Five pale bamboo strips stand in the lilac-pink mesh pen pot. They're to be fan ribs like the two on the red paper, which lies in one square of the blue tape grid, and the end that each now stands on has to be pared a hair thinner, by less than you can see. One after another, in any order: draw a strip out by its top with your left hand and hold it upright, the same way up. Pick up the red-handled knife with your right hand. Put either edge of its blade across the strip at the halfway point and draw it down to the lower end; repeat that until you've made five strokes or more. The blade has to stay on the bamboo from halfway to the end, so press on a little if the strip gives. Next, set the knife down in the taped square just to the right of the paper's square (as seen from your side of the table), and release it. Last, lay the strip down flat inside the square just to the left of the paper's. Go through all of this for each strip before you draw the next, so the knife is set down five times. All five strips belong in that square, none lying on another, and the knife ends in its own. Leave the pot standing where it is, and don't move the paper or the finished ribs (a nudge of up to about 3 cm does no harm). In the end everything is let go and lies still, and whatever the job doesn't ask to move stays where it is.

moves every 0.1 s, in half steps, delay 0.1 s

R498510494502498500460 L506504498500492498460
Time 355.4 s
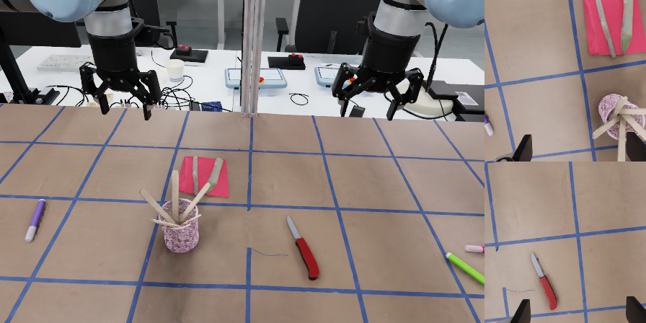C541 R563591386500600505599500489088 L440598392497600499599502484089

R496520488506498500460 L512506496500482494460
R487546472514494499460 L530516491502458494460
R480568459522490497490 L545526484504436496490
R474598441532486497470 L563534478504410498460
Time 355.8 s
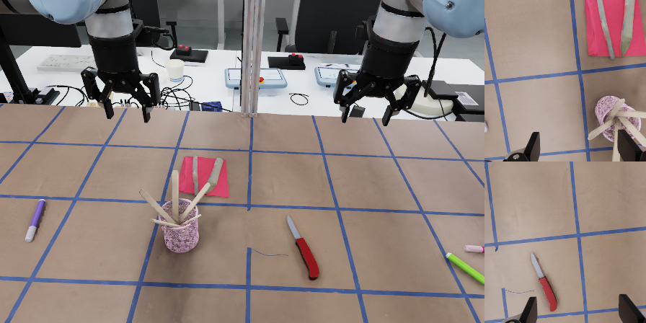C541 R562593385500600508600500490070 L442600391499600499600501492069

R467620429538482497486 L577542473506390500475
R465636419542480498500 L587548471506374502488
R461644411546478498500 L591550468506366502488
R460648409546478500500 L593552466506362504500
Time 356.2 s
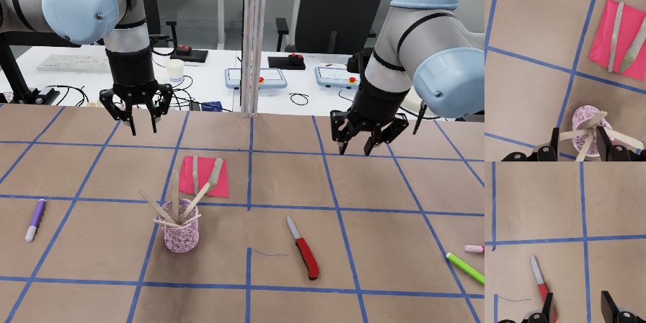C541 R558607377501598522600500497048 L450604389499600501594501534038

R460650405548478502500 L593552466506360504500
R460650405548478502500 L595554466504360504500
R458650404548478504500 L595556466504360504500
R458650404548478504500 L595556466502360506500
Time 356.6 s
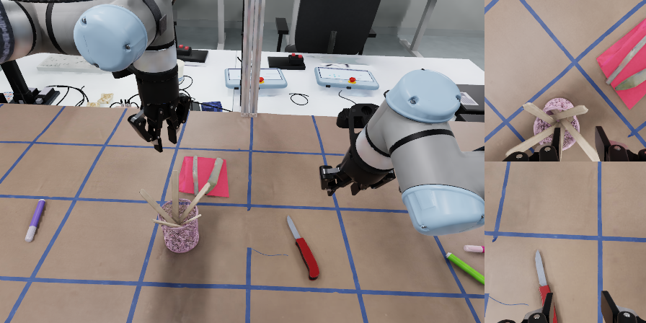C541 R554626367497591541600500506048 L462611385497600502559500581037

R458648404546476506500 L595556464502360506500
R460638407544478506500 L589552467500368506500
R463626411540480506500 L583550469500378506500
R471598427532484505500 L567540475500402504500
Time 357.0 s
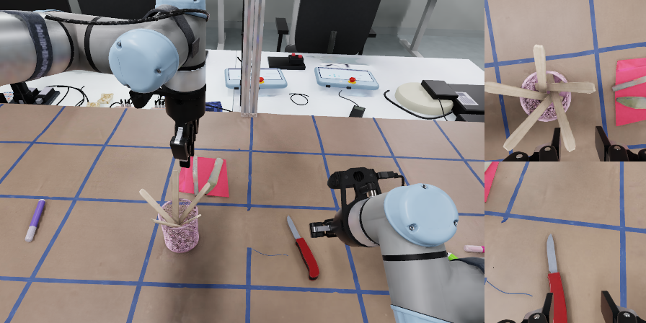C541 R549644356491582557599500515048 L473617381494600500505501600037

R478576439526488505500 L553530482500424504500
R484550457518492503500 L534518489500450502500
R491528472510494502500 L520510493500470502500
R495514484506496502500 L512506498500484502500
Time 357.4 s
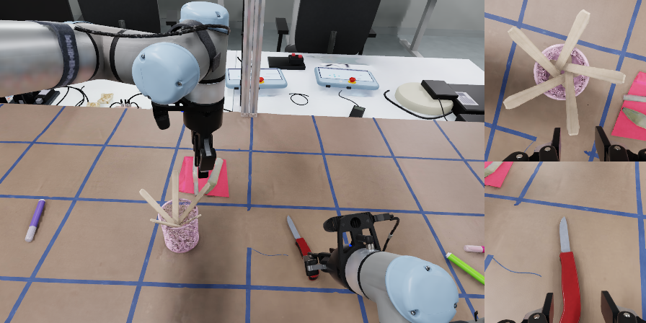C541 R546654349486575565598500521048 L479621378493600497473500596037

R498506492 L506502498500492500500
R498502496
hold
hold
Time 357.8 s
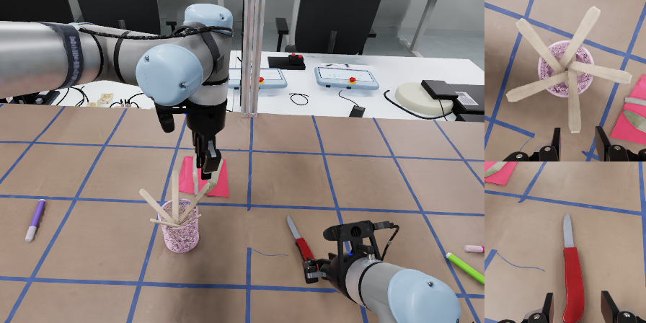C541 R545656348485573566598500522048 L481622378493600497466500594037

hold
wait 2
R498502510 L500512500
R497504518 L498524500
R490508542 L496552498500504502500
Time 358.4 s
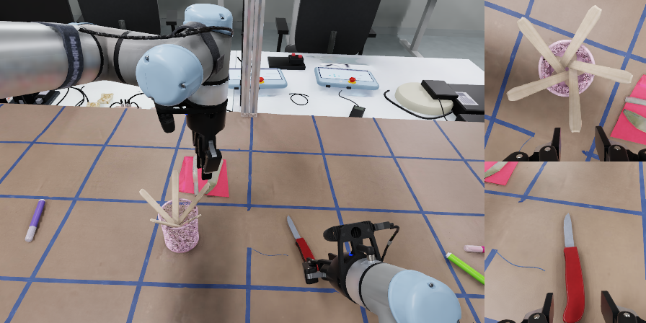C541 R545656348485573567597500522048 L481622378493600497466500594037

R484514563 L496578498
R481524577500502500500 L494586498
R477532585 L494588498
R479546577 L496570498
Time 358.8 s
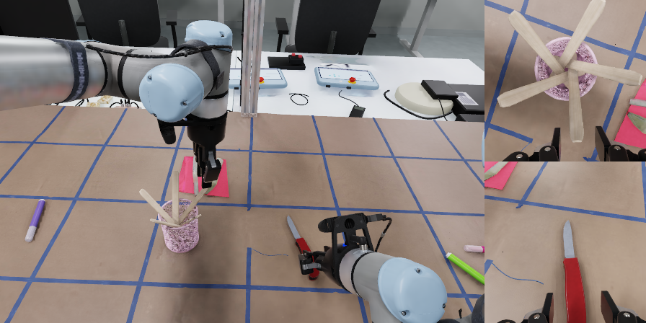C541 R544657354485573567598500522048 L481629378493600497467500594037

R481558567 L496552498
R486560547 L498534500
R489558532 L498520500
R495546518 L498512500
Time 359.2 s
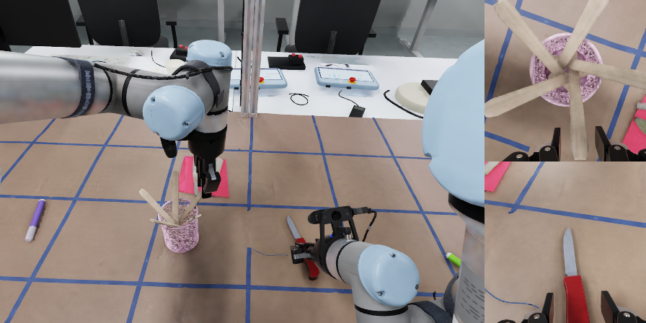C541 R542663362485573567598500521048 L480636377492600497467500594037

R496534510 L498508500
R498522506 L498504500
R498512502
R498506502
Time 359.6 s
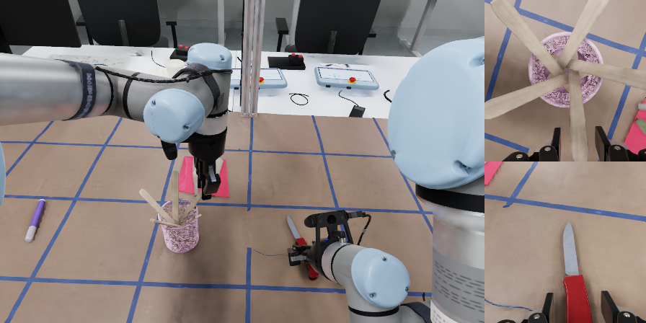C541 R541668364485573567598500521048 L480637377492600497467500594037

hold
hold
hold
hold
L500500500500502498464
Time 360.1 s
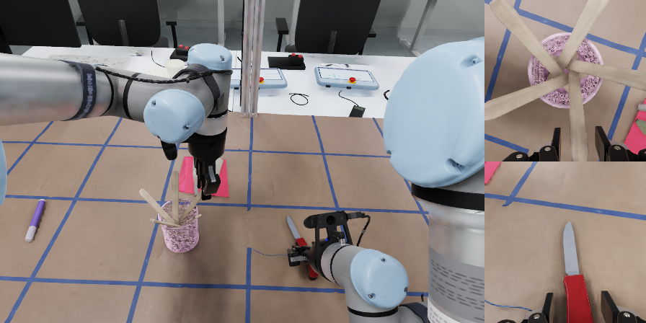C541 R541669364485573567598500521048 L480637377492600497467500594037

L500500500500502498464
L500498500500502498464
hold
L500496500502500500476
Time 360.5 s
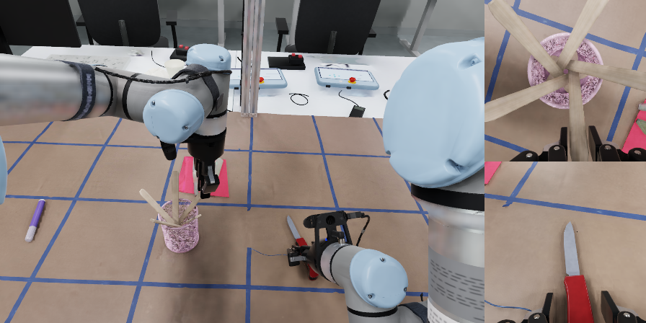C541 R541669364485573567598500521048 L480638377492600497468500595024

L500496500502500500484
L504490502500500500484
L510484504500500500484
L524464509
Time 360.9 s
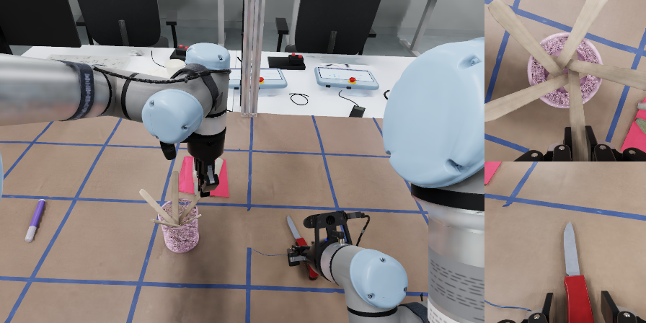C541 R541669364485573567598500521048 L480637377493600497468500595017

L537444513
L553422518
L565406521
L571394523
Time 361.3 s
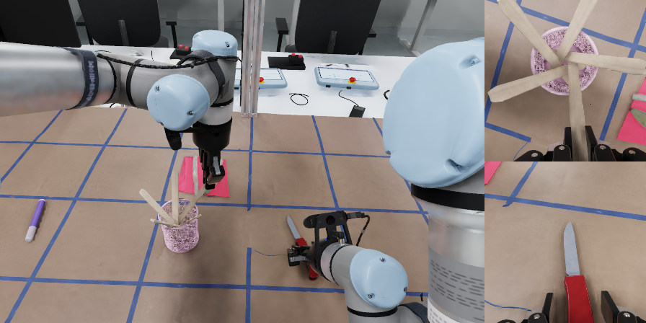C541 R541669364485573567598500521048 L484631379493600498468500595017

L575386525
L569382527502498494490
L561380528504496488490
L545396532509494476490
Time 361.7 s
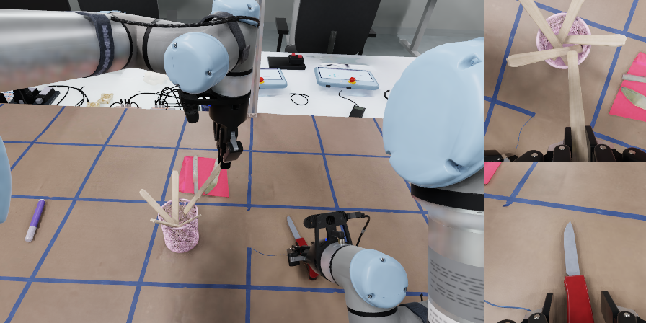C541 R541669364485573567598500521048 L492617382494600498468500595017

L531412537513492463490
L518442543518490451490
L510466550524488441490
L504480552525486435490
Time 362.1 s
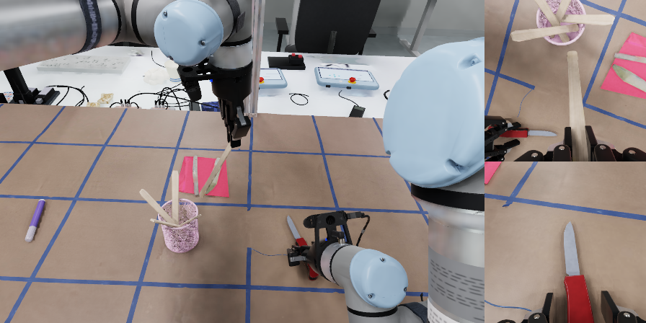C541 R541669364485573567598500521048 L497606386507600503465500594017

L502484556529484431490
L502480552529486435490
L500476550528486439490
L500476540524490451490
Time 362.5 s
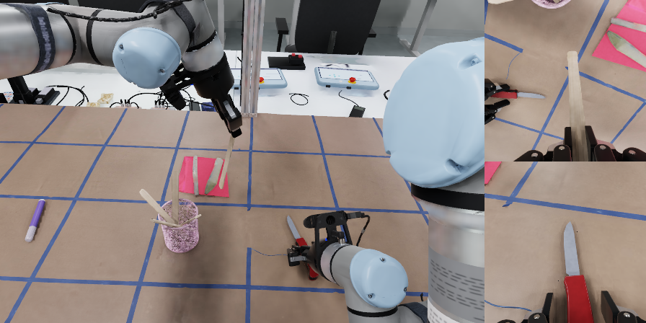C541 R541669364485573567598500521048 L498605392531594513460500592017

L499480530519492461490
L499486520511494476490
L498492512507496486490
L500496506504498492490
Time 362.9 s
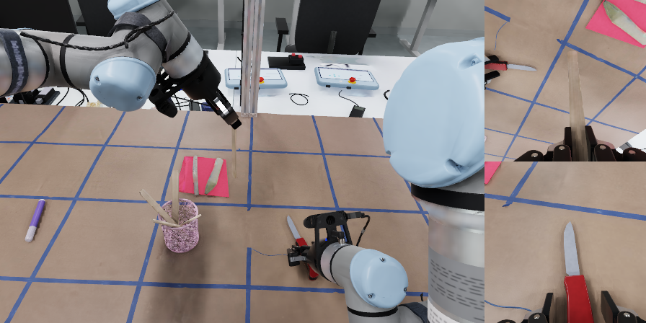C541 R541669364485573567598500521048 L498602397548584524456500590017

hold
hold
hold
hold
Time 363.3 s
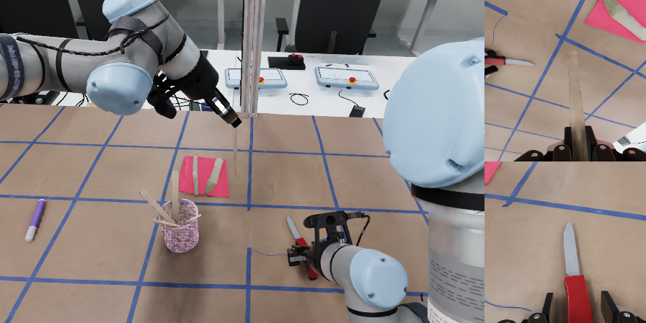C541 R541669364485573567598500521048 L498601397551582526455500589017

hold
hold
R500500500500500500460
R500500500500500500460
R500500500500500500460
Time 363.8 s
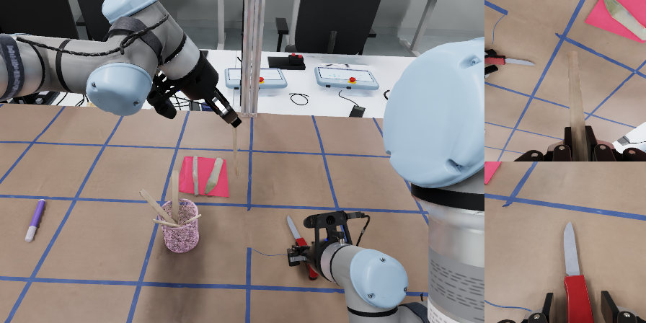C541 R541669364485573567598500521048 L498601398551582526455500589017

hold
R500498500500500500463
R500498500500500500475
R500490500500500500475
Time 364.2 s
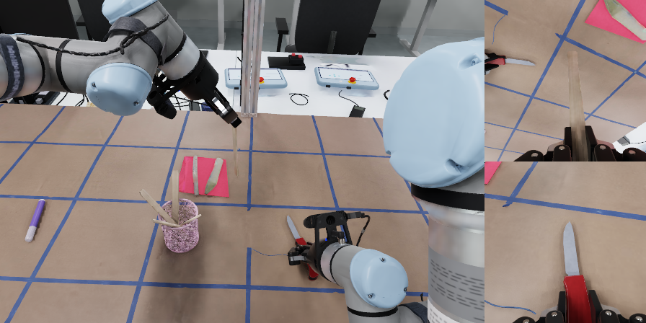C541 R541669364485573567598500521025 L498601397551582526455500589017

R500484500500500500475
R496460504
R492440510
R477414529500494500490
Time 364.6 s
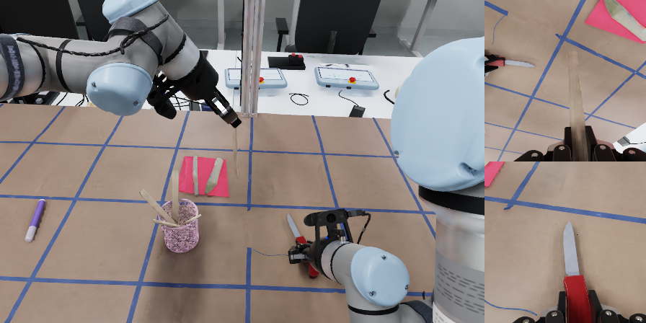C541 R541666364485573567598500521025 L498601397551582526455500589017

R462392550500490500490
R439376578500484500490
R422366599500480500490
R406358616500476500490
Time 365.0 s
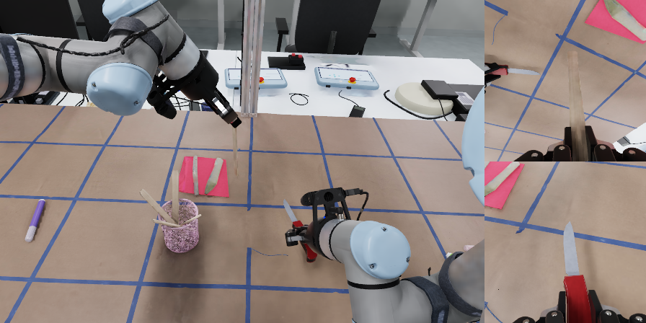C541 R537655370483573566597500525025 L498601397551582526455500589017

R399354626500474500490
R392358616500474500490
R388364604502474500490
R391384570502480500490
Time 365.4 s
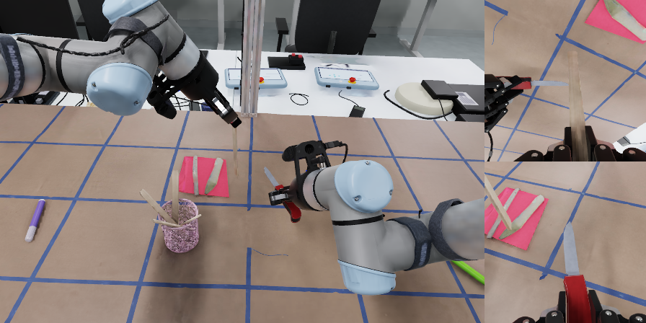C541 R525639384476573564594500534025 L498601397551582526455500589017

R394402542502484500490
R413428517500488500490
R430450501500492500490
R454468496
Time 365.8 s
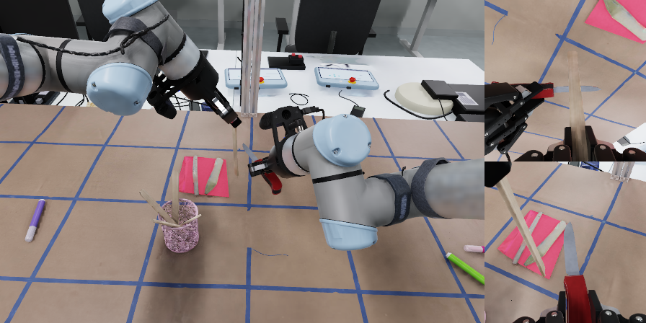C541 R513627391472573562591500541025 L498601398551582526455500589017

R470482495
R484490497
R490494498
R494496500
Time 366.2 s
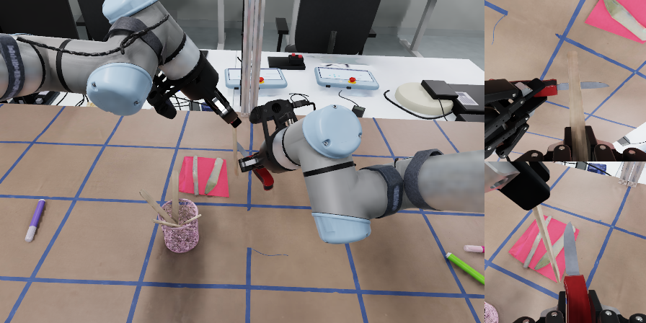C541 R509624390471573561590500543025 L498601398551582526455500589017

R496496500
hold
hold
hold
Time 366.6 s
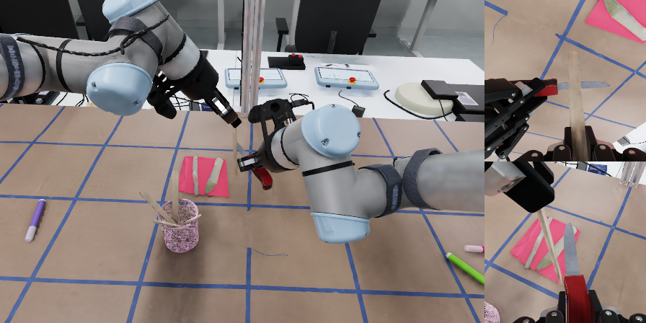C541 R508624390471573562590500543025 L498601398551582526455500589017

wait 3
R500484498500502500490 L500500500498500502490
R500468494500506500490
R492436490
R486408489
R479422487
R475442485 L500502500500500498490
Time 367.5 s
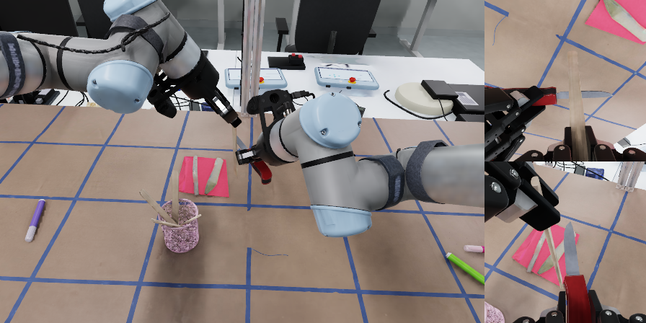C541 R508617389472573562591500541025 L498601397550583525455500589017

R480490489
R486532493 L500502500502500496490
R490572494
R492602496 L500500500502500496490
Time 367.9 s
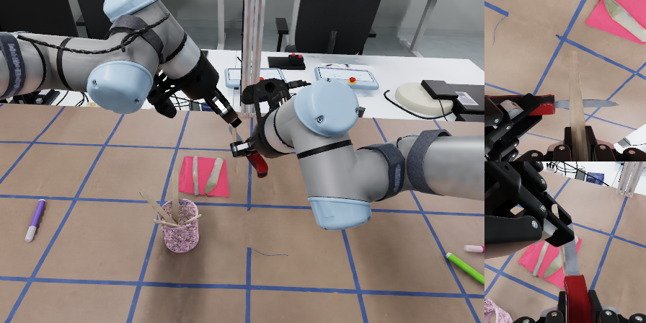C541 R505613388472573563591500540025 L497601398551583525455500589017

R494622494 L500498500504500496490
R496630494
R496632494 L500496500504500496490
R496634494
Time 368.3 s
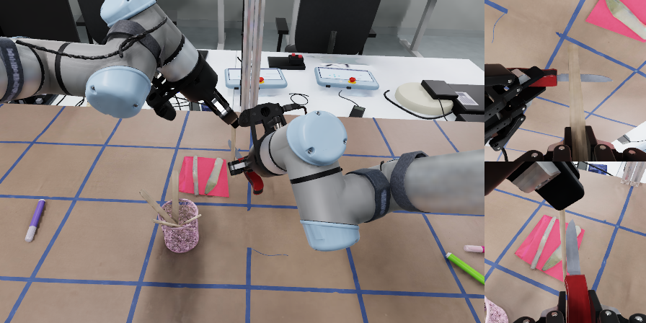C541 R504626388472573563591500541024 L498602398552581526455500589017

R498618494 L500498500502500496490
R498604496
R498584496 L500500500502500496490
R500568496
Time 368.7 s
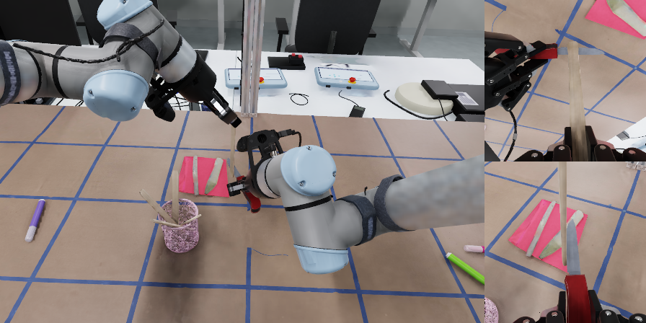C541 R504640387472573563591500541024 L498601398554580527455500589017

R516522505
R533482513 L500502500502500496490
R533410513
R526348511
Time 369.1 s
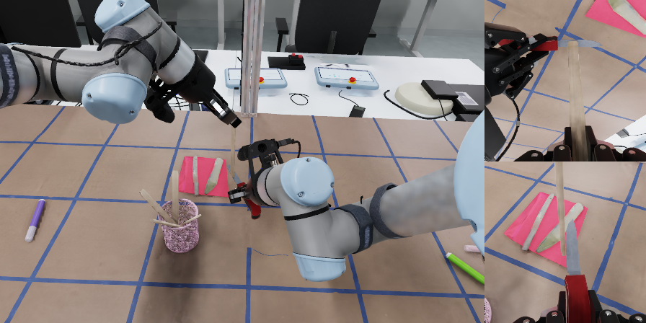C541 R505644388472573563591500541024 L498601398555579528455500589017

R510302502 L500500500502500496490
R496274496
R488322490 L500498500502500496490
R483378487
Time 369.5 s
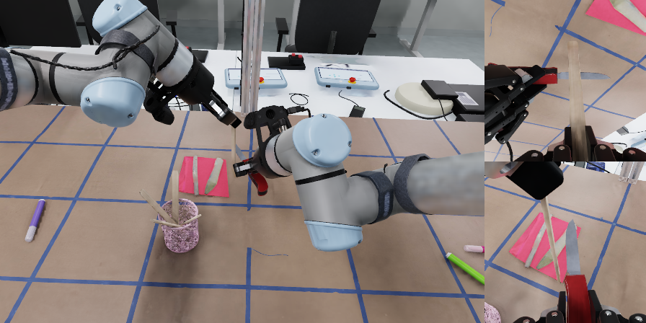C541 R507623389472573562591500541024 L498601398556578528455500589017

R486456489 L500500500502500496490
R490514492
R494564494 L500500500502500496490
R496596496
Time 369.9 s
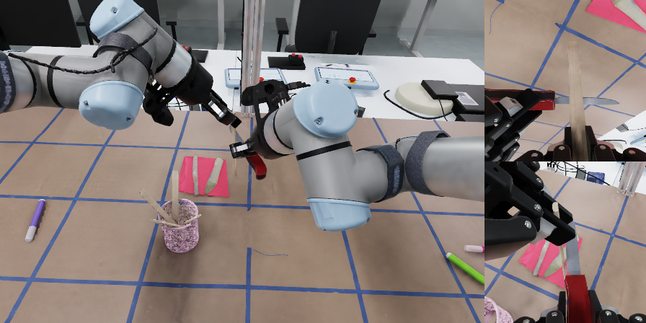C541 R505614388472573563591500541024 L498601398558576529455500589017

R496620496 L500500500502500496490
R496630496 L502498500
R496634496 L502500500502500496490
R496634494 L502500500
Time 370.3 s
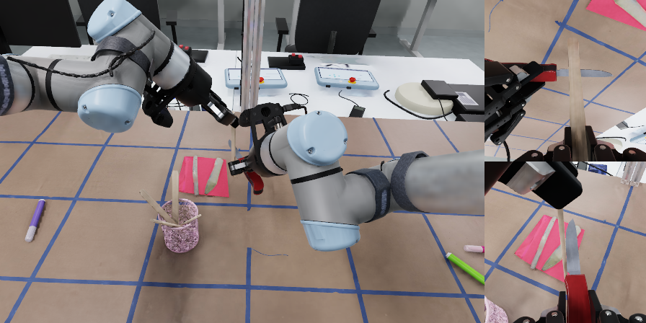C541 R504626388472573563591500541024 L498601398559575529455500589017

R496618494 L500500500502500496490
R496604494
R498584496 L500500500502500496490
R500568496
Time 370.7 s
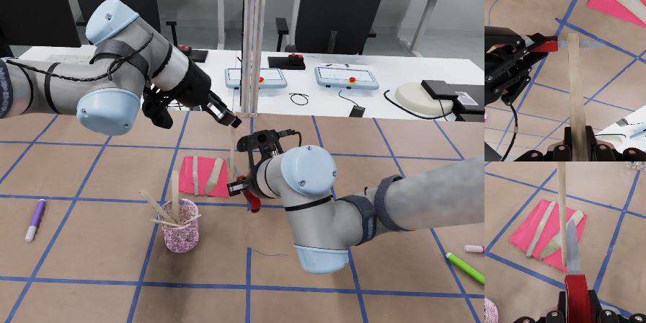C541 R504640387472573563591500541024 L498601398560574530455500589017

R516522505 L500500500502500496490
R533482513
R533470513
R526472511
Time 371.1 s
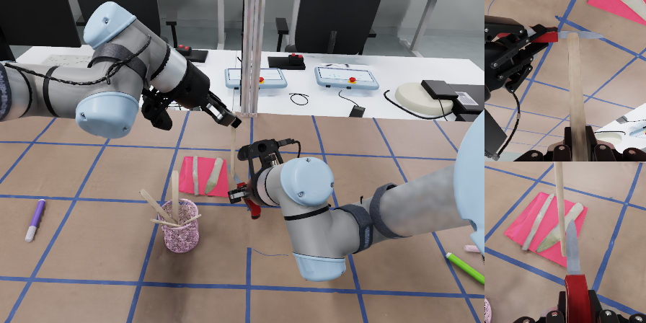C541 R505644388472573563591500541024 L498601398562573531455500589017

R518482505
R510492504
R506498500
hold
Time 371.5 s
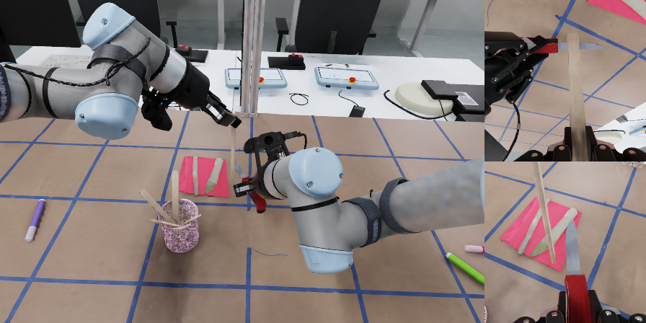C541 R507641389472573563591500541024 L498601398562572531455500589017

hold
hold
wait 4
R500440496496496498490 L500498502
R500380492490492496490
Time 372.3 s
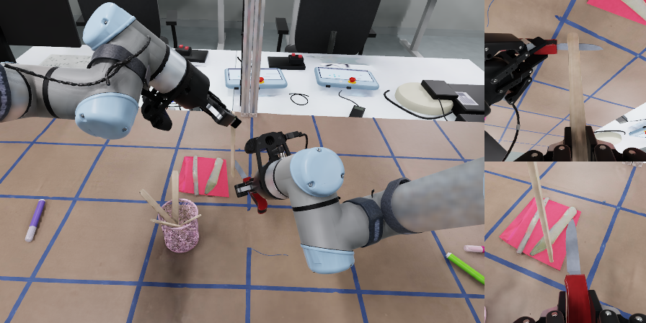C541 R508641389472573562591500541024 L498601398562572531455500589017

R492322488490494496490 L500500502502498498490
R485284487492494496490
R481326485 L500500500502498496490
R479376483
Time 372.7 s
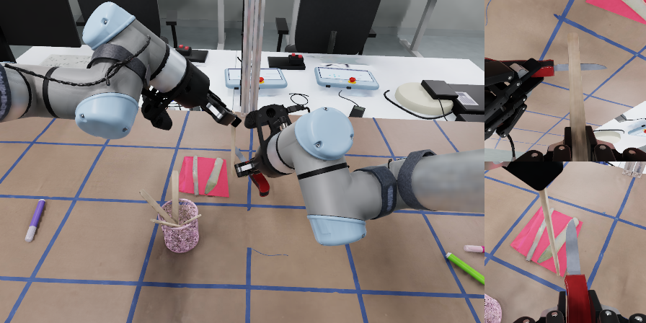C541 R507624388472576559590500543024 L498601398562572531455500589017

R483452487 L500502500502500494490
R490512492
R492560496 L500500500
R492592498 L500500500502500496490
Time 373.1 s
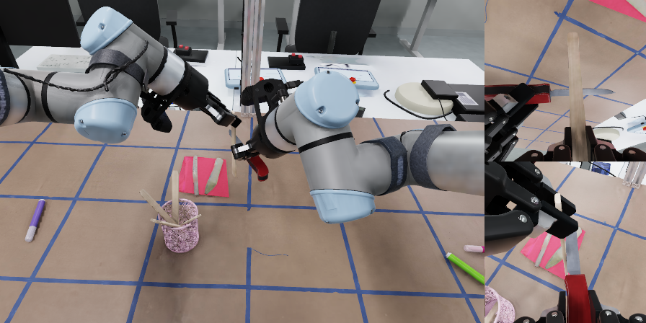C541 R505615387472576558590500543024 L498601398563570532455500589017

R494616496
R494626496 L500500500502500496490
R494630496
R494630496
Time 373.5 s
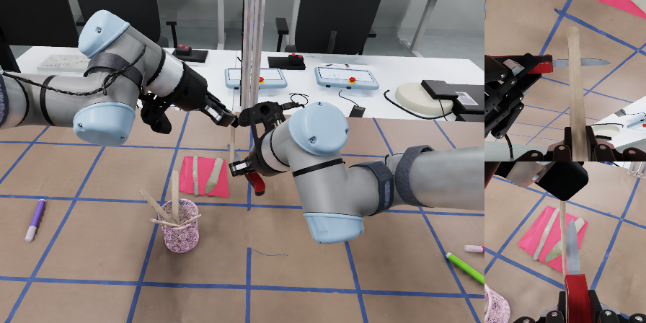C541 R505627386472576558590500544024 L498601398565569533455500589017

R496614496 L500500500502500496490
R496600496
R496580496
R498564498 L500500500502500496490
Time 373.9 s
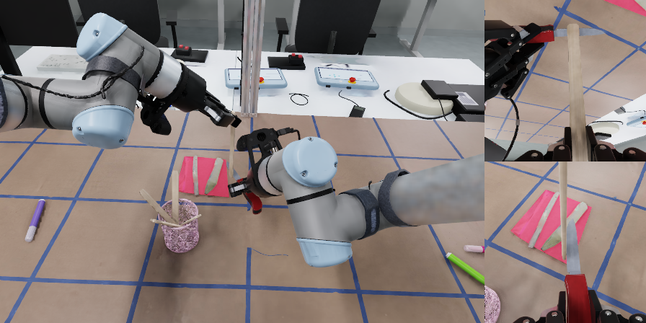C541 R504641386472576558590500544024 L498601398566568533455500589017

R514520505
R531478515 L500500500502500496490
R531406515
R524344511 L502500500502500496490
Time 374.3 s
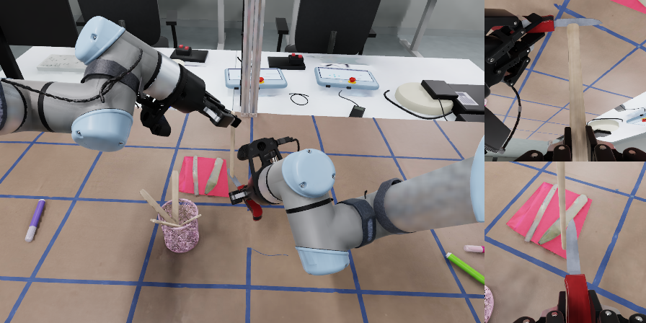C541 R505646386472576558590500544024 L498601398567566534455500589017

R508298504
R494272496 L502500500502500496490
R486320491
R481374487 L500500500502500496490
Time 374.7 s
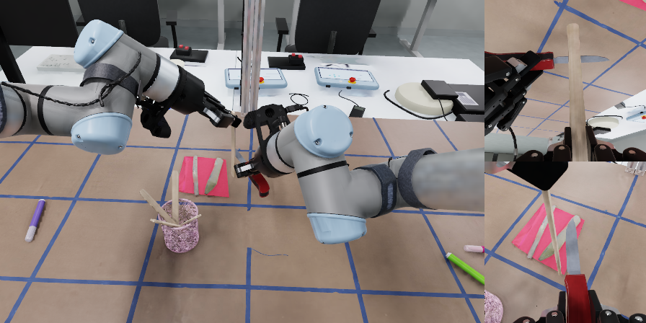C541 R507624388472577558590500544024 L498601398568565534455501589017

R486452489
R490510492 L500500500502500496490
R492560496 L500500500
R492592498 L500498500504500496490
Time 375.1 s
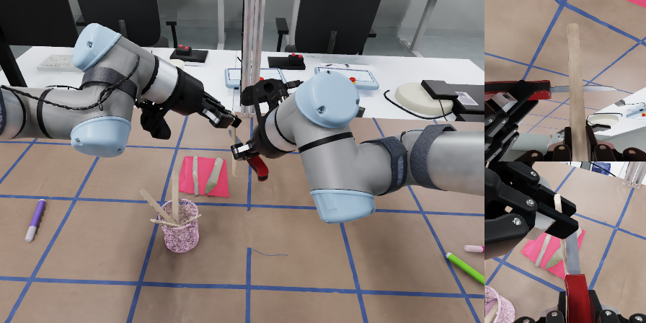C541 R505615387472577558590500544024 L498601398569563535455501589017

R494616496
R494626496
R494630496 L500500502502500496490
R494630496
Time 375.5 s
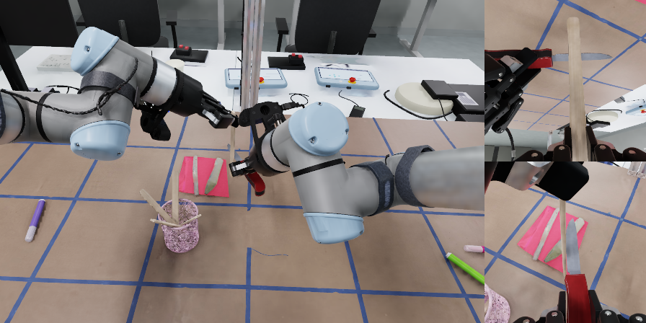C541 R505625386472576558590500544024 L498601398570562536455500589017

R494616496
R496600496 L500500500502500496490
R496580496
R498564498
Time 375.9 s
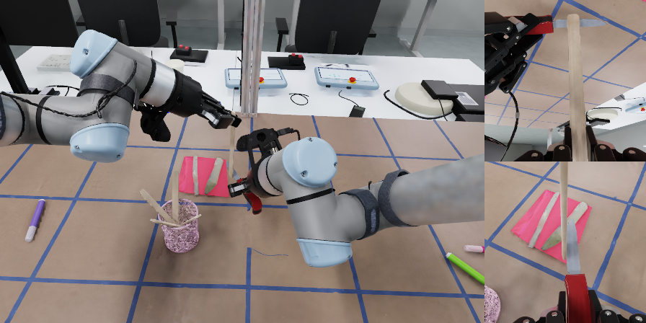C541 R504641386472576558590500544024 L498601398571560536455500589017

R514518507 L500500500502500496490
R531478515
R531468515
R527468513
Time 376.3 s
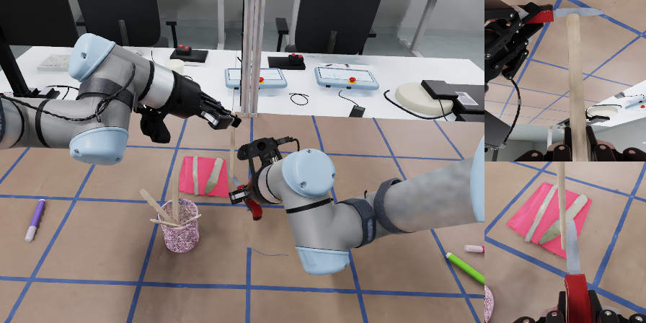C541 R505645387472577558590500544024 L498601398572559536455500589017

R516480507
R508488504
R504494502
hold
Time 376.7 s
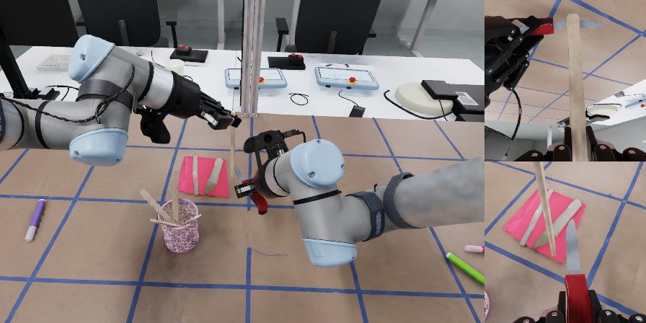C541 R508642388472577558590500544024 L498601398573558537455500589017

hold
hold
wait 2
R498438498
R498374496 L500498500502500498490
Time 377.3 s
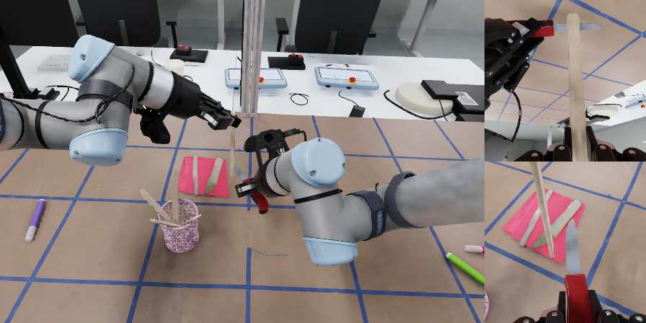C541 R508642388472577558590500544024 L498601398572558536455501589017

R492318492
R484282489 L500498500504500494490
R481324487 L500500500504500494490
R479378485 L500502500502500494490
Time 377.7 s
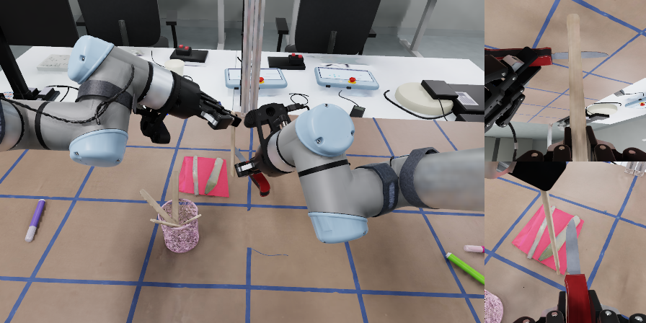C541 R507624388472577558590500544024 L498600398573557537455500589017

R484454489
R488512492 L500502500502500496490
R492562496
R492594496 L500500500502500496490
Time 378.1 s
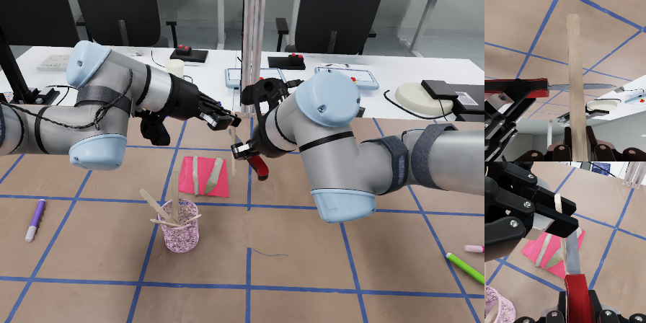C541 R505614386472576558590500544024 L498600398574555538455500589017

R494618494
R494626496 L500500500502500496490
R494630496 L500500500
R494632496 L500500500502500496490
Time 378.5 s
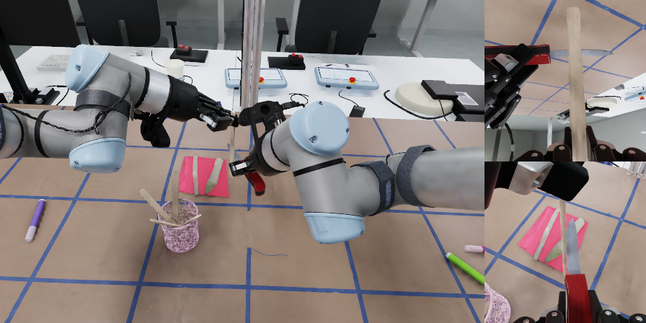C541 R505627386472576558590500544024 L498600398575554538455500589017

R494618496
R496602494 L500500500502500496490
R496582496
R498566496 L500498500502500496490
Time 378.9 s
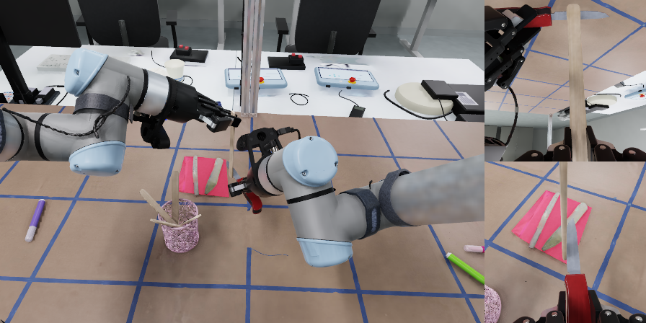C541 R504641386472576558590500544024 L498600398576552539455500589017

R514520505
R531480513 L500498500502500496490
R531408513
R524346511 L500500500502500496490
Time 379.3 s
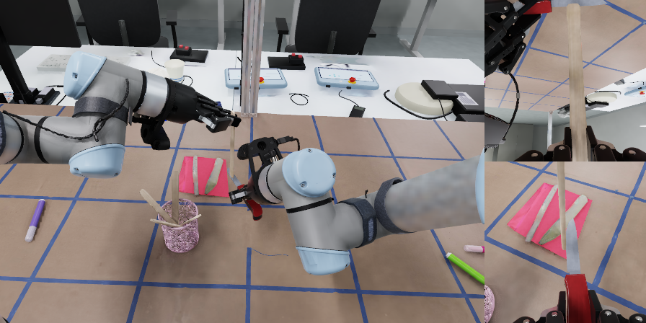C541 R505644386472577558590500544024 L498600398577550539455500589017

R508300504
R494274496 L500500500502500496490
R486322491
R481376487 L500500500502500496490
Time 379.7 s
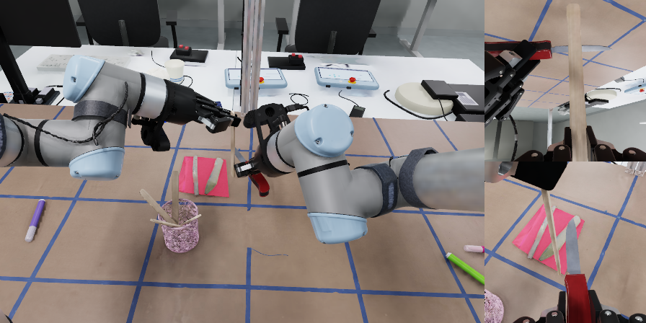C541 R507624387472577558590500544024 L498600398578549539455500589017

R484454489
R490512492 L502500500502500496490
R492562494
R494594496 L500500500502500496490
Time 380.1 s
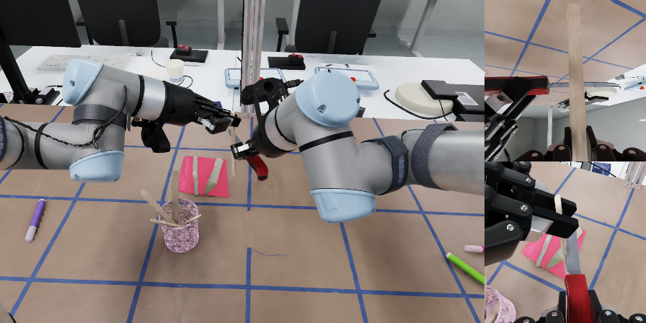C541 R505614386472577558590500544024 L498600398579547540455501589017

R494618496
R494628496 L500500500504500496490
R494632496
R494632496
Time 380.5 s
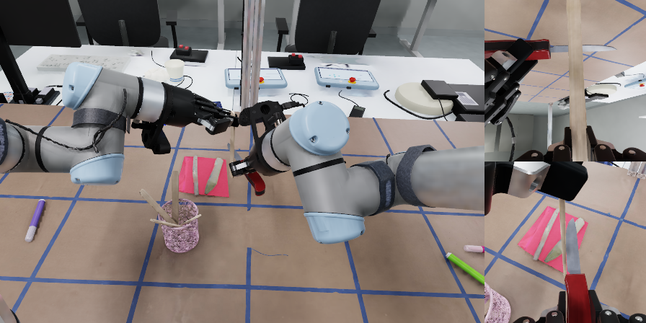C541 R505627386472576558590500544024 L498600398580545540455500589017

R494616494 L500500500502500496490
R494602494
R496582496 L500500500502500496490
R498566496
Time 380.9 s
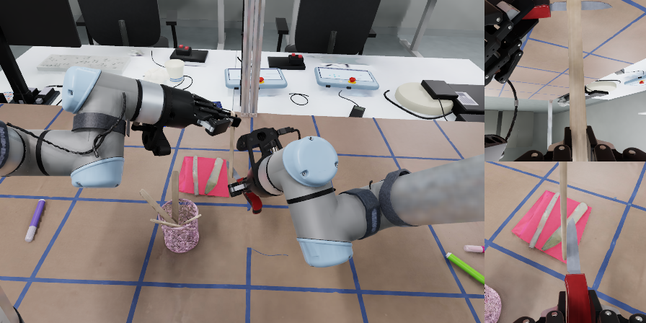C541 R504641386472576558590500544024 L498600398580543541455500589017

R514520505 L500498500502500496490
R531480513
R531470515
R526470511
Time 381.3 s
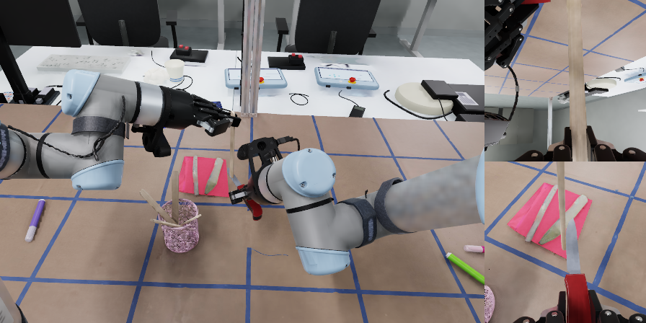C541 R505645386472576558590500544024 L498600398581542541455500589017

R516480507
R508490504
R504496502
hold
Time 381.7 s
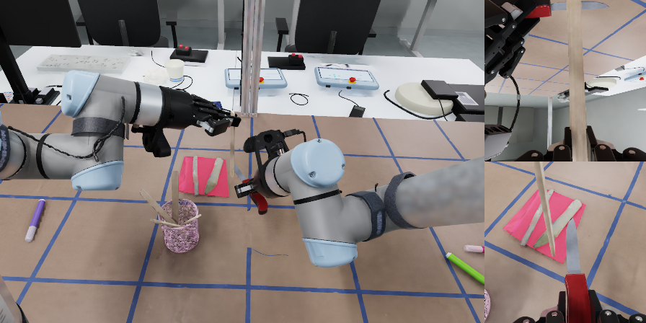C541 R508642387472577558590500544024 L498600398581541541455500589017

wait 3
R508500504 L498502502
R516500507 L498502502500502502490
R539506528 L486510513496504510490
R560514546 L475516523491506520490
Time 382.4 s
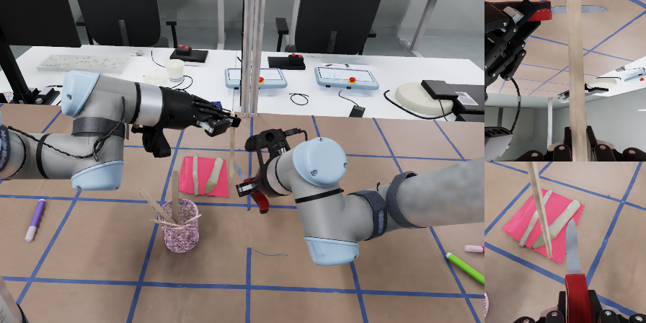C541 R509641388472577558590500544024 L498600398581542541455500589017

R581528579 L456528540483510535490
R598542604 L440536552478514549490
R609554628 L424546563474518559490
R616562644 L415550567473520567490
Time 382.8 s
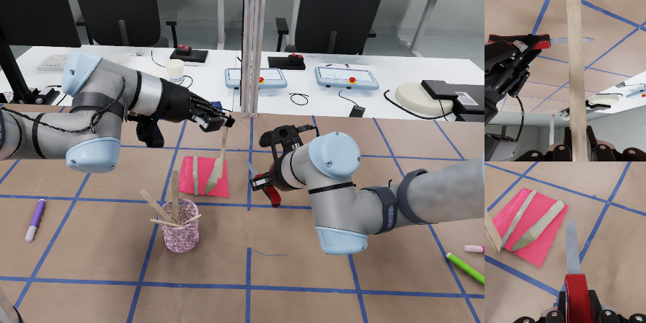C541 R516643394472577558590500544024 L495603402578551536457500590017

R616568650500498500490 L409554572473522571490
R614574652 L407558572471522575490
R599580632 L405558574473524577490
R584586613 L405558576473524577490
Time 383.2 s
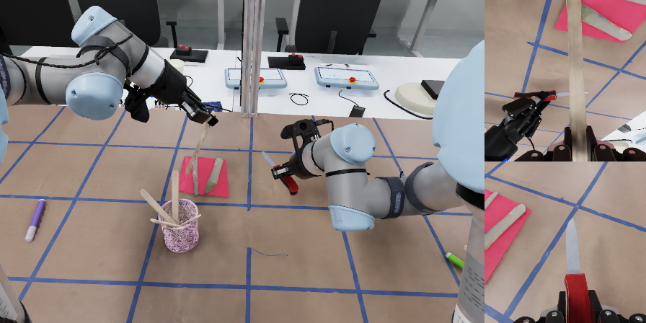C541 R531652414472577558590500544024 L483610412559578522465500594017

R561586580 L401566578477524577490
R540586552 L399574582479524575490
R523572529 L395592588481524573490
R511560516 L392606592485524571490
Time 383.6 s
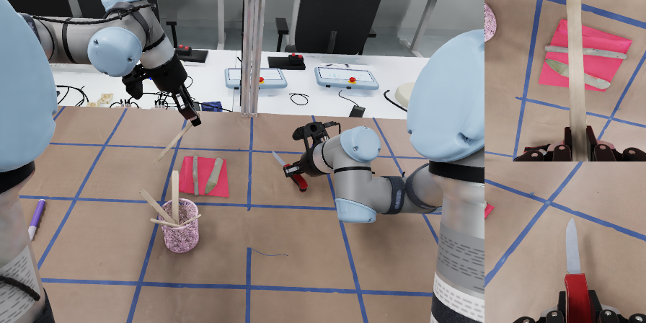C541 R539662424471577557590500544024 L471618421533594509475500597017

R504542508 L388622596487526569490
R502530504 L386634601489526566490
R500518502 L384642603491528564490
R500512502 L384646605492528562490
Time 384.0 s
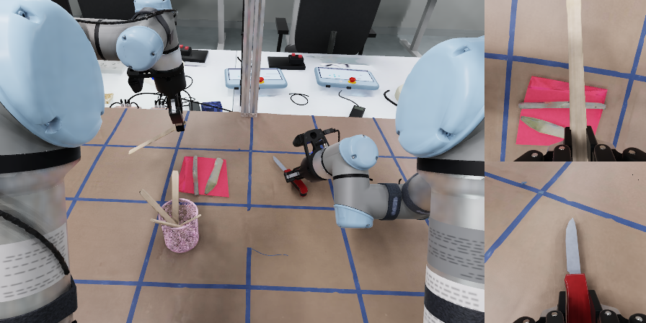C541 R540667426471577557590500544024 L458632432505600501485500599017

R500506502 L390640598494526558490
R500504502 L398630594496524554490
L419606575498518544490
L436582559499514534490
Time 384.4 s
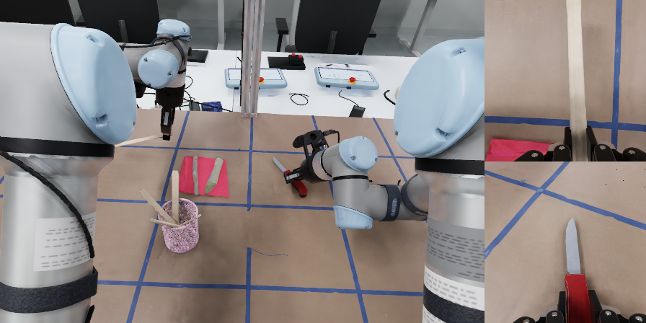C541 R540668426471577557590500544024 L444649444480598499496500600017

L459554538501510522490
L477532523501506514490
L488518512500504506490
L496510506
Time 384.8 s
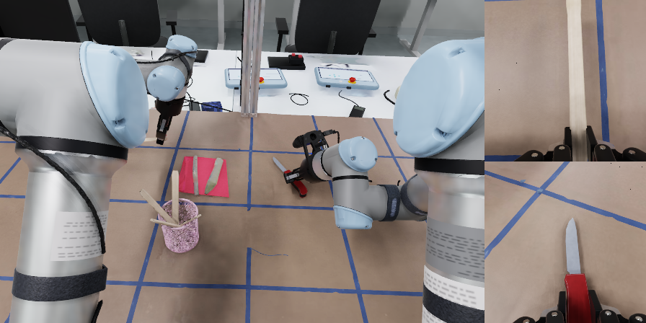C541 R540668426471577558590500544024 L438657450469595500501501600017

L498506504
L500504504
hold
hold
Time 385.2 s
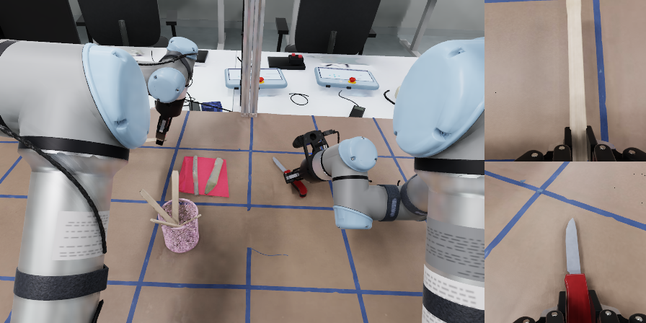C541 R540668426471577558590500544024 L438658450468595500502501600017

hold
hold
R500500498500498500524
R500500498500498500524
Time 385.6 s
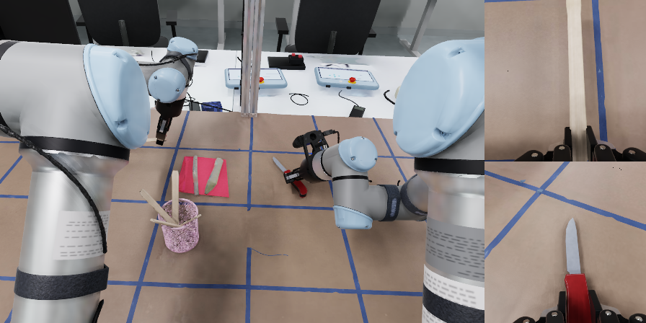C541 R540668426471577558590500544024 L438658450468595500502501600017

R500500498500498500524
R500500498500500500524
R500490498500500500522
R502482498500500500505
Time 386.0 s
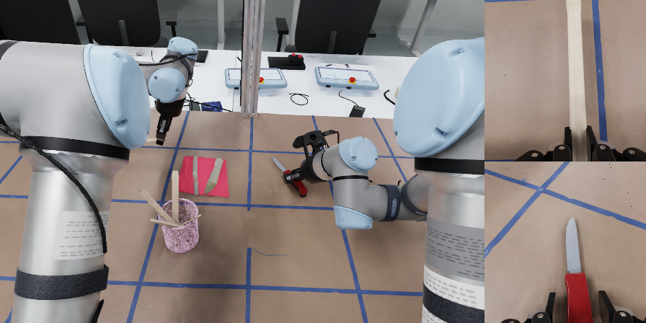C541 R540669426471577557589500545046 L438658450468595500502501600017

R505464486 L500504498
R511448476502502500500 L500510498
R522442455504502502500 L498526498
R530440437506504504500 L498542498
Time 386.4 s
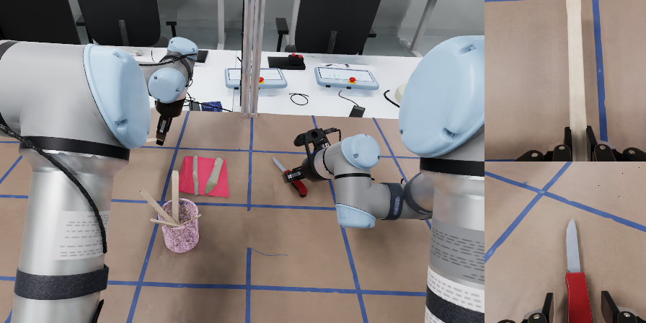C541 R541665424471577557589500545048 L438658450468595500502500600017

R535442425508504504500 L498554498
R537444418508504504500 L500558500
R533454431508504504500 L500554500
R526462443506504502500 L500546500
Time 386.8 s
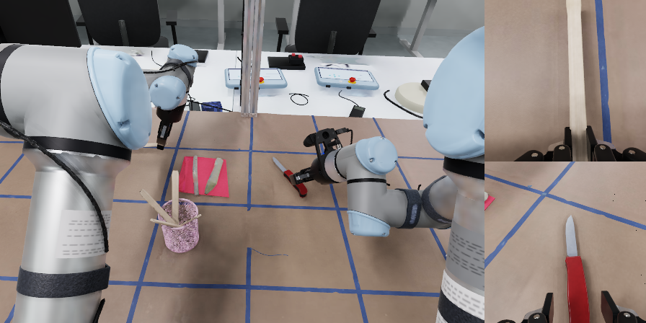C541 R545659416471575560590500543048 L438663450468595500502500600017

R519474461 L500536500
R511482478 L500528498
R506488488 L500518498
R502492494 L500512498
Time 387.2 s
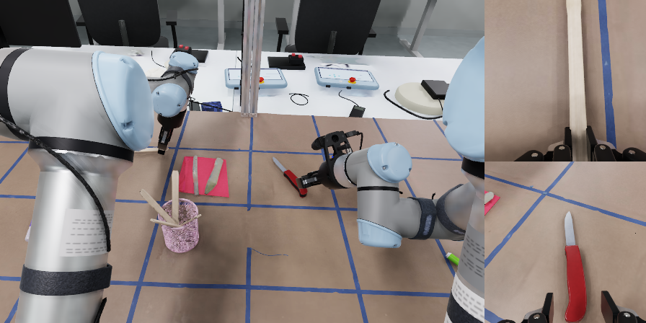C541 R547656411471574561591500542048 L438668450468595500502500600017

R502494498 L500508498
R500496500 L500506500
L500504500
L500504500
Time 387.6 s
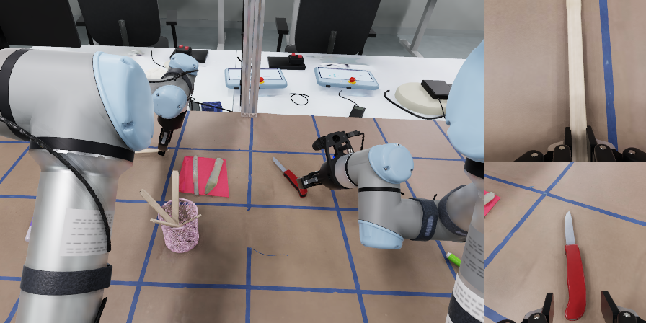C541 R548655410471574562591500542048 L438669450468595500502500600017

hold
hold
hold
hold
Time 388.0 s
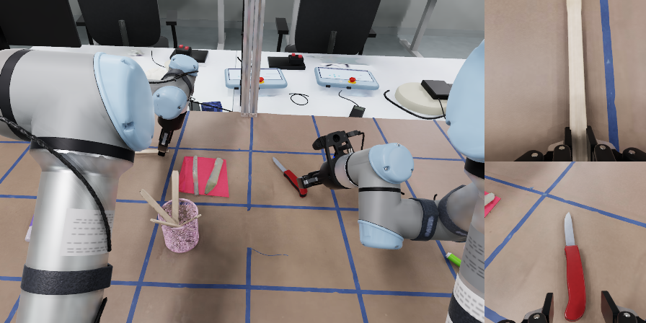C541 R548655410472573562591500542048 L438669450468595500502501600017

L500498500502498502520
L500498500502498502520
L500498500502498502520
L500498498500500502520
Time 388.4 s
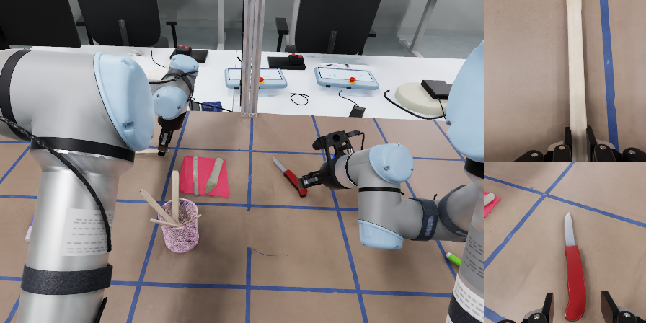C541 R548655410472573562591500542048 L438669450468595500501500600020

L500488498500500500514
L500480500
L502454494500496500500
L506430490500492498500
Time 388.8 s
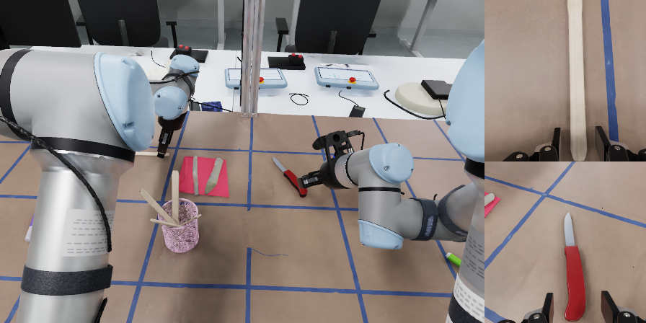C541 R548655410472573562591500542048 L438669450467595500501500600037

L515402467502476496500
L522382447502462494500
L535370415502440490500
L544364390504422488500
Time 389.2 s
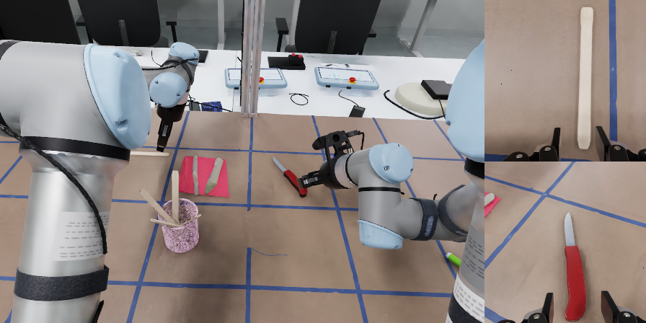C541 R548655410471573562591500542048 L438661448468595498495500600037

L553362370503408486500
L556362358505400484500
L560362352507396484500
L560362348509394484500
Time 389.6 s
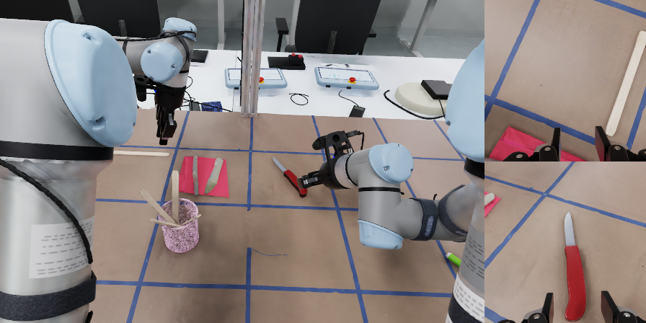C541 R548655410471573562591500542048 L445642432476597490458499591037

L562372345511390486500
L562382343512390488500
L564412339514386489500
L566436337516384489500
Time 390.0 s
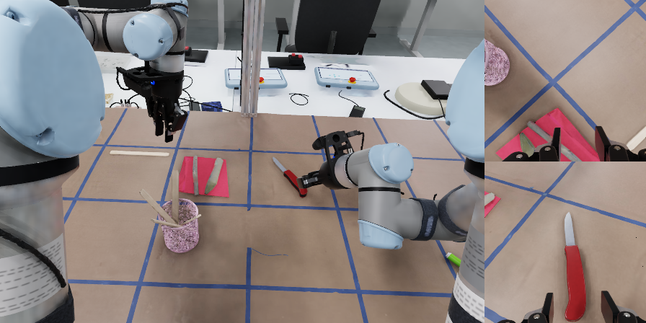C541 R548655410471573562591500542048 L452627414488598486422499563037

L562466343516388491500
L558488352516394493500
L547500380514414495500
L538504406510432498500
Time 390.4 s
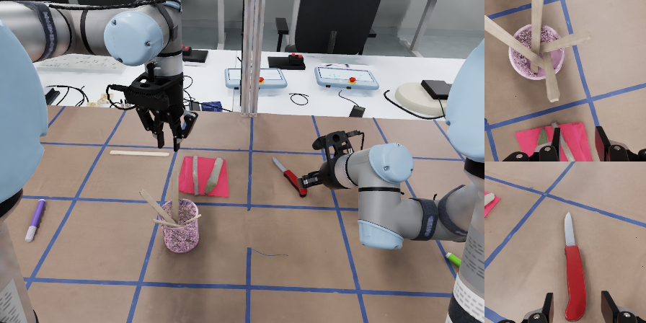C541 R548655410471573562591500542048 L459621395497599489402499521037

L526504439508456498500
L517502463504474498500
L509500480502486498500
L506500490502494498500
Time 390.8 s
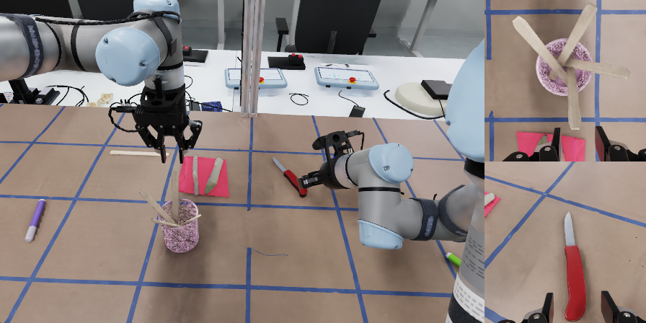C541 R548655410471573562591500542048 L463622387500600492400499499037

L502498496
hold
hold
hold
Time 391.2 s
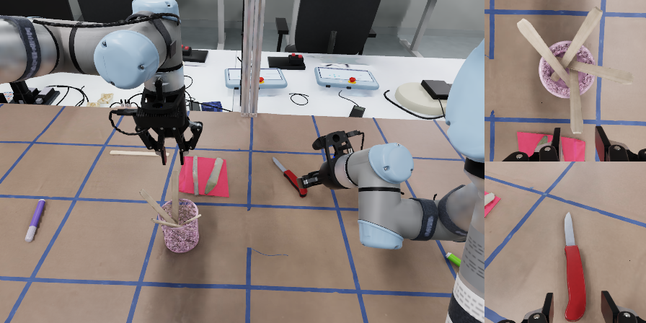C541 R548655410471573562591500542048 L463622386500600493400500497037

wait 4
R496502508 L500512500
R493504516 L500522500
R482508541 L498550498
R472514561 L498578496500502502500
R465524575 L498586496
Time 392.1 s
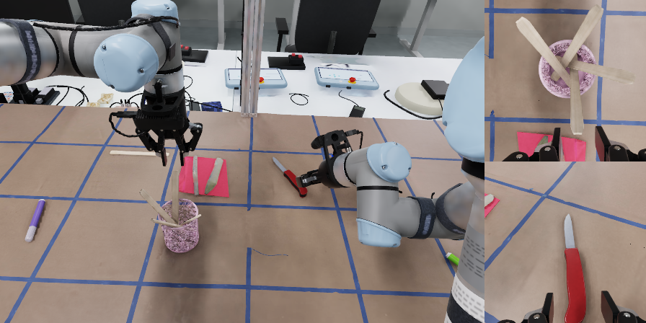C541 R547655411472573562591500542048 L463623386501600493400500497037

R461534584 L498588496
R463550578 L498572498
R469562567 L498554498
R476564549 L500536498
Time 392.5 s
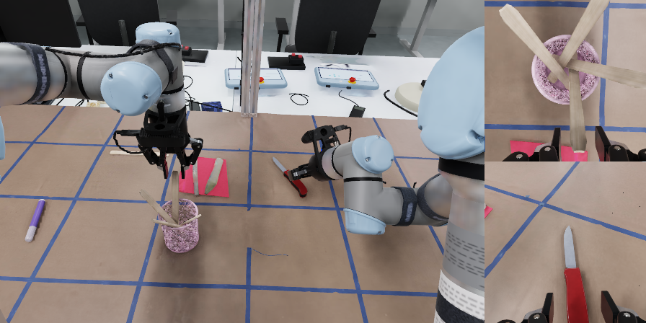C541 R543659421472573562591500542048 L463634386500600493400500497037

R483562535 L500522498
R489550520 L500512498
R494538510 L500508498
R496524506 L500506498
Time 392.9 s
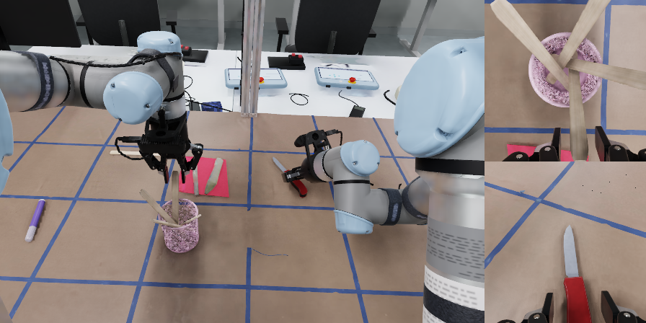C541 R540666426472573562591500542048 L463636386500600493400500498037

R498514504 L500504498
R498508502
R498504502
hold
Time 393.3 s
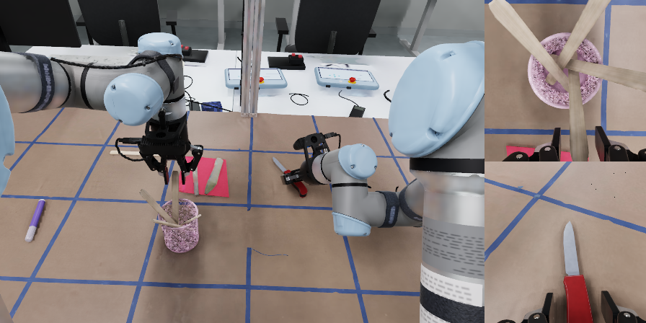C541 R540668427472573562591500542048 L463637385500600493400500498037

hold
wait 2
L500498502500500500464
L500498502500500498464
L500498502500500498464
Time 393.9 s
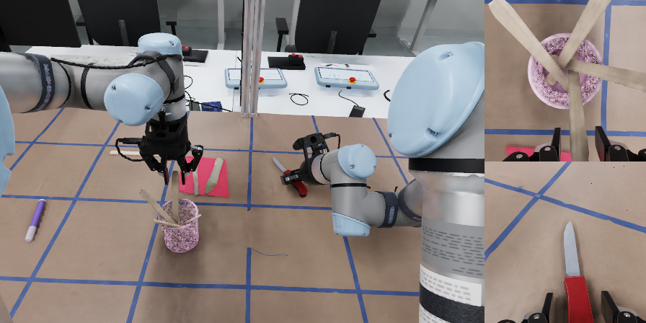C541 R540669427471573562591500542048 L463637385500600493400500498037

hold
L500498502500500500476
L500498500502500500484
L500490506502500500484
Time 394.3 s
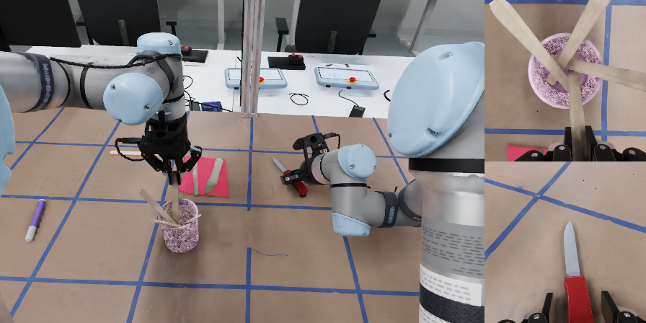C541 R540669427471573562591500542048 L463637385500600493400500498017

L500484510500500500484
L499460526
L500440540
L498418556
L499402568
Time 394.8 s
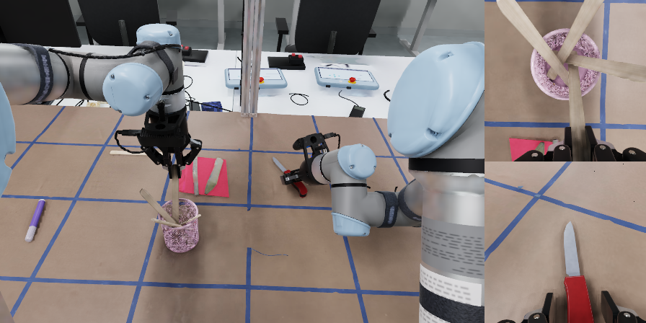C541 R540669427471573562591500542048 L463634387500600493400500498017

L501388574502502500490
L501378576502504500490
L512376564508514500490
L524376553514524499490
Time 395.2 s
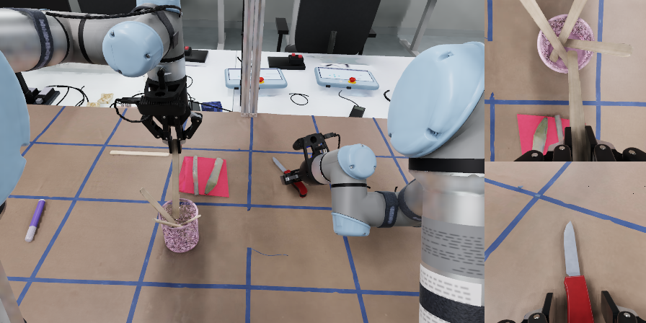C541 R540669427471573562591500542048 L463620397500600494400500498017

L543396532526544499490
L563416516534560497490
L580446503544574492490
L592474492549584486490
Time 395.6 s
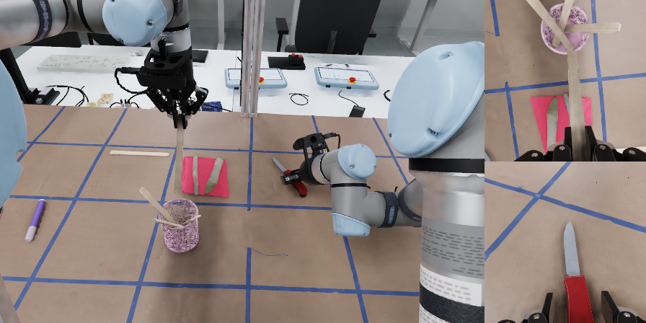C541 R540669427471573562591500542048 L467607402501600503401501514017

L602492486551592480490
L605498482553596476490
L607494480551596470490
L609486480549598466490
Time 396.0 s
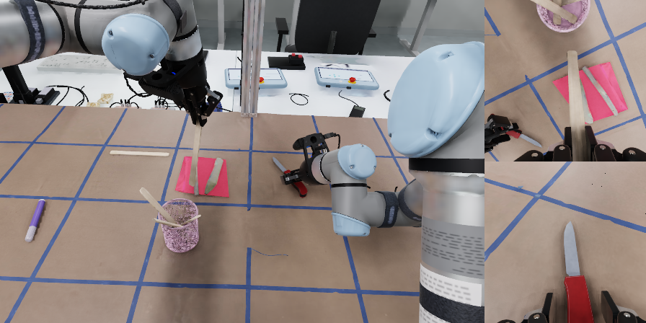C541 R540669427471573562591500542048 L479605401514597521413502549017

L603480480543592462490
L595478480537586463490
L575480483527568469490
L557482486521554475490
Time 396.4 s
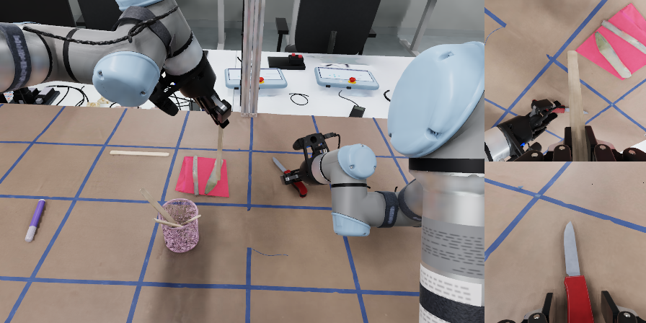C541 R540669427471573562591500542048 L492603399538588528439501579017

L538488491513534483490
L522492493508520490490
L512496496504510494490
L506500498
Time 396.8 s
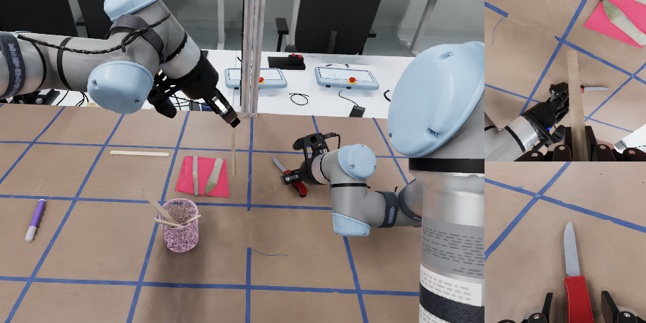C541 R540669427472573562591500542048 L497601398549583526453500588017

hold
hold
hold
hold
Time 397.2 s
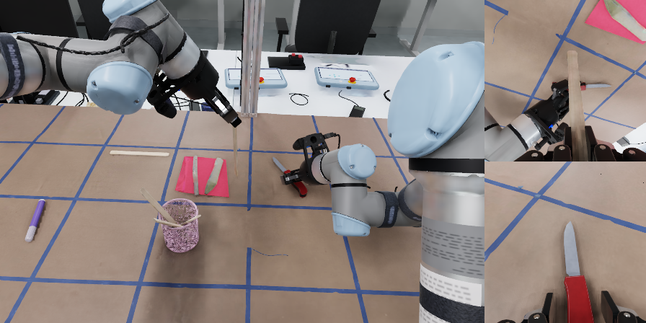C541 R540669427472573562591500542048 L498601398551582526455500589017

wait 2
R500500500500500500460
R500500500500500500460
R500500500500500500460
hold
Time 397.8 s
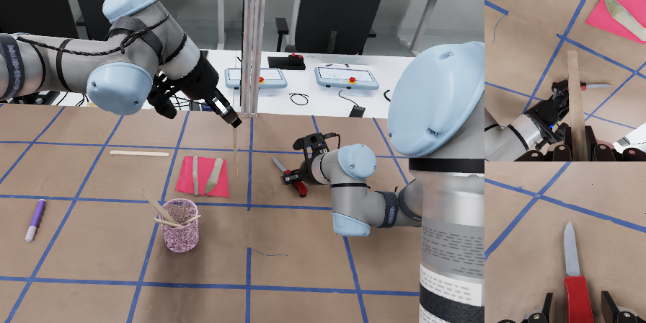C541 R540669427472573562591500542048 L498601397551582526455500589017

R500498500500500500463
R500498500500500500475
R500490500500500500475
R500482500500500500475
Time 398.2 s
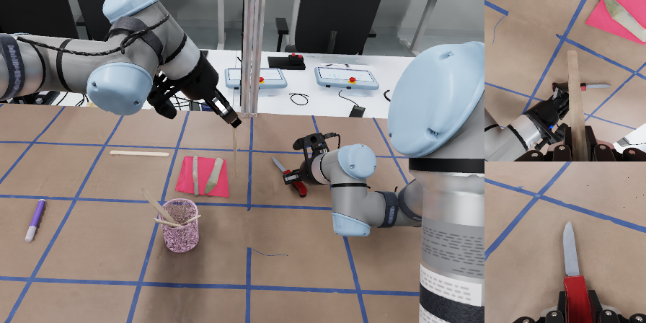C541 R540669427472573562591500542025 L497601398551582525455500589017

R496460494
R494440488
R479414467
R462394447
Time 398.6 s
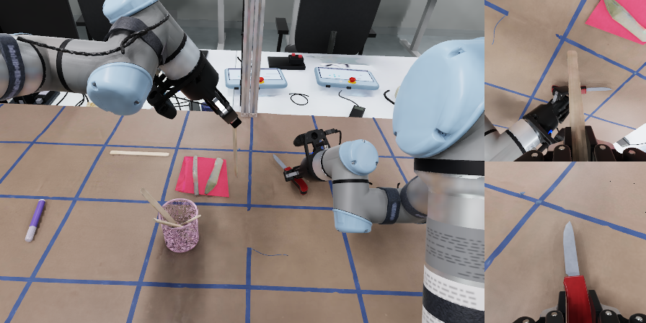C541 R540666427472573562591500542025 L497601398551582525455500589017

R441378416
R424370393
R411364375
R405362364
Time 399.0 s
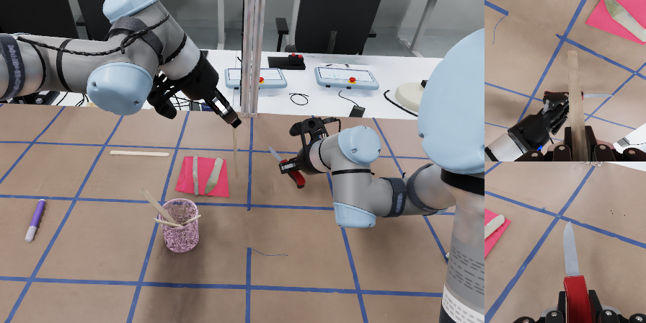C541 R534650418472573562591500542025 L497601398551582525455500589017

R399368362
R395374364
R395394382
R400410398
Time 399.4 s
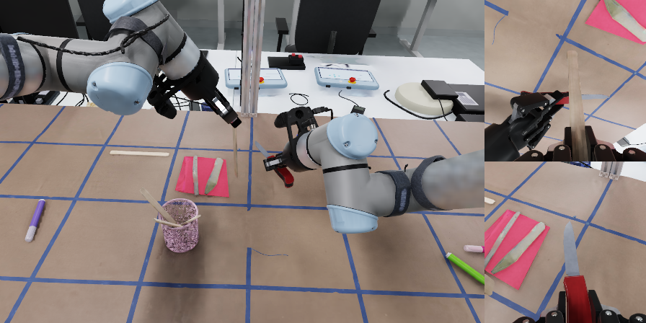C541 R522634402472573562591500542025 L498601398551582525455500589017

R417436425
R434454445
R455472468
R471482481
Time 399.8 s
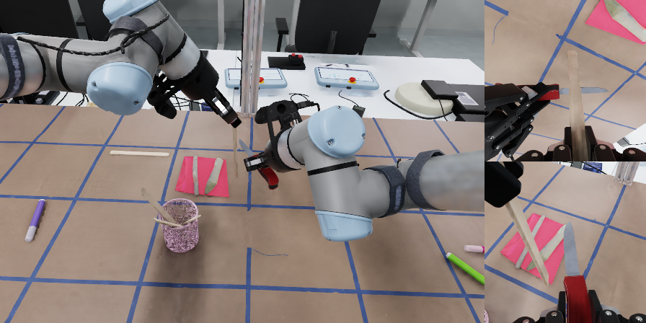C541 R512626392472573562591500542025 L498601398551582525455500589017

R484490491
R492494496
R496496498
hold
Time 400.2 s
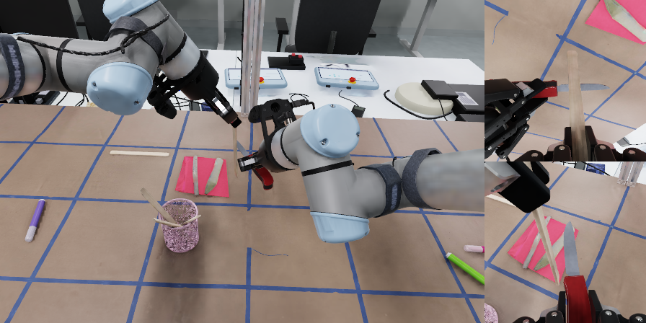C541 R509624390472573562591500542025 L498601398551582525455500589017

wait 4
R498482496
R498464492500502500490
R490432490
R483406487
R479420487
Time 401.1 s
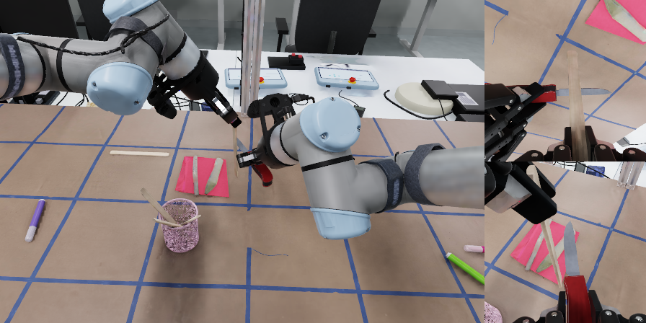C541 R508620389472573562591500542025 L498601398551582525455500589017

R475442485
R482492489
R488532492 L500500500502500498490
R492572494
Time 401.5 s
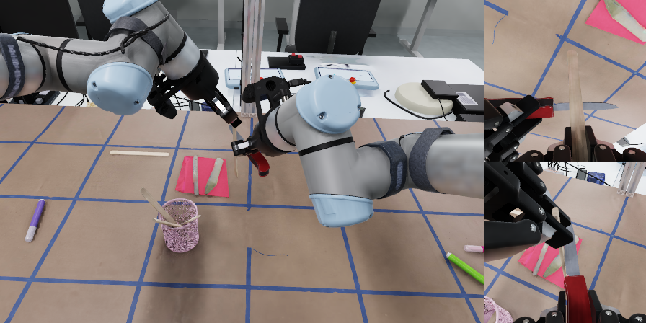C541 R506612388472573562591500541025 L498601398551582525455500589017

R494602496 L500500500502500496490
R494622496
R496630496 L500498500502500496490
R496634494 L500498500502500496490
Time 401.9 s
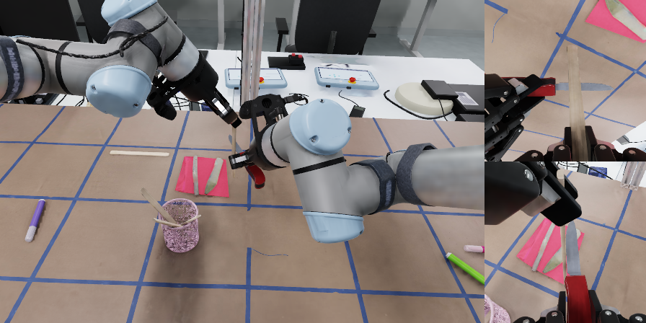C541 R505620388472573562591500541024 L498601398552582526455500589017

R496634494 L500500500502500496490
R498620494 L500500500502500496490
R498604494
R498584496 L500500500502500496490
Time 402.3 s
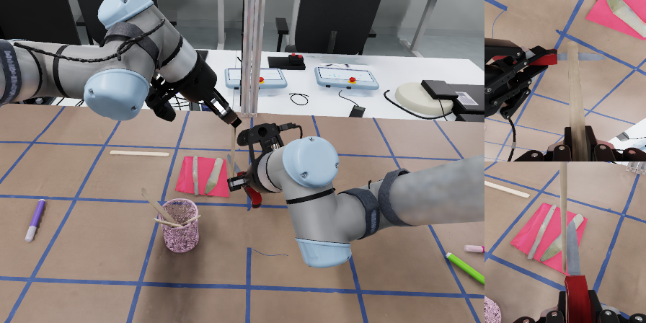C541 R504637388472573562591500541024 L498601398553580527455500589017

R500568496
R516522505 L500500500502500496490
R535482513
R533410513 L500500500502500496490
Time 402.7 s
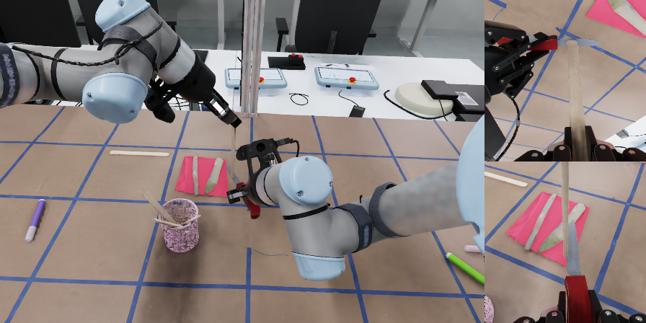C541 R504645387472573562591500541024 L498601398555579527455500589017

R526348511
R510302502 L500500500502500496490
R496274496
R488324490 L500500500502500496490
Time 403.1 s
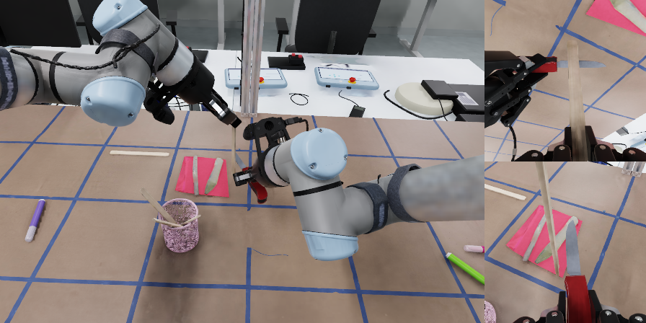C541 R507630389472573562591500541024 L498601398556578528455500589017

R483378487
R488456488 L500500500502500496490
R492514492
R494564496 L500500500502500496490
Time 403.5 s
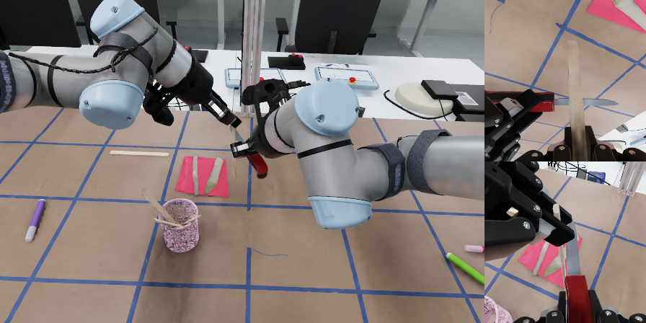C541 R505613388472573562591500541024 L498601398558577529455501589017

R496596498
R496620496 L502500500502500496490
R496630496
R496634494 L502500500504500496490
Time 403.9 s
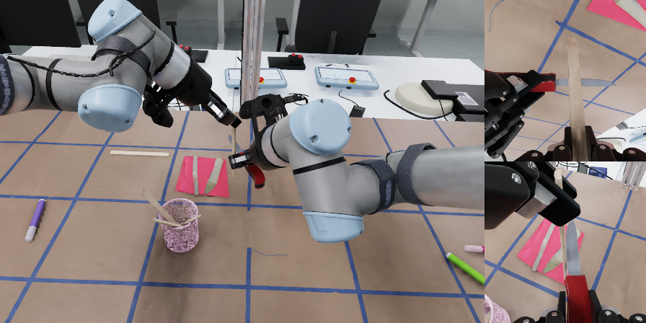C541 R504622388472573562591500541024 L498601398559575529455501589017

R496634494
R498620494
R498604494 L500500500502500496490
R500584496
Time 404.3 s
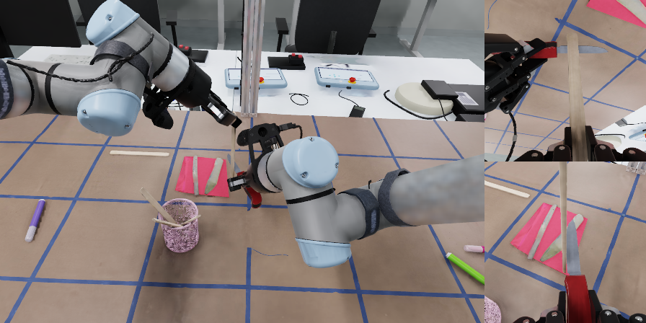C541 R504637388472573562591500541024 L498601398560574530455500589017

R500568496 L500500500502500496490
R516522505
R533482513 L500500500502500496490
R533472513
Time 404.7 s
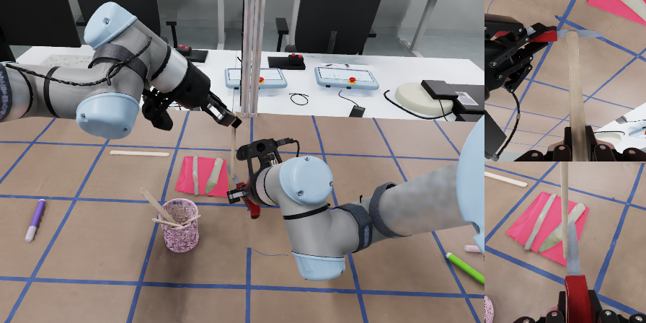C541 R504645387472573562591500541024 L498601398561573531455500589017

R528472511
R518482507
R510492504
R506498502
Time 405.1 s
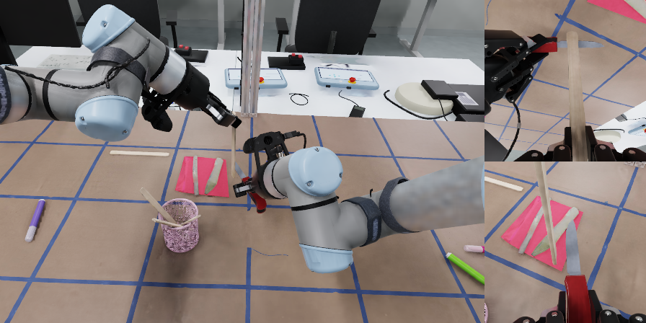C541 R507641389472573562591500541024 L498601398562572531455500589017

R504500500
hold
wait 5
R500438496496498498490 L500498502
R500376492494494498490
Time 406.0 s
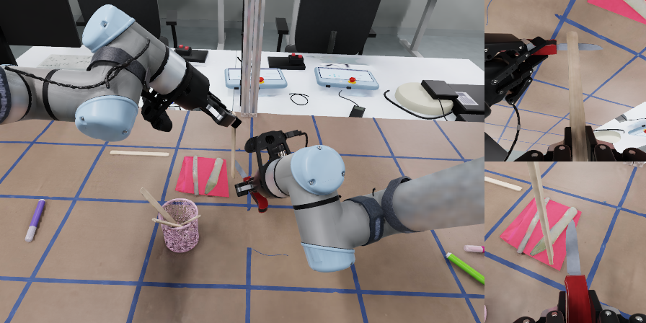C541 R508641389472573562591500541024 L498601397562572531455500589017

R492318490494494498490 L500498502502500498490
R486282489496496498490
R481324487 L500500500502500496490
R479376485
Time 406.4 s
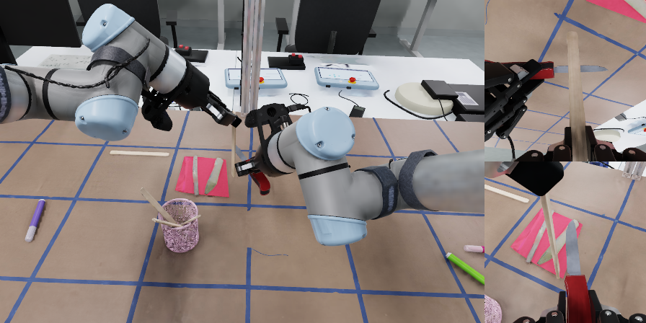C541 R507623388472575559590500543024 L498601398562571532455500589017

R483452487 L500502498502500494490
R490512492
R492560496
R494592496 L500500500502500496490
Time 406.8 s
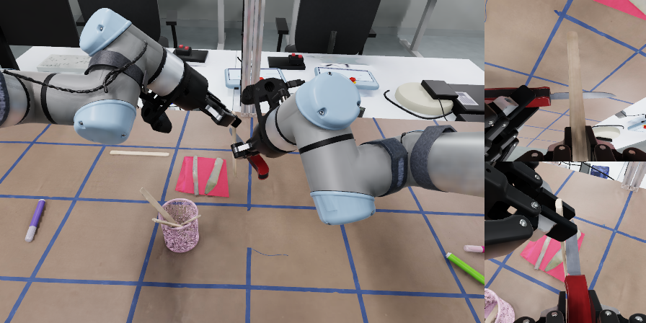C541 R506613387472576559590500543024 L498601398564570532455500589017

R494616496
R494626496 L500500502502500496490
R494630496
R494630496 L500500500502500496490
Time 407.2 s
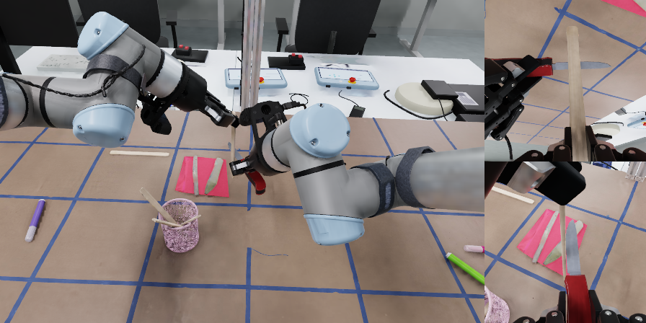C541 R505626387472575559590500543024 L498601398565568533455500589017

R494616496
R496600496 L500502500502500496490
R496580496
R498564496 L500500500502500496490
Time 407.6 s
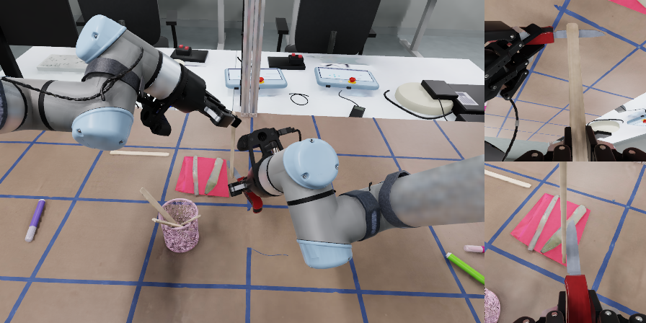C541 R504640386472575559590500543024 L498601398567567533455500589017

R514520505
R531478515 L500500500502500496490
R531406515
R525344513 L500500500502500496490
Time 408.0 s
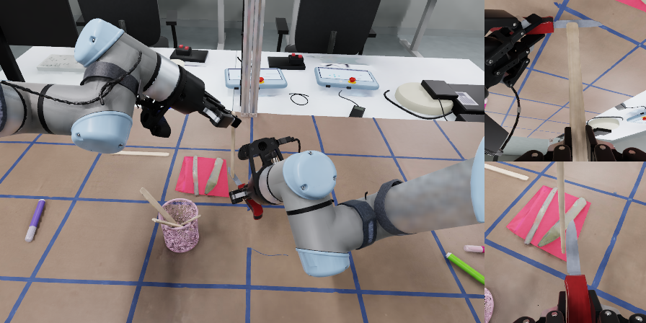C541 R505644387472575559590500543024 L498601398568565534455500589017

R508298504
R494272496 L500498500502500496490
R486320493
R482374489 L500500500502500496490
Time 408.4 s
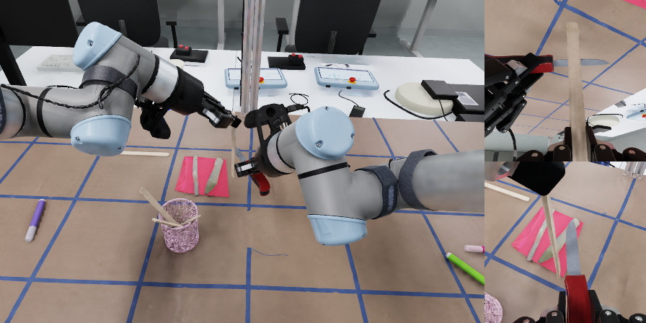C541 R507623388472576559590500543024 L498601398569564534455500589017

R484452491 L500500500
R488510492 L500500500502500496490
R492560496
R494592496 L500500500502500496490
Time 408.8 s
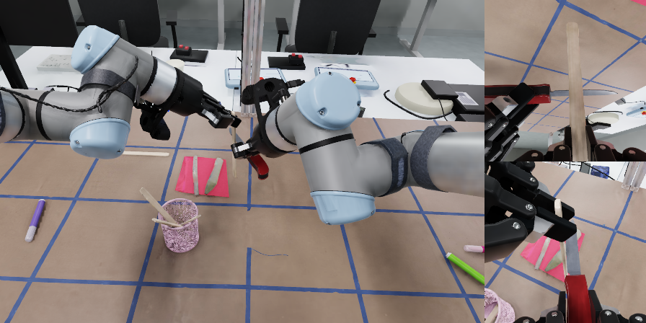C541 R505614387472575559590500543024 L498601398570562535455501589017

R494616496 L502500500
R494626496 L502500502502500496490
R494630496
R494630496 L500500500502500496490
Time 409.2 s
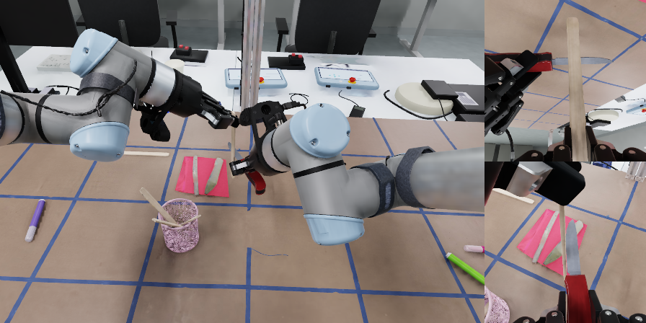C541 R505626387472575559590500543024 L498601398571561535455501589017

R496616496
R496600496 L500500500504500496490
R496580496
R498564496
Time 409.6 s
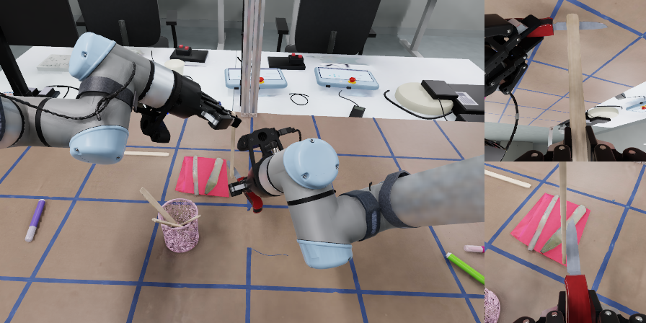C541 R504639386472575559590500543024 L498601398572559536455501589017

R514520505 L500500500502500496490
R531478515
R531468515
R525468513
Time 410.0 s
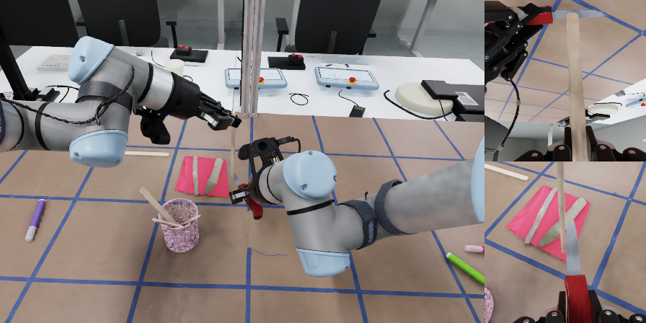C541 R505644387472575559590500543024 L498601398573558537455500589017

R514478507
R508488504
R504494502
R502496502
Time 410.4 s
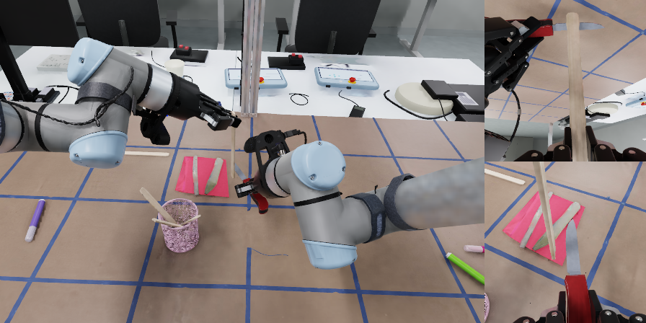C541 R508641388472575559590500543024 L498601398573557537455500589017

hold
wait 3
R498438500
R498378498 L500498502502500498490
R492322494
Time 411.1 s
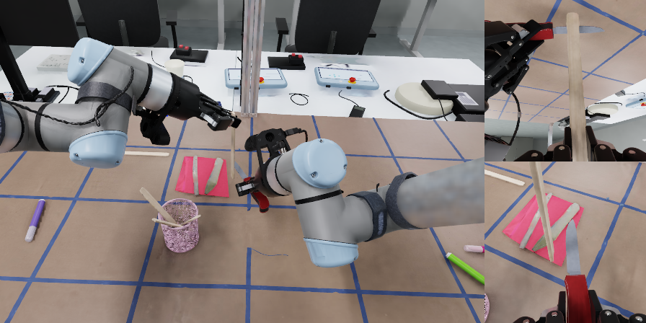C541 R508639388472576559590500543024 L498601398573557537455501589017

R484286489 L500498500504500496490
R479328487 L500498500504500494490
R479380485 L500500498504500494490
R483456487 L500500500502500494490
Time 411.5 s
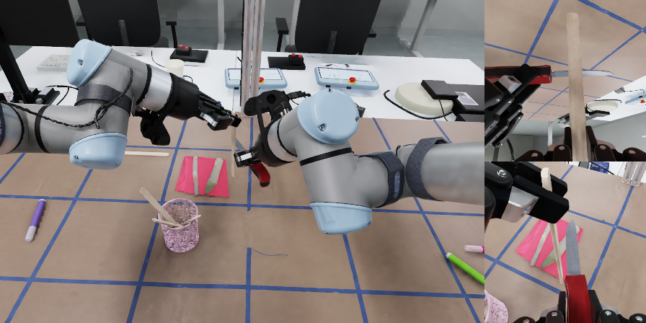C541 R507620388472575559590500543024 L498600398574556537455500589017

R490514490
R492564494 L500502500502500496490
R494596496
R494620494
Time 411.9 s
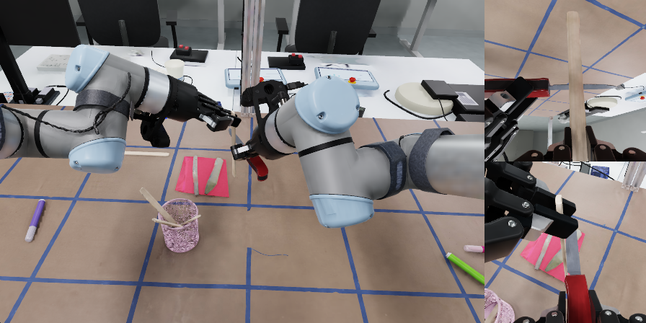C541 R505614387472575560590500543024 L498600398575554538455500589017

R494628494 L500500500502500496490
R494632494
R496634494
R496618494 L500500500502500496490
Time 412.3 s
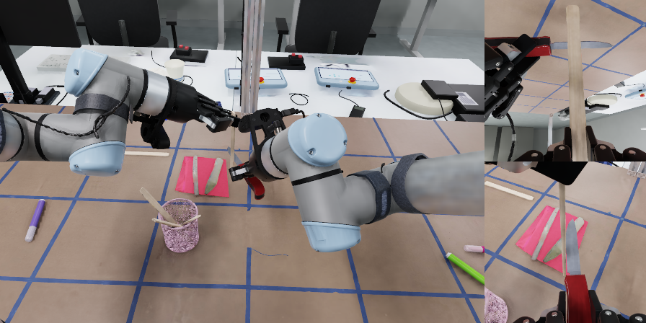C541 R505630386472575559590500543024 L498600398576552538455500589017

R496604494
R498582494 L500500500502500496490
R498568496
R514522503 L500500500502500496490
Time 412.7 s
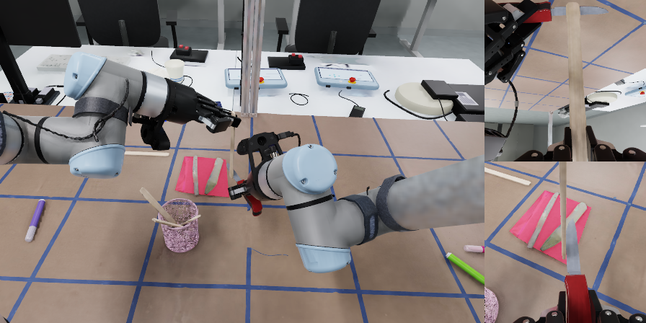C541 R504642386472575559590500543024 L498600398577550539455500589017

R531482513
R531408513 L500500500502500496490
R524348509
R508302502 L502498500502500496490
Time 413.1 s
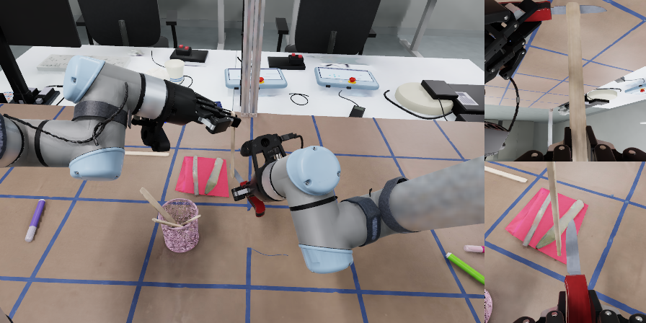C541 R506641387472575559590500543024 L498600398578549539455500589017

R494274494
R486322491 L500498500502500496490
R481378487
R486454489 L500500500502500496490
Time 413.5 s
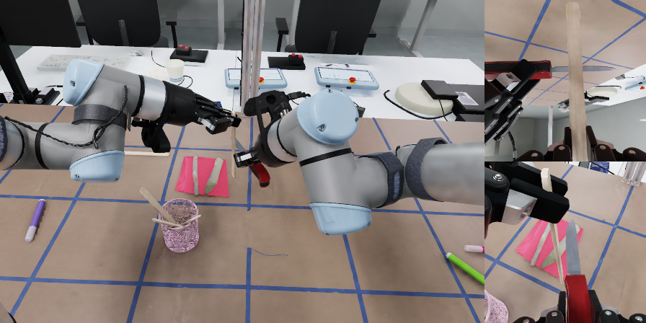C541 R507618388472575559590500543024 L498600398579547540455500589017

R490514492
R492562494 L500500500502500496490
R494596496
R494618494 L500500500502500496490
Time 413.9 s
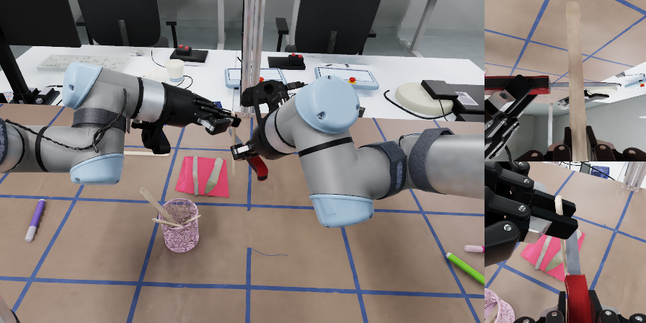C541 R505614387472575560590500543024 L498600398580546540455500589017

R494630494
R494632494 L500500500502500496490
R496634494
R496618494 L500500500504500496490
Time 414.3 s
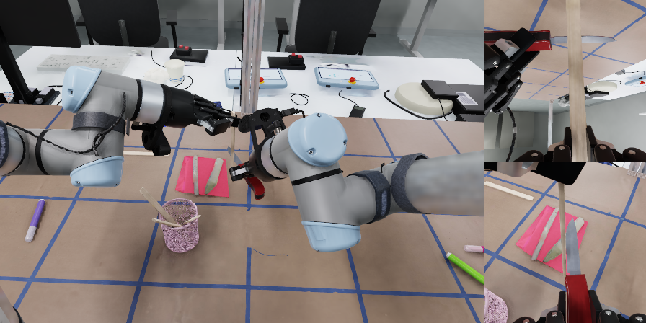C541 R505630387472575559590500543025 L498600398580544540455501589017

R496604494
R498584494
R498568494 L500500500502500496490
R514522503
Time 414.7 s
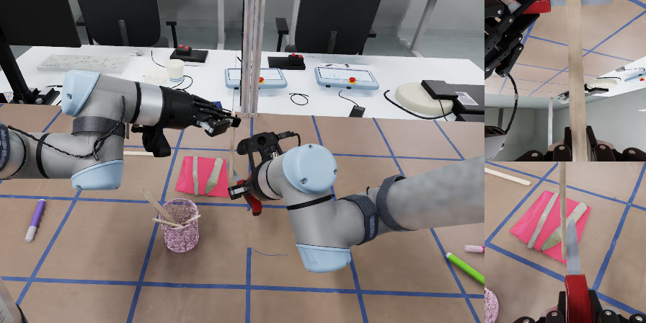C541 R504642386472575559590500543024 L498600398581542541455500589017

R531480513
R531470513
R526470511
R516482505
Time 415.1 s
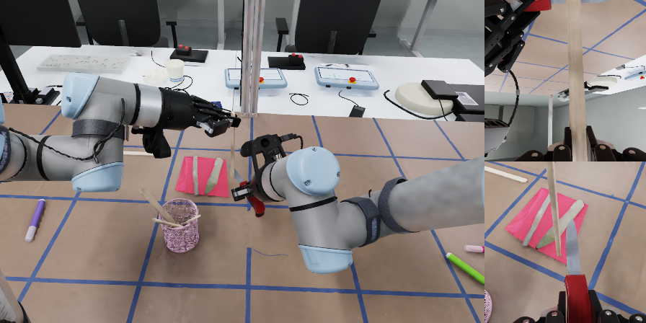C541 R506643387472575559590500543024 L498600398582540541455500589017

R508492502
R504498500
hold
R498504498
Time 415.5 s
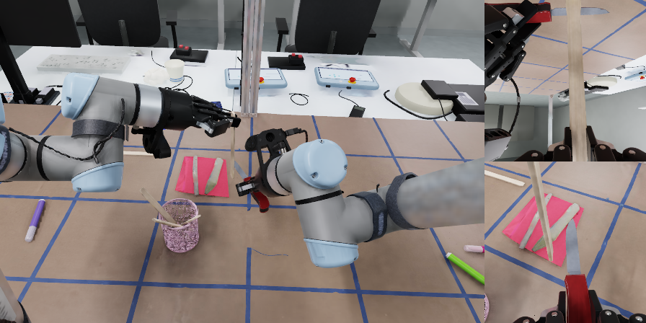C541 R508640388472575559590500543024 L498600398582540541455500589017

R498504498
R496504498
R496504498
R496504498
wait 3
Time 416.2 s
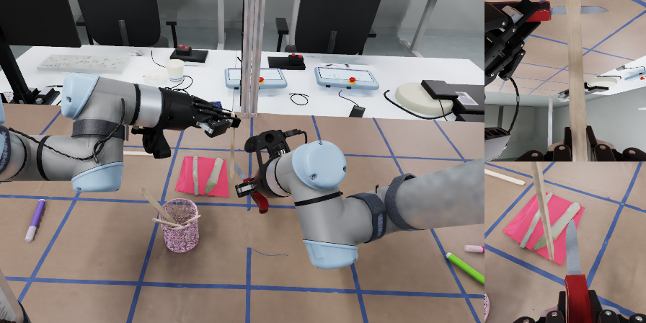C541 R508641388472575559590500543024 L498600398582541541455501589017

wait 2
R510498506 L500500502
R518498511 L498502502
R541506530 L486510511496504510490
R562512550 L473518519491506520490
R585526579498498500490 L449534534481512539490
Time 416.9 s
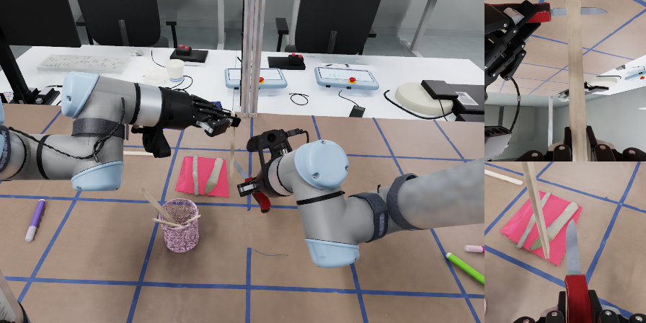C541 R510641389472575559590500543024 L498600398581542540455500590017

R600540604 L432544547476516553490
R611552630 L416554555471520567490
R616560646 L404560558469522575490
R616568652500498500490 L398562560467524581490
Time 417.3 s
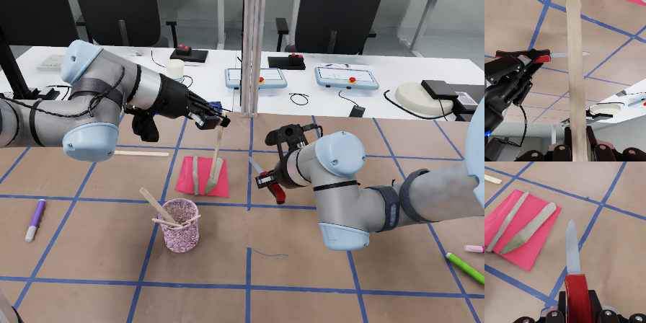C541 R521646400471576558590500544024 L491605404573560532460499592017

R614572652 L394564560467524583490
R599578632 L392568562469524585490
R586584613 L390572564471524585490
R561584580 L385586569475526583490
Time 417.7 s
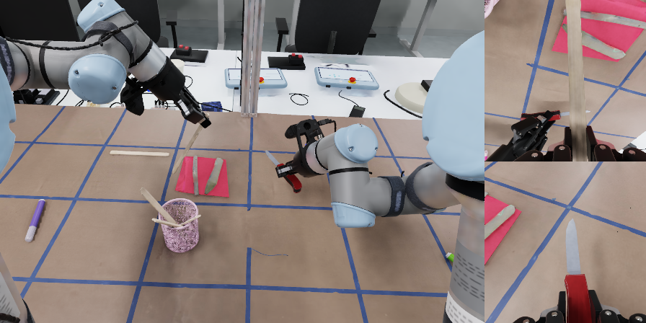C541 R534655418471576558590500544024 L478613412550585517469499595017

R542582554 L381600573477528583490
R525570531 L375624581481528579490
R513556518 L369642585483530577490
R508540510 L365656589487530575490
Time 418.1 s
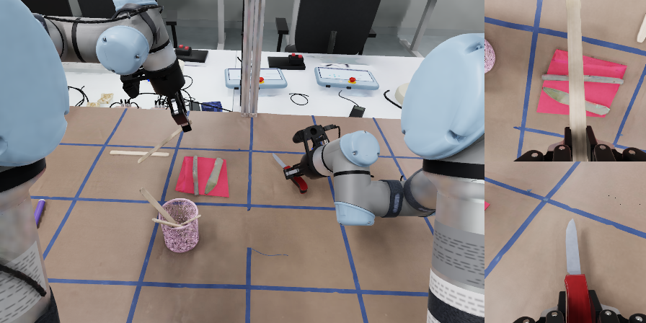C541 R540664425471576558590500545024 L464625421519598505480499598017

R504526506 L363666591489530574490
R502514504 L371660587493530570490
R502508504 L379650583495528564490
R502504502 L403622568496522552490
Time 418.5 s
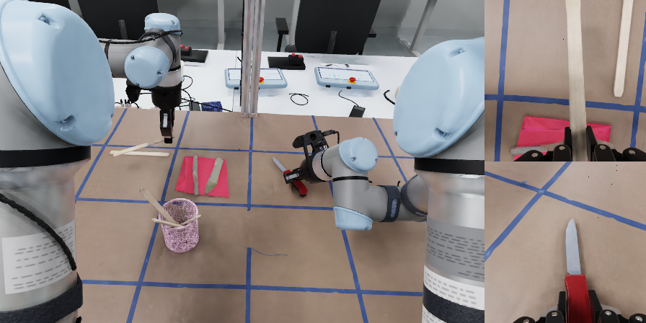C541 R540668426471576558590500545024 L450641431492600500491499600017

L424596551498516540490
L451564534499510526490
L471540519499506516490
L484522509498504508490
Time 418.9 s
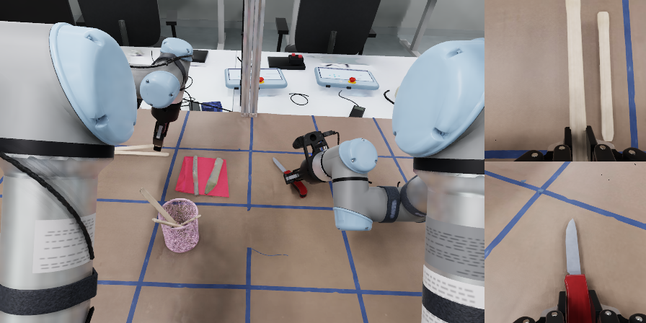C541 R540669426471576558590500545024 L438655439470596501500500600017

L492512504
L496508500
L498506500
L498506498
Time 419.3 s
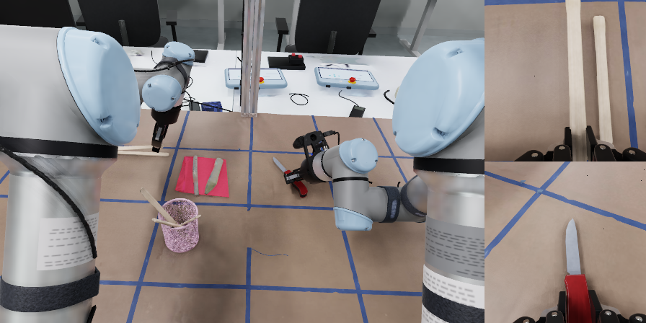C541 R540669426471576558590500545024 L437657440468595501502500600017

L500504498
hold
hold
hold
R500498500500498500524
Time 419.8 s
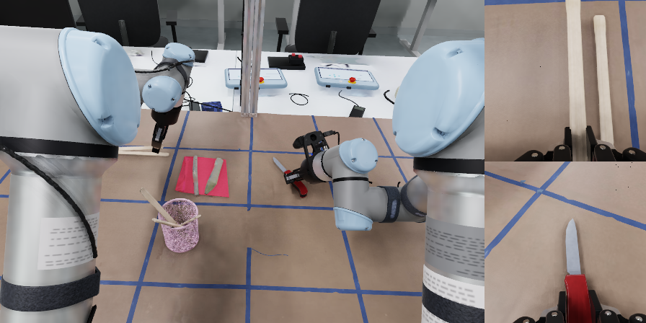C541 R540669426471576558590500545024 L437658440468595500502500600017

R500498500500498500524
R500498500500498500524
R500498502500498500524
R500488500500500500522
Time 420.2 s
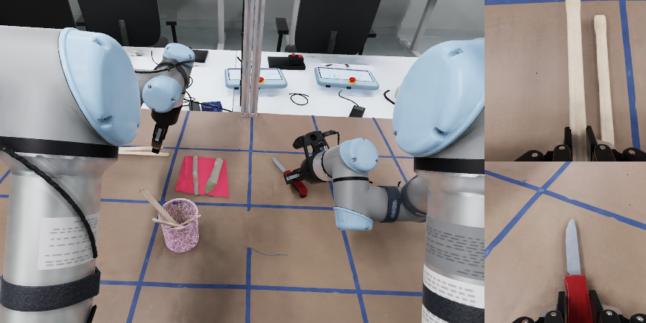C541 R540669426470576558589500545035 L437658440468595500502500600017

R500480500500500500505
R506464488 L500504500
R511452476 L500510502
R522448451502502502500 L500526502
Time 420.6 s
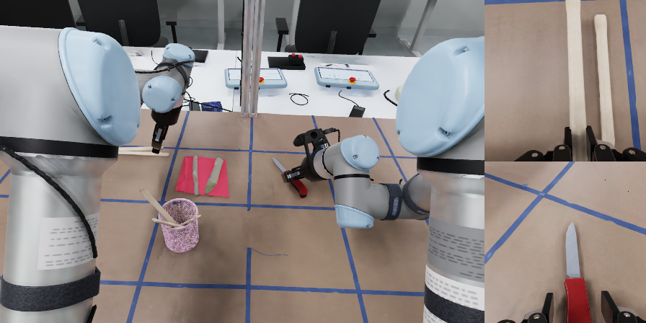C541 R540666426470576558589500545048 L437658440468595500502501600017

R531446433504504502500 L500542502
R537450420506506502500 L500554500
R539450416506506502500 L500558500
R533460427506504502500 L500552500
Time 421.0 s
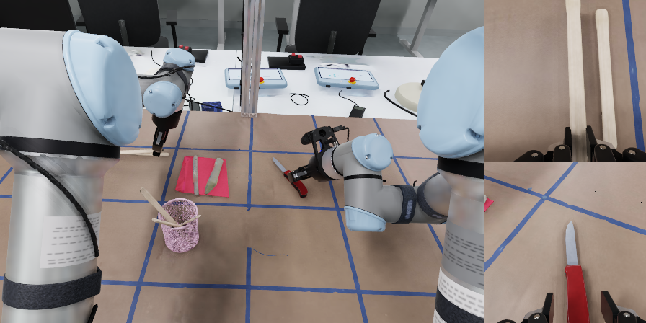C541 R544660419471575559590500544048 L437662440468595500502500600017

R528468439 L500546500
R518480457 L500536500
R511488474 L498528500
R505494486 L498518500
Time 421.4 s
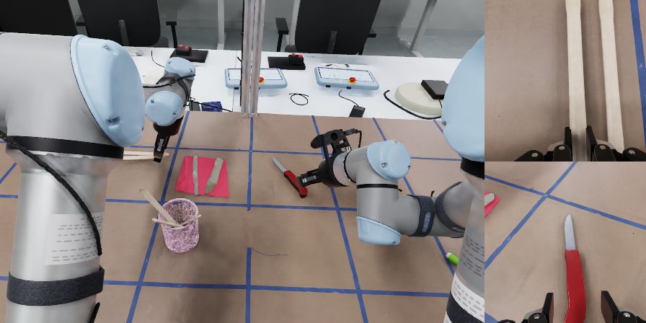C541 R547656412471574561590500543048 L437667440468595500502500600017

R504498492 L498512500
R502500496 L500508500
L500504500
L500504500
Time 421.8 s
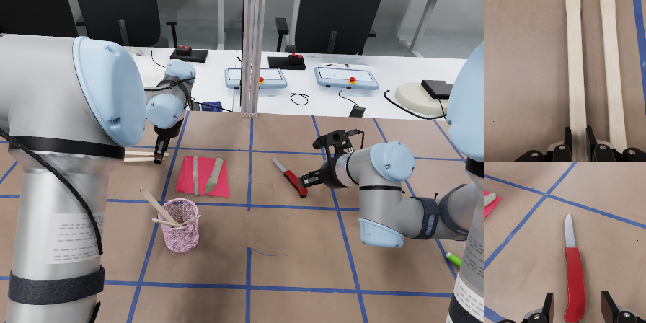C541 R548655410471573561590500543048 L437669440468595500502500600017

hold
hold
L500500500500500500520
L498500500500500500520
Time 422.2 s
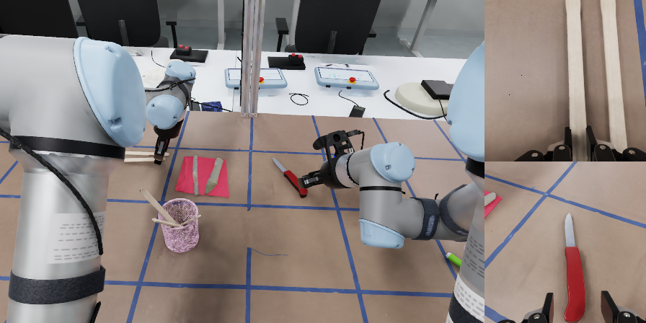C541 R548655410471573561590500543048 L437669440468595500502500600017

L498498500500500500520
L498498500500500500520
L500488500500500500514
L500478500
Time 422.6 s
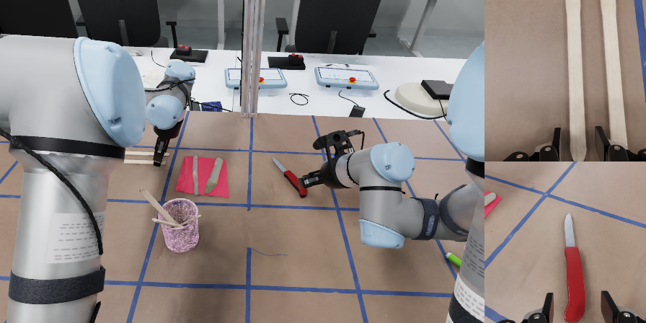C541 R548655410471573561590500543048 L437669440468595500502500600036

L504450494500502500500
L508420490502504500500
L519388467502514496500
L532366447502524494500
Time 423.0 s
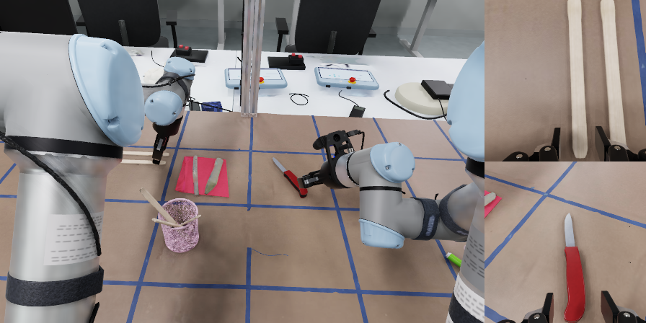C541 R548655410471573561590500543048 L437665439468595500503501600037

L547352414500536490500
L558344392500546488500
L565340375497554486500
L571338365497558486500
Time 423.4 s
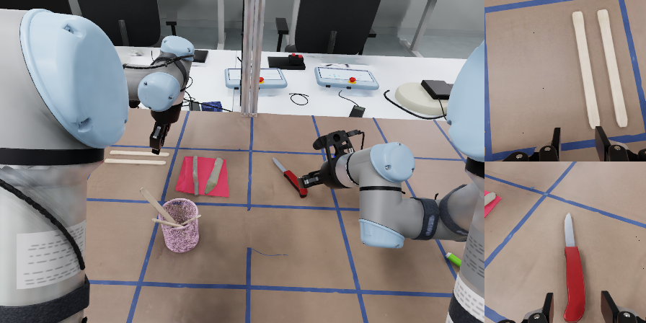C541 R548655410471573561590500543048 L441648431472596504516500599037

L574346357495560486500
L576354351495560486500
L582382339493558486500
L585408331493558486500
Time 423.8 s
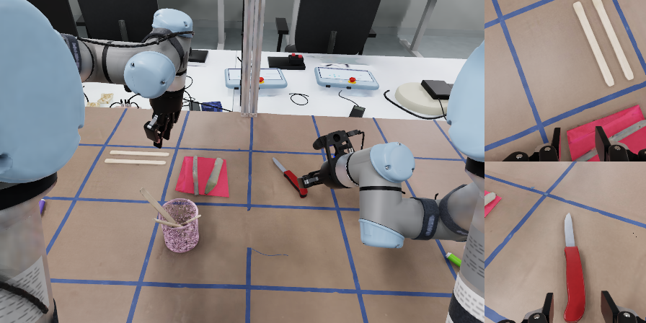C541 R548655410471573561590500543048 L450629414479597508539501592037

L591442318493556486500
L597468308494554488500
L598488302492554488500
L600500298492552490500
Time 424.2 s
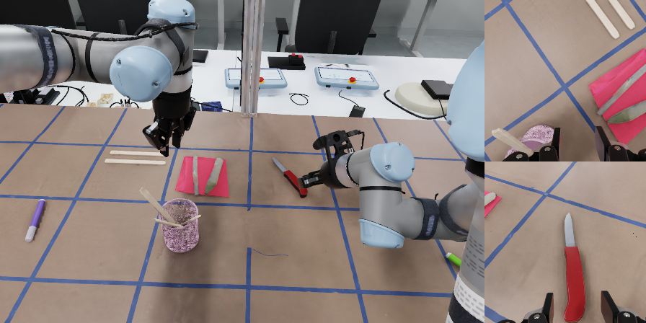C541 R548655410471573561590500543048 L461621393486599510560500580037

L595506308492550490500
L589508320492546492500
L570506355494536494500
L556506388494528494500
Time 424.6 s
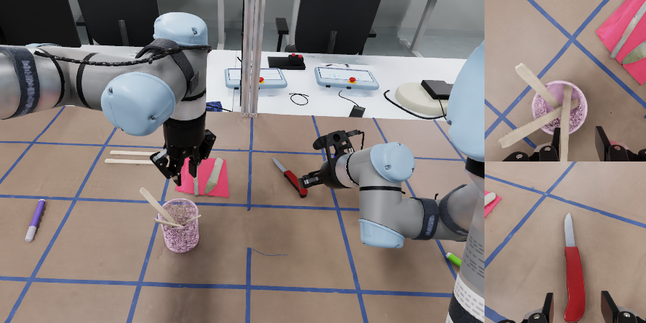C541 R548655410471573561590500543048 L472622370492599508575500566037

L535502427496518496500
L522500455498512498500
L511500476500506498500
L506498488
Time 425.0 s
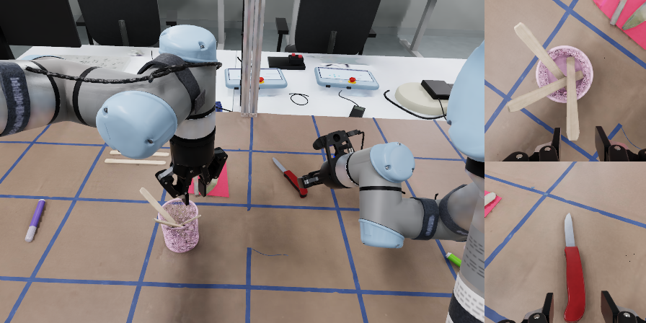C541 R548655410471573561590500543048 L478622359495600507581500559037

L504498494
L502498498
hold
hold
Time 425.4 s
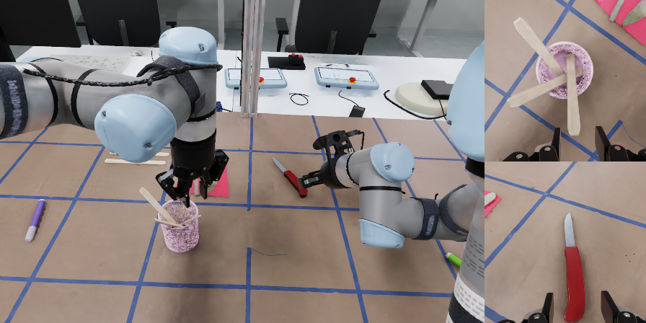C541 R548655410471573561590500543048 L478622358495600507581500558037

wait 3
R496502508 L500510500
R491504516500502502500 L500522500
R481510539 L498550500
R472514559 L496576498
R465524575 L496586498
R461534584 L496586498
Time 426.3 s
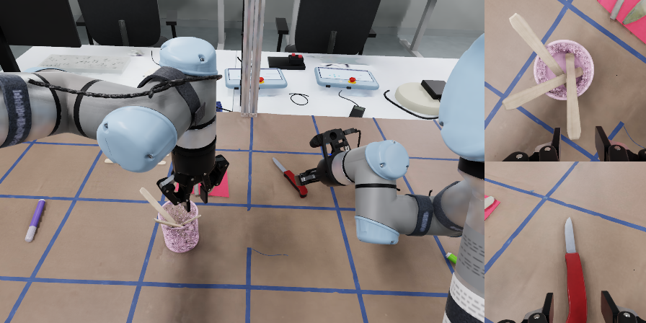C541 R546655413471573562590500543048 L478625358495600507581499558037

R465550575 L496570500
R471564565 L498552500
R478566547 L498534500
R485564533 L498520500
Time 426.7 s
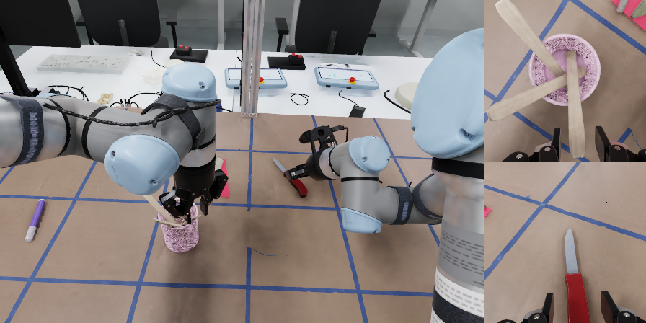C541 R542661423471573562591501542048 L478635358495600507581499558037

R491550520 L498512500
R496538512 L498506500
R498524506 L498504500
R500514504
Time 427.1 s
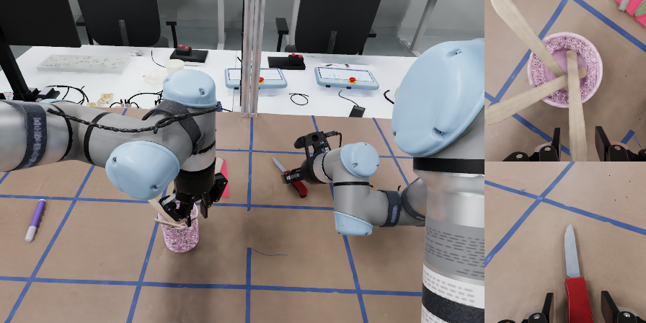C541 R540667426471573562591501542048 L478637358495600507581500558037

R500508502
R500504502
hold
hold
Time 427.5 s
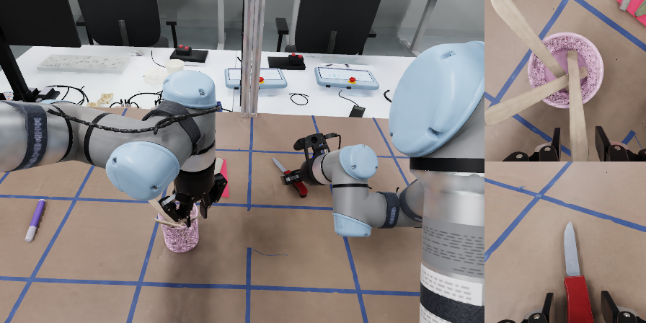C541 R540669426471573562591501542048 L477637358495600507581500558037

hold
hold
L502498500500500500464
L502498500500500500464
L502498500500500500464
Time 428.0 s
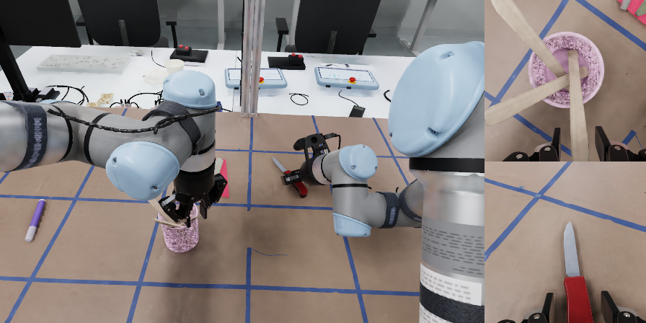C541 R540669426471573562591501542048 L477638358495600507581500558037

hold
L500498500500500500476
L500498500500500500484
L504490496500500500484
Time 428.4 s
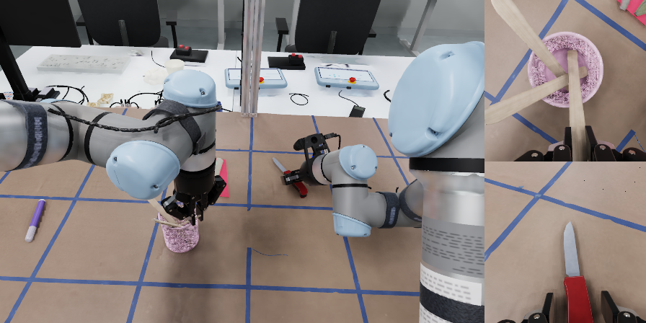C541 R540669426471573562591501542048 L478637358495600507581500558017

L506484492500500500484
L515462479
L523444467
L532420455
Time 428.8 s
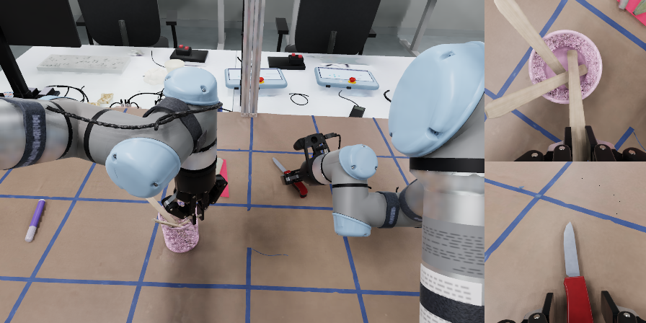C541 R540669426471573562591501542048 L479635357495600507581500558017

L540402444
L544388440500498500490
L546380438498496500490
L542378460494486496490
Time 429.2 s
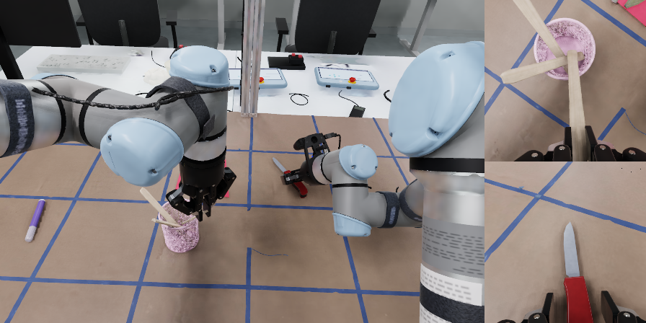C541 R540669426471573562591501542048 L483624351495600507581500558017

L539376480490476492490
L533394521483456485490
L530410555479438479490
L525442587475422471490
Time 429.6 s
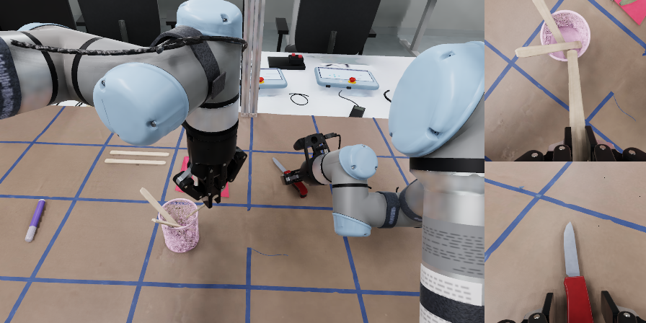C541 R540669426471573562591501542048 L488610348498600503575500566017

L524470611473410465490
L523490625474402459490
L523502635478398455490
L523502639482396453490
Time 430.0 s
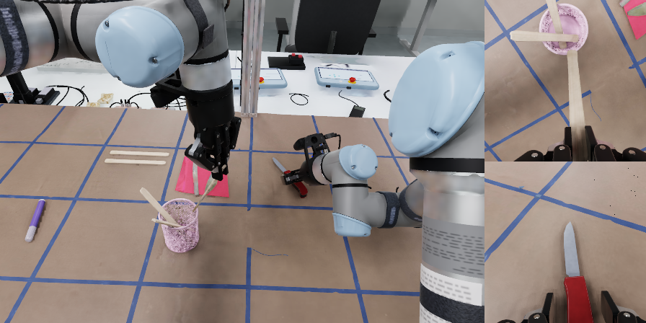C541 R540669426471573562591501542048 L491605360512599494547499588017

L524500643488396450490
L524492645494396448490
L522484645498396448490
L519482635502402450490
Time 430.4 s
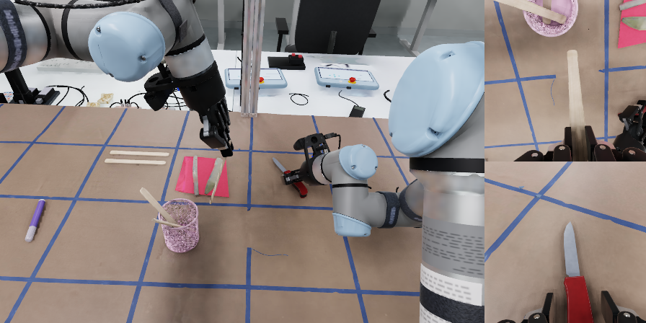C541 R540669426471573562591501542048 L495604377534594499505499600017

L517480627506408454490
L514484602507426464490
L509488580507442472490
L506494550505462482490
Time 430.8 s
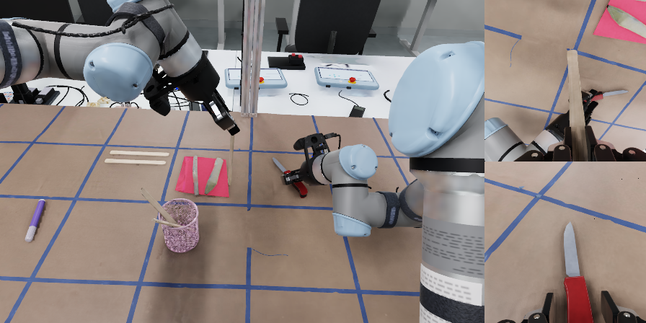C541 R540669426471573562591501542048 L497602392548586518467499594017

L503498530504478490490
L501502516502488494490
L500504508
L498504504
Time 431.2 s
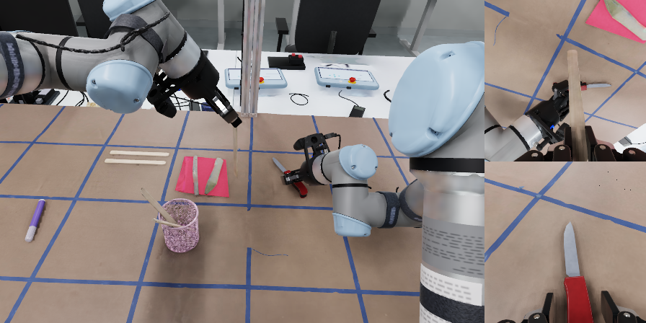C541 R540669426471573562591501542048 L498601397551582525456500590017

L498504502
L498504500
hold
hold
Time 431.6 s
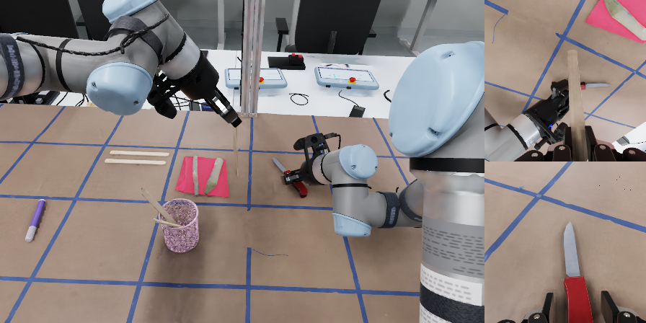C541 R540669426471573562591501542048 L498601397551582526455500589017

hold
hold
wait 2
R500500500500502498460
R500500500500502498460
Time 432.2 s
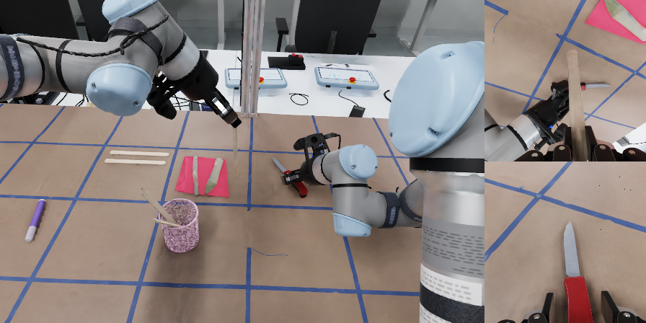C541 R540669426471573562591501542048 L497601397551582526455500589017

R500500500500502498460
hold
R500498500500500500463
R500498500500500500475
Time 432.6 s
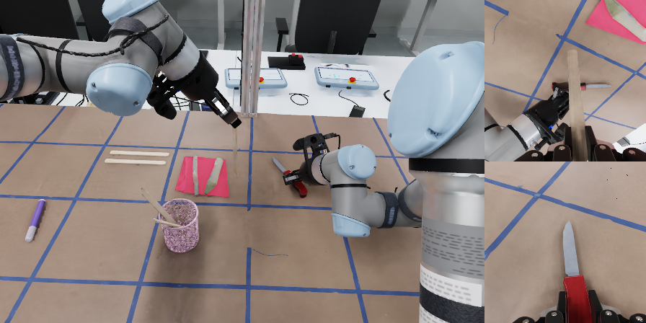C541 R540669426472573562591500542025 L497601397551582526455500589017

R500490500500500500475
R500482500500500500475
R496458494
R494438490
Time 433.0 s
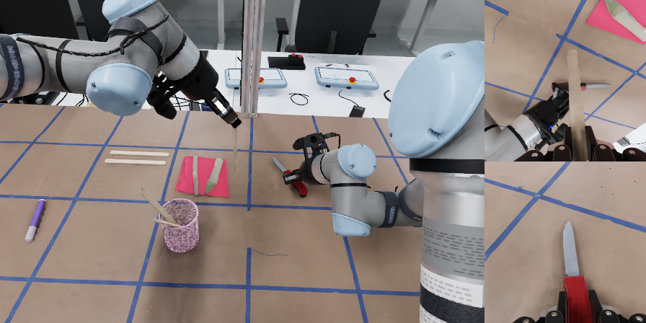C541 R540668426472574562591500542025 L498601397551582526455500589017

R477412469
R464392447
R443376418
R426368395
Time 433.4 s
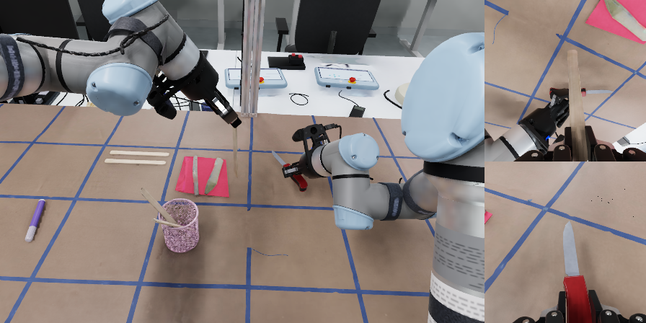C541 R538658423472573562591500541025 L498601397551582526455500589017

R413364377500498502490
R405362366
R399366364
R395372366
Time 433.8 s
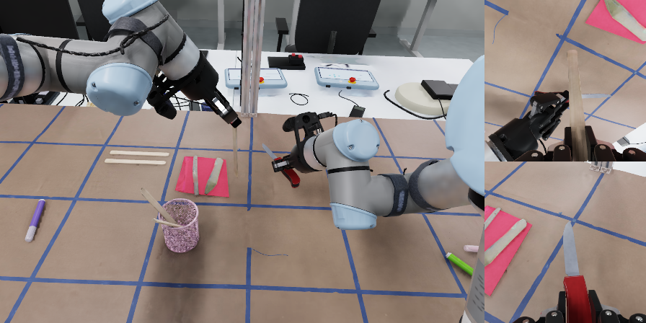C541 R528642410472573562591500542025 L498601397551582526455500589017

R397392384
R400408400
R419434425
R436454446
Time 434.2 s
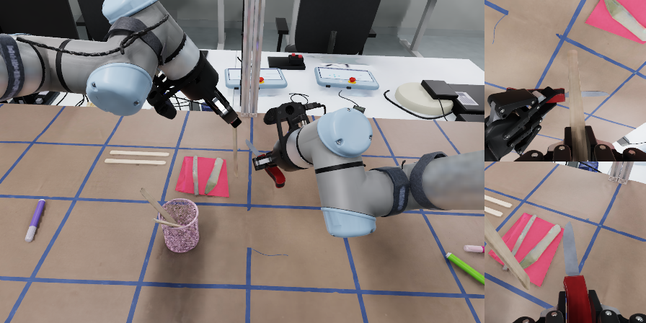C541 R515628396471573562591500542025 L498601397551582526455500589017

R457470468
R473482483
R486490491
R494494496
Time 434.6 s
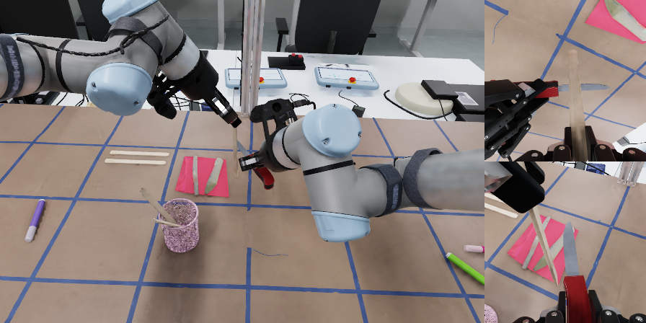C541 R509624391471573562591500542025 L498601397551582526455500589017

R496496498
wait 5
R500484498500502498490
R500466494498504498490 L500502500498500502490
R494434490
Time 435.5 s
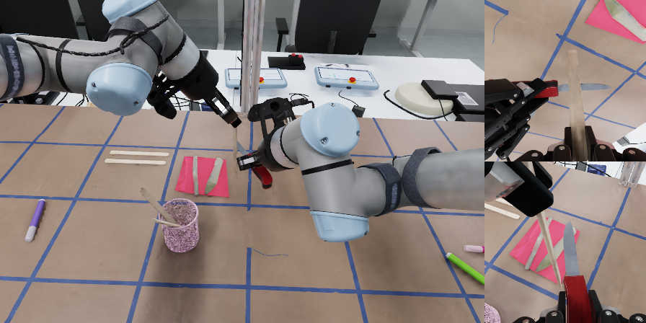C541 R508623390471573562591500542025 L498601397551582526455500589017

R486408489
R479420487 L500500502500500500490
R475442485 L500502502502500498490
R482492489
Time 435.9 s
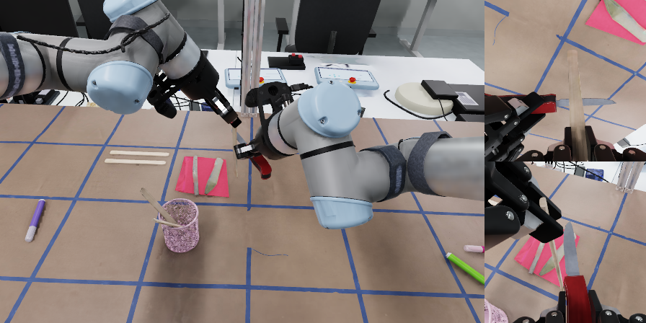C541 R507615389472574562591500541025 L497601397550583525455500589017

R486532493 L500500500502500496490
R492572494 L500502500502500494490
R494602496 L502500498502500494490
R496622494 L502498500502502494490
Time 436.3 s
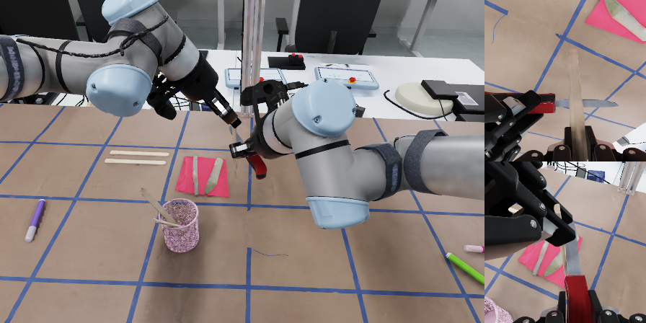C541 R505615388473574562591500541025 L497602398551582526455500589017

R496630494
R496634494 L500496500502500496490
R496634494
R496620494 L500498500502500498490
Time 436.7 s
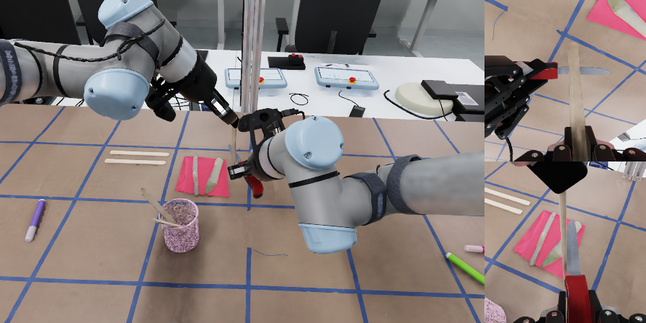C541 R504630388472574562591500541024 L498601398554580526455501589017

R498604496 L500500500502500498490
R498584496 L500500500502500498490
R500570496 L500500500502500496490
R516524505
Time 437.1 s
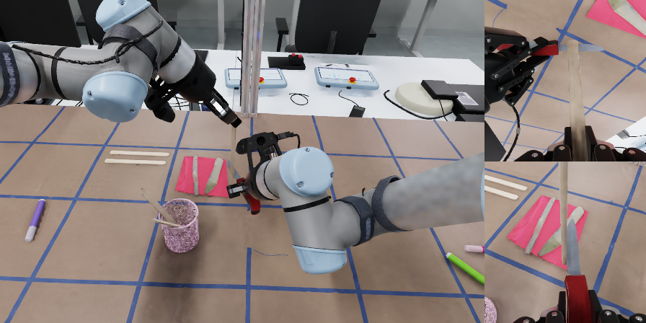C541 R504642388472574562591500541024 L498601397555579527455500589017

R533482513 L500500500502500496490
R533410513
R526348511 L500500500502500496490
R510302502
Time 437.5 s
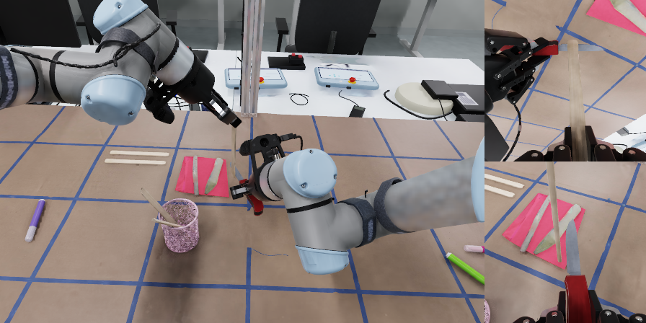C541 R506641389473574562591500541024 L498601397556578528455500589017

R496276496 L500500500502500496490
R488324490
R483378487 L500500500502500496490
R488456488
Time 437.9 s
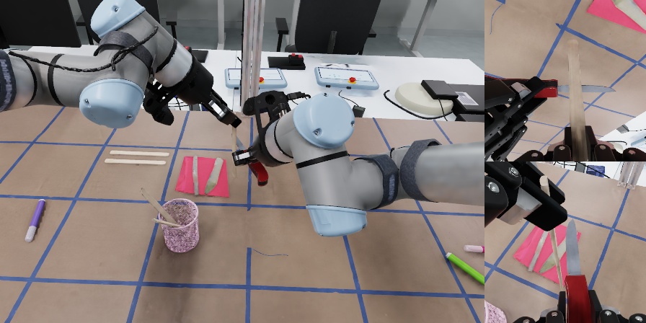C541 R506618389473574562591500541024 L498601397557577528455501589017

R492514492 L500500500502500496490
R494564494
R496598496 L500500500502500496490
R496620496
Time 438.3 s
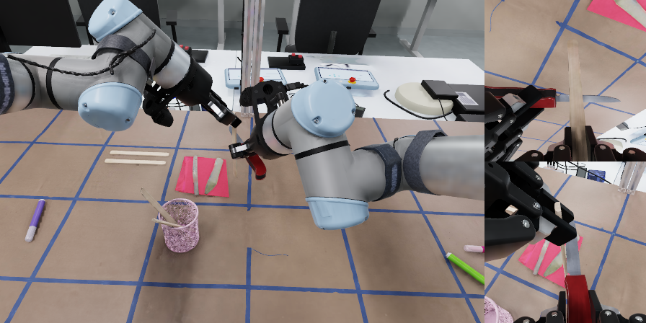C541 R505616388472574562591500541024 L498601397559576529455501589017

R496630496 L500500500504500496490
R496634496
R498634494 L500500500
R498620494 L500500500502500496490
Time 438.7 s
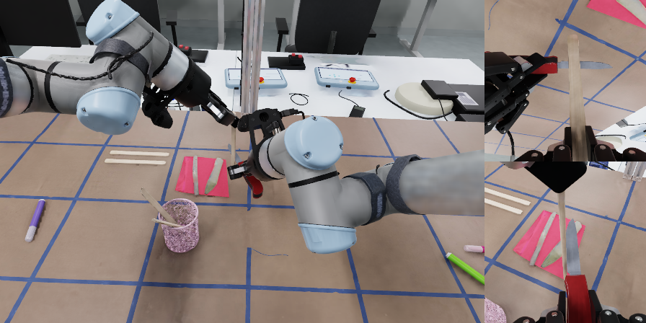C541 R504630388472574562591500541024 L498601397560574530455500589017

R498604494
R498584494 L502500502
R500568496 L502500502502500496490
R516522505
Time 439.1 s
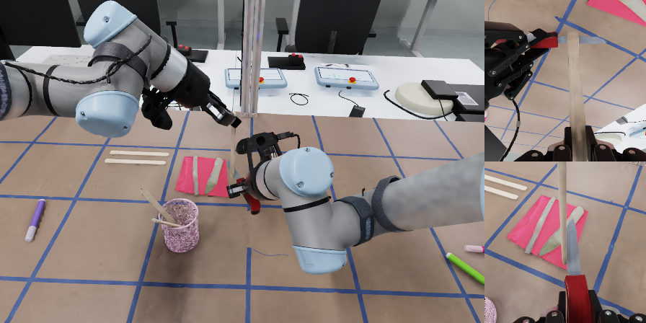C541 R504642388472574562591500541024 L498601398561573530455500589017

R533482513 L500502500502500496490
R533472515
R528472511
R518482505
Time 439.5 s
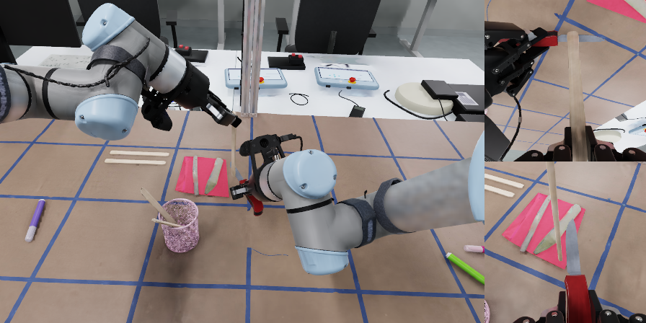C541 R506643389473574562591500541024 L498601398562572531455500589017

R510492502
R506498500
R504502500
R504502500
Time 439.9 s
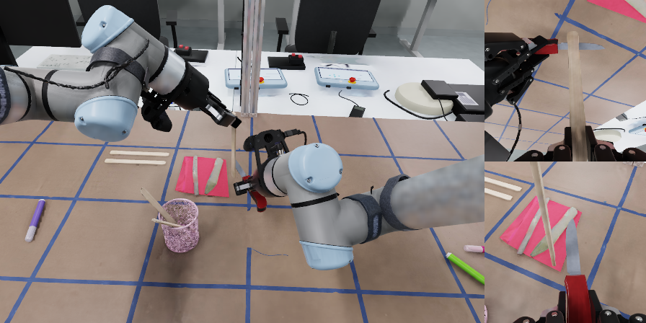C541 R507641389473574562591500541024 L498601398563571531455500589017

hold
hold
hold
hold
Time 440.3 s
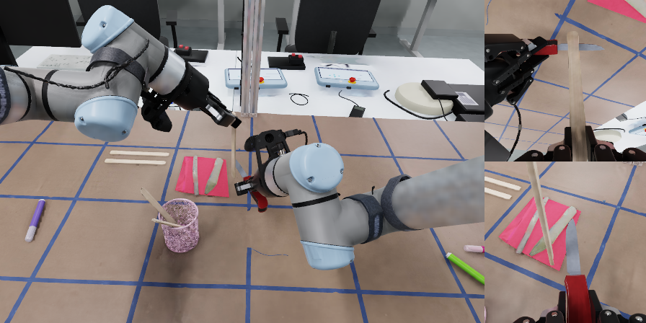C541 R508641389473574561591500541024 L498601398563571531455500589017

hold
R500440494496496498490
R502378488494492496490 L502498502
R493320486494494496490
R487284484496494498490 L502498500502500498490
R483326485
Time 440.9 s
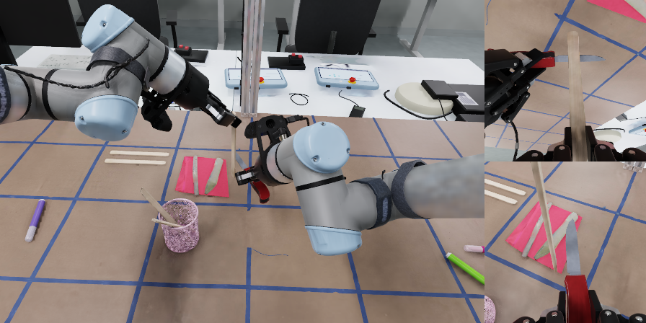C541 R508630389472576559591500542024 L498601398563571531455500589017

R479378483 L500500500502500496490
R483452487 L500502500502500494490
R488510492
R490560496
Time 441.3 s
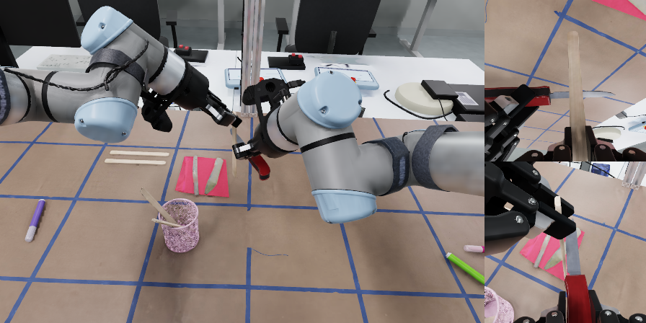C541 R506614387472576558590500544024 L498601398563570532455500589017

R492592496 L500500500502500496490
R492616496
R494626496 L500500500502500496490
R494630496
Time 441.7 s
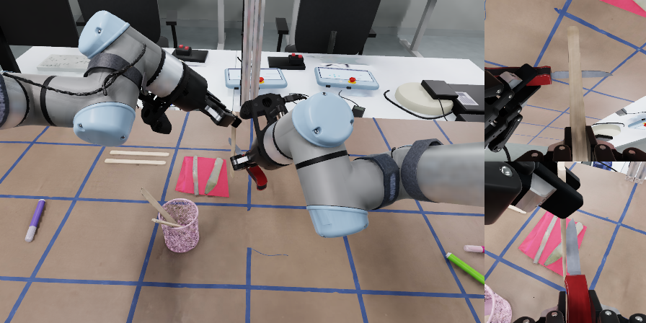C541 R505623387472576558590500544024 L498601398565569532455500589017

R494630496 L500500500502500496490
R494616496
R494600496 L500500500502500496490
R496580496
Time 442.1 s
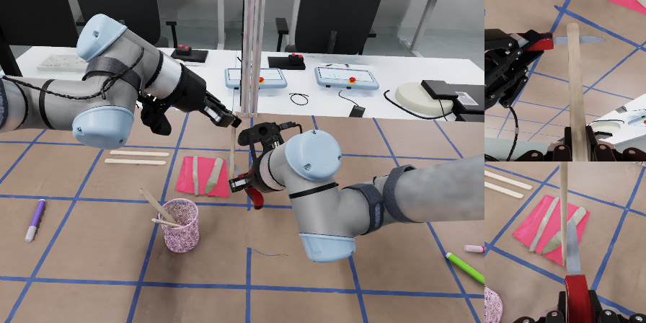C541 R505638386472576558590500544024 L498601398566567533455500589017

R498564498 L500500500502500496490
R514520505
R531478515 L500500500502500496490
R531406515
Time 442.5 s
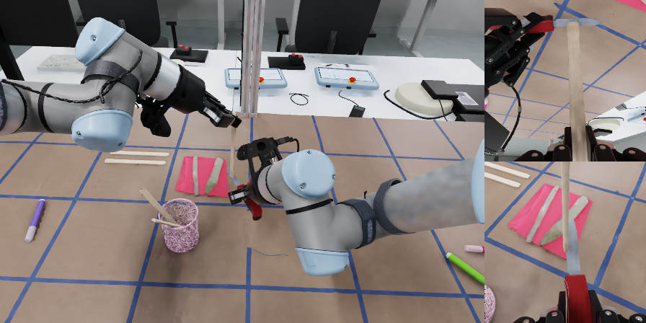C541 R505645386472576558590500544024 L498601398568566533455500589017

R524344511 L500500500502500496490
R508298504
R494272496 L500500500502500496490
R486320491
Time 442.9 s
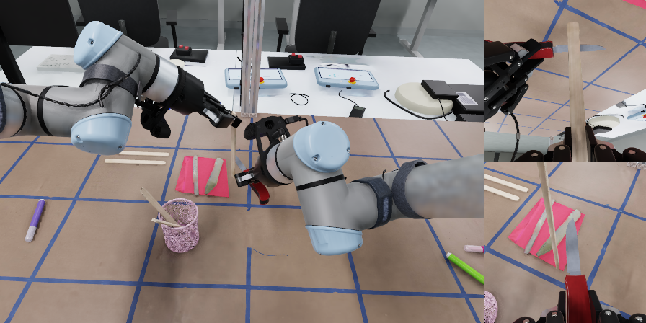C541 R508630388472576558590500544024 L498601398569564534455500589017

R481376487 L500500500502500496490
R484452489
R488512492 L500498500502500496490
R492560496
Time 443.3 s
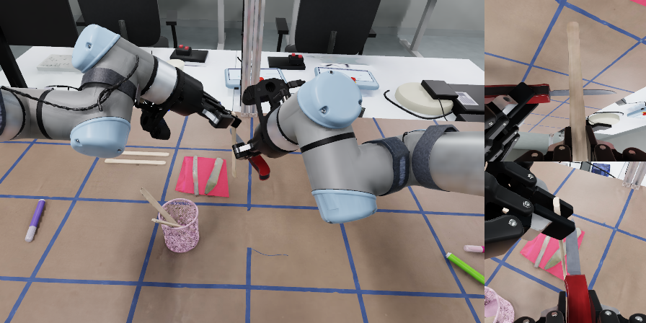C541 R506614387472576558590500544024 L498601398570563534455501589017

R494592498 L500498500502500496490
R494616496
R494626496 L500500500502500496490
R494630496
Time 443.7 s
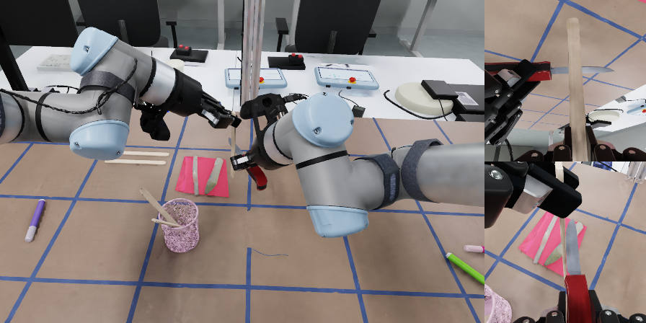C541 R505623387472576558590500544025 L498601398571561535455501589017

R494630496 L500500500502500496490
R494614496
R494600496 L500500500502500496490
R496580496
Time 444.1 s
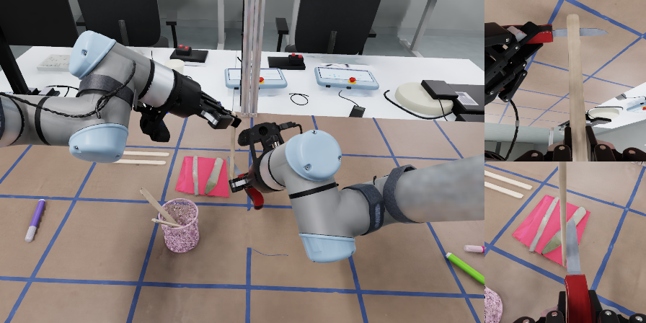C541 R505638386472576558590500544024 L498601398572560535455501589017

R496566498 L502500500502500496490
R514520505
R531478515 L500500500502500496490
R531468515
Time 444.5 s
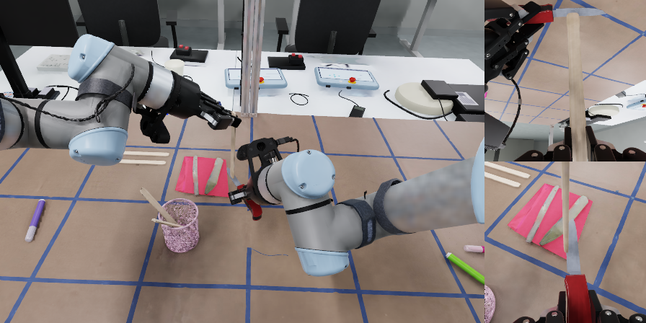C541 R505645386472576558590500544024 L498601398573558536455501590017

R527468513
R516478507
R508488504
R504494502
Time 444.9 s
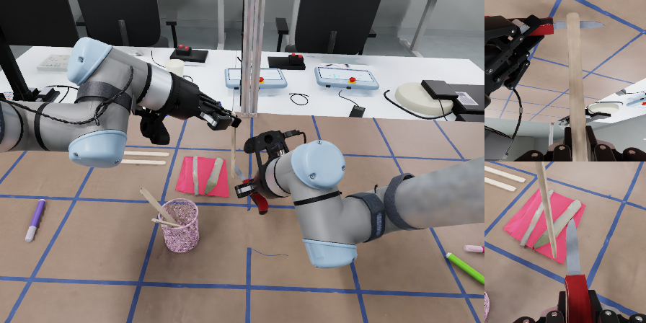C541 R508642388472576558590500544024 L498601398574557536455501590017

hold
hold
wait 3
R498438498 L502500502
R496374498 L502500502502498500490
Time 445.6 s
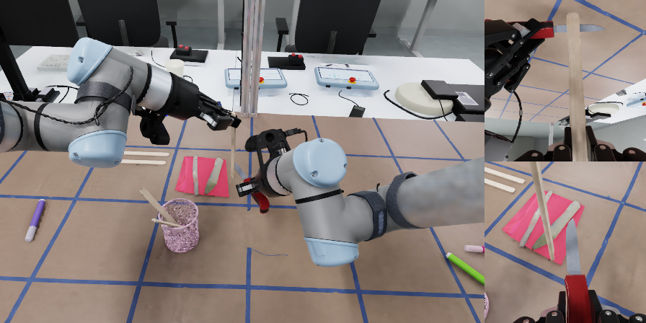C541 R508641388472576558590500544024 L498601398574557536455501589017

R490318494
R484282491 L502498502504498498490
R479326487
R479378487 L500502498502500496490
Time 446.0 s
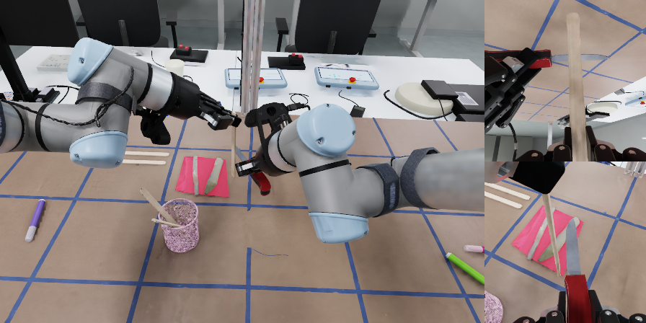C541 R507623388472576558590500544024 L498600398573557537455500589017

R484454489
R488512492 L500500498502502494490
R492560496
R492594496
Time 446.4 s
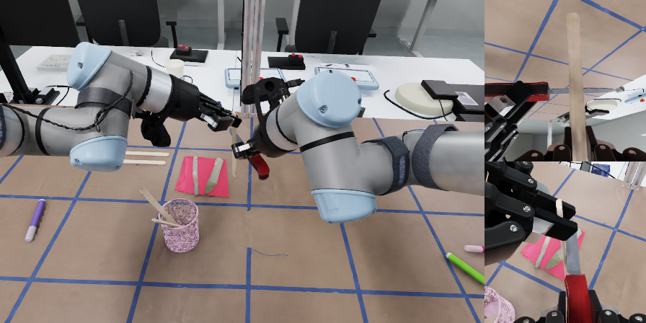C541 R506613387472576558590500544024 L498601398574555538455500589017

R494618496 L500498500502500496490
R494628496
R494630496 L500500502502500496490
R494632494
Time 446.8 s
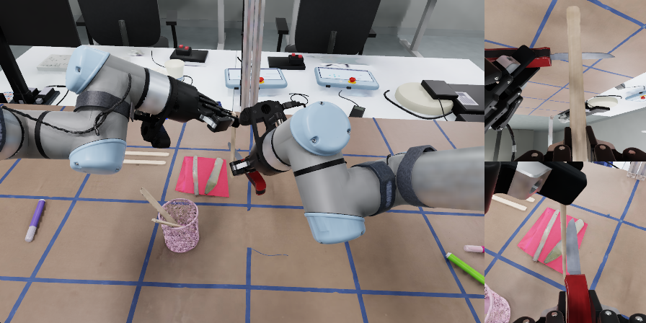C541 R505626386472576558590500544025 L498600398576553538455500589017

R494616494 L500500502502500496490
R496602494
R496580496 L500500500502500496490
R498566496
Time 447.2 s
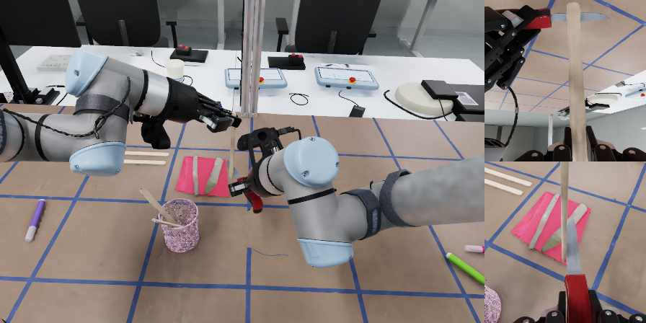C541 R504640386472576558590500544025 L498600398577552538455500589017

R514520505 L500500500502500496490
R531480515
R531408515 L500500500502500496490
R524346511
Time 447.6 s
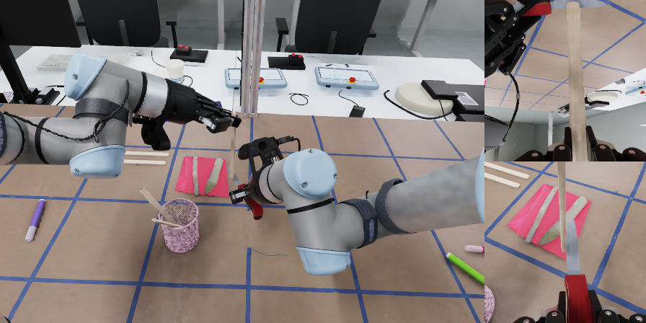C541 R506644386472576558590500544024 L498600398577550539455500589017

R508300504 L500498500502500496490
R494272496
R486320491 L500498500502500496490
R481376487
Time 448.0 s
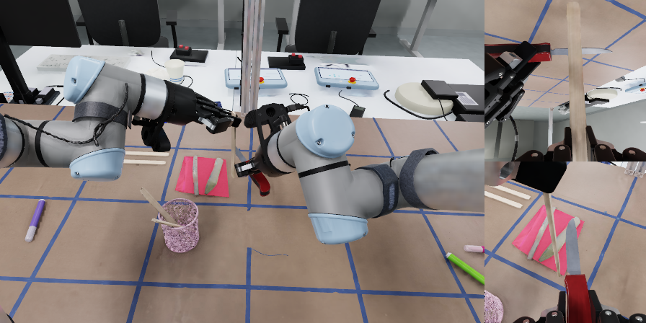C541 R507623388472576558590500544024 L498600398578548539455500589017

R484452489 L500500500504500496490
R488512492
R492560496
R492594498 L500500500502500496490
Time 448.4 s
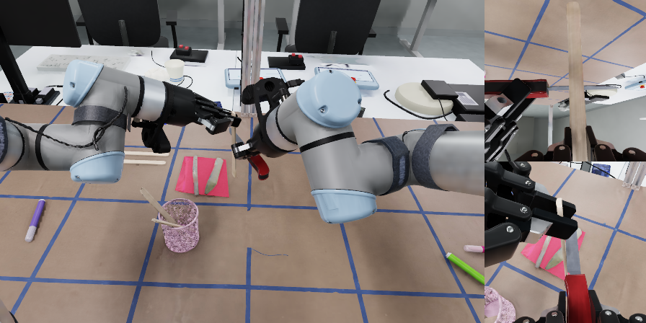C541 R506613386472576558590500544024 L498600398579547540455500589017

R494618496
R494628496 L500500500502500496490
R494630496
R494632496 L500500500502500496490
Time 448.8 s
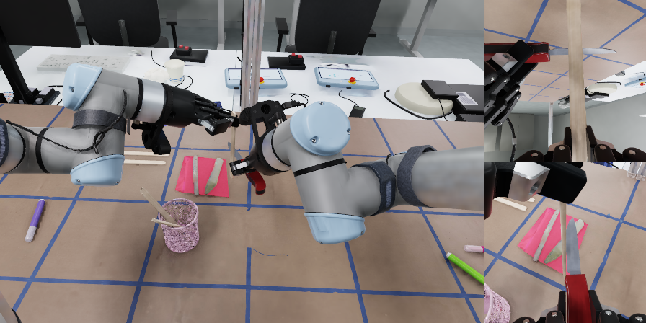C541 R505626386472576558590500544025 L498600398580545540455500589017

R494616496
R496602494 L500500500502500496490
R496582496
R498566496 L500500500502500496490
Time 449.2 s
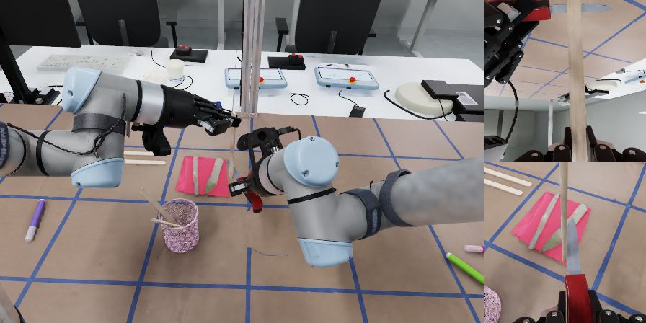C541 R504640386472576558590500544025 L498600398581543540455500589017

R514520505
R531480515 L500500500502500496490
R531468515
R526470511
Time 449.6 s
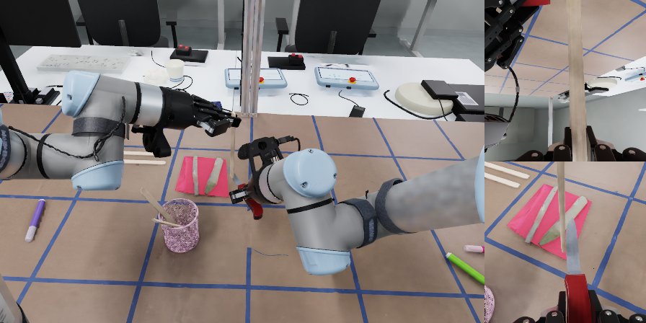C541 R505644387472576558590500544025 L498600398581541541455500589017

R516480507
R508490504
R504496502
hold
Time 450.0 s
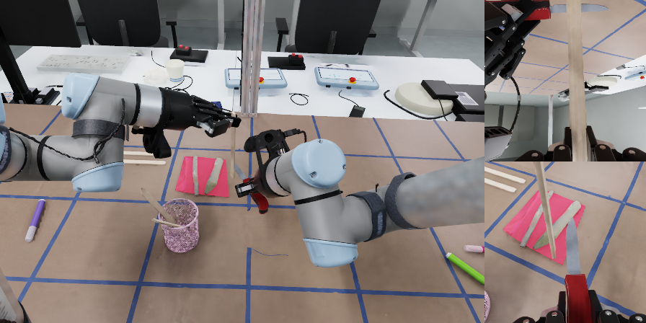C541 R508641388472576558590500544025 L498600398582540541455500589017

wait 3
R508500504 L498500500
R516500507498500500490 L496500502500500504490
R539506528 L484508509494502512490
R558514546 L473516515491506522490
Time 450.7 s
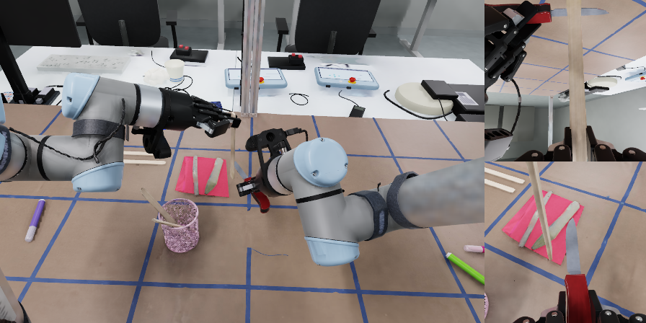C541 R509641388472576558590500544024 L498601398582541541455500589017

R581528577 L451528526483510539490
R598542604 L433540535476516553490
R609554630 L417550539473518565490
R614562646 L408554542469522573490
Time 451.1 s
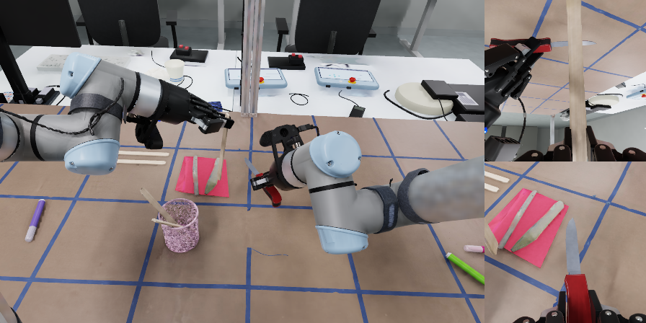C541 R518644396472577558590500544024 L493604401576555535458500591017

R614570650500498500490 L400558544469524579490
R612574652 L398558544469524581490
R597582632 L394564546471526583490
R584586613 L392566548473526583490
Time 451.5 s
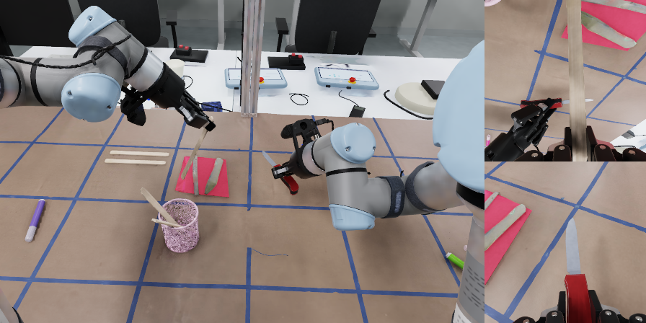C541 R529651412471577557590501544024 L483610406560577523465500594017

R559586580 L388580552475526583490
R540586552 L382594557479526581490
R521572529 L376618563481528579490
R511560516 L371638567485530577490
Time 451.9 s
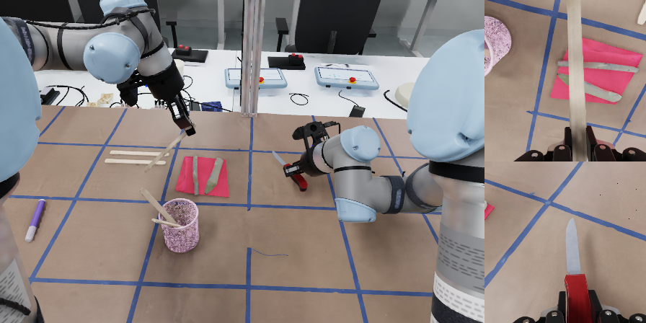C541 R539662425471577557590501545024 L468621413527596507477500597017

R504542508 L365654571487530577490
R502528504 L363662573491532574490
R502518502 L371658571493530570490
R500510502 L379648567497528564490
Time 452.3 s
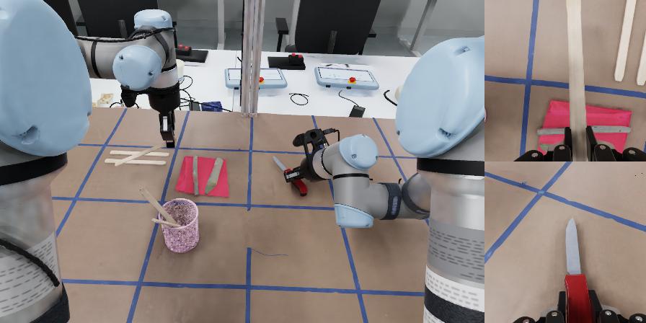C541 R540667426471577557590501545024 L452639421496600500489500599017

R500506502 L402620554498522552490
R500504502 L424594543500518540490
L451560528499512526490
L473536517501506516490
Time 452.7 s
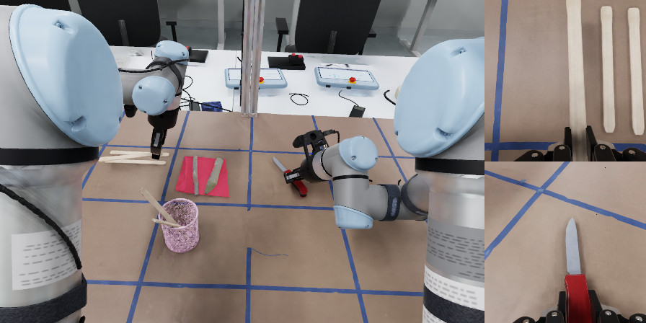C541 R540668426471577557590501545024 L440653428474597500499500600017

L486520511500504508490
L494510506
L498506504
L500504502
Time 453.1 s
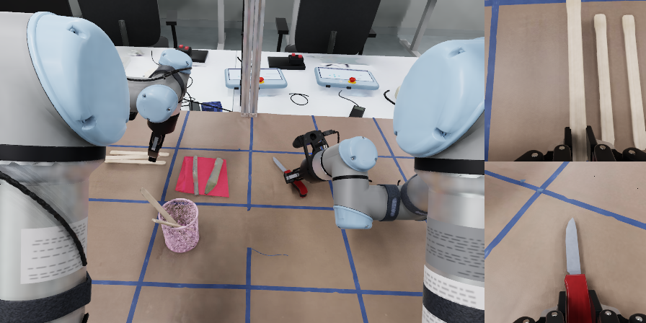C541 R540669426471577557590500545024 L437657429468595500502500600017

hold
hold
hold
R500500500500498498524
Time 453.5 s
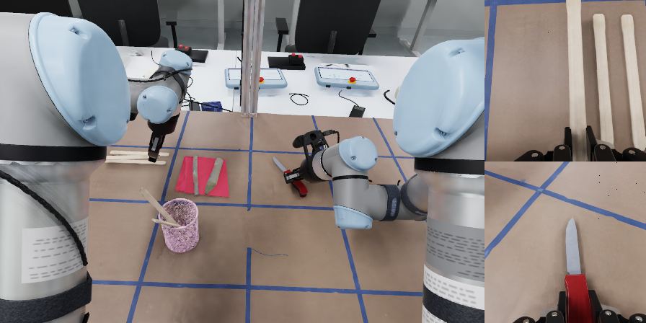C541 R540669426471577557590500545024 L437658430468595501502500600017

R500498500500498498524 L500500500
R500498500500498498524
R500498500500500500524
R500488500500500500522
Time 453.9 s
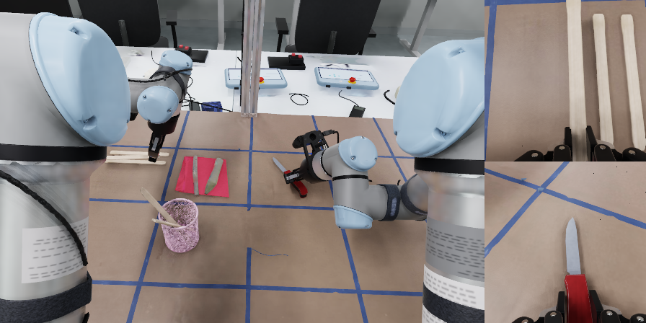C541 R540669426471577557589500545035 L437658430468595501502500600017

R500480498500500500505
R505464486502502500500 L500506500
R511452474 L500512500
R522448451504504502500 L500526500
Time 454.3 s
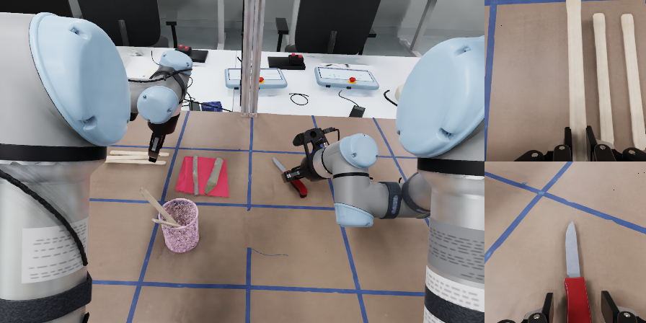C541 R540666426471577557589500545048 L437658430468595501502500600017

R531446435506504504500 L500540500
R537448422506504504500 L500550500
R539450416506504504500 L500556500
R533460427506504504500 L500552500
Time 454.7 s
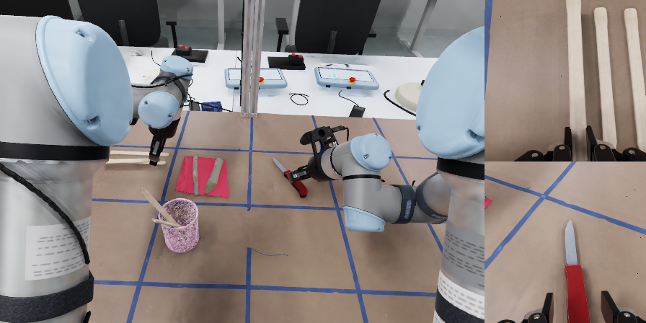C541 R544660419471575559590500544048 L437662430468595501502500600017

R526468439504504504500 L500546500
R516478459 L500534500
R511488474 L500524500
R505494486 L500516500
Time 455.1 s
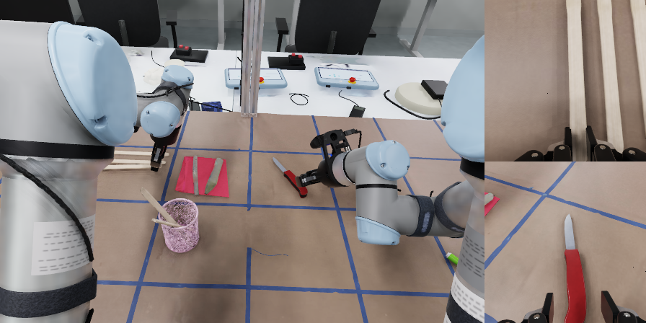C541 R547655412471574561590500543048 L437667430468595501502500600017

R504498492 L500510500
R502500496 L498506500
hold
hold
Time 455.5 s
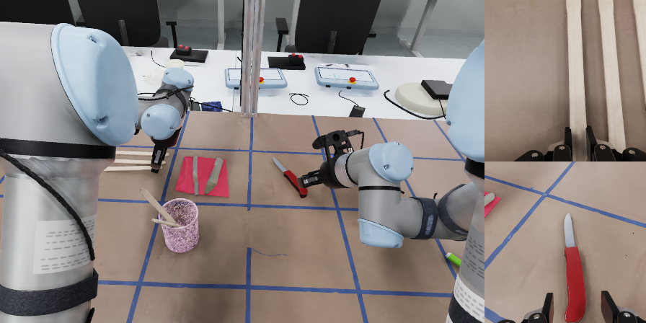C541 R548655410471574561591500542048 L437669430468595501502500600017

hold
hold
L500500498500498500520
L500498498500498500520
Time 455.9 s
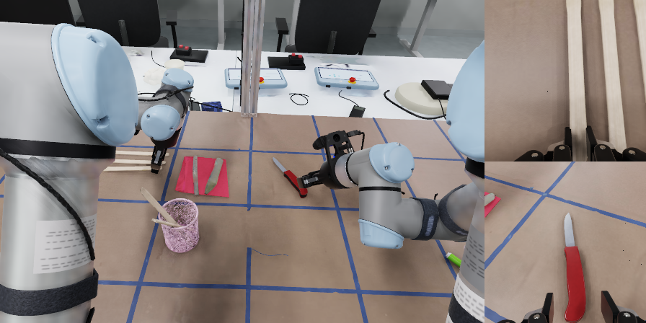C541 R548655410471573562591500542048 L437669430468595501502500600017

L500498498500498500520
L500498498500500500520
L500488500500500500514
L500478500
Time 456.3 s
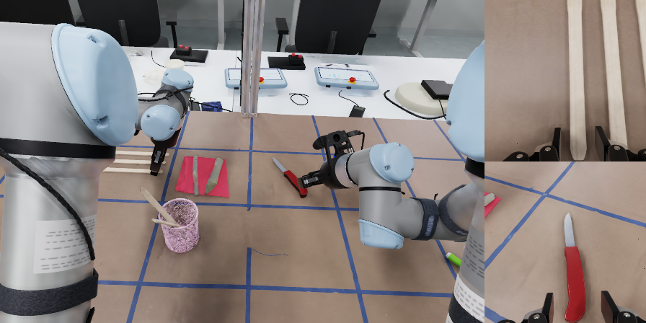C541 R548655410471573562591500542048 L436669430468595500501500600036

L502450496500506500500
L504424494500512500500
L509394478500532496500
L515370461500552494500
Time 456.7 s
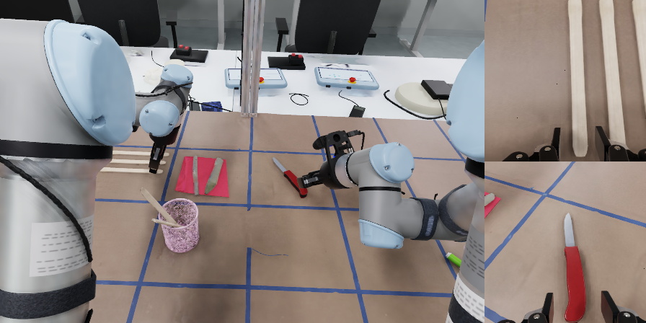C541 R548655410471573562591500542048 L436665429468595501503500600037

L524358437498580490500
L531348419498600488500
L534346407495616486500
L536344399493626486500
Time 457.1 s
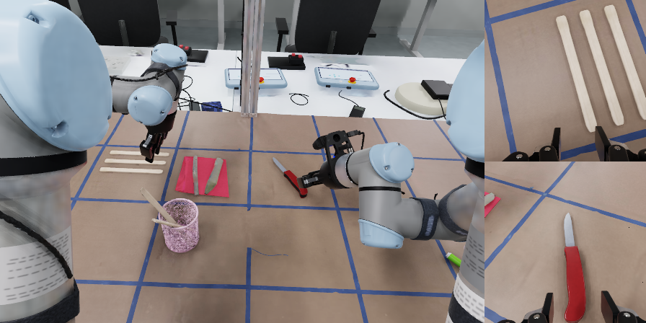C541 R548655410471573561591500542048 L439648422473596508532501595037

L538348390491630486500
L540352386490632488500
L543376370488632488500
L548398356488630490500
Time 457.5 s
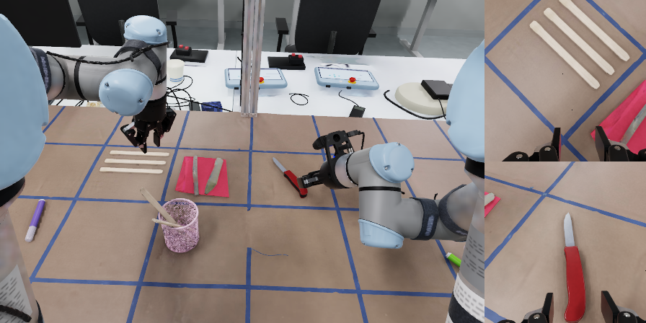C541 R548655410471573561591500542048 L443632411484597515571501570037

L554434334486628493500
L559462318486628495500
L562484303486626499500
L566498295486626499500
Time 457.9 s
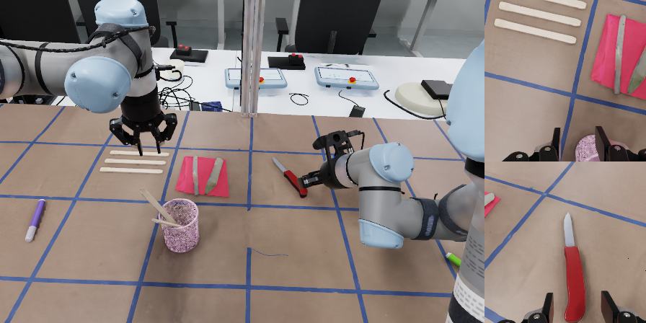C541 R548655410471573561591500542048 L449621391497599514599501517037

L562506303486618501500
L559508316486610503500
L546508352490588502500
L536506385492568502500
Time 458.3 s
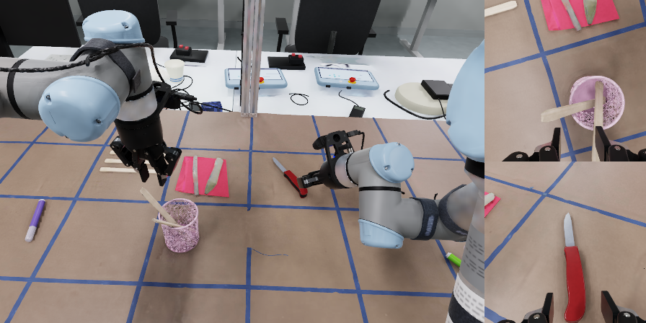C541 R548655410471573561591500542048 L457621367502600508595500468037

L523504425496546502500
L514502455498528502500
L509500476500516500500
L504500488500508500500
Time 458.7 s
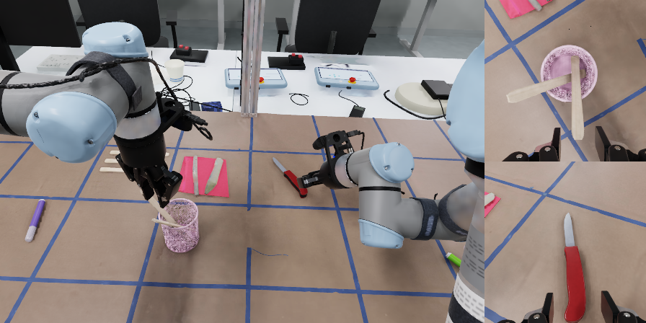C541 R548655410471573561591500542048 L460622356503600505585500448037

L502498494
hold
hold
hold
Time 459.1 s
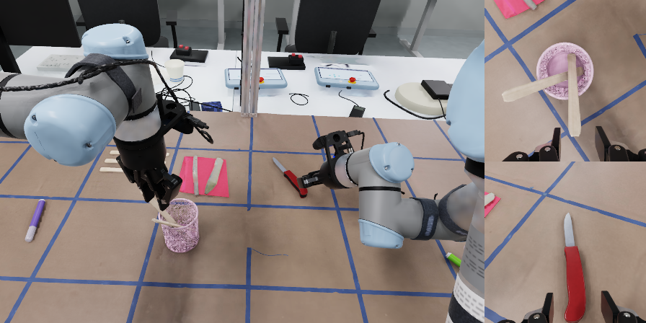C541 R548655410471573561591500542048 L460622355503600505584500445037

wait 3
R496502508 L500512502
R493504516 L498522500
R481508539 L498550500502502500500
R472514559 L496576498
R465524573 L496584498502502498500
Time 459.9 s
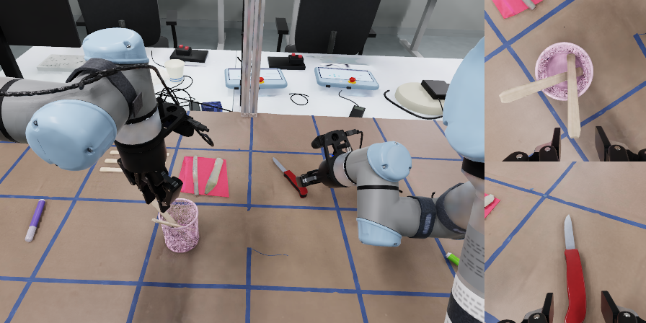C541 R547655411471573562591500542048 L460623355503600505584500445037

R461534582 L496586498
R465550575 L496568498
R469562565 L496552498
R478566547 L498534500
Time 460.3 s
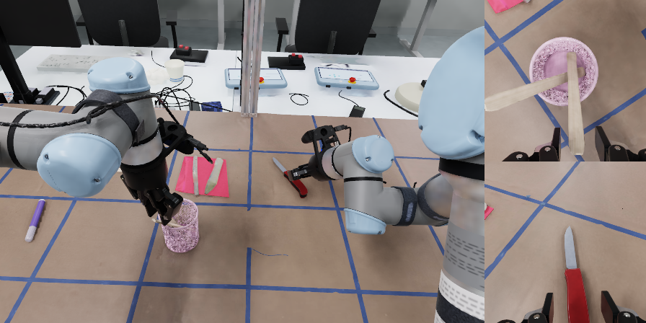C541 R543658420471573562591500542048 L460633355504600506583500444037

R485562533 L498520500
R491550520 L498512500
R494538512 L498506500
R498524506 L498504500
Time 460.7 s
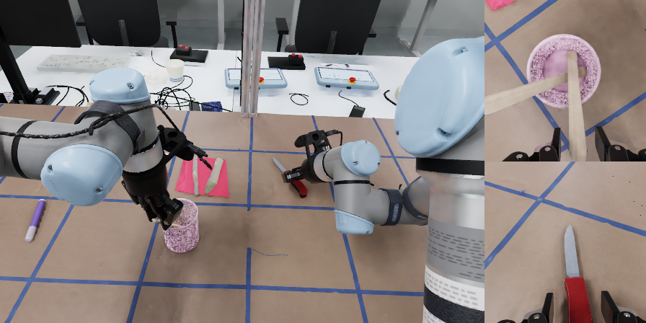C541 R540666426471573561591500542048 L460636355504600506583500444037

R498514504
R500508502
R500504502
hold
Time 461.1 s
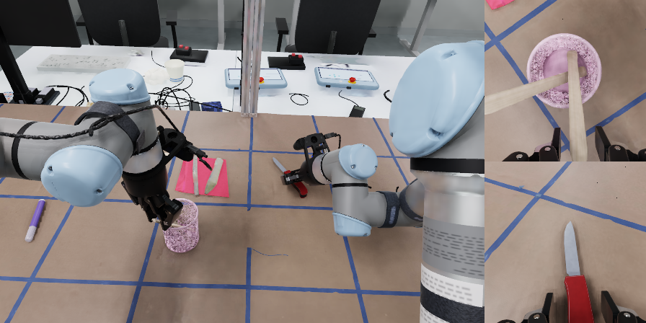C541 R540668426471573561591500542048 L460637355504600506583500444037

hold
hold
L502500500502502500464
L502500500502502500464
L502500500502502500464
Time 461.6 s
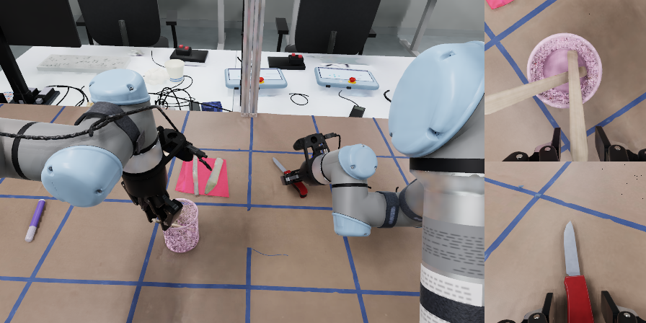C541 R540669426471573561591500542048 L460637355504600506583500444037

L500498500
L500496500500500500476
L500496500500500500484
L496490496500500500484
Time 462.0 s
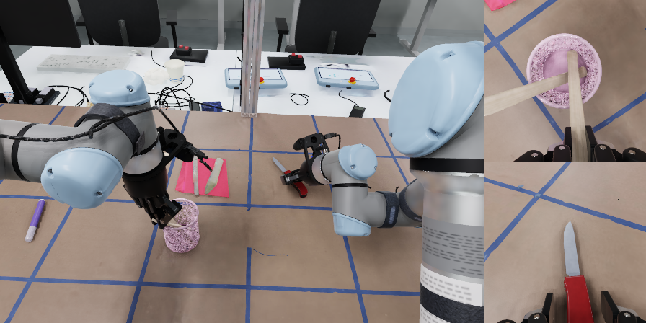C541 R540669426471573561591500542048 L460637355504600507583500444017

L494482490500500500484
L485460479
L477440467
L466416453
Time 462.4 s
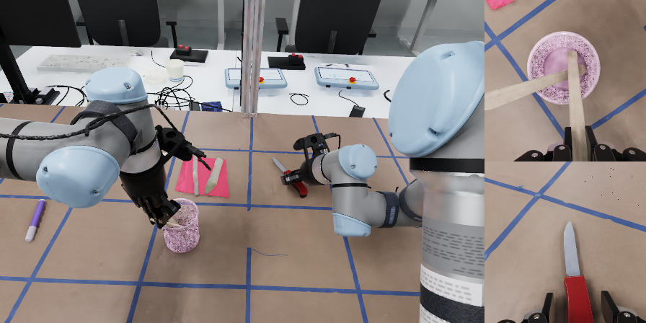C541 R540669426471573561591500542048 L459635354504600507583500444017

L460396442
L458382440498496500490
L460372440498492502490
L474366459494476502490
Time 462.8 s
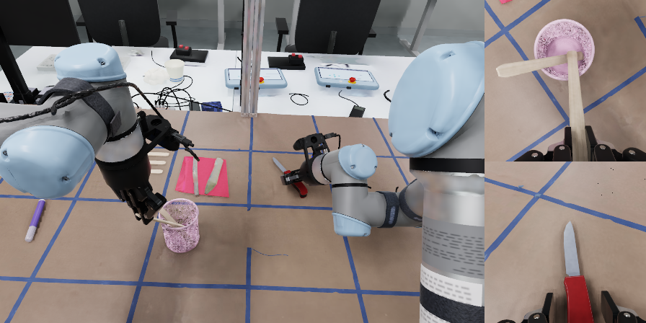C541 R540669426471573561591500542048 L455623347504600506583500444017

L489360478492462504490
L514374511484436507490
L536388539480416509490
L555422564474398507490
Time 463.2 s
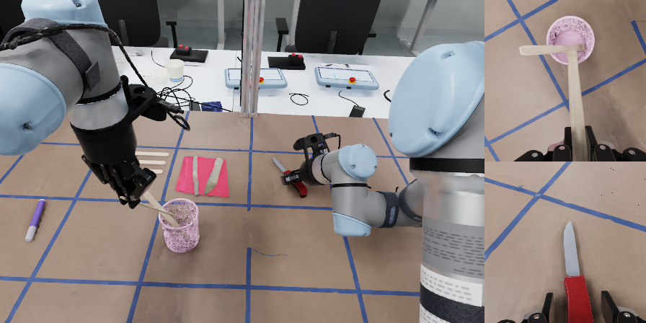C541 R540669426471573561591500542048 L453607344502600504590500457017

L565452580470386505490
L574478589466378501490
L580494593466372499490
L582504597466370493490
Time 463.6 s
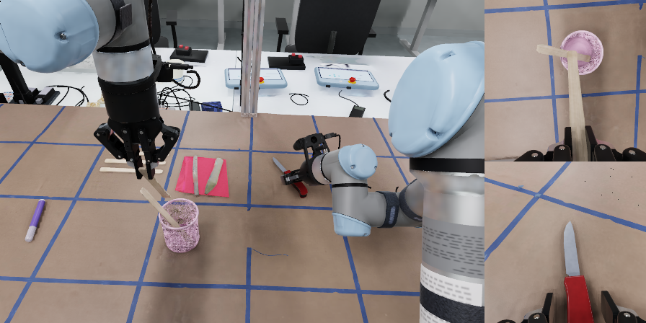C541 R540669426471573561591500542048 L460599353501600492600499501017

L584510599466368489490
L586510599467368485490
L584510601469368481490
L584508601473368477490
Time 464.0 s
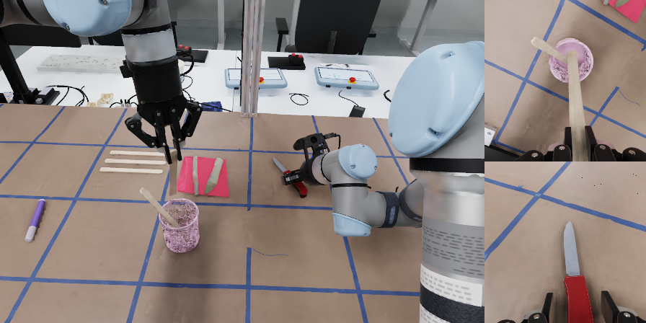C541 R540669426471573561591500542048 L471600364512598482585499553017

L584508603475368473490
L584506605481368469490
L584504607485368467490
L584504605489370464490
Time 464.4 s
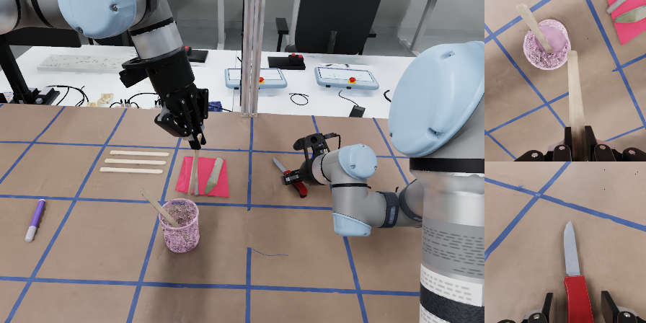C541 R540669426471573561591500542048 L481601376532594486544499590017

L582504605493370464490
L576502599497378466490
L572502591501386468490
L557500572503408474490
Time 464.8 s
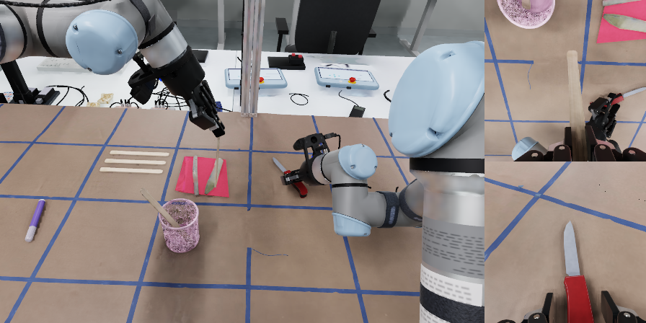C541 R540669426471573561591500542048 L491601389548588505491499600017

L544500554503428480490
L529500535503454486490
L517502521502472492490
L508504512500486496490
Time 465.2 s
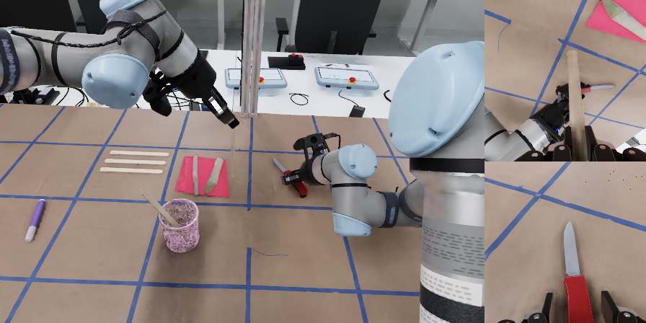C541 R540669426471573561591500542048 L497601396551583523459500591017

L504504506500494498490
L502506504
L500506502
L500504502
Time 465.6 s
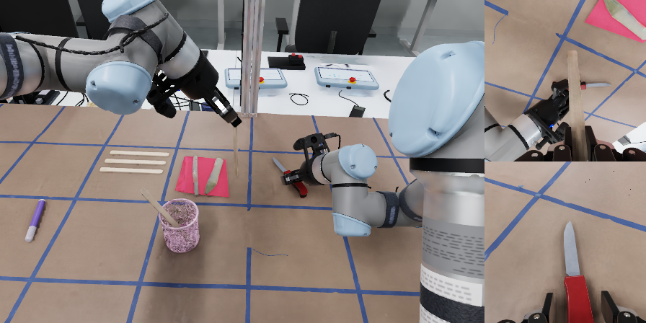C541 R540669426471573561591500542048 L498601397551582526455500590017

hold
hold
hold
hold
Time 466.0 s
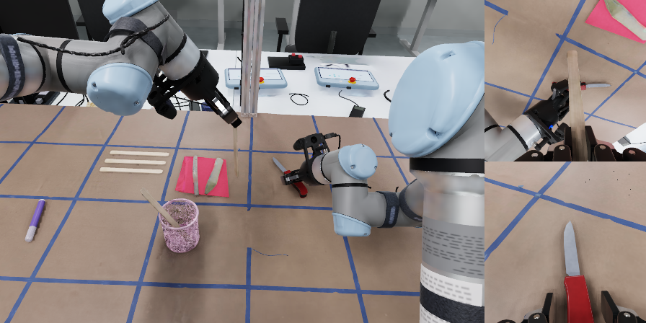C541 R540669426471573561591500542048 L498601397551582525455500589017

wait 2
R500500500502500500460
R500500500502500500460
R500500500502500500460
hold
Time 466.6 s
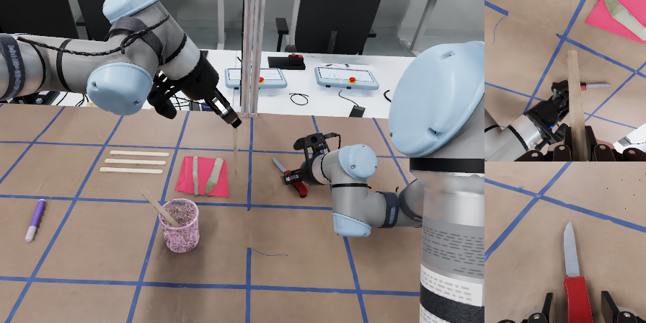C541 R540668426471573562591500542043 L498601397551582525455500590017

R500502500500500500463
R500502500500500500475
R500494500498500500476
R500486500498500500476
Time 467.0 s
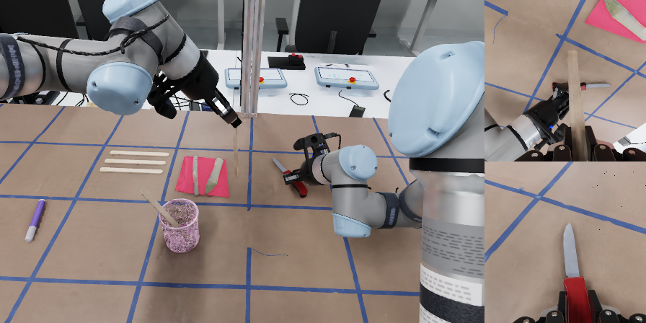C541 R540668426471573562591500542024 L498601398551582525455500590017

R496462494
R494438490
R477408469
R462388449
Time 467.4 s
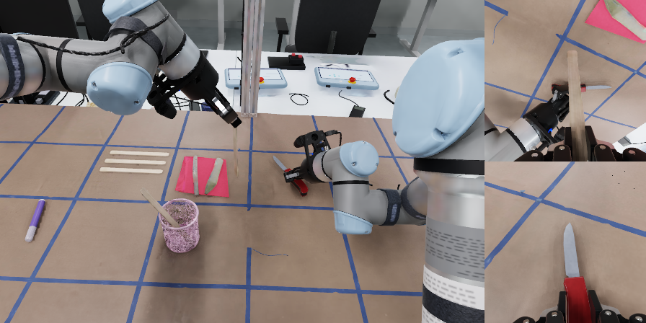C541 R540665426471573562591500542024 L498601398551582525455500590017

R441374418
R424364395
R411360377
R405358366
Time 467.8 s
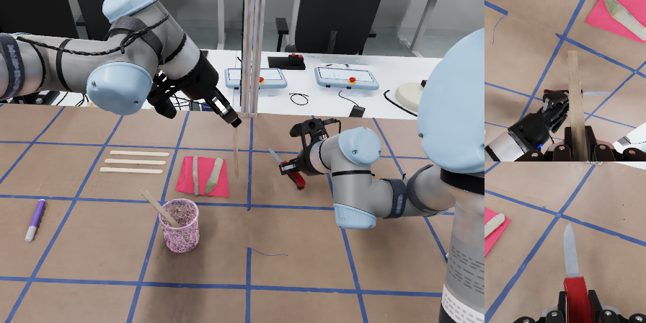C541 R534651418471573562591500542024 L498601398551582525455500590017

R399364366
R395370368500498500490
R395388384
R398404400
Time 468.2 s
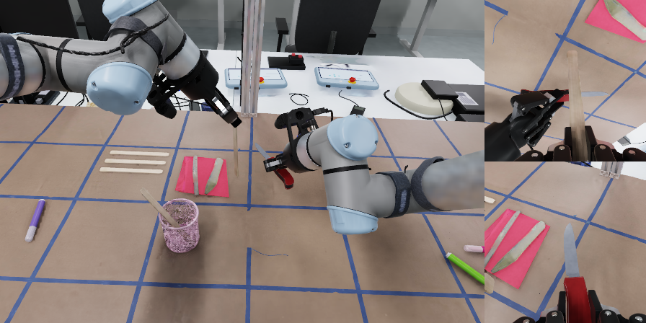C541 R522635402471573562591500542024 L498601398551582525455500590017

R417430425
R432450447
R455466468
R471478481
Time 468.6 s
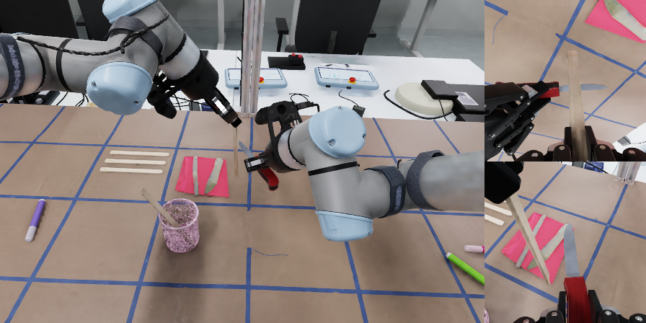C541 R511626392471574561590500543024 L498601398551582525455500590017

R484486491
R492490496
R496492498
R498494500
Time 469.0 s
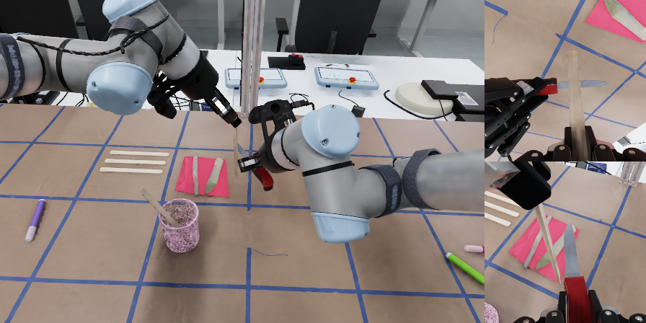C541 R509624390471574561590500543024 L498601398551582525455500590017

R500496500
hold
hold
hold
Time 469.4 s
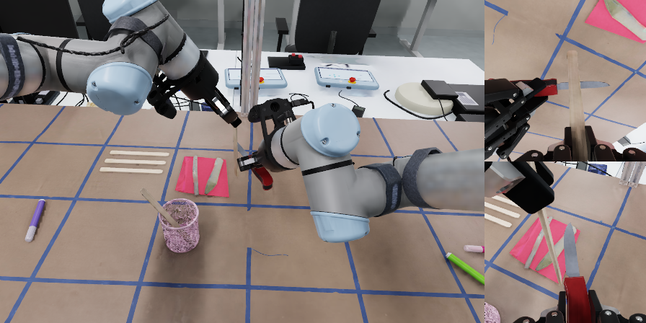C541 R508624390471573561590500543024 L498601398551582525455500590017

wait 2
R500486498500502498490
R500470498500504498490 L500502500498498502490
R492436492
R484408489
R477420487 L500500500500500500490
R473442485
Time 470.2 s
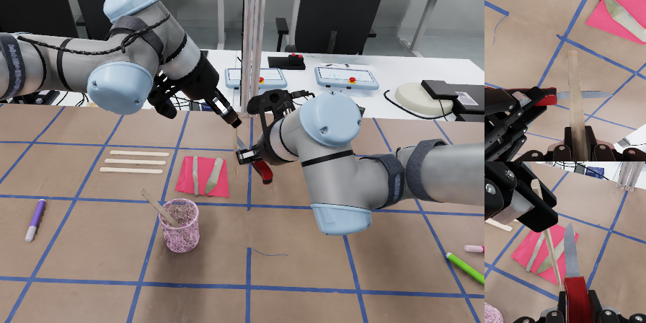C541 R508617390472574562591499542024 L498601397550583525455500589017

R478490489 L500500500502500496490
R484532493
R490570494
R492600494 L500498500502500494490
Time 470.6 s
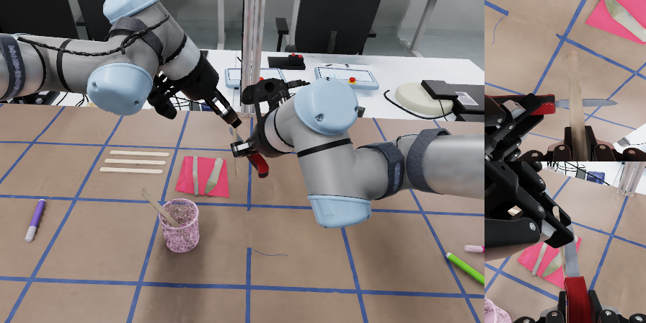C541 R505614388472573562591499541024 L498602397551582525455500589017

R494620494
R494630494 L500496500504500496490
R494632494
R494634494 L500498500504500496490
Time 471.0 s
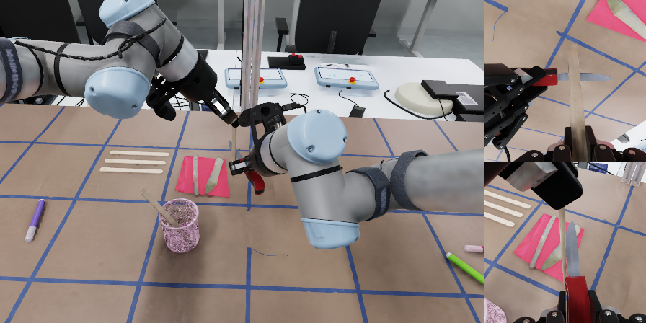C541 R505627388472573562591499541024 L498601397553581526455501589017

R496618494
R496602494
R498582494 L500502500502500496490
R498568496
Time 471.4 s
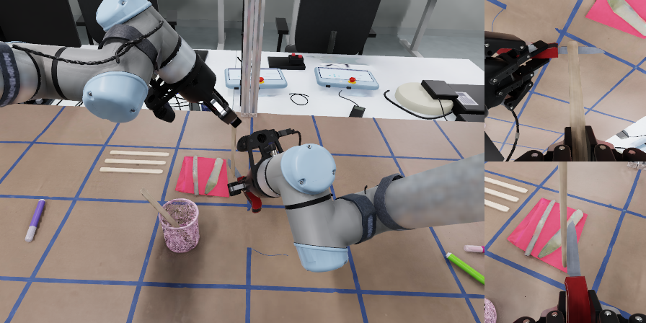C541 R504641388472573562591499541024 L498601397554579527455500589017

R514522503
R531480513 L500500500502500496490
R531408513
R524346511
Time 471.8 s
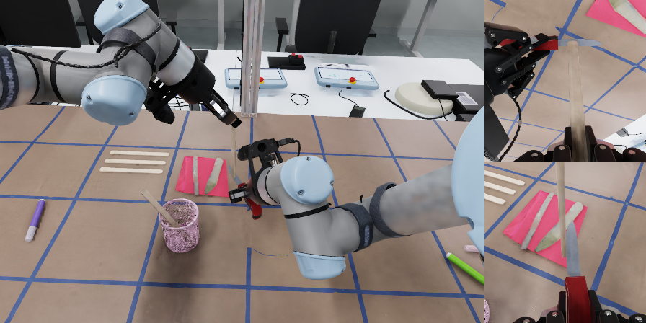C541 R505645388472573562591499541024 L498601397555578528455500589017

R508302502 L500500500502500496490
R494274496
R486322491
R481378487 L500500500502500496490
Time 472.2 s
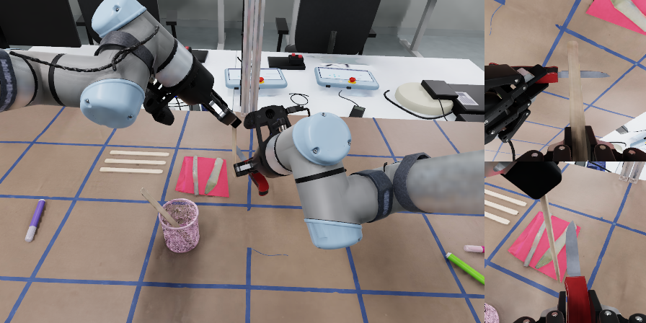C541 R507624390472574562591499541024 L498601397557577529455500589017

R485454487
R490514490 L500500502502500496490
R492562494
R494596496 L500500502502500496490
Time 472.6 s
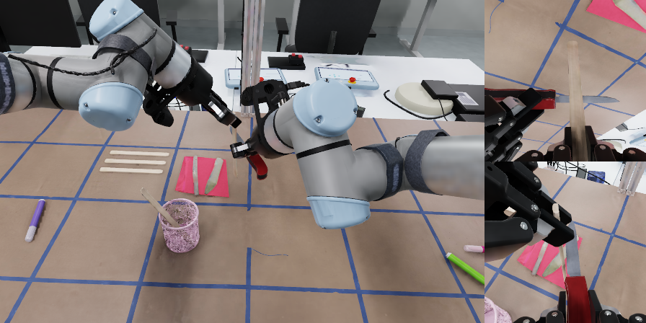C541 R505614388472573562591499541024 L498601398558576529455500589017

R494618494 L500500500
R494628494 L502500500502500496490
R494632494
R496632494 L502500500502500496490
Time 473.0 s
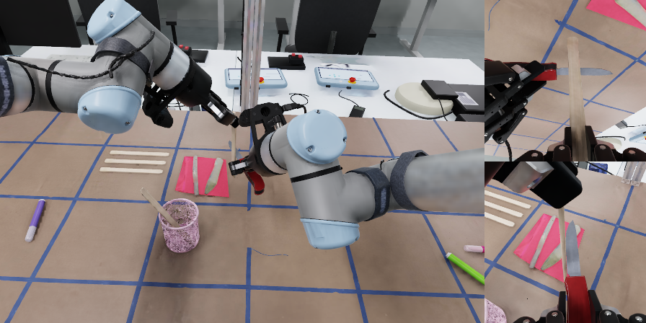C541 R505627388472573562591499541024 L498601398559575530455500589017

R496618494
R496602494 L500500500502500496490
R496582494
R498568496 L500500500502500496490
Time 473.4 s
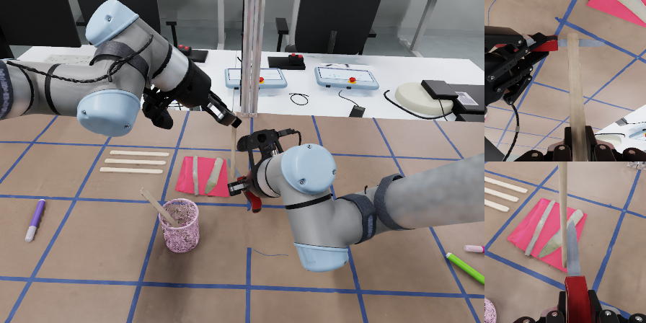C541 R504641388472573562591499541024 L498601398561574530455500589017

R514522503
R533480513 L500498500502500496490
R531470513
R526470511
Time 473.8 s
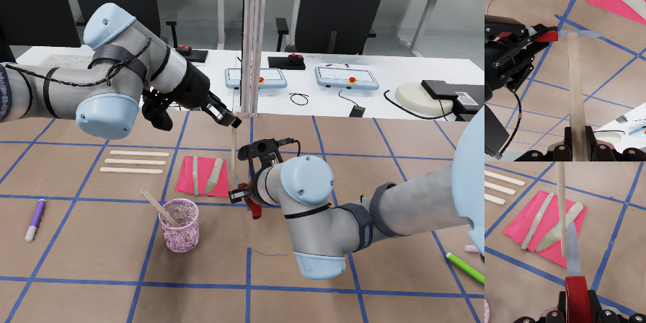C541 R505645388472573562591499541024 L498601398562572531455500589017

R516482505
R508492502
R504496500
hold
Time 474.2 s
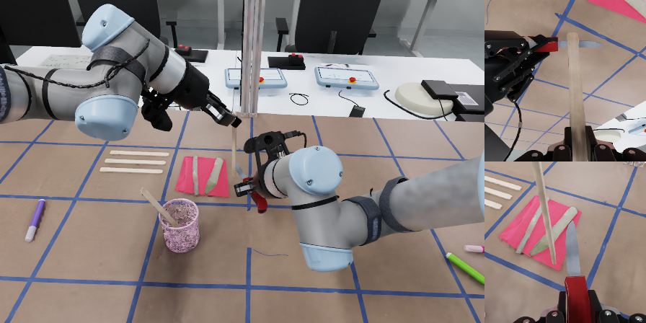C541 R508642390472573562591499541024 L498601398563572531455500589017

hold
hold
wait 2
R500440496496498500490
R500378490494496498490
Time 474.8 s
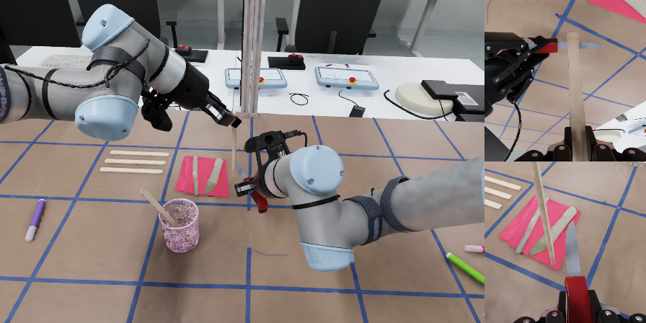C541 R508641389473574562591499541024 L498601398562572531455501589017

R492322488494496498490
R483284487496496498490 L500500500502500498490
R481326487
R477378485
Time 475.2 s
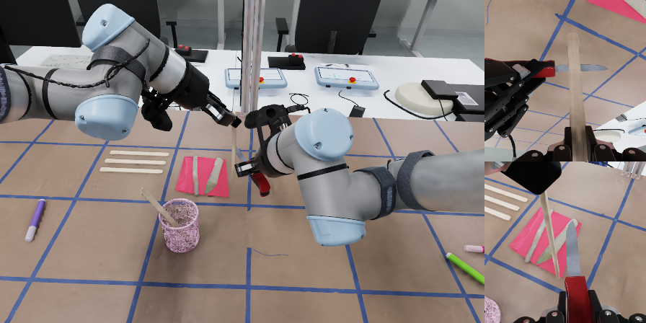C541 R507624389472575560590500543024 L498601398562572531455500589017

R484454489 L500502500502500496490
R488512492
R492560496 L500500500502500496490
R492592496 L500500500502500496490
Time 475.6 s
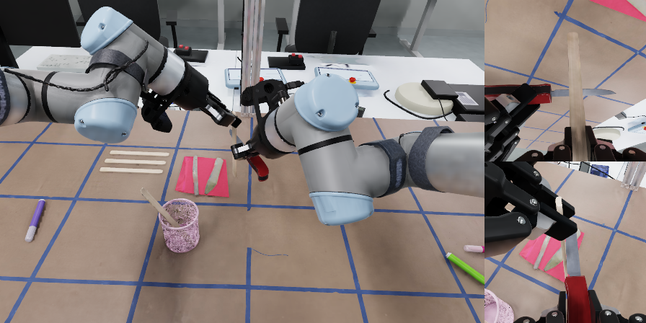C541 R505615387472576559590500543024 L498601398563570532455500589017

R494616496
R494626496 L500500500502500496490
R494630496
R494630496 L500500500502500496490
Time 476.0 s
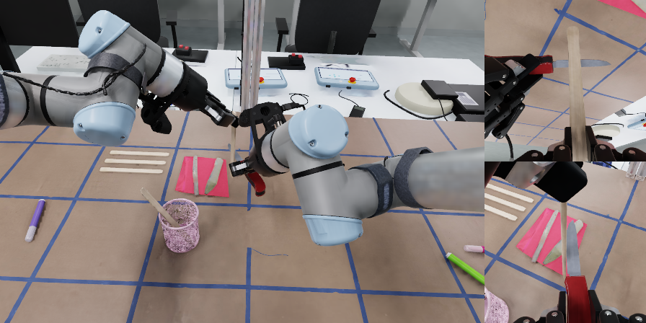C541 R505627387472576559590500543024 L498601398565569533455500589017

R494616496
R494600496 L500500500502500496490
R496580498
R498566498 L500500500502500496490
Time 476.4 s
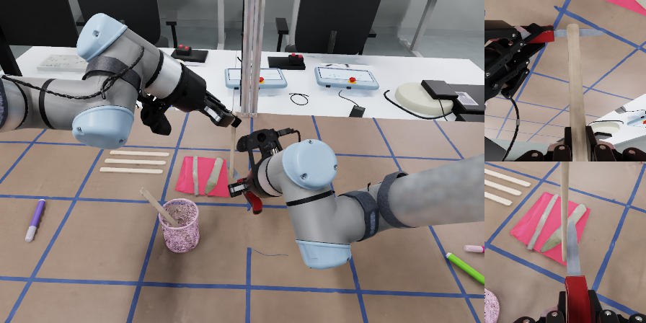C541 R504641387472576559590500543024 L498601398566567533455500589017

R514520507
R531480515 L500502500502500496490
R531406515
R524344511 L500500500502500496490
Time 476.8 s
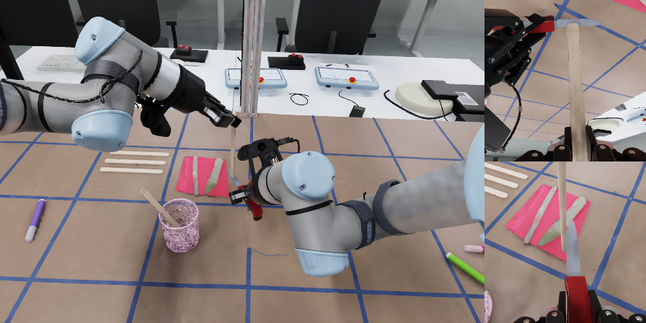C541 R505645387472576559590500543024 L498601398567566534455500589017

R506300504
R492272496 L500500500502500496490
R486320493 L500500500
R482374489 L500500500502500496490
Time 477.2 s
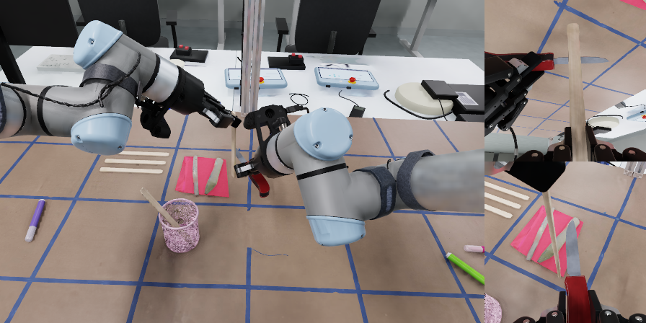C541 R507628388472576559590500543024 L498601398568565534455500589017

R486452491
R488512494 L500498502502500496490
R492560496 L500498502
R492594498 L500500502502500496490
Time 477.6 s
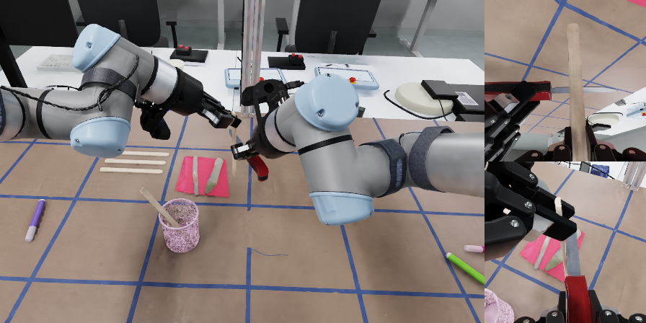C541 R505615387472576559590500543024 L498601398569563535455500589017

R494616496 L502498500
R494626496 L502500500502500496490
R494630496
R494630496 L500500500502500496490
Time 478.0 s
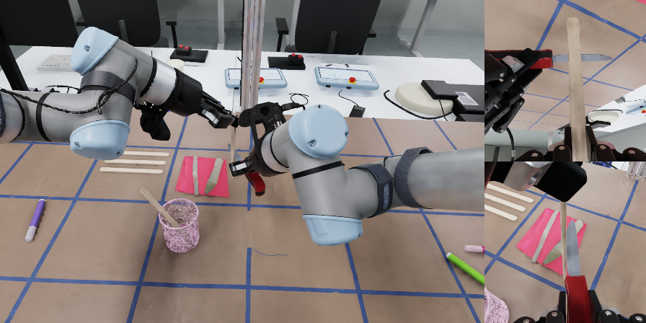C541 R505627387472576559590500543024 L498601398571562535455500589017

R494616496
R494600496 L500500500502500496490
R496580496
R498566498 L500500500502500496490
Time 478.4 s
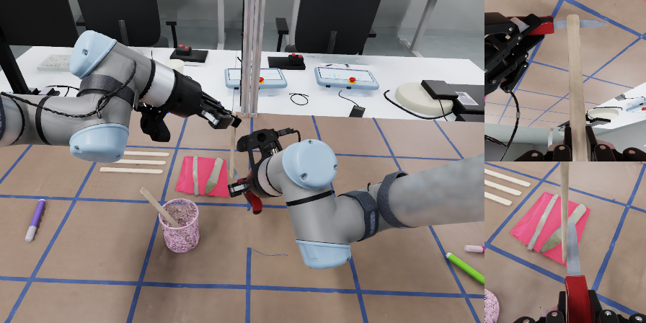C541 R504641387472576559590500543024 L498601398572560536455501589017

R514520505
R531478515 L500500500502500496490
R531468515
R525468513
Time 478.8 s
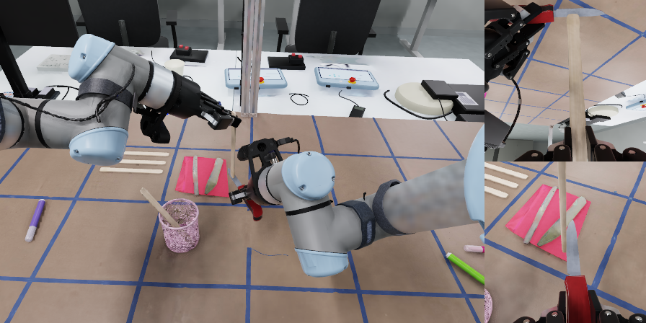C541 R505645387472576559590500543024 L498601398573558536455501589017

R516480507
R508490504
R504494502
hold
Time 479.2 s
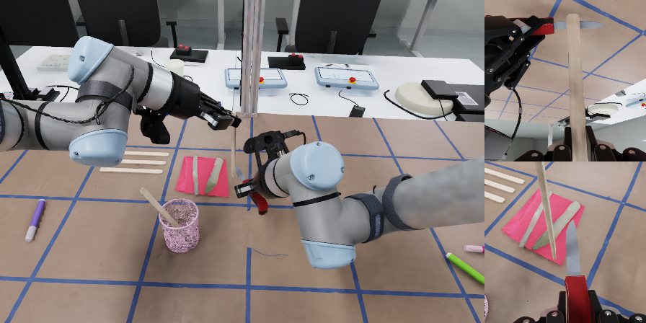C541 R508642388472576559590500543024 L498601398573558536455501589017

hold
hold
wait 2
R498440498
R498378496
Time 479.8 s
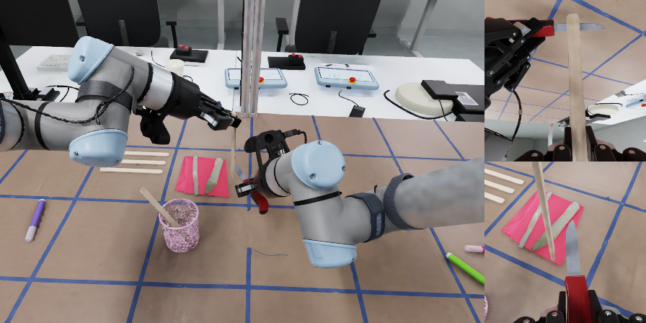C541 R508642388472576559590500543024 L498601398573558536455501589017

R492320494 L500498500504500498490
R484284491
R482326489 L500498500504500496490
R479378487
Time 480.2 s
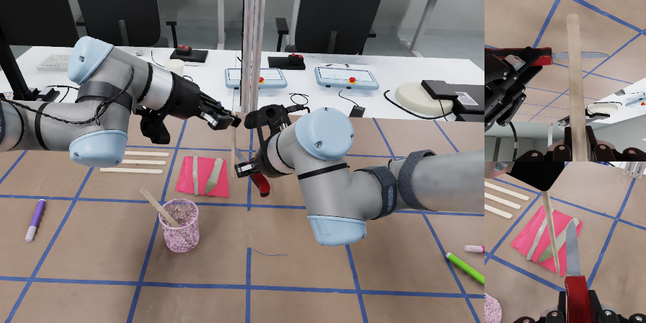C541 R507624388472576559590500543024 L498600398573557537455500589017

R484454489 L500502500502500494490
R488512492
R492560494
R492594496 L500500500502500496490
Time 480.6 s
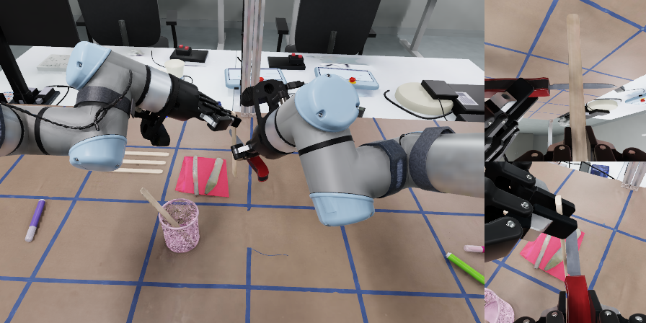C541 R505615387472576559590500543024 L498601398574555538455500589017

R494616496
R494626496 L500498500502500496490
R494630496
R494632496 L500500500502500496490
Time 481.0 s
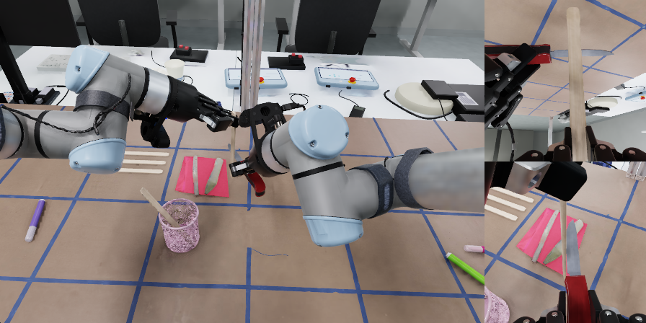C541 R505627387472575559590500543024 L498600398576553538455500589017

R496616496
R496602496 L500500500502500496490
R496582496
R498566496 L500500500502500496490
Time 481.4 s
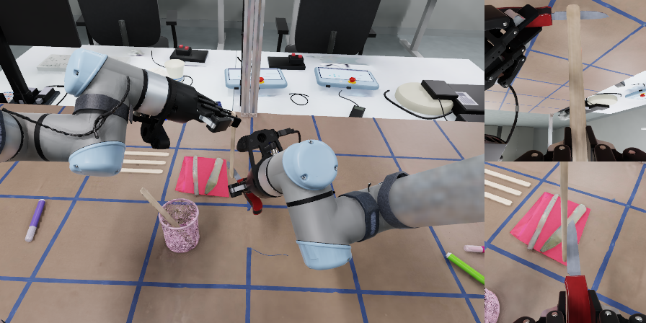C541 R504641386472575559590500543024 L498600398576552538455500589017

R514520505
R531480513 L500500500502500496490
R531406515
R524346511 L500500500502500496490
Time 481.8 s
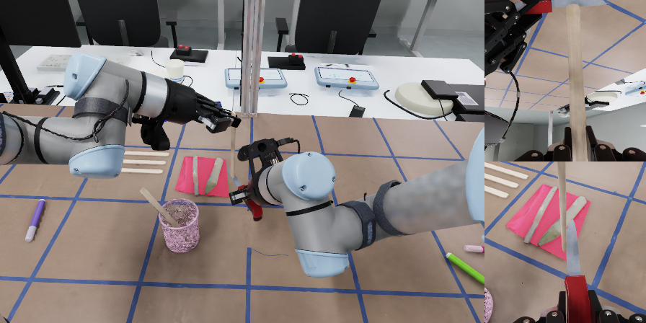C541 R505645387472576559590500543024 L498600398577550539455500589017

R508300504
R494272496 L500500500502500496490
R486320491 L502500500
R481376487 L502498500502500496490
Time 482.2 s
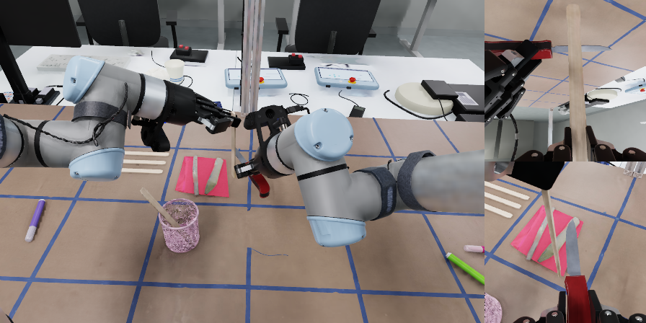C541 R507628388472576559590500543024 L498600398578549539455500589017

R484452489 L500498500
R488512492 L500498500502500496490
R492560496
R492594498 L500500500502500496490
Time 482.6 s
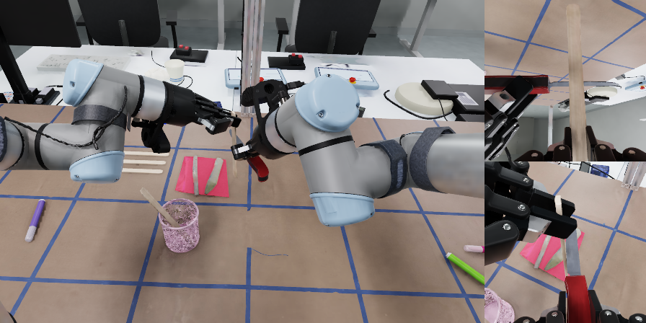C541 R505615387472576559590500543024 L498600398579547539455501589017

R494618496
R494626496 L500500500504500496490
R494630496
R494632496
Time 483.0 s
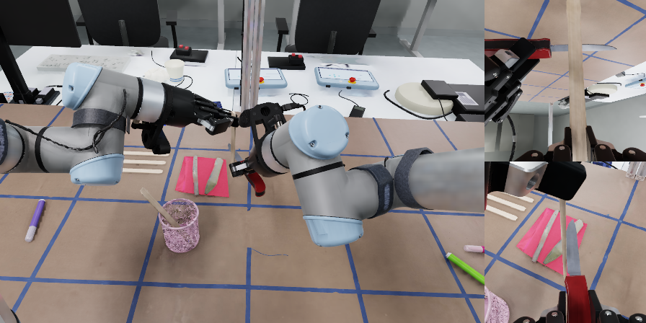C541 R505625387472575559590500543024 L498600398580545540455501589017

R494616496 L500500502502500496490
R496602496
R496582496
R498566496 L500500500502500496490
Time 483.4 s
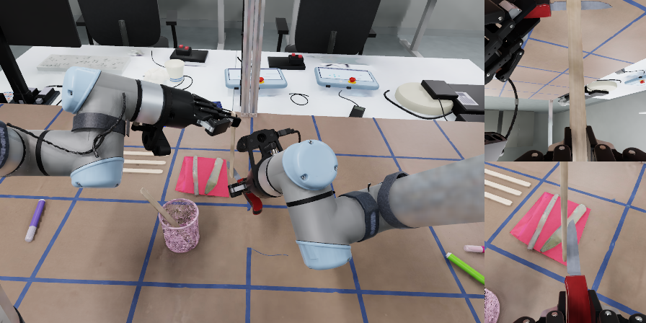C541 R504641386472575559590500543024 L498600398581543540455500589017

R514520505
R531478513
R531468515
R524470511
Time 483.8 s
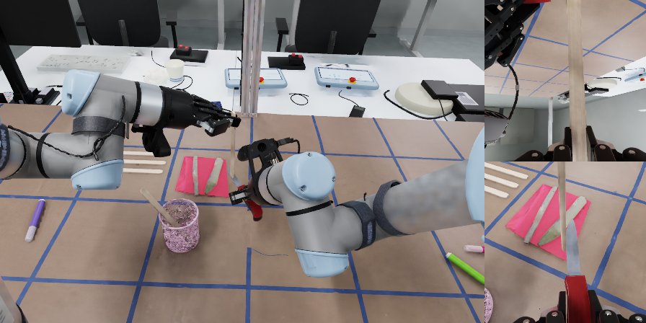C541 R505645387472576559590500543024 L498600398581542541455500589017

R516480507
R508490504
R504496502
hold
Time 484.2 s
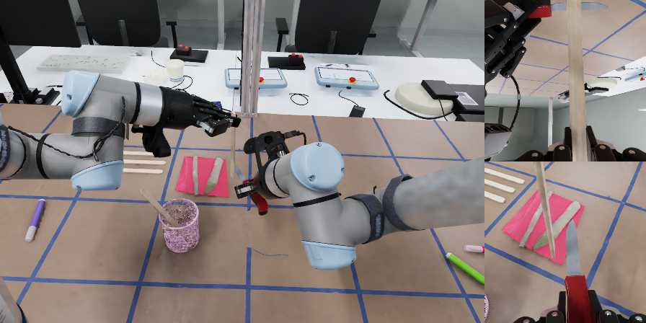C541 R508642388472576559590500543024 L498600398581542541455500589017

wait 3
R508500504 L498500502
R516500507498498500490
R539506528 L486508507496504510490
R558512546 L474516511491506520490
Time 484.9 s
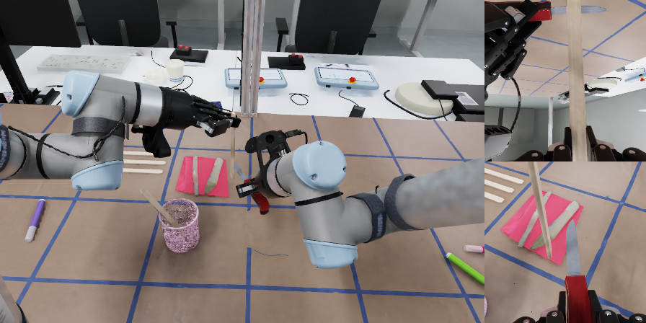C541 R509642388472576559590500543024 L498601398581542541455500589017

R581526579 L453530518483510537490
R598540604 L435540523476514551490
R609552630 L419550525472518563490
R616560646 L409556526469522573490
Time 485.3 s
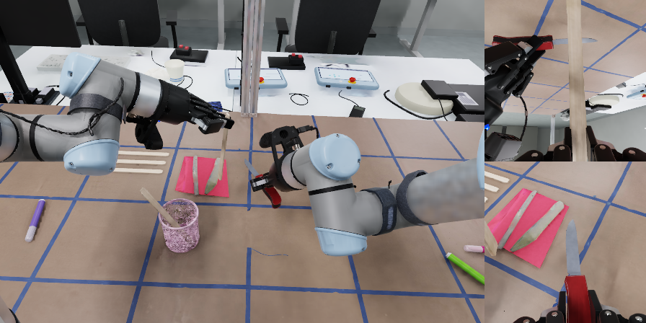C541 R518645396471576558590500544024 L493604400576555535458500591017

R616566650500498500490 L403558526469524577490
R614570652 L401558526469524581490
R597578632 L397564526471524583490
R582584613 L395566528473524583490
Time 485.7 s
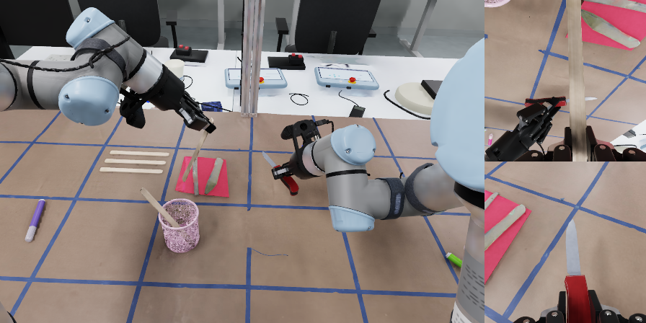C541 R531652414471576558590500544024 L482611404557580521466500594017

R559586578 L389580532475526583490
R538584553 L385594537477528581490
R521572529 L378618541481528579490
R511558516 L372638545483530579490
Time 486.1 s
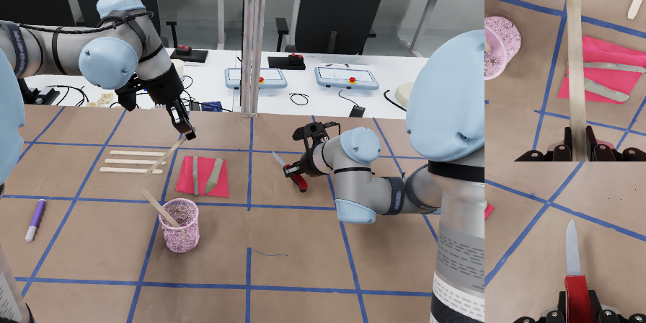C541 R539662425471576558589500545024 L469620408527596507476500597017

R504542508 L366656549487530577490
R502528504 L362666551489532576490
R502518504 L368660549493530570490
R500510502 L378652547495528566490
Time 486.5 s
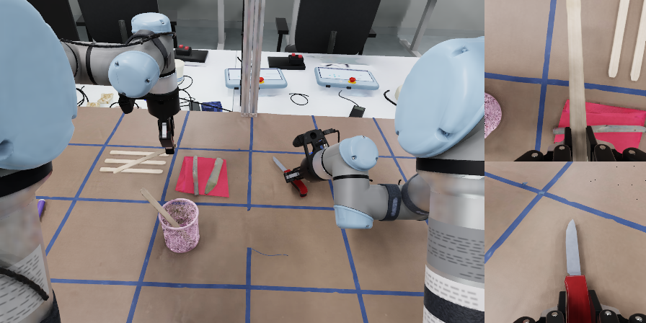C541 R540667426471576558589500545024 L455636413499600500487500599017

R500506502 L401622538498524552490
L425598529498518540490
L451566516499512526490
L472540509499506516490
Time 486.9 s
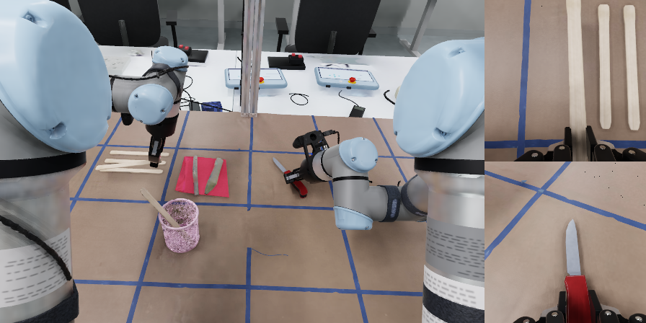C541 R540668426471576558589500545024 L440654419472596500499500600017

L486524505500504508490
L494514502
L498508500
L500506498
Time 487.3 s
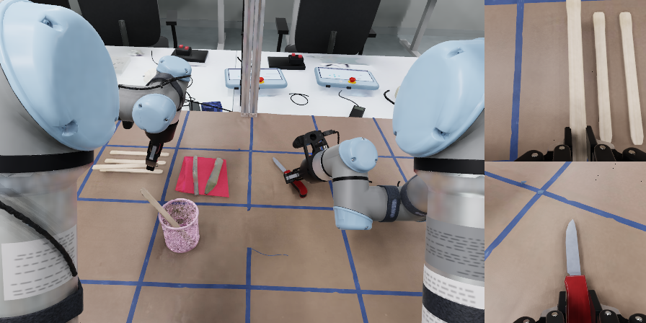C541 R540668426471576558589500545024 L437657420468595501502500600017

L500504498
hold
hold
hold
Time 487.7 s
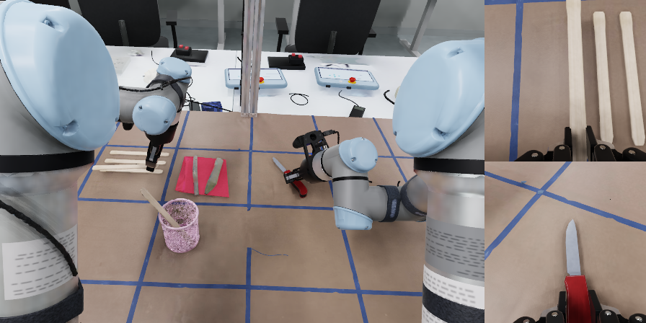C541 R540668426471576558589500545024 L437658420467595501502500600017

R500502500500498500524
R500500500500498500524
R500500500500498500524
R502500498498500500524
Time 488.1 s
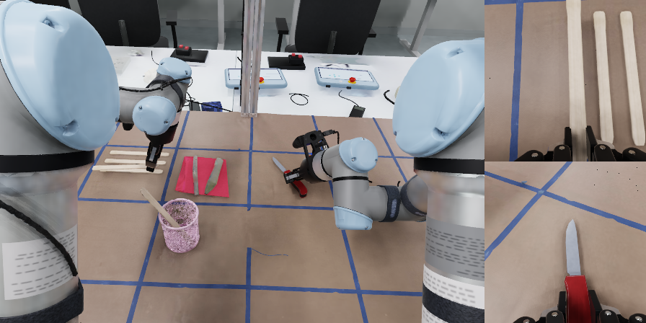C541 R540668426471576558589500545025 L437658419467595501502500600016

R502492498498500500522
R502482498498500500505
R505464486500502500500 L500506502
R511448476 L500512502
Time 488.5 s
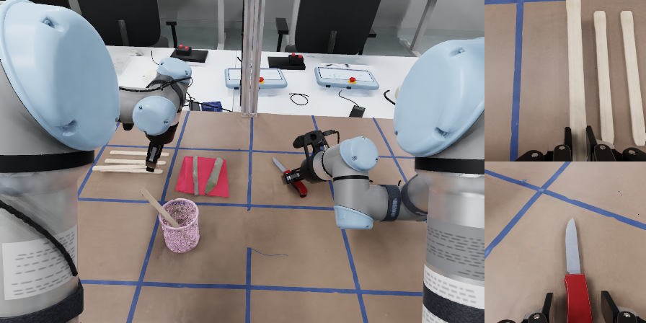C541 R540668426470576557589500545048 L437658419468595501502500600016

R522442453504502502500 L500526502
R529442435506504502500 L500542502
R535444423506504504500 L500552500
R539446416508506504500 L500558498
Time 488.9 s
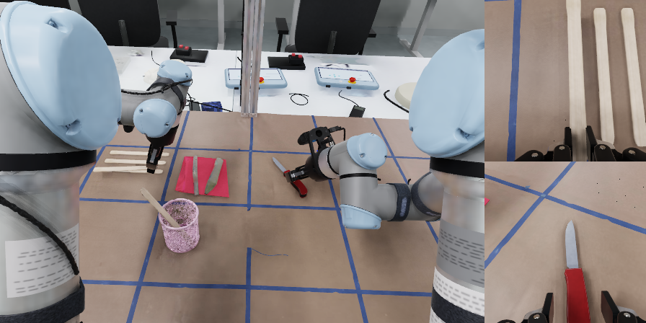C541 R543662421471576558590500544048 L437660420468595501502500600016

R533454427506504502500 L500552498
R528464439506504502500 L500546498
R518474459 L500534500
R511484474 L500526500
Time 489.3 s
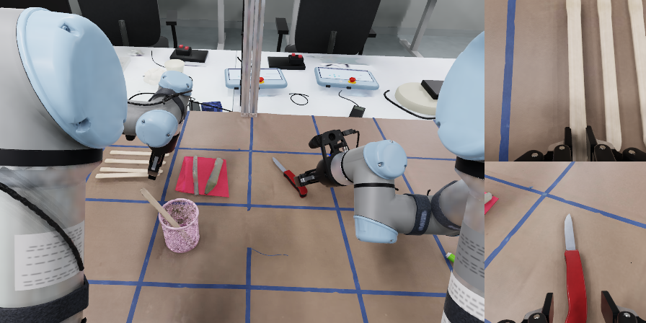C541 R547657413471574561590500543048 L437666420468595501502500600016

R505490486 L500518500
R502494492 L500512500
R502496496 L500506500
R500496498 L500504498
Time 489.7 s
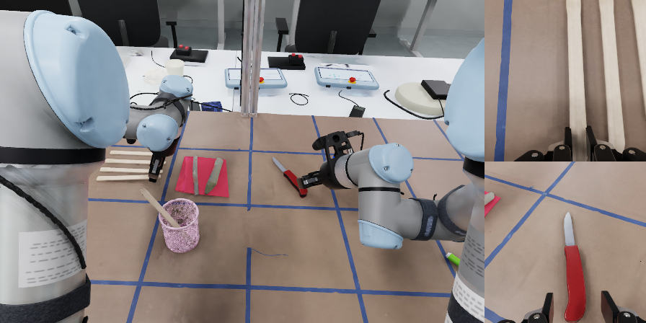C541 R548655410471573562591500542048 L437668420468595501502500600016

hold
hold
hold
L500500500498500502520
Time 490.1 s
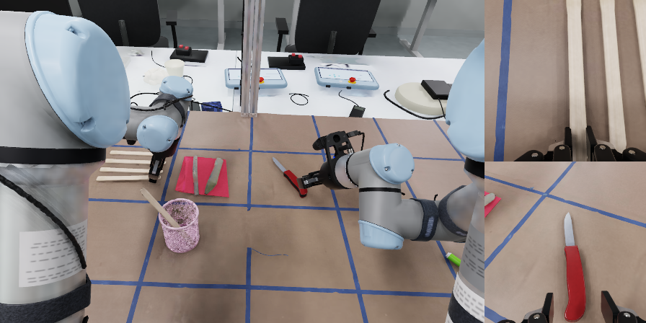C541 R548655410471573562591500542048 L437669420468595501502500600016

L500500500498498502520
L498498500498500502520
L498496502500500502520
L498488502500500500514
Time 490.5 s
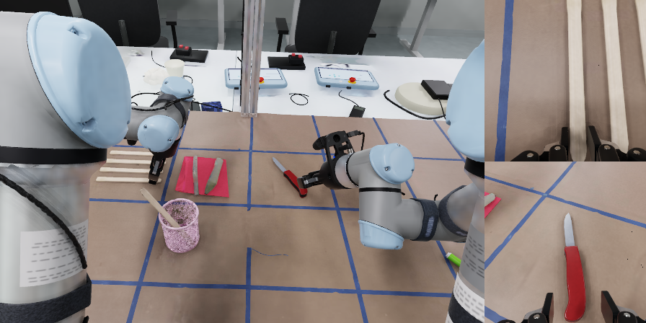C541 R548655410471573562591500542048 L437669419467594500502500600023

L500478502
L500452498500494500500
L502426496500488498500
L504402488502466496500
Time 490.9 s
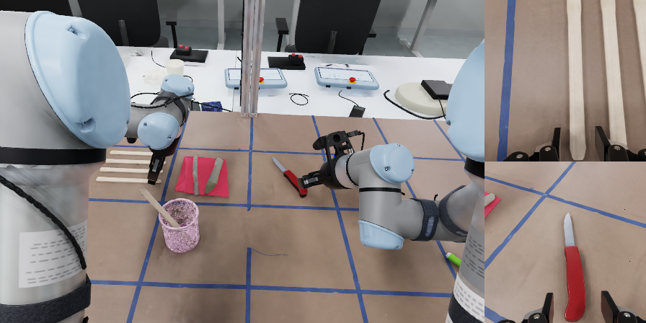C541 R548655410471573562591500542048 L437667419467594499501501600037

L507386478502446494500
L509378466504418492500
L512374455504396490500
L514374447506380490500
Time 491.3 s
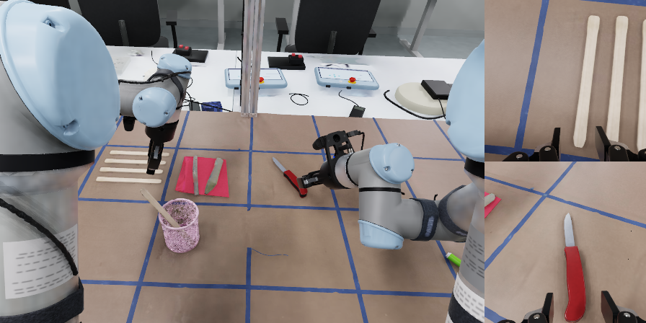C541 R548655410471573562591500542048 L438655417469595493481501598037

L516374443506372490500
L516374443508366490500
L516376441510364492500
L516378441510364492500
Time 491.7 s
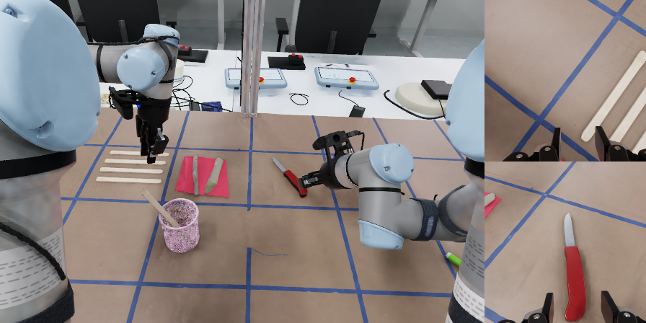C541 R548655410471573562591500542048 L440640410480596482434500576037

L518380441512362494500
L520394437512362496500
L519408433512362498500
L523436421512362498500
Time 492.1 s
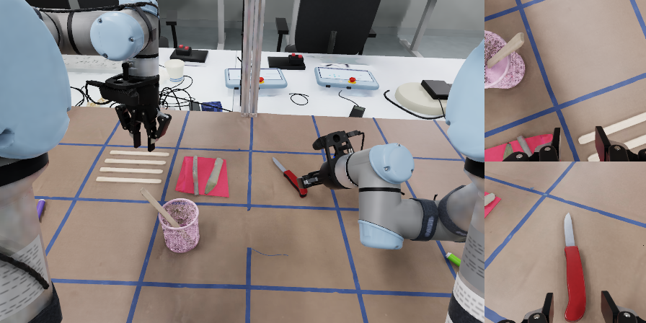C541 R548655410471573562591500542048 L442626403494598479404500528037

L523460413512362500500
L524480407512362502500
L526494403512364504500
L526502399512364506500
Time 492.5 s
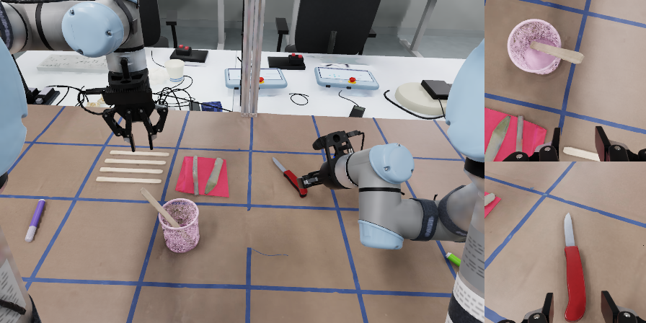C541 R548655410471573562591500542048 L444620393504599484404499470037

L526508399512364508500
L524510403510372508500
L524510409508380508500
L519508427506404506500
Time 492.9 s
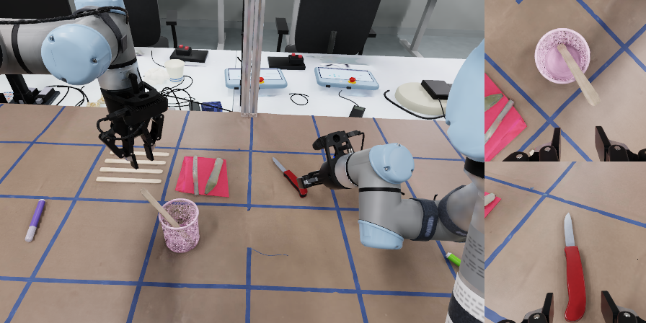C541 R548655410471573562591500542048 L447621381508599492435499424037

L516506443504424504500
L511504464504450502500
L505502478502470502500
L504500488502484500500
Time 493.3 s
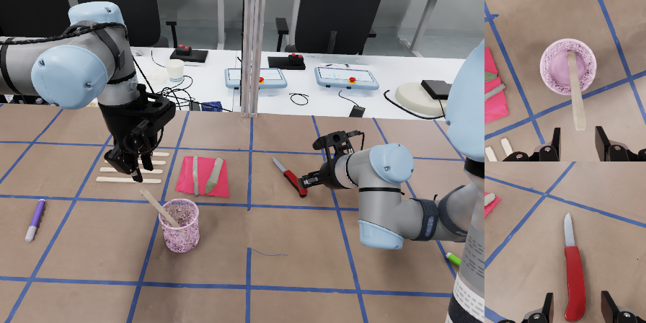C541 R548655410471573562591500542048 L449622374508600497465500406037

L502500494502494500500
hold
hold
hold
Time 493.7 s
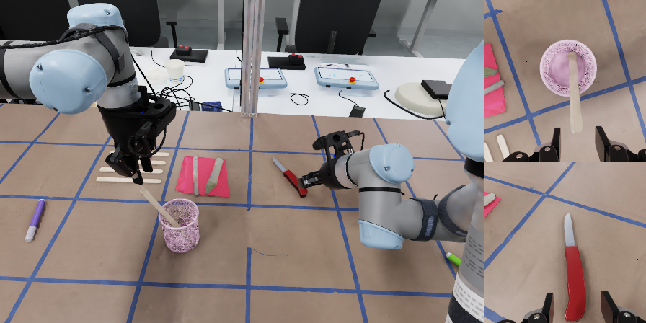C541 R548655410471573562591500542048 L449622373507600498469500405037

hold
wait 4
R496502508 L500508500
R493502516 L500516500
R482508541 L500540498
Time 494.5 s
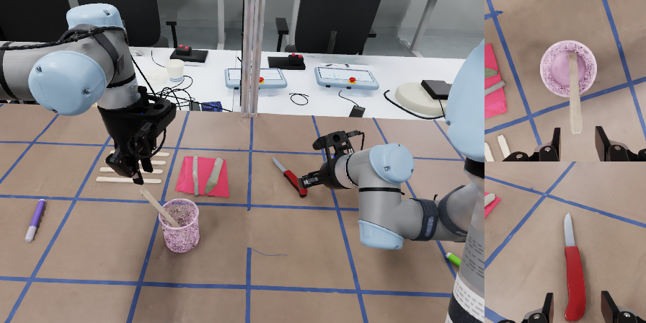C541 R548655410471573562591500542048 L450622373508600498469501405037

R472514561 L500560498498500498500
R465524575 L502574498
R459534584 L502582498498502496500
R463550576 L500574498
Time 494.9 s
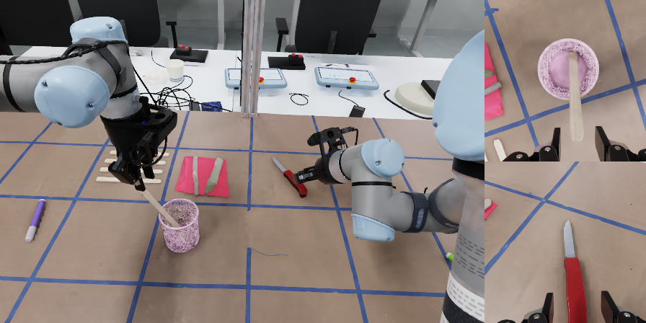C541 R545656416471573562591500542048 L450628373508600498469501405037

R467562565 L500566498
R476566547 L500550498
R483562533 L500536500
R491550520 L500524500
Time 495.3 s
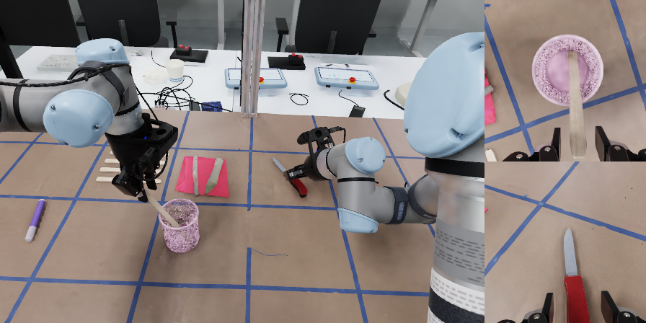C541 R541662424471573562591500542048 L450635373509600498468501405037

R494538512 L500514500
R496524506 L500508500
R498514504 L500506500
R498508502
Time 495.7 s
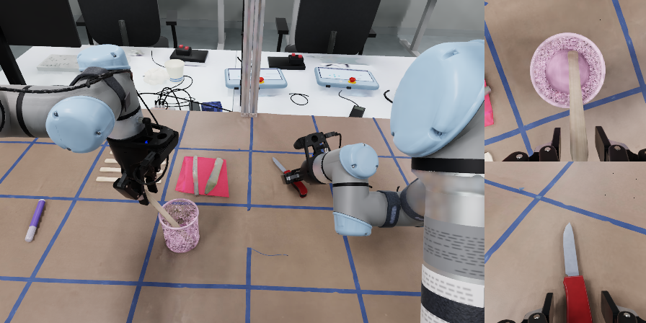C541 R540668426471573562591500542048 L450637373509600498468501405037

R498504502
hold
hold
hold
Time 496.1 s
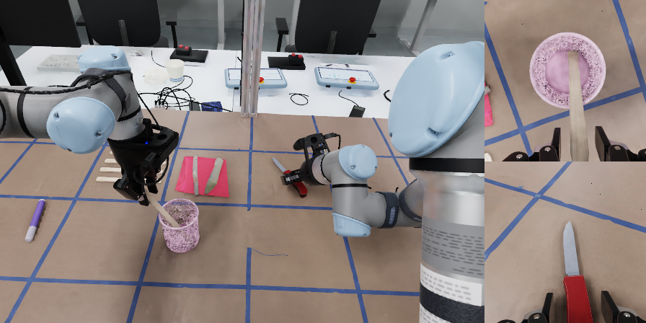C541 R540669427471573562591500542048 L450638373509600497468500405037

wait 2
L498498500500500502464
L498498500500500502464
L498498500500500502464
hold
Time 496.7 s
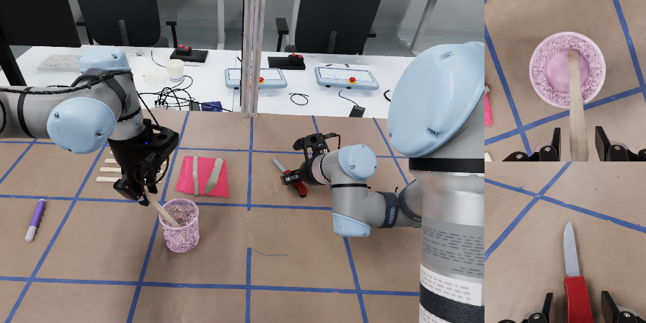C541 R540669427471573562591500542048 L450638373509600497468500405030

L500496500500500500476
L500496500500500500484
L496490502500500500484
L490482504500500500484
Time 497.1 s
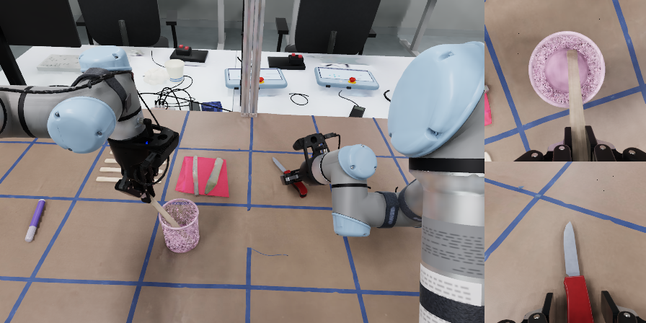C541 R540669427471573562591500542048 L450638372509600497468500405017

L476462509
L460444514
L445422518
L433404523
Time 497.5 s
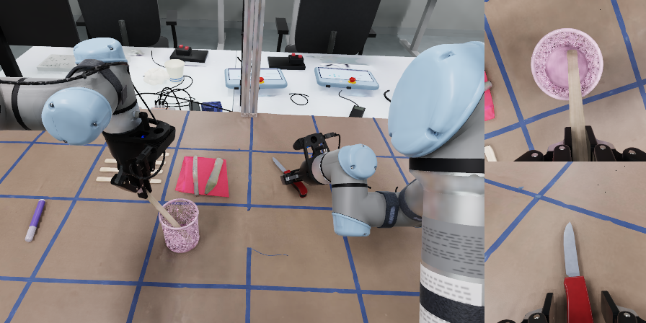C541 R540668427471573562591500542048 L447634373509600497468500405017

L429392525
L427384527500504500490
L445374526502514504490
L463368525504526506490
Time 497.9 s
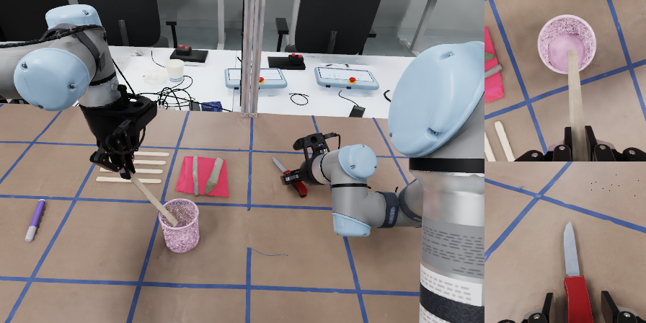C541 R540669427471573562591500542048 L440623376509600497468500405017

L499374526506548512490
L531382527511566516490
L561410528515584519490
L583438531519598523490
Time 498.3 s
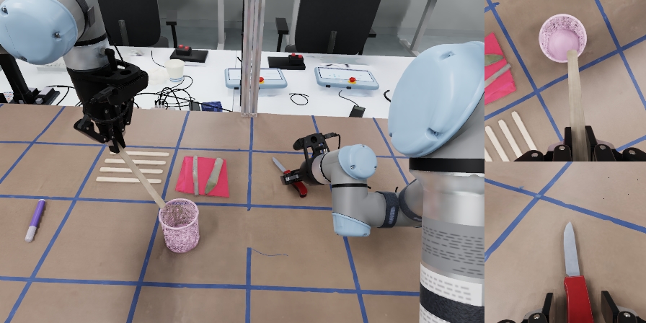C541 R540669427471573562591500542048 L438606380504600498452501412017

L597468532523608523490
L607488536525614523490
L611500536529618519490
L615508536531620517490
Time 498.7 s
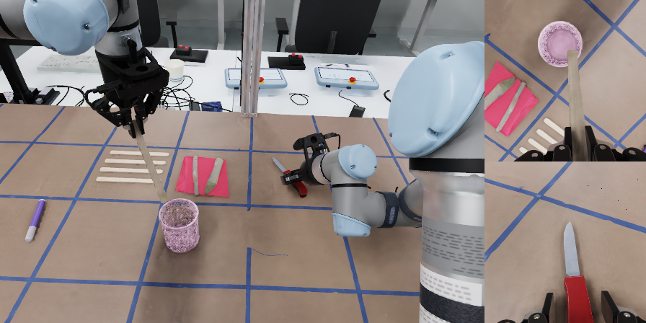C541 R540669427471573562591500542048 L447600383496600506423501436017

L615512534533620513490
L617512533534620509490
L617510533536620503490
L619506533536620499490
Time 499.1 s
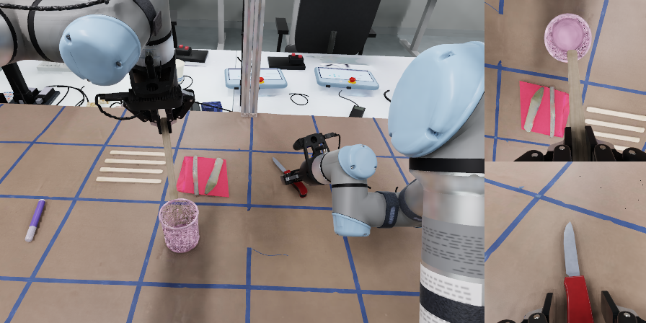C541 R540669427471573562591500542048 L462601388498597523401501488017

L619504533536620493490
L621500533536620491490
L621500531533620485490
L621500531533622481490
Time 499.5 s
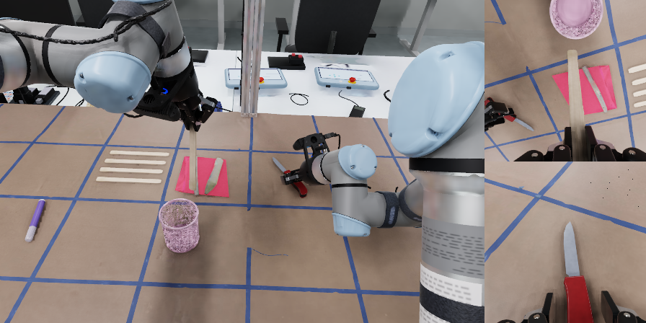C541 R540669427471573562591500542048 L477601392515593534407501537017

L613500528529614479490
L605500526525606477490
L583500521519584481490
L565498517513566483490
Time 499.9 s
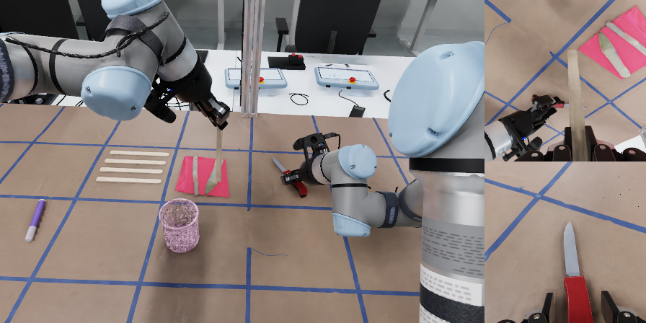C541 R540669427471573562591500542048 L491601396539587532435501576017

L541500512508542490490
L524500507504526494490
L512502504502514496490
L506502502502506498490
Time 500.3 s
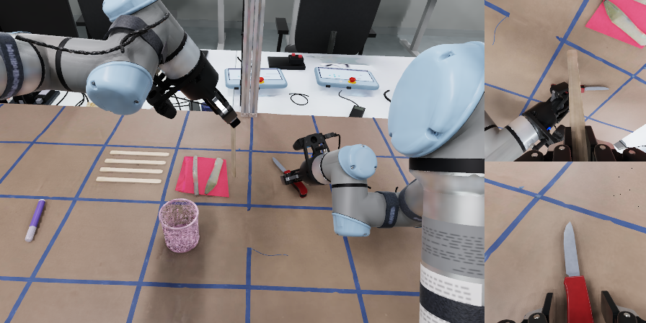C541 R540669427471573562591500542048 L497601397549583526453500588017

hold
hold
hold
hold
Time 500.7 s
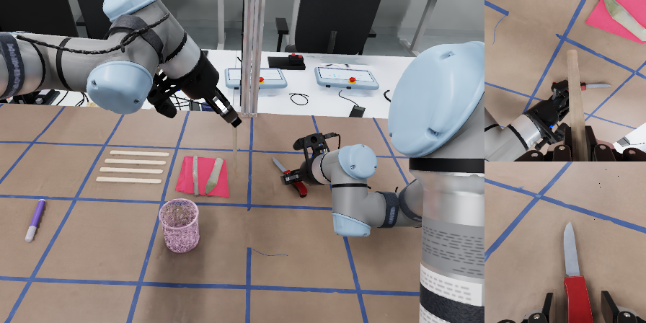C541 R540669427471573562591500542048 L498601397550582526455500589017

hold
hold
hold
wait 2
R500500500500500500460
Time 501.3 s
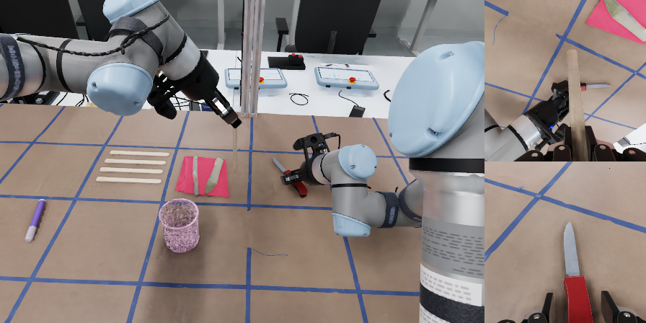C541 R540669427471573562591500542048 L498601397551582525455500589017

R500500500498500500460
R500500500498500500460
hold
R500496500500500500463
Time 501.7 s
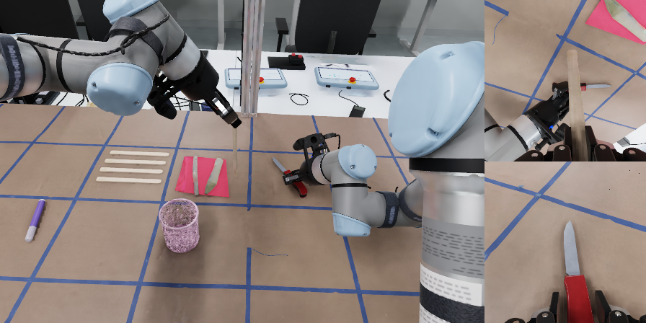C541 R540669426471574561591500542031 L498601397551582525455500589017

R500496500500500500475
R500488500502500500475
R500480500502500500475
R496458494
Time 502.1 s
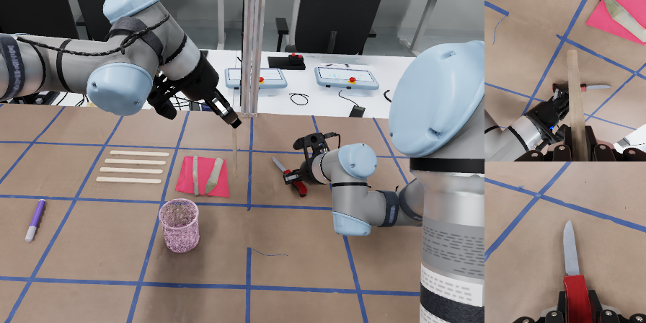C541 R540669426471574561591500542025 L498601397550583525455500589017

R492440488
R477414467
R462394447
R441380416
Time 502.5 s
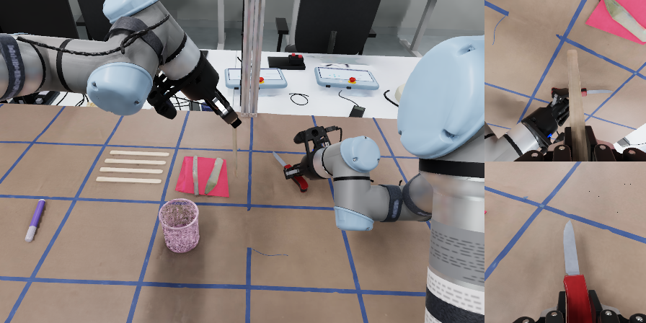C541 R539661425471573562591500542025 L498601397550582525455500589017

R424370393
R411366375
R405364364
R399370362
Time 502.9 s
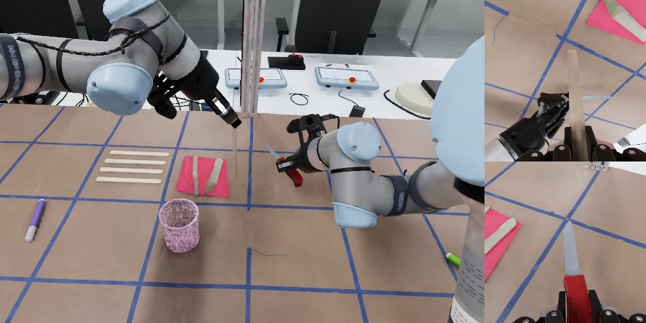C541 R531646414471573562591500542025 L498601397550582525455500589017

R395374364
R395394382
R398410398
R417436423
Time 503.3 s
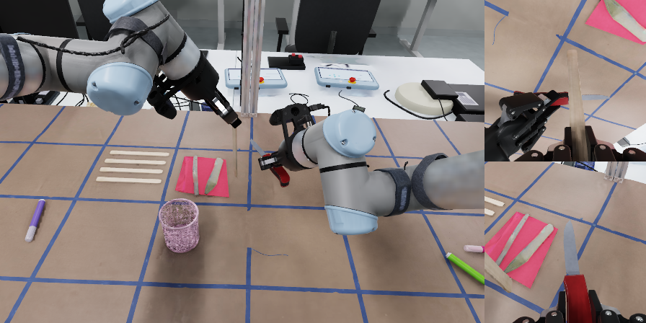C541 R518630399471573562591500542025 L498601397550582525455500589017

R432456445
R455472468
R471484481
R486492491
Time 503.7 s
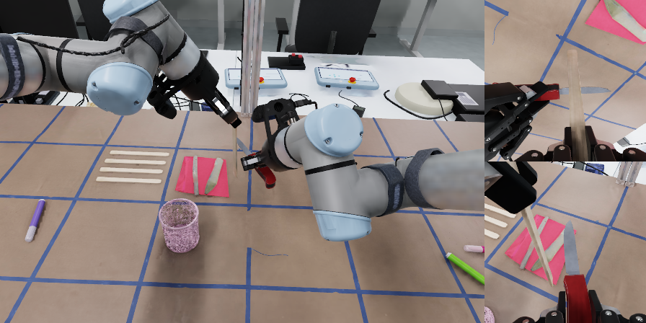C541 R510624391471573562591500542025 L498601397550582526455500589017

R492496496
R496498498
hold
hold
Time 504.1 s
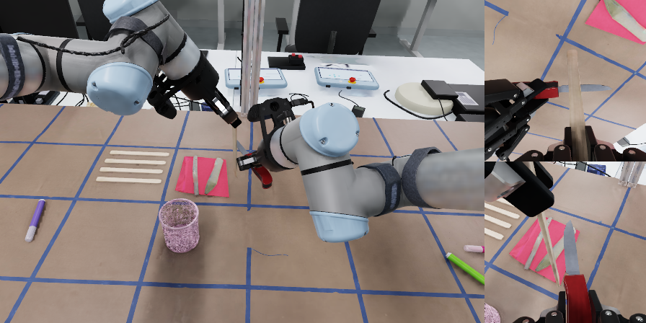C541 R508623390471573562591500542025 L498601397551582526455500589017

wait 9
R500490496498500500490
R500476492496502498490
R494444488
R486410489 L500500500500500498490
R477420487
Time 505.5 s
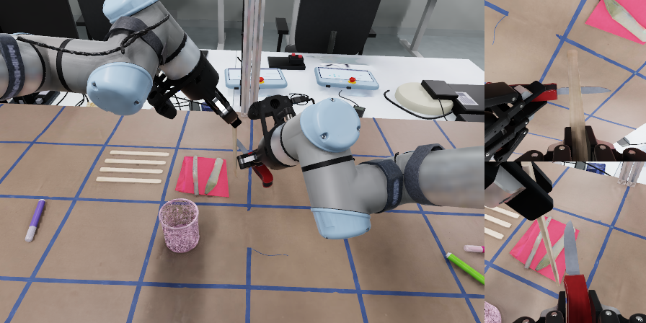C541 R508621390472574561591500542025 L498601397551582526455500589017

R473440485 L500500502502500496490
R480486489
R484526493 L498500502502500496490
R490566494
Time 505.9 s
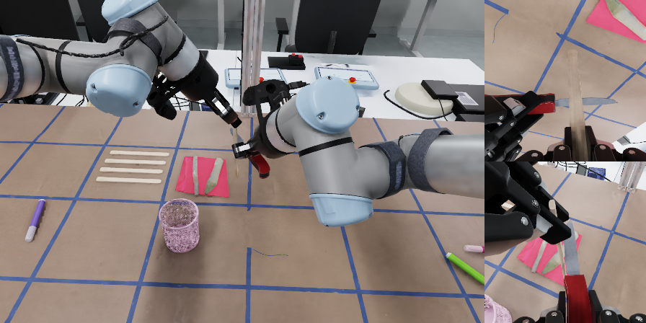C541 R506614388472575561591500541025 L498601397552582526455500589017

R492596496 L500500500502500496490
R494614494
R494624494 L500500500502500496490
R494626494
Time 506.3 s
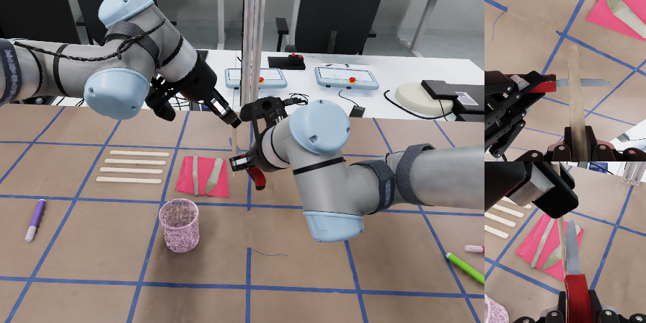C541 R505624388472574561591500541025 L498601398553580526455500589017

R494628494 L500500500502500496490
R494614496
R496598496 L500500500502500496490
R496578496
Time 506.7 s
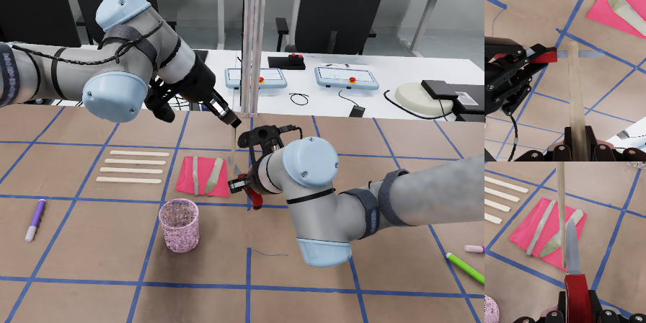C541 R504639387472574561591500541025 L498601398555579527455501589017

R498562496 L500500500502500496490
R514516505
R531476515 L500500500502500496490
R529404515
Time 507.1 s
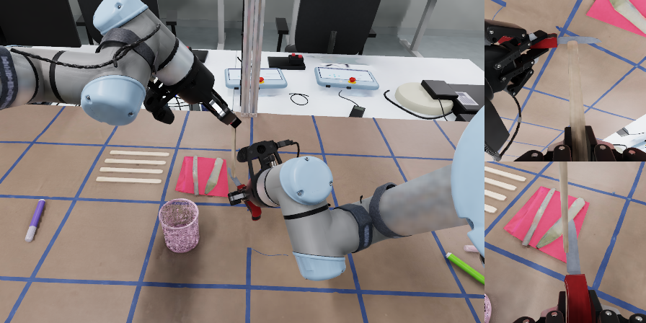C541 R505647387472574561591500541025 L498601398556578528455501589017

R525342513 L500500500502500496490
R506296504
R492270498 L502500500502500496490
R486318493
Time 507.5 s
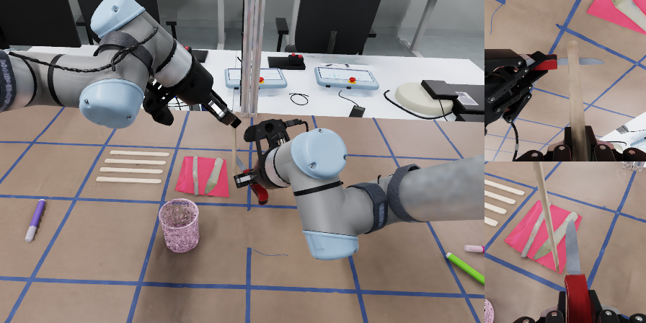C541 R507632389472575561591500541025 L498601398557577528455501589017

R482372489 L502500500502500496490
R484448489
R488508492 L500500500502500496490
R492556494
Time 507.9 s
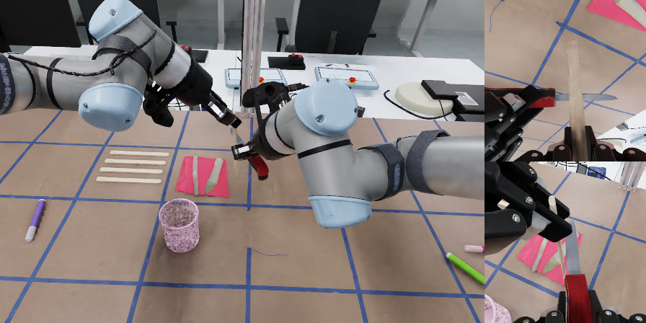C541 R506615388472575561591500541025 L498601397559576529455501589017

R494590496 L500498500502500496490
R494614496
R494624496 L500498500502500496490
R494628496
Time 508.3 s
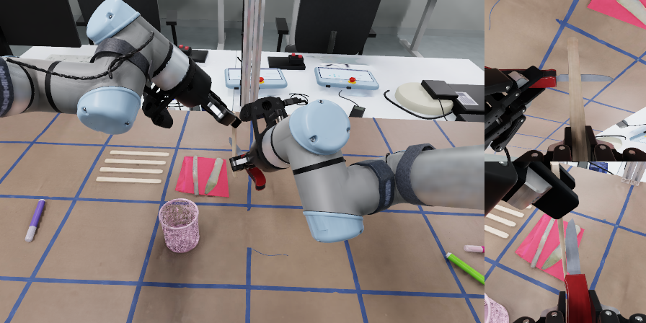C541 R505624388472574561591500541025 L498601397560574530455501589017

R494628494 L500500500502500496490
R494612494
R496598494 L500500500502500496490
R496578496
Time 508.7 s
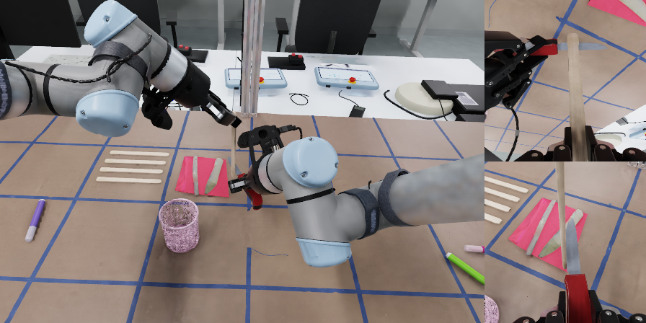C541 R504639388472574561591500541025 L498601397561573530455501589017

R498562496 L500500500502500496490
R514516505
R531476515 L500500500502500496490
R531466515
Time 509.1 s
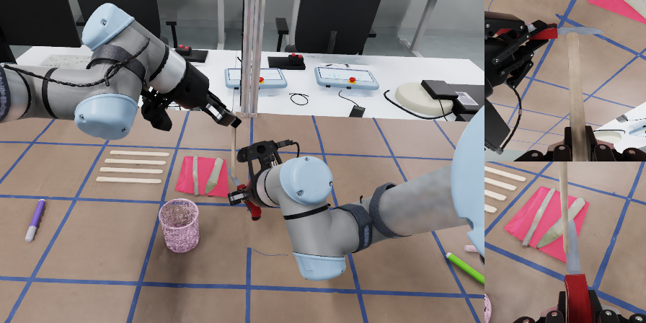C541 R505647387472574561591500541025 L498601397563572531455501589017

R525466513
R514476507
R508486504
R504492502
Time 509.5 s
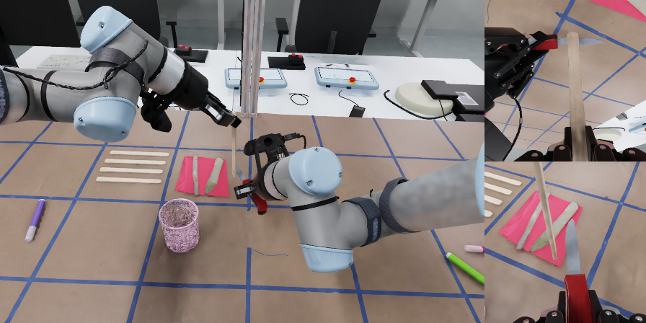C541 R508643389472575561591500541025 L498601397563571531455501589017

R502494502
hold
hold
hold
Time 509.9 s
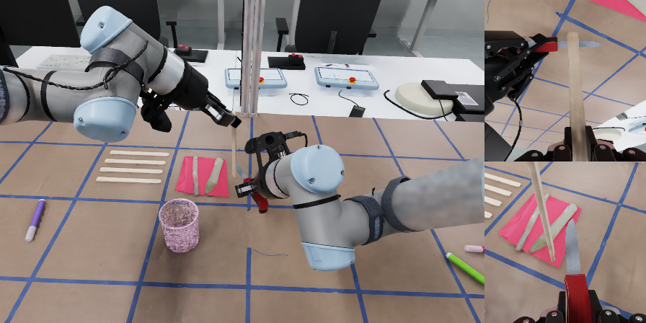C541 R508642389472574561591500541025 L498601397563571531455501589017

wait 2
R498438496498498500490
R496376492496496498490 L500500502
R490320488496496498490
R483284485
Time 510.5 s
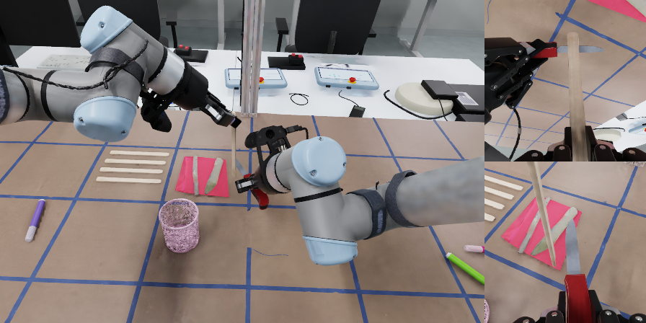C541 R508636389472575560591500542025 L498601398563571531455501589017

R479326483 L500500502502500498490
R479378483
R483454487
R490514492 L500504500502500496490
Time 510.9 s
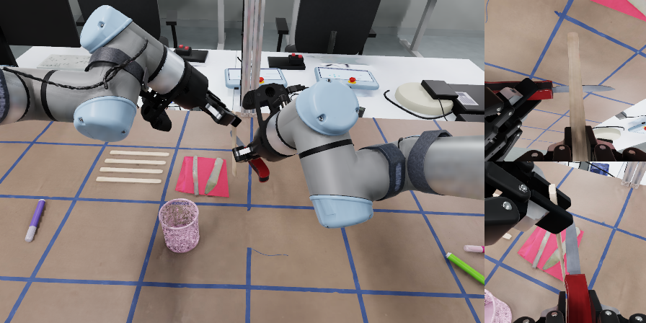C541 R506615387472576559590500543025 L498601398564570532455500589017

R492564494 L500504498
R492596496 L500502498502500496490
R494620494
R494628494 L500500500502500496490
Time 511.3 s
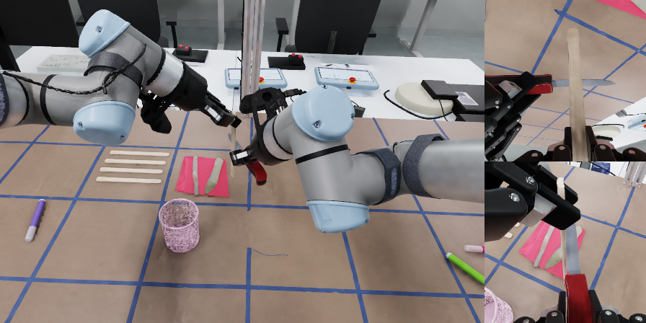C541 R505620387472576559590500543025 L498601398565569532455500589017

R496632494
R496632494 L500498500502500496490
R496618494
R496602494 L500500500502500496490
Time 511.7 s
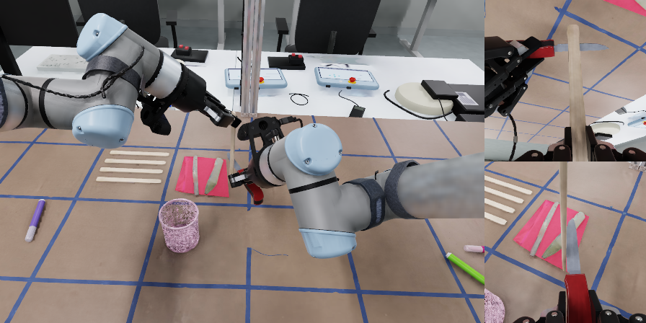C541 R504635387472576559590500543025 L498601398566568533455501589017

R498584496 L500500500
R498568496 L500500500502500496490
R514522505
R533482513 L500500500502500496490
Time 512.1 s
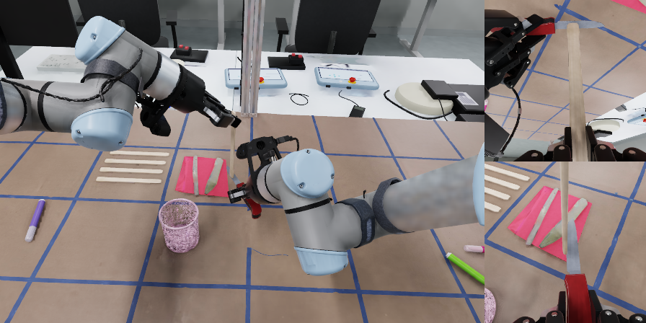C541 R504645386472576559590500543025 L498601398567566533455501589017

R531408513
R524346511 L502500500502500496490
R508302502
R494274496 L502500500502500496490
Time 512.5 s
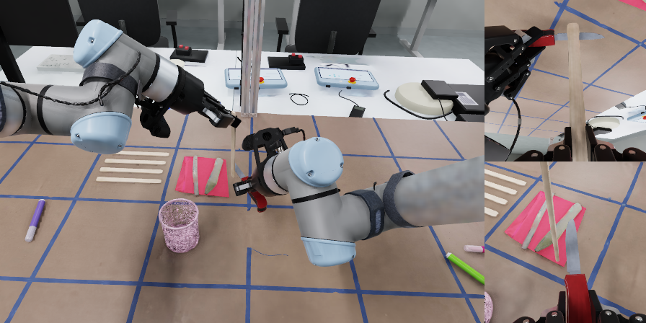C541 R507637388472576559590500543025 L498601398568565534455501589017

R486322491
R481378487 L500500502504500496490
R486454489
R490514492
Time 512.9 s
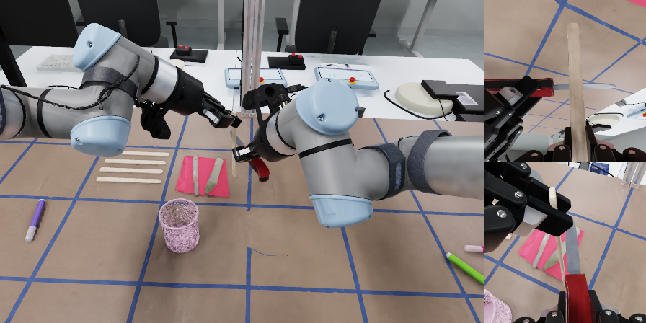C541 R506615387472576559590500543025 L498601398569563534455501589017

R492562494 L500500500502500496490
R494596494
R494620494 L500498500502500496490
R494628494
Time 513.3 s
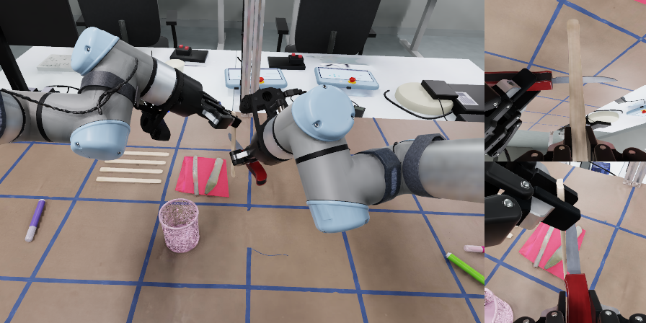C541 R505618387472576559590500543025 L498601398570562535455500589017

R494632494 L500498500502500496490
R496634494
R496618494 L500500500502500496490
R496604494
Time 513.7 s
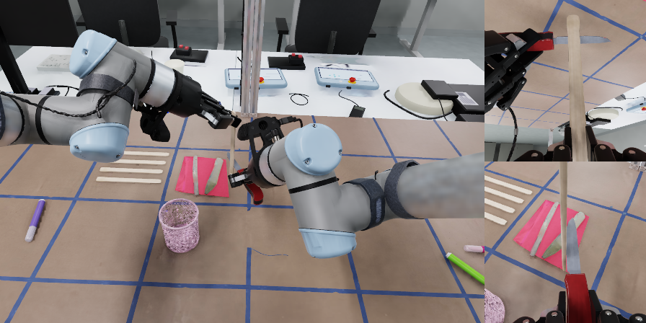C541 R504633387472576559590500543025 L498601398571560536455500589017

R498582496 L500500500502500496490
R498568496
R514522505 L500500500502500496490
R533480513
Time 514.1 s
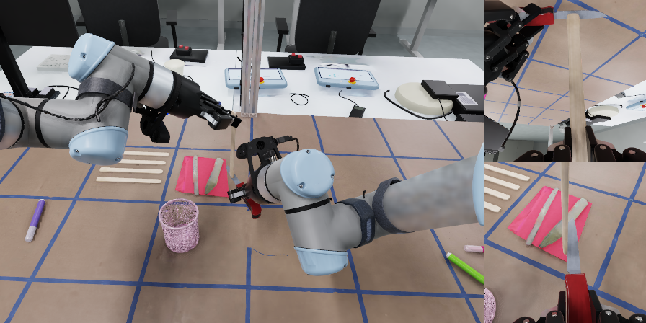C541 R504645387472576559590500543025 L498601398572559536455500589017

R533470513
R526470511
R516482505
R508492502
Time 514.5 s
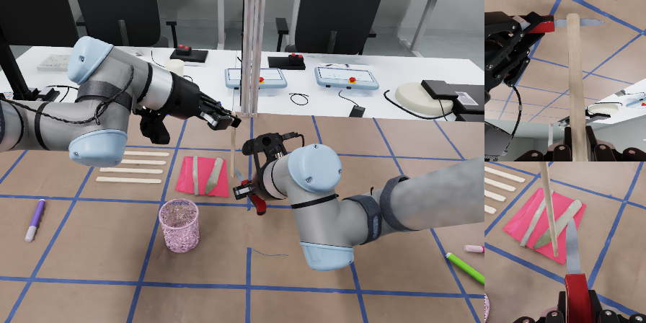C541 R507643388472576559590500543025 L498601398573558536455500589017

R504498500
hold
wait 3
R500438498 L500500500502500498490
R500376496
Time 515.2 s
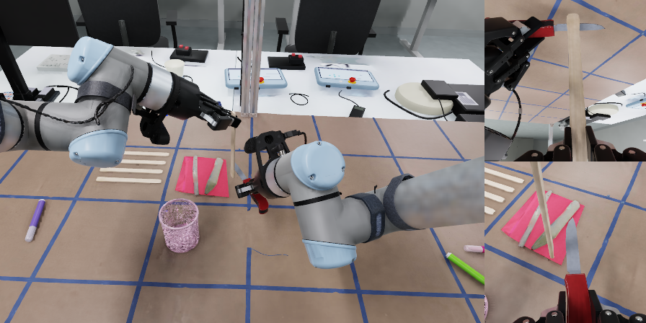C541 R508642388472576559590500543025 L498601398573558536455501589017

R492320494 L502498500
R484284491 L500500500502500496490
R480326489 L500500500502500494490
R477378487
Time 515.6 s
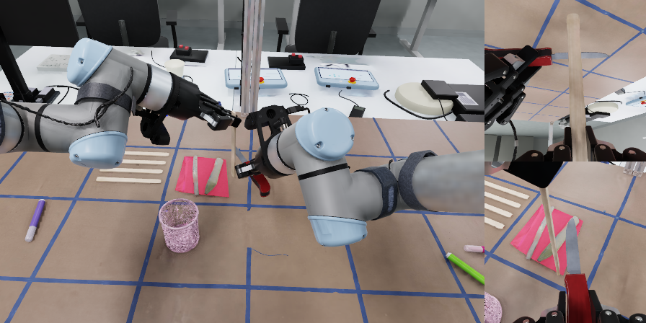C541 R507624388472576559590500543025 L498600398574556537455500589017

R484452489
R488512492 L500500500502500496490
R492560496
R492592496 L500500500502500496490
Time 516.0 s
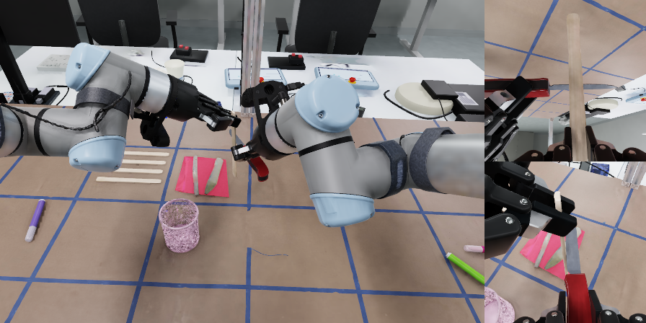C541 R506615386472576559590500543025 L498601398575554537455501589017

R494616496
R494626496 L500498500502500496490
R494630496
R494630496 L500500500502500496490
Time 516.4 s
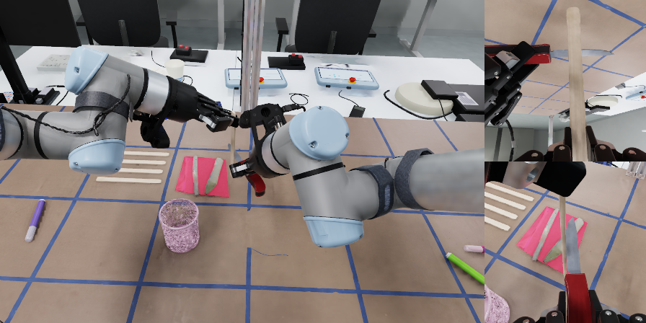C541 R505628386472576559590500543025 L498600398576553538455501589017

R494616496
R494600496 L500500500502500496490
R496580496
R496564498 L502500500502500496490
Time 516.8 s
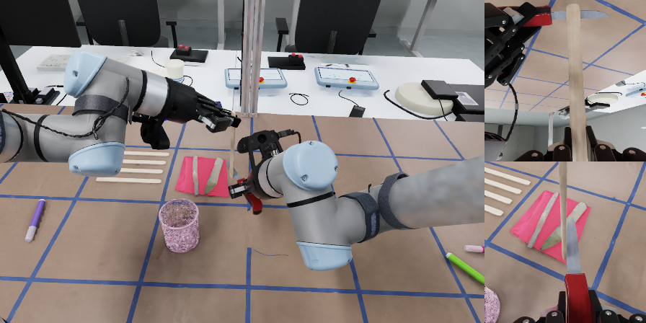C541 R504640386472576559590500543025 L498600398577551538455501589017

R514520507
R531478515 L500500500502500496490
R531406515
R524344511 L500500500504500496490
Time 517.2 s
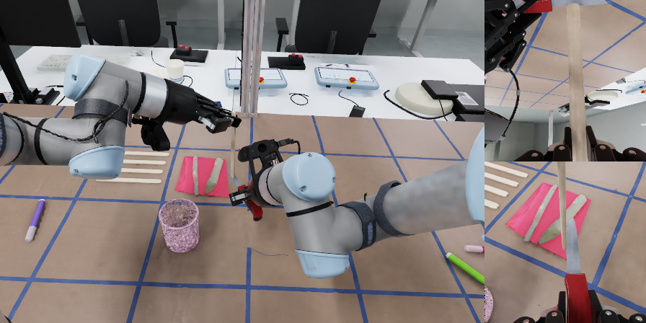C541 R506645386472576559590500543025 L498600398578549539455501589017

R506300504
R492272498
R484320493 L500498500502500496490
R480374489
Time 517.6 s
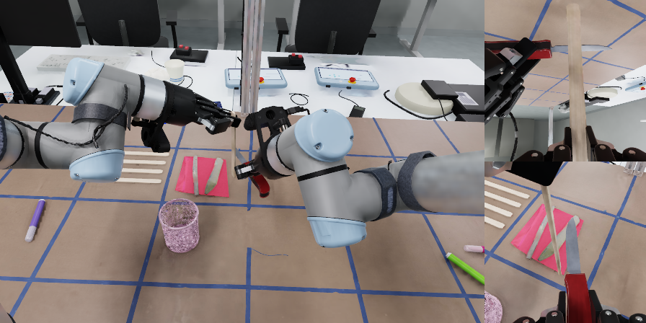C541 R507628388472576559590500543025 L498600398579548539455500589017

R484452489
R490510492 L500500500502500496490
R492560496
R494594498
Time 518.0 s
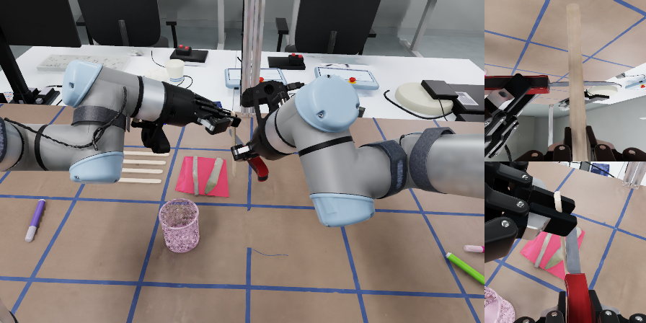C541 R506615386472576559590500543025 L498600398579546539455500589017

R494616496 L500500500502500496490
R494626496 L500500500
R494630496 L500500500502500496490
R494630496
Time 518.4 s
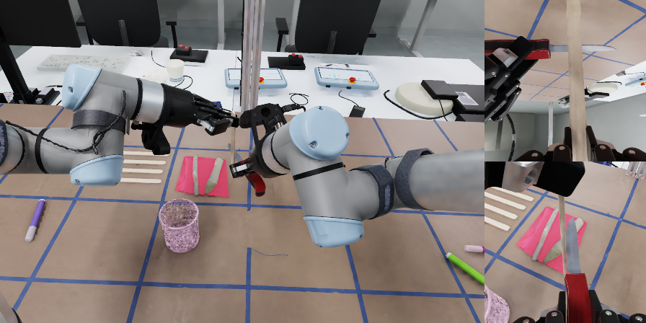C541 R505626386472576559590500543025 L498600398580545540455500589017

R494616496 L500500500502500496490
R494600496 L500500500
R496580496 L500500500502500496490
R496564498 L500498500
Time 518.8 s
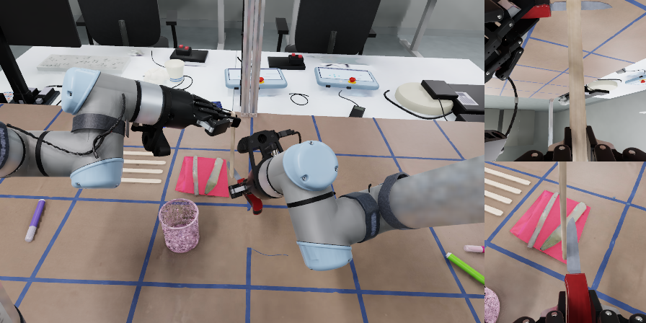C541 R504640386472576559590500543025 L498600398581543540455500589017

R514520505 L500498500502500496490
R531478515 L500500502
R531468515 L500500502
R525468513
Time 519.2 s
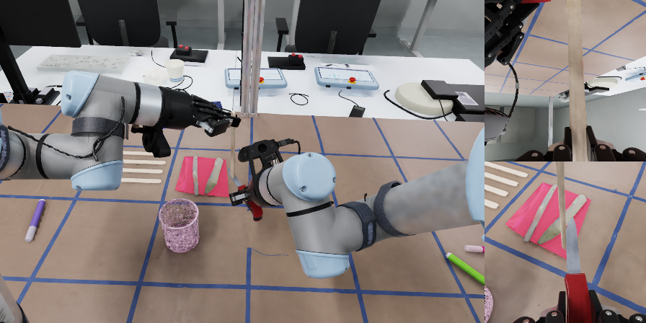C541 R506646386472576559590500543025 L498600398582541541455501589017

R514480507
R506490504
R502494502
hold
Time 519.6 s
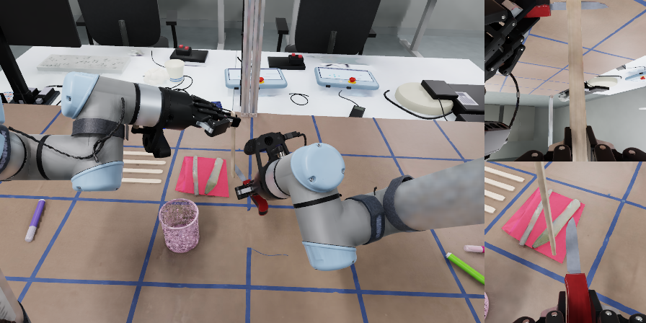C541 R508643387472576559590500543025 L498600398582541541455501589017

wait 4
R508500506498498500490
R516500511 L498500500
R539506530 L486508501496502512490
R560512548 L474516503491506520490
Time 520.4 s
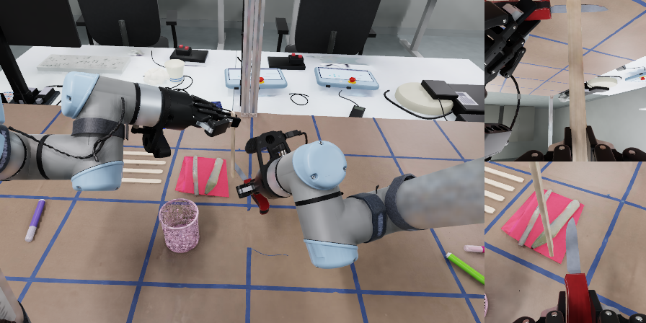C541 R509642388472576558590500543025 L498600398582541540455501589017

R583526579 L452530508483510539490
R600540604 L434542511478514551490
R611552628 L420550511472518563490
R616560642500498500490 L408556512471522571490
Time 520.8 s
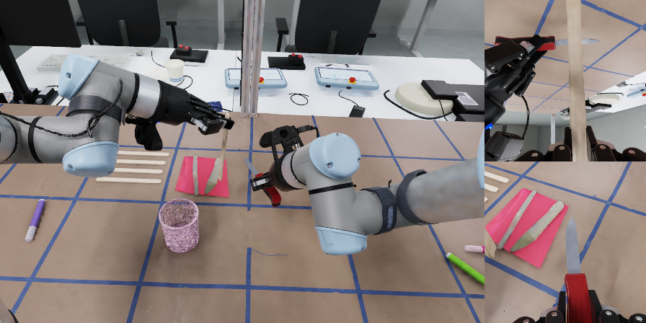C541 R518645397471576558590500544025 L493604399576554535458500591017

R616566648 L402560510469522577490
R614572648 L400560508469524581490
R599580628 L398562510471524581490
R584586611 L394566510471524583490
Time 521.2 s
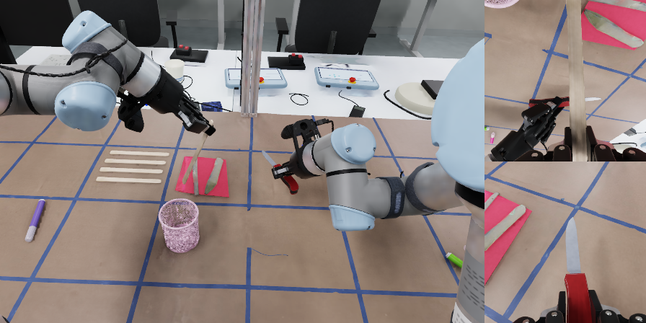C541 R531652414471576558590500544025 L482611401558579521466499594017

R559586578500498500490 L388580514475526583490
R540586550 L385594517477526583490
R523572527 L377618521481528581490
R513560514 L369638523483530579490
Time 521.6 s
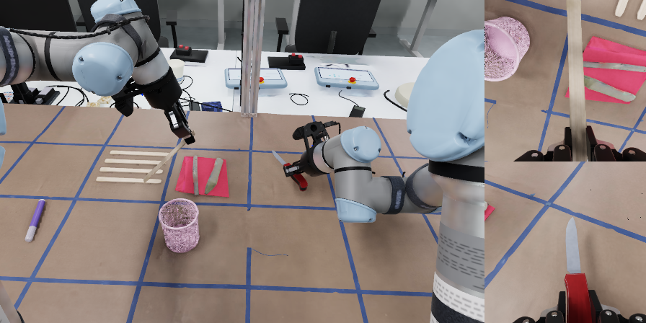C541 R539662425471576558589500545025 L469620403528596508476499597017

R506544506 L363656525487530577490
R502530502 L359666528489532576490
R502520500 L367662527493530572490
R500512500 L375656525495528566490
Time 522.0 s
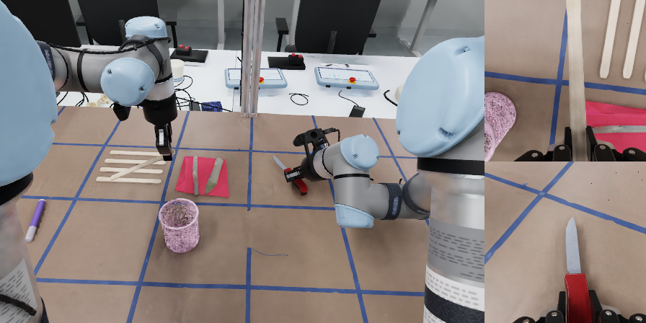C541 R540667426471576558589500545025 L453638406496600500489499599017

R500508500 L401626518496522554490
R500506500 L422600513498518542490
R500504498 L450566508497512528490
L470542503499508516490
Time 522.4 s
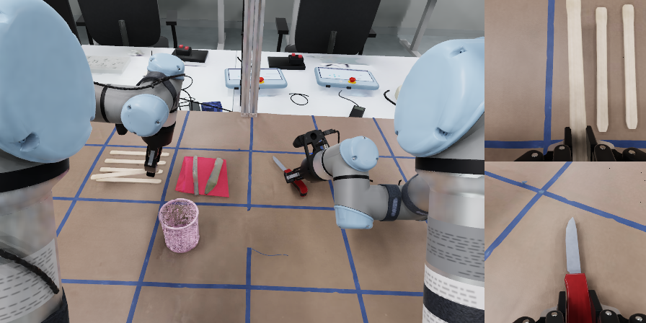C541 R540668426471576558589500545025 L440654409473596500499499600017

L484524501498504508490
L492514498
L496508498
L498506498
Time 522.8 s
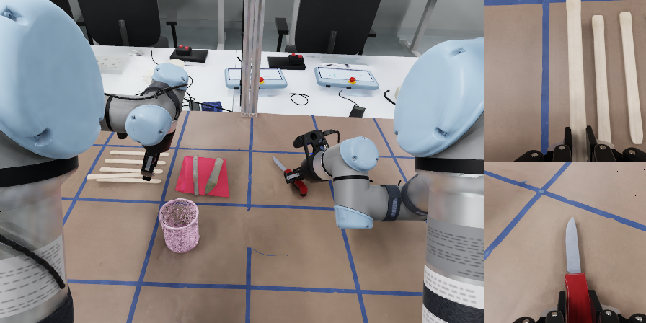C541 R540668426471576558589500545025 L437657409468595501502500600017

L500506498
hold
hold
hold
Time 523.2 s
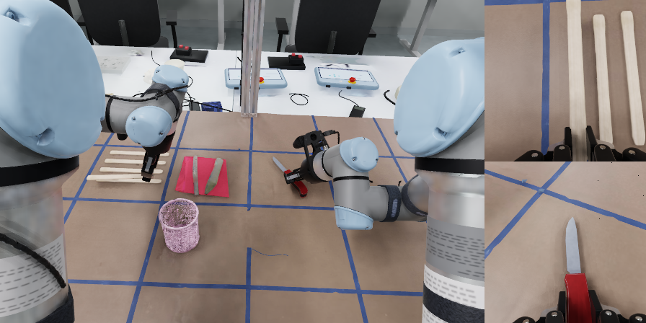C541 R540668426471576557589500545025 L437658409468595501502500600017

hold
hold
R500498502500500500524
R500498502500500500523 L500498500
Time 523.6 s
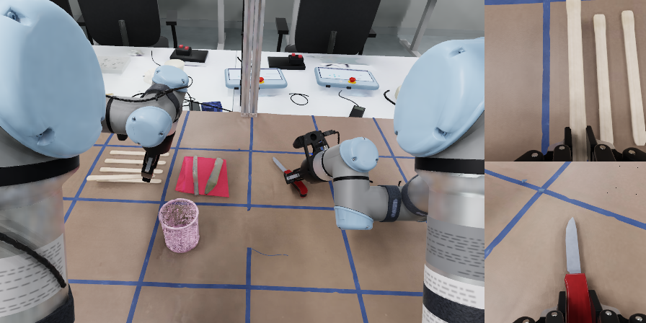C541 R540668426470576557589500545025 L437658409468595500502500600017

R500498502500500500523
R500498502502500500523
R500488502502500500522
R500480500502500500505
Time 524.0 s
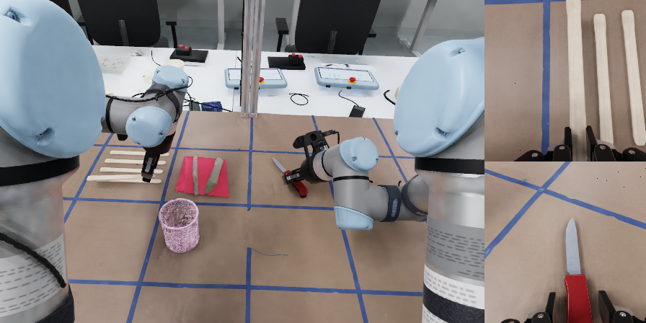C541 R540669426470576557589500545045 L437658409468595500502500600017

R508464488 L500504500
R513452475502502502500 L500510502
R522448451 L500526502
R529446435504504502500 L500540502
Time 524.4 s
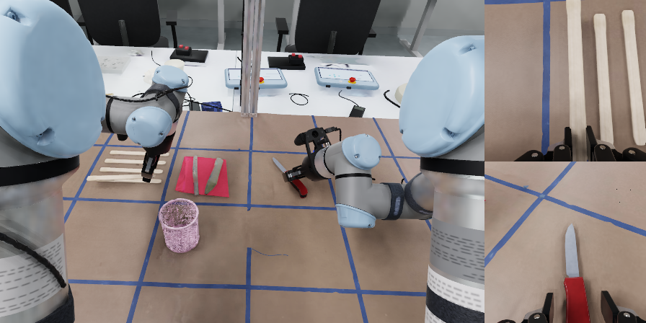C541 R541665425470576558589500545048 L437658409468595500502500600017

R535448423504504502500 L500552500
R537450416506504502500 L500558500
R533460427506504502500 L500554500
R528468439504504502500 L500548500
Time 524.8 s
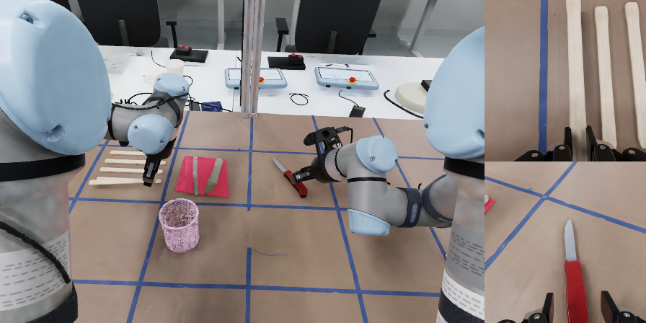C541 R545658417471574560590500544048 L437663409468595501502500600017

R518480457 L500536498
R511488474 L500528498
R505494486 L500518498
R504498492 L500512500
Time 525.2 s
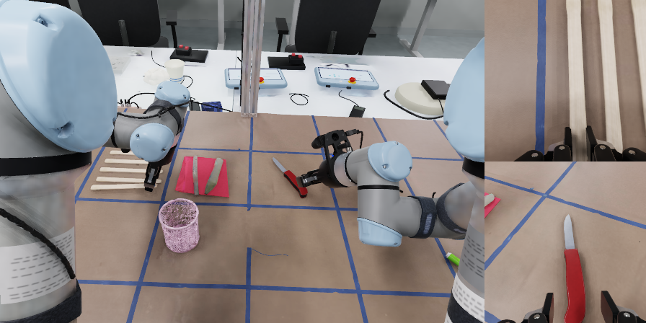C541 R547655411471573561591500543048 L437667409468595501502500600017

R502500496 L500508500
L500506500
L500506500
hold
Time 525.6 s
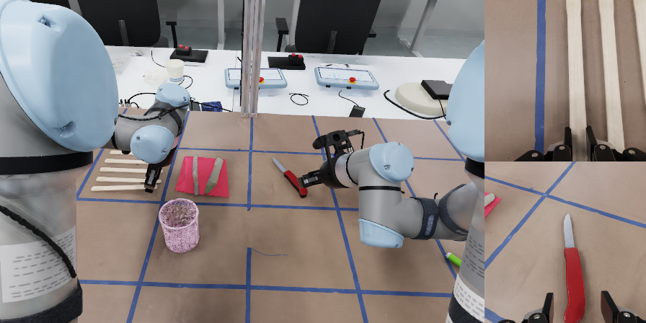C541 R548655410471573562591500542048 L437668409468595501502500600017

hold
R500492500 L500500500500500500520
R500484500 L498500500500500500520
R500462500 L498498500500500500520
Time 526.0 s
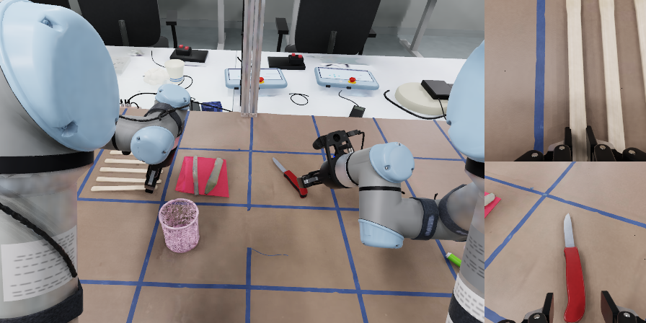C541 R548655410471573562591500542048 L437669409468595500502500600017

R500444498 L500498500500500500520
R500420500 L500488500500500500514
R500400500 L500478500
R500396502 L500446500
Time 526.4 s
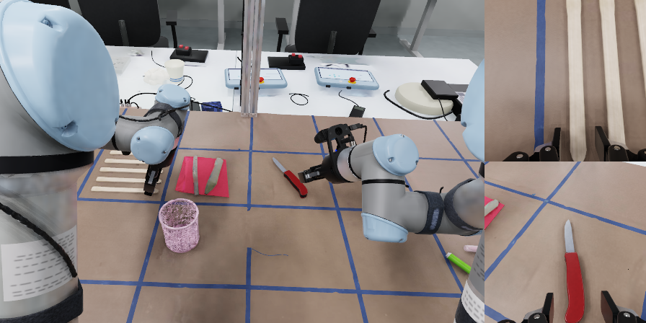C541 R548649410471573561591500542048 L437669409468595500502500600036

R498396502 L500416502
R498414502 L500380502
R498432502 L500354502
R498456500 L500338502
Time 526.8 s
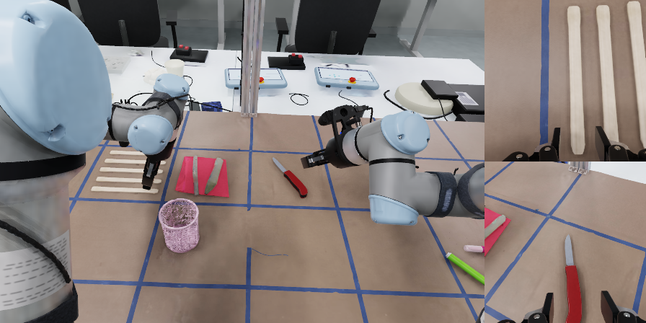C541 R548637410471573562591500542048 L437661409468595500502501600037

R500472500 L500328502
R500484500 L500334502
R500492502 L500342500
R500496502 L500370500
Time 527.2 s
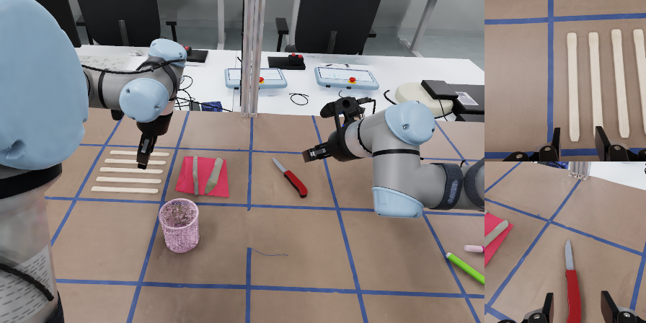C541 R548633410471573562591500542048 L437642409468595500502501600037

L500398500
L500432500
L500458500
L500474500
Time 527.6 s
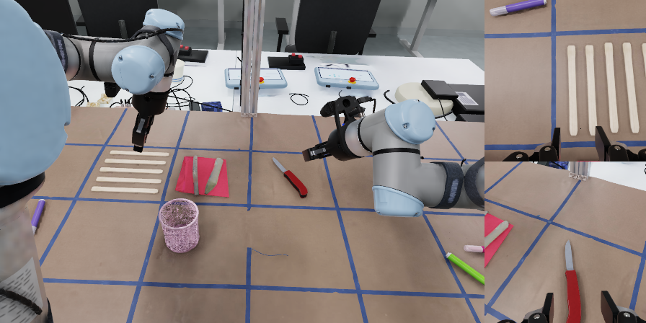C541 R548632410471573562591500542048 L437629409468595500502501600037

L500484502
L500490502
L500496502
hold
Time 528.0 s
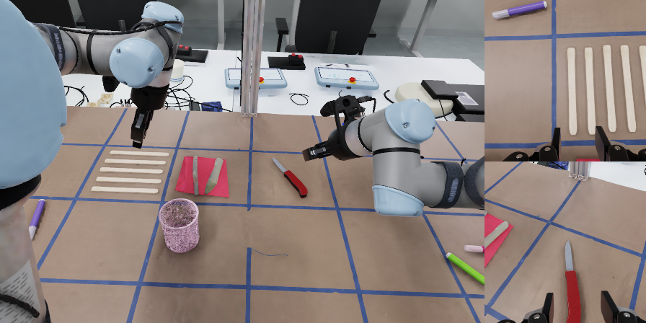C541 R548632410471573562591500542048 L437626409468595500502500600037

hold
L500504500
L500504500
L500504500
L500504498
L500504498
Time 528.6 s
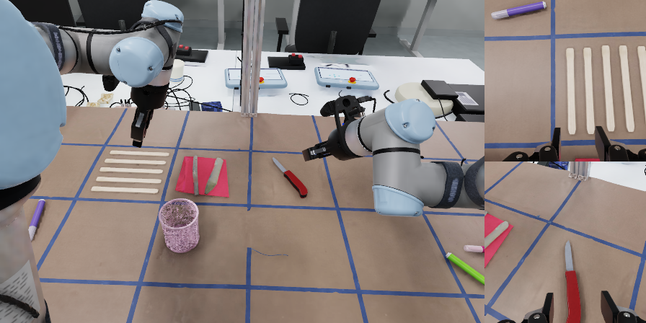C541 R548632410471573562591500542048 L437626410468595501502500600037

hold
hold
hold
hold
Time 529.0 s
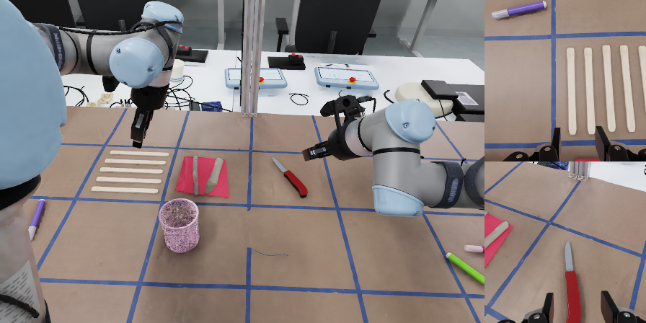C541 R548632410471573562591500542048 L437626409468595501502500600037

hold
hold
hold
hold
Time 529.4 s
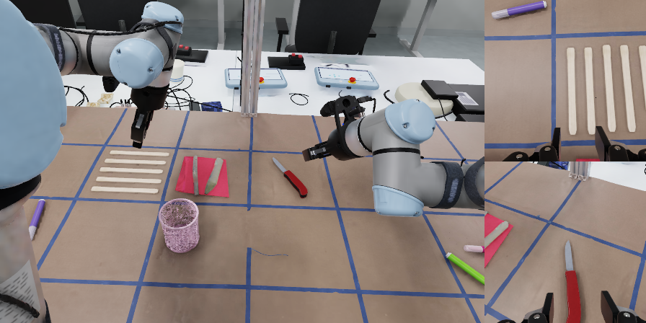C541 R548632410471573562591500542048 L437626409468595500502500600037

hold
hold
hold
hold
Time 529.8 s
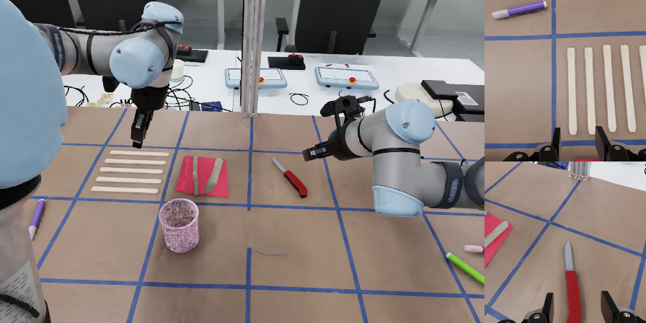C541 R548632410471573562591500542048 L437626409468595500502500600037

done
